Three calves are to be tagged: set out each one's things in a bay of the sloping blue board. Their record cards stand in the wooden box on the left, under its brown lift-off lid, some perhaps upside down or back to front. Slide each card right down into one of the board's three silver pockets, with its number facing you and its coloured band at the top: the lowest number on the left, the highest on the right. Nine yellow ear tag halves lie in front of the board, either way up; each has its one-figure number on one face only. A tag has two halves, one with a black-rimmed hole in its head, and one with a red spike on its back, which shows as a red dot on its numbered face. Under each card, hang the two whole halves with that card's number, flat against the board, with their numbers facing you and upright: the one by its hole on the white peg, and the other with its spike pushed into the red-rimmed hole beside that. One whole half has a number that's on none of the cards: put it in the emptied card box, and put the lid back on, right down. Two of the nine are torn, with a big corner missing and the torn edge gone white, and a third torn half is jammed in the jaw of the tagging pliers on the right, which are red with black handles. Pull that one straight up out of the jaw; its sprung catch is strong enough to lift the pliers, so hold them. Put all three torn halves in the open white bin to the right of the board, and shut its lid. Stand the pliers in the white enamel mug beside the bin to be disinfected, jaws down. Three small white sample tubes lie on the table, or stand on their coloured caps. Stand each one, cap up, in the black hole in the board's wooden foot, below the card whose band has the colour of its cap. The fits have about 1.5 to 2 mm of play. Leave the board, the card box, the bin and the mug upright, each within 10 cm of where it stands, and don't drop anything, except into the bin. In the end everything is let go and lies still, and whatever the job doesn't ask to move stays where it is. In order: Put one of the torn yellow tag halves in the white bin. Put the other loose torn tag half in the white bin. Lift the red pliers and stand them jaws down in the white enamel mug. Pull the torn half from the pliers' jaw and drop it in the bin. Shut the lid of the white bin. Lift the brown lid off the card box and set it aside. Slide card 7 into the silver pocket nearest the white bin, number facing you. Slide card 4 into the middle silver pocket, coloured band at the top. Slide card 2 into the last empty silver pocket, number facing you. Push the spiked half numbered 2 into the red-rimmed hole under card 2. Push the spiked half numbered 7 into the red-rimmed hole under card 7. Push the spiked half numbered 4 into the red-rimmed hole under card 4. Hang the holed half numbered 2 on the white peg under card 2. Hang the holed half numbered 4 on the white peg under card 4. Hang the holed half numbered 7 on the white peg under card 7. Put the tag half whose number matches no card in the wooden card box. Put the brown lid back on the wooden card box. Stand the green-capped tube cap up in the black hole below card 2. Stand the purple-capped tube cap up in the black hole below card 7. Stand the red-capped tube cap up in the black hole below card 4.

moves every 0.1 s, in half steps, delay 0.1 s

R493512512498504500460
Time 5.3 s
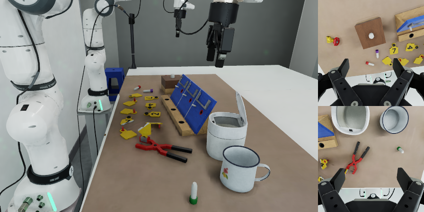C523 R539536407492600499504499400087e429486399 L530536613490599496491495401087e421489602

R487524523498510502460
R469554552494522502462
R453578579492532502478
R436598600488540501494
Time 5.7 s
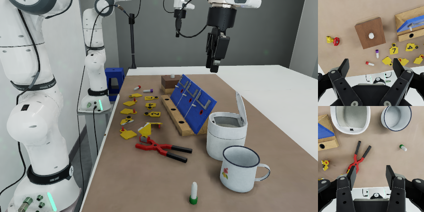C523 R537544415488599498493497400048e428486400 L530536613490599496491495401087e421489602

R421608610486544501500
R415612609484546501500
R414612605482546499500
R416612601482548499500
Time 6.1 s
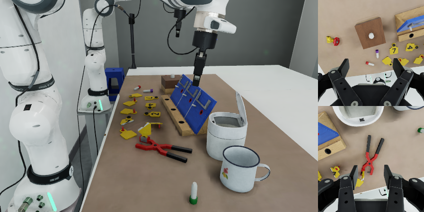C523 R528560432484599494473490404048e425486402 L530536613490599496491495401087e421489602

R418610599482548497500
R422610600482548497500
R424610600482548497500
R428610602482546497500
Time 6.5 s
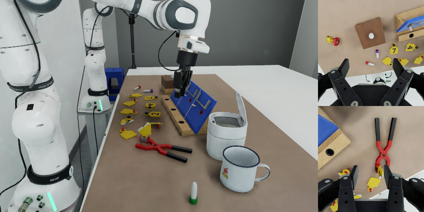C523 R515577448482598488451480415048e424486405 L530536613490599496491495401087e421489602

R434612604484546497500
R440610605484544497500
R444606601486544497500
R455598587488538497500
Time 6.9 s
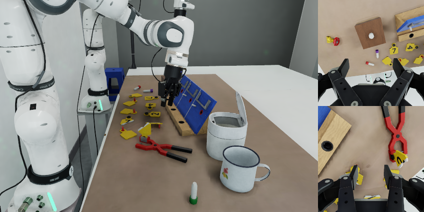C523 R504596466480596482432473432048e428488410 L530536613490599496491495401087e421489602

R464590574490532499500
R477574553494524500500
R486560535496518498500
R495540522498512498500
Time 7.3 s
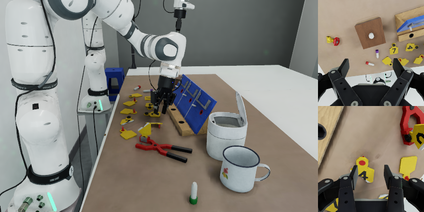C523 R499608474477596481425470441048e434490414 L530536613490599496491495401087e421489602

R499526512498508498500
R500514506500506498500
R502506506
R502504506
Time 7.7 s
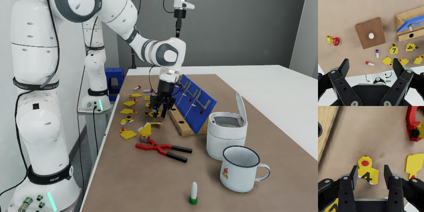C523 R499610474477595481424470443048e436491416 L530536613490599496491495401087e421489602

R502502506
R500502504
R500502504
R500502504
hold
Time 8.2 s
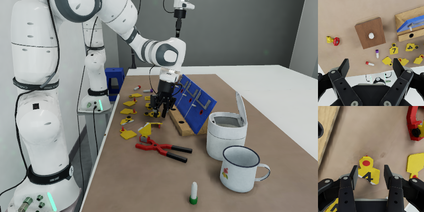C523 R499610475477596481423471444048e436491416 L530536613490599496491495401087e421489602

hold
hold
hold
hold
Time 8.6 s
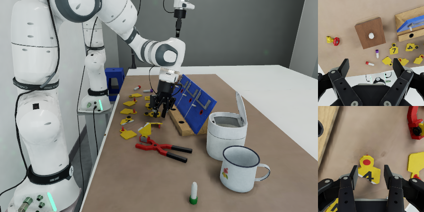C523 R499611475478596481423471444048e436491416 L530536613490599496491495401087e421489602

hold
R500522498
R502542498
R502552498
R502552496
R504536496
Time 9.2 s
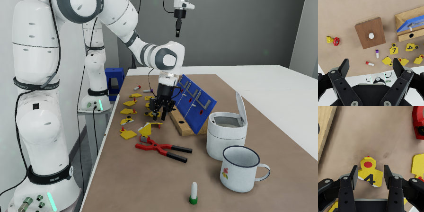C523 R499616475477596482422471444048e437491417 L530536613490599496491495401087e421489602

R506518496
R508506496
R508498496
R508498496
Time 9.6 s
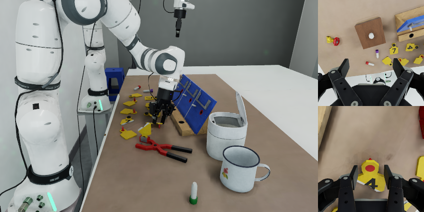C523 R498619475477596482423471444048e439492417 L530536613490599496491495401087e421489602

R508498496
R508498496
R508498496
R506498498
R504498500
hold
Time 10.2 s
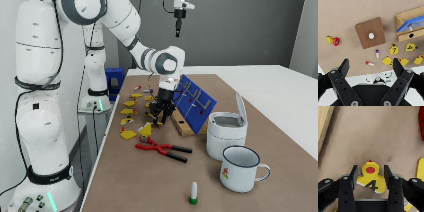C523 R499619475478596482423471444048e439492417 L530536613490599496491495401087e421489602

hold
hold
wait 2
R500500500498500500460
R500500500498500500460
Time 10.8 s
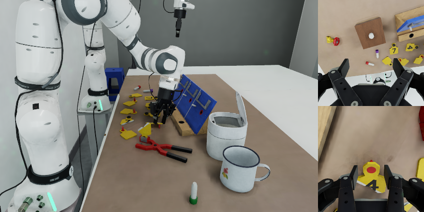C523 R500619475478596482422471444038e439492417 L530536613490599496491495401087e421489602

R500500500500500500460
R498500500500500500470
R498500500500500500472
R498500500500500500472
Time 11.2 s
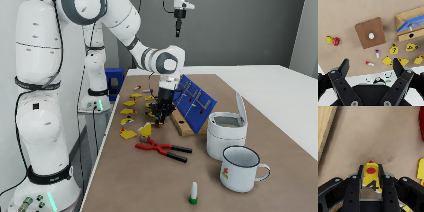C523 R500619475478596481422471444028e439492417 L530536613490599496491495401087e421489602

R498488500500498500472
R500474498
R517440487498486494490
R534408474499474488490
R561380452497452478490
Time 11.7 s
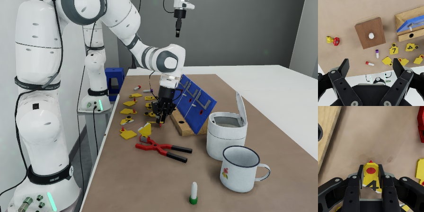C523 R502614474481596479424473441028e437491416 L530536613490599496491495401087e421489602

R582364431496434470490
R599366412492424465490
R608376400488418465490
R615392393480418465490
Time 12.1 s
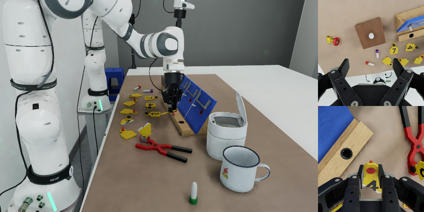C523 R519594465507596472445481419028e430488411 L530536613490599496491495401087e421489602

R617408393476416467490
R614418395472418468490
R610422398468420470490
R606432402464426472490
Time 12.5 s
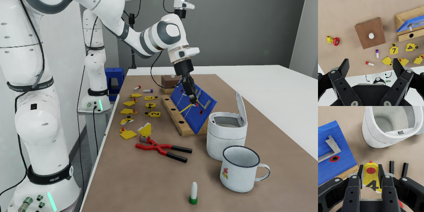C523 R541580449537587467477475406028e424486406 L530536613490599496491495401087e421489602

R602440406460430474490
R587464417463440478490
R572486428467450482490
R547506449475462488490
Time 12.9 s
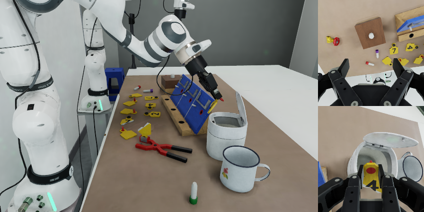C523 R559572435560572466500457410028e423485404 L530536613490599496491495401087e421489602

R530520466480472495490
R513526485488482499490
R504526496494488502490
R498522502498490502490
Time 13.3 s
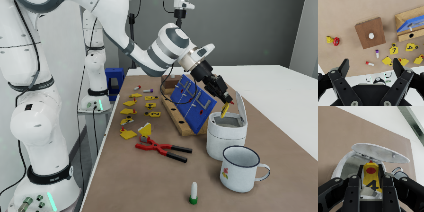C523 R563574431565567465507449414028e425486403 L530536613490599496491495401087e421489602

R496516502500492500490
R496510500
R494508498
R494508498
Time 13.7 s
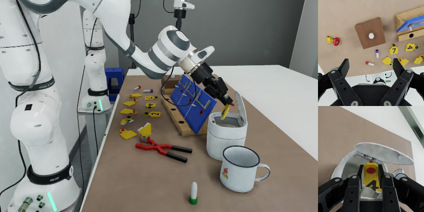C523 R564575432566567466509448415028e426486404 L530536613490599496491495401087e421489602

R494508496
R494508496
R494506496
R494502498
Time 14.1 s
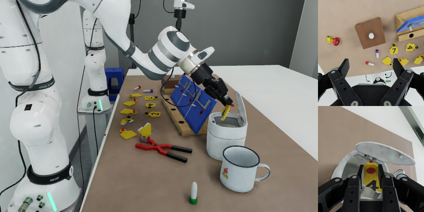C523 R564576431566568467510449415028e426486403 L530536613490599496491495401087e421489602

R494498500
R494494500
R496494500
R496494500
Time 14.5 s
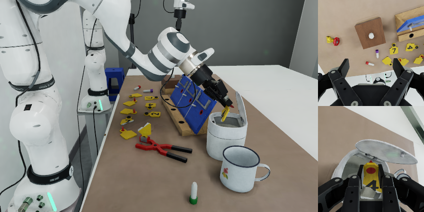C523 R564577431566568468510449414028e425486403 L530536613490599496491495401087e421489602

R496494500
R496496500
R496498500
hold
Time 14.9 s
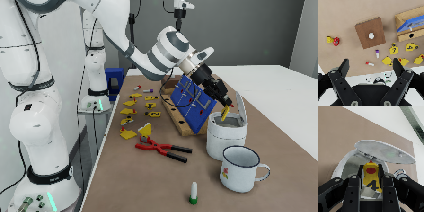C523 R563576431566567468510449414028e425486403 L530536613490599496491495401087e421489602

hold
hold
hold
hold
R502500502500502502522
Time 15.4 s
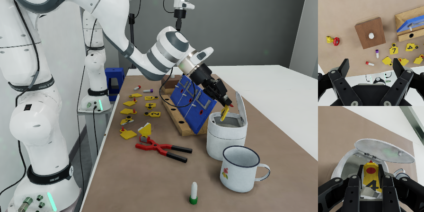C523 R563576431566567468510449414027e425486403 L530536613490599496491495401087e421489602

R502500502500502502522
R502500500500502502522
R502500500500502502514
hold
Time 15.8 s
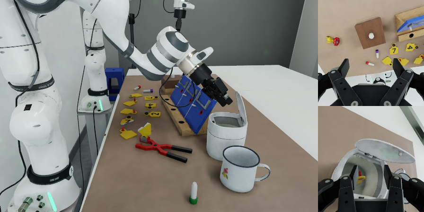C523 R563576431566567468510449414049e425486403 L530536613490599496491495401087e421489602

hold
R494492502
R488484505500500502500
R459484522495492510500
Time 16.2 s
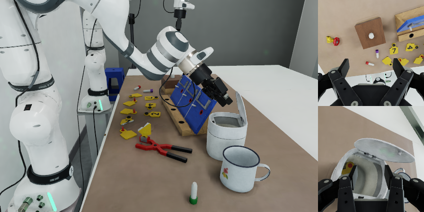C523 R562575431566568467510450414049e423485403 L530536613490599496491495401087e421489602

R432486536493486518500
R392506558488476529500
R363526574486468537500
R347542583485462543500
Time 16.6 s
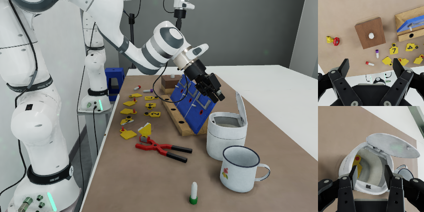C523 R552576440560574470523448417049e419485403 L530536613490599496491495401087e421489602

R343550585485458543500
R345554583487456543500
R349554583490454541500
R351554583492454542500
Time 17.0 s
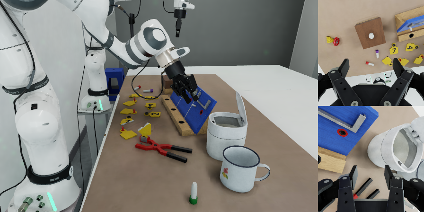C523 R529584455547585477551452428049e412484402 L530536613490599496491495401087e421489602

R353554583492452540500
R355552583494452540500
R355552583496450540500
R357552584500450538500
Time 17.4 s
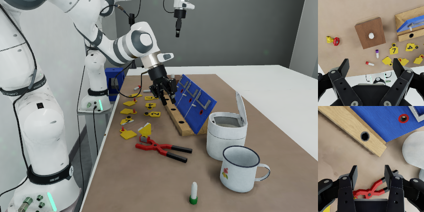C523 R503593472531594484578466447049e410484401 L530536613490599496491495401087e421489602

R359552586502448536500
R361554586504448534500
R365554586504450534500
R373556587506452532500
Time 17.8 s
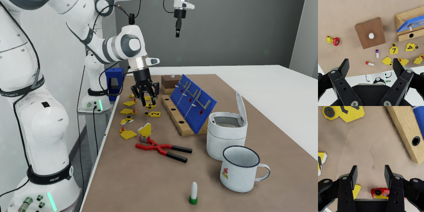C523 R483599484518598491592480466049e410484402 L530536613490599496491495401087e421489602

R383558587508452531500
R403562576508458527500
R422564567509464523500
R449560551509474517500
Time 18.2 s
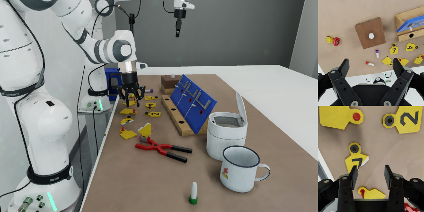C523 R464608496504600497599495487049e412485406 L530536613490599496491495401087e421489602

R468554538507482512500
R484544525506488506500
R495534516506492504500
R499524512504494502500
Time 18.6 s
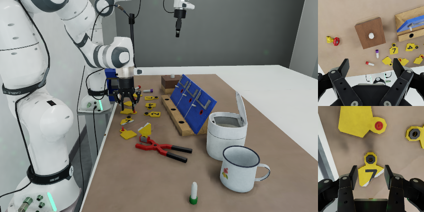C523 R461613499501600498600499492049e415485409 L530536613490599496491495401087e421489602

R502518508504496502500
R502512508504496502500
R502510508504496502500
R502510508504496502500
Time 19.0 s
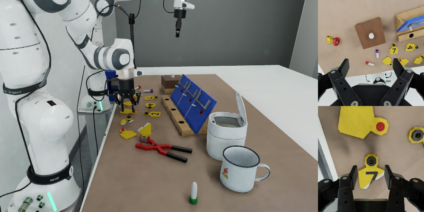C523 R460614499501600498600499493049e415485410 L530536613490599496491495401087e421489602

R502510508504496502500
R502510508
R502508504
R502506502
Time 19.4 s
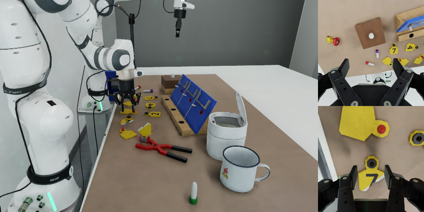C523 R460615500500600499600500494049e416486411 L530536613490599496491495401087e421489602

hold
hold
hold
hold
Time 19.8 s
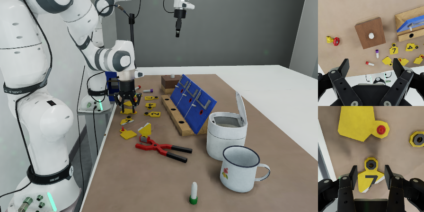C523 R461615500500600499600500494049e416486411 L530536613490599496491495401087e421489602

hold
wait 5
R500518500
R500540502500502498500
R500550502
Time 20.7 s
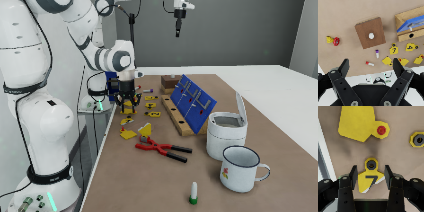C523 R461616501500600500600500494049e417486412 L530536613490599496491495401087e421489602

R500556500
R502542500
R504528500
R504514500
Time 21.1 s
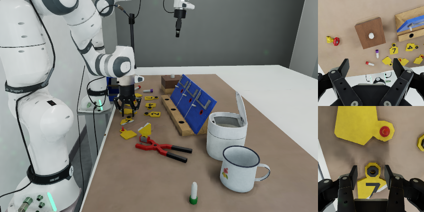C523 R460622501499600500600501494049e419487415 L530536613490599496491495401087e421489602

R506506498
R506504498
R506504498
R506504498
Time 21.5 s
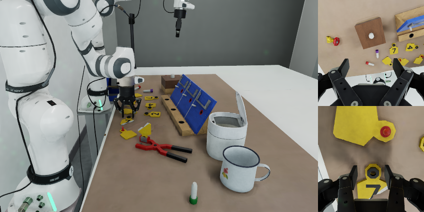C523 R460623501499600500600501494049e419487415 L530536613490599496491495401087e421489602

R504504500
R502504500
hold
hold
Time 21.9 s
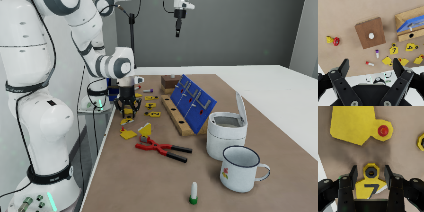C523 R461623500501600499600499493049e420487415 L530536613490599496491495401087e421489602

hold
hold
hold
R500498502502502500460
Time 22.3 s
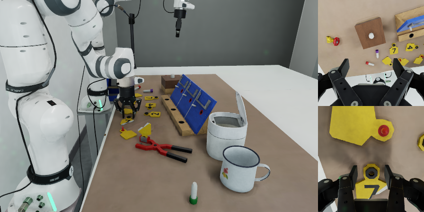C523 R461623500500600499600499493049e420487416 L530536613490599496491495401087e421489602

R502498502502502500460
R502498500500500500460
R500500500500500502468
R500500498500500502472
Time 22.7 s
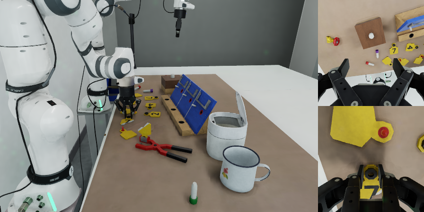C523 R461623501501600500600499493028e420487416 L530536613490599496491495401087e421489602

R500500498500500502472
R500488498500500502472
R500476498
R519452483496496498490
R538430470492492496490
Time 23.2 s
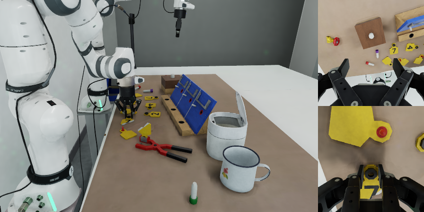C523 R462622501501600499600499492028e419487415 L530536613490599496491495401087e421489602

R576416442485482489490
R607412418481476483490
R628416399477472481490
R637424392473470480490
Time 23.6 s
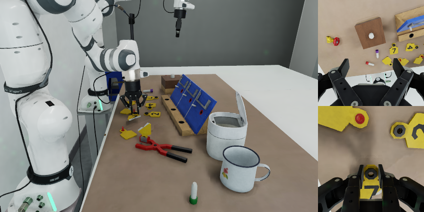C523 R476612492508599491600492501028e418486411 L530536613490599496491495401087e421489602

R637428390471470480490
R637432394471468482490
R634432396469468484490
R634430396467470486490
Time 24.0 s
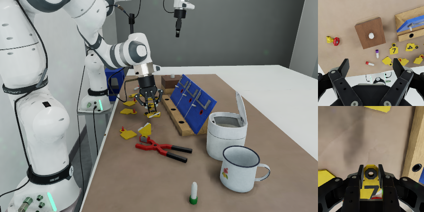C523 R501603474523595478596482520028e418485407 L530536613490599496491495401087e421489602

R634430396467470486490
R636430398465470486490
R636432398465472488490
R636436400463472490490
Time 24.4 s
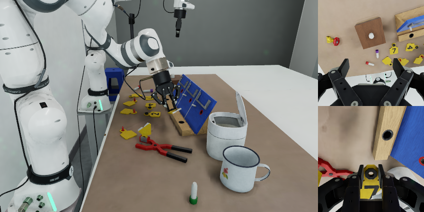C523 R522593458535587466591478536028e420485406 L530536613490599496491495401087e421489602

R638440404462474492490
R638444406462476492490
R635448412462478494490
R631450416462478494490
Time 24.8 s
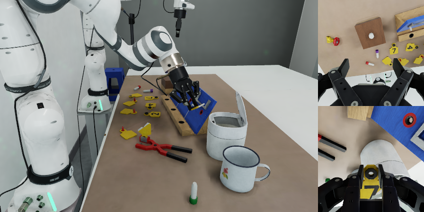C523 R542584443545578456584480550028e424486406 L530536613490599496491495401087e421489602

R612464429466482496490
R596476442470484498490
R571492460478488501490
R552502475484490501490
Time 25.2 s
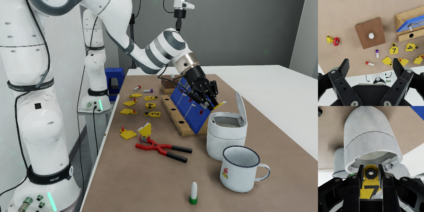C523 R555582434549571449581485557028e429487408 L530536613490599496491495401087e421489602

R533506488490492501490
R522508495494494500490
R516502499496494500490
R512498501
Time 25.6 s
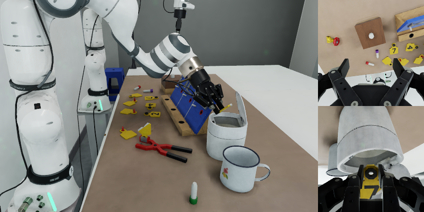C523 R558584432550569448580487559028e433488409 L530536613490599496491495401087e421489602

R512494499
R510494499
R510494499
R510494499
R508494498
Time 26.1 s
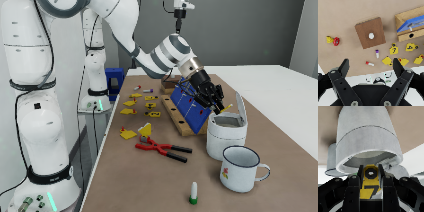C523 R558584432551569448579487560028e433488409 L530536613490599496491495401087e421489602

R506496500
R504498502
R502498504
R500500504
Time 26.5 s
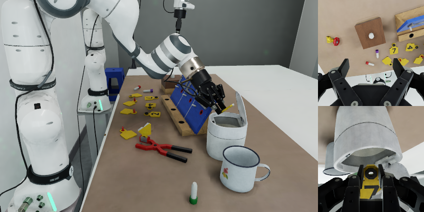C523 R559583432551569448579487560028e433488409 L530536613490599496491495401087e421489602

hold
hold
hold
hold
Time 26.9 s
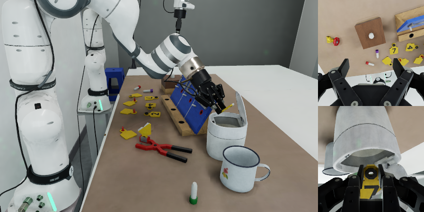C523 R559583432551569448578487561028e433488409 L530536613490599496491495401087e421489602

hold
R498500500500502500522
R498500500500500500522
R498500500500500500522
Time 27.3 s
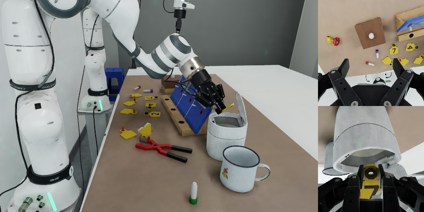C523 R559583432551569448579487561042e433488409 L530536613490599496491495401087e421489602

R498500500500500500514
hold
hold
R492492500502502500500 L495506484500500498460
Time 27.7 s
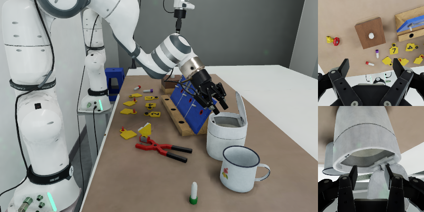C523 R559583432551569448578487561050e433488409 L530536613490599496491495401087e421489602

R486482497502504500500 L492510467498502496460
R464474494518520499500 L480524427498502492460
R442466493534534496500 L467534390497504488469
R417472489556562493538 L451544355495504486484
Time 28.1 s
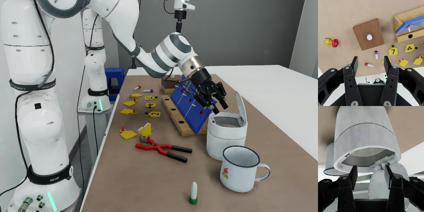C523 R556582432547573450584482551050e431488408 L530540603493600496488495401043e416488601

R401484484571582492538 L436548336493504484493
R389508479574600494536 L428550333493504482500
R387528477574610498523 L426552335493504480500
R387544477568618502511 L427554339493502480500
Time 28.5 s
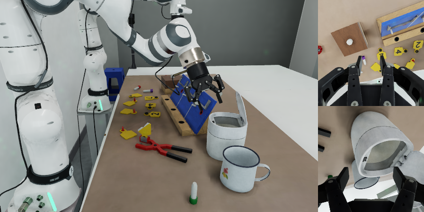C523 R543582431526589462595470496087e426486404 L524547577501600494483495402040e406486598

R391550479564622506500 L429554342493502482500
R393552482555626513500 L433556344493502482500
R395552484549628517500 L437554346493502482500
R395550486541630524500 L439554346493504482500
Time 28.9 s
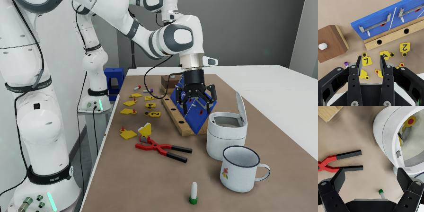C523 R532590429504598478579484440087e424485401 L517555555509599493480495402040e397486596

R397548488534632530500 L439552346493504482500
R402550490524630535500 L441550346493504482500
R410554493518628541500 L441548348493502482500
R420560497509622545500 L443546348493502482500
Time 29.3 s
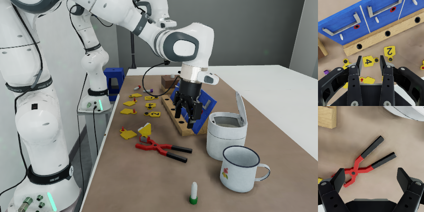C523 R516598427476597501518505402087e426486400 L508564526519598490476494403040e394486594

R432566498505616548500 L447548351495502482500
R446570501499598546500 L451550349497504482500
R456568503497582542500 L459554349499504482500
R468558506498560534500 L463556344499506482500
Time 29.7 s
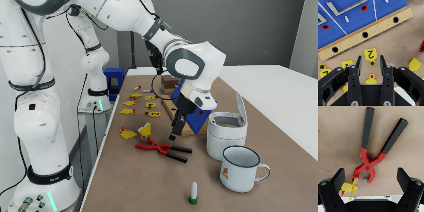C523 R509607425461591514474504403087e432487401 L500570506527596487473495404040e395487591

R475548509498544526500 L468558340497506484500
R483530509501528516500 L468554334497506484500
R489518511501520510500 L470552330495506486500
R495506512502514504500 L470550326495506486500
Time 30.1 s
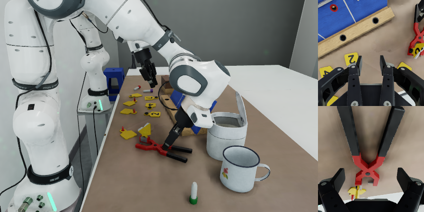C523 R506615425455587518461499408087e437489402 L493578483537592487470499405040e404488585

R497500510502512502500 L470550324495506488500
R499498510504512502500 L472550328495506490500
R499498510504512502500 L474552336494504492500
R499498510504512502500 L480552361496502492500
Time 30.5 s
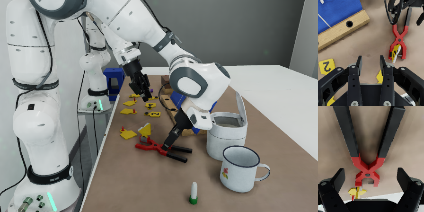C523 R506615425455587519459499409087e438489403 L487586459543589483466499406040e420493577

R498498506502508502500 L487552383498502492500
R498500504 L497546416500500494500
R496500504 L504538440
R496500504 L510526463
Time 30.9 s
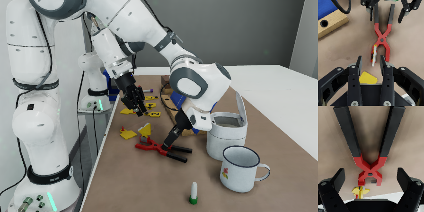C523 R507615426455587522456500410087e438489402 L483595445544588482464499407040e431500568

R496500504 L511516479500498494500
R496500502 L511508487500498494500
R496500500 L509502490500498494500
L506498492498498494500
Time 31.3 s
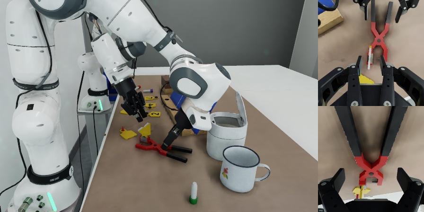C523 R506615426455586522456500410087e438489402 L484597444545588482464499407040e432502565

L506496492498498494500
L506496492
L504498492
L502500494
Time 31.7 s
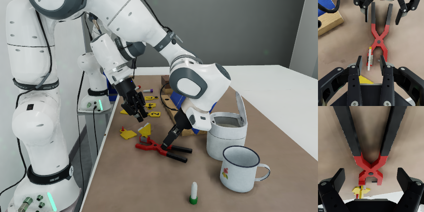C523 R506615426455586522456499410087e438489402 L484596443547587482465499406040e432502565

L502500496
hold
hold
hold
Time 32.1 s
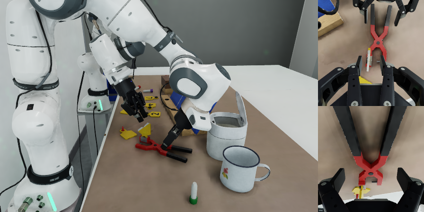C523 R506615426455586522456499410087e438489402 L485596442547586482465500406040e432502565

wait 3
R500518500
R502536498
R504546498
R508550500
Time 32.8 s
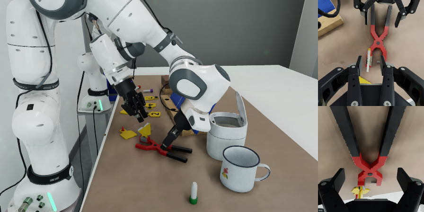C523 R505617426454586521456499410087e439490403 L485596442547586482465500406040e433503565

R510538503
R512526503
R512514503
R512506503502498494500
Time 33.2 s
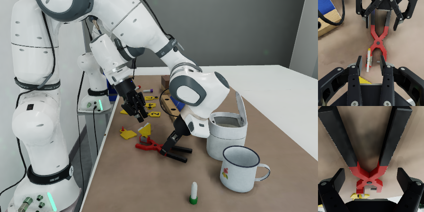C523 R505621426453586521455497411087e442491404 L485596442547586482465500406040e433503565

R514504503502498494500
R512504503502498494500
R508504502
R506504502
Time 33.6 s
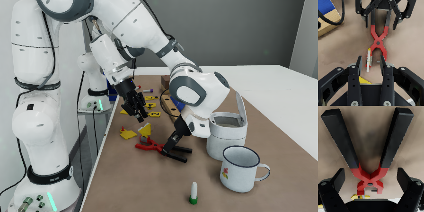C523 R506621426455587521456499410087e442491404 L485596442547586482465500406040e433503565

R502502500
hold
R500502500500500500460
R500502500500500500460
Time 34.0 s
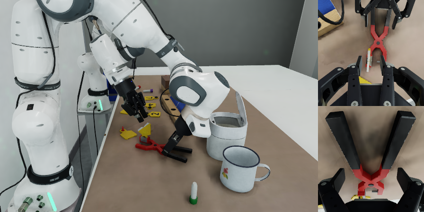C523 R507621426455587522456500410086e442491404 L485596442547586482465500406040e433503565

R500502500500500500460
R498502500500500500460
R498502500500500500460
R498502500500500500460
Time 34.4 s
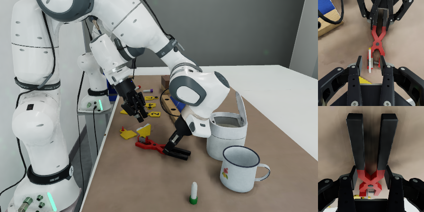C523 R507621426455587522456500410049e442491404 L484596442547586482465500406040e433503564

R498502500500500500460
R498502500500500500460
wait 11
L500522502
L500542504
L498558504
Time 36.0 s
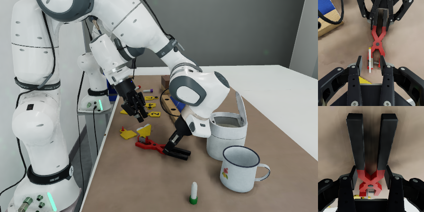C523 R507621426455587522456500410049e442491404 L485598443548586483465501406040e433503564

L496572502
L494570496
L494566494
L494552492
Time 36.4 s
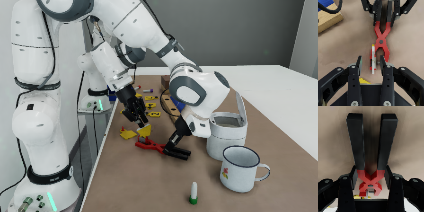C523 R507621426455587522456500410049e442491404 L485605444548586484465502406040e435504563

L494542492
L494528492
L494520492
L494516492496500502460
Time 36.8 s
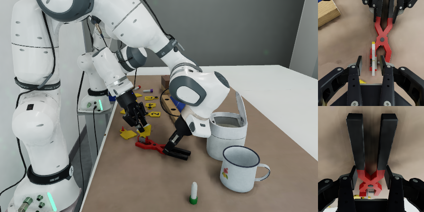C523 R507621426455587522456500410049e442491404 L485609444547587483465501406039e436506562

L494514492496500502460
L494512494498500502461
L496510496498498500477
L498506498500500500492
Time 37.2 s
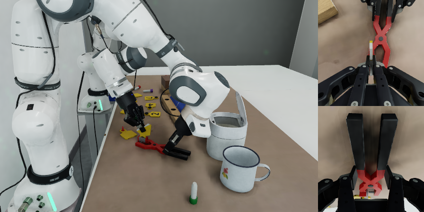C523 R507621426455587522456500410049e442491404 L484610443547586482465500406005e436506561

L500504498500500500494
L500504500500500502495
L500504500500500502495
L500496500
L500488500
L500480500
L500472500
L500454500
L500436500
L500392500
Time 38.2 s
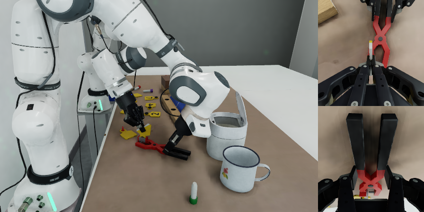C523 R507621426455587522456500410049e442491404 L484609443547586482465500406005e435505562

L500350502
L498364502
L495400510
L493450518
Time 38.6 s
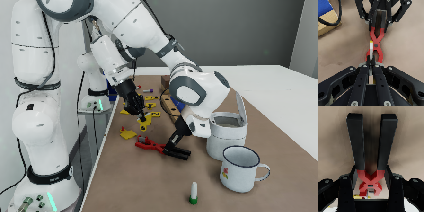C523 R507621426455587522456500410049e442491404 L485593441548585480465498406005e432503564

L491482519506500504495
L493494520506500504495
L493492520506500504495
L495490516506500504495
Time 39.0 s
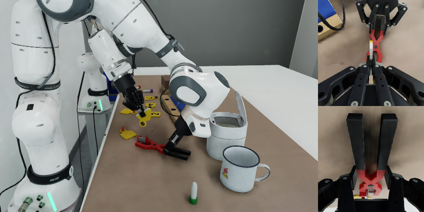C523 R507621426455587522456500410049e442491404 L485592442547586482466499406005e431501565

L495490514
L498488508
L498490504
L498494504
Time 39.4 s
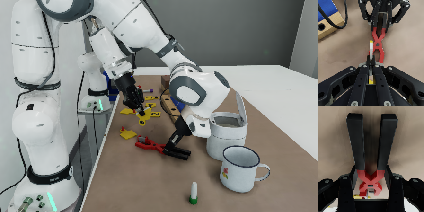C523 R507621426455587522456500410049e442491404 L484591443546587483466500406005e431501566

hold
hold
hold
hold
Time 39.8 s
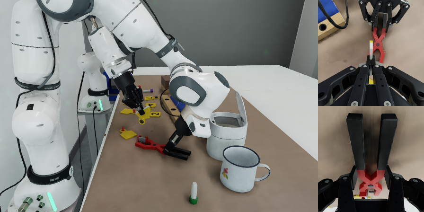C523 R507621426455587522456500410049e441491403 L484590443547587483465500406005e430500566

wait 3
R498490498
R500478498
R513442489492502492490
R525406477487502483490
R551366457476504467490
R570334440467506452490
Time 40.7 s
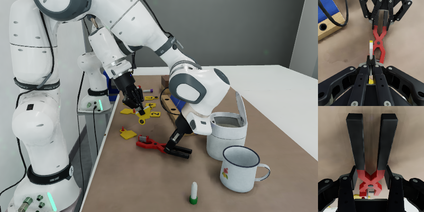C523 R510616424460590519457499410049e436489402 L484591443547587483466500406005e430500566

R587320427461506442490
R593320421460508437490
R597332416460508435490
R602348410460510435490
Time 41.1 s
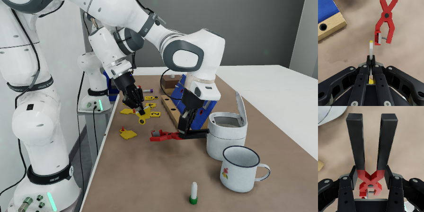C523 R527590412494600499455497411049e421485397 L484591443547587483466500406005e430500566

R604358406460510435490
R604360402462512434490
R604362402464512434490
R602360402464512434490
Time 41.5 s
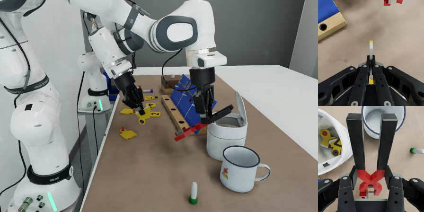C523 R542575401523596483452496412049e413484395 L484590443547587483466500406005e430500566

R598368402466510438490
R598378406468510440490
R585406415473510448490 L518496495498504496495
R575430426479510455490 L535490490498508492495
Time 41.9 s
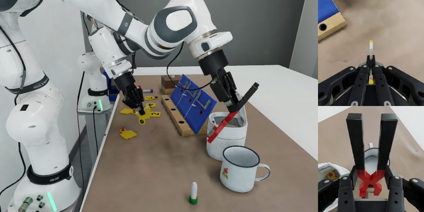C523 R558560388550581468450497414049e411484395 L484590443547587483466500406005e430500566

R557458443486508465490 L581478481499516484495
R547476457489508475490 L620468471497524476495
R532486470493508484490 L657456461498530468495
R523484477495508488490 L675456450498534464495
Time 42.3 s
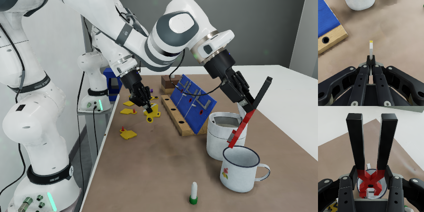C523 R563560383558573464449499414049e413484395 L497585442553582477458501409005e432502566

R517478483495508490490 L684462443500534462495
R513472483495508490490 L686470437500534462495
R511468483495508490490 L686476435500534462495
R511466481497506490490 L686476433500532462495
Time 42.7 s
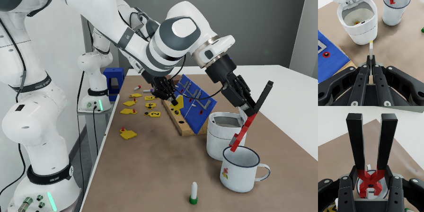C523 R564562383559572464449498414049e415484396 L523577437563570467445510417005e439507564

R511464479497506490490 L682478437502530462495
R511464479497506490490 L676478438502526462495
R511464479496508492490 L656490443502522466495
R511466483496506492490 L635502448502518470495
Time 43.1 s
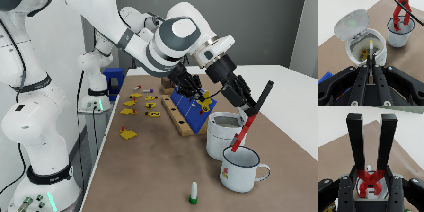C523 R565561382560571463448499415049e414484396 L546571432569559458437521425005e449518560

R509470488496504494490 L603518456501514476495
R504480494 L578526465503510480495
R500490498 L552530473503506484495
R496496498 L535528478503502488495
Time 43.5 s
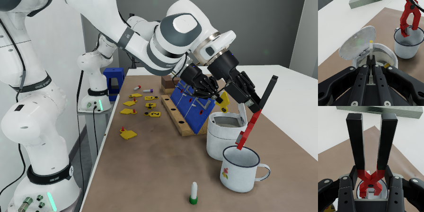C523 R566557381562569461447500415049e414484396 L557572428570554454434526429005e454528556

R494500498 L525522483503502490495
R494500498 L521518489502500492495
R496500500 L520516493502500492495
L522516495502500492495
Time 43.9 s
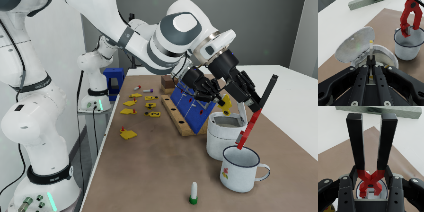C523 R566557380561569461447499416049e414484396 L558573426571553453434526430005e455530555

L522516495502500492495
L522516495502500494495
L520516495502500494495
L518514495
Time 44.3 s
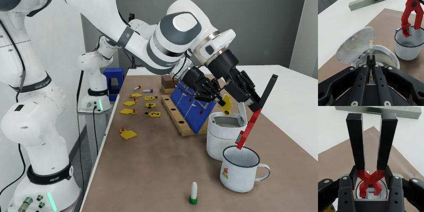C523 R566557380561569461446499416049e414484396 L559575426572552454434528430005e455532554

L514510495
L508502494
L502496496
L500494500
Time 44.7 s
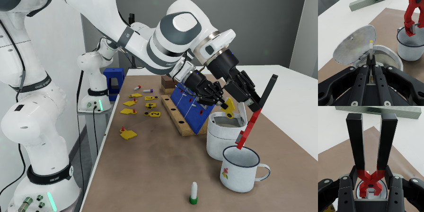C523 R566557380561569461446499416049e414484396 L561576426572551454435529430005e456534553

L498494502
L498498504
L498500506
L498502506
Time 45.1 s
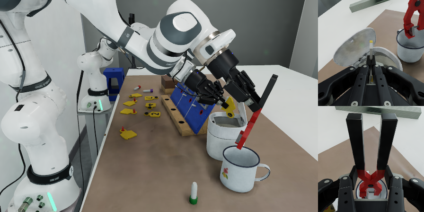C523 R566557380561569461446499416049e414484396 L561575425572551454435529430005e456535553

L498502506
L498502506
L498500504
L498500504
L498500504
L498500504500500500522
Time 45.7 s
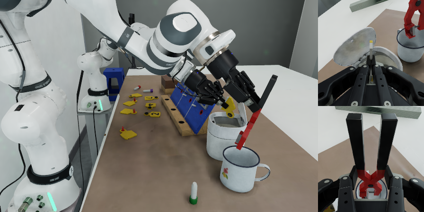C523 R566557380561569461446499416049e414484396 L561575425573551454435529430005e456535553

L498500504500500500522
L498500504500500500522
L498500504500500500511
L498500504
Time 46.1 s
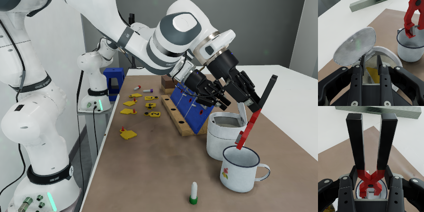C523 R566557381561569461446499416049e414484396 L561576426573551454435529430027e456534553

hold
R502528498504500504490
R504554494505500510490
R508580492509500513490
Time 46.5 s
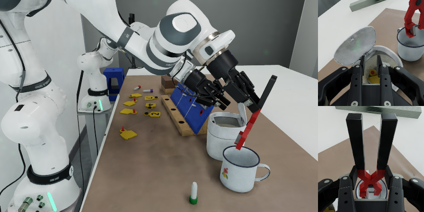C523 R564560380559570461446498416049e415484396 L560575426573552454435530430027e456534553

R516598493511500515490
R524606495513500517490
R530610498515498517490
R532608498515498517490
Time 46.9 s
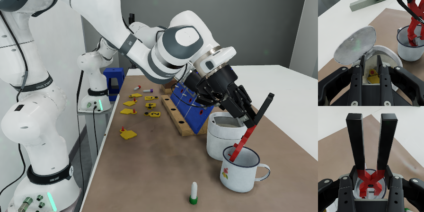C523 R564572379554575462445498416049e420485396 L560576426573552454435529430027e456534553

R534606496513496515490
R534580496511496513490
R532556496508496508490
R532536496506496506490
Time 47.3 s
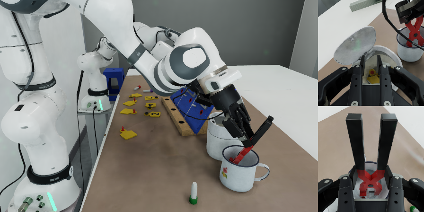C523 R564586379548581466445498416049e427486396 L560575426572551454435529430027e456534553

R532526496506496504490
R530524496506496502490
R530526496506498502490
R528524496506498502490
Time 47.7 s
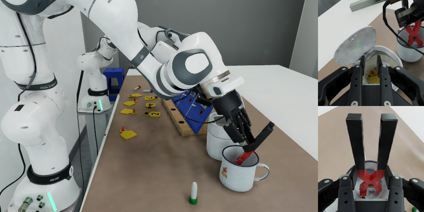C523 R565588379547582467445498416049e430487396 L561576426573551454435529430027e456534553

R528520496
R528514498
R528512498
R528510498
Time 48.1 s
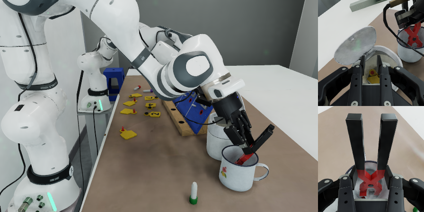C523 R565589379547582468445499416049e431487396 L561575426573551454435529430027e456534553

R524510495
R518508495
R510506497
R502504500
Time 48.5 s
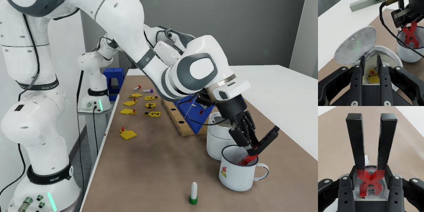C523 R569590378547583469446500416049e434488396 L561575426573551454435529430027e456534553

R496504500
R494504500
R494504502
R494504502
R494504502
R494504502
R494504500
R494504502
R494504502
R494504500500500502535
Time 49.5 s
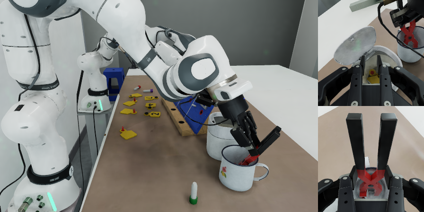C523 R569590378547583469446500416049e434488396 L560576426572551454435529430027e456534553

R494504500500500502535
R494504500500500502535
R498498500500500500527
R504488500498500498515
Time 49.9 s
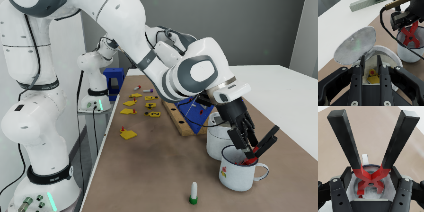C523 R568592378546583470446499416082e435488396 L560576426573551454435529430027e456534553

R506486500
R506486500
R506486500
R498476504 L496490504
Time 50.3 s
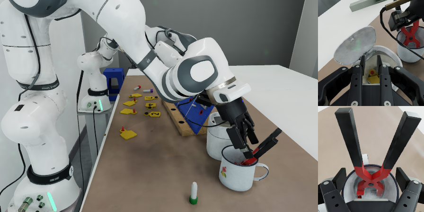C523 R568592379546583470446499416084e434488396 L560576426573551454435529430027e456533553

R490470507 L490480507
R471446516 L480468539506502504500
R455426523 L468458570510504509500
R449404543501496512500 L461462624517506515523
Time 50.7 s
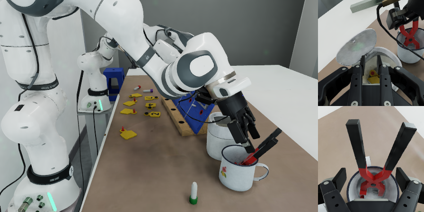C523 R568583381548582469447499415084e429487396 L560571429572552454435530430027e455527558

R450392561505490522500 L452472667525508522523
R477388591508478537460 L444484699529510524522
R507390613511468549460 L435496713531512524509
R542408633515462555460 L427512714533512524500
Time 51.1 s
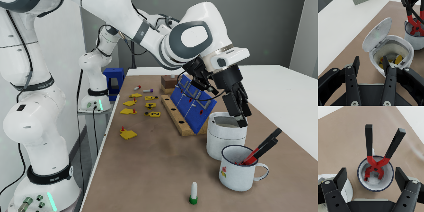C523 R562565394535591478457495410058e426486398 L558565454566563458430530435050e450511573

R570428642519458557460 L423522710533514524500
R588466639519458555460 L422528706531514524500
R598496634519460553460 L424530702531514524500
R592534608515468543475 L428530700529514522500
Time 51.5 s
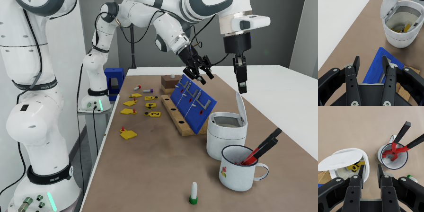C523 R568555415513599494480497402005e440491402 L551567483554576463422528444049e438498587

R579556585514476535490 L432528698529514520500
R557564553509484523500 L434528700529512520500
R534558530505490514500 L434528700531512518500
R517540513502496508500 L434526698533512518500
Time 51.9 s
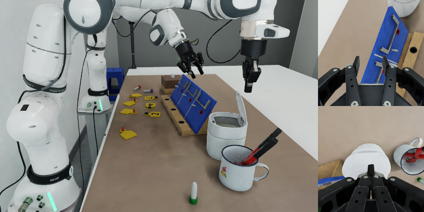C523 R577564423502600499489499401000e456499405 L546570512542585468415524453049e421490591

R504524506502498506499 L434522694531512518500
R500512504 L437516689529512518500
R500508504 L441514685525514520500
R500508504 L443514677521516521500
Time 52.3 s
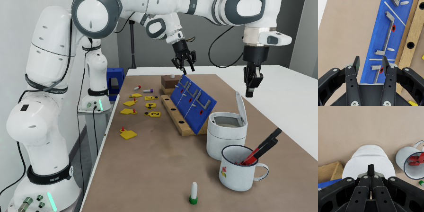C523 R577566424501600499490499401000e458501406 L539573544532593481411523460049e408487587

R500508502 L444516669517518523500
R500508502 L444520663515518523500
R500508502 L444524659515518523500
R502508500 L445530657515520523500
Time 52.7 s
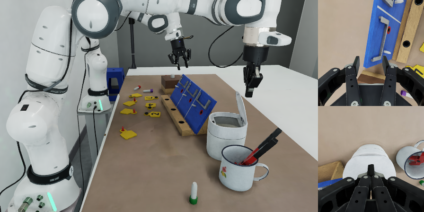C523 R577566424500600500490500401000e459501406 L534575571520597488407515467049e404487589

R504506500 L446536661517520523500
R504504498 L449540655517520523500
R502500498 L453542647517520523500
L461548622513518521500
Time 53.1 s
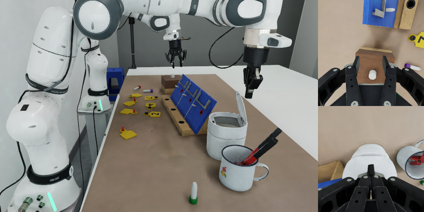C523 R577567424499600500489500401000e459501406 L528579595510599495404508473049e405487591

L470552598509518519500
L480554565505516516500
L486552541501514514500
L489544517499512510500
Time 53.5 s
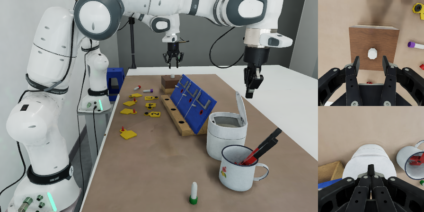C523 R577567424500600500489500401000e460502406 L525586609502600500403502477049e408487594

L494536506498510506500
L496526500498510504500
L496520498500510502500
L498514498500510502500
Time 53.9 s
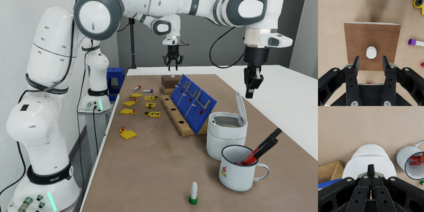C523 R577567424500600500489500401000e460502406 L524589610500600500403500478049e410487595

L498514496500508502500
L498512496498508502500
L498512494498508502500
L500512494498508500500
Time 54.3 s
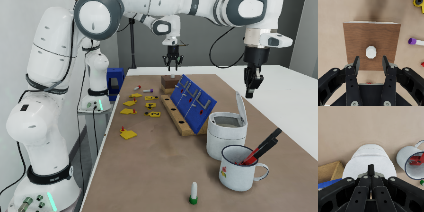C523 R577567424500600500489500401000e460502406 L524589610500600500402500480049e410487595

L500508496
L500506496
hold
hold
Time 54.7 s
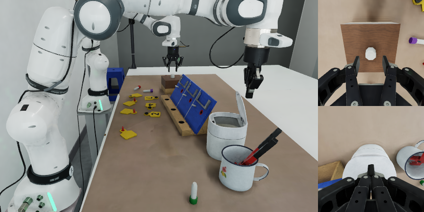C523 R577567424500600500489500401000e460502406 L524590610500600500402500482049e410487595

hold
hold
hold
hold
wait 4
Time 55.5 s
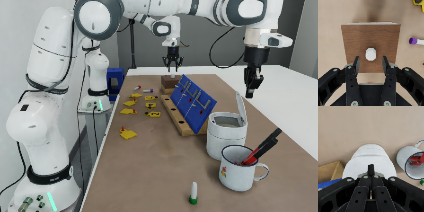C523 R577567424500600500489500401000e460501406 L524590610500600499402500482049e410487595

hold
hold
R476506503500504500499
R456514505500506500499
R444520507500506498499
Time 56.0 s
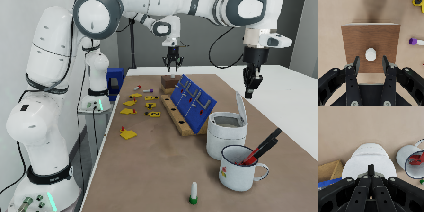C523 R574568424498600500490500401000e456499406 L524590610500600499402500482049e410487595

R439522510500506496499
R439528510500506496499
R441534511500506496499
R449540509498508496499
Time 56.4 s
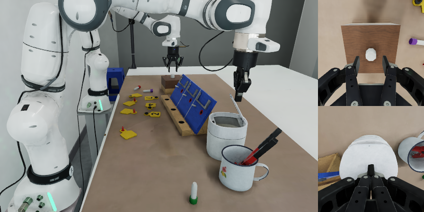C523 R566571425498600500490500401000e450495405 L524590610500600499402500482049e410487595

R455544509498508496499
R465546510498506496499
R471548508498506496499
R476548507498506494499
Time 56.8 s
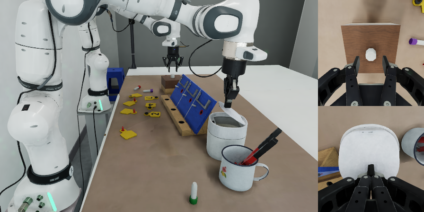C523 R558579426497600500489500401000e444492404 L524590610500600499402500482049e410487595

R478546507498506494499
R482540507498506494499
R486532507498504494499
R494516508498504494499
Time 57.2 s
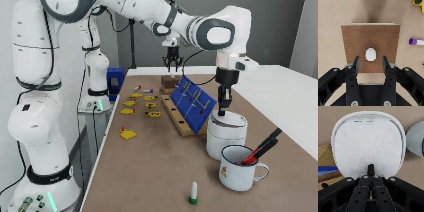C523 R555586426497600500489500401000e442491404 L524590610500600499402500482049e410487595

R502504508498504494499
R508496506498504494499
R510494507498504494499
R512494507498506494499
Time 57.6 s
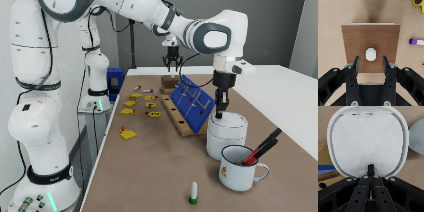C523 R554586426498600501489500401000e441491404 L524590610500600499402500482049e410487595

R512496507498506496499
R510498507
R508498502
R506500498
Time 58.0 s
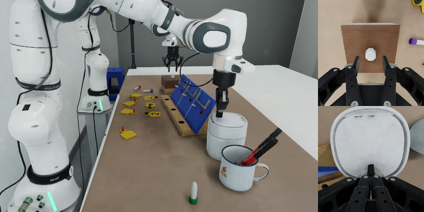C523 R554586427499600501486501401000e441491404 L524590610500600499402500482049e410487595

R506500496
R504500496
R504500496
R504500496
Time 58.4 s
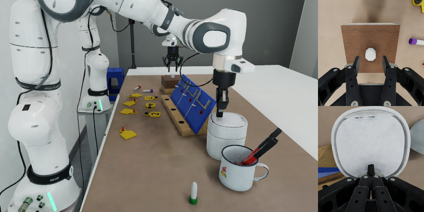C523 R555586427500600500486500401000e441491404 L524590610500600499402500482049e410487595

hold
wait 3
L500520500
L500540502
L502548500
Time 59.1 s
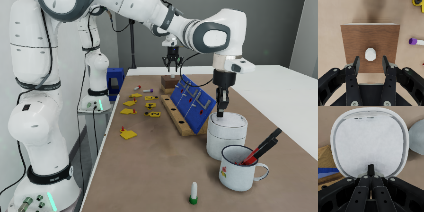C523 R555586427500600500486500401000e441491404 L523592610500600500402500482049e410487595

L504550500
L508536498
L510526497
L512516497
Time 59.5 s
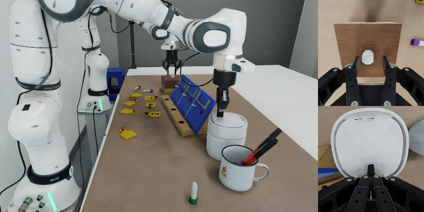C523 R555586427500600500486500401000e441491404 L522596610501600500402501481049e411487595

L514512497
L514512497
L514512497
L514512497
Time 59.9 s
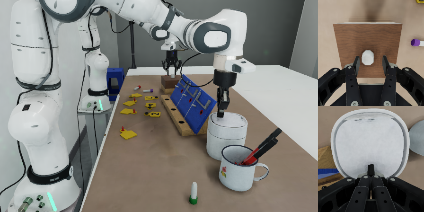C523 R555586427500600500486500401000e442491404 L522597610501600499402501481049e411487596

L512508497
L510504497
L508498498
L504496502
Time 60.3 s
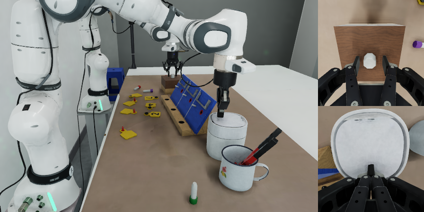C523 R555586427499600500486500401000e442491404 L524598610500600498402500482049e413487597

L500496502
L496498502
L494498500
L494500500
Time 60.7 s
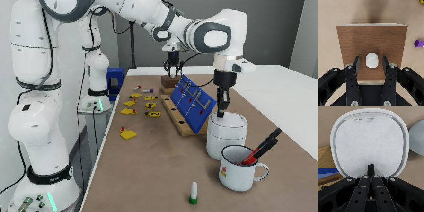C523 R555586427499600500486500401000e442491404 L525598610501600499402500482049e413487597

L494500500
L494498502
L496498502
L496498502
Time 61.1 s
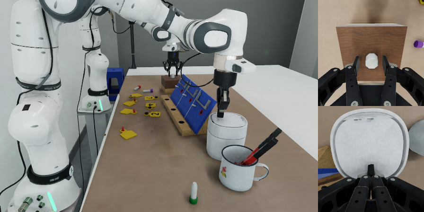C523 R555586427499600500486500401000e442491404 L524598610500600499402500482049e413487597

hold
hold
L498498502500500500460
L498498502500500500460
L498498500500500500460
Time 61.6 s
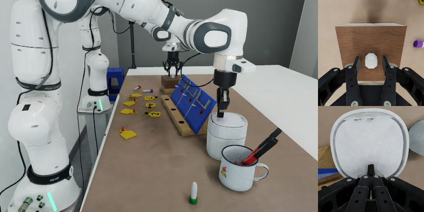C523 R555586427499600500486500401000e442491404 L524598610500600499402500482029e413487597

L498498500500500500467
L500498500500500500475
L500498500500500500475
L498490500500500500475
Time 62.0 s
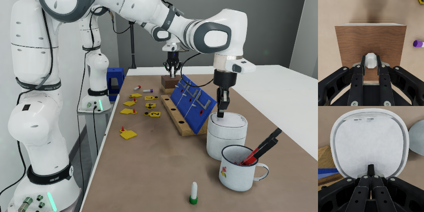C523 R555586427499600500486500401000e442491404 L524598610500600499402499482025e413487597

L496482500
L494468500
L494458500
L494442498
L496432498
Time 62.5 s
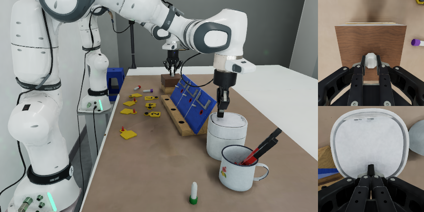C523 R555586427499600500486500401000e442491404 L523594610499600500402499481025e412487596

R498490500 L498436496
R498478500 L500442494
R501456484 L506432494
R502438468 L510418495
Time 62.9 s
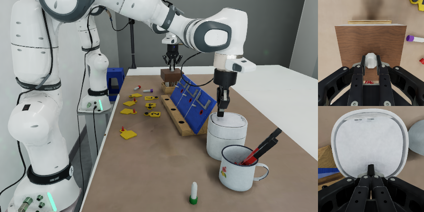C523 R555583426499600500486500401000e441490403 L523583611499600502402499481025e408487595

R505430442 L536404502
R507428422 L560396508
R507446424 L597428520
R506462434 L628466530
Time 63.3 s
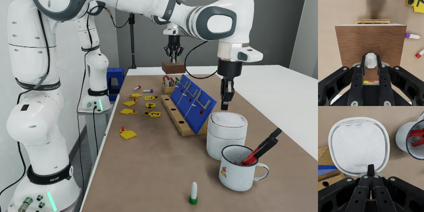C523 R556574417499600500484500401000e440490402 L527569612501600502402501481025e411487596

R504482460 L658524539494502502490
R503492480500494500499 L676568543492500504490
R500498492500494500499 L672604536492500506490
R500500498500494500499 L663622530492500504490
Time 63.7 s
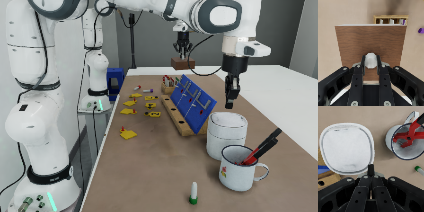C523 R557571412500600500484500401000e439489401 L546572619500600503402501481025e426492605

L637628520492500502490
L611628515492500498490
L581612511494500498490
L560598508
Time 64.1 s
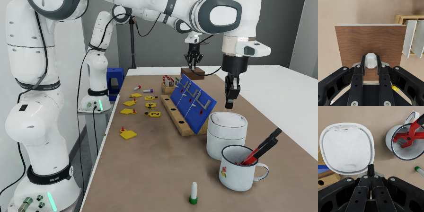C523 R557571412500600500486500401000e439489401 L563594623498600500402498481025e445502615

L542572505
L530554502
L524536501
L520526501
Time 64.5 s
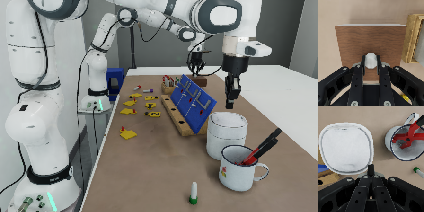C523 R557571412500600500487500401000e439489401 L565602623497600500402497481025e450506616

L516520501
L516516501
L514522501
L514530499
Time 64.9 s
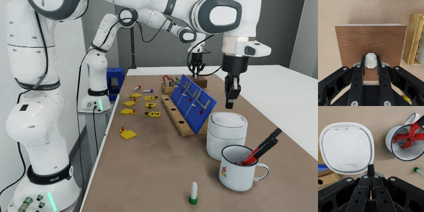C523 R557571412500600500487499401000e439489401 L565603623498600500402498481025e450506617

L514534499
L512534499
L512528499
L512520501
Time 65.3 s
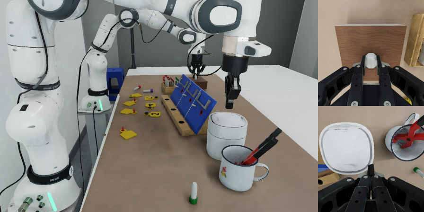C523 R557571412500600500487499401000e439489401 L566606623498600500402498482025e451507617

L510514501
L510512501
L510512501
L510512501
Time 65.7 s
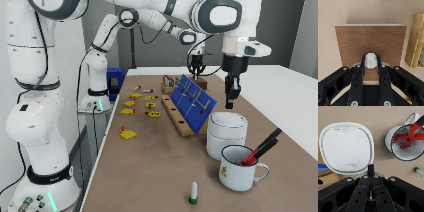C523 R557571412500600500487499401000e439489401 L566606623498600500402498481025e452507617

L508512500
L506510500
L504506500
hold
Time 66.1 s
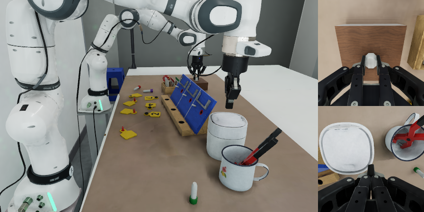C523 R557571412500600500487499401000e439489401 L567608623499600499402499481025e452508617

hold
hold
L500498500500500500523
L500498500500500500523
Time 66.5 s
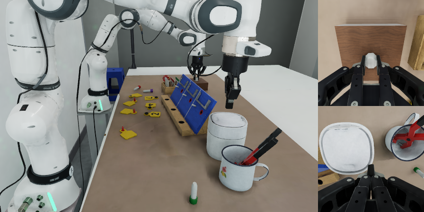C523 R557571412500600500487499401000e439489401 L567608623499600499402499481028e452508617

L500498500500500500523
L500498500500500500516
L500486500
L500474500
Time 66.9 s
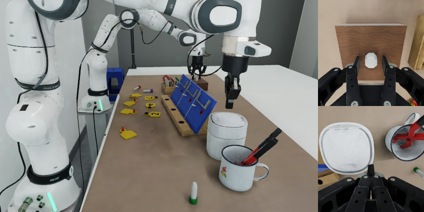C523 R557571412500600500487499401000e439489401 L567608623499600499402499481047e452508617

L492450498502500500500
L482428495504500502500
L447422483518500505500
L418422471530500508500
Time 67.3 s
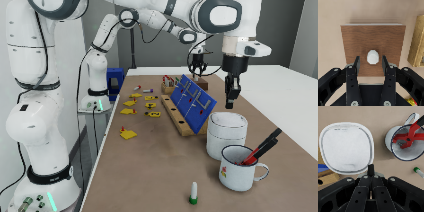C523 R557571412500600500487499401000e439489401 L567600623500600504402501481047e448504614

L375444452547500513477
L339464438559500516477
L318478431565500516478
L310484435567500514494
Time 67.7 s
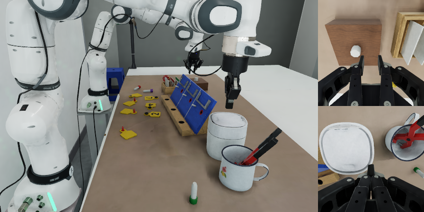C523 R557571412500600500487499401000e439489401 L552595615494596528402499481025e441498607

L315486447565500514500
L324486455563500512500
L352494469553500511500
L377502477546500509500
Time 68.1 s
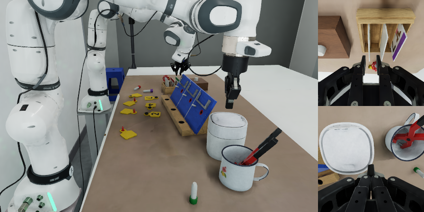C523 R557571412500600500487499401000e439489401 L526594603488580559402499481025e430492597

L410510491532500506500
L436514500522500505500
L457512507514498505500
L471508510508498502500
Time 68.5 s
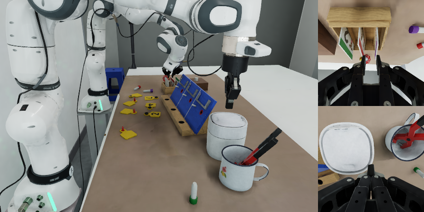C523 R557571412500600500487499401000e439489401 L518597602487573567402500481025e428491595

L479504509506498502500
L484502505
L486500505
L486500503
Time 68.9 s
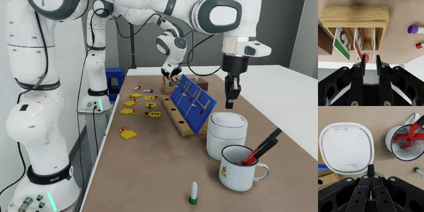C523 R557571412500600500487499401000e439489401 L517597602487572568402500481025e428491594

L486498503
L486498503
L488498503
L492498502
L494498502
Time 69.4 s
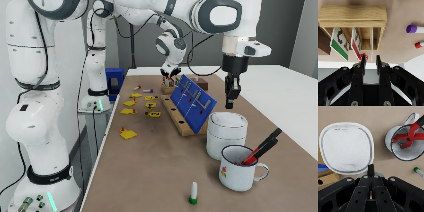C523 R557571412500600500487499401000e439489401 L516598602486571569402499481025e428491594

L498496502
L498496504
L500496502
hold
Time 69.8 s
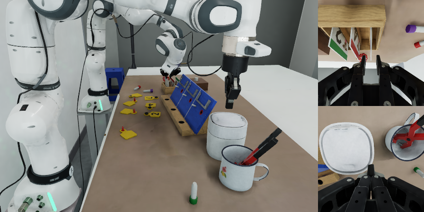C523 R557571412500600500487499401000e439489401 L516598602486571569402499480025e428491594

hold
hold
hold
hold
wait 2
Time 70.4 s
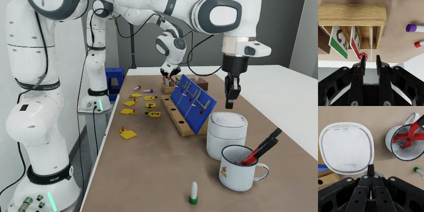C523 R557571412500600500487499401000e439489401 L516597603486571569402500480025e428491594

hold
L498524500
L500544500
L502554498
L508558496
L510548495
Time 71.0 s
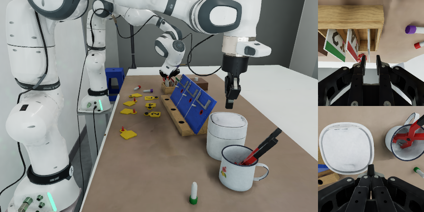C523 R557571412500600500487499401000e439489401 L514601603486570570402499481025e428492594

L514536493
L514526493
L514520493
L514518493498498498475
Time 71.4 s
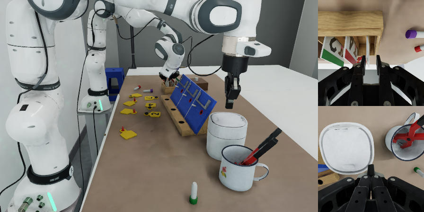C523 R557571412500600500486500401000e439489401 L514603603486570570402499481025e430492594

L514518493498498498475
L514516495498498500476
L512512495498498500491
L508512494
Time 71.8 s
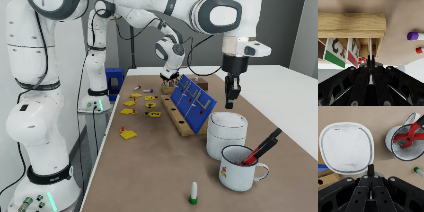C523 R557571412499600500486500401000e439489401 L515604603486570570402500481003e431493594

L506512494
L502502494
L498494494
L496482494
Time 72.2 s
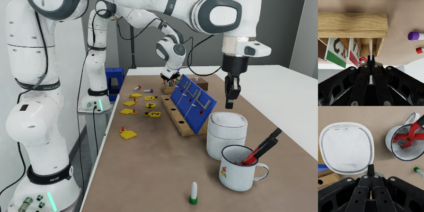C523 R557571412499600500486500401000e439489401 L515604603486570570402500480003e431493595

L494468494
L494448494
L494428496
L492418496
L488414497
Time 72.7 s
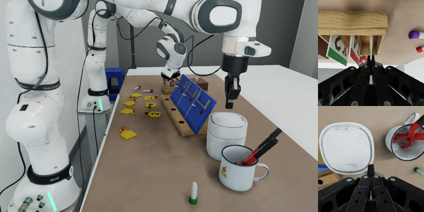C523 R557571412499600500486500401000e439489401 L517600603486570570402501480003e430492594

L482398495494496498497
L478384493492492496497
L467378482483470481497
L460380474476448467497
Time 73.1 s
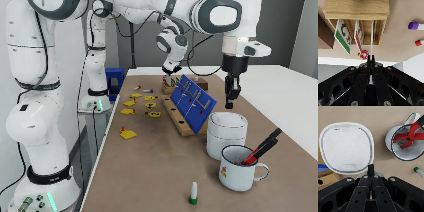C523 R557571412499600500486500401000e439489401 L518589601486573567403504475003e425491594

L452392461467420452497
L449404455463400446497
L459416447461386448497
L471426444461378454497
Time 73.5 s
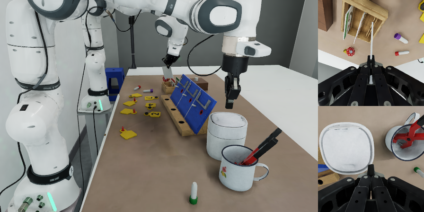C523 R557571412499600500486500401000e439489401 L514576593481589542436521426003e416488594

L490436437462372464497
L506444430462368472497
L519450425463366484497
L525450423460366494497
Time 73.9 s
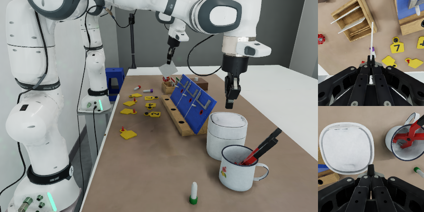C523 R557571412499600500486500401000e439489401 L517569583479597510503511401003e415488596

L531452420462368506497
L535452420461368514497
L539454420460370526497
L541454422458372534497
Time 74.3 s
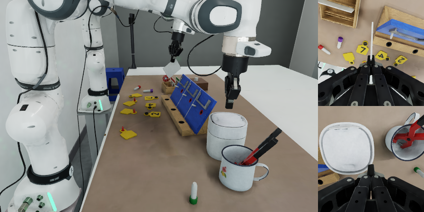C523 R557571412499600500486500401000e439489401 L523565572479595476569497427003e420489598

L548462431459378544497
L554470439459384552497
L559478447458392558497
L565484452458400560497
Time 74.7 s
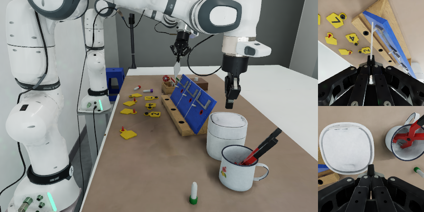C523 R557571412499600500486500401000e439489401 L531565564479582446598513482003e428491602

L565490460463418554497
L560492466467432548497
L550490473474452535497
L541486478478466525497
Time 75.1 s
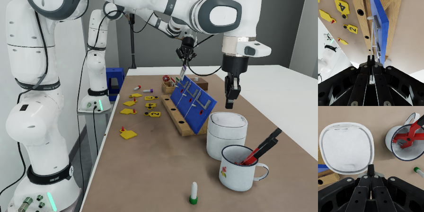C523 R557571412500600500486500401000e439489401 L540570561481569430592538513003e435495605

L529478484483480511497
L521474487486488503497
L515468491488494497497
L512464493488496493497
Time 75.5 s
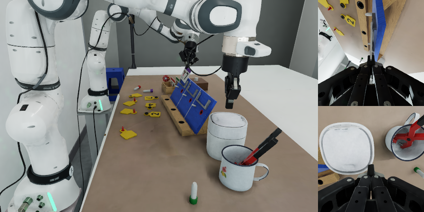C523 R557571412500600500486500401000e439489401 L542573560481567428588544517003e439497606

L512462493490496493497
L512462493490496493497
L512462493490496493497
L510462493488498491497
L508468494490498493497
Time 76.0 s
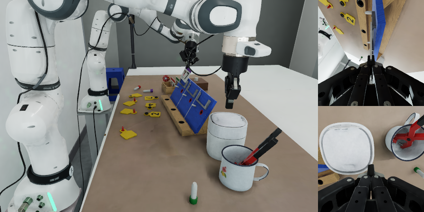C523 R557571412500600500486500401000e439489401 L543570560483565426588544518003e439497606

L500478496494500494497
L494484496
L492490494
L490494497
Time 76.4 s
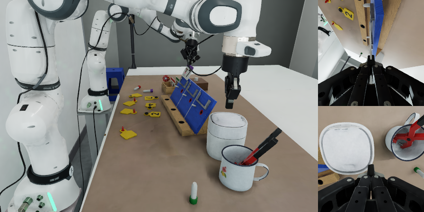C523 R557571412500600500486500401000e439489401 L544568559484564425589542517003e439496606

L490498499
L490502501
L490504501
L492506502
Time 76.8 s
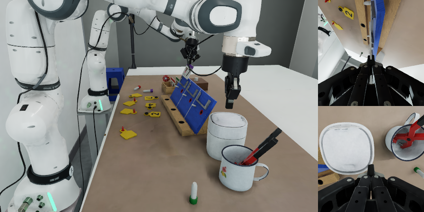C523 R557571412500600500486500401000e439489401 L544567559485564425589541517003e438496606

L494504502
L496502502
hold
hold
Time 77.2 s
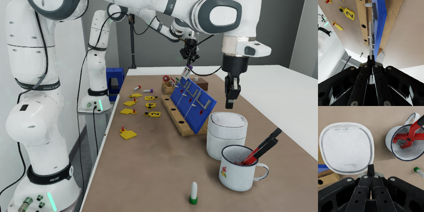C523 R557571412500600500486500401000e439489401 L543568559484564425589542517003e438496606

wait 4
L503494484
L506486468
L514470427
L523454389
L533452354500498500497
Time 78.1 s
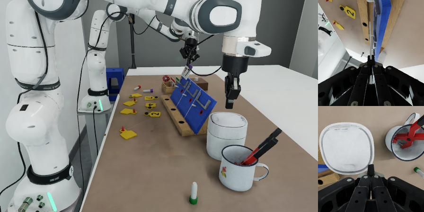C523 R557571412500600500486500401000e439489401 L543564549484564425590541516003e437496604

L538454332
L543466322498496500497
L547478320
L553490323496498502497
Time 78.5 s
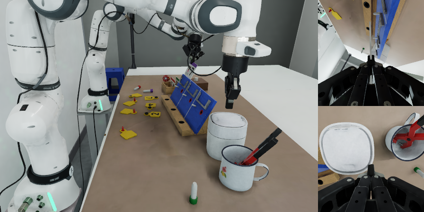C523 R557571412500600500486500401000e439489401 L545558527486565425591539516003e439497599

L557496325494498504497
L558508333496498504497
L558518339
L558534365
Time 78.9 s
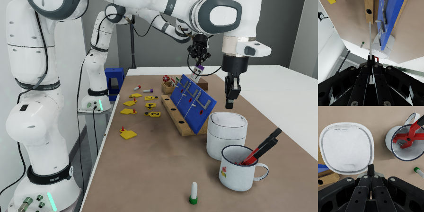C523 R557571412500600500486500401000e439489401 L549557502486562423590540516003e446501593

L557548387500498502497
L555550421
L549550445
L542540468
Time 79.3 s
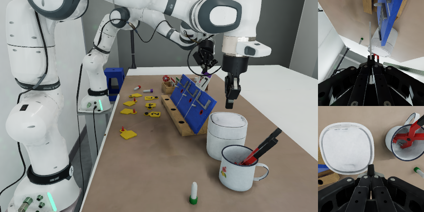C523 R557571412500600500486500401000e439489401 L554563487486560422590541515003e453508588

L535530480
L529522488
L525518489506500500497
L521514487506500500497
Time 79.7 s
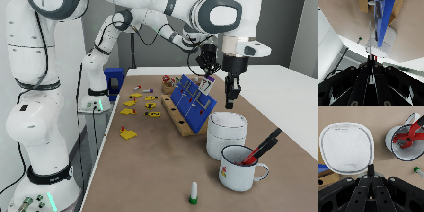C523 R557571412500600500486500401000e439489401 L556565487486560421590541515003e456511587

L519514487506500500497
L517516487506500500497
L515516487506500500497
L513512489
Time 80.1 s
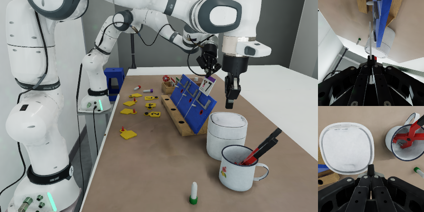C523 R557571412500600500486500401000e439489401 L557566486486562423590540516003e457512586

L513504491
L510498497
L506494502
L502494504
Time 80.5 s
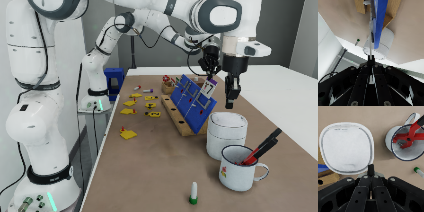C523 R557571412500600500486500401000e439489401 L559567485486562423590540516003e459514585

L498496504
L496498504
L494500504
L494500504
L494500504
L494500504
L496500504
L496500502
L496500502
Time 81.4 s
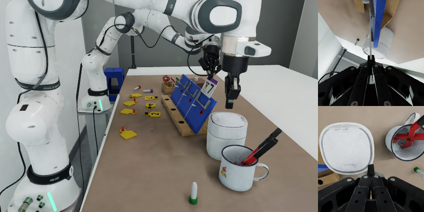C523 R557571412500600500486500401000e439489401 L559567485486562423590540516003e459514585

L496500502
L504506502
L514514503
L512514503
L512512501
L508508496
L508508494
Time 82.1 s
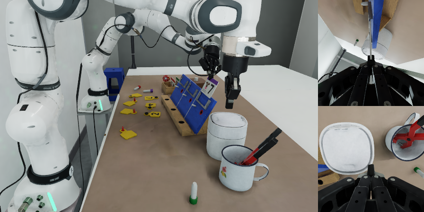C523 R557571412500600500486500401000e439489401 L559568486486563423590540517003e459515585

L508508494
L508508494
L508506494
L508504494
L508500494
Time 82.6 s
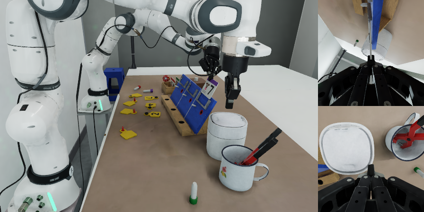C523 R557571412500600500486500401000e439489401 L559569486486563423590541517003e459515585

L506498496
L504496496
hold
hold
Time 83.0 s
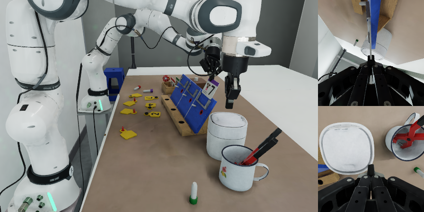C523 R557571412500600500486500401000e439489401 L560569485486562423590540516003e460516585

hold
L496508502
L492518500
L492516500
L492516502
L494512502
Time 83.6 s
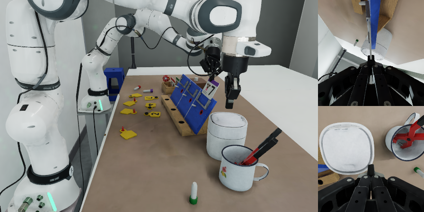C523 R557571412500600500486500401000e439489401 L560569485485562423590541516003e460516585

L494510502
L494508504
L494508504
L496506504
L496504504
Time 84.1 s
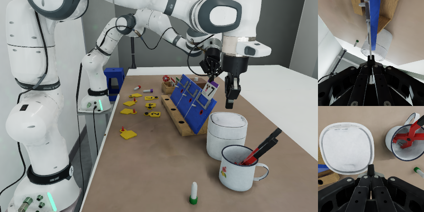C523 R557571412500600500486500401000e439489401 L560570485485562423590540515003e460516585

L496502504
L496502504
L498502504
hold
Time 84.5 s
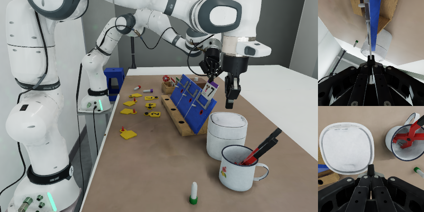C523 R557571412500600500486500401000e439489401 L559571485486563423590540516003e460516585

L502494504
L502492504
L500498502498500502497
L498506500498500504497
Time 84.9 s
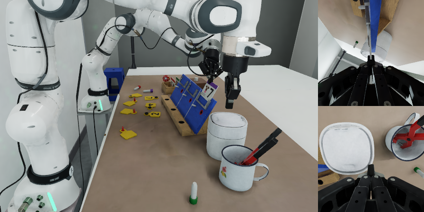C523 R557571412500600500486500401000e439489401 L559572485486563423590540516003e460515585

L494514498498500506497
L490520495500500508497
L488526495500500508497
L486528495498500508497
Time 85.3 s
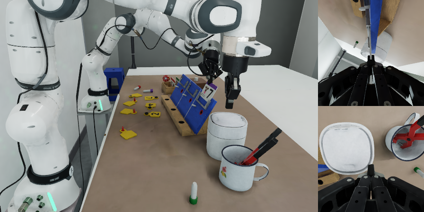C523 R557571412500600500486500401000e439489401 L558574485485562423589542516003e460515585

L486528493498500508497
L486526493498500508497
L490518493
L494510496
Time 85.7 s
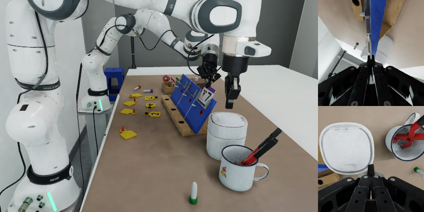C523 R557571412500600500486500401000e439489401 L556578485484562423588544517003e460515585

L496504496
L498502496
L498500496
L498500496
L498500496
L498500496
L498500496
L498500496
L498500496
L498500496
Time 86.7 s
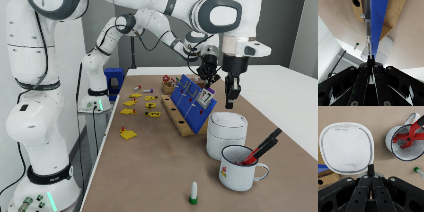C523 R557571412500600500486500401000e439489401 L556578485483561423588545517003e460516585

L498500496
L498500496498502500519
L498500496498502500519
L498500496500502500519
L502498496500500498507
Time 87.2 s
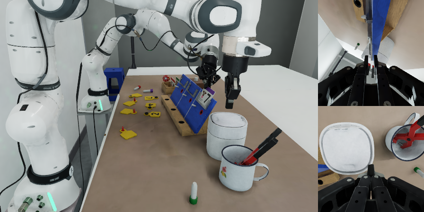C523 R557571412500600500486500401000e439489401 L555579485482561423587546516022e460516585

L512484499
L518472501
L530448508
L539430512
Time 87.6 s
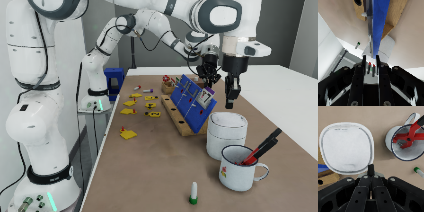C523 R557571412500600500486500401000e439489401 L556575484482560422588545515022e460516586

L536428540504498498500
L530436564508498496500
L504464608513498491500
L480482641517498487500
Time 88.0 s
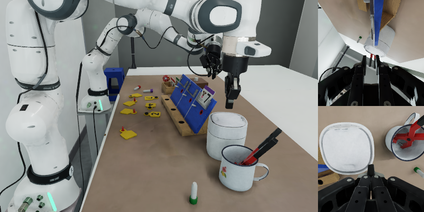C523 R557571412500600500486500401000e439489401 L561564491483558420589544514022e460515588

L452502669519498483500
L431512686521498483500
L416526691521498483500
L408534691521498483500
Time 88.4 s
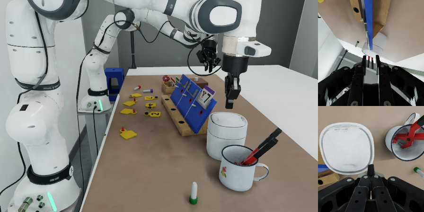C523 R557571412500600500486500401000e439489401 L558565518488565425593534515022e450505596

L409538687519496483500
L409540681517496483500
L411538679515496483500
L415538677513496483500
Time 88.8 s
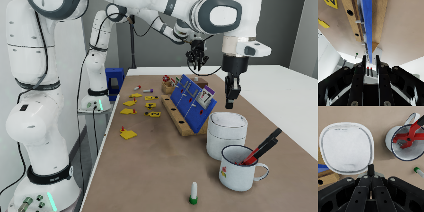C523 R557571412500600500486500401000e439489401 L548571545494571430595525517022e437496601

L417536675513496483500
L417536675513496483500
L418536673515496483500
L418536673517498483500
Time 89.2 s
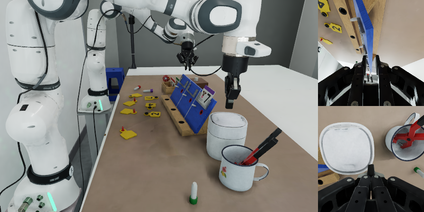C523 R557571412500600500486500401000e439489401 L541576568499574432597518518022e428491603

L418542671519498483500
L420548670521500483500
L424556660521500485500
L429562652521500485500
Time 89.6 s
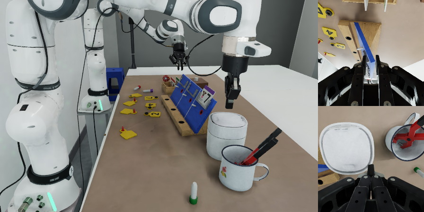C523 R557571412500600500487500401000e439489401 L533583592506577436598509519022e421489605

L438564629519500487500
L443564609517500489500
L453554579516500493500
L462548558514500495500
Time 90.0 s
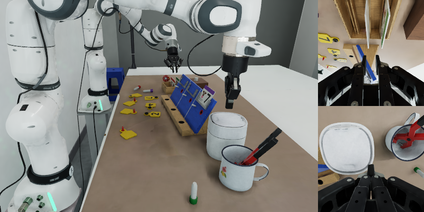C523 R557571412500600500487500401000e439489401 L526593610511579439598502520022e420489607

L472536538512500497500
L478530527512500499500
L483522521510500501500
L485518519510500501500
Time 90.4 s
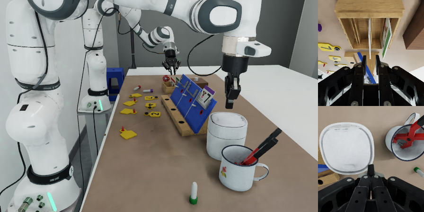C523 R557571412500600500487500401000e439489401 L525596611512579440598501520022e420489608

L485514519510502501500
L485514519510502501500
L485512519510502501500
L485512519510500501500
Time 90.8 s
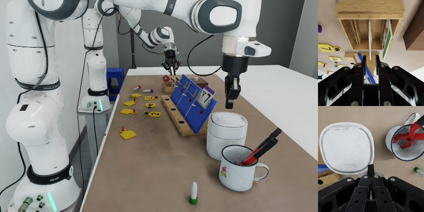C523 R557571412500600500487500401000e439489401 L525597612511580442598500520022e420489608

L487508515506500500500
L489504509
L492498504
L496496500
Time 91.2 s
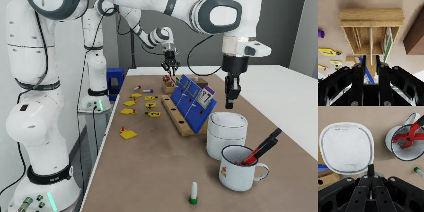C523 R557571412500600500487500401000e439489401 L523598614511581443598501520022e419489608

L498494496
L498494496
L498494496
L498496498
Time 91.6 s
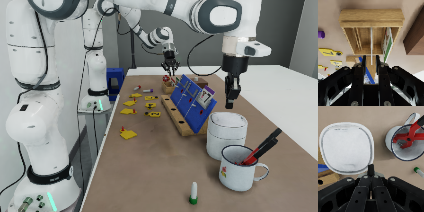C523 R557571412500600500487500401000e439489401 L523598614511582443598500519022e419489608

hold
hold
hold
hold
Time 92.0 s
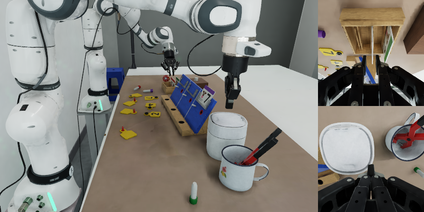C523 R557571412500600500487500401000e439489401 L523598614511582443598500520022e419489608

hold
L502524498
L504546498
L506554498
L510556499498498500500
L514540499
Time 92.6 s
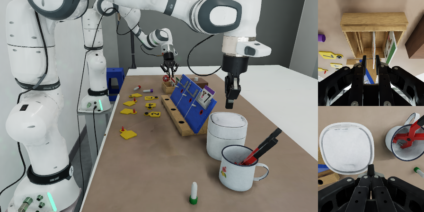C523 R557571412500600500487500401000e439489401 L522603614511583445598500520022e419489608

L516526497
L516512495
L516506495
L516506495494500498478
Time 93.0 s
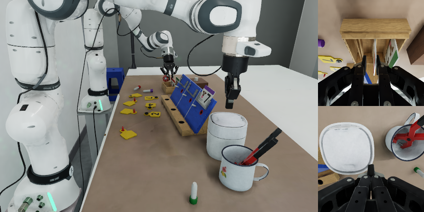C523 R557571412500600500487500401000e439489401 L522605614511583446598501520022e421489608

L516506495494500498478
L516506495494498498479
L512506497496500500494
L510506497
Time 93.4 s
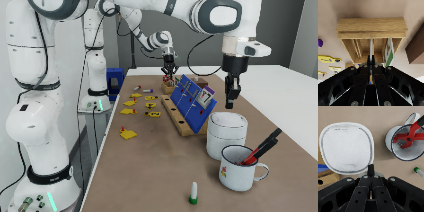C523 R557571412500600500487500401000e439489401 L523605614512582445598500521003e421489608

L508506496
L504498496
L500490496
L498476496
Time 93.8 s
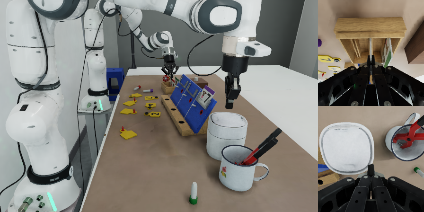C523 R557571412500600500487500401000e439489401 L523605614512582444598500520003e422490609

L496464496
L496444496
L496426500
L494420502
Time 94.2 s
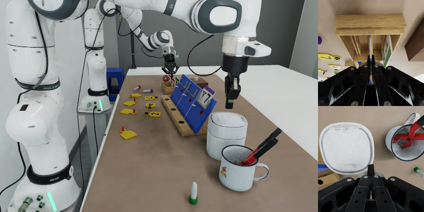C523 R557571412500600500487500401000e439489401 L524602613511581443598500519003e421489608

L490416503
L484400497
L479386491504496504497
L464376458503498510497
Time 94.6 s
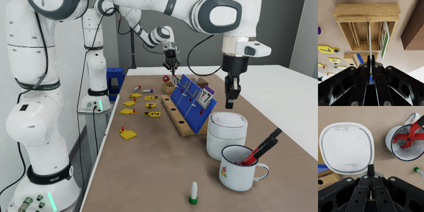C523 R557571412500600500487500401000e439489401 L526592612513580441598499520003e418488607

L454374431505498514497
L452388393505500520497
L454402369507500522497
L473424352507500524497
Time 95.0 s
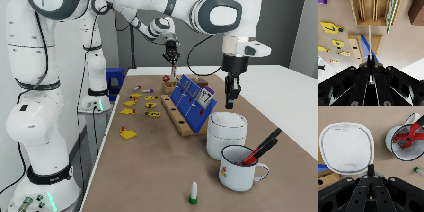C523 R557571412500600500487500401000e439489401 L523574593506578438598508519003e411487603

L489438347506500526497
L507450344504500526497
L521454345504500526497
L535456344502498526497
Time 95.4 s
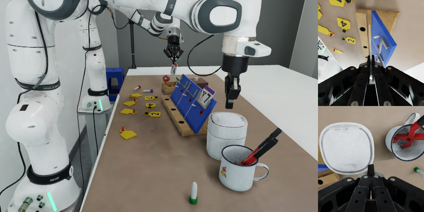C523 R557571412500600500487500401000e439489401 L525567567496579439597518517003e412487599

L543458342500498526497
L553464347498498526497
L561468351498498526497
L574480364498498526497
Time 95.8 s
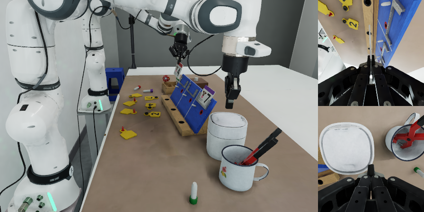C523 R557571412500600500487500401000e439489401 L532563541487577437594529516003e424490598

L584490375498498526497
L588506401501500522497
L589518423503500518497
L575524454507500514497
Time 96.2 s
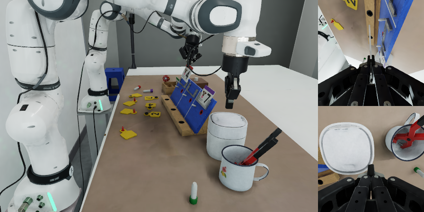C523 R557571412500600500487500401000e439489401 L543565523479572434591540514003e441498596

L559522478509500511497
L538512498512500507497
L523502509512498503497
L511494517512498501497
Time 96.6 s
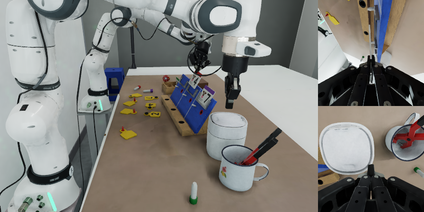C523 R557571412500600500487500401000e439489401 L550570519476570433589543513003e450505595

L503488518512498501497
L499486520514498501497
L497488520514498501497
L497488520514498501497
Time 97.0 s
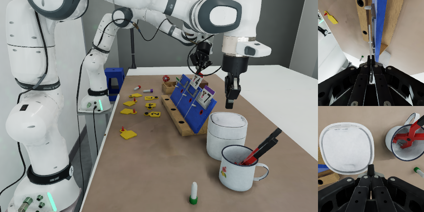C523 R557571412500600500487500401000e439489401 L551570519476570433589543513003e452506595

L497490520514498501497
L497488514510500501497
L495490510506500498497
L496494506
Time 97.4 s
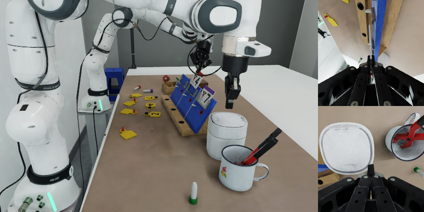C523 R557571412500600500487500401000e439489401 L551568521476574437589542516003e452506595

L494498504
L494500504
L494500504
L494500502
L494502502
L496502502
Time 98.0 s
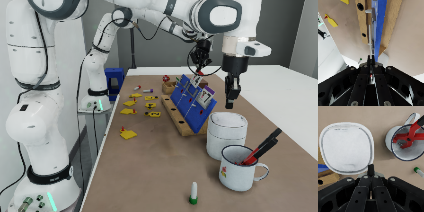C523 R557571412500600500487500401000e439489401 L551568521476574437589542516003e451505595

L498502502
hold
hold
L504500502
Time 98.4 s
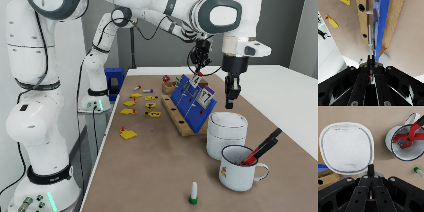C523 R557571412500600500487500401000e439489401 L550568521476574437589542516003e451505595

L504500502
hold
hold
hold
hold
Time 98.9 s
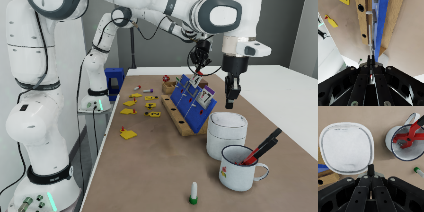C523 R557571412500600500487500401000e439489401 L550568521477574437589542517003e451505595

hold
L510506501494496496497
L522510505489494489497
L518508505488494491497
L506502500490496497497
L502496498494498500497
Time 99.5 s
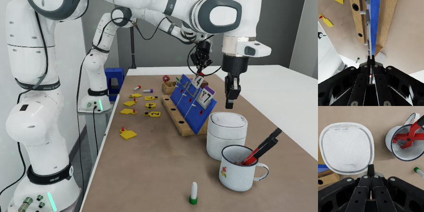C523 R557571412500600500487500401000e439489401 L552570522481574435590539517003e450504595

L504494496494498500497
L504494494494498500497
L504496494494498500497
L504496494
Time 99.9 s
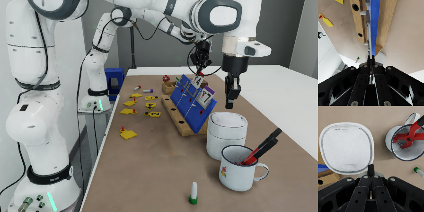C523 R557571412500600500487500401000e439489401 L553570522481573434590539517003e450504596

L502496496
L502496498
hold
hold
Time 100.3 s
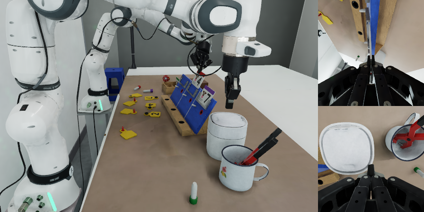C523 R557571412500600500487500401000e439489401 L553570522482572433590539517003e450504596

L496508498
L492516498
L492516498
L492512500
L496506500
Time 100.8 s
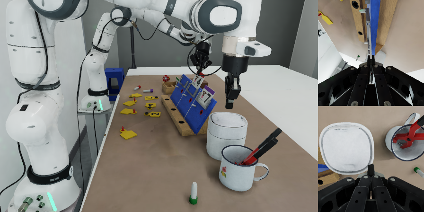C523 R557571412500600500487500401000e439489401 L552571522482572433590539517003e450504596

L498504500
hold
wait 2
L494510498
L492516498502502504497
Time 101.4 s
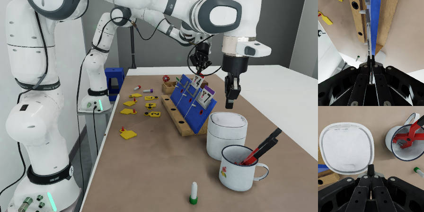C523 R557571412500600500487500401000e439489401 L552572522481572433590539517003e449504596

L490522497
L490526495502502506497
L490528495500502506497
L490530495500500506497
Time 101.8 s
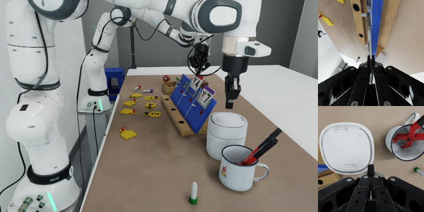C523 R557571412500600500487500401000e439489401 L550575522480572433590541517003e449504596

L488532493500500506497
L488532493498502506497
L492522494
L496514494
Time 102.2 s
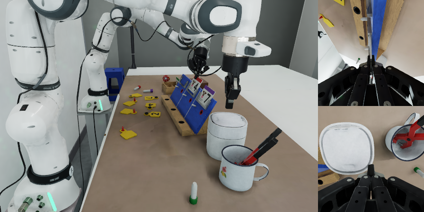C523 R557571412500600500487500401000e439489401 L549578521479571433589542517003e449504596

L498508496
L500506496
L500506496
L500506496
L500504496
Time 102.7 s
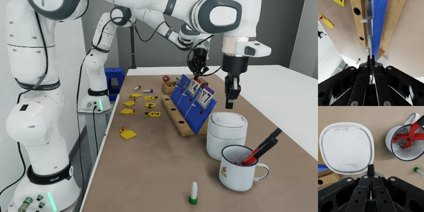C523 R557571412500600500487500401000e439489401 L548579521479571433589543517003e449504596

L500502496
L502500496
L502500496
L502500496
hold
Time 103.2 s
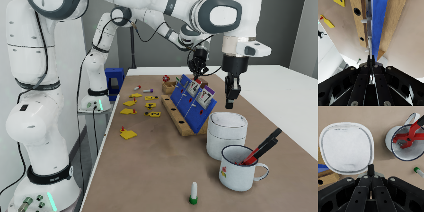C523 R557571412500600500487500401000e439489401 L548579521478570433589543517003e450504596

hold
hold
hold
hold
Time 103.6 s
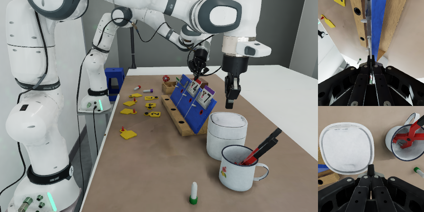C523 R557571412500600500487500401000e439489401 L549579521477570432588544516003e450505596

hold
hold
L500500500502498500519
L500500500502498500519
L500500500502498500519
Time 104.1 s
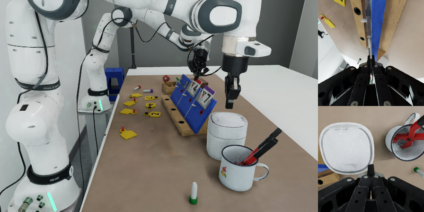C523 R557571412500600500487500401000e439489401 L548579521477570432588544516015e451505596

L502500502502498500507
L510488507
L515476509
L527450514
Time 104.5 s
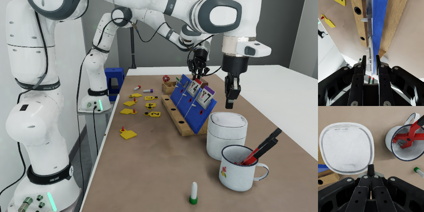C523 R557571412500600500487500401000e439489401 L549578520478570432588544516022e451505596

L537428516
L533424544504500496500
L526432572508502492500
L503464616517502489500
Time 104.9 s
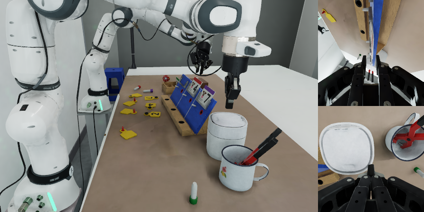C523 R557571412500600500487500401000e439489401 L554566526480571432589542517022e450504597

L479488653521502485500
L457512678523504481500
L439528691525506479500
L424544692527506478500
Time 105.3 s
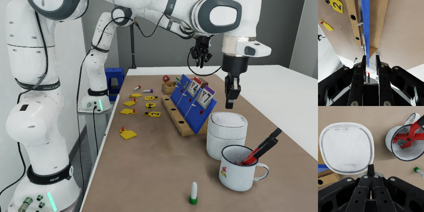C523 R557571412500600500487500401000e439489401 L554567549486578439593532520022e444500600

L421552690527504478500
L421558686527504478500
L421560682527504478500
L423562678529506478500
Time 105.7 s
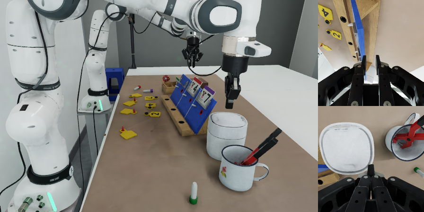C523 R557571412500600500487500401000e439489401 L548574574493584447595522522022e435494603

L426564672529506478500
L428568660527506480500
L431572650527508482500
L438576627525508483500
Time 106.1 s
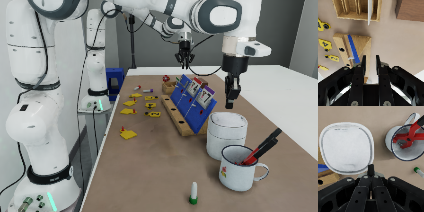C523 R557571412500600500487500401000e439489401 L541584598502590457597509523022e427491605

L444576607523508485500
L453566575519506489500
L459556556514506493500
L466538534512506497500
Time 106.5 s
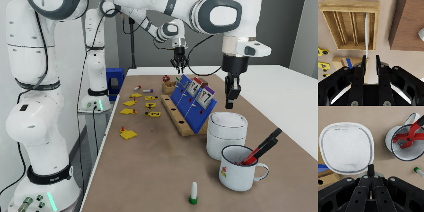C523 R557571412500600500487500401000e439489401 L537596611507593463597502523022e425490606

L470526524510506497500
L475514519508506498500
L477510517508506498500
L479506515508506498500
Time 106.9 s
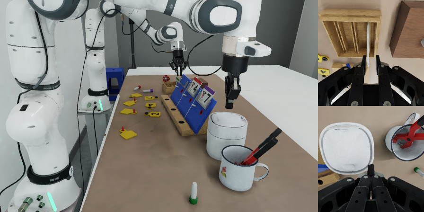C523 R557571412500600500487500401000e439489401 L536598612507593463597501522022e425490606

L481504515508506498500
L481504515508506498500
L481504515508506498500
L481502513506504498500
L484498507
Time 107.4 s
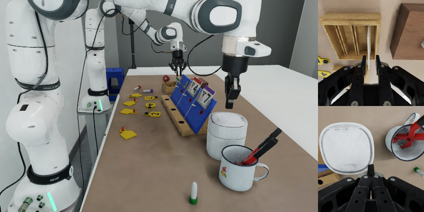C523 R557571412500600500487500401000e439489401 L535599614507594466598501521022e424490606

L488496501
L494496500
hold
hold
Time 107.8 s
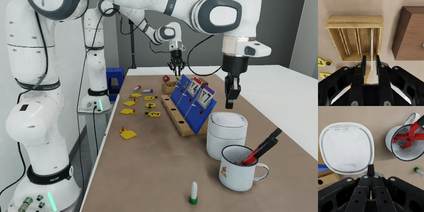C523 R557571412500600500487500401000e439489401 L533598614507594467598500520022e423490606

L504502500
L504502500
L504502500
L504502500
L504502500
L504502500
L504502500
L504502500
L504524498
L506546496
L504556496
L504556494
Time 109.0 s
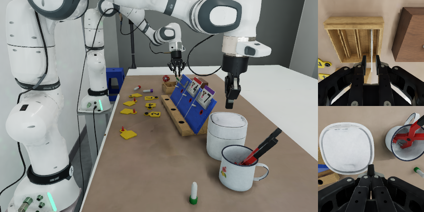C523 R557571412500600500487500401000e439489401 L533603614507594467598500520022e424490606

L504538492
L504520492
L504506492
L504498492
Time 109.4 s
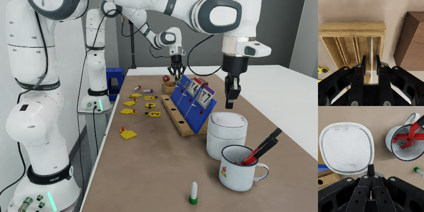C523 R557571412500600500487500401000e439489401 L533607614506594468598501520022e426491607

L504498492496500498478
L504498492496500498478
L504498492496500498478
L502498494496500500494
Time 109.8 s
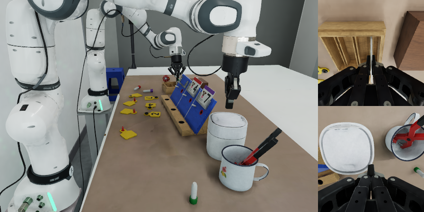C523 R557571412500600500487500401000e439489401 L534607614506594467598500520004e427491607

L502500496
hold
L500492496
L496484498
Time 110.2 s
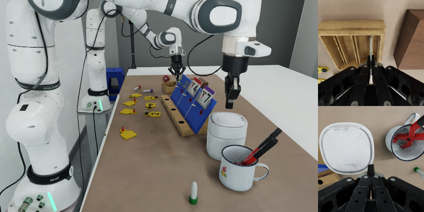C523 R557571412500600500487500401000e439489401 L534607613507594466598500520004e426491607

L496470498
L494458498
L494438500
L492424500
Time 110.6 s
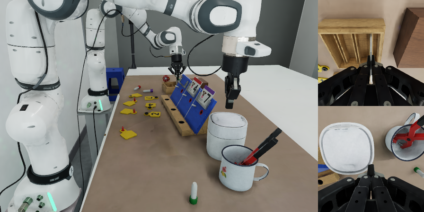C523 R557571412500600500487500401000e439489401 L534603613507594465598500519004e425490606

L492424500
L490430501
L486420497504496504497
L480410493504496506497
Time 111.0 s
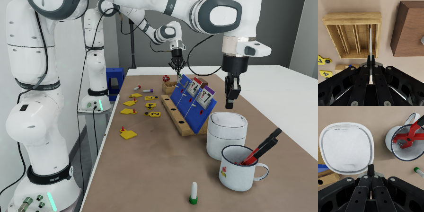C523 R557571412500600500487500401000e439489401 L535593612508593464598499519004e421489605

L465394474503498512497
L451384455503498518497
L447390423502500526497
L446400401504500530497
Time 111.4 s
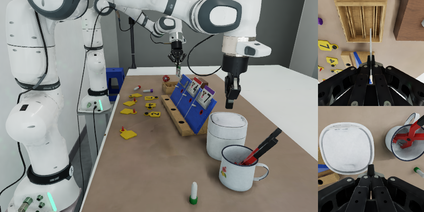C523 R557571412500600500487500401000e439489401 L530577602501591459598507519004e416488603

L465418378506500534497
L484434367508500535497
L504446366508500535497
L522456369506502536497
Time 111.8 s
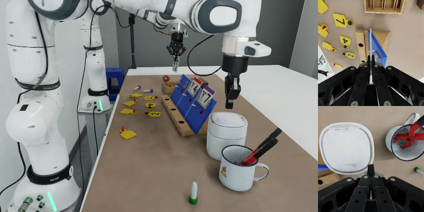C523 R557571412500600500487500401000e439489401 L526565580489590458597520517004e417488601

L547478385506502536497
L566494398504500534497
L581518423504500530497
L586534443504498526497
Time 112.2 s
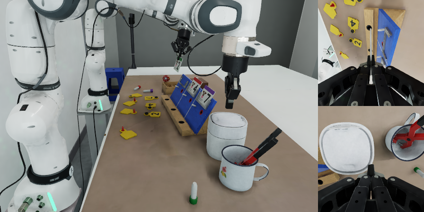C523 R557571412500600500487500401000e439489401 L533563559474586457593535514004e432493600

L574538468505498522497
L561534486507498516497
L542524503509498513497
L527514512510498507497
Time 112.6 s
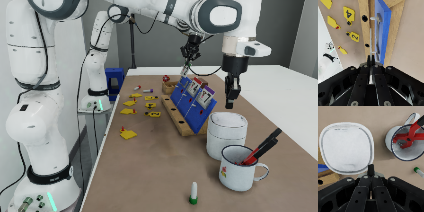C523 R557571412500600500487500401000e439489401 L542569554468583455590541513004e445500599

L513506517512498505497
L505502518512498505497
L501500518512498505497
L501500518512498505497
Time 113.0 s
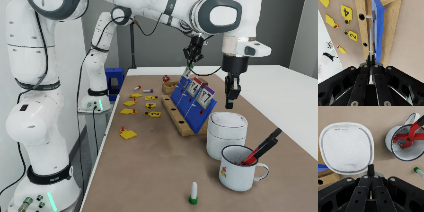C523 R557571412500600500487500401000e439489401 L543569554468583455590542513004e447502599

L501502518512498505497
L501504518512498505497
L501504518512496505497
L501504516510498503497
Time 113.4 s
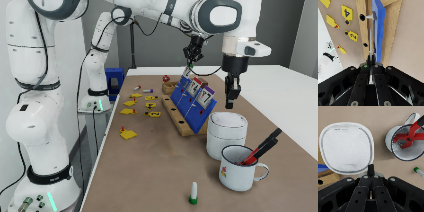C523 R557571412500600500487500401000e439489401 L543569555467584457589542515004e448502599

L501502510508498502497
L500502506
hold
hold
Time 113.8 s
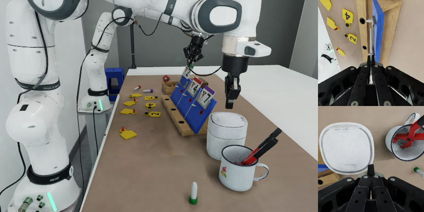C523 R557571412500600500487500401000e439489401 L543569556467585459589543517004e449503599

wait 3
L508508504
L516516507498498498497
L516516507
L514512507
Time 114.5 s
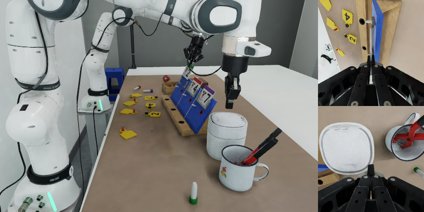C523 R557571412500600500487500401000e439489401 L544571556466585459589543517004e449503600

L512506507
L512502507
L510500505
L510500505
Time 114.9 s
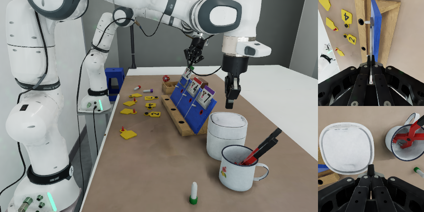C523 R557571412500600500487500401000e439489401 L544571556467585459589543517004e450504600

L508500504
L504500502
hold
hold
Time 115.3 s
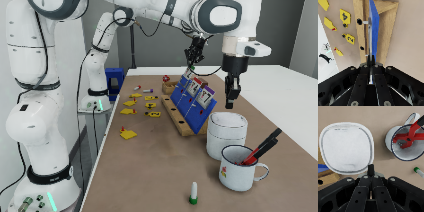C523 R557571412500600500487500401000e439489401 L545571557468585459589542517004e450504600

L498508498
L494516498
L492516498
L492516498
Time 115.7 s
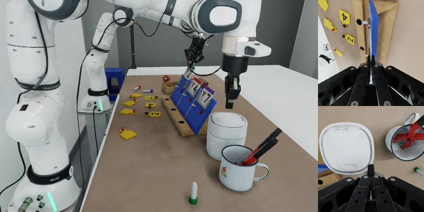C523 R557571412500600500487500401000e439489401 L545572557468585459589542517003e450504600

L492510498
L494506498
L494504496
L494504496
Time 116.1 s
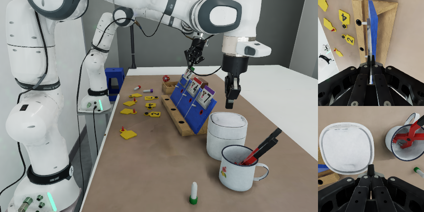C523 R557571412500600500487500401000e439489401 L545573557467585459589542517004e449504600

L494502498
L496500498
L496496498
L498496498
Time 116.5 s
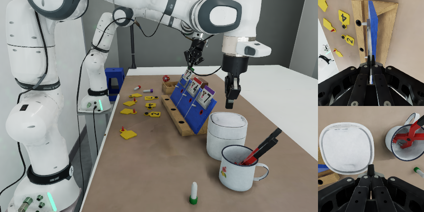C523 R557571412500600500487500401000e439489401 L545574557468585459589542517004e449503600

L498496498
L498496498
L498496498
L498496498
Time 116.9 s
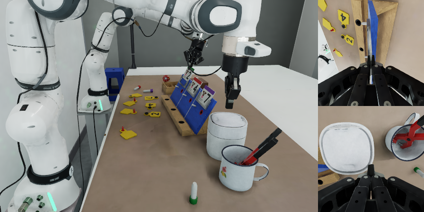C523 R557571412500600500487500401000e439489401 L545574557468585458589542517004e449503600

L498496498
L498496498
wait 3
L494506500500502504497
L490514497
L488522497500502508497
L486528497500502508497
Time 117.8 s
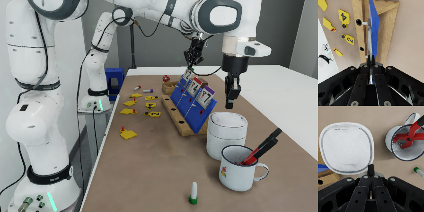C523 R557571412500600500487500401000e439489401 L544574557467585458589543517004e449503600

L486532495500502508497
L486534495500502508497
L488534495498500506497
L488536495498500506497
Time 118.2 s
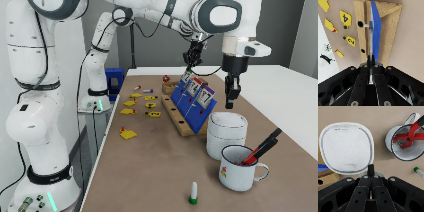C523 R557571412500600500487500401000e439489401 L542577556465584458588545517004e449503600

L492530496
L496522496
L500514496
L502510496
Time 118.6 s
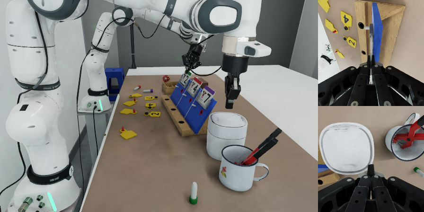C523 R557571412500600500487500401000e439489401 L541580556464583457587546517004e449503600

L502508496
L502506498
L504504498
L504502498
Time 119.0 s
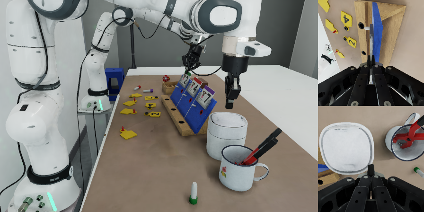C523 R557571412500600500487500401000e439489401 L540580556463583457587547517004e449503600

L504502498
L504500498
L504500500
L504500500
L504500500
L504500500
L504500500
L504500500
L504500500
L504500500502500500519
L504500502502500500519
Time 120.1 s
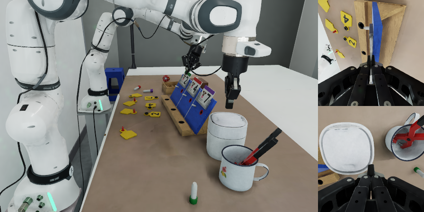C523 R557571412500600500487500401000e439489401 L541580556463583457587547516004e449503600

L504500502502500500519
L500500502502500500507
R484506507500488500540 L504490504
R469514516500476500540 L508478506
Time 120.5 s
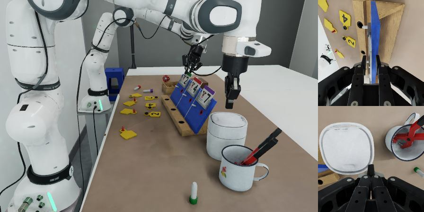C523 R557571412499600500487500401002e438489401 L542581555464583457587546516022e450504600

R428530536500446500540 L519450511
R397544550500420498540 L527428514
R366556562500400496540 L510414529
R346562567500388494540 L494412542
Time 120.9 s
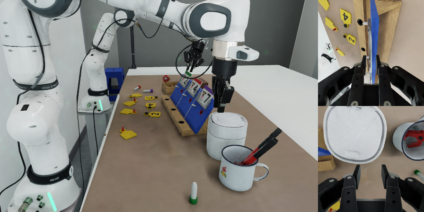C523 R545577419497600500519501402051e430487400 L545572557465583457588545516022e451504600

R336564568500382494528 L456424561
R334564566500380494516 L425434576
R338564564500380494500 L416448571
R342564565500380492500 L412458563
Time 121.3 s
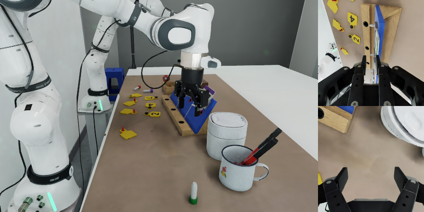C523 R517588433497600500576502436079e412485397 L541561566464583457587546517022e447502602

R346562565500380492500 L425474542
R348562565502380492500 L438486526
R352560565502382492500 L451496513
R356558564502382494500 L461500508
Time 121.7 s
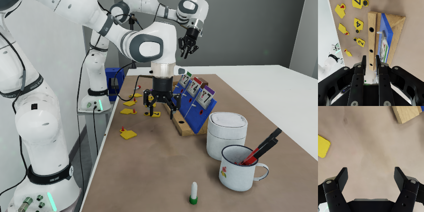C523 R496598443497600499599503484079e401485392 L536558569465583458587546517022e443499602

R362554564502388494500 L467500508
R370550562504392494500 L471500508
R390548556504406494500 L473498508
R407548549504418496500 L473496508
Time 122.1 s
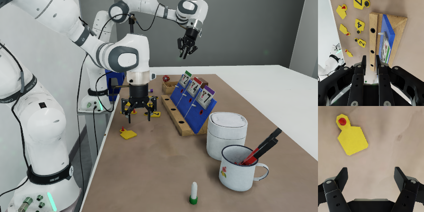C523 R472608454499600497590502542079e395486385 L535559570464583458587546517022e441498602

R438542536504440496500 L476496507
R460538528506456498500 L480498505
R483526519506474498500 L486500501
R495520516504484498500 L494502498
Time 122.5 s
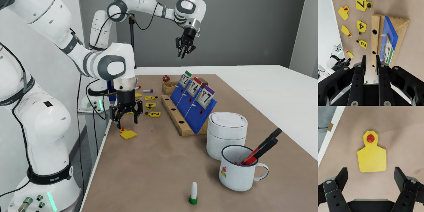C523 R464614457500600498580501560079e395487383 L531558571463583458587547517022e439496603

R503512514504490498500 L502504498
R505510514504492500500 L508504498
R507506514504494500500 L508502498
R507504514502494500500 L508502500
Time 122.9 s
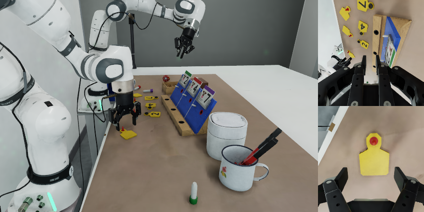C523 R464615456501600498579500561079e395487383 L531558570464583458587547517022e438496603

R507504514502494500500 L508502500
R507504514502494500500 L506502500
R507504514 L506502500
R505502510 L506502500
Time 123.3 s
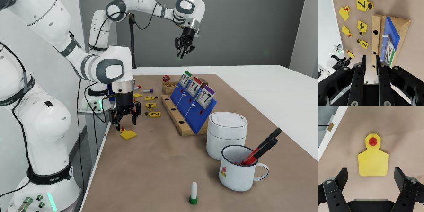C523 R464616457501600499578500563079e396487384 L531558570464583458587546517022e438496603

R504500508 L506502500
R504496506 L504500500
R506496504 L504500500
R504496500 L504498500
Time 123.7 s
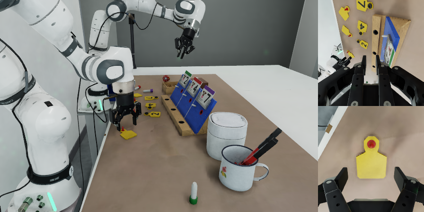C523 R465616459501600500577500563079e397486385 L531559571464583458587547517022e438496603

R502498498 L504498500
R500500496 L502498500
R500500496
R500500496
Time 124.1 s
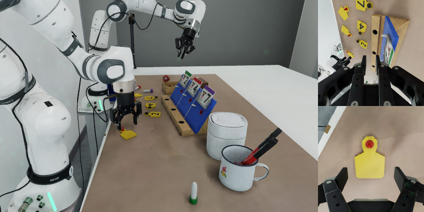C523 R465616459501600500578500563079e397486385 L532559571464583458587546517022e439496603

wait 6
R498520498500504500500
R498542498500508500500
R498552500500510500500
R500556500502512500500
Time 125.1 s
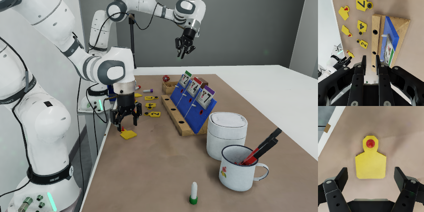C523 R465620458500600499578501562079e399485388 L532559570464583458587547517022e439496603

R500540502502510498500
R500524502502508498500
R500512504502508496500
R500504504502506496500
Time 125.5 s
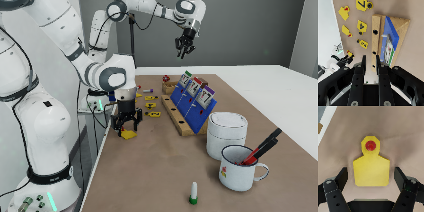C523 R465624458499600498579502561079e402485391 L532559570464583458587547517022e439496603

R500502504502506496500
R502502504502506496500
R500502502502506496500
hold
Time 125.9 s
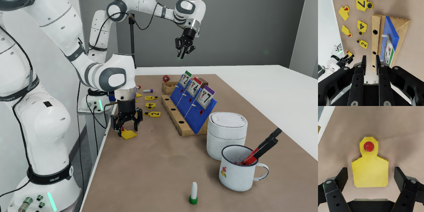C523 R465624459500600500581500559079e402485391 L532559570464583458587547517022e439496603

hold
hold
hold
hold
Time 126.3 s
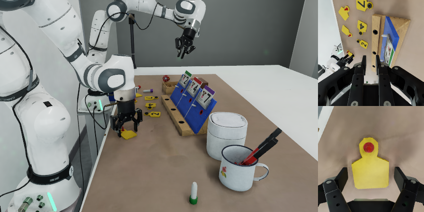C523 R465624458500600500581500558079e402485391 L532559570464583458587547517022e439496603

hold
R500496500500498500460
R500496500500498500460
R500496500500498500460
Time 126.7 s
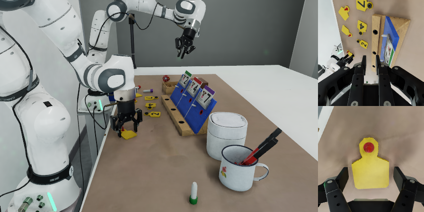C523 R465624459500600500581500558061e402485391 L532559570464583458587547517022e439496603

R500498498500498500460
R498500496498498500460
R498500498498498500460
R498500498500498500460
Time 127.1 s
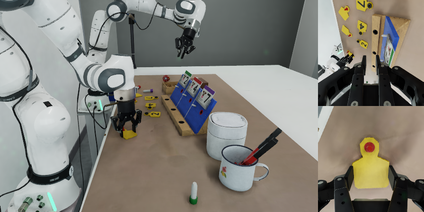C523 R465624458501600500581500558060e402485391 L532559570464583458587547517022e439496603

hold
hold
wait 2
R500488500 L488502493498512500526
R500476500 L479504489494524502526
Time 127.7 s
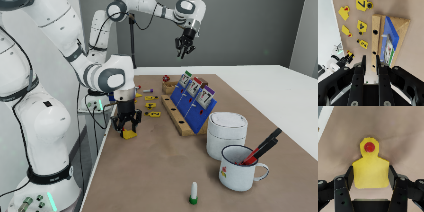C523 R465624459501600500581500559060e402485391 L531559570463583458587547516023e439496602

R501454510498498494490 L451512475488554503525
R505436520499494486490 L434520466482576503513
R507426545498490472490 L417528455472596506500
R506426562496488462490 L407532448461606510500
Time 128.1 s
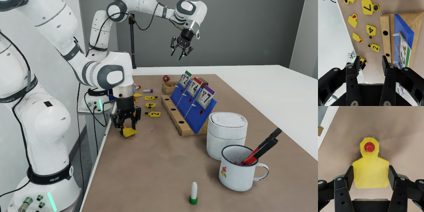C523 R465618460506600499578496562060e398486388 L521559566448578465585549482048e441498601

R503434576495486456490 L403534446453610515500
R505440580493486451490 L401534448447608521500
R511446583493486449490 L403534448440604526500
R519448585493486449490 L405532450436598530500
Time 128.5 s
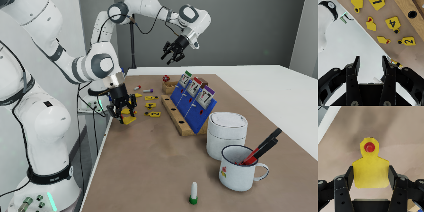C523 R464609471531595497569480570060e390487387 L503563557425564482554543427048e446501598

R521448589493486449490 L409532454436586532500
R521448591491486451490 L412530461438576532500
R518450595489486453490 L420530471450558527500
R514452595487488453490 L423532481461544524500
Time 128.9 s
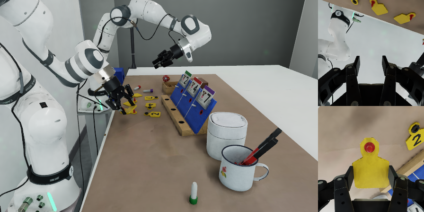C523 R467600483560580497551465578060e383489394 L489567549411546500509517402048e451505594

R512456601487488455490 L434528494475528515500
R508460605487490457490 L442524503483518509500
R506464607484490459490 L455520507492510504500
R505466611484490461490 L465516510496506498500
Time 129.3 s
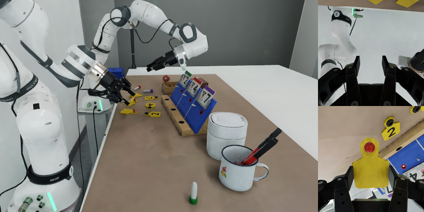C523 R468593493579561495536460584060e381490403 L482570548408539504499509400048e451505593

R503466612486492463490 L473512508
R502472608488494467490 L480510507498502494500
R499482590493496482490e608486579 L482508507500502494500
R499482584497498486490e580496571 L486510505500500494500
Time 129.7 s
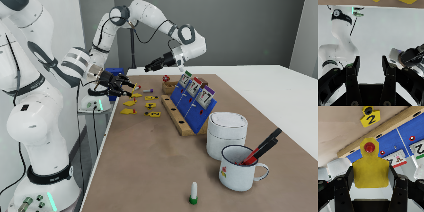C523 R469587505593537494521463590060e385490414 L480570548408539505498509400048e450505593

R500486568498500494490 L488512505
R501476576495498484490 L488512505
R501462584492496471490 L488510505
R500448596485494457490 L490508507
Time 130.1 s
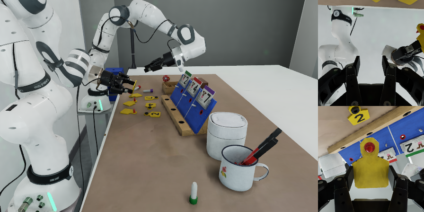C523 R470584514596529494516465592060e385494425 L479571548408540505498509400048e449504593

R500440602479496447490 L492504508
R500440608475496442490 L496502506
R498444608475498442490
R498448608477500445490
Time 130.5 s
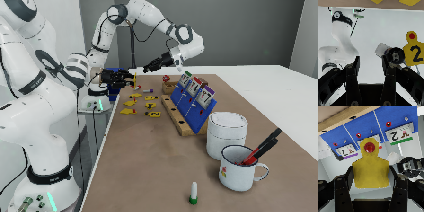C523 R470577524600505495506472596060e374504435 L478571549409542505499509400048e447502593

R498450606479504449490
R498452606481504453490 L504500498
R498456602483504457490 L504500496
R498458598484504461490 L504500496
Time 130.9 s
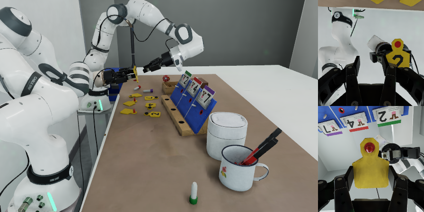C523 R471569536597475495501483599060e364522447 L478572549409542505499509400048e447502593

R497462586486504467490 L504500496
R497468576490504473490e497584552 L504500496
R496474562493504482490e500564540 L504500496
R495478552495502486490 L504500498
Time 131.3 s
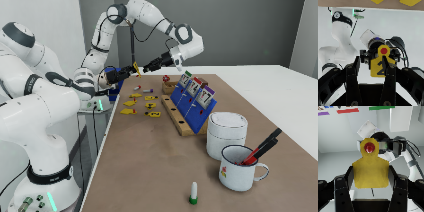C523 R471566543593462496500489599060e361532453 L478572549409542505499509400048e447502593

R494482542498502492490 L504500498
R494482534 L504500498
R496484530 L504500498
R498484526 L504500498
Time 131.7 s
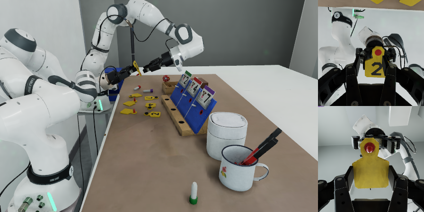C523 R470566545591458496500491600060e361536455 L478572549409542505499509400048e447502593

R499486524
R499486524
R499490520
R501496512
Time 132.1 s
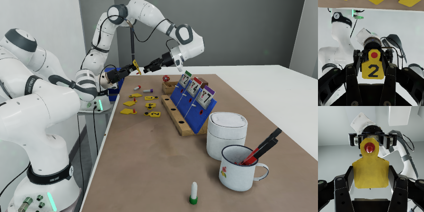C523 R470564548591458496500491600060e362536455 L479572549409541505499508400048e448503593

R502500504 L498496502
R500504498 L498498502
R498508496 L498498502
R496506496
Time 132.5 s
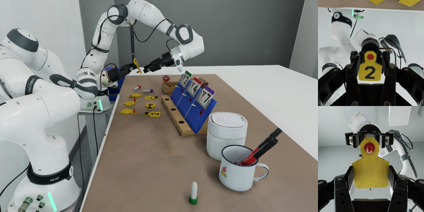C523 R471563549591459495501490600060e362536456 L479572549409541505498508400048e448503593

R496504496
R498502498
hold
hold
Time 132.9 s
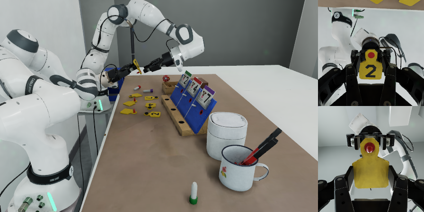C523 R470564549591459495501490600060e362537456 L479572549409541505498509400048e448503593

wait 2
L484506501498502500500
L468514500494502500500
L462518502494504500500
L458520501492504500500
L466514502494502498500
L474508502494500496500
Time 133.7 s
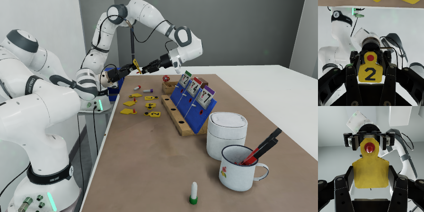C523 R470564549591459495501490600060e362537456 L475574549408538507496508400048e447502593

L482506503494498494500
L486504503494498494500
L488504503494498494500
L488504503494498496500
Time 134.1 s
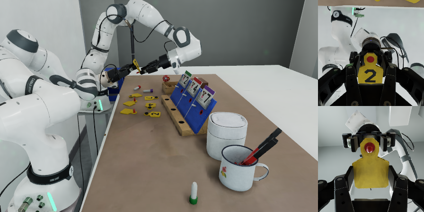C523 R470564549591459495501490600060e362537456 L474574549408540507496507400048e445501593

L490504503494498496500
L492502502
L496500500
hold
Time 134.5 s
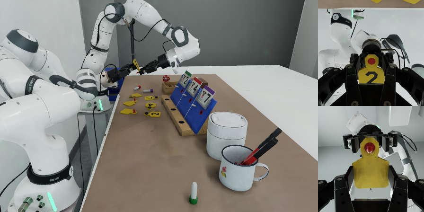C523 R470564549591459495501490600060e362537456 L473574550409542506496506400048e443500593

L500498496
L502498494
L502500494
L502500494
L502500494
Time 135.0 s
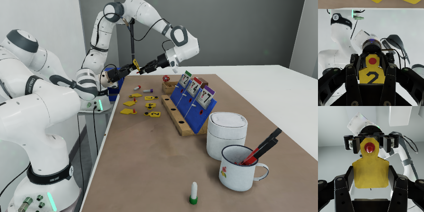C523 R470564549591459495501490600060e362537456 L473574550409542505497506400048e443499593

L502500494
L502500496
L502500496
hold
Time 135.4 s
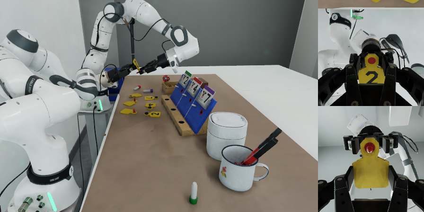C523 R470564548591459495501490600060e362537456 L473574549409542505497505400048e443499593

hold
L502502498502500502460
L502502498502500502460
L502502498502500502460
L502500498502500500468
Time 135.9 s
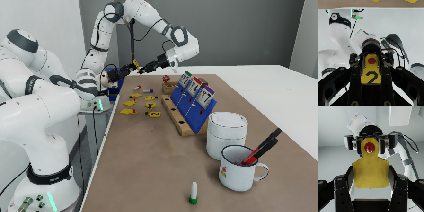C523 R470564548591459495501490600060e362537456 L473574549409541504497504400028e443499593

L504500502502502500472
L504498502502502500472
L504498502502502500472
L502498502
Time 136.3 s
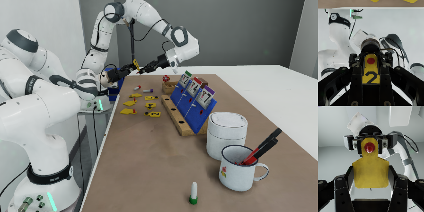C523 R470564548591459495501490599060e362537456 L473574549409541504497505400028e443500593

hold
hold
hold
hold
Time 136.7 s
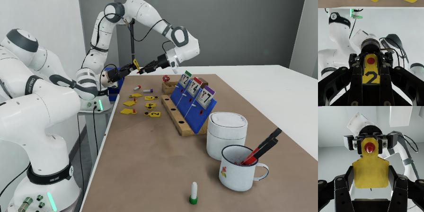C523 R471564548591459495501490599060e362536456 L473574549409541505497505400028e444500593

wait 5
R498502502500500498522
R498502502500500498522
R498502502500500498522
R498502502500500498515
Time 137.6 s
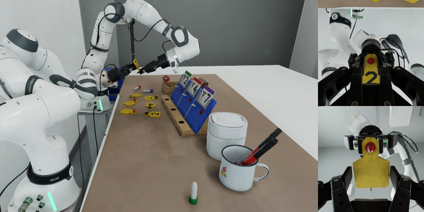C523 R470564548591459495501490599080e362536456 L473574549409541506496506400028e444500593

R488506501 L508498496500500498490
R480510501 L516496497
R469508490510496507500 L530492494503502486490
R461506480521492513500 L543488493505502476490
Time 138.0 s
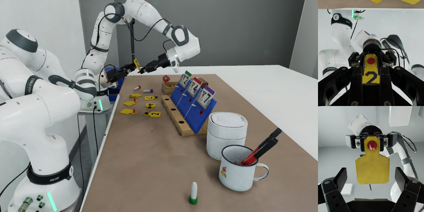C523 R468565548591459495501490600082e361535454 L475574550410543506496506400028e444500593

R477484449546486531500 L549488489508504462490
R497464420565482546500 L551490485511504451490
R522448395583482559500 L547496483511504443490
R541450380590484573500 L539496484512504439490
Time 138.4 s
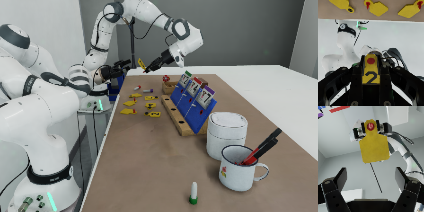C523 R463557542595468494494464593082e360525445 L484573548420559511495512401028e441498592

R550466373595488580500 L535502488512504437490
R550486371595492584500e629304323 L529510492512504437490
R543506378591498582500e628342329 L524520497510502436490
R527532413566500564500 L508520502507500454490
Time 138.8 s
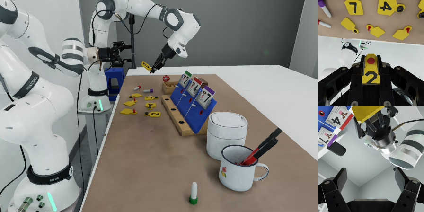C523 R471543523600503492507424564082e368502424 L492573545443581517497519402027e432494590

R519534421563506558500 L506522506509500454490
R507532448548506541500 L500520508506500468490
R512502433560516542500 L508524504506500460490
R515484415573524546500 L516526503507500452490
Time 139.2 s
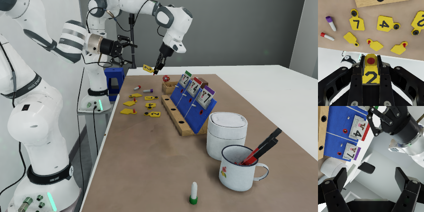C523 R474546512594532493532415541082e378492406 L496575545459589520500522402027e423490590

R524466395583536551500 L524528501507500442490
R527450383587544551500 L522526503508500438490
R525446379585552551500 L518524505508500436490
R523450381581556553500 L517524509506500436490
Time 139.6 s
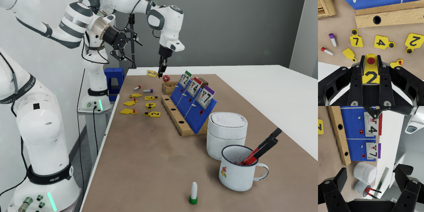C523 R479538494576565493564424489082e376492392 L504579542490597523506524403027e412488589

R523456383573564552500 L519524509506500436490
R521460383565570556500 L519524511504500436490
R521462389557576555500 L519526511502498436490
R522460399553578557500 L519526513502498436490
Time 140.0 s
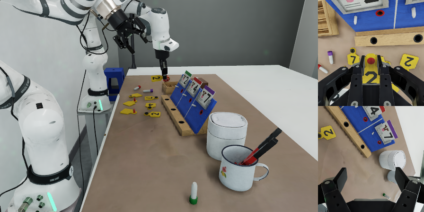C523 R483532474551586495570456444082e375493385 L510582540521595524513522403027e402487589

R528462403545580557500 L519526515500500436490
R532466406537580554500 L519526515500500438490
R533476416529578552500 L517530519498500438490
R536482426523576551500 L517532521496500438490
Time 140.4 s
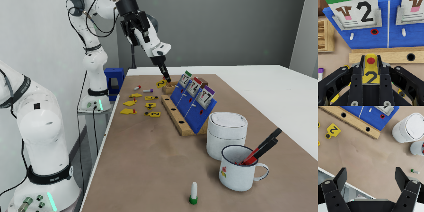C523 R485527458528596498553483417082e378492386 L515585539547585523517517403027e396487588

R536488442515566545500 L515534523496500440490
R535490454510556541500 L511536523495502442490
R528492474506542530500 L511534523495502446490
R523492485505532522500 L511532525495502448490
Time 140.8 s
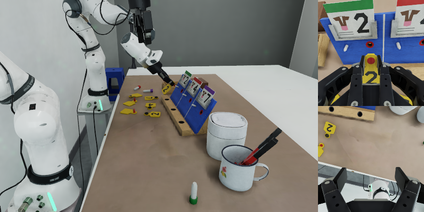C523 R488526447506600498528497404082e384489390 L521591537574564518518507402027e393488581

R516494497503524516500 L512532527497500456490
R510494501503518510500 L516532529498500464490
R508494504504512508500 L516530529500500474490
R508494506504510506500 L520526527501498482490
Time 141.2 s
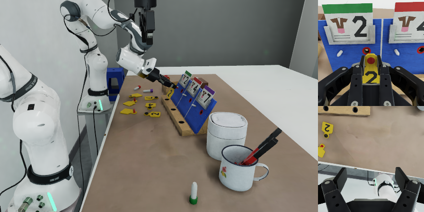C523 R489526446502600498523498403082e388488392 L524594538586549515517500401027e393490574

R508496506504508504500 L518520527501496490490
R510498507504508504500 L517520523
R510498507504508504500 L509522521
R510498507502506504500 L505524518
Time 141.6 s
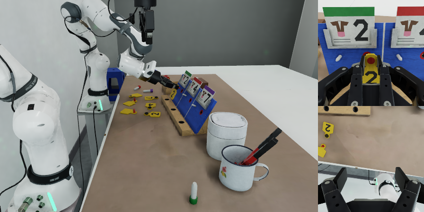C523 R489525446501600500520499402082e388487393 L527594539588545516518500402027e395491572

R508498504 L499526518
R504500504 L495526516
R502500504 L495526516
L493526516
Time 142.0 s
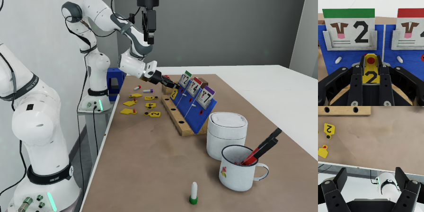C523 R491525447499600500519500402082e390487394 L527595539588545516518500402027e396491572

R496500500 L493522516
R496500500 L493518514
L493512510
R498500498 L496508506
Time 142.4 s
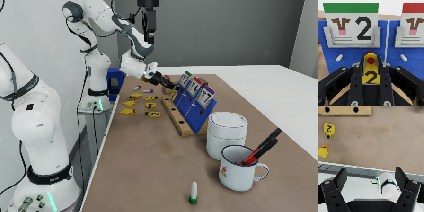C523 R490525447500600499519500402082e390487394 L527597541587547517519500402027e397491572

R498500496 L498502502
R498500496
R498500498
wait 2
L504504500
L510508503
L510508503
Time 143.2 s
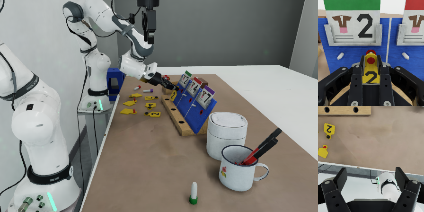C523 R490525447500600499519500402082e390487394 L527598541587547517519500402028e398491572

L508504500
L508500496
L506496494
R498504498 L506494494
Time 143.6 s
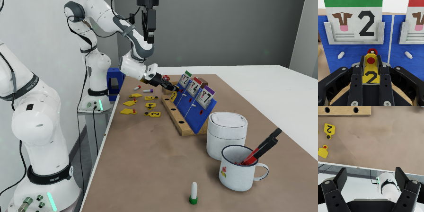C523 R490525447500600500519500402082e390487394 L527599542587547517519500402028e399491572

R498504498 L506494494
R498504498 L506496494
L504498496
hold
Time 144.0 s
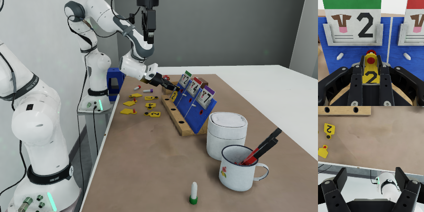C523 R490525447500600499519499402082e390487394 L528598541587546517519500402028e400491573

hold
L506504504
L512506505
L510506505
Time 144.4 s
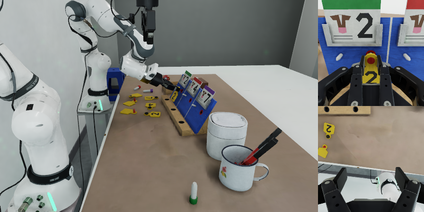C523 R490525446500600499519499402082e389487394 L529599542587546517519500402028e401490573

L506506502
L502504500
hold
hold
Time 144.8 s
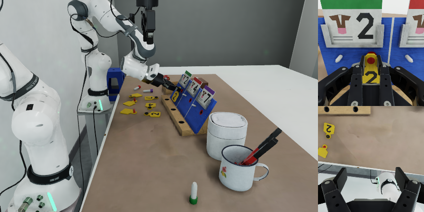C523 R490525446500600499519499402082e389487394 L530599542587547517519500402028e403490575

L504502500
L510504501
L514508503
L516512503
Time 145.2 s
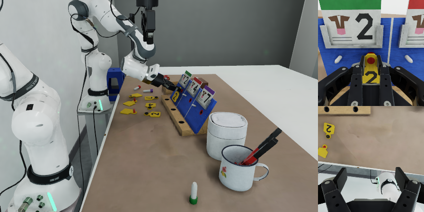C523 R490525446500600499519499402082e389487394 L530600542587546517519501402028e405490576

L516510503
L516508503
L510506503
L506502502
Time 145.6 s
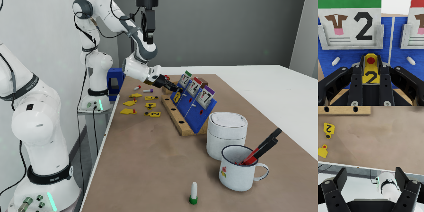C523 R490525446500600499519499402082e389487394 L533601542587546517519500402028e410489579

hold
hold
hold
hold
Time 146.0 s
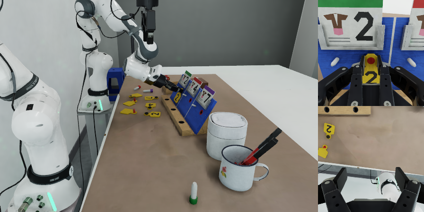C523 R490525446500600499519499402082e389487394 L533601542587547517519499402028e411489580

L500500500502502502514
L500500500502502502512
L500500500502502500512
L500500500502502500507
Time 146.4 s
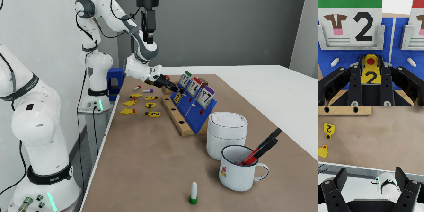C523 R490525446500600499519499402082e389487394 L533601542587547516519500402040e411489580

R483500509500490500500 L486496499
R467498518500480500500 L476492499
R424498540500456500500 L452478495500500504500
R384498559500436500500 L434466496500498504500
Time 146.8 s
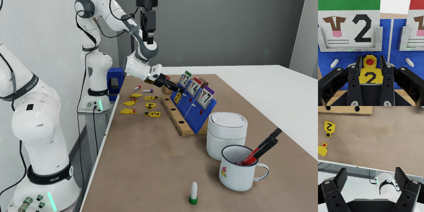C523 R486525450500600500533500405082e387488392 L530601541585551513516499401040e406489579

R359512576500418500500 L432444506502496508500
R351528583500408500500 L435422514501494510500
R370564590500404502500 L448410529499494518500
R396594596500402502500 L460412536495494522500
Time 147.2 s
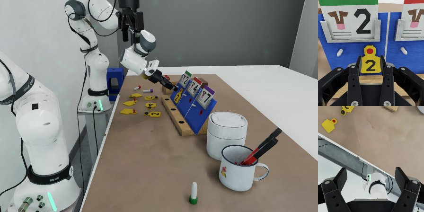C523 R468528462501600499568499427082e383489387 L523594541580559515517502401040e395489578

R440580569500432502500 L470438532493496518500
R454594573500432502500 L468452534490498525500
R455602583502424504500 L464460534488498533500
R448618605502412504500 L460456540490498539500
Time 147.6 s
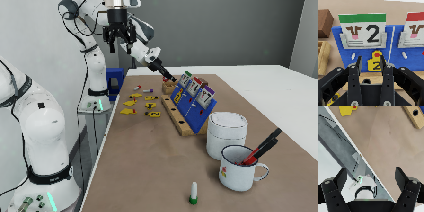C523 R460542473502600500592498460082e383490384 L521584546571569513517502401040e386488585

R441630617500406504500 L457452544490498541500
R439636623498402506500 L453450543490498541500
R438636625496400506500 L454444539488498541500
R451638621496400506500 L454438537488498541500
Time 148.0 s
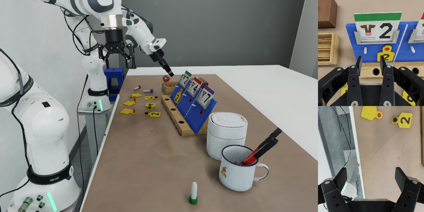C523 R452562490503600501599497510082e390488387 L518579555553584511517503402040e384487597

R465642618496400506500 L456438535487498543500
R492646606496402504500 L456438533485498543500
R516650597494402502500 L458442530485498543500
R531648588494406502500 L458448526484498541500
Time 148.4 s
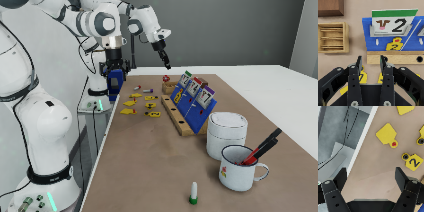C523 R449584505501600502581498558082e402485398 L513570564533594509518504402040e383487603

R535646584494410502500 L461452522484500541500
R532634576494422502500 L463464520484500539500
R526620572496432502500 L467474516484500537500
R520594559496450502500 L475486509486500531500
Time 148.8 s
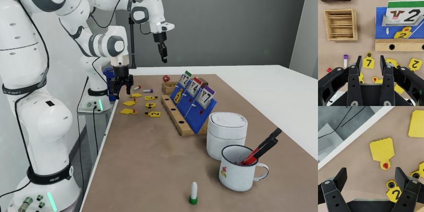C523 R455607515500600501547499588082e415486414 L507564573513599506518503402040e385487605

R515572549496464500500 L480492501486500527500
R512548537498480500500 L485496491489500521500
R508530527498488500500 L487496485489500517500
R505516520498492500500 L489496479489500511500
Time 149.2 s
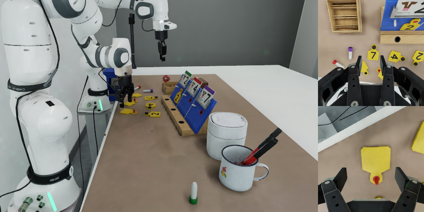C523 R456615518500600501538500593082e421488420 L506564576504600504518504402040e388487605

R505508518 L491494477489500509500
R503504516 L491494475490498505500
R503504516 L492494473490498505500
R503504516 L492494473490498505500
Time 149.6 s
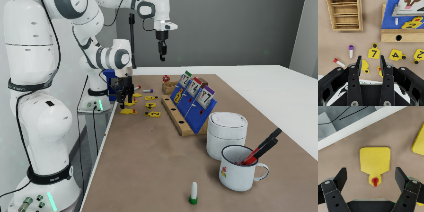C523 R456615518500600501537499593082e422489421 L506564576502600504518503402040e389486605

R503504516 L492494473490498505500
R501506516 L495494480492500504500
R499506512 L497496486
R498506506 L498498492
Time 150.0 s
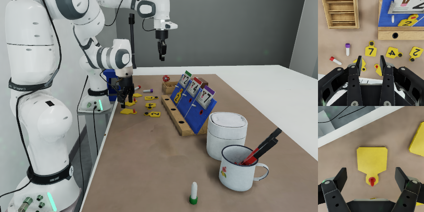C523 R457616520500600501535499594082e423489422 L505563573500600500518500402040e389486605

hold
R498498496
R500496494
R500494496
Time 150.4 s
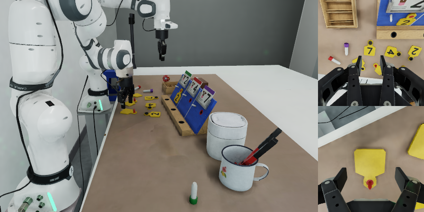C523 R456617520500600500535500594082e424490423 L505563573500600499518500402040e390486605

R500496496
R498496496
R498496496
R498496496
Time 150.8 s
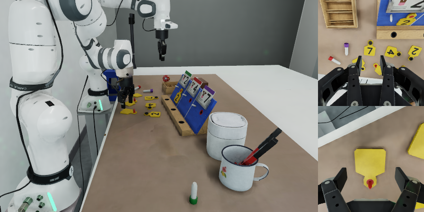C523 R456617520500600500535501594082e424490423 L505563573500600499518499402040e390486605

R500496496
R500496496
R500496496
R500518496
R500540496
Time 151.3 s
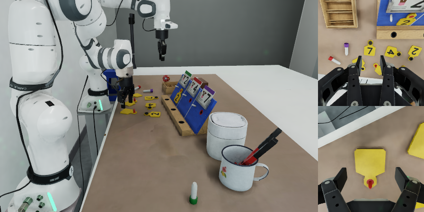C523 R457617520500600499536501593082e424490424 L505563573500600499518499402040e390486605

R498552496
R498558500
R498548506
R497536510
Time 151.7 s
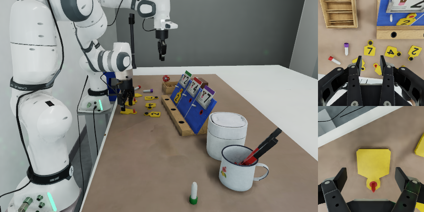C523 R456621518501600498536502593082e425491425 L505563573500600499518499402040e390486605

R499524510
R499518510
R499516510
R499516510
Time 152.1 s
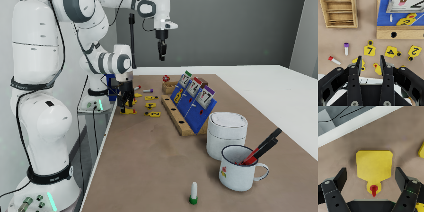C523 R456622519501600498536501593082e426491425 L505563573500600499518499402040e390486605

R500516508
R500514504
R500508502
hold
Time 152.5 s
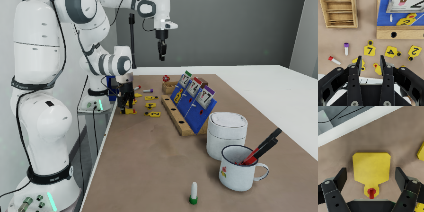C523 R456625520500600500536500593082e427492426 L505563573500600499518499402040e390486605

hold
R500496500
R500496500
R500496500
R500496500
R500496500
R500496500
R500496500
R500496500
R500496500500502498460
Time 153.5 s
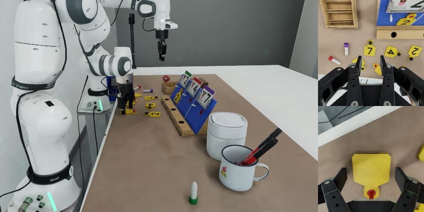C523 R456625520500600500536500593082e427492427 L505563573500600499518499402040e390486605

R500496500500502498460
R500496500500500500460
R498498498500500500460
R498504496498500500460
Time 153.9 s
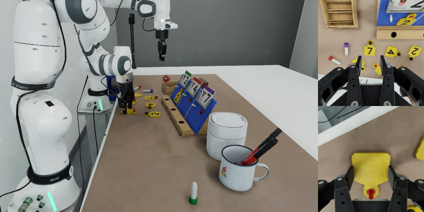C523 R457624520501600500536499593059e427492426 L505563573500600499518499402040e390486605

R498504496498500500460
R498504496498500500460
R498504496
R498502496
hold
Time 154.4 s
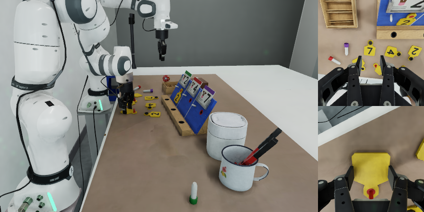C523 R456624520501600500536500593059e427492426 L505563573500600499518499402040e390486605

hold
R498488500
R500476500500500502490
R502442492503498510490
R505410484507496520490
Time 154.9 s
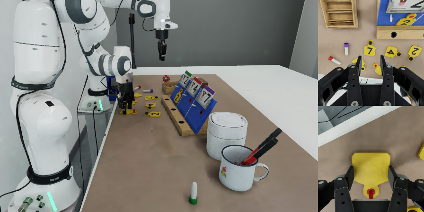C523 R456622519499600499537501593059e425490423 L505563573500600499518499402040e389486605

R514374467516492539490 L500484496500502496508
R523352451521488551490 L501468490498504494508
R536344440528486560490 L503426478497510488507
R544346439532484566490 L502390466495516482500
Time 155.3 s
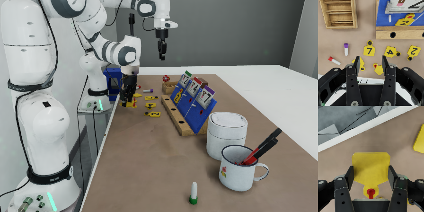C523 R458605512477597504533504594059e422488417 L506560572502600499516498401048e388487605

R558358441536484568490 L501356456495520476500
R571370450540486571490 L499336450496522474500
R585380457542488573490 L499330448496522474500
R594386464544488573490 L501330448496522474500
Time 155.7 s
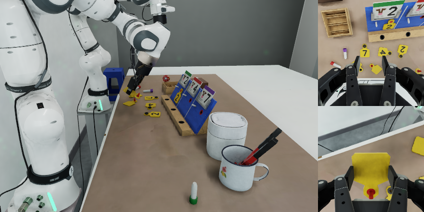C523 R466584498444582514527502596059e424487411 L506537564516599495505494400048e384487606

R604392468546490573490 L505336446496522474500
R610396473548490575490 L507340444498522474500
R616396473548492573490 L510356428500522474500
R620394471550494573490 L513372413500522474500
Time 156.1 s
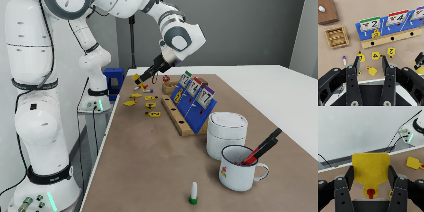C523 R478567487418553523525495597059e440492411 L506511556531595490492492401048e382488607

R624392467550494571490 L519402385502522472500
R627392461552496569490 L528426361504522472500
R631398458552498567490e654626497 L539444344506520470500
R633404456550500565490e643636491 L546454336508518470500
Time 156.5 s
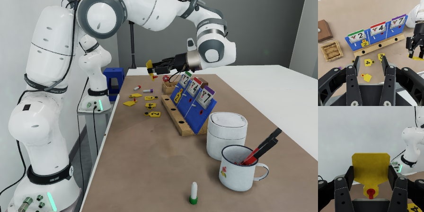C523 R495547478405508530528484594059e463507411 L506496534544588483477493403048e385487603

R637420456544502563490 L548456333508516468500
R639436458543502559490 L548452331506516468500
R637450460541504555490 L546460336506514468500
R633460460539504550490 L546468340506514468500
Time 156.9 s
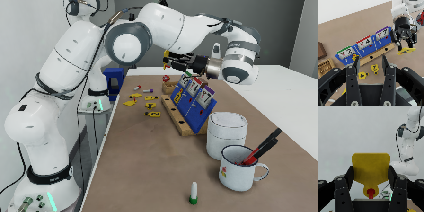C523 R513536472409472530537479591059e478523408 L509490509556581481466501406048e392486597

R616468465534504542490 L544508360506514466500
R598474468530504534490 L541544376506514466500
R574480476525506524490 L536596402506512466500
R557480483521506515490 L527634421508512466500
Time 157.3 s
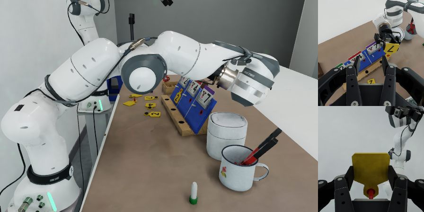C523 R525534467416452527541477588059e485535405 L514496489567571477459510409048e397486593

R541482488517506509490 L518658435508512466500
R533482492514506507490 L511666443508512466500
R526486494512506505490 L511656451508510468500
R522490495512506503490 L513644455508510470500
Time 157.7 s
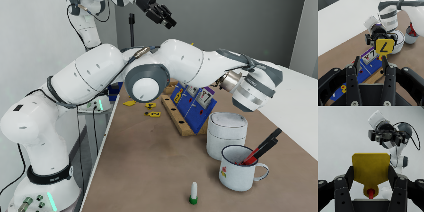C523 R527532467417450526542476588059e487539405 L515520479576560475456521413048e398486591

R522492495510506503490 L524618461505508476500
R522494495510506503490 L534600464505508482500
R522494495510506505490 L542570470503506488500
R520498495508506504490 L544550475500504492500
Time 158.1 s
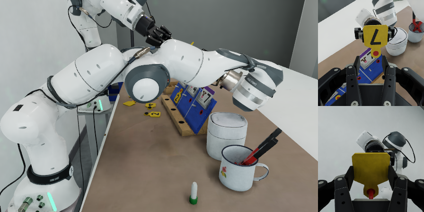C523 R527531466418449526543475587059e487539405 L517534475581554475455528415048e401487588

R514500497506504502490 L539530480
R510502501 L533514482
R504498502 L527504484
R500496506 L521500485
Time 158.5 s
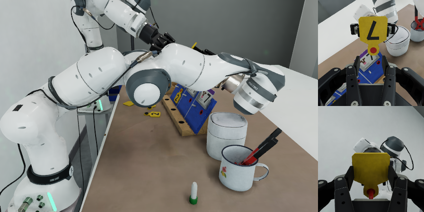C523 R530532465419447525544473585059e488542404 L520538474581553475455529416048e406487587

R498496506 L519500487
R498498506 L517502489
R498498506 L515502491
R498500506 L515502491
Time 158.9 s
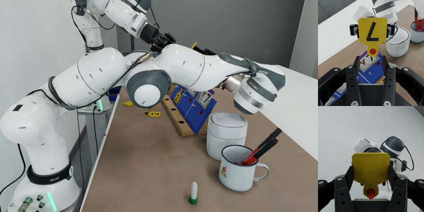C523 R530532466419448525544472585059e488542404 L521538474581553475455529416048e406487586

R498500504 L515502491
R498500504 L515504491
R498500504 L510504493
R498498502 L506502494
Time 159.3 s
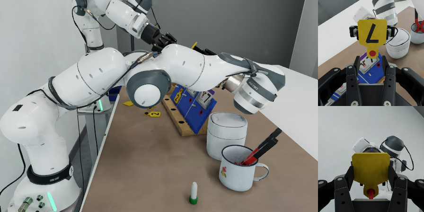C523 R530532466419448525544473585059e488542404 L522538473582552474455529415048e408488586

R498498502
hold
L496496502
L496498502
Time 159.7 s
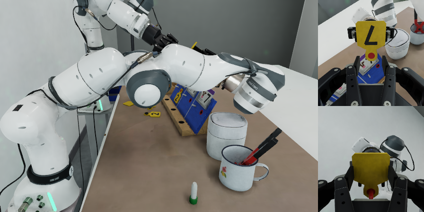C523 R530532466419448525544473585059e488542405 L523538472581552474455528416048e409488585

L498500504
L498500504
L498500504
L498500504
L498500504
L498500504
L498500504
L498500504
L512508499
L524516493500496502500
L531520492
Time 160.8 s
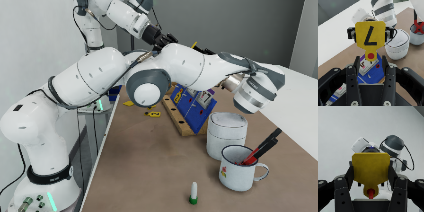C523 R529531466419448526544473586059e488541405 L524539472582551474455529415048e410488585

L533524486
L529518484
L523512485
L517506487
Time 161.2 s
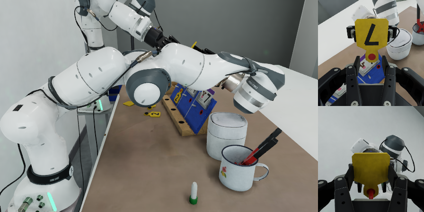C523 R529531466419448526544473586059e488541405 L526541471582552475456528415048e412489584

L513502491
L510500493
L506502494
L502502494
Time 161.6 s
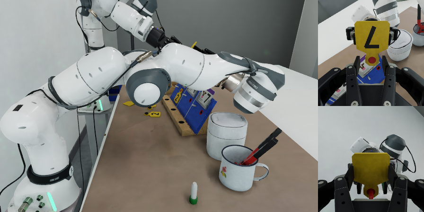C523 R529531466419448526544473586059e488541405 L528541471581552475456527414048e414489584

L498502496
L496502498
hold
hold
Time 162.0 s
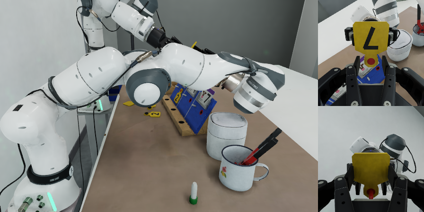C523 R529531466419448526544473586059e488541405 L528541470581553475456527414048e415489584

hold
hold
L498498502500500500460
L498498502500500500460
L498498502500500500460
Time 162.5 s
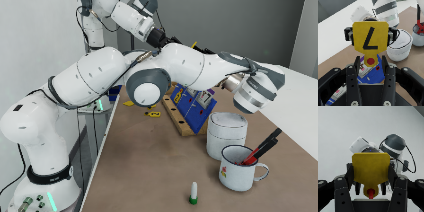C523 R529531466419448526544473586059e488541405 L528541470581553475456527415029e415489584

L498498502500500500469
L498500502500500500472
L498498502500500500472
L498500502500500500472
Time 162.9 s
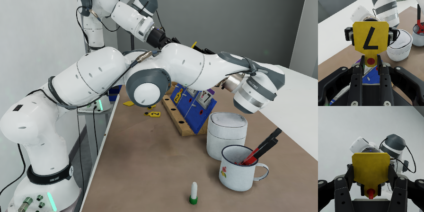C523 R529531466419448526544473586059e488541405 L528541470581553475456527415027e415489584

hold
R500502500500500500523
R500500500500500500523
R500500500500500500523
R500500500500500500516
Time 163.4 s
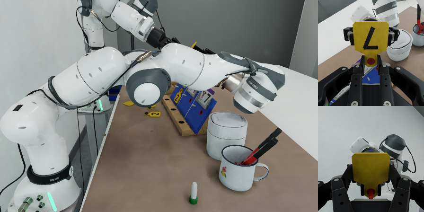C523 R529531466419448526544473585080e488541405 L528541470581553475456527415027e415489584

R510506497 L490496503504502498490
R520514493 L480494505510504497490
R533500484 L458504503533514490490
R544486475 L440514502555522483490
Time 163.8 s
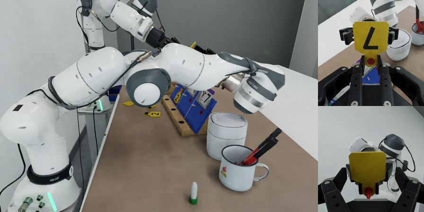C523 R530531466419447526545473585082e488542404 L526541469581552475453533418027e414489583

R532442464 L444542501581532479490
R517402457 L456564497600540474490
R491372449 L484588497612546475490
R471354444 L509608490617548479490
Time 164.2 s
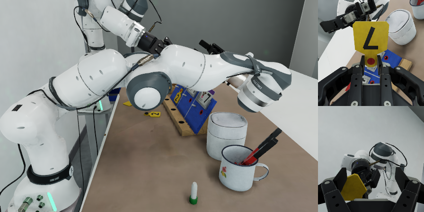C523 R533519460419448526545471584082e487538401 L518549470585551486448576461027e414490581

R457372441 L525622483619550485490
R448396437496498504500 L533630476619550489490
R451440441496496508500 L540628472619550493490
R459472447497496510500 L542622468619548495490
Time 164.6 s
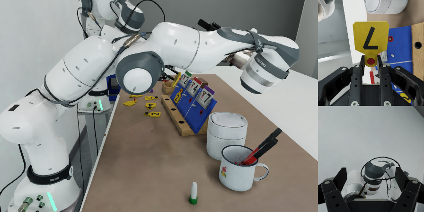C523 R527504452418451527545471585082e482527396 L521567470586550498453583530027e423494575

R470502460499496510500 L550614471618546499490
R478520473502496506500 L558608473616546503490
R483524483 L566600476612542507490
R485520487 L569596480608540508490
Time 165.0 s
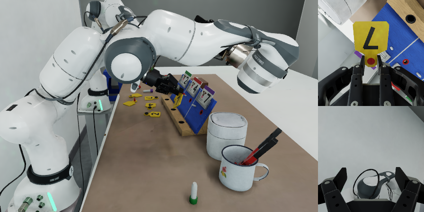C523 R525505448420447527546473584082e479521394 L527583469587549508466546582027e434502567

R487512491 L569586482592534507490
R488508491 L567580484578530509490
R488506491 L561564486556520507490
R488504491 L555550487540514504490
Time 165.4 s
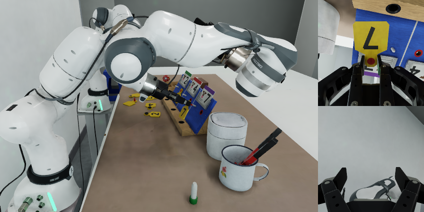C523 R525505448420446526546473584082e479521394 L535593469586548514478510597027e441509562

R488504491 L543534489524508501490
R490502493 L533524490512504501490
R494502496 L523516489
R496500496 L519510491
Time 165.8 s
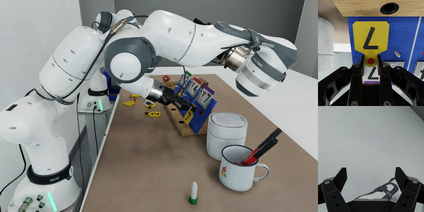C523 R524506447419448526545472585082e478521394 L540596469586548516482500598028e444513560

L515508491
L513508491
L511510491
L511512491
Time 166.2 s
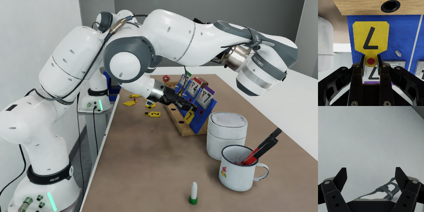C523 R523506447419448526545473585082e478521394 L540596469587548516482500598028e444514559

L508512492
L506510494
L504504498
hold
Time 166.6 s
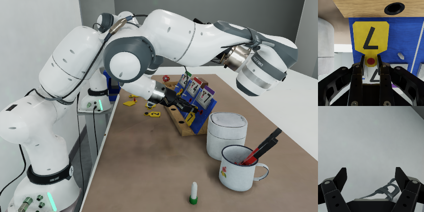C523 R523506447419448526545473585082e478521394 L541598468586548516482500598028e445515559

L500496500
L498494502
L498496502
L498498502
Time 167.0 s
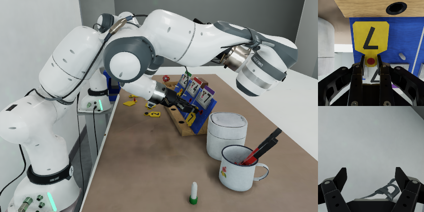C523 R523506447419448526545473585082e478521394 L542598468586547516482500598028e446516558

L498498502
L498498502
L498498502
L498498502
L498498502
L502502504
L506504504
L506504504
L506504502
L504504502
L504504502
L504504500
L504504500
L504504500
L502504500
L502504500
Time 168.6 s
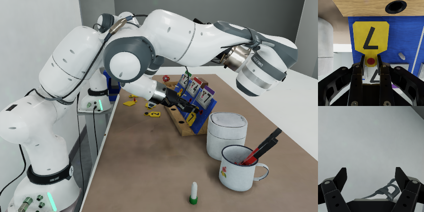C523 R523506447419448526545473585082e478521394 L542598468587547517482499598028e446516558

L500504498
L500504498
L500504498
L500504498
hold
L506506498
L512508501
L512506501
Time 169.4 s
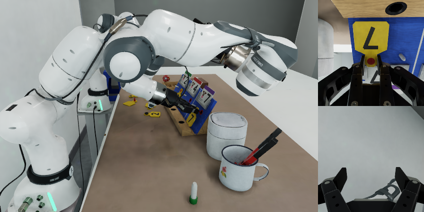C523 R523506447419448526545473585082e478521394 L542599468587547516482499598028e446516558

L510504501
L506500498
L506498496
L504498496
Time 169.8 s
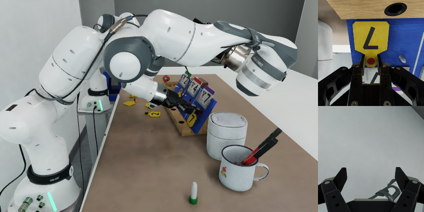C523 R523506447419448526545473585082e478521394 L543599469587547516482499598028e446516558

L504498496
L504500496
L504502498
hold
hold
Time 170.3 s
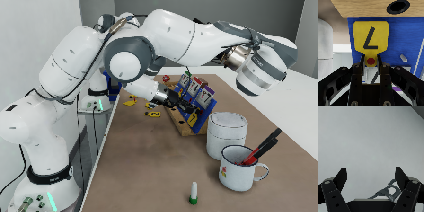C523 R523506447419448526545473585082e478521394 L544599468587547516482500598028e446517558

hold
hold
L504500502
L508504502
L514506503
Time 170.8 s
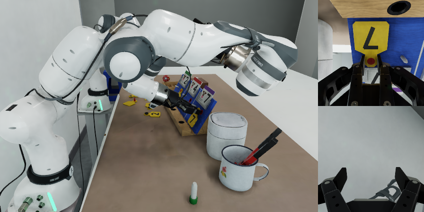C523 R523506447419448526545473585082e478521394 L544599468587547516482500598028e447517558

L516508503
L516508503
L514508503
L508504500
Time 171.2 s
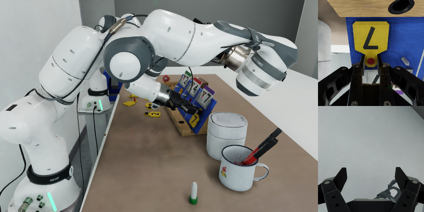C523 R523506447419448526545473585082e478521394 L546601469586548516482500598028e448518558

L504502500
hold
hold
hold
L500500500500500500514
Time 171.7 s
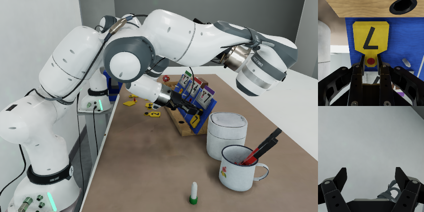C523 R523506447419448526545473585082e478521394 L547601469586548516482500598028e448518558

L500500500500500500512
L500500500500500500512
L500500500500500500507
L488494497
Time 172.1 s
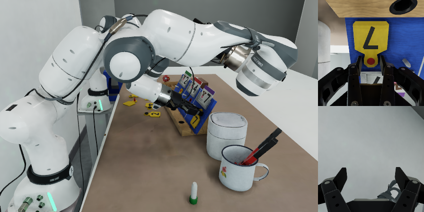C523 R523506447419448526545473585082e478521394 L547601469586548516482500598040e448518558

L476486497
L452472501494496500500
L429458508488492501500
L417446547461476508500
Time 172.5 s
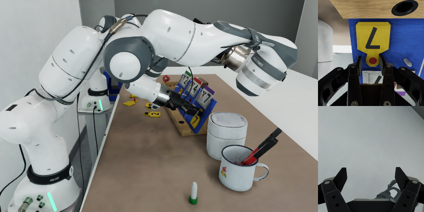C523 R523506447419448526545473585082e478521394 L543599466586549514481505598040e446515560

L410440591441462513500
L418438639419444519500
L425440674406432524500
L428444696402420526500
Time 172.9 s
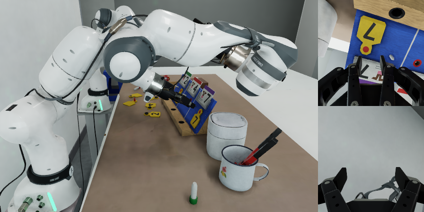C523 R523506447419448526545473585082e478521394 L536592476579561512460535585040e439505568

L426448702402412526500
L420452698408404527500
L416454691412398527500
L417456687420392525500
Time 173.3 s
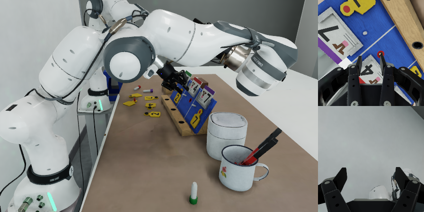C523 R523506447419448526545473585082e478521394 L528583505559580509421555525040e419491584

L421456684424388526500
L421456680430384528500
L423458676434380528500
R491510513492496496500 L424460672444378531500
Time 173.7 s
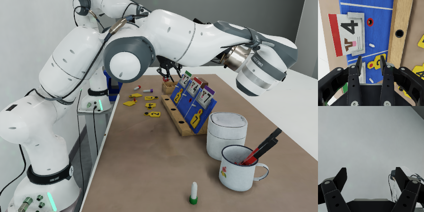C523 R523506447419448526544473585082e478521394 L521575530540591507418539458040e401487591

R482520527483492491500 L422462666450378533500
R460544562461486480500 L423464652456380533500
R440562593444480469500 L426466640462384534500
R427580618426480460500 L428470626470390534500
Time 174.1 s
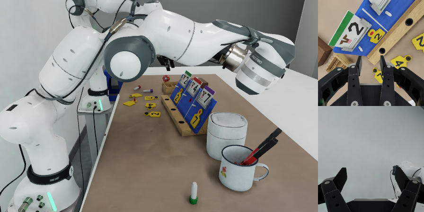C523 R518513454413459527536486592082e477519398 L514568555521598505455515412040e391486595

R418588631417480453500 L433472614474396533500
R416598631411486451500 L443474589480412529500
R416604625409490448500 L448476567482424525500
R421610615409498450500 L455484541487444521500
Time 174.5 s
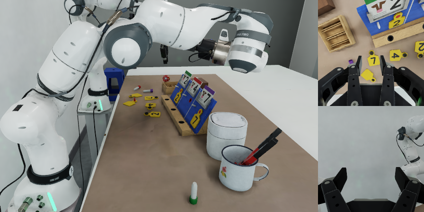C523 R505528475405494530528520594082e471513407 L509564571507600504496504400040e388486596

R423614610407504452500 L461488524489458517500
R422616606406514456500 L465492508491472513500
R420618603406520458500 L470496498491480510500
R418618599408528456500 L473500490492486508500
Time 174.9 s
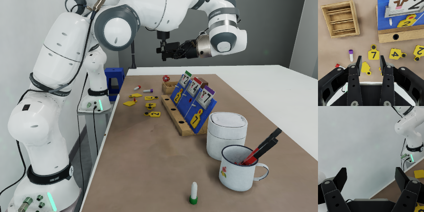C523 R494546495409531529541552574082e460504416 L508563575503600503508503400040e389486596

R416618595410532457500 L473500488494490508500
R416616593415538455500 L473502488494492508500
R418616591419544453500 L475500488494492506500
R421616589423550449500 L475500488494492506500
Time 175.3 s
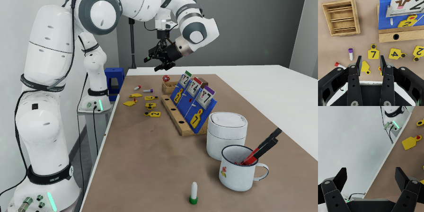C523 R483562511423559524563565543082e447497421 L507563574502600502509502400040e388486596

R423616590427554450500 L479500491494494504500
R425616590433558448500 L484498495
R429616590439562446500 L488498497
R435618588447564445500 L492500500
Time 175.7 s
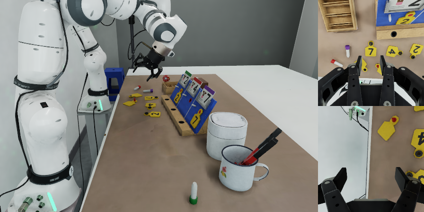C523 R471581527448584516585552498082e436493425 L505563573500600499512499401040e388487595

R441618587453566445500 L494502500
R449614583461566446500 L496506502
R455612583467564448500 L498506502
R467608578477556457500 L500504502
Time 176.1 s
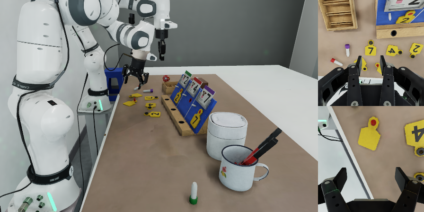C523 R460598539480598506589521459082e430494431 L504563573500600500512500401040e387487595

R478602573482548463500
R497586556490536471500 L504500500
R509566547493526478500 L504500498
R520542537497516486500 L504500498
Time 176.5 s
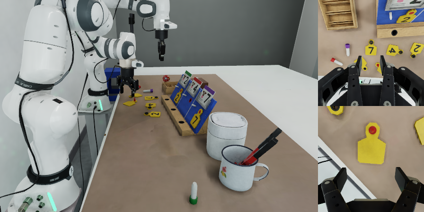C523 R453613546496600500581503441082e428499439 L504563573500600500512500401040e387487595

R522524529499510490500
R523510525500506492500
R521504523500504494500
R517500523500504494500
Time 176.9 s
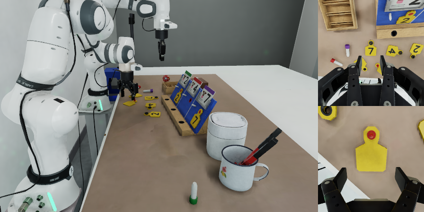C523 R454616547498600499579501439082e429501442 L505563573500600499512499401040e387487595

R515500523500504494500
R513502521500504494500
R513502521500504494500
R511504519
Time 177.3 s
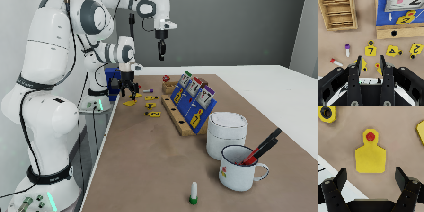C523 R455616548499600499578500438082e429501443 L505563573500600499512499401040e387487595

R507504514
R504502508
hold
hold
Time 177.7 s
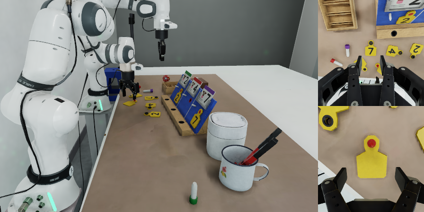C523 R456617550500600499578499437082e429502444 L505563573500600499512499401040e387487595

R500496494
R498496494
R498496494
R498496494
R498496494
R498496494
R498496494
R498518494
R498540494
R498550494
R500556498
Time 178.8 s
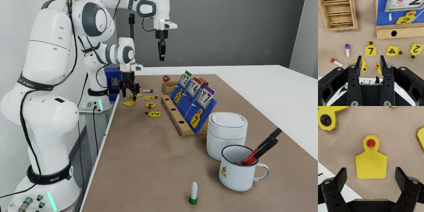C523 R456620548500600498578499437082e429503445 L505563573500600499512499401040e387487595

R502544504
R502530508
R502518508
R502512508
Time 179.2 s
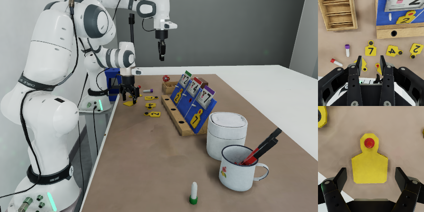C523 R456623548500600498578499437082e430504446 L505563573500600499512499401040e387487595

R502510508
R502510508
R502512506
R500510504
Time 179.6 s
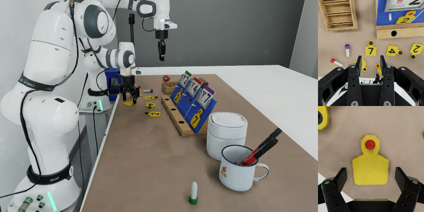C523 R456624549500600499578499437082e430504447 L504563573500600499512499401040e387487595

R500508502
hold
hold
hold
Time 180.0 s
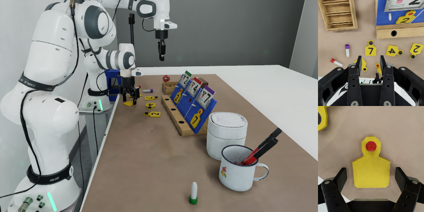C523 R456625549500600499578499437082e430505447 L504563573500600499512499401040e387487595

hold
R500498500500500500460
R500498500500500500460
R500498500500500500460
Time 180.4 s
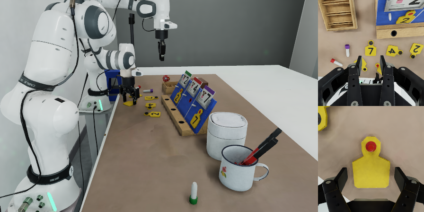C523 R456625549500600499578499437064e430505447 L504563573500600499512499401040e387487595

R500498498500500500460
R502502496500500500460
R500502496500500500460
R500500498500498500460
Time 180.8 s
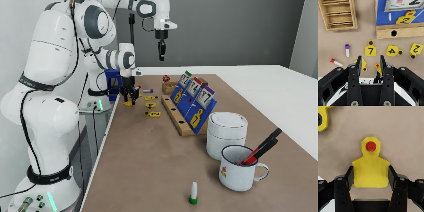C523 R456624549500600500578499437059e430504447 L504563573500600499512499401040e387487595

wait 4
R500490496
R500478496
R505450480499492510490
R512424463501486520490
R522398429504474538490
R530382402507464555490
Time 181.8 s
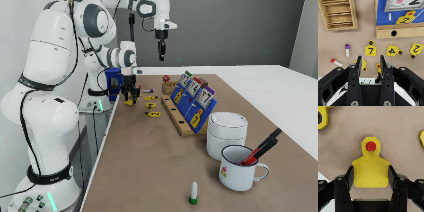C523 R459619546495600499582503442059e431502443 L504563573500600499512499401040e387487595

R535376378514458567490
R536378368520454571490
R532382368526454574490
R527386375532454576490
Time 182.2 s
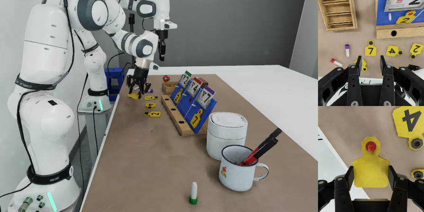C523 R469600522458591499585539465059e436496430 L504563573500600499512499401040e387487595

R523388385538456576490
R528386394542458577490
R534382400548462575490
R542382406551464577490
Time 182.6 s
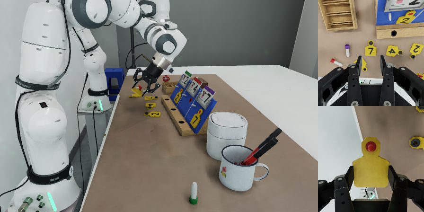C523 R473587502431573500572568487059e442496423 L504563573500600499512499401040e387487595

R547384411556470575490
R553388413558474576490
R555394417558478574490 L507490486500510494508
R557398419558482572490 L512480473501520486508
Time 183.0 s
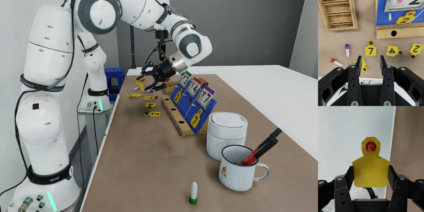C523 R480570481408539502539591516059e455501419 L505563572502600499510499400044e386487595

R555402425558486566490 L524456439504546470507
R554406429556490561490 L531434412509566454500
R548418443549494551490 L521424385517582443500
R543428452544496541490 L508424372526590433500
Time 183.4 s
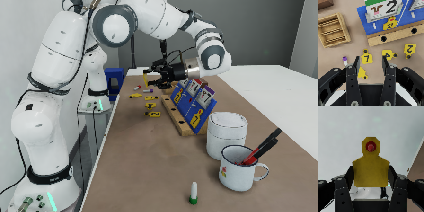C523 R486559468401510504511592537059e465508416 L511554556523597495476501403048e381488596

R534442470534498530490 L484440365540590430500
R525452483529498522490 L466454364548590427500
R518460495523498515490 L454466361556586427500
R514466501521498511490 L450470359563582426500
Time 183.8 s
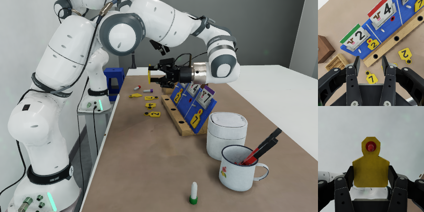C523 R489555463400501504503590544059e469511414 L508546531556583495442535427048e371491597

R512472505519500509490 L452470359573576426500
R512474507518500507490 L454470357577570424500
R512476507516500507490 L456470359585562425500
R512476507516500507490 L460472363587554423500
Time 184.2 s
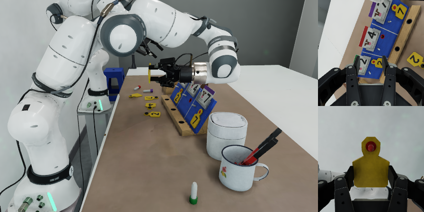C523 R489554463400500504502589545059e469512414 L499543508578562493440573466048e363495592

R512476505516500507490 L452482371591542423500
R512482503512500505490 L443486374591534421500
R510490501508500504490 L439492384589524423500
R506496502 L438496394585518425500
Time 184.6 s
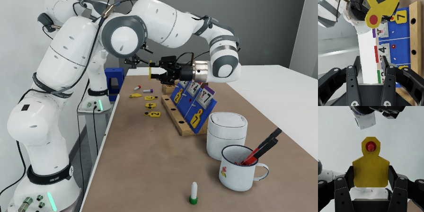C523 R490551464400497504500586550059e470513413 L487546485595531493471593522048e352505578

L461492418570510434500
L484488435557504443500
L513480457541500458500
L532478468528498472500
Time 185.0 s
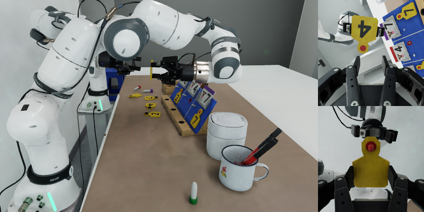C523 R490552464400496504499586551059e471514413 L482548476599510495494588546048e345515568

L537476478517498481500
L537478482511500487500
L527482484509502490500
L519486481506502492500
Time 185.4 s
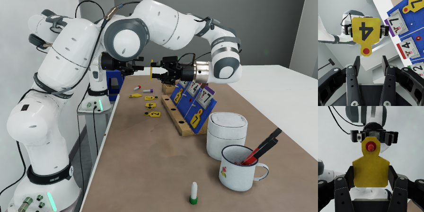C523 R490552464400496504499586551059e471514413 L486547476600507497496587549048e345518564

L511488481506502492500
L509488481506502492500
L509490481506502492500
L509490483506502492500
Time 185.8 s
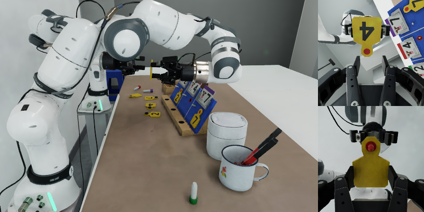C523 R490552464400496504499586551059e471514413 L486546476600506496497586551048e345518563

L509492485504502494500
L507494490
L504496494
hold
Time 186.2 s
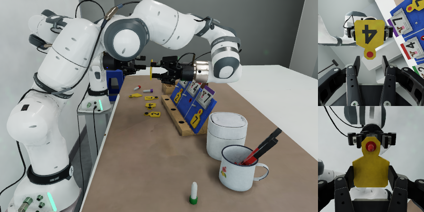C523 R490551464400496503499586551059e471514414 L487546474600504496499585552048e346519561

hold
hold
hold
hold
hold
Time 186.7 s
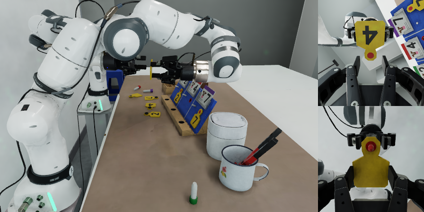C523 R490551464400497504499586551059e471514414 L487546474600504496499585552048e346519561

hold
hold
hold
hold
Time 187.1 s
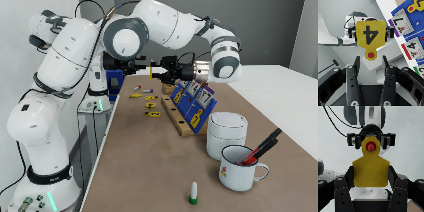C523 R490551464400496504499586551059e471514414 L487545473600503496499586552048e346519561

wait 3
L516502503502500508500
L530502500501500516500
L538502500501500520500
L542506499503498524500
L532508494503500524500
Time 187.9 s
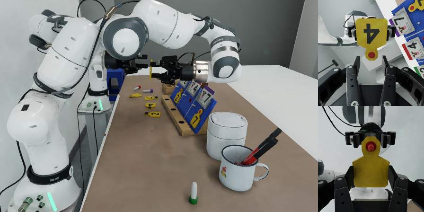C523 R490551464400496504499586551059e471514414 L490544475600505496498586552048e348518561

L523510489501500520500
L513510489501500518500
L509510490501500514500
L507508490501500512500
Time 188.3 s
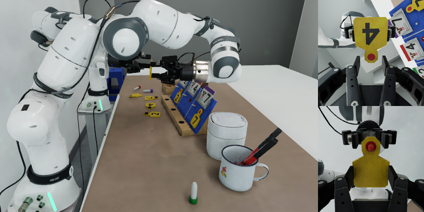C523 R490551464400496504499586551059e471514414 L492545474599509496494585552048e351514561

L506506492501500512500
L506506494499500510500
L506508496499498510500
L506506500500498506500
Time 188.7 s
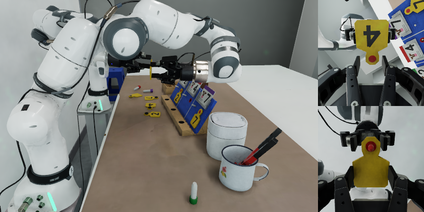C523 R490551464400496504499586551059e471514414 L493545473599513495492585552048e353513561

L502504502
hold
L496500502
L496500500
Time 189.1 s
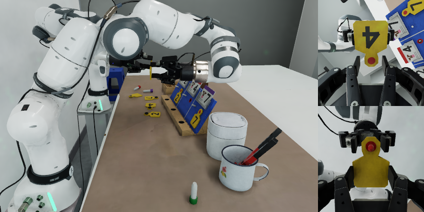C523 R490551464400497504499586551059e471514414 L493546473599516496489585552048e355511562

L496498500
L498496502
L498496502
L500496502
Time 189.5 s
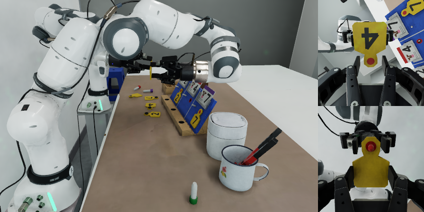C523 R490551464400497504499586551059e471514414 L493546473599515496489584552048e354511562

L500496502
L500496502
L500496502500500498460
L500496502500500498460
L500496502500500498460
L500496502498500498469
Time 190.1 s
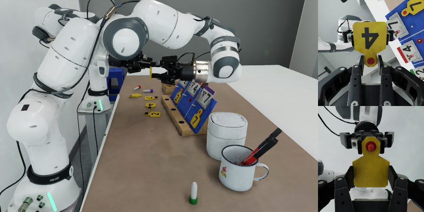C523 R490551464400497504499586551059e471513414 L493546473599515496489584552028e354511561

L500498502500500498472
L500498502500500498472
L500498502500500498472
hold
hold
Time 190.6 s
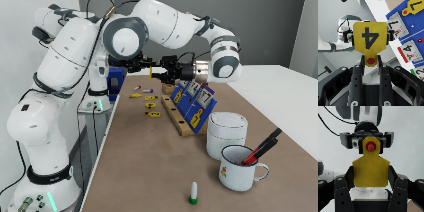C523 R490551464400497504499586551059e471513414 L493546473599515496490584552028e354511561

hold
hold
hold
hold
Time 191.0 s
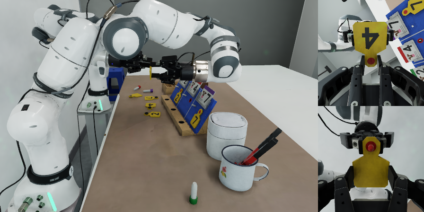C523 R490551464400497504499586551059e471513414 L493546473599514496490585552028e354512561

hold
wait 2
R502502498500500500523
R502502498500500500523
R502502498500500500522
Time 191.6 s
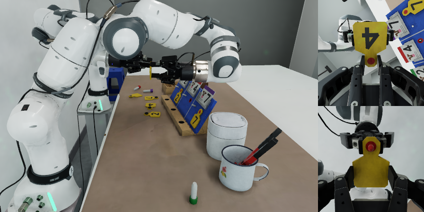C523 R490551464400497504499586551066e471513414 L493546473599514496490585552028e353512561

R502502498500500500516
R514500499 L490508503502500502490
R526500500 L479512509506500504490
R531492482 L482532529519500509490
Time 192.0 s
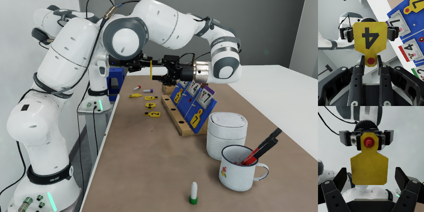C523 R491552464400496505499586551082e471514413 L493545474599513497491584554028e352512562

R534484464 L485552549531500514490
R506468434 L516586569549500523490
R477458412 L547614579560500530490
R461458416 L575638581566502536490
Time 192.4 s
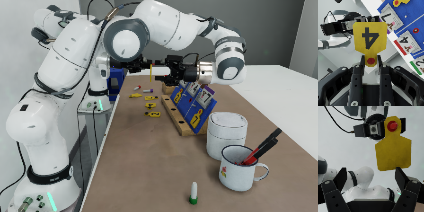C523 R493549455400495505498587550082e470512410 L496554485598518503486568572028e355510562

R448456429 L594650574568506542490
R451464453 L605656558565510546490
R458474469 L607652546563512548490
R469484482 L604640532559516548490
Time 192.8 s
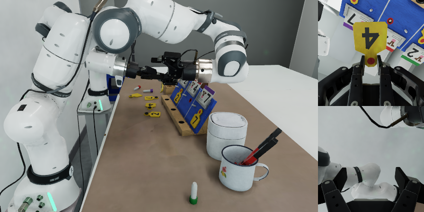C523 R488545448400496505499587549082e466508408 L512576500594531513476534591028e369506556

R479492491 L601624518553518545490
R486496493 L592598501542518539490
R490498493 L587578491532518532490
R490496493 L567552478521518523490
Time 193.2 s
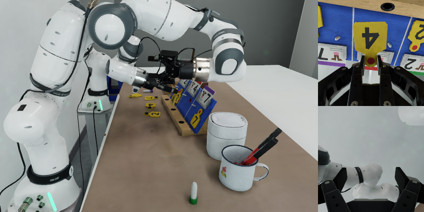C523 R487545448400495505498587549082e465506407 L527594508587544520476505597028e387505549

R492496494 L552532471513516517490
R492494496 L532510464505514510490
R492494498 L521496457500512506490
R494496500 L511486455498510502490
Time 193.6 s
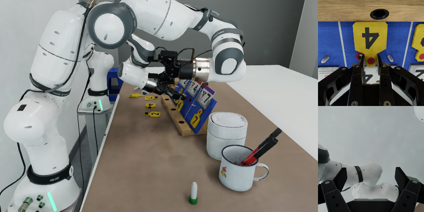C523 R486544447400496504499586551082e464505407 L533600510585548520478498598027e395506546

R496498500 L507482456496510502490
L505480456496508500490
L503480458496508500490
R502504502 L503480458496508500490
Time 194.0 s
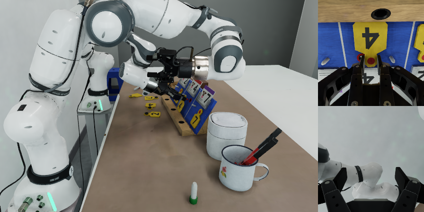C523 R486544447400497504499586551082e463505407 L533600510585549520478498598027e396507546

R502504502 L503480458496508500490
R502504502 L503480458496508500490
R502502502 L502482464496506500490
R504502500 L503486478
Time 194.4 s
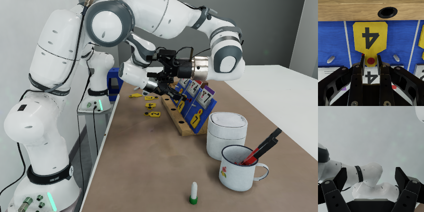C523 R485544447400497504499586551082e463505407 L534598505586548517481499598027e396507546

R504502500 L500492492
R504502500
L496500504
L494502504
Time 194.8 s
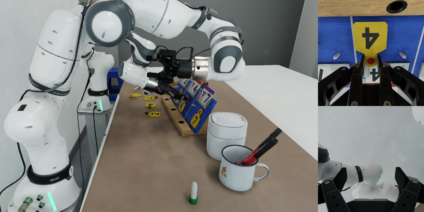C523 R486544447400497504499586551082e463505407 L534597504586548516482499598027e397506546

L494502504
L496502504
L496504506
L496504506
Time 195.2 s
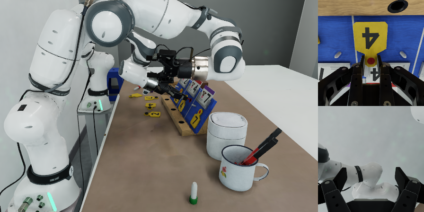C523 R486544447400497504499586551082e463505407 L534597504586549516482500598027e397506547

L498504506
L498502504
hold
hold
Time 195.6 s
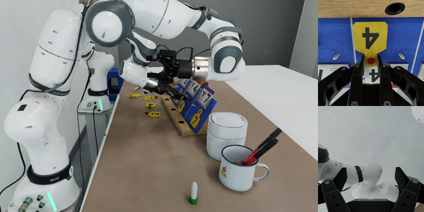C523 R486544447400497504499586551082e463505407 L534598505586549516482500598027e397505547

hold
hold
hold
hold
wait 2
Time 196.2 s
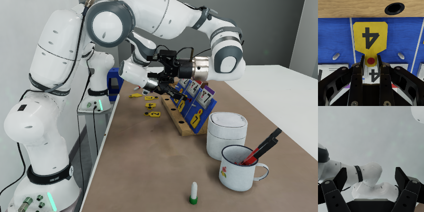C523 R486544447400497504499586551082e464505407 L534598505586549516482499598027e397505547

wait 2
L504502500502496504490
L508506500504492508490
L506506498504492508490
L508504496500494508490
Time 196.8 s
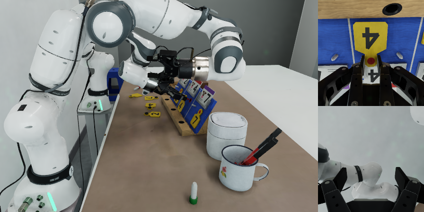C523 R486544447400497504499586551082e464505407 L533598505585549519480496598027e398505548

L510502497498496506490
L510502499496496506490
L508502498496496506490
L508504496498496506490
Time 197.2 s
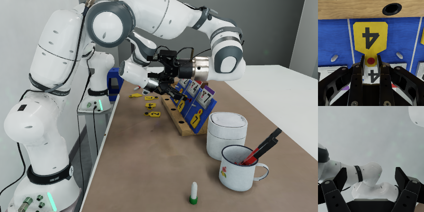C523 R486544447400497504499586551082e464505407 L534598505584551520478497598027e399505548

L506502496
L506500498
L502500498
hold
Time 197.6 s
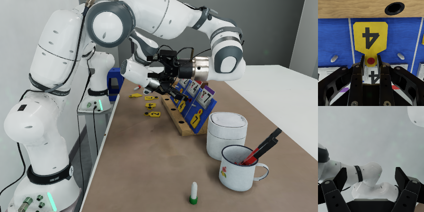C523 R486544447400497504499586551082e464505407 L535598505583552521478497597027e400505548

hold
L504504500
L510508503
L510506503
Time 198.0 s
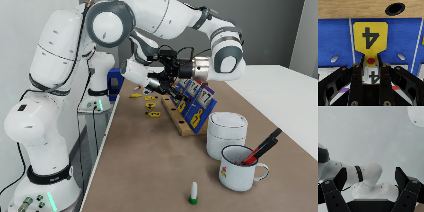C523 R486544447400497504499586551082e464505407 L535599505582553521477497597027e401505548

L510504503
L508502498
L504502496
L504502496
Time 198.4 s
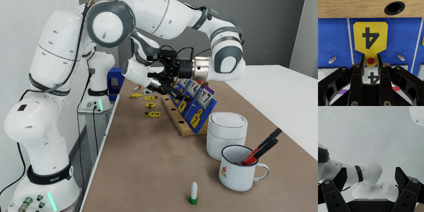C523 R486544447400497504499586551082e464505407 L535599505582553521477497597027e401505548

L504502498
L504502498
L504502498
L504502498
L504502500
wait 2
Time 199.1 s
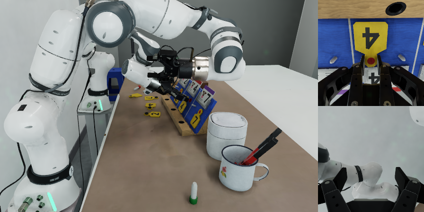C523 R486544447400497504499586551082e464505407 L536599505582553521478497597027e401505548

hold
hold
L506500500
L512502503
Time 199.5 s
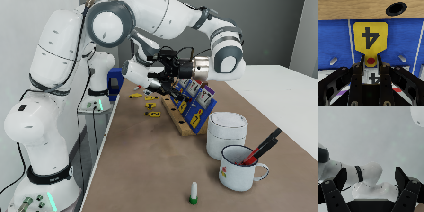C523 R486544447400497504499586551082e464505407 L536599505583552521478496597027e401506547

L516506505
L518508505
L516508503
L512508501
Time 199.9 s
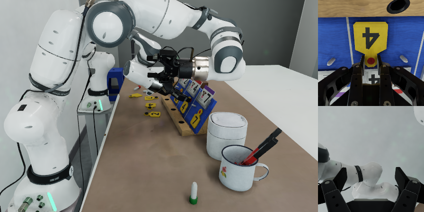C523 R486544447400497504499586551082e464505407 L539600506583552521478497597027e402507546

L508506500
L504504500
hold
hold
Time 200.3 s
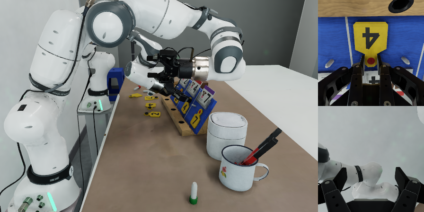C523 R486544447400497504499586551082e464505407 L539601506583552521478496597027e403508545

hold
hold
L498502500498500500514
L498502500498500500513
L498502500498500500513
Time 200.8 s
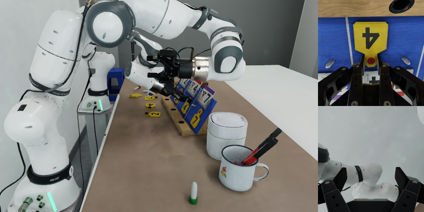C523 R486544447400497504499586551082e464505407 L539601506583552521478496597036e403508545

L498500500498500500507
L486494497
L476488495
L458466494498500502500
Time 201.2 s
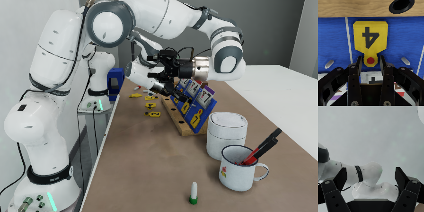C523 R486544447400497504499586551082e464505407 L539601506583552521478497597040e402507545

L440446496498500504500
L451410515497500514500
L466390536497500524500
L494374564494502538500
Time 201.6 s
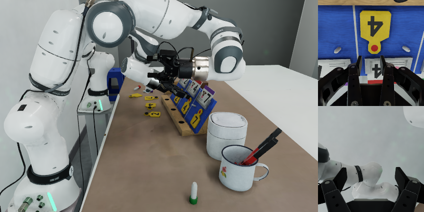C523 R486544447400497504499586551082e464505407 L537586504583551521477497597040e402500556

L517370579489502549500
R500482506492500494466 L529370584487504555500
R497464512485500489466 L531374578487506555500
R496420526467502476467 L513382579487508555500
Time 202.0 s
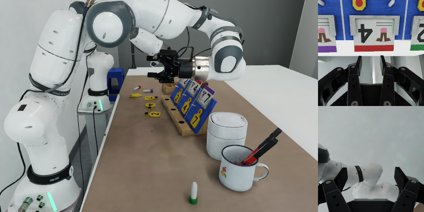C523 R487542447400499503501589546057e462504408 L546560517572566520475497597040e413491581

R492380540454504465484 L495392578487508555500
R487342555444508457500 L471400584485510553500
R484322559439510448500 L456400596485512551500
R484342567437516446500 L445398609485512547500
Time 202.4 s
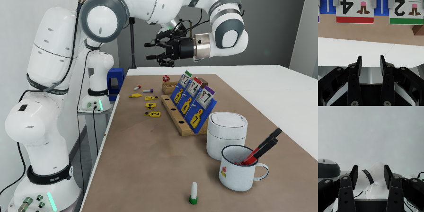C523 R486521454402520503521596517048e458501409 L545541532555582516476497597040e424491606

R490372574437520446500 L441396615487510545500
R495450592437526450500 L439398617487510545500
R499516610439528454500 L439398615489510545500
R502582630441534454500 L433414608489510543500
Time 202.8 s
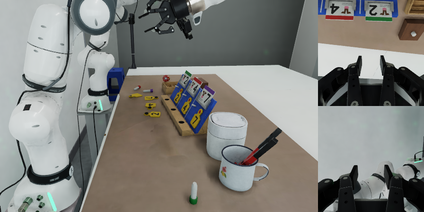C523 R484511467412548504547586480048e452498413 L538522551537593509477499597040e427493620

R498620636443536454500 L426430604492510542500
R490634636445540455500 L409472589492510542500
R480634627447544455500 L393506578492510540500
R476638607451548453500 L382542563490510537500
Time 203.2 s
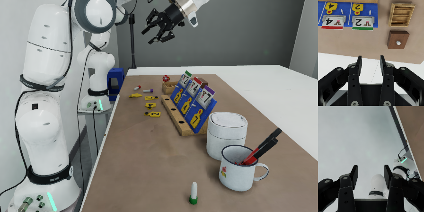C523 R486528487425567502557565450048e448497419 L528514563522597506478499597040e426495626

R477640589453552451500 L376564557490510535500
R476654559459554449500 L387572545490510531500
R478664537461556450500 L398572536490508527500
R479676519467560450500 L420562525491506521500
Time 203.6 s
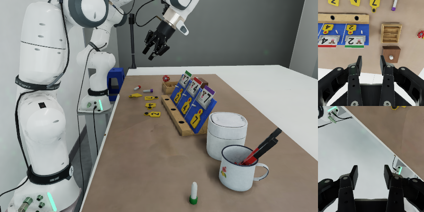C523 R485551503446584501552534422048e439494421 L514519571508600503480499598040e423497635

R479682509469562450500 L435552518491506517500
R480682503475562450500 L451540513493506514500
R480678501477562451500 L461532510495506512500
R482668499483560451500 L470526506498504508500
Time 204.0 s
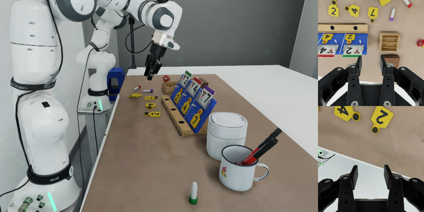C523 R485583510473596500524507403048e431490420 L508523573503600500480501598040e422500641

R484660499487558453500 L474524504498504508500
R486640497493550457500 L476522505500504508500
R490626495496544464500 L476522507500504508500
R494598496500532474500 L482518507498504506500
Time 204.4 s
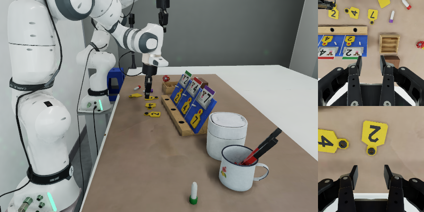C523 R483603512492600499500499400048e429490421 L507524573501600501481500598040e422501642

R498580496501522482500 L488514505
R502554494501512488500 L492508504
R504536494500506492500 L496502502
R502520494500502494500
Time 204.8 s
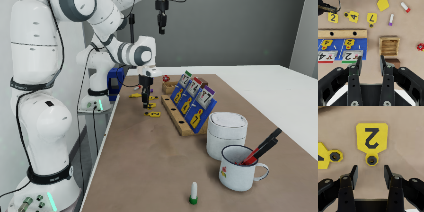C523 R483614512498600499491499400048e430491423 L505526574499600498482501598040e422503645

R502512496
R500508494 L504498498
R500506494 L504498498
R500506494 L504498498
R500506494 L504498498
R500506494 L504498498
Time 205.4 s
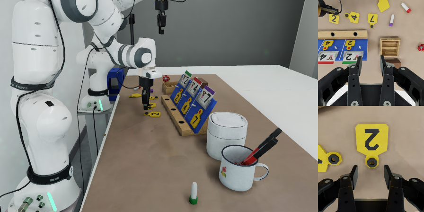C523 R483614512499600499491499400048e430491423 L504526574499600498482502598040e422503645

R498506494 L504498498
R498502494 L504498498
R500498494 L504498498
R502496496 L504498500
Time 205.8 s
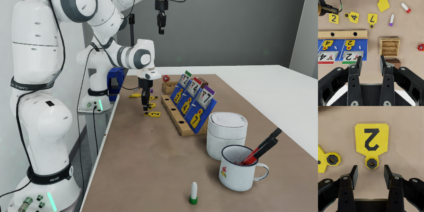C523 R483616511500600499491499400048e430491423 L504526573500600499482501598040e422503645

R502494496 L506498500
R500494496 L506498502
R498494498 L506498502
R498494498 L506498504
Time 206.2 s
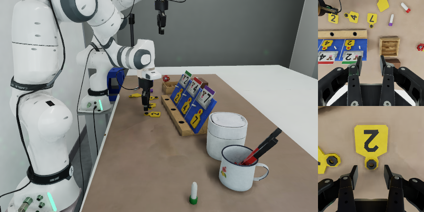C523 R483615511500600499491499400048e430491423 L505526573500600499482501598040e422503644

R498496498 L504498502
hold
hold
hold
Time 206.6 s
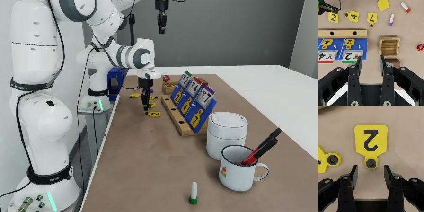C523 R483615511500600499491499400048e429491423 L505525574500600499482501598040e422502644

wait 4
R500522500
R500544500
R500552502
R504556506
R506544508
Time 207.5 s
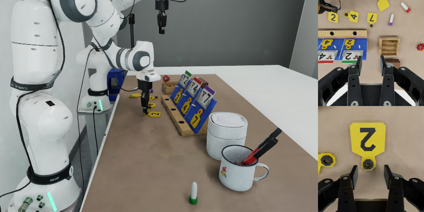C523 R482620510500600499491499400048e430491424 L505525573500600499482501598040e422502644

R507530510
R507518510
R507512510
R509510511
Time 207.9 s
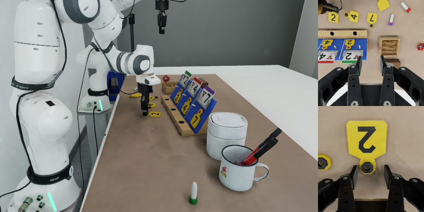C523 R482622510500600499491499400048e431492425 L505525573500600499482501598040e422502644

R507510510
R506510508
R504506508
R504502506
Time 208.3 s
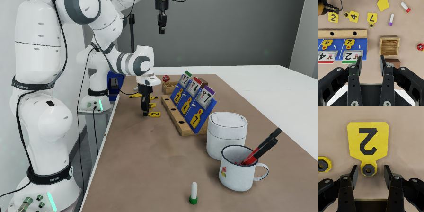C523 R482623510500600499491499400048e432492426 L505525573500600499482501598040e422502644

R504498506
R502498504
hold
hold
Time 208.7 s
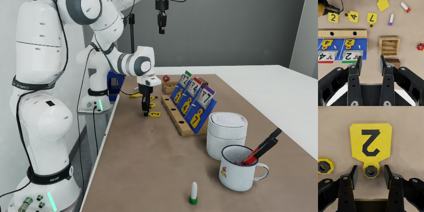C523 R483623511500600500491500400048e432493426 L505525573500600499482501598040e422502644

hold
hold
R500500498500500500460
R500500498500500500460
R500500498500500500460
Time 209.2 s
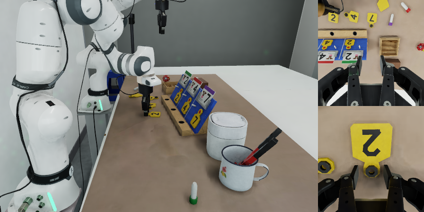C523 R483623511500600500491500400030e432493426 L505525573500600499482501598040e422502644

R500500498500500500470
R498500496500500502472
R498500498500500502472
R498488498500500500472
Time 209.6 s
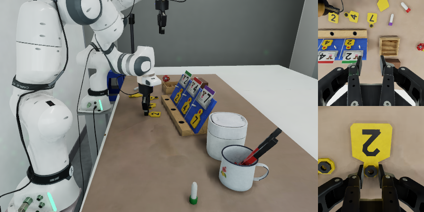C523 R483623511501600499491499400028e432493426 L505525573500600499482501598040e422502644

R498474498
R504452504500480494490
R509428513501462488490
R517416523499428478490
R522414531498402472490
R524422539492384465490
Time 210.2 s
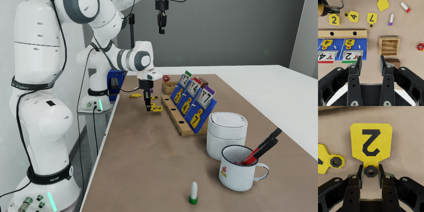C523 R488613516513599501527497404028e430492424 L505525573500600499482501598040e422502644

R527430544486376461490
R531442552480374459490
R535452558474374458490
R536458562466376458490
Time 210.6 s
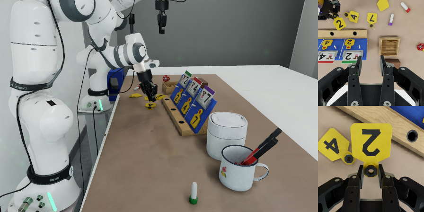C523 R494604522534594504576475440028e428491424 L505525573500600499482501598040e422502644

R540464567460378458490
R542470573452380457490
R543474579447382455490
R545478581441386454490
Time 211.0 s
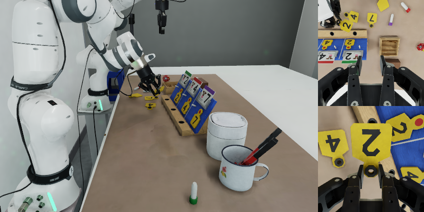C523 R500599530551586507586449494028e429492426 L505525573500600499482501598040e422502644

R543478581435390454490
R545476579427396452490
R545474577421400449490
R546478575417408449490
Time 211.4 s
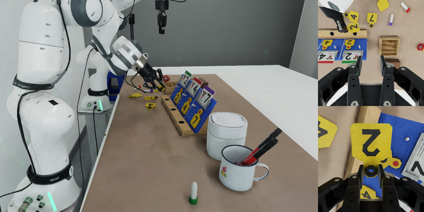C523 R507595540567573512555439557028e431495432 L505525573500600499482501598040e422502644

R544482573415414449490
R544492571413422449490
R544502569413428449490
R546510563423442455490
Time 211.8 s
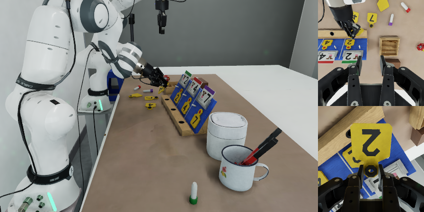C523 R514593551581556516503468595028e434501440 L505525573500600499482501598040e422502644

R547516557430454462490
R543516545448468473490
R540514536461476480490
R533510526475486488490
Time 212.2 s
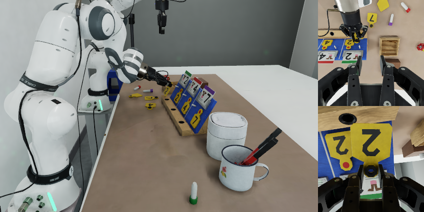C523 R520597556586548516485494599028e437506446 L505525573500600499482501598040e422502644

R525506518484492493490
R517500513490494495490
R509498511492496498490
R506498506494496498490
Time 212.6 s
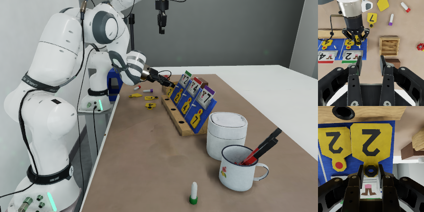C523 R523598558587547516483497599028e438509448 L505525574500600499482501598040e422502644

R502498506494496500490
R502498504494496500490
R502498504494496500490
R502498504494496500490
R502498504
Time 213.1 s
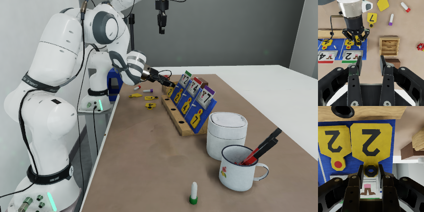C523 R523597558587546517482498598028e438509448 L505525574500600499482501598040e422502644

hold
hold
R500504502
R500504502
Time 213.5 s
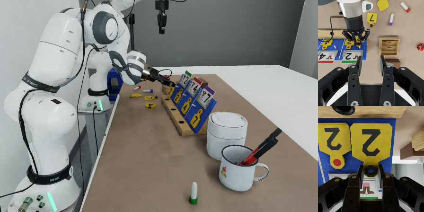C523 R523597558587546517481500598028e438509448 L505525574500600499482501598040e422502644

hold
hold
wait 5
R504504498
R508506500
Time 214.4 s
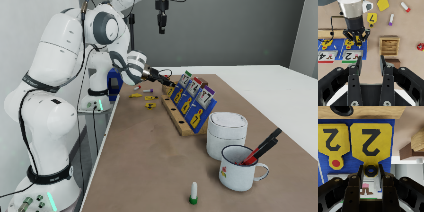C523 R523597559587547517481500598028e438509448 L505525574500600499482501598040e422502644

R508506500
R506504500
R504502500
hold
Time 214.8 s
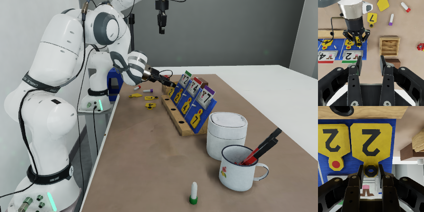C523 R524598558587547517481500598028e439510449 L505525574500600499482501598040e422502644

R506504502
R512506505
R510506505
R508506502
R506504502
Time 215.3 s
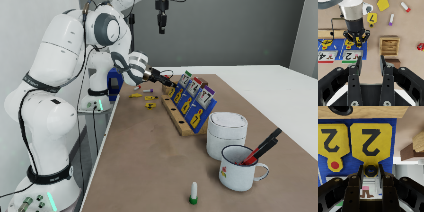C523 R525599559587547517481499598028e440510449 L505525574500600499482501598040e422502644

hold
hold
R508502502
R512506503
R518510503
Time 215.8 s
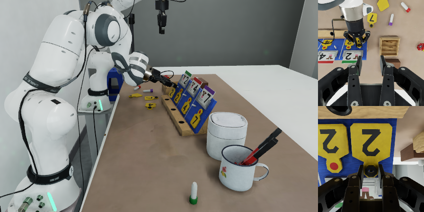C523 R526599559587547517481499598028e440511449 L505525574500600499482501598040e422502644

R520512503
R518510503
R516508503
R510506503
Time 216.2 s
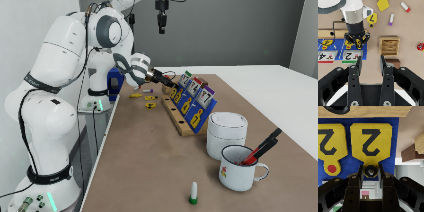C523 R529600559586548517482499598028e441512450 L505525574500600499482501598040e422502644

R506504502
R504502500
hold
hold
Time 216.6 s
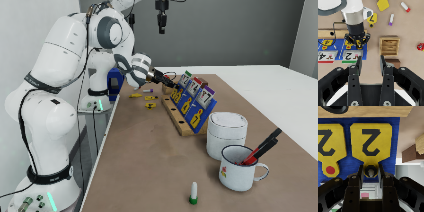C523 R529601560587547516482499598028e441513450 L505525574500600499482501598040e422502644

hold
hold
hold
hold
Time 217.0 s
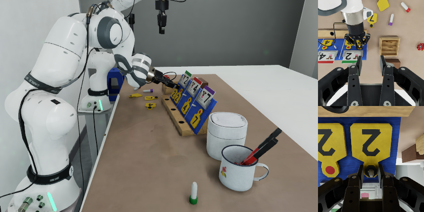C523 R529601560587547517481500598028e441513450 L505525574500600499482501598040e422502644

hold
R500500500500500502514
R498500500500500502512
R498500500500500502512
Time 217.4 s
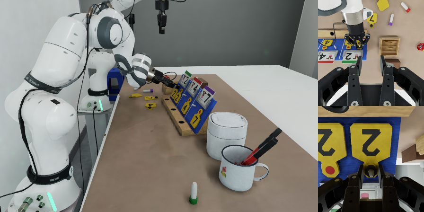C523 R529601560587547517481500598037e442513450 L505525574500600499482501598040e422502644

R498500500500500500505
R488494497
R476488497
R453478489504504504500
R431468480508506508500
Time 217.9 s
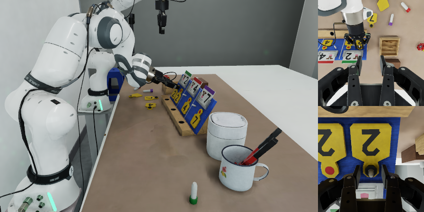C523 R528601560586547518480499598040e441512450 L505525574500600499482501598040e422502644

R414472461523520525500
R405478440538534540500
R406494424551552555508
R413508417560564568508
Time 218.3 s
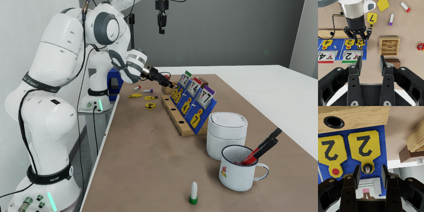C523 R516599557577562515500477597044e439507445 L505525574500600499482501598040e422502644

R419520413562574572507
R423526413560582574500
R423528413554590573500
R419530417548596573500
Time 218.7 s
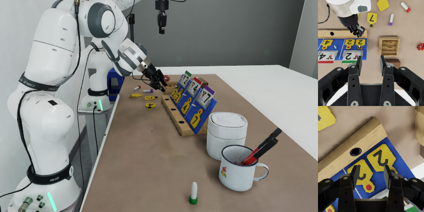C523 R506602548553584510550460576047e438501438 L505525574500600499482501598040e422502644

R415528421538600570500
R414528423530602568500
R416528423518600563500
R416526425509598559500
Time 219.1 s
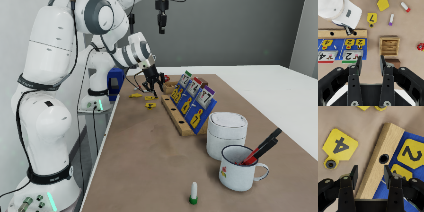C523 R497607539524597506591475534047e439499434 L505525574500600499482501598040e422502644

R424528433501584550500
R431532442497572542500
R443532454496554532500
R450532463495540524500
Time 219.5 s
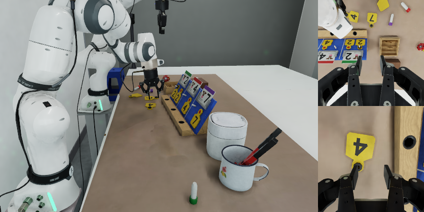C523 R492611533507600502600493501047e439499433 L505525574500600499482501598040e422502644

R458530473495526518500
R463528480495516514500
R469522484495510510500
R471516486496508508500
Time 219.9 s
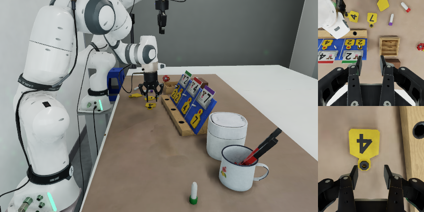C523 R490614532504600501600496495047e440499433 L505525574500600499482501598040e422502644

R473510486498508508500
R475508488498508508500
R475506488498508508500
R475506488498508508500
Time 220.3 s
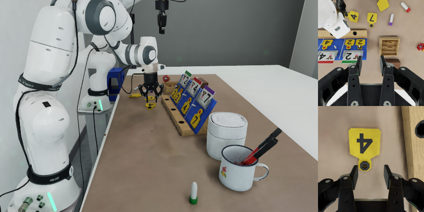C523 R490614532503600501600497494047e440499433 L505525574500600499482501598040e422502644

R477506489498506506500
R483502491
R490500491
R496496494
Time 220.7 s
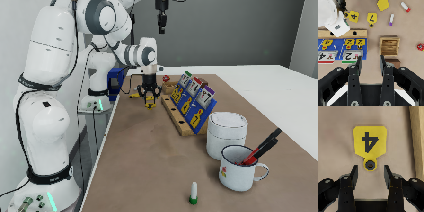C523 R487616531500600500600500492047e440499433 L505525574500600499482501598040e422502644

R500494494
R500494496
R500494496
R498496498
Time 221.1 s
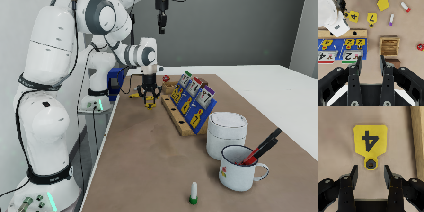C523 R487615530500600500600500491047e440499433 L505525573500600499482501598040e422502644

R498496498
hold
hold
hold
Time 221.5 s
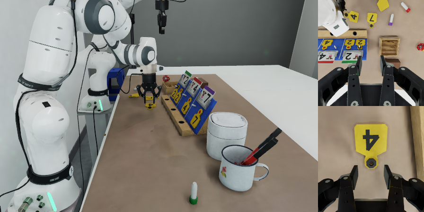C523 R487615530500600500600500491047e440499433 L505525573500600499482501598040e422502644

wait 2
R500524502
R500544502
R502554504
R506556508
R511544513
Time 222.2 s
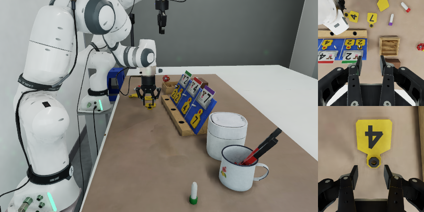C523 R485620528499600499600501492047e440499433 L505525573500600499482501598040e422502644

R513532513
R515520515
R515514515
R515512515
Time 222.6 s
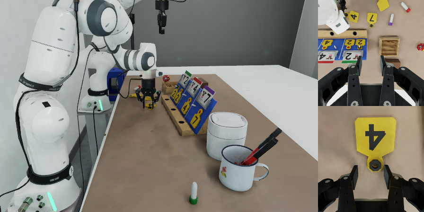C523 R485622528498600499600501491047e441500434 L505525573500600499482501598040e422502644

R515512515
R513512513
R509510511
R508506508
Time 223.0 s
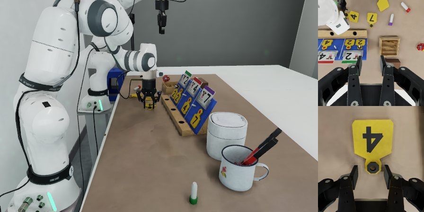C523 R486623529499600500600500491047e442501435 L505525573500600499482501598040e422502644

R504502508
R504498506
R502496502
hold
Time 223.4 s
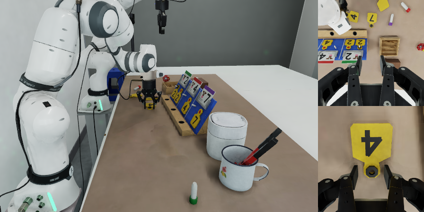C523 R487623531500600500600500492047e442501435 L505525573500600499482501598040e422502644

hold
hold
hold
hold
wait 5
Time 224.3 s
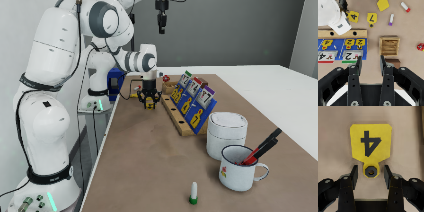C523 R487623530500600500600500491047e442501435 L505525573500600499482501598040e422502644

hold
hold
R500498500500498500460
R500498500500498500460
R500498500500500500460
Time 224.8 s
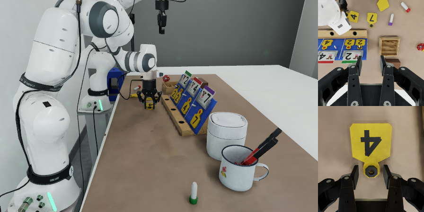C523 R487623530500600500600500491029e442501435 L505525573500600499482501598040e422502644

R500500498500500500470
R500500498500500500472
R500500498500500500472
R500500498500500500472
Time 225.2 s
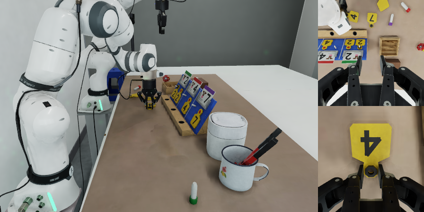C523 R487623530500600499600500491028e442501435 L505525573500600499482501598040e422502644

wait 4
R500488498
R500476498500498500490
R510448497501480490490
R518424495503464480490
R535408492500436464490
R541404484497414450490
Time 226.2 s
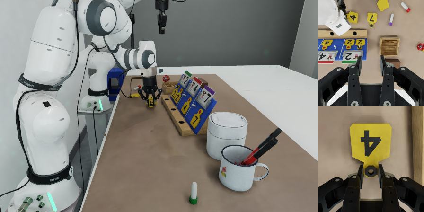C523 R493613530513599500598487512028e438498432 L505525573500600499482501598040e422502644

R549416479490398439490
R552428475484392435490
R558442469472392434490
R564450468462394432490
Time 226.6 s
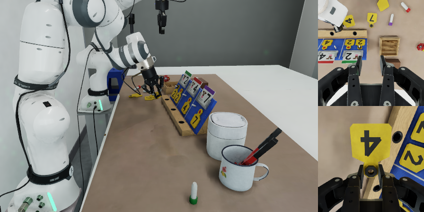C523 R504601527547588506567460562028e433493426 L505525573500600499482501598040e422502644

R568454470452400433490
R566456476446406433490
R561466480440416434490
R559474482438426436490
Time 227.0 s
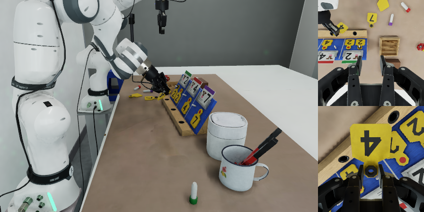C523 R518595523574566512514467593028e431492424 L505525573500600499482501598040e422502644

R553492483441440446490
R553506487445454453490
R544518497458468465490
R538528504467478476490
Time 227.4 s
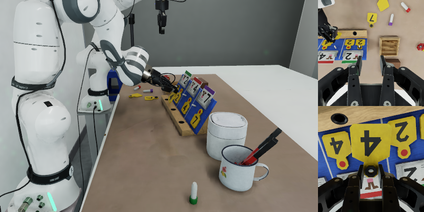C523 R527594520586549516487491599028e432492424 L505525574500600499482501598040e422502644

R527530510479486487490
R521524515486490495490
R515516519492494498490
R509510519494496500490
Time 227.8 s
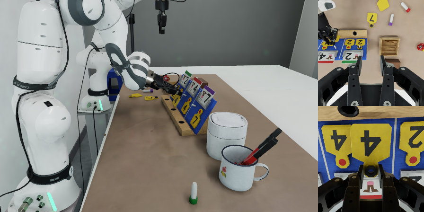C523 R530596519587546516483498599028e434494426 L505525574500600499482501598040e422502644

R505510518496496500490
R503510516496496500490
R501510514496496502490
R501512514
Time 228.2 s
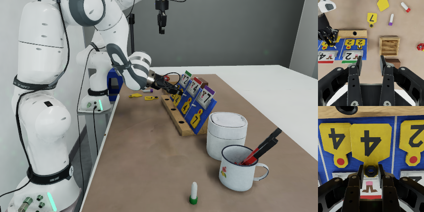C523 R530596520587546516483498598028e435494427 L505525574500600499482501598040e422502644

R501510512
R501510510
R500506506
R500504504
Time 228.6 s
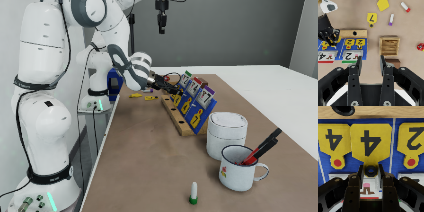C523 R530597522587547516482500598028e436495428 L505525574500600499482501598040e422502644

hold
hold
hold
R498498496
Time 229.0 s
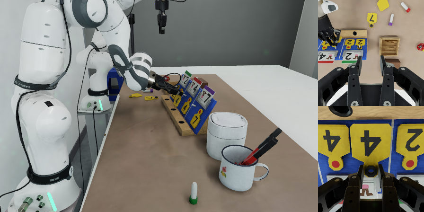C523 R530597522587547517481499598028e436495428 L505525574500600499482501598040e422502644

R498498496
R498498496
R498498496
R498498496
R498498496
R502500496
R506504498
R506504498
R504504498
R504504500
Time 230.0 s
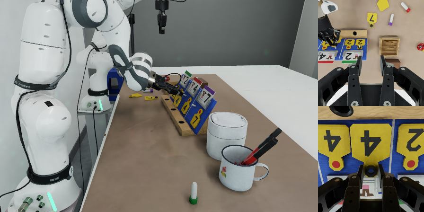C523 R531598521587547517481499598028e436495428 L505525574500600499482501598040e422502644

R502504500
hold
hold
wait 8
R506500506
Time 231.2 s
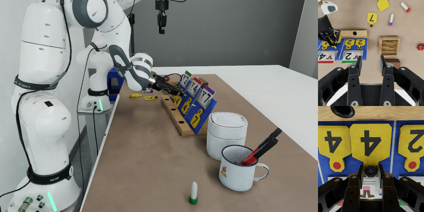C523 R531598521586547517482499598028e436495428 L505525574500600499482501598040e422502644

R512502509
R512502509
R510504507
R506502504
R502500504
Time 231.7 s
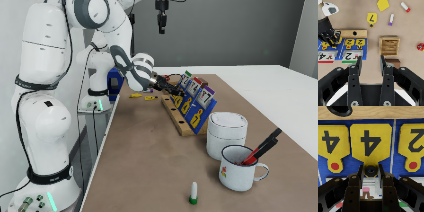C523 R532599522586548516482499598028e437496429 L505525574500600499482501598040e422502644

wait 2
R506502502
R512506503
R518510503
R522512503
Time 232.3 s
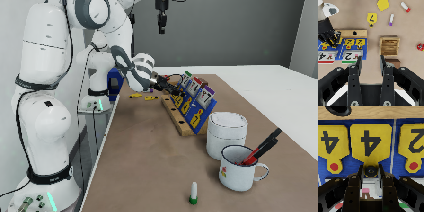C523 R533599522586548516482499598028e438496429 L505525574500600499482501598040e422502644

R520512503
R516510503
R510506503
R506504500
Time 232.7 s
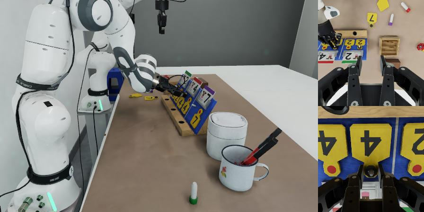C523 R536600523586548516482499598028e439497430 L505525574500600499482501598040e422502644

R504502500
hold
hold
R502502500498498498514
R502502500500500498512
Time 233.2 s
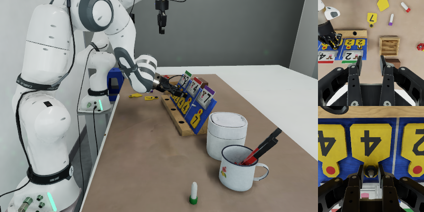C523 R536601523586547517481500598031e440498430 L505525574500600499482501598040e422502644

R500502500500500498512
R500500500500500500505
R488492497 L490484507
R476486497 L481466515
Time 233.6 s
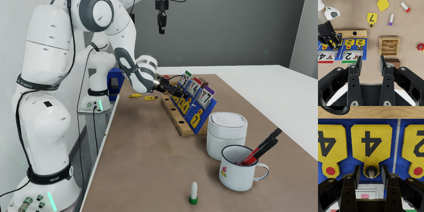C523 R536601523586547517481500598040e440497430 L505525574500600499482501598040e422502645

R444472497500502504500 L458426534
R414456497500502508500 L439390552
R379446511498504526500 L428364560
R357440519494504540500 L424356560
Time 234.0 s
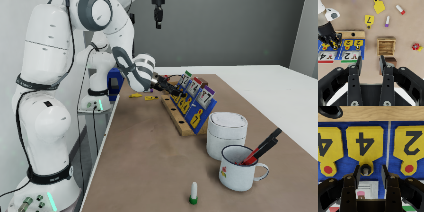C523 R526598527582554516482498598040e436495429 L496511581502600500482501598040e419502645

R355450543491504554508 L437380546
R362464562490502562508 L452406531
R380494589490502568507 L471442512500502506500
R399518614490502570500 L482462501502502506500
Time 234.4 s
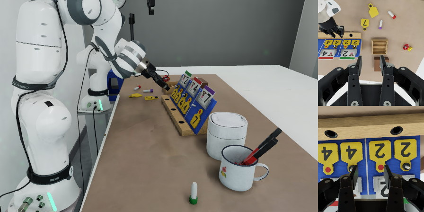C523 R508592535564575513485496599047e432494428 L490498588503600498481503598040e417501645

R416542627486504569500 L488478491504504506500
R426560638486506571500 L491484489506504506500
R446578639486504571500 L493486488506504506500
R462584638486504571500 L493486490504504506500
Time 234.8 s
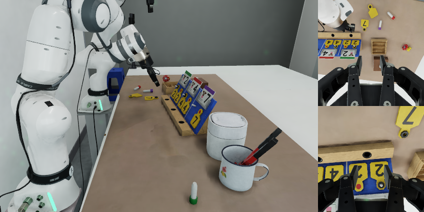C523 R497597555533594506490497599047e440505440 L489497588503600498481502598040e417500644

R481590619486502565500 L493486490504502506500
R492592606489502557500 L492486492504502506500
R491582582493500546500 L496488492502502506500
R484568563496500536500 L500490494
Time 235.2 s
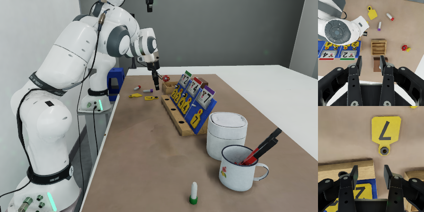C523 R500611567510599501494500600047e450523453 L488496587501600499482501598040e417499642

R473544542496498526500 L502494496
R466522528497496520500
R461502518499494514500
R457494511499494512500
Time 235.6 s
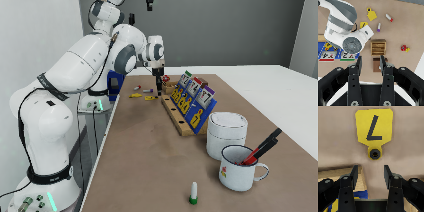C523 R501617571506600500496500600047e452534459 L488495586500600500482500598040e417498639

R458490505497494512500
R460490504497494512500
R460492504497494512500
R460494504497494512500
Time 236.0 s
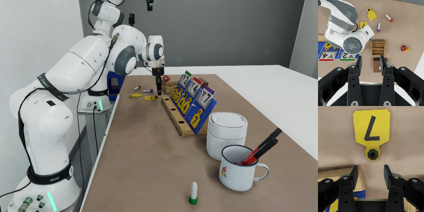C523 R499616571504600500495500600047e452534460 L488495587500600500482500598040e417498639

R468496504500494508500
R480498503500496506500
R490500499
hold
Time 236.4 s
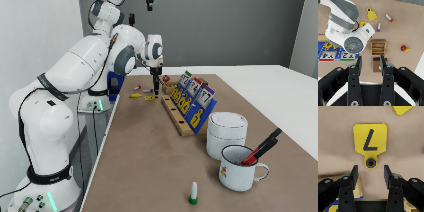C523 R495615572501600500493500600047e451534460 L488495587500600499482501598040e417498639

hold
hold
hold
L498502496
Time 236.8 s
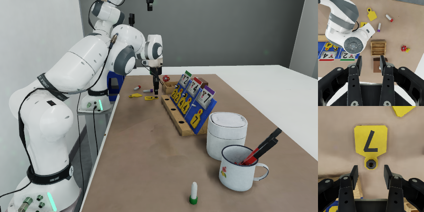C523 R495615572500600500493500600047e451534460 L488495587499600499482501598040e417498640

L498502496
hold
hold
hold
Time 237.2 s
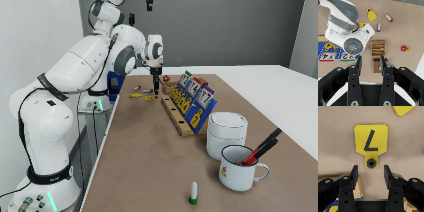C523 R496615571500600500493500600047e452535460 L488496587499600499483501598040e417498640

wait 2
R500522502
R500542504
R500552504500502500500
R500554506
R502538506
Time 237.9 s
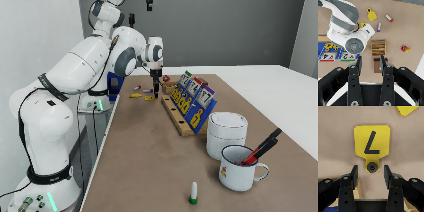C523 R495622571499600499493501600047e452537460 L488496587499600499483501598040e417498640

R504520506
R506506504
R508498504502502494500
R508498504502502494500
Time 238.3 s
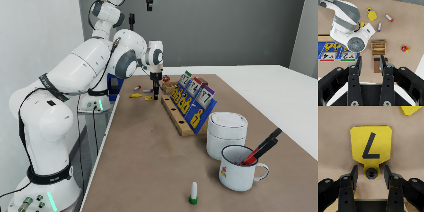C523 R495624572498600499493501600047e453538461 L488496587500600499482501598040e417498640

R506498502502502494500
R506498500
R502500496
R500500496
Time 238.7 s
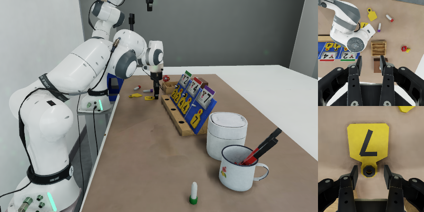C523 R496623573499600501493499600047e452538461 L488496586500600499482501598040e417498640

R498498494
R498496496
R498496496
hold
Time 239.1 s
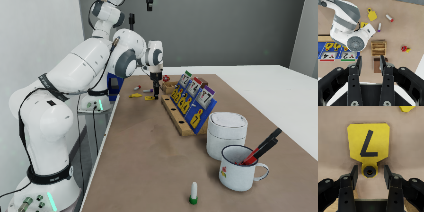C523 R495623572500600500494500600047e452537461 L488496586500600499482501598040e417498640

hold
hold
hold
hold
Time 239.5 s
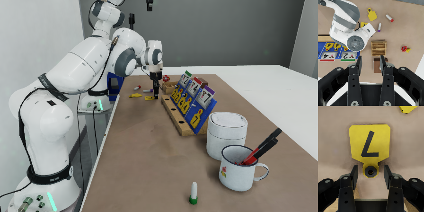C523 R495623572501600500494500600047e452536461 L488496586500600499482501598040e417498640

R502502500500500500460
R500502502500500500460
R500502502500500500460
R500502502500500500470
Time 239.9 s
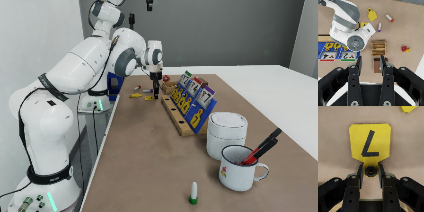C523 R496623572501600500494500600028e452536461 L488496586500600499482501598040e417498640

R500502502500500500472
R500502502500500500472
R500490500500500500472
R502476498
R509448477500500492490
R519422455503498484490
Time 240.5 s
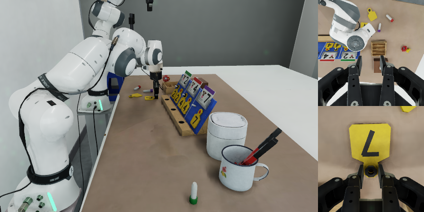C523 R497620572503600501494499600028e452532458 L488496586500600499482501598040e417498640

R531408414504496470490
R525426411501498476490
R530428374502498468490
R539438346502496460490
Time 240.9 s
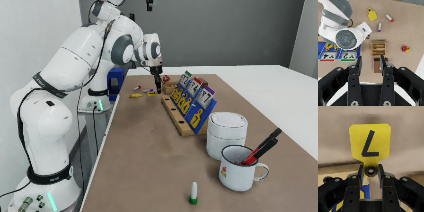C523 R502610565516599504492497600028e449520451 L488496586500600499482501598040e417498640

R549444321505496450490
R548450299505496446490
R547452288505496446490
R543452288505496446490
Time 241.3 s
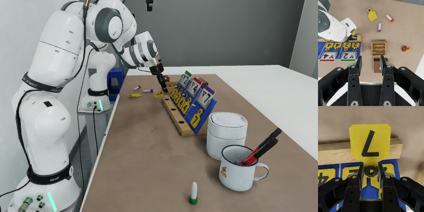C523 R513603542544589508488497599028e441502435 L488496586500600499482501598040e417498640

R542452294507496448490
R544454304507496448490
R545454312507496450490
R546464326507496452490
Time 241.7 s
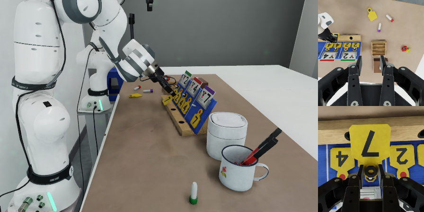C523 R522597513569572513484498599028e431491420 L488496586500600499482501598040e417498640

R548470339507498454490
R550482365506500460490
R553490389506500464490
R553490423504502472490
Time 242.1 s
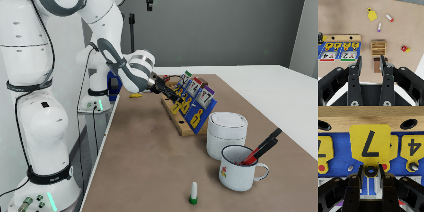C523 R530598489583554517480499598028e426487412 L488496587500600499482501598040e417498640

R549490451503502478490
R541486476501504484490
R539486492501504488490
R532488500500504492490
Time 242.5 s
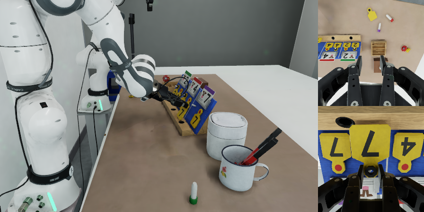C523 R533598484585549517480500598028e426487411 L488496587500600499482501598040e417498640

R530490504500502494490
R528490504500502494490
R528488504502504494490
R528488504502504494490
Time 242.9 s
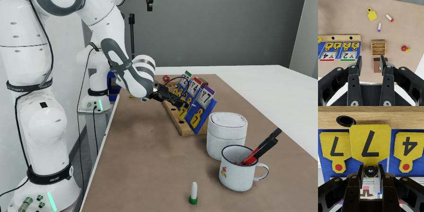C523 R533598484586548518480500598028e427487411 L488496587500600499482501598040e417498640

R528486504500504494490
R526490506
R520494507
R512498505
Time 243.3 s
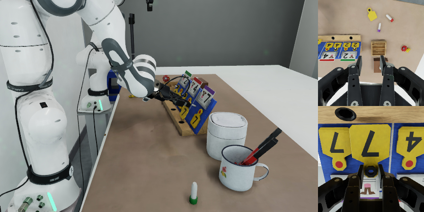C523 R536597484587546516482499598028e427487411 L488496587500600499482501598040e417498640

R506500504
hold
hold
R496498500
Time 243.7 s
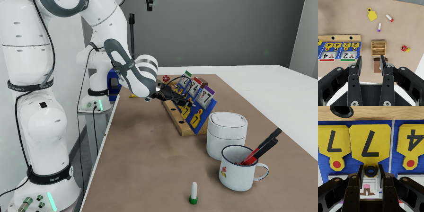C523 R537597485587546516482499598028e428488412 L488496587500600499482501598040e417498640

R496498500
R496498498
R496498498
R498498496
R498498496
R498498496
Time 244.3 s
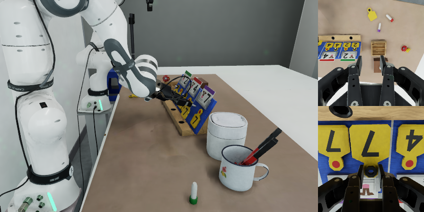C523 R537597485587546516482500598028e428488412 L488496587500600499482501598040e417498640

R498498496
R496498498
R496498498
R502500498
R506502498502500498490
R506502498
R506504500
R504504502
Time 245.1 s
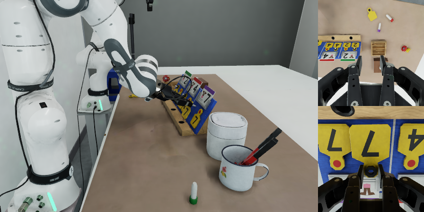C523 R538597484587546516482500598028e428488412 L488496587500600499482501598040e417498640

R502504502
R502504502
R502504502
R502506502
R502506502
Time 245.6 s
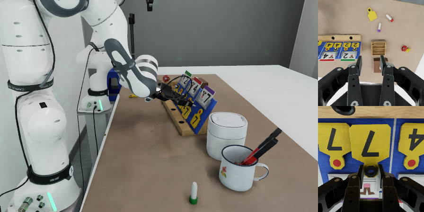C523 R538597485587546517481500598028e429488412 L488496587500600499482501598040e417498640

R502506502
R502504502
R500502502
R502500502
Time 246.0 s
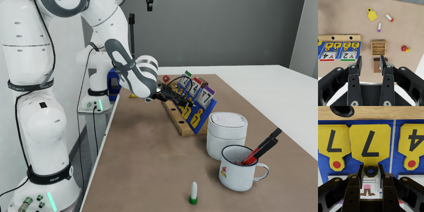C523 R538598484587546517482499598028e429488413 L488496587500600499482501598040e417498640

R508502504
R512504507
R512504507
R512504507
R510502507
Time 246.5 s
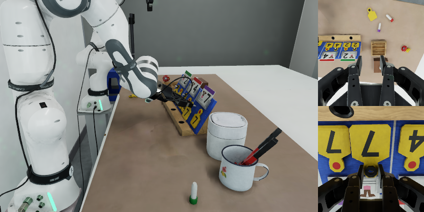C523 R538598485587545517482499598028e430488413 L488496587500600499482501598040e417498640

R508500504
R508498504
R506498502
R506498502
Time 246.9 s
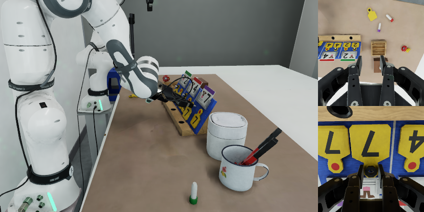C523 R539598485588545517482499598028e430488413 L488496587500600499482501598040e417498640

hold
hold
hold
R504504500
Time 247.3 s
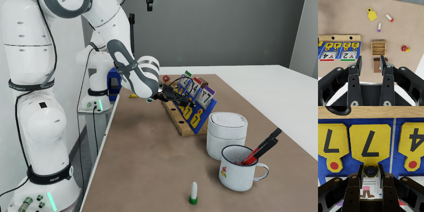C523 R539598485588545517482499598028e430489414 L488496587500600499482501598040e417498640

R510508501
R516510501
R520512501
R518510503
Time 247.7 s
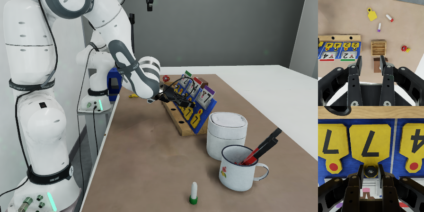C523 R541599485588545517481500598028e432489414 L488496587500600499482501598040e417498640

R516508503
R510506501
R504502500
hold
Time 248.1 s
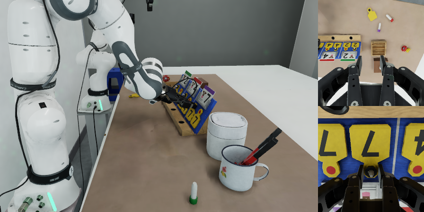C523 R543600486588545517481500598028e433490415 L488496587500600499482501598040e417498640

hold
hold
R498500500502500502514
R498500500500500502512
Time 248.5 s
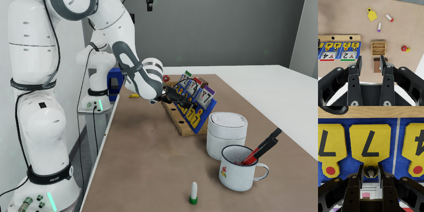C523 R543600486588545517482499598028e434490415 L488496587500600499482501598040e417498640

R498500500500500502512
R498500500500500500505
R486492497 L490510499500486500540
R474486496 L480522497500474502540
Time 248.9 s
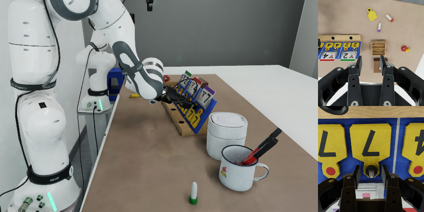C523 R543601486587546517482499598040e433490415 L488496587500600499481501598040e417499641

R453470481 L452550493498442504539
R434452466 L426578492498416506527
R434434434 L411608487495394510514
R439424406 L407630488493382510500
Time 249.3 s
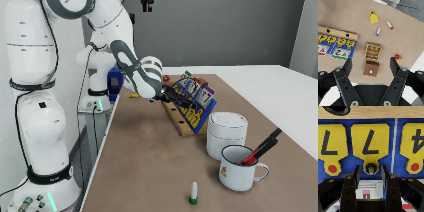C523 R539596483587546519480498598040e428488411 L480503586498600499441499580080e409501646

R456430399 L419650489495376512500
R472440400 L430662490495372514500
R480460427 L441670488495372516500
R483478451 L447672487497370516500e391546540
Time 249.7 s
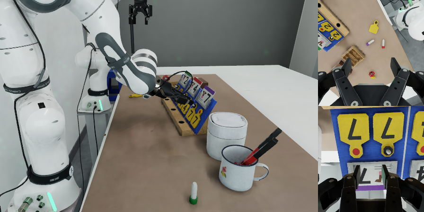C523 R536588472587546518482497598040e420485404 L472521585495600497406496535080e397505653

R486490473494498498500 L449670485497370518500e396542530
R485496485494498500500 L447668483499370518500
R487498487 L447666483499370518500
R489496487 L451666487501368520500e396530496
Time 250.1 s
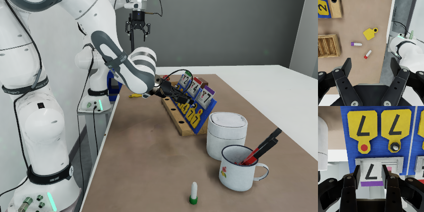C523 R536588470587546518482497598040e418485402 L467544584490599494405489470080e384510657

R489496487 L451664489503368520500e401526488
R491496487 L451662485503368522500
R491494487 L455662483503368524500
R491494489 L463662488503366524500e428504466
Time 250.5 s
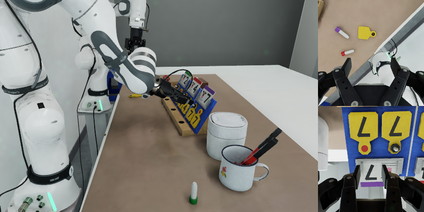C523 R535588470587546517481499598040e417485401 L461569583487599492452486413080e373512655

R492494492 L478660493504368526500e450488459
R494496496 L490658491504370528500
L502652494506376528500
L510650499510378531500
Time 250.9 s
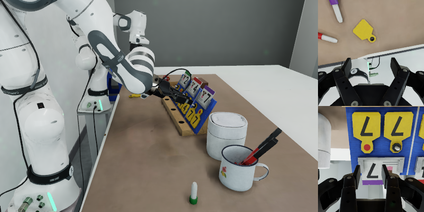C523 R534587469587546517481499598040e415484400 L460590581484598485514487402080e369510650

L512640503512394531500e543418416
R502504502 L514632507512408529500e563416420
R502504502 L510612507509430525500
R502502502 L508592508507446520500
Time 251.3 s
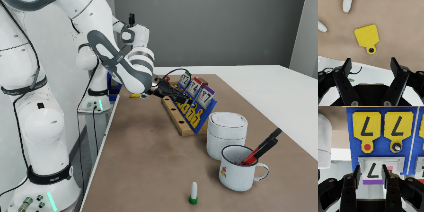C523 R534587468587546517481499598040e415484400 L462607581481597483552495415080e373503643

R502502502 L502568508503464514500
R502502502 L500552506501474512500
R502502502 L498538504500480508500
R502502504 L496530502498482508500
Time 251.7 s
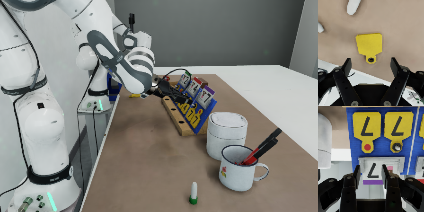C523 R534587468587546517481499598040e415484400 L463612582480597484558499418080e377499640

R502502502 L496524502496484508500
R504502502 L494522502496486508500
R504502504 L494522502496486506500
R504502504 L496520502496486506500
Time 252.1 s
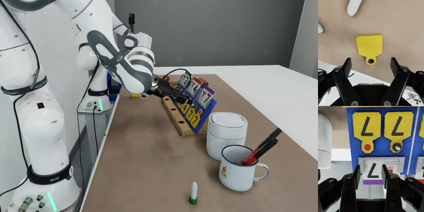C523 R534587468587546517481499598040e415484400 L462613581479596483560499420080e378498638

R504502504 L496520504498488506500
R502502504 L498514506500492504500
R504502502 L500508506
R504502502
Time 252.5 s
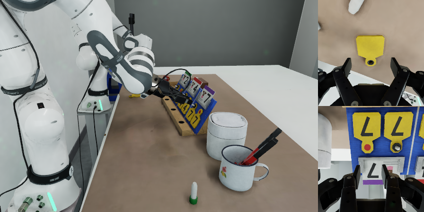C523 R534587469587546517481499598040e415484400 L462615582478596481564500423080e379497637

R504502502
R504500502 L500496498
R504498502 L500496498
L500496498
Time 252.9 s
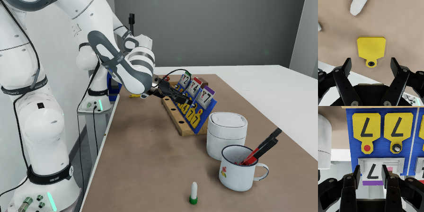C523 R534587469587546517481499598040e416484400 L462616582478596482564500423080e379496636

L500496498
L500496498
L500496498
hold
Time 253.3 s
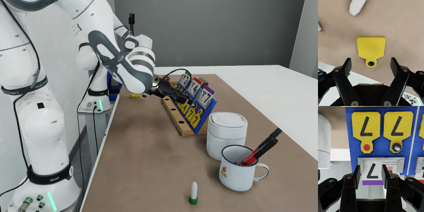C523 R534587469587546517481499598040e416484401 L462615582478596482563500422080e379496636

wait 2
L500518500
L500540500
L498550500
L496556504
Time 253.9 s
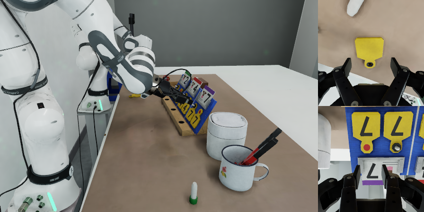C523 R534587469587546517481499598040e416484401 L462618581480596480564497423080e380496635

L496544504
L498530504
L500520502
L500514500
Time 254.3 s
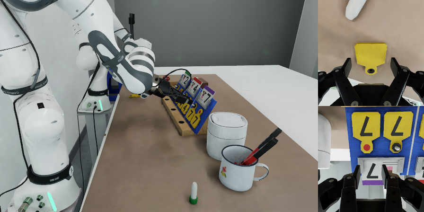C523 R534587469587546517481499598040e416484401 L462622582479596480564498423080e382495634

L500512500
L500512498
L500510498
L500508498
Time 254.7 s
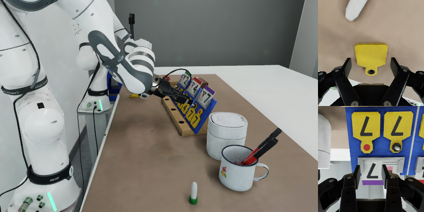C523 R534587469587546517481499598040e416484401 L462622582479596480564498423080e383494634

L502506500
L504502502
L504498504
L504496504
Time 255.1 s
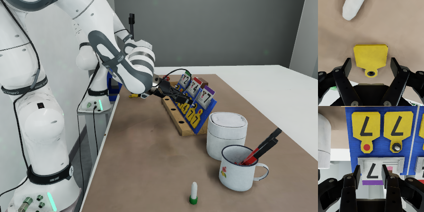C523 R534587469587546517481499598040e416484401 L462624582478596481563499422080e385494633

L502496502
hold
hold
hold
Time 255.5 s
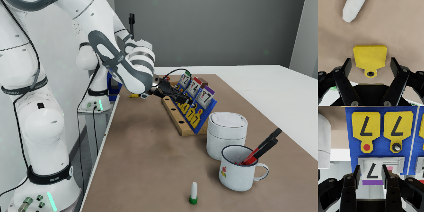C523 R534587469587546517481499598040e416484401 L462623582478596481563499422080e385494633

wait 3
L498498502500500500460
L498498502500500500460
L500498502500500500460
L500498502500500500460
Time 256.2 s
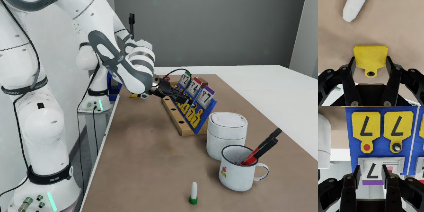C523 R534587469587546517481499598040e416484401 L462623582478596481563500422059e385494633

L500498500500500500460
L500498500500500500460
L500498500500500500460
hold
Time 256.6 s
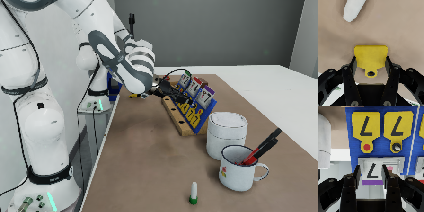C523 R534587469587546517481499598040e415484400 L462623582477596482563500422059e385494633

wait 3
R487494483 L500488500
R474486468 L502476500
R450472437 L516456503500502498490
R425454409 L528438506500504498490
R421448407 L553430511500510496490
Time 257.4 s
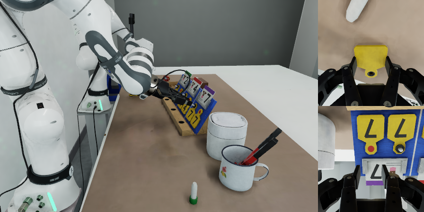C523 R530586462587547516483499598040e409485396 L464618583477596482562500422059e385494634

R423446413 L573430516500514496490
R442456438 L589436519500520498490e552490495
R456472461 L599444520500522500490e575482484
R473486480 L607456524502524502490
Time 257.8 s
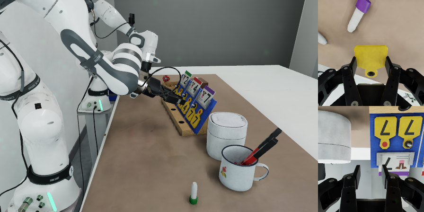C523 R523580453588546516483499599040e398485389 L474607586478596481558497418059e387495635

R485494491 L612464533504526502490
R490498495 L616474537508526502490
R492498498 L620480539508526502490
R494498498 L620482535506524504490
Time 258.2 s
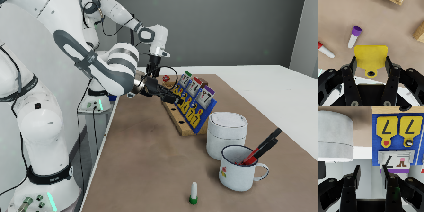C523 R522580452588545516483499599040e395486387 L490601592478596485548497412059e398492632

R494498498 L620484533504524504490e617472385
R494496498 L622484535504524504490e619478361
R494494500 L622484535504524502490
R496492502 L614482535506522502490
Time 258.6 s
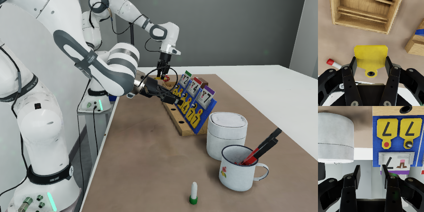C523 R522581452587547516482499598040e395486387 L506598599474595485538495407059e412490619

R496492502 L593486528510518501490
R498496502e492500506 L596488534516520499490
Re494500508 L588510535518520499490
L580530543514520501490
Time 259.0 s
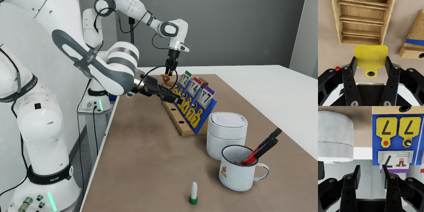C523 R521579452587546517481500598040e394486387 L520594603474596489528497404059e425491593

L560556544508518502490
L542570539504514504490
L528568528500510502490
L521562517498508502490
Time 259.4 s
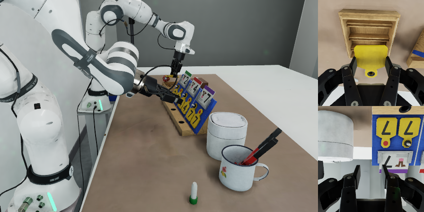C523 R521579452587546517481500598040e393487387 L524600608471596495522501402059e434496582

L520550507e538532464
L522544501
L522536501
L522530503
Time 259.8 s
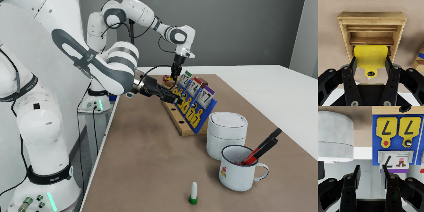C523 R521579452587546517481499598040e393487388 L524604609470595494520501402059e437499579

L520526503
L520524503
L520522503
L518520503
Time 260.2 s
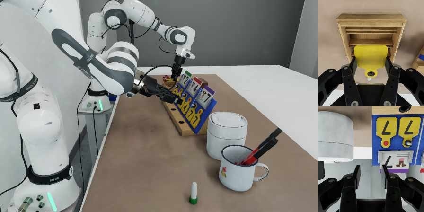C523 R521579452587546517481499598040e393487388 L525606609471596494520499402059e438500578

L512516503
L508510500
L504502498
L502496498
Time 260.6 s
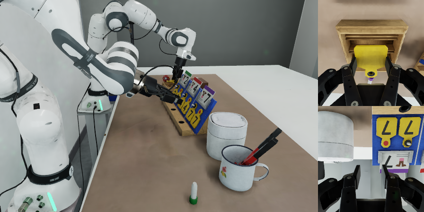C523 R521579452587546517481499598040e393487388 L527608610471596495519501402059e440502576

L500494498
L498494498
L496496498
L494496498
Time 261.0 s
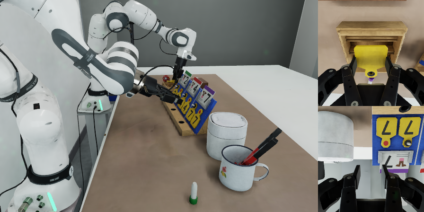C523 R521579452587546517481499598040e393487388 L527608610472596495519501402059e440502576

L494496496
L494496496
L494496496
L494496496
L494508496
L494522496
L494534496
L496544498500502500490
L500544502
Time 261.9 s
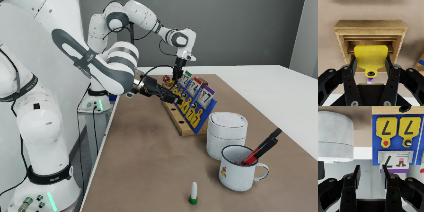C523 R521579452587546517481499598040e393487388 L526610608471596493520499402059e441502576

L502542504
L504532506
L506526508
L507520510
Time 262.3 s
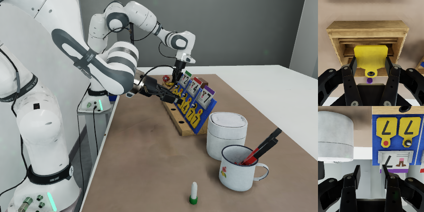C523 R521580452587546517481499598040e393486388 L526613608471595492519498402059e441502576

L507520510
L507520510504502498514
L507520510504502498509
L506518508504502500509
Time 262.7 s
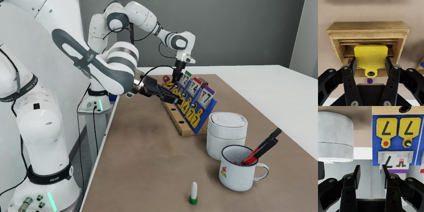C523 R521580452587546517481499598040e393486388 L526614608472596493519498402066e442503575

L504512506504500500505
L502494504
L504476502
L506444500500502498500
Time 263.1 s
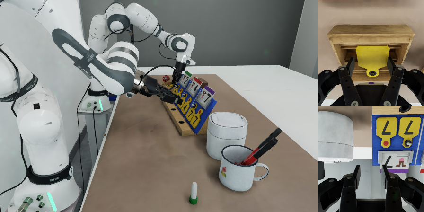C523 R521580452587546517481499598040e394486388 L527615609472596495519500402068e442503575

L510414501498504498500
L531400510496520494500
L553396517493536488500e491486521
L586410533491558479482
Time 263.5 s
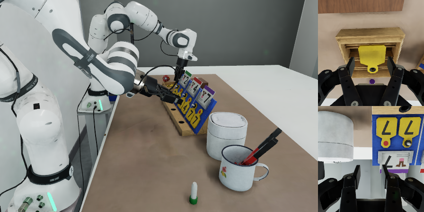C523 R521580452587546517481499598040e394486388 L535605611478597495507496400068e443503577

L613428547491572475482
L629446554494580474482
L641460559498580472500
L627478550501568476500
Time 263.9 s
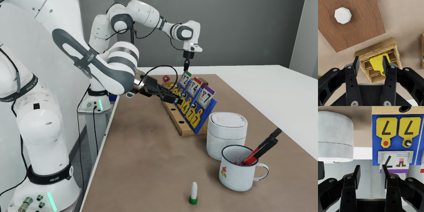C523 R521580452587546517481499598040e394486388 L553598618491600496466494406050e448506580

L614492539503558478500
L585500525505542484500
L563502516505530488500e534534498
L542496508502516492500e520522493
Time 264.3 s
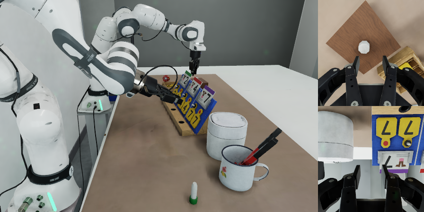C523 R521580452587546517481499598040e394486388 L563601622497600499446497416050e454510582

L528492504502508494500
L518484505
L512478505
L510472505
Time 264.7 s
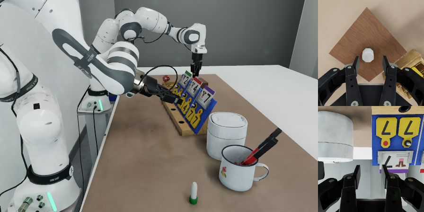C523 R521580452587546517481499598040e394486388 L565604622498600499443498418050e456513581

L510470505
L510470505
L510470503
L508474500
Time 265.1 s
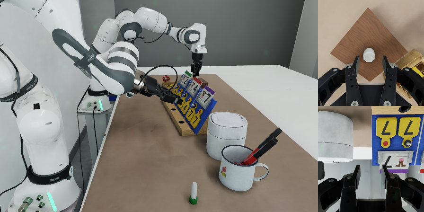C523 R521580452587546517481499598040e394486388 L566602623499600500443499418050e456513581

L502482498
L496490496
L492496494
L492498494
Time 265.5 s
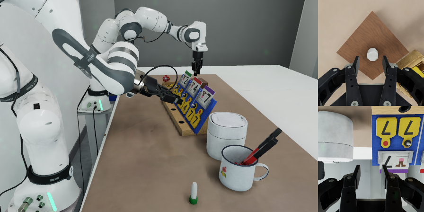C523 R521580452587546517481499598040e394486388 L568600624500600500443500418050e456513581

L492498494
L494498496
L496498498
L496498498
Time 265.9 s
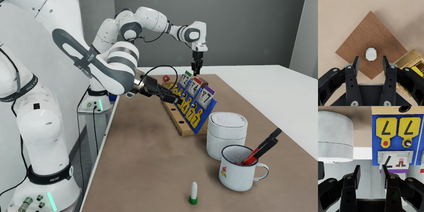C523 R521580452587546517481499598040e394486388 L567600623500600500443500418050e456513581

L496500498
hold
hold
hold
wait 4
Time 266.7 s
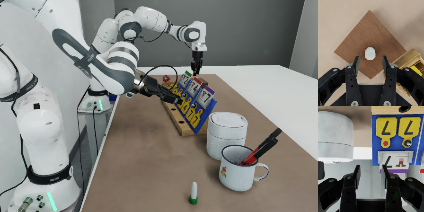C523 R521580452587546517481499598040e394486388 L566600623500600499443499418050e456513581

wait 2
L502520502
L502540502
L504548500
L506550500
L508536502
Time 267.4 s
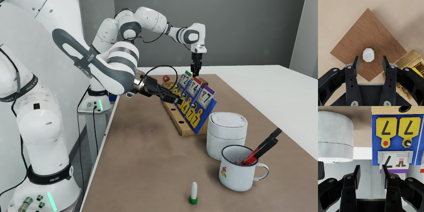C523 R521580452587546517481499598040e394486388 L565604622499600498444498417050e456513581

L510524507
L512516509
L513512509
L514512507
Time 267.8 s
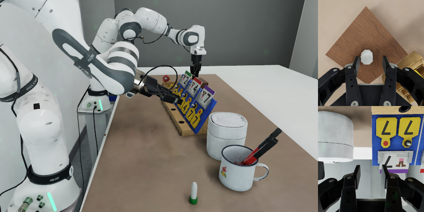C523 R521580452587546517481499598040e394486388 L565606622500600498444498417050e456513581

L514512507
L512512507
L510510507
L510506507
L508500504
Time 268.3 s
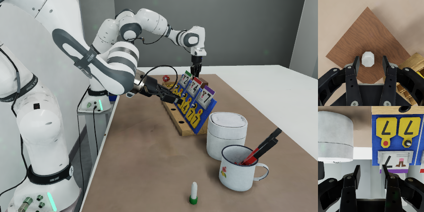C523 R521580452587546517481499598040e394486388 L566608622500600499444499417050e457514580

L506496504
L504494504
L502496504
L498498502
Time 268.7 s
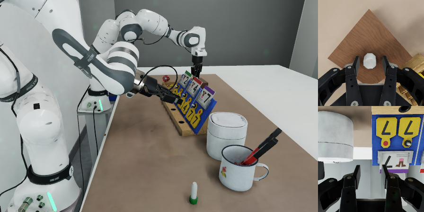C523 R521580452587546517481499598040e394486388 L567608623501600500443500418050e457515580

hold
L496500498
L496500496
hold
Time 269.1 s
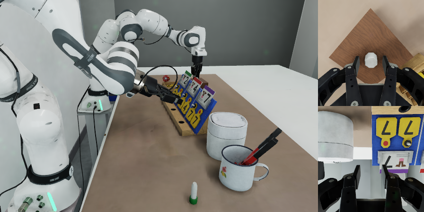C523 R521580452587546517481499598040e394486388 L567608623500600500443500418050e457515580

hold
hold
L500500500500500500460
L500500500500500500460
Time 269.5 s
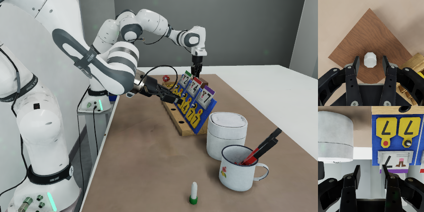C523 R521580452587546517481499598040e394486388 L567608623500600500443500418041e457515580

L500500500500500500460
L500500500500500500466
L500500500500500500475
L500500500500500500475
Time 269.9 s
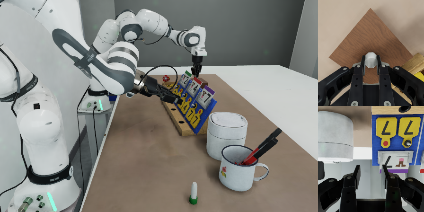C523 R521580452587546517481499598040e394486388 L567607623500600500443500418025e457515580

L500490500500500500475
L500478500
L490454495
L480430495
L457414489
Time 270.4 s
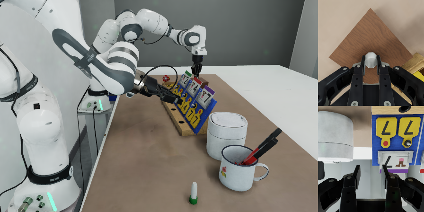C523 R521580452587546517481499598040e394486388 L567605622500600499443499418025e456513580

L433404480
L405412472
L386426465
L368448460e365400520
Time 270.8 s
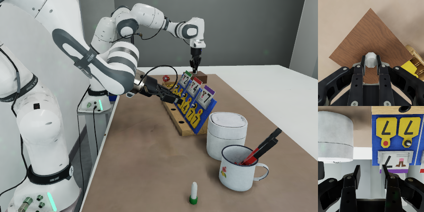C523 R521580452587546517481499598040e394486388 L559590620500600501443501418025e446505580

L362464456e355400541
L364478456
L382484459494498500490
L400508458490500501490
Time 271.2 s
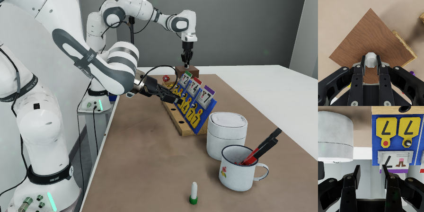C523 R521580452587546517481499598040e394486388 L545581617501600505444505417025e431495583

L410530459488500501490e414458567
L430546462486502503490e445478523
L426552466494502504490e453496451
L432554470
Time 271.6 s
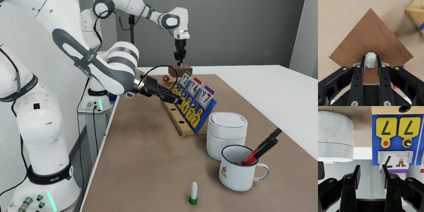C523 R521580452587546517481499598040e394486388 L534581612500600496445497417025e419489589

L431558478506502500490
L440560492512500501490
L448560499512500501490
L460556504508500500490
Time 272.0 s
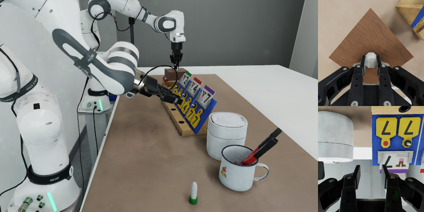C523 R521580452587546517481499598040e394486388 L528586608501600498444498417025e415490582

L470552506
L474544506
L476540505
L478536501
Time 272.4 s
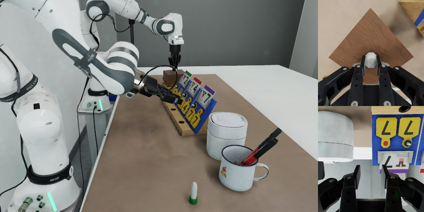C523 R521580452587546517481499598040e394486388 L527588609501600499445500417025e415490579

L478534499
L480532499
L480532499
L482528499
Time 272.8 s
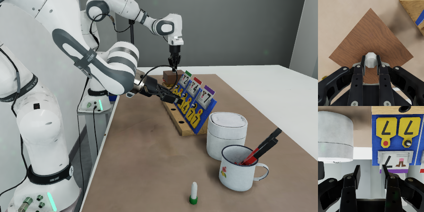C523 R521580452587546517481499598040e394486388 L526590609501600499444499417025e414490579

L486520497
L492508498
hold
L502496500
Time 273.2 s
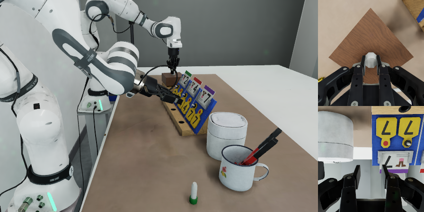C523 R521580452587546517481499598040e394486388 L524593609500600499444499417025e414490579

L502496502
L502496502
L502496502
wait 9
L498510502
L500520502502502502490
L500520502
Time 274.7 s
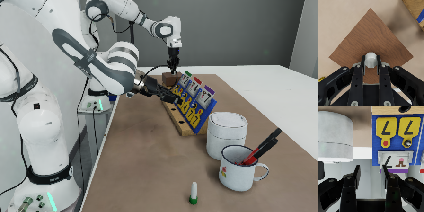C523 R521580452587546517481499598040e394486388 L525592609501600499444500417025e414490579

L500520502
L500516502
L500514504
L500512504
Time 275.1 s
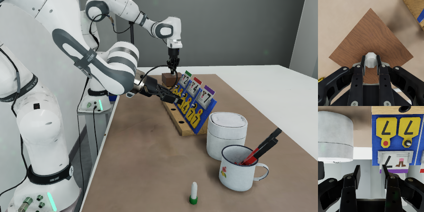C523 R521580452587546517481499598040e394486388 L525593609500600499444500417025e414490578

L500512504
L502512502
L502510502
L502506502
hold
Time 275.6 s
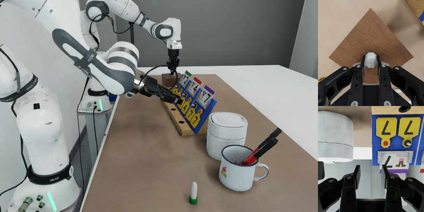C523 R521580452587546517481499598040e394486388 L524595609500600501443501418025e415490579

hold
hold
L502498496
L502498496
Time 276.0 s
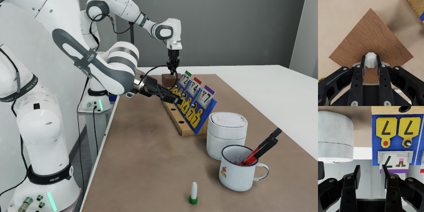C523 R521580452587546517481499598040e394486388 L525595609500600500443500418025e415490580

L502496498
L502494498
L502494498
L500496498
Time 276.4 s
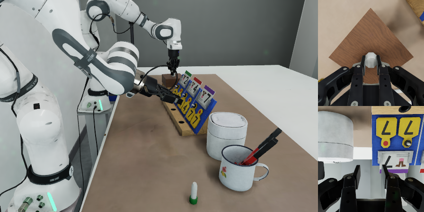C523 R521580452587546517481499598040e394486388 L525595609500600500443500418025e415490580

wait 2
L498506498
L496514498
L496514498
L496512498
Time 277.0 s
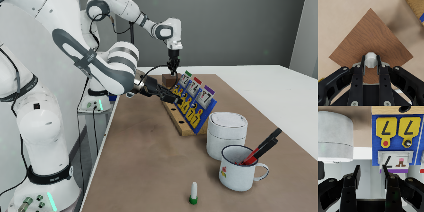C523 R521580452587546517481499598040e394486388 L525595609500600500443500418025e415490580

L498512500
L498510502
L498510502
L498510502
L498510504
L498508504
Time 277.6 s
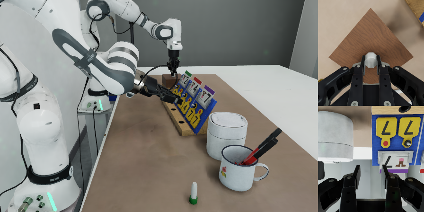C523 R521580452587546517481499598040e394486388 L525596609500600500443500418025e415490580

L498504502
hold
hold
L500506502
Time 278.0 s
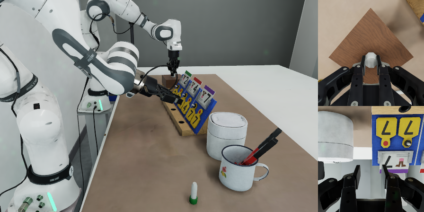C523 R521580452587546517481499598040e394486388 L525596609500600500443500418025e415490581

L500512502
L500510502
L500506500
hold
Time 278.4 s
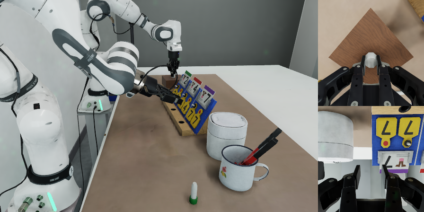C523 R521580452587546517481499598040e394486388 L525598609500600500443500418025e416490581

hold
hold
hold
L500500500498500500523
L500500500498500500523
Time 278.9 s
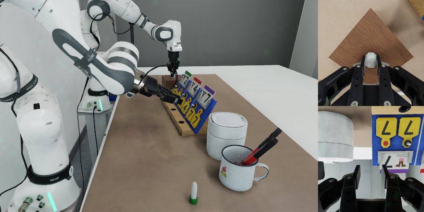C523 R521580452587546517481499598040e394486388 L525598609500600500443500418028e416490581

L500500500498500500523
L500500500500500500516
R506512508500500502488 L502486500
R511524515500500504488 L502472500
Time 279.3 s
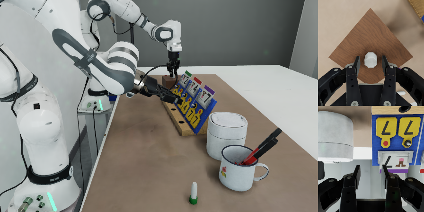C523 R521580452587546517481499598038e395486388 L525598609500600500443500418047e416490582

R528556534497500512489 L499438510
R545586553497500518500 L497410518
R566614570497500524500 L492394542
R581632583496502530500 L486392563
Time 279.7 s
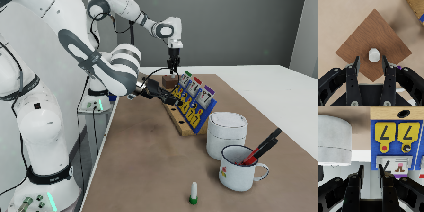C523 R524586455585550516481500598027e403485393 L526590613500600498445498417047e415490582

R585628579496502528500 L482412567
R586618571499502524500 L480434559
R569588552501502518500 L482456537
R554558539503502512500 L485470519e489500487
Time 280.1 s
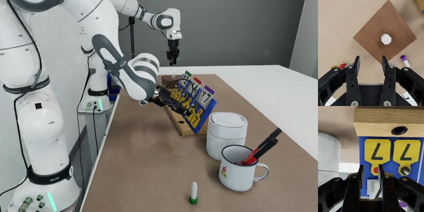C523 R535602464580559514481502598027e422485403 L525580623501600498445498416047e414489583

R533532526504502508500 L488478505e491502485
R519514517506502504500 L490482497
R509506513506502504500 L490482491
R503506510506500504500 L490484491
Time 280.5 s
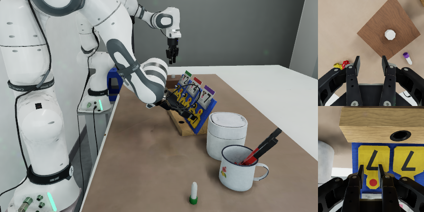C523 R539605466579560514481502598027e429487408 L524579625500600499445499416047e414489583

R504506508504500504500 L490484491
R504508508504500504500 L490484491
R504508508504500504500 L492484494
R502508508504500504500 L494488496
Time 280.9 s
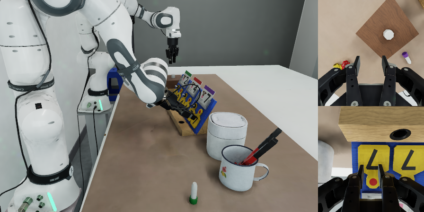C523 R539605466579560514482501598027e430487408 L524578624500600499444499417047e413489582

R502508508 L494492500
R504508506 L496496500
R502506504
R502504502
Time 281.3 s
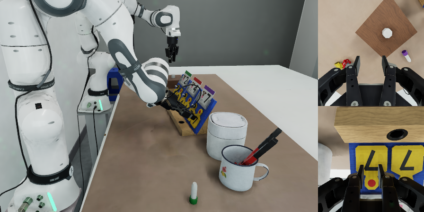C523 R539606467578561515482500598027e430488408 L523577624500600501443500418047e413489581

L500506500
L500506500
R498496498 L500506500
R498496498 L500506498
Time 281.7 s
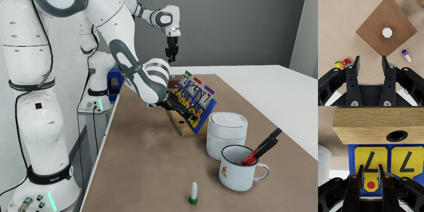C523 R539607467578561515481500598027e431488409 L523577624500600501443500418047e413489581

R498496498 L502504498
R498496498 L502502498
R498496498 L504502498
R498496498 L504502498
R498496498 L504500498
R502498500 L504500498
R506500500 L504500498
R508502500 L504500498
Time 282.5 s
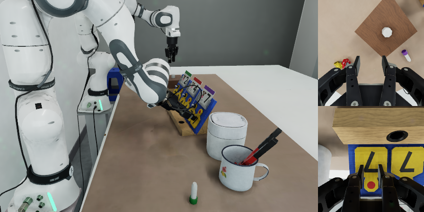C523 R539606467578561515481500598027e431488409 L523577624499600500443500418047e413489581

R512504501
R512506503
R512508503
R512512505
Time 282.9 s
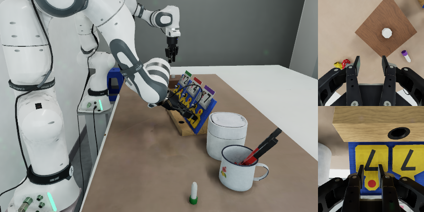C523 R540606467578560515481500598027e431488409 L523577624500600500443500418047e413489581

R512514505
R510514505
R510514503
R508512502
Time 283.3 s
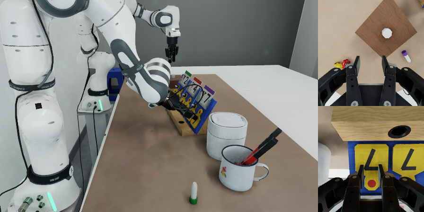C523 R541606467578560515481500598027e432488409 L523577624500600500443500418047e413489581

R506512502
R506512502
R506510502
R504508502
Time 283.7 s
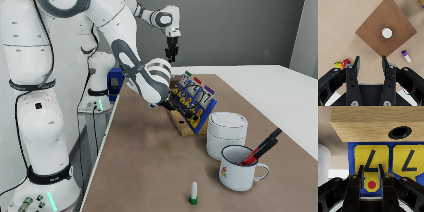C523 R541607468578561515481500598027e433488410 L523577624500600500443500418047e413489581

R504504502
hold
hold
hold
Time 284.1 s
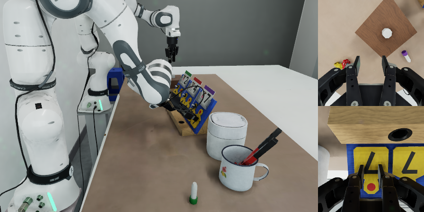C523 R541608468577561515481500598027e432488409 L523577624500600500443500418047e413489581

R490494497
R480488495
R457476481500504502500
R436462466502510504500
R426454423502526508500
R425448385499540512500
R436452338499558516514
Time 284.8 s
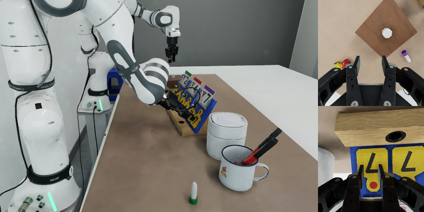C523 R536605464575565509491496600027e427487406 L523577624500600500443500418047e413489581

R445460306497570516514
R451468289495580516513
R451478289493582516500
R448482295493582512500
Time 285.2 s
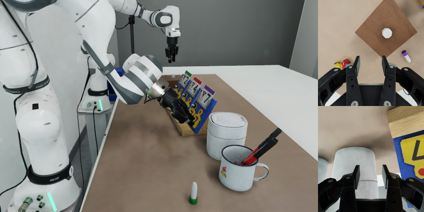C523 R534600436568571481531496595041e416484399 L523577624500600500443500418047e413489581

R448486299493582510500
R448488301492584508500
R448490305490584505500
R451490311488584501500
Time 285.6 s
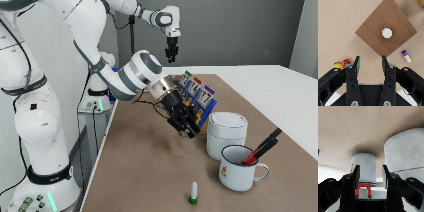C523 R531597407551571451568501573041e411484396 L523577624500600500443500418047e413489581

R455488319486582497500
R460490329484578495500
R464498340484576493500
R468514366484566495500
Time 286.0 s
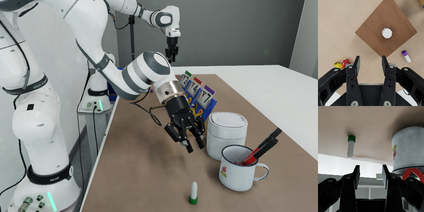C523 R527593379532563429591500540041e414484396 L523577624500600500443500418047e413489581

R473526388486556497500
R475534422490542499500
R477534447492532502500
R478530469494520504500
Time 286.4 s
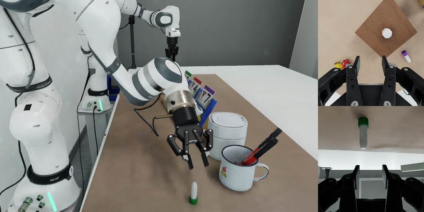C523 R527597365516558420598497518041e422485398 L523577624500600500443500418047e413489581

R477524483496512504500
R477516491498508506500
R477510491498506506500
R476504493498506506500
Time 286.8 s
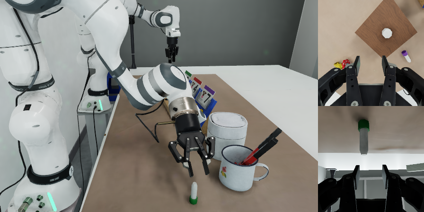C523 R527599364515557419599497516041e426486399 L523577624500600500443500418047e413489581

R476502493498506504500
R476502493498506504500
R476504493498506506500
R478504495500504506500
R482506497
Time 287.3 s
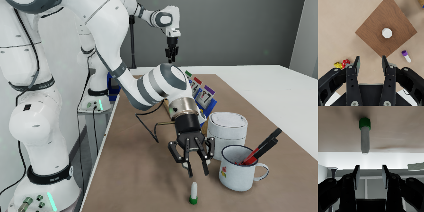C523 R525599363513556418599498514041e426486399 L523577624500600500443500418047e413489581

R484506501
R488504501
R492502502
R496498502
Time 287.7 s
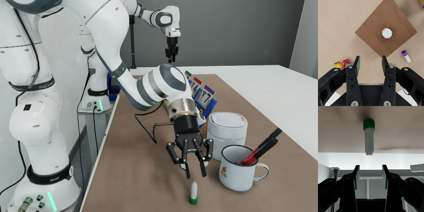C523 R524600363511557418599499513041e426486399 L523577624500600500443500418047e413489581

hold
R498496500
R500496500
R500496500
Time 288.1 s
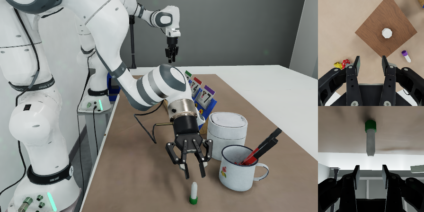C523 R524600363511557419599500513041e426486399 L523577624500600500443500418047e413489581

R500496500
R500496500
R500496500
hold
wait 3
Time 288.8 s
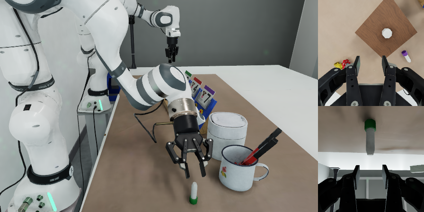C523 R524599363511557419599499514041e426486399 L523577624500600500443500418047e413489581

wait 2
R498522500
R498542502
R500554502
R506564502
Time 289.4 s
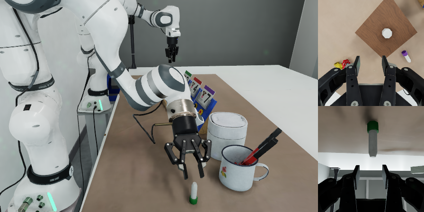C523 R522603363511558419599501514041e427486399 L523577624500600500443500418047e413489581

R512560501
R518554499
R520538497496500494500
R524526495496500494500
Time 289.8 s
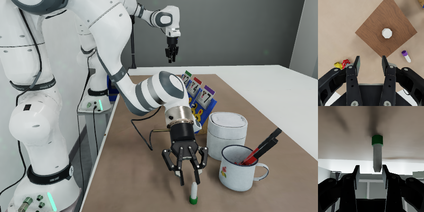C523 R520608364509558419599502513041e429486400 L523577624500600500443500418047e413489581

R526516496496498492500
R528512496496498492500
R528512496496498492500
R526512496496498494500
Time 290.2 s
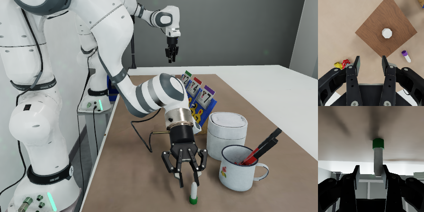C523 R521609364510558419599501513041e431487400 L523577624500600500443500418047e413489581

R522512495
R518510497
R512508499
R506502498
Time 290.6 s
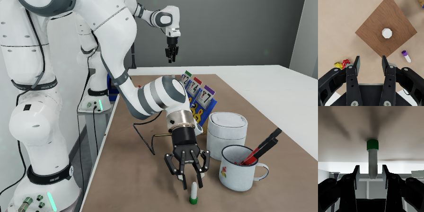C523 R523610363511557418599500513041e433488401 L523577624500600500443500418047e413489581

hold
R498496500
R496496500
R496496500
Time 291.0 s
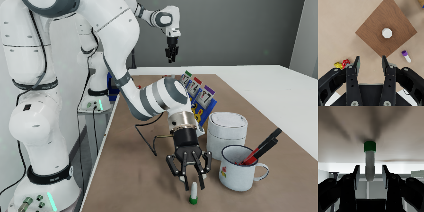C523 R524611363511556418599500513041e435488401 L523577624500600500443500418047e413489581

R496496502
R496496502
R496496502
R496496502
R496496502
R496496502502500500460
R496496502502500500460
R496498502502500500460
R494500500502500500476
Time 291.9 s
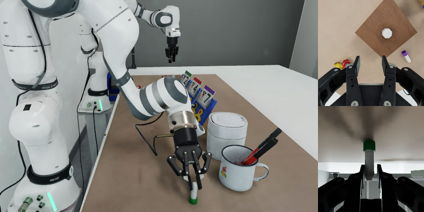C523 R524610363512557418599499513016e434488401 L523577624500600500443500418047e413489581

R494502500500500500484
R494502500500500502484
R496490500500500500484 L497502482494500502500
R498478502 L494502464490502503500
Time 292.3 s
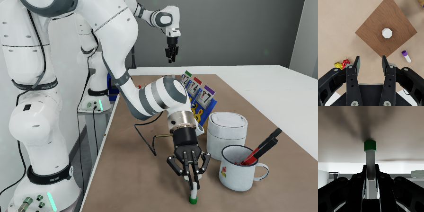C523 R524610363512557419599499513016e432487400 L523577623500600499443499418047e413489581

R495462524503498488490 L489504417476508507500
R491450546503498478490 L485504377465514510500
R483452591509496456490 L481502345455518509500
R474458631512496439490 L478502328449520511500
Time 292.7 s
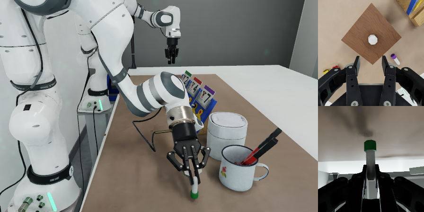C523 R524604370519558421598485513016e426486400 L521578605494598482440482422047e412489582

R468470660516494427490 L475502322445520509500e494492536
R466478670521492421490 L475504322445520509500
R466482670527492419490 L475504322443520509500
R468482668531492418490 L470510324441520509500
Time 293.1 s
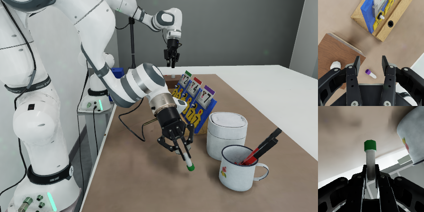C523 R519602397545554429583446512016e416485401 L518578577487589457434460436047e412488585

R472480669537490420490 L470512326442518507500
R476480669541490422490 L468514326442518507500
R476478669545488425490 L468514326444516505500
R478476669548488427490 L468514328444516505500
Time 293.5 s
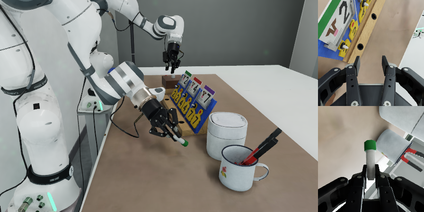C523 R515600420566547442559419502016e411484402 L514578553481575436431444454047e414488590

R478478673552486431490 L472516338448512503500
R478482675554484433490 L477518346450510501500
R479490679558482437490 L478524366460508502500
R481496685562480442490 L479528383466506502500
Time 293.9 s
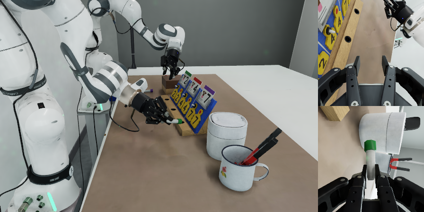C523 R510595447587532463525406477016e410485406 L510579527475555420430433476047e420489596

R483500691565478448490 L483528411476504501500
R484502693567476452490 L486528433484502501500e533510520
R485506689565474460490 L489526457490500499500e520506507
R483508683564474464490 L492524471
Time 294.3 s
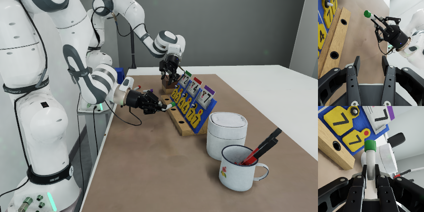C523 R507593470597518483508413452016e415486413 L508581517473548416430431483047e425490600

R484510671562474470490 L493520484
R482510663560474474490 L494518492
R486512639551476481490 L496516496
R487512619543480485490 L496516496
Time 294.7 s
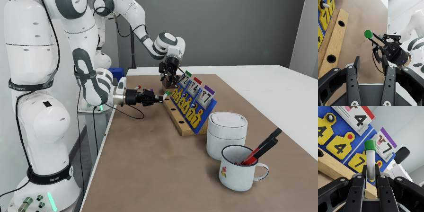C523 R504592493600505503506431428016e423490423 L508582515473547416430431483047e426491601

R491510590533486490490 L496516496
R492508570525490491490 L496516496
R493508552516494495490 L496514498
R494508540512496497490 L496510500
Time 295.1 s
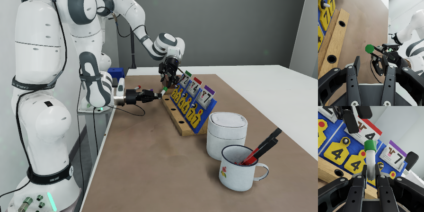C523 R503592501600501509508438422016e426492428 L508583515474547416430431483047e426491601

R494508532510498497490 L498504500
R496508528508500496490
R496508526506500496490
R496510526506500498490
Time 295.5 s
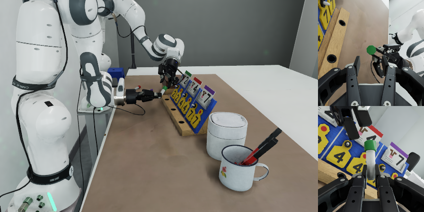C523 R503592501600501510508439421016e427493429 L508584515474547416430431483047e426491600

R496512526506500498490
R497512522
R497512516
R500508508
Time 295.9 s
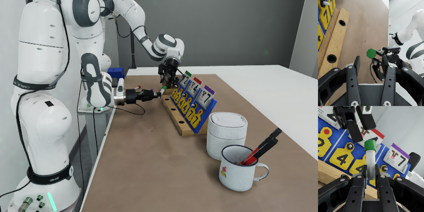C523 R502593504600500510508441420016e428494431 L508584515474547416430431483047e426491600

hold
R502496498
R500492496
R500492496
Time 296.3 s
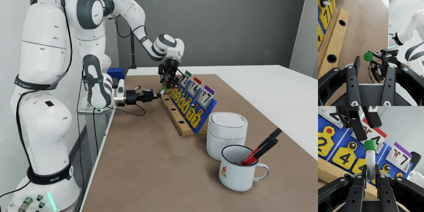C523 R503594505600500509507441419016e429495432 L508584515474547416430431483047e426491600

R500492496
R500492496
R500492496
R500492496
R500494496
R500496496
R498500494
R498502494
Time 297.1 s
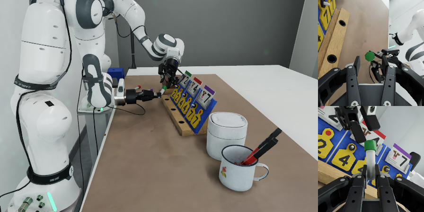C523 R503593505600499509507442419016e429494432 L508584515474547416429431483047e426490600

R498504494
R500502496
hold
hold
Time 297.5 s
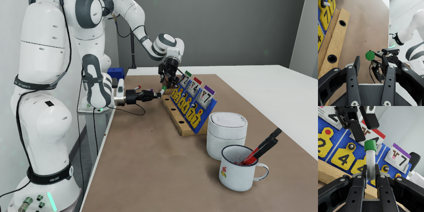C523 R502593504600499510507441419016e429494431 L508584515474548416429432483047e426490600

hold
hold
hold
L495508488
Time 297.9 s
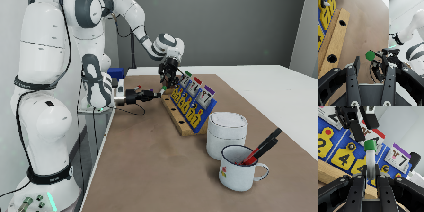C523 R503593504600499510508441419016e429494431 L508584514474548416429431483047e426490600

L491516475
L492520469
L492522469
L493518478
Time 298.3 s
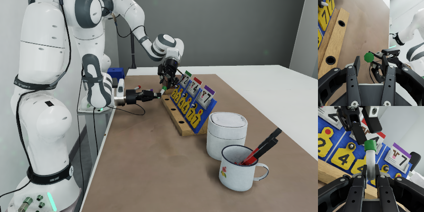C523 R503593504600500510508441419016e429494431 L507585512475549416429432482047e426490599

L497514486
L500510492
L502508494
L502508494498500502460
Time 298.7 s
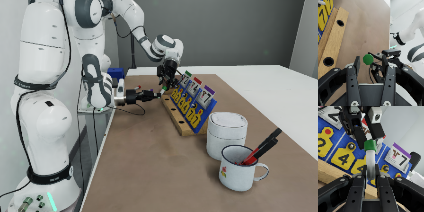C523 R503593504600500510508441419016e429494431 L506586511475549417429432482047e426491599

L502508494498500502460
L502506494498500502460
L500504496498500502469
L496498496500502502479
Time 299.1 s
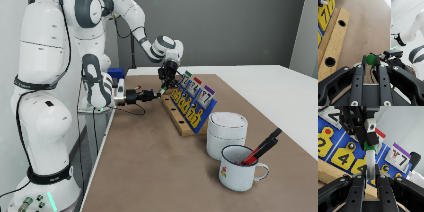C523 R503594504600500510508441420016e429494431 L507587510475548416429432482021e427491600

L496498498500502500479
L496496498500502500479
L496496498
L496496498
L496496498
L496496498
L496496498
L496498498
R498500504 L496498500
R498500504 L496498500
R498500504 L496498500
R498500504 L496500500
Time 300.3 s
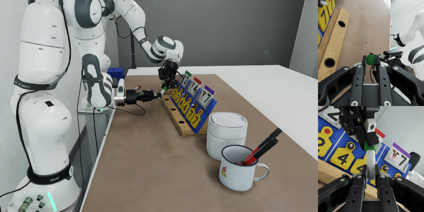C523 R503593504600499509507441420016e429494431 L507586510475548416429432482021e428491601

R498500504500500500522 L494500500
R498500506500500500522 L494500500
R498500506500500500522 L494500500
R498502502500500500513 L504502504
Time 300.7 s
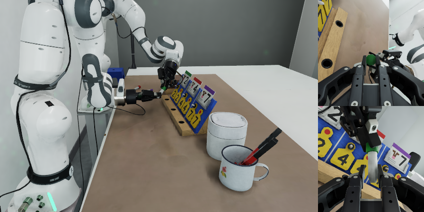C523 R503592505600499510507442419037e429494431 L504586508472547416429431485021e428491600

R484506495 L521506525504498494490
R472508492 L528504538507498488490
R447504479 L534508568516508469490
R426500462 L536510594525518451490
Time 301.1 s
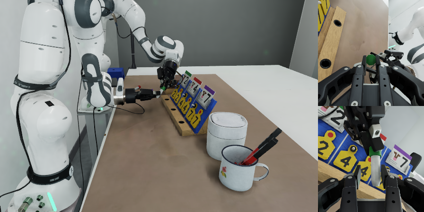C523 R499593506599500511509442419038e427493431 L507587512473551418425436485021e426491599

R432482426 L533514622536530432490
R446464399 L526516638543540418490
R473452390 L515516643549546417490
R490450391 L507518643553550421490
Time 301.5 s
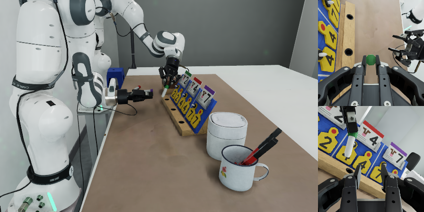C523 R491590498599499511508440421038e421490425 L511589529480572433405470496021e419489594

R499464414 L500526628550546433490
R502478432 L501532614545540445490
R505492450504504504500 L503536590535528458490
R506504462504506504500 L506538572526520469490
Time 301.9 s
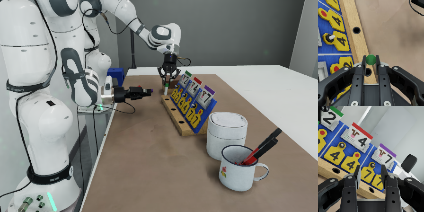C523 R491585492599498512508440420038e415487418 L511592541488586450401493512021e410488586

R506508468504506504500 L505532552517512481490e481500489
R506510470504506504500 L506526538511506487490
R506510470504506504500 L506518526507504490490
R506510470504506504500 L507512518505502490490
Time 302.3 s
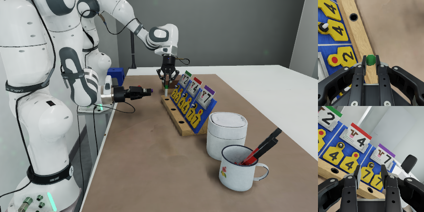C523 R491585491599498512508440420038e414487417 L511596546490589456401497516021e408488584

R506508474504506504500 L507508514504502492490
R503502482 L507506514504502492490
R500498492 L507504512502500494490
R498496498 L507504512502500494490
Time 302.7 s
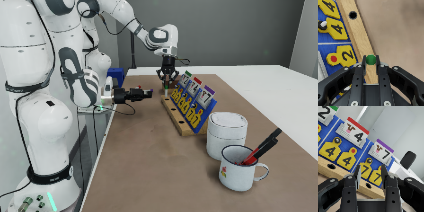C523 R492586488600500509507441419038e413487417 L511597546490590457401497516021e408488584

L507504512502500494490
L505504510502500494490
L502502508
L500500504
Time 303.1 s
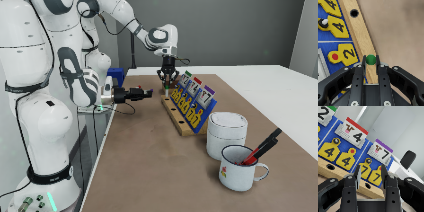C523 R492586488600500509507442419038e413486416 L512597547493590457401500516021e408488584

hold
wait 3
L500510502
L500522502
L500522502
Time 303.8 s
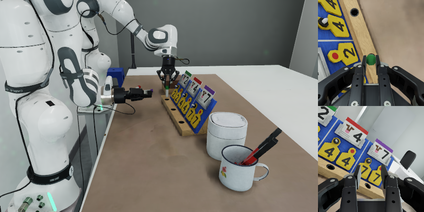C523 R492586488600500509507442419038e413486416 L512598548494591458401501516021e408488584

L498518498
L500510494
L502506492
L502504492
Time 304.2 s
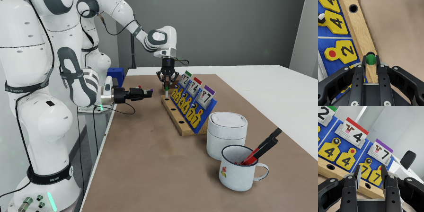C523 R491586488600500509507442419038e413486416 L512600548494591459401501516021e408488584

L502504492
L502504492
L502504494
L504504498
L504502500
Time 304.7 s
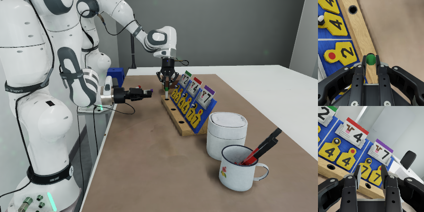C523 R491586488600500509507442419038e413486416 L511600547494591458401501516021e408488584

hold
hold
L504496502
L504496500
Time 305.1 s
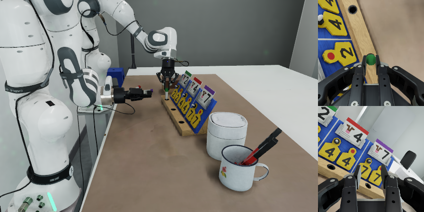C523 R491586488600500509507442419038e413487416 L512601548493590458401500516021e409488585

L502496498
hold
hold
hold
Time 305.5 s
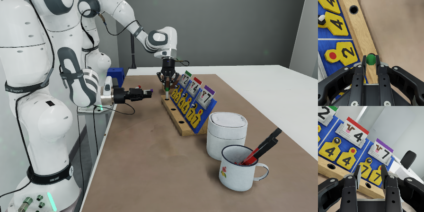C523 R491586488600500509508441419038e413487416 L512600547494590458401501516021e409488585

L498506500
L498514500
L498514500
L498512502
L500510502
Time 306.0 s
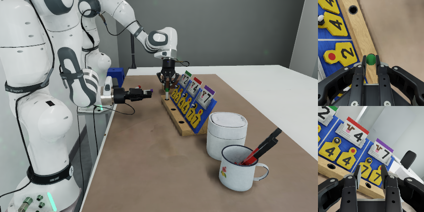C523 R491586488600500509507441419038e413487416 L512601547493590457401500517021e410488586

L500508502
L500506502
L500506502
L498506502
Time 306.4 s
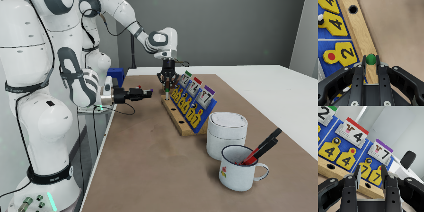C523 R491586488600500509507441419038e413487416 L512601547493590457401500517021e410488586

L498506502
L496504502
L498504502
hold
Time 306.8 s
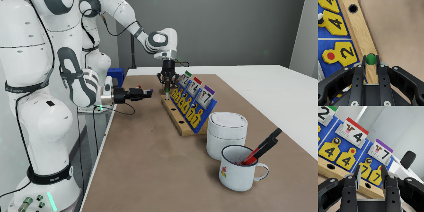C523 R491586488600500509507441419038e413487416 L512602548493590458401500516021e410488586

hold
L500508500
L500514500
L500522498
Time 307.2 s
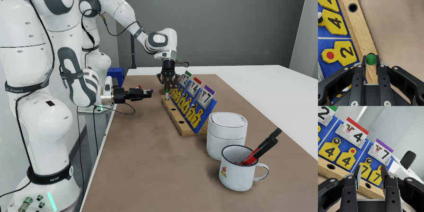C523 R491586488600500509507441419038e413487416 L512603548494591458401501516021e411488587

L500526498
L500520498
L500512500
L500504500
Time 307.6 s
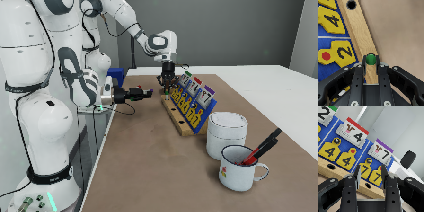C523 R491586488600500509507441419038e413487416 L512606547493590458401500516021e412488588

hold
hold
hold
L500500500498502500519
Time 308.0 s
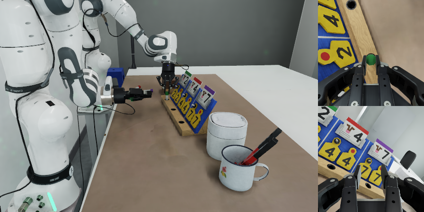C523 R491586488600500509507441419038e413487416 L512606547493590458401500516021e413488588

L500498500498502500519
L500498500498502500519
L500498500498502500512
R503484490 L500488500
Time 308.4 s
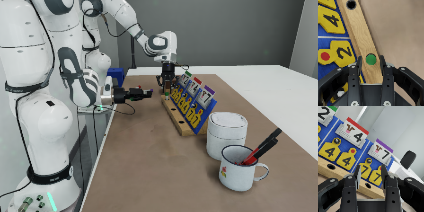C523 R491586488600500509507441419038e413486416 L512606547493590458401500516040e413488588

R503466482 L500476500
R504424462 L500448502
R505382442 L500422504500498500500
R502352426 L493404524506484508500
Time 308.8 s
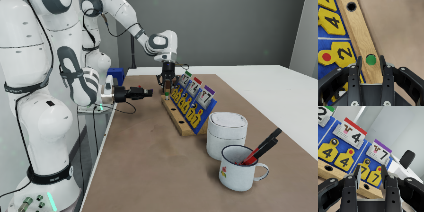C523 R494579486600501507506442419038e406486407 L512602548491590456401498516040e410488586

R497334412 L482398539513470515500
R489358415500494498500 L464420568524446528508
R483392423500494498500 L450444593534428538508
R481436443498494498500 L439476617541412545507
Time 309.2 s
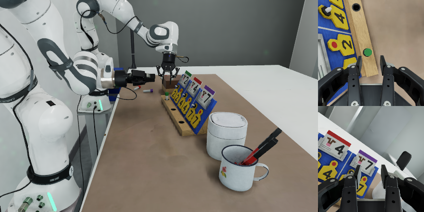C523 R495558478600499508506442418038e392487388 L508592557487592463402482489048e405488581

R484470459 L434498626545402547500
R488494473 L432518630549396545500e467514450
R491504481 L430530632552396543500e477514455
R493506488 L430536624554396537500
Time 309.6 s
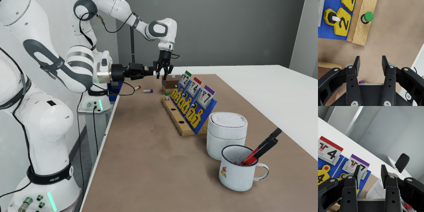C523 R494555475600499509506442419038e386490380 L500595577479595476429469437048e403490576

R493504488 L431538620554396533500
R493502490 L435544612556402527500
R493502490 L438550604557406525500
R495500488 L447554585553422519500e505520450
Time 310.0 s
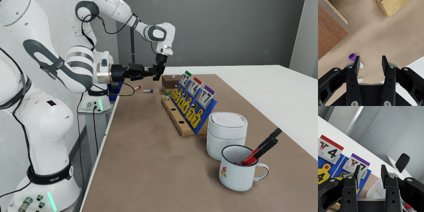C523 R494556475600500509507441419038e385490379 L492602593472595487475480405048e405491573

R495496488 L458558572547436513500e508516460
R497494490 L471552550536456506500
R496494494 L480544537526468504500
R498496498 L486532525518482501500
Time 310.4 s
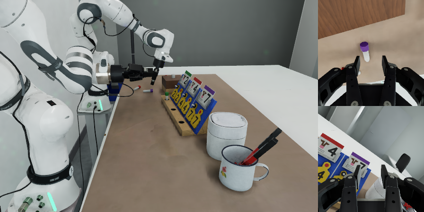C523 R493556473599500510508441420038e384491378 L488610599468595495498494400048e407492571

L493522518512490499500
L497514512510494499500
R502504504 L498508508508496498500
R502504504 L498504506506496498500
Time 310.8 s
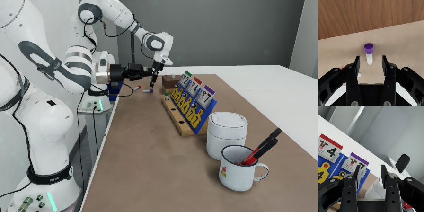C523 R493555473599499510508441419038e383491377 L487613601468595497501497400048e408492570

R502504504 L498502508506498498500
R502504504 L498502508506498498500
R502504504 L498502508506498498500
R502504504 L498502506
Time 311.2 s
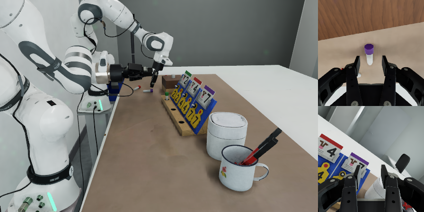C523 R493555473599499510508441419038e383491377 L487613601469595497502498400048e408492570

R502504504 L498500504
R502504504 L498498504
R502504504 L498498504
R502502504 L498498504
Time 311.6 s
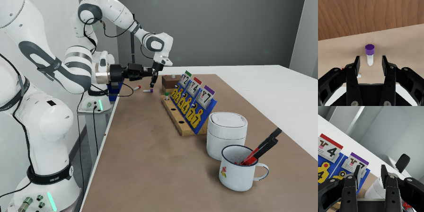C523 R493556473600500510508441420038e384491377 L487613601469595498502499400048e408492570

hold
R502498504
R502496504
R502496502
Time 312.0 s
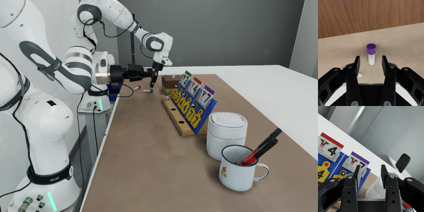C523 R493556473599500510508441420038e384491377 L487613602469595500502500400048e407493569

hold
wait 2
L500500496
L502516496
L502534496
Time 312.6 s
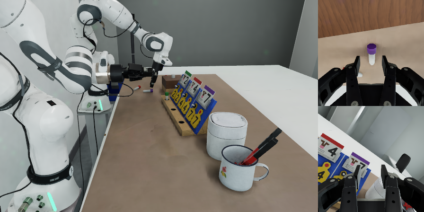C523 R493556474599500510508441420038e384491377 L487613602469595500502500400048e408493568

L502546496498498500500
L502550496
L504542496494496502500
L508534492492496502500
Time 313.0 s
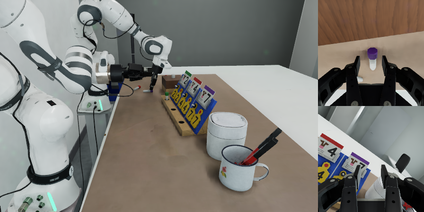C523 R493556473600500510508441420038e384491377 L486620602470595503501503400048e409493569

L510522493490496501500
L510514493490496501500
L510508493492496502500
L508506492492496502500
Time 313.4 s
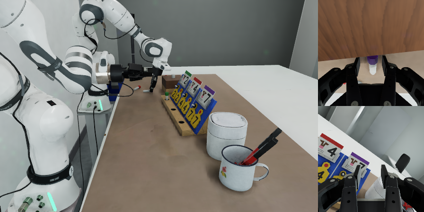C523 R493556473600500510508441420038e384491377 L486621602470595501502502400048e411493570

L508504492494496502500
L510504493494498502500
L510504493494498502500
L510502493494498502500
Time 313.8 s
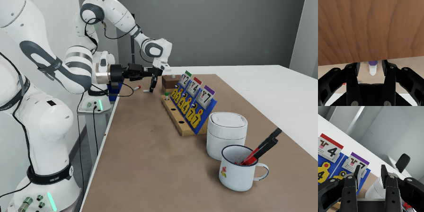C523 R493556473600500510508441420038e384491377 L486622602469595501502502400048e412492572

L508500492
L504498494
hold
hold
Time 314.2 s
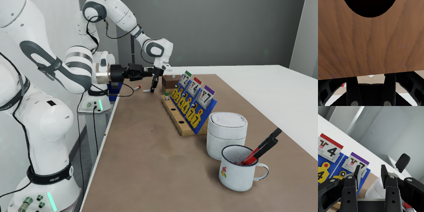C523 R493556473600500510508441419038e384491377 L488622601469595497503498400048e413491576

L496498504
L496498504
L496498504
L496498504
L496498504
L496498504
L496498504
L496498504502500500460
L496498504502500500460
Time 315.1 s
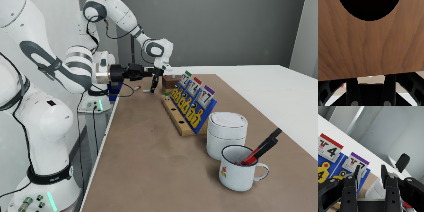C523 R493556473600500510508441419038e384491377 L488622601469595497503498400039e413491576

L496498502502500500460
L498498502502500500469
L498500500500500500479
L498502498500500498479
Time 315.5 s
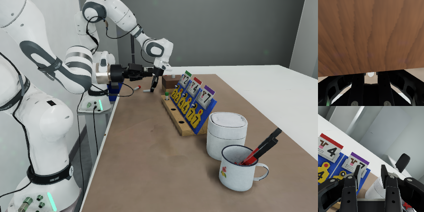C523 R493556473600500510508441419038e384491377 L487622602469595499503500400021e413491575

L498502496498500500479
L498502496
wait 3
L502488496
L502476494
L500450472488508497490
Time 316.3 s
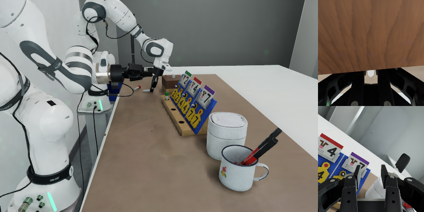C523 R493556473600500510508441420038e384491377 L486621601468595498503499400021e411491574

L501428448480516495490
L500414404467530490490
L498410372455538485490
L503418348449546481490
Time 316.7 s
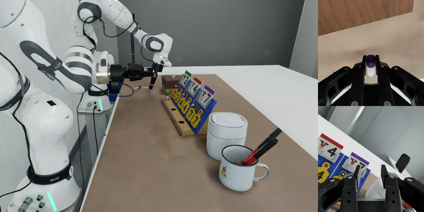C523 R493556473600500510508441420038e384491377 L486609586470594484489480403021e403491571

L508428338443548477490
L522444335441550474490e466488530
L534454334440548472490e497482550
L544462332440546470490
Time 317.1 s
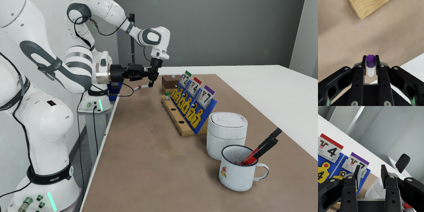C523 R493556473600499510508441420038e384491377 L488601564477592468463461415021e395491571

L556468327438546470490
L563474325436544466490
L569476324434544464490
L569476322436540462490
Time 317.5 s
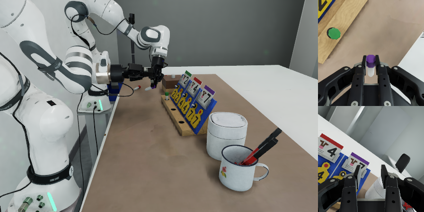C523 R493556473600499510508441420038e384491377 L495594535485582445432451445021e397489577

L571476320438538460490
L571474318439536456490
L573474316441534452490
L583480323441530450490
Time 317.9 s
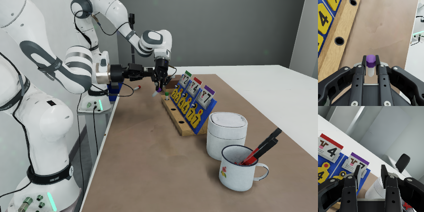C523 R493556473600499510508441420038e384491377 L503591508492569428412462473021e409489585

L592486329443528451490
L604496342443524452490
L615504351443520454490e728584580
L612518372448514461490e711600559
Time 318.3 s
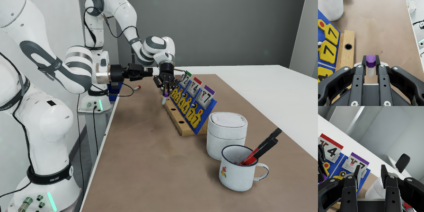C523 R493556473600499510508441420038e384491377 L513589485497553415401486495021e430494593

L605534392456508467490
L585542423467502478490
L571540444475498484490
L556532467482496493490
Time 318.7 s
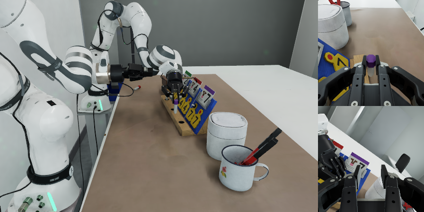C523 R493556473600499510508441420038e384491377 L521593474498541409400499501021e447502597

L545524483488494497490
L537516492492494500490
L530512496494492502490
L528510498496492502490
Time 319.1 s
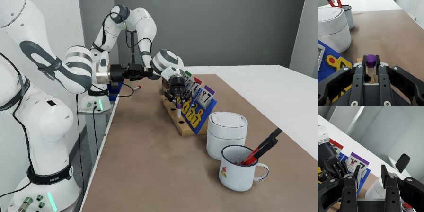C523 R493556473600500510508441420038e384491377 L523596472499538408400501502021e453506598

L526508498496492502490
L526508500496494502490
L526508500494494502490
L524508499494494502490
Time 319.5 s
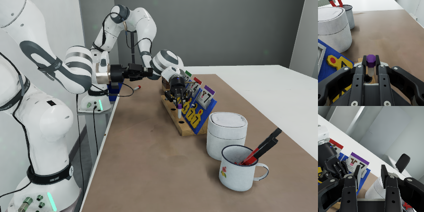C523 R493556473600500510508441420038e384491377 L524596472500538408400501500021e454507598

L518508499496496502490
L510506499
L504500498
hold
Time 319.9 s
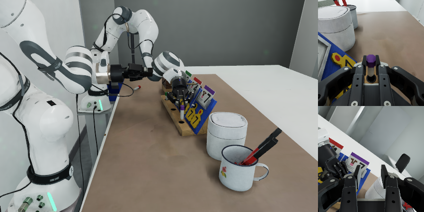C523 R493556473600500510508441420038e384491377 L527597472501536407400500498021e456509598

L498496500
L496496500
L494496502
L494498502
L496498504
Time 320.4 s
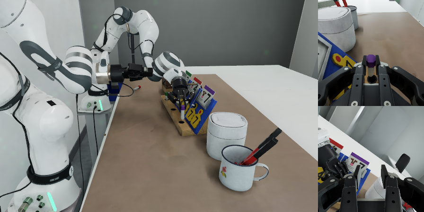C523 R493556473600500510508441420038e384491377 L527597472501536407400500499021e456510598

L496500504
L498500506
L498500506
L496512506
L496526508504500502490
L494526508
L496522506
L496516502
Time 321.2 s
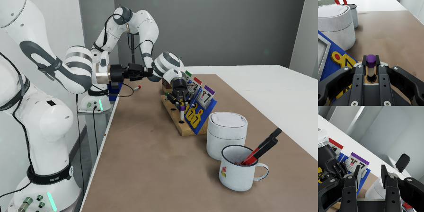C523 R493556473600500510508441420038e384491377 L526598472502537407400500498021e456510598

L498512502
L498512500
L498512500
L498510500
L498508498
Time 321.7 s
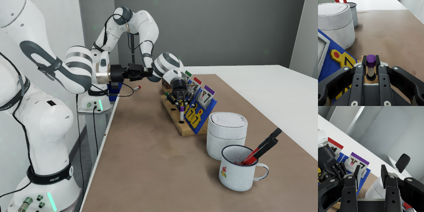C523 R493556473600500510508441420038e384491377 L526600473502538407400500498021e456510598

L498506498
L500502498
L500502498
hold
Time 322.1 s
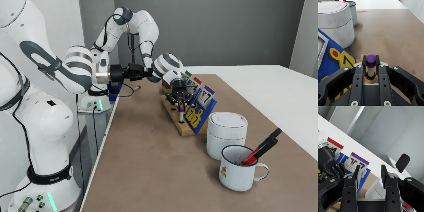C523 R493556473600500510508441420038e384491377 L526600473501538408400499498021e456510598

L502508498
L504516496
L504514496
L504508496
L506502496
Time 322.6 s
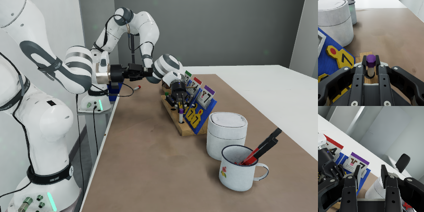C523 R493556473600500510508441420038e384491377 L525602473501538407400499499021e457511598

L506498496
L506498496
L506498496
L506498496
L506498498
L506500498
L506500500
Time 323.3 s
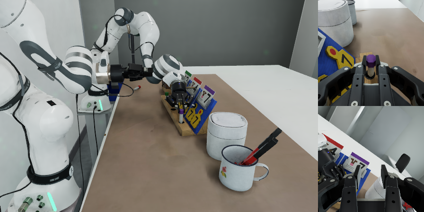C523 R493556473600500510508441420038e384491377 L526602472501538407400500499021e458511598

L506500500
L504500500
L504500500
L504500500
L504500500
L504500500
L504500502
L504500502
L504500502
L504506502
L504516502
L502522502
L502530502
L502528502
L502526504
L504522506
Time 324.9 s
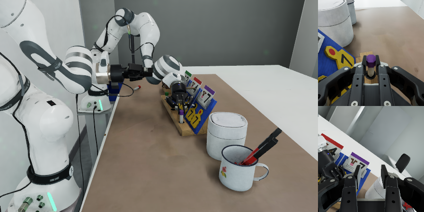C523 R493556473600500510508441420038e384491377 L526603472501538408400502500021e458512598

L504522506
L504522506
L504522506
L504522506
L504522506
L504522506
L504522506
L502522506
L502522506
L502522506
L502510504
L502498502500500502490
L500488502
L500476500
L502462504
L504450508500498506490
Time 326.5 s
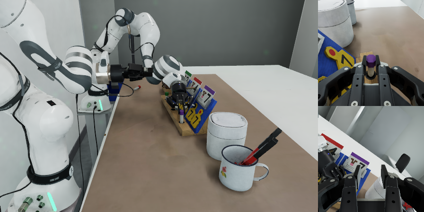C523 R493556473600500510508441420038e384491377 L526602472501538408400502500021e458512598

L500454508500498506490
L495462512
L487474513
L483482515
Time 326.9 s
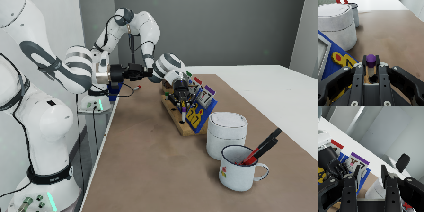C523 R493556473600500510508441420038e384491377 L528599471502537407400501498021e458511598

L481484515
L481484515
L481486515
L479492513
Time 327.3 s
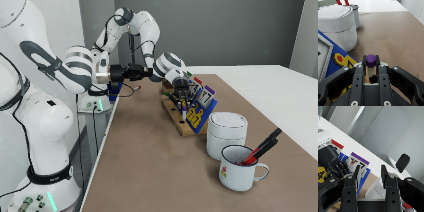C523 R493556473600500510508441420038e384491377 L528597472502537407400500498021e456510598

L480498507
L482502501
L490502497
L498502498
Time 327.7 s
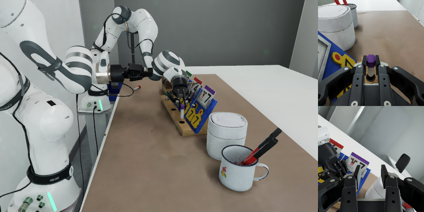C523 R493556473600500510508441420038e384491377 L526597473501539408400499499021e455508598

L504500498
L506500498
L504500496
L504500496
L504500496
L504500496
L504500496
L504500496
L504500496
L506514494
L508526494
L508526494
L508522494
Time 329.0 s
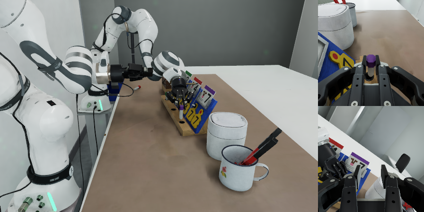C523 R493556473600500510508441420038e384491377 L525598473500538408400498499021e455508598

L510516495
L510510497
L510508497
L508508496
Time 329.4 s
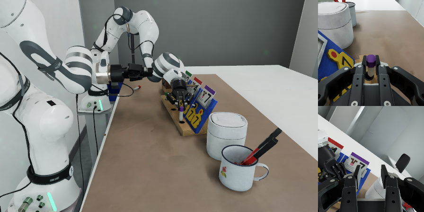C523 R493556473600500510508441420038e384491377 L526599473500538407400498499021e456510599

L506508496
L504508496
L502506496
L500504496
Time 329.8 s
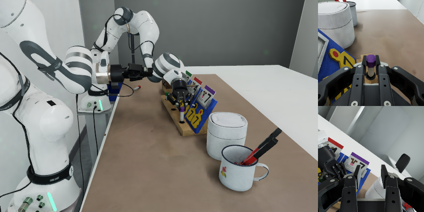C523 R493556473600500510508441420038e384491377 L526600473501538407400499499021e457510598

hold
hold
hold
L500506502
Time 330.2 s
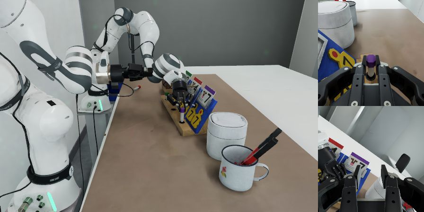C523 R493556473600500510508441420038e384491377 L527601472501538408400500499021e457511598

L500514502
L500514502
L500510500
L502508502
L502506502
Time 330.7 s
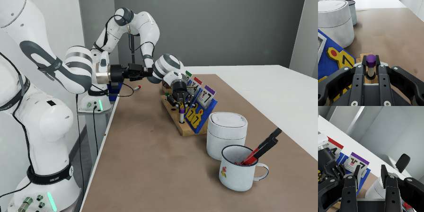C523 R493556473600500510508441420038e384491377 L526602472501538408400500499021e458511598

L502504502
L502504502
L502504502
L502504502
L502504502
L502504502
L502504502
L504504502
L504502502
L504510502
L504518502
L502526502
L504532502
L506528502
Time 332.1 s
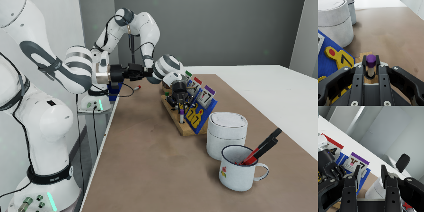C523 R493556473600500510508441420038e384491377 L526603472501539408400501500021e458512598

L506524504498496506490
L506522504498496508490
L506522504498496508490
L506522504500496508490
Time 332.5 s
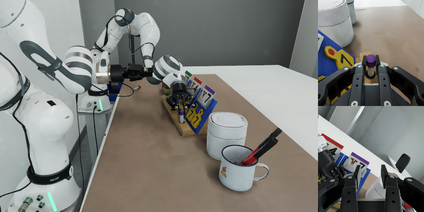C523 R493556473600500510508441420038e384491377 L526603472501539408400502500021e458512598

L506522504500496508490
L506522504500496508490
L506522504498496508490
L506522504498496508490
L506520504498496508490
L506520504498496508490
L506522504498496508490
L506522504498496508490
L504510504500498506490
L502498502500498504490
L502486502500500502490
L500476500
L504462502500498504490
L506448506502496508490
L506448506502496506490
L504452506
L500460508
L494468508
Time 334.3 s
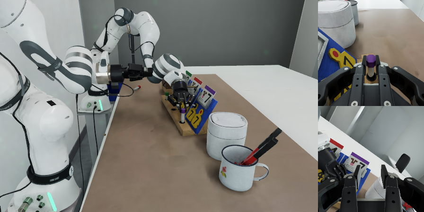C523 R493556473600500510508441420038e384491377 L528600472502538408400499497021e457511597

L492472508
L492472508
L490474507
L486482505
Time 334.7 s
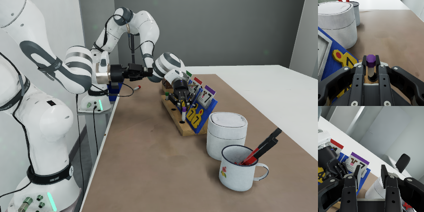C523 R493556473600500510508441420038e384491377 L529598472503538408400499496021e456510597

L484492503
L484504503
L488508503
L494506502
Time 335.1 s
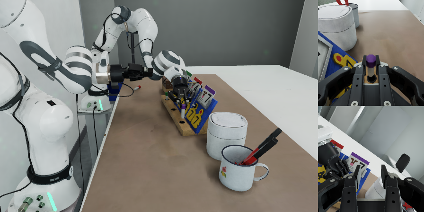C523 R493556473600500510508441420038e384491377 L527596472502539408400499498021e454508597

hold
hold
hold
hold
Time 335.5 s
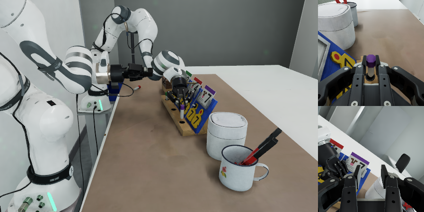C523 R493556473600500510508441420038e384491377 L526597473501539408400499498021e455508598

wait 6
L504514498496500502490
L504526496
L504526496
L506522496
L508514498
L510508499
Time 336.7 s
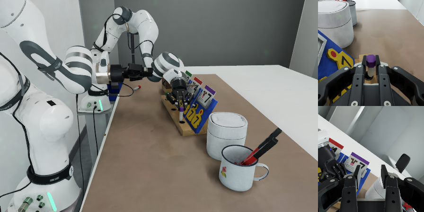C523 R493556473600500510508441420038e384491377 L526599473500539408400497498021e456509598

L510504499
L510504499
L508504498
L506504498
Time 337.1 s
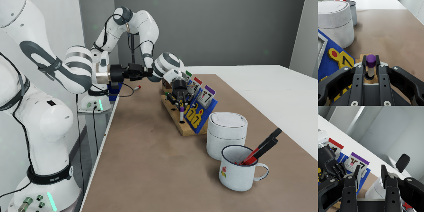C523 R493556473600500510508441420038e384491377 L526600473501538408400498498021e456510598

L502504496
L500502496
hold
hold
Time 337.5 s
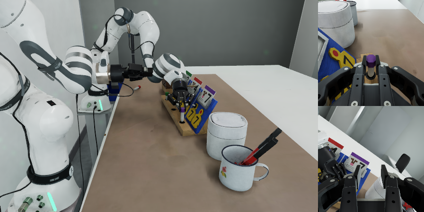C523 R493556473600500510508441420038e384491377 L527600473501538407400499499021e457511598

hold
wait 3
L502508498
L502516498
L502516498
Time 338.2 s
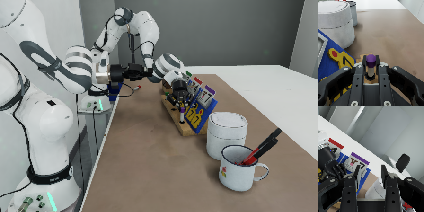C523 R493556473600500510508441420038e384491377 L526601472501538407400498499021e457511598

L504512500
L506508500
L506506502
L506504502
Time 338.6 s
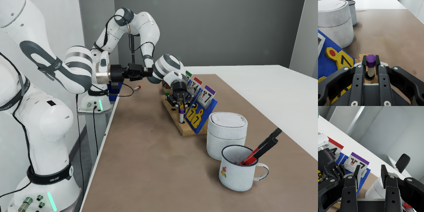C523 R493556473600500510508441420038e384491377 L526601472500538407400498499021e458511598

L506504502
L506504502
L506504502
L506504502
L504502502
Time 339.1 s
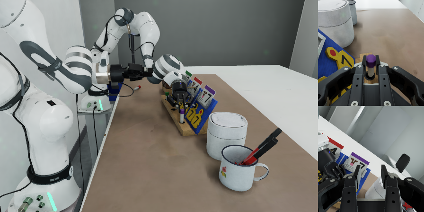C523 R493556473600500510508441420038e384491377 L526602472501538408400499499021e458511598

L504502502
L504502502
L504502502
L504502502
L504502502
L504502502
L504502502
L504510504
L504518504
L504526504
L504532504
L504530504
L504528506
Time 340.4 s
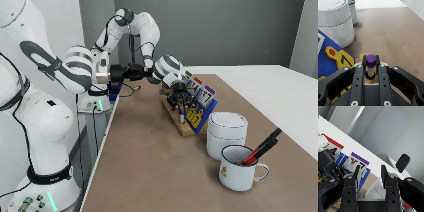C523 R493556473600500510508441420038e384491377 L526603472501538408400501499021e458512598

L504524506498498506490
L504524506498498506490
L504524506498498506490
L504524506498498506490
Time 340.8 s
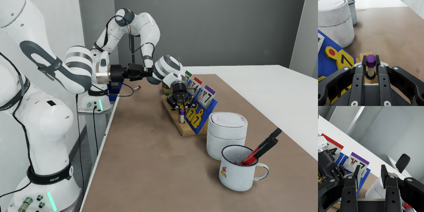C523 R493556473600500510508441420038e384491377 L526603472501538407400502499021e459512598

L504524506498498508490
L504524506500498508490
L504524506500498508490
L504524506500498508490
L504524506500498508490
L504524506500498508490
L504524506500498508490
L502512504500498506490
L502500504500498504490
L500488502500500502490
L500476500
L502462504500498504490
L504450508500496508490
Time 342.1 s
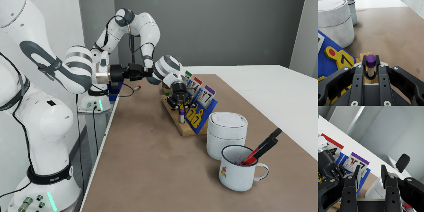C523 R493556473600500510508441420038e384491377 L526603472502538407400502499021e458512598

L504450508500498506490
L499456510
L495466512
L489472511
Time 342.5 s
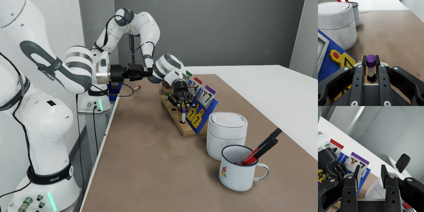C523 R493556473600500510508441420038e384491377 L528600471503537407400500497021e458511598

L487474513
L487474511
L487478511
L483486509
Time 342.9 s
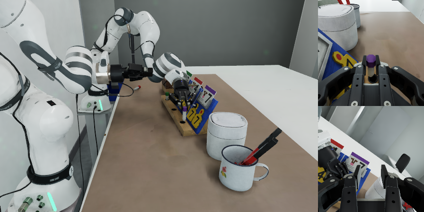C523 R493556473600500510508441420038e384491377 L530596472503536407400499496021e457510598

L478498505504504500490
L476506501504504500490
L482508499
L492506500
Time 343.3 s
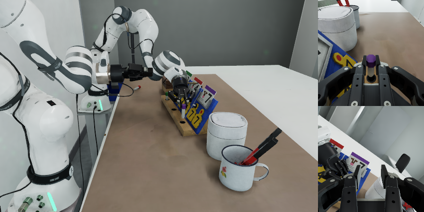C523 R493556473600500510508441420038e384491377 L526597473502538407400499498021e455508598

hold
L504500500
L506500498
L504500498
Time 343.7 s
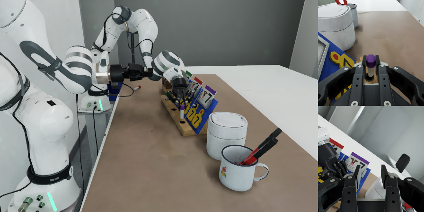C523 R493556473600500510508441420038e384491377 L526597473502538408400499498021e455508598

L504500496
L504500496
L504500496
L504500496
L504500496
L504500496
L506512496
L508526494498500502490
L506526494
L508524494
L508518494
L510512495
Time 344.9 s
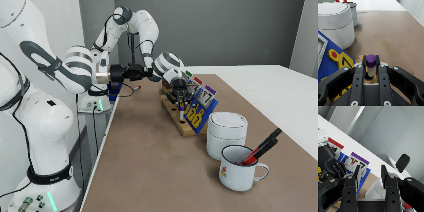C523 R493556473600500510508441420038e384491377 L526599473501537407400497498021e456509599

L508510494
L508510494
L506510494
L504510494
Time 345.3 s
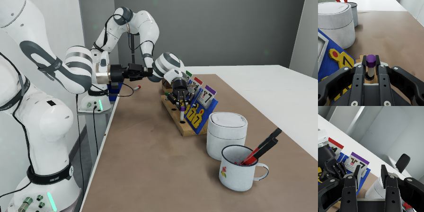C523 R493556473600500510508441420038e384491377 L527599473501537407400497498021e457510599

L502506496
L502502496
hold
hold
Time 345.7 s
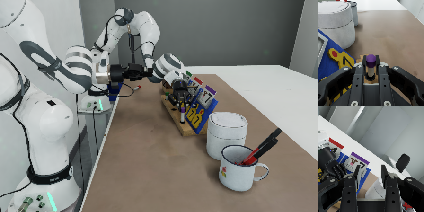C523 R493556473600500510508441420038e384491377 L527600472501537407400498498021e458511598

L502506502
L502516504
L502516504
L502514504
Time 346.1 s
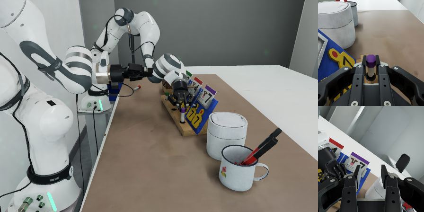C523 R493556473600500510508441420038e384491377 L527601472501537407400499498021e458511598

L502512504
L502510504
L504508504
L504508504
L504508504
L504506504
L504506504
L504506504
L504506504
L504506504
L504506504
L506506506
L506506506
L506506506
L506506506
L506506506
L506506506
L506506506
L506506506
L506506506
L506506506
L506506506
L506506506
L506506506
L506506506
L506506506
L506506506
L506506506
L506506506
L506506506
L506506506
L506506506
L506506506
L506506506
L506506506
L506506506
L506506506
L506506506
L506506506
L506506506
L506506506
L504498506
L502490504
L502482502500500500490
L500476500
L502470502
L504464506498498502490
L504464506
L504466506
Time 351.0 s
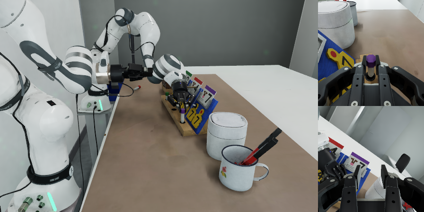C523 R493556473600500510508441420038e384491377 L527601472501537407400499499021e458512598

L502466506
L502468508
L502468508
L502468508
L500472508
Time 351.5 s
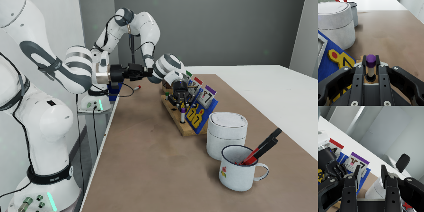C523 R493556473600500510508441420038e384491377 L528599472501537407400499498021e458511598

L496480508
L490490503
L484500501
L482506499
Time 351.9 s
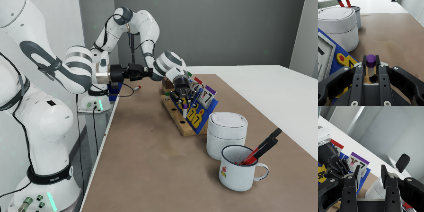C523 R493556473600500510508441420038e384491377 L529596473502536407400499497021e456510599

L484508499
L490506499
hold
hold
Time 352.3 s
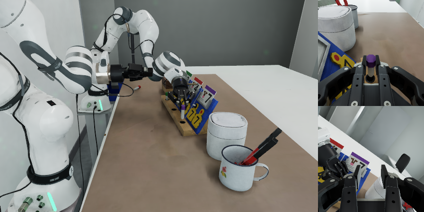C523 R493556473600500510508441420038e384491377 L527597472501537407400498498021e456509598

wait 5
L502512500
L502526500
L502526500
L504522498
L508516496
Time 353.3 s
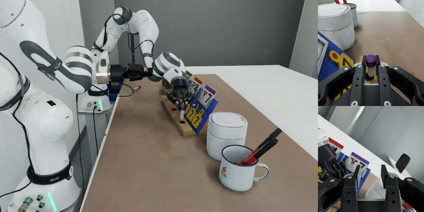C523 R493556473600500510508441420038e384491377 L526598473501537407400498499021e456509599

L510514495
L510512495
L508510494
L508504492
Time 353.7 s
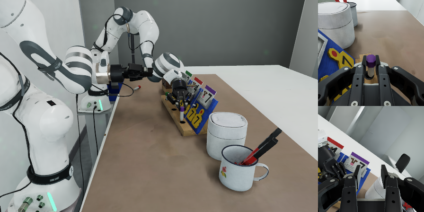C523 R493556473600500510508441420038e384491377 L526600473501537407400498498021e457510599

L508500492
L506496492
L504496494
L504498496
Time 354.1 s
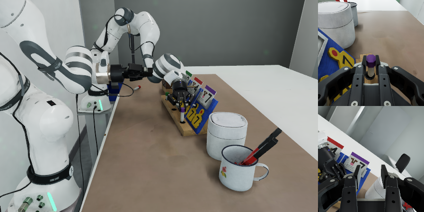C523 R493556473600500510508441420038e384491377 L527600473501536407400498498021e458511599

hold
hold
L500510500
L500518502
L500516502
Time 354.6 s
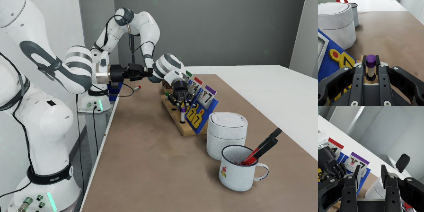C523 R493556473600500510508441420038e384491377 L527600472501536407400499498021e458511598

L502514502
L502512504
L504510504
L504508504
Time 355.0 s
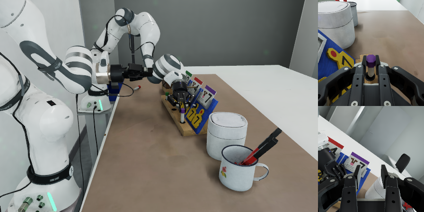C523 R493556473600500510508441420038e384491377 L527601472501536407400499498021e458512598

L504508504
L504508504
L504508504
L504508504
L504506504
L504506504
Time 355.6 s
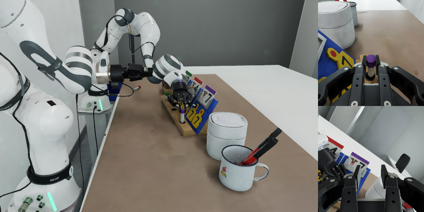C523 R493556473600500510508441420038e384491377 L527601472501536407400499498021e458512598

L504506504
L504506504
L504506504
L506506506
L506506506
L506506506
L506506506
L506506506
L506506506
L506506506
L506506506
L506506506
L506506506
L506506506
L506506506
L506506506
L506506506
L506506506
L508506506
L508506508
L508506508
L508506508
L508506508
L508506508
L508506508
L508506508
L508506508
L508506508
L508506508
L508506508
L508506508
L508506508
L508506508
L506498506
L504490504
L502484502
L500476500500500500490
L502470502
L504466506500498502490
L504466506
L504466506
L504468506
L504468508
L502470508
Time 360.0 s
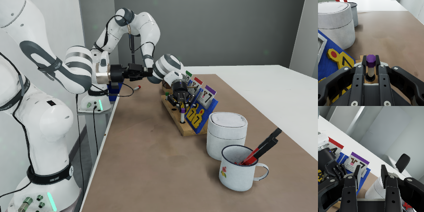C523 R493556473600500510508441420038e384491377 L527601472501536407400498498021e458511598

L502470508
L502474508
L496482508
L490490505
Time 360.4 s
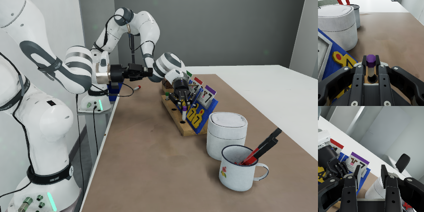C523 R493556473600500510508441420038e384491377 L529597472503536407400498496021e457510598

L486494503
L482500501
L482502501
L484504501
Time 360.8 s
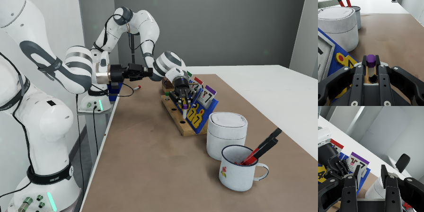C523 R493556473600500510508441420038e384491377 L528596472502536407400498497021e456510598

L490504501
L494502502
hold
hold
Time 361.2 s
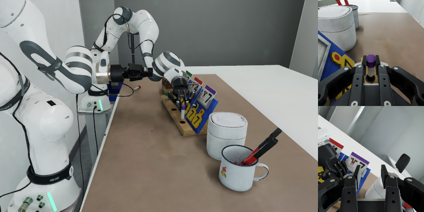C523 R493556473600500510508441420038e384491377 L527597473502536407400498497021e456509598

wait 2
L502512500
L502526498
L502526498
L504522498
L506518496
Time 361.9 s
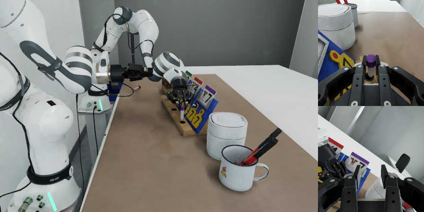C523 R493556473600500510508441420038e384491377 L526598473501537407400497498021e456509599

L508516496
L508514494
L508514494
L508514494
L508512494
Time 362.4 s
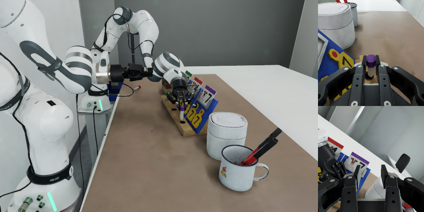C523 R493556473600500510508441420038e384491377 L526599473501537407400498498021e456510599

L508506492
L510500493
L508496492
L506496494
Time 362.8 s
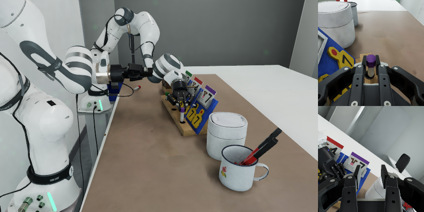C523 R493556473600500510508441420038e384491377 L527600473501536407400498498021e458511599

L504498496
hold
hold
hold
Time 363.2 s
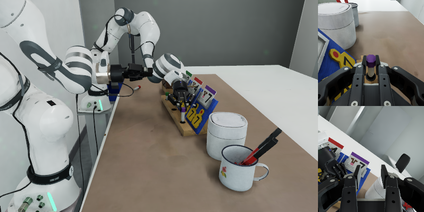C523 R493556473600500510508441420038e384491377 L527600472502536407400499498021e458511599

L498510502
L498518502
L498516502
L500514502
L502510504
L504508504
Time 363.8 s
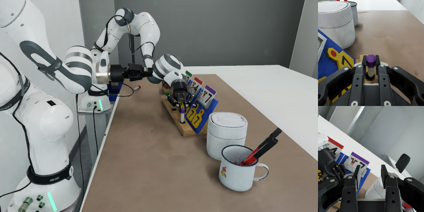C523 R493556473600500510508441420038e384491377 L527601472501537407400498498021e458512598

L504508504
L504508504
L504508504
L504506504
L504506504
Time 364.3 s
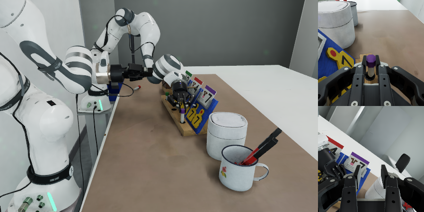C523 R493556473600500510508441420038e384491377 L527601472501537407400499498021e458512598

L504506504
L504506504
L504506504
L504506504
L504506504
L504506504
L504506504
L506506504
L506506506
L506506506
L506506506
L506506506
L506506506
L506506506
L506506506
L506506506
L506506506
L506506506
L506506506
L506506506
L506506506
L506506506
L508506506
L508506506
L508506506
L508506506
L508506506
L508506506
L508506506
L508506506
L508506506
L508506506
L508506506
L508506506
L508506506
L508506506
L508506506
L506498504
L504490504
L502482502500500500490
L500474500
L502468502
L504462504500498500490
L504464504
L504464504
L504466506
L502468506
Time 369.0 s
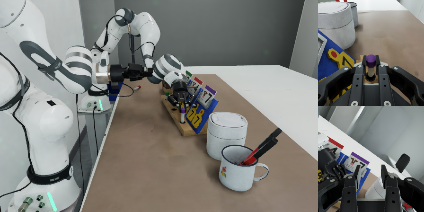C523 R493556473600500510508441420038e384491377 L527601472502536407400499498021e458511598

L502468506
L502468506
L500472508
L494480506
L486492503
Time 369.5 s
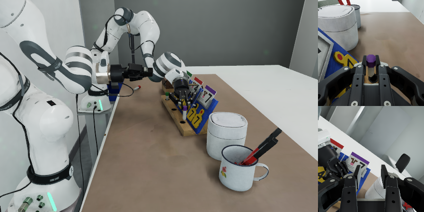C523 R493556473600500510508441420038e384491377 L530597473504536407400500496021e457510598

L480500499
L480508501
L486508501
L494504502
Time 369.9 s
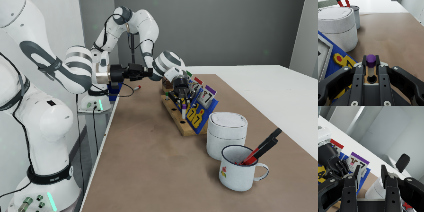C523 R493556473600500510508441420038e384491377 L528597472502537407400499497021e456509598

hold
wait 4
L500514500
L500528498
L500528498
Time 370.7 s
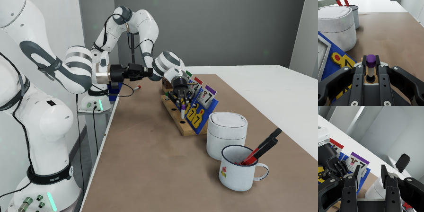C523 R493556473600500510508441420038e384491377 L527597473502537407400499497021e456509598

L504524498
L508520496
L508516494
L508516494
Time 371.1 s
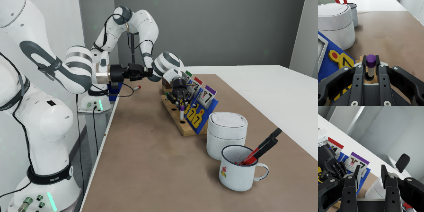C523 R493556473600500510508441420038e384491377 L526598473502537407400499498021e456509599

L508516494
L508514494
L508510494
L510504493
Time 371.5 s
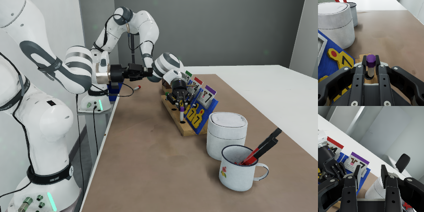C523 R493556473600500510508441420038e384491377 L526600473501537407400499498021e457510599

L510498493
L508496492
L504496494
L502498496
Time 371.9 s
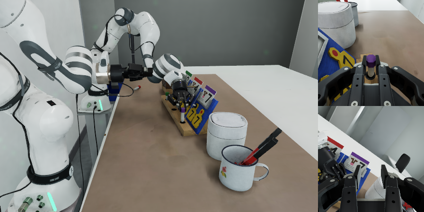C523 R493556473600500510508441420038e384491377 L527600472502536407400499498021e458511599

hold
hold
L498508502
L498516502
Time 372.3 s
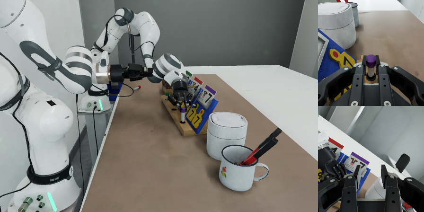C523 R493556473600500510508441420038e384491377 L528600472502536407400499497021e458511598

L498514502
L498512502
L500510502
L502508504
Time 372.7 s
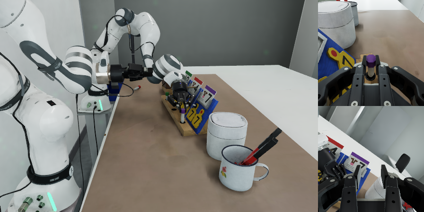C523 R493556473600500510508441420038e384491377 L527601472502537407400499498021e458512598

L502506504
L502506504
L502506504
L502504504
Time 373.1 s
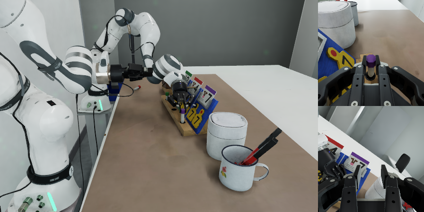C523 R493556473600500510508441420038e384491377 L527601472502537407400500498021e458512598

L502504504
L502504504
L502504504
L502504504
L502504504
L502504504
L502504504
L504504506
L504504506
L504504506
L504504506
L504504506
L504504506
L504504506
L504504506
L504504506
L504504506
L504504506
L504504504
L504504506
L504504506
L504504506
L504504506
L504504506
L504504506
L504504506
L504504506
L504504506
L504504506
L504504506
L504504506
L504504506
L504504506
L504504506
L504504506
L504504506
L502490502
L500476500
L502468502
L504462504
L504462504
L504462504
L504464506
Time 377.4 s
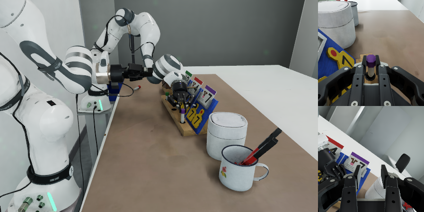C523 R493556473600500510508441420038e384491377 L527601472502536407400499497021e458511598

L502464506
L500470506
L492480504
L484492501
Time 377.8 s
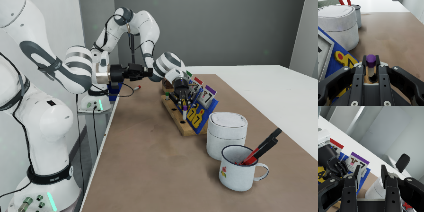C523 R493556473600500510508441420038e384491377 L530596473504536407400499496021e457510598

L480504499
L480510499
L486510501
L494506502
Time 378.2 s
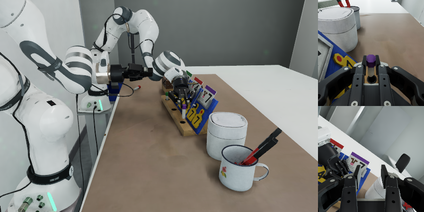C523 R493556473600500510508441420038e384491377 L527597472503536407400498497021e456509598

hold
hold
hold
hold
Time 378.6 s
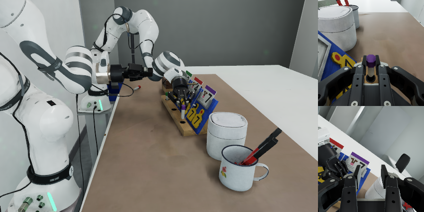C523 R493556473600500510508441420038e384491377 L527597473502537407400499497021e456509598

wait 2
L500500500500490500490
L502502500500482500490
L502502500500472500490
L502504500500468500490
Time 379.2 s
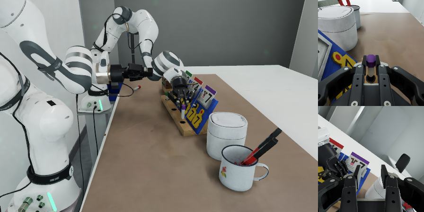C523 R493556473600500510508441420038e384491377 L528596472509536407401498489021e455509598

L500506502502464500490
L500506504502458500490
L500506504502464498490
L498508504504474498490e463472456
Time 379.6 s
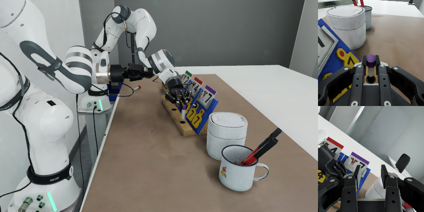C523 R493556473600500510508441420038e384491377 L528596472525535410404498473021e454507597

L498508502504486500490e466474458
L500506500504492498490
L500500500502494498490
L500500500502494500490
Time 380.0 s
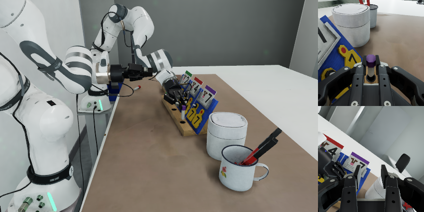C523 R493556473600500510508441420038e384491377 L528597473529536411405499469021e451505594

hold
L498502496
L496502496
hold
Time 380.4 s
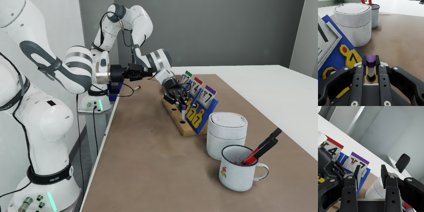C523 R493556473600500510508441420038e384491377 L528597472531537412406498466021e450504593

hold
hold
hold
hold
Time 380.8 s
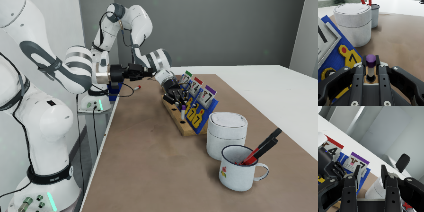C523 R493556473600500510508441420038e384491377 L528597473531537412406499466021e449504592

hold
hold
L500510500
L500520500
L500520498
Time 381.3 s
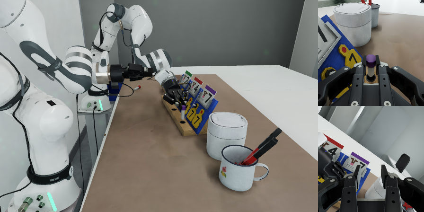C523 R493556473600500510508441420038e384491377 L528598473531537412406500466021e449504592

L502516496e501504486
L502510494e501502488
L502506494
L500500494
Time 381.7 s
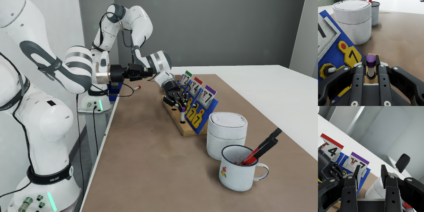C523 R493556473600500510508441420038e384491377 L528600473531537412406500467021e450504591

L502496494
L502496496
L504496496
L504496498
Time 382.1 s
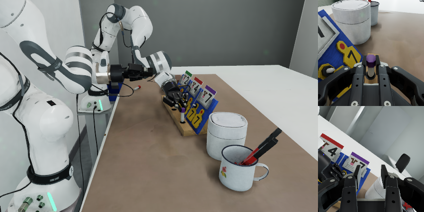C523 R493556473600500510508441420038e384491377 L528600473531537412406500467021e450504591

hold
hold
hold
L500510500
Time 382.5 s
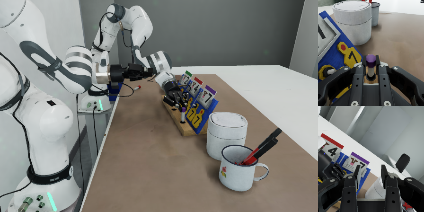C523 R493556473600500510508441420038e384491377 L528600472531536412406499466021e450504591

L498518500
L498518500
L498514498e499502488
L498512498e499500490
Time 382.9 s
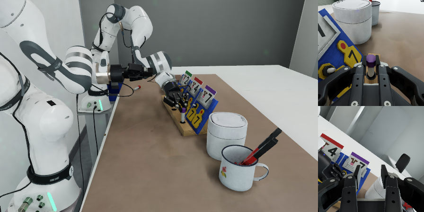C523 R493556473600500510508441420038e384491377 L528601473531537412406499466021e450505590

L498508498
hold
hold
L500506502
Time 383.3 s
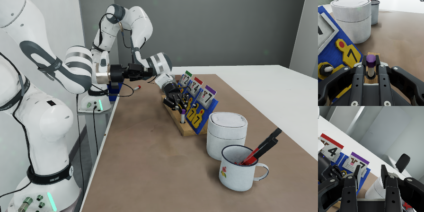C523 R493556473600500510508441420038e384491377 L528602472531537412406499467021e450505589

L500516502
L500526502
L498532500e499504478
L496530498e499504478
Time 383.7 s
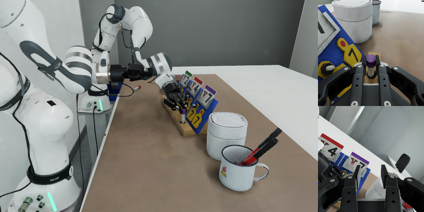C523 R493556473600500510508441420038e384491377 L528603473531536412406498466021e449505588

L494524498
L496514502
L498506504
L498504504
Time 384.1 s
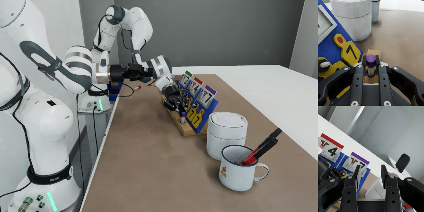C523 R493556473600500510508441420038e384491377 L528606472531537412406499466021e449505586

L498504502
L496506502
L496506502
L496506502
L496504502
hold
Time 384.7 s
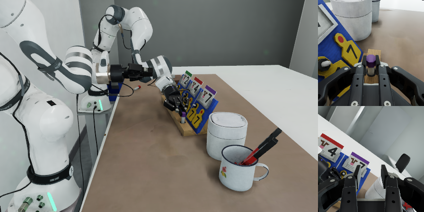C523 R493556473600500510508441420038e384491377 L528606472531537412406499466021e449505586

hold
hold
L498502500498500500519
L500500500498500500519
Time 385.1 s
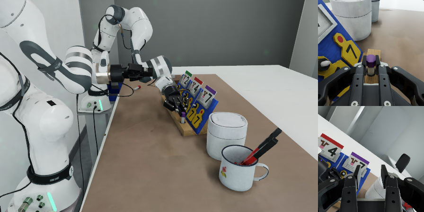C523 R493556473600500510508441420038e384491377 L528606472531536412406499466024e449505586

L500500500500500500519
L500500500500500500512e494496492
R505494490504500508500 L502486500e483490489
R511490481505500516500 L500474500
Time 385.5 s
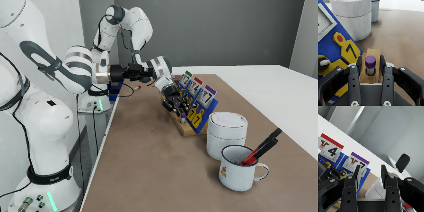C523 R494556473600501510508442419038e383492375 L528606473531536412406500467040e448504586

R525476457510502539500 L496444502
R534464438515502557500 L492418504500500506500
R541446420518504569500 L472410528499498520500
R541434414524504576500 L451414551498498532500
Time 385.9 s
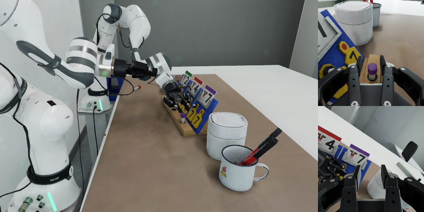C523 R501552463596529506520451415038e382497364 L528595473531535412407494465040e440499586

R539436412523506578500 L420436591497496552508
R541442416523508578500 L398456624496494566508
R545450423519510579500 L383478649497490576508
R551456425515514581500 L374490661501488582500
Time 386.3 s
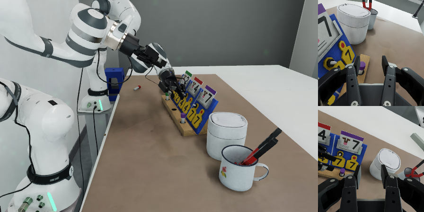C523 R506542449580560507529471409038e383503352 L518587485524537410413467463048e425492588

R554456429511518581500 L378500667505486584500
R558454431507520581500 L386504669507484587500
R562454438503522576500 L400510672509482585500
R567454444500522574500 L408516673511480585500e399496508
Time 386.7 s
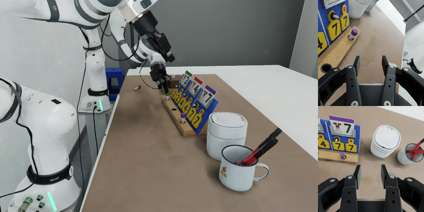C523 R511535434549587507528492404038e393501351 L502587509512544411439433458048e403487589

R567456450494522570500 L416520673513480585500e423500509
R565456454492522568500 L418522669515478585500
R558460465491520558500 L420524666517478585500
R554464473489518547500 L424524666519476585500
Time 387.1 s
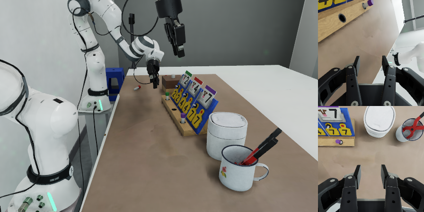C523 R519529422515599505517502402038e407492363 L488589538498551414483415450048e393487591

R543472485490512535500 L426524668523474584500
R533478492490508525500 L426524670525472584500
R524484499493506518500 L428524672529472582500
R516490503495504512500 L428522672531472582500
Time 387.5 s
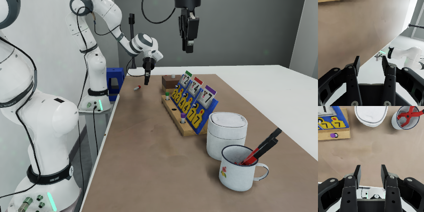C523 R523526419503600501512501401038e414488374 L477592563487555418526422443048e391487591

R512494507496502508500 L432524672533470582500
R508496506498500506500 L439524675535470580500
R506498508 L453534676537470580500
R506500508 L467542678537472578500
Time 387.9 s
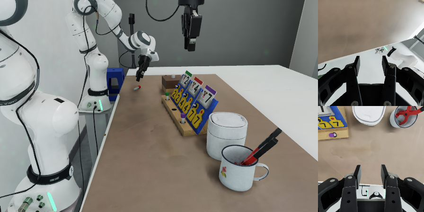C523 R523525419502600501512501401038e416487376 L466595587479561424561448441048e395486594

R506500508 L484552673536474576500
R508502506 L494558672534474574500
R508502506 L501564650528478566500
R506502504 L502566632525482556500
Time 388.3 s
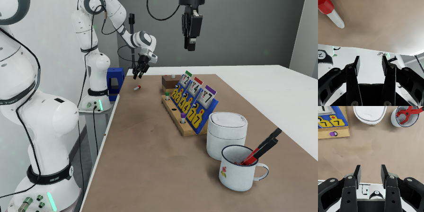C523 R523525420500600500512500401038e417487378 L463601606470564429581477445048e404486600

L504564602519488543500
L505560582518494531500
R496498496 L506550560515498521500
R496498496 L507540547513502515500
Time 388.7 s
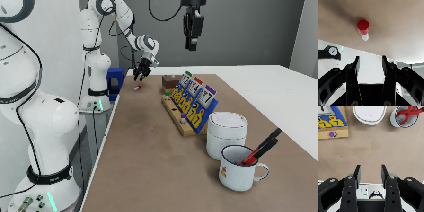C523 R524525421500600499512499401038e418486380 L463608616465562430586493450048e413488609

R496498498 L506530538511502511500
R496500498 L504526536512504509500
R496500500 L504522534512504507500
R496500500 L504520534512504507500
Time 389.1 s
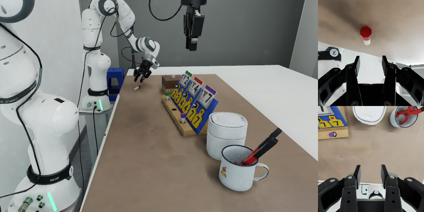C523 R524525420500600499512499401038e418486380 L463609617464562430587495451048e416488611

R496500498 L504520534512504507500
R496500498 L504520532512504507500
R496502500 L504516526508504506500
R496502500 L505512516
R496504500 L504508508
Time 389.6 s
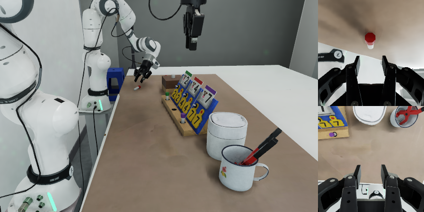C523 R524525420500600500512500401038e418486379 L463611620461564433586499449048e417489613

R496504502 L502504504
R498506502
R498504502
L498496498
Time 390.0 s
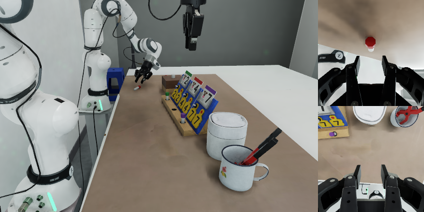C523 R524525420499600500512500401038e418486379 L464612621461563433586500449048e419489614

L498496498
L498496498
L498496498
L498496498
L498496498
L498496498
L498496498
L498496498
L496496498
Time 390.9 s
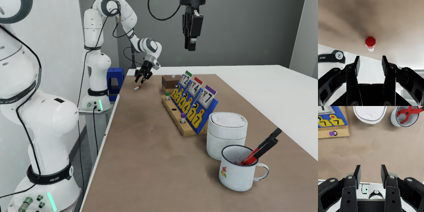C523 R523525420499600500512500401038e417487379 L464612621461564434586500449048e418489614

L496498496
L496500496
L494500496
L496500496
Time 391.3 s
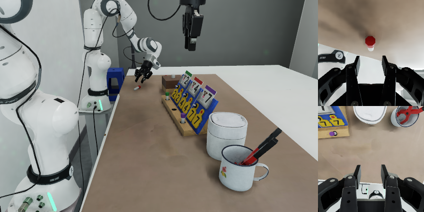C523 R524525420500600500512500401038e417487379 L463612621461564434586500449048e418489613

L498518498
L500534500
L502546500
L504554502
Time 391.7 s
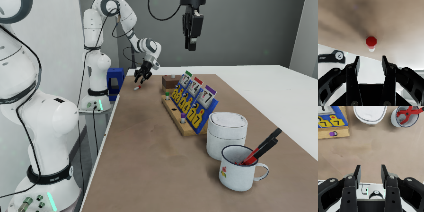C523 R524525420500600500512500401038e417487379 L462614620461564434586500449048e419489614

L506552502
L508548504
L510536505
L510528505
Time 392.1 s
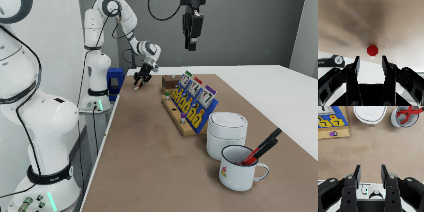C523 R524525420500600500512500401038e417487379 L462618620461564434586501450048e420490615

L510520505
L512518505
L512516505
L512516505
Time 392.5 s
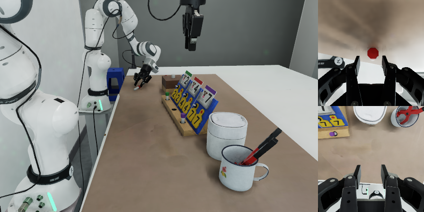C523 R524525420500600500512500401038e417487379 L462619620461564434586501450048e421490616

L510514505
L510510505
L510506503
L508502502
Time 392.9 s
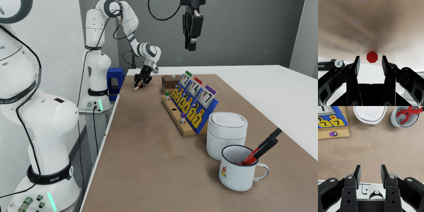C523 R524525420500600500512500401038e417487379 L463621621461564434586500449048e422491617

L504500500
hold
L498496498
L498496498
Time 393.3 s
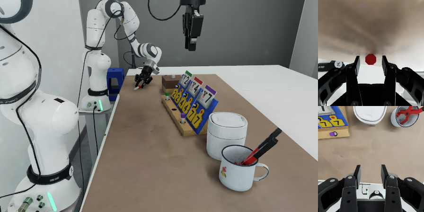C523 R524525420500600500512500401038e417487379 L464621621461564434586499448048e423491618

L498496498
L498496498
L498496500
L498496500
L498496500
L498496500
L498496500500498498460
L498496500500498498460
L498496498500498498460
L498496496500498500468
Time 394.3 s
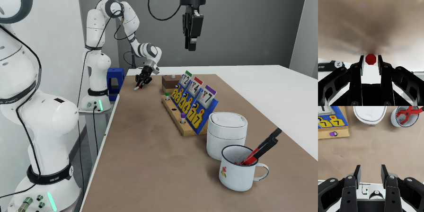C523 R524525420500600500512500401038e417487379 L464621621461564434586499449021e423491618

L498496496500500500479
L496498494500500500479
L498500496500498500479
L498500496
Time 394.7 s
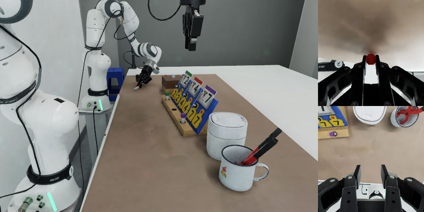C523 R524525420500600500512500401038e417487379 L463620621461564434586499449021e423491617

hold
hold
hold
L504488498
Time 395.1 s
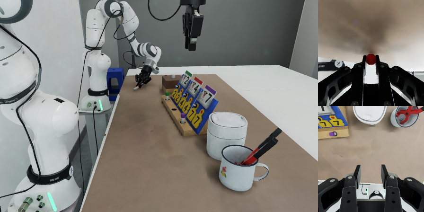C523 R524525420500600500512500401038e417487379 L463620621461564434586499449021e422491616

L504476498
L521448489504500494490
L535422480511500491490
L566398464521500485490
L591384449529500480490
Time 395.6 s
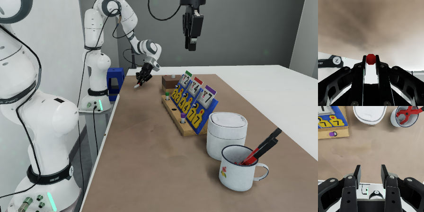C523 R524525420500600500512500401038e417487379 L469610618465569436586497449021e415488609

L610378436537502476490
L616378433540502472490
L618384429540502472490
L620392431540500470490
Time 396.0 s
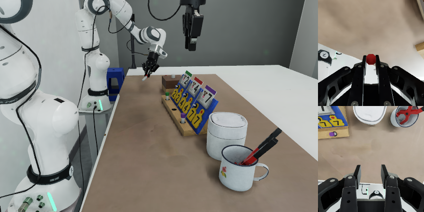C523 R524525420500600500512500401038e417487379 L484594608474583450585495447021e405486598

L615412417540500472490
L610428402540500472490
L601450380538500472490
L594462363538502472490
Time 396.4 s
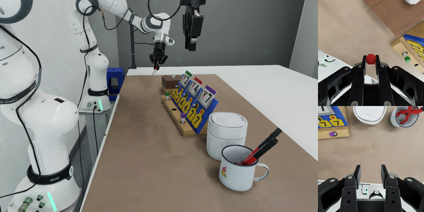C523 R524525420500600500512500401038e417487379 L501580590489595471583493445021e395487588

L589470355538502474490
L587470355540502474490
L586470361542502474490
L590468363544504475490
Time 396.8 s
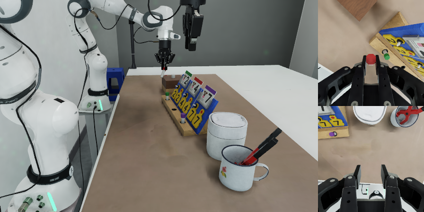C523 R524525420500600500512500401038e417486379 L511577569501599488582492444021e393488584

L597466360542504474490e577496513
L603468354540504474490e616496531
L599484350535504476490
L592502343531506480490
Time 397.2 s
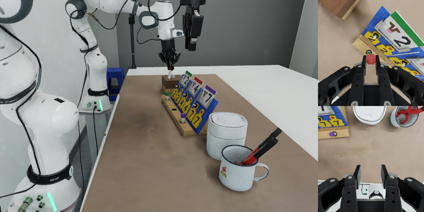C523 R524525420500600500512500401038e417486379 L520571549517597516580495441021e400488582

L563538348527506482490
L535564352525504483490
L512586364523502485490
L496598372523502487490
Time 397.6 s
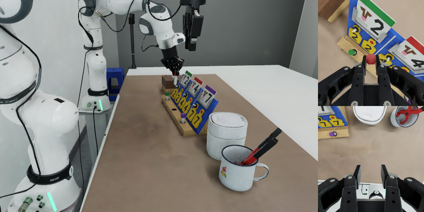C523 R524525420500600500512500401038e417486379 L522580526531588537578498437021e422491586

L497596390519500489490
L501592408517500489490
L514574435510498493490
L523560453508498494490
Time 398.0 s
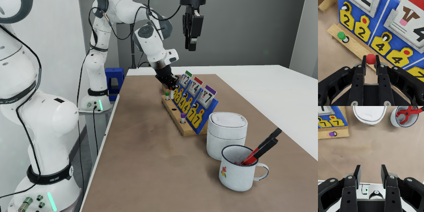C523 R524525420500600500512500401038e417486379 L517592514536582544577501436021e436497584

L530540472
L533526482
L533514488
L531508490
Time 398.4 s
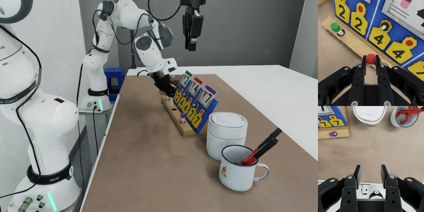C523 R524525420500600500512500401038e417486379 L517598512536581546577502437021e442501581

L529504490
L527504490
L527504490
L527504490
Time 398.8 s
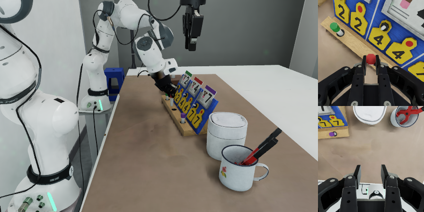C523 R524525420500600500512500401038e417486379 L518597512537581546577501437021e443502581

L521506489
L513508491
L506506492
L500502496
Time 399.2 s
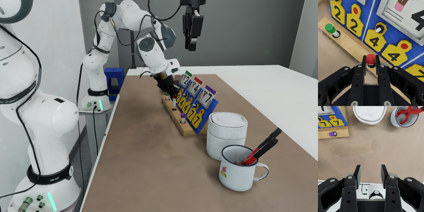C523 R524525420500600500512500401038e417486379 L521599511536581546578501437021e445503581

L498496498
L496494500
L498492502
L498494504
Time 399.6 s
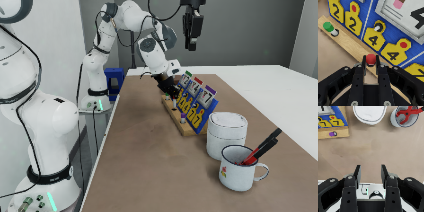C523 R524525420500600500512500401038e417486379 L520599510536581546578501437021e446504581

L500496506
L500496506
L500496506
L500496506
L500496506
L500510504492500504490
L498524502483500509490
L498524502483500509490
L492520504487498509490
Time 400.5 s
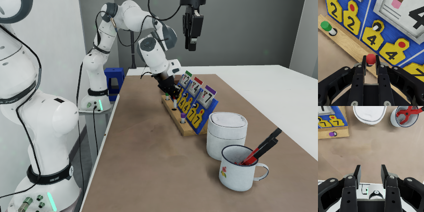C523 R524525420500600500512500401038e417486379 L522600510536583543578498437021e446504581

L486514503492498508490
L482508497494500508490
L480508495496500508490
L482508497496500508490
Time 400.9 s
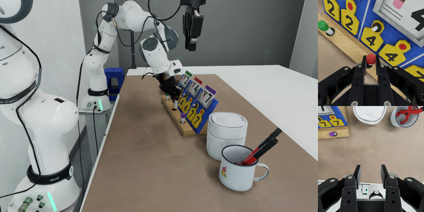C523 R524525420500600500512500401038e417486379 L521601510535584541578498438021e446503583

L488506499496500506490
L494502502
L498500504
L498498504
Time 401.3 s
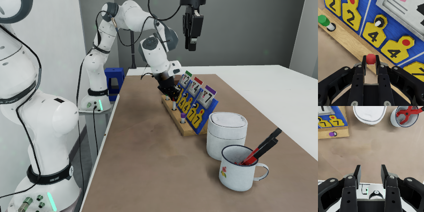C523 R524525420500600500512500401038e417486379 L520602510533586540578499438021e445503583

hold
hold
hold
L502508498
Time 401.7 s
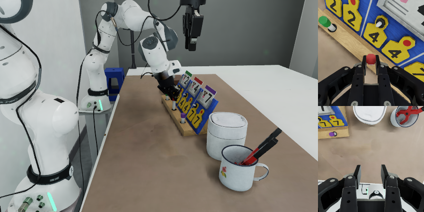C523 R524525420500600500512500401038e417486379 L520602510533586540578499437021e445503583

L502516498
L502516496
L504514496
L506512496
L506510496
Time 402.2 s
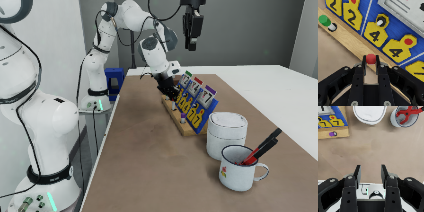C523 R524525420500600500512500401038e417486379 L520603511533586540578499437021e445503583

L506510496
L506510496
L506510496
L506510496
L504510496
L502506492
L500500492
L500496492
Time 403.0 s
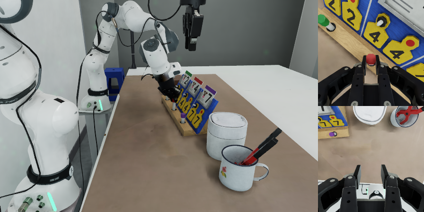C523 R524525420500600500512500401038e417486379 L520604511532586540578500438021e446503583

L500496492
L500496492
L500496492
L500496494
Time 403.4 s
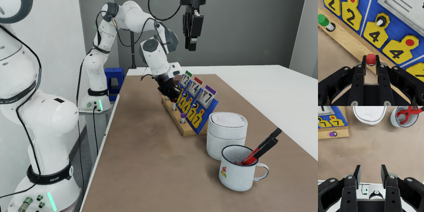C523 R524525420500600500512500401038e417486379 L520604511533585540578499437021e446503583

L500496494
L500498494
L500498496
hold
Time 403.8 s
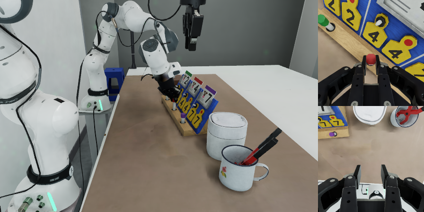C523 R524525420500600500512500401038e417486379 L520603510533585540578499438021e446503583

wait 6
L498508498
L498516498
L498524498
L498532500
L498532498
L498530498
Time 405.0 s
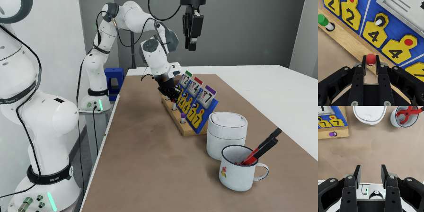C523 R524525420500600500512500401038e417486379 L520605510533585541578500438021e447504583

L498526498
L498522498
L498518498
L500514500
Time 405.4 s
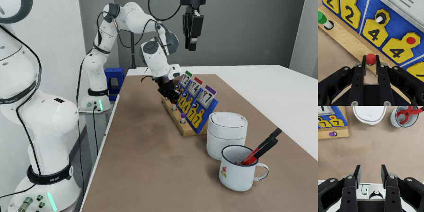C523 R524525420500600500512500401038e417486379 L520607510532586540578500438021e448505583

L500508502
hold
L502496504
L502496504
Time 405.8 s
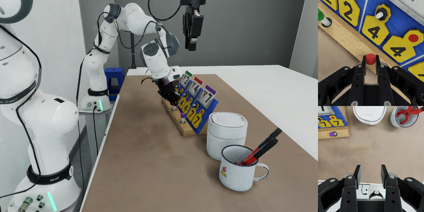C523 R524525420500600500512500401038e417486379 L520608510532586540578499438021e448505582

L502496504
L502496504
L502496504
L502496504
L502496504
L502496504
L502496504
L502496504
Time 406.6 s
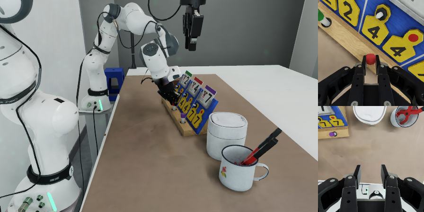C523 R524525420500600500512500401038e417486379 L520608510533586539578499437021e448505582

L502496504
L502496504502500500519
L502494504502500500519
L502494504502500500519
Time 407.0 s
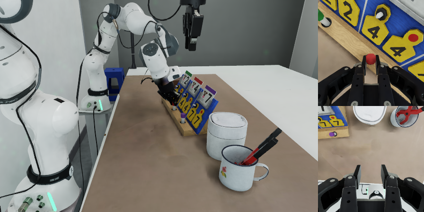C523 R524525420500600500512500401038e417486379 L520608509533586539578499437028e448505582

L502494508502498500512
L501484510
L501474510
L499450510
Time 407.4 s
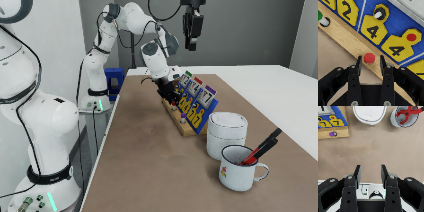C523 R524525420500600500512500401038e417486379 L521607509534586539578497437040e446504582

L497430512
L490410527
L481400545504500506500
L478408571504500508520
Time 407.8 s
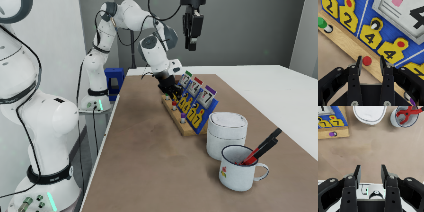C523 R524525420500600500512500401038e417486379 L522594511536585539578495437040e440500584

L475420591504498508520
L471448590504498508519
L471468578502500506507
L473488556502500506500
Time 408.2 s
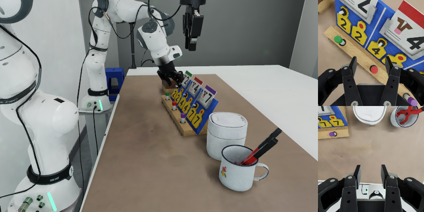C523 R524525420500600500512500401038e417486379 L521584521536585540578496438060e430494587

L474498538502500506500
L477504523502500508500
L479506511499502510500
L482508507497502510500
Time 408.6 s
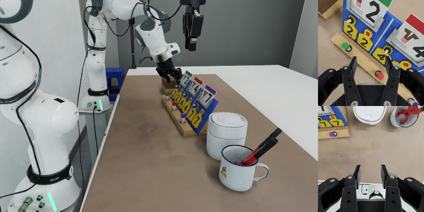C523 R524525420500600500512500401038e417486379 L520584524537584541578496438060e425491587

L484506507497500510500
L484506507498500508500
L482504507500500508500
L486502505500500506500
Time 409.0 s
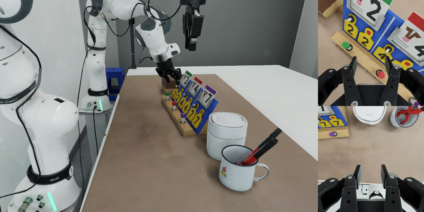C523 R524525420500600500512500401038e417486379 L519585525534585540578498438060e425491587

L492500506
L496498504
hold
hold
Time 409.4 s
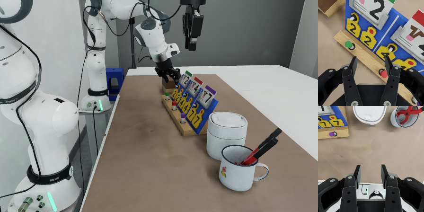C523 R524525420500600500512500401038e417486379 L518584525533585540578499438060e424491587

hold
hold
hold
hold
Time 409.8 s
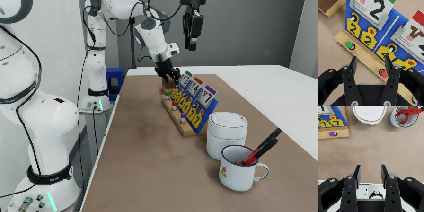C523 R524525420500600500512500401038e417486379 L518584525533585540578499438060e424491587

hold
hold
hold
hold
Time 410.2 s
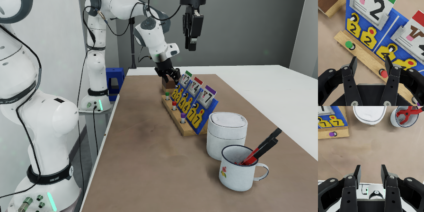C523 R524525420500600500512500401038e417486379 L518584525533585540578499438060e424491587

hold
hold
hold
hold
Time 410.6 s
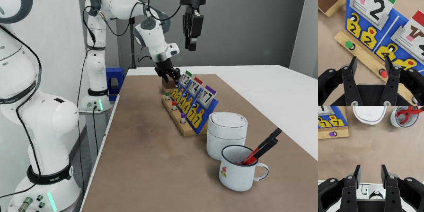C523 R524525420500600500512500401038e417486379 L518584525533585540578499438060e424491587

done
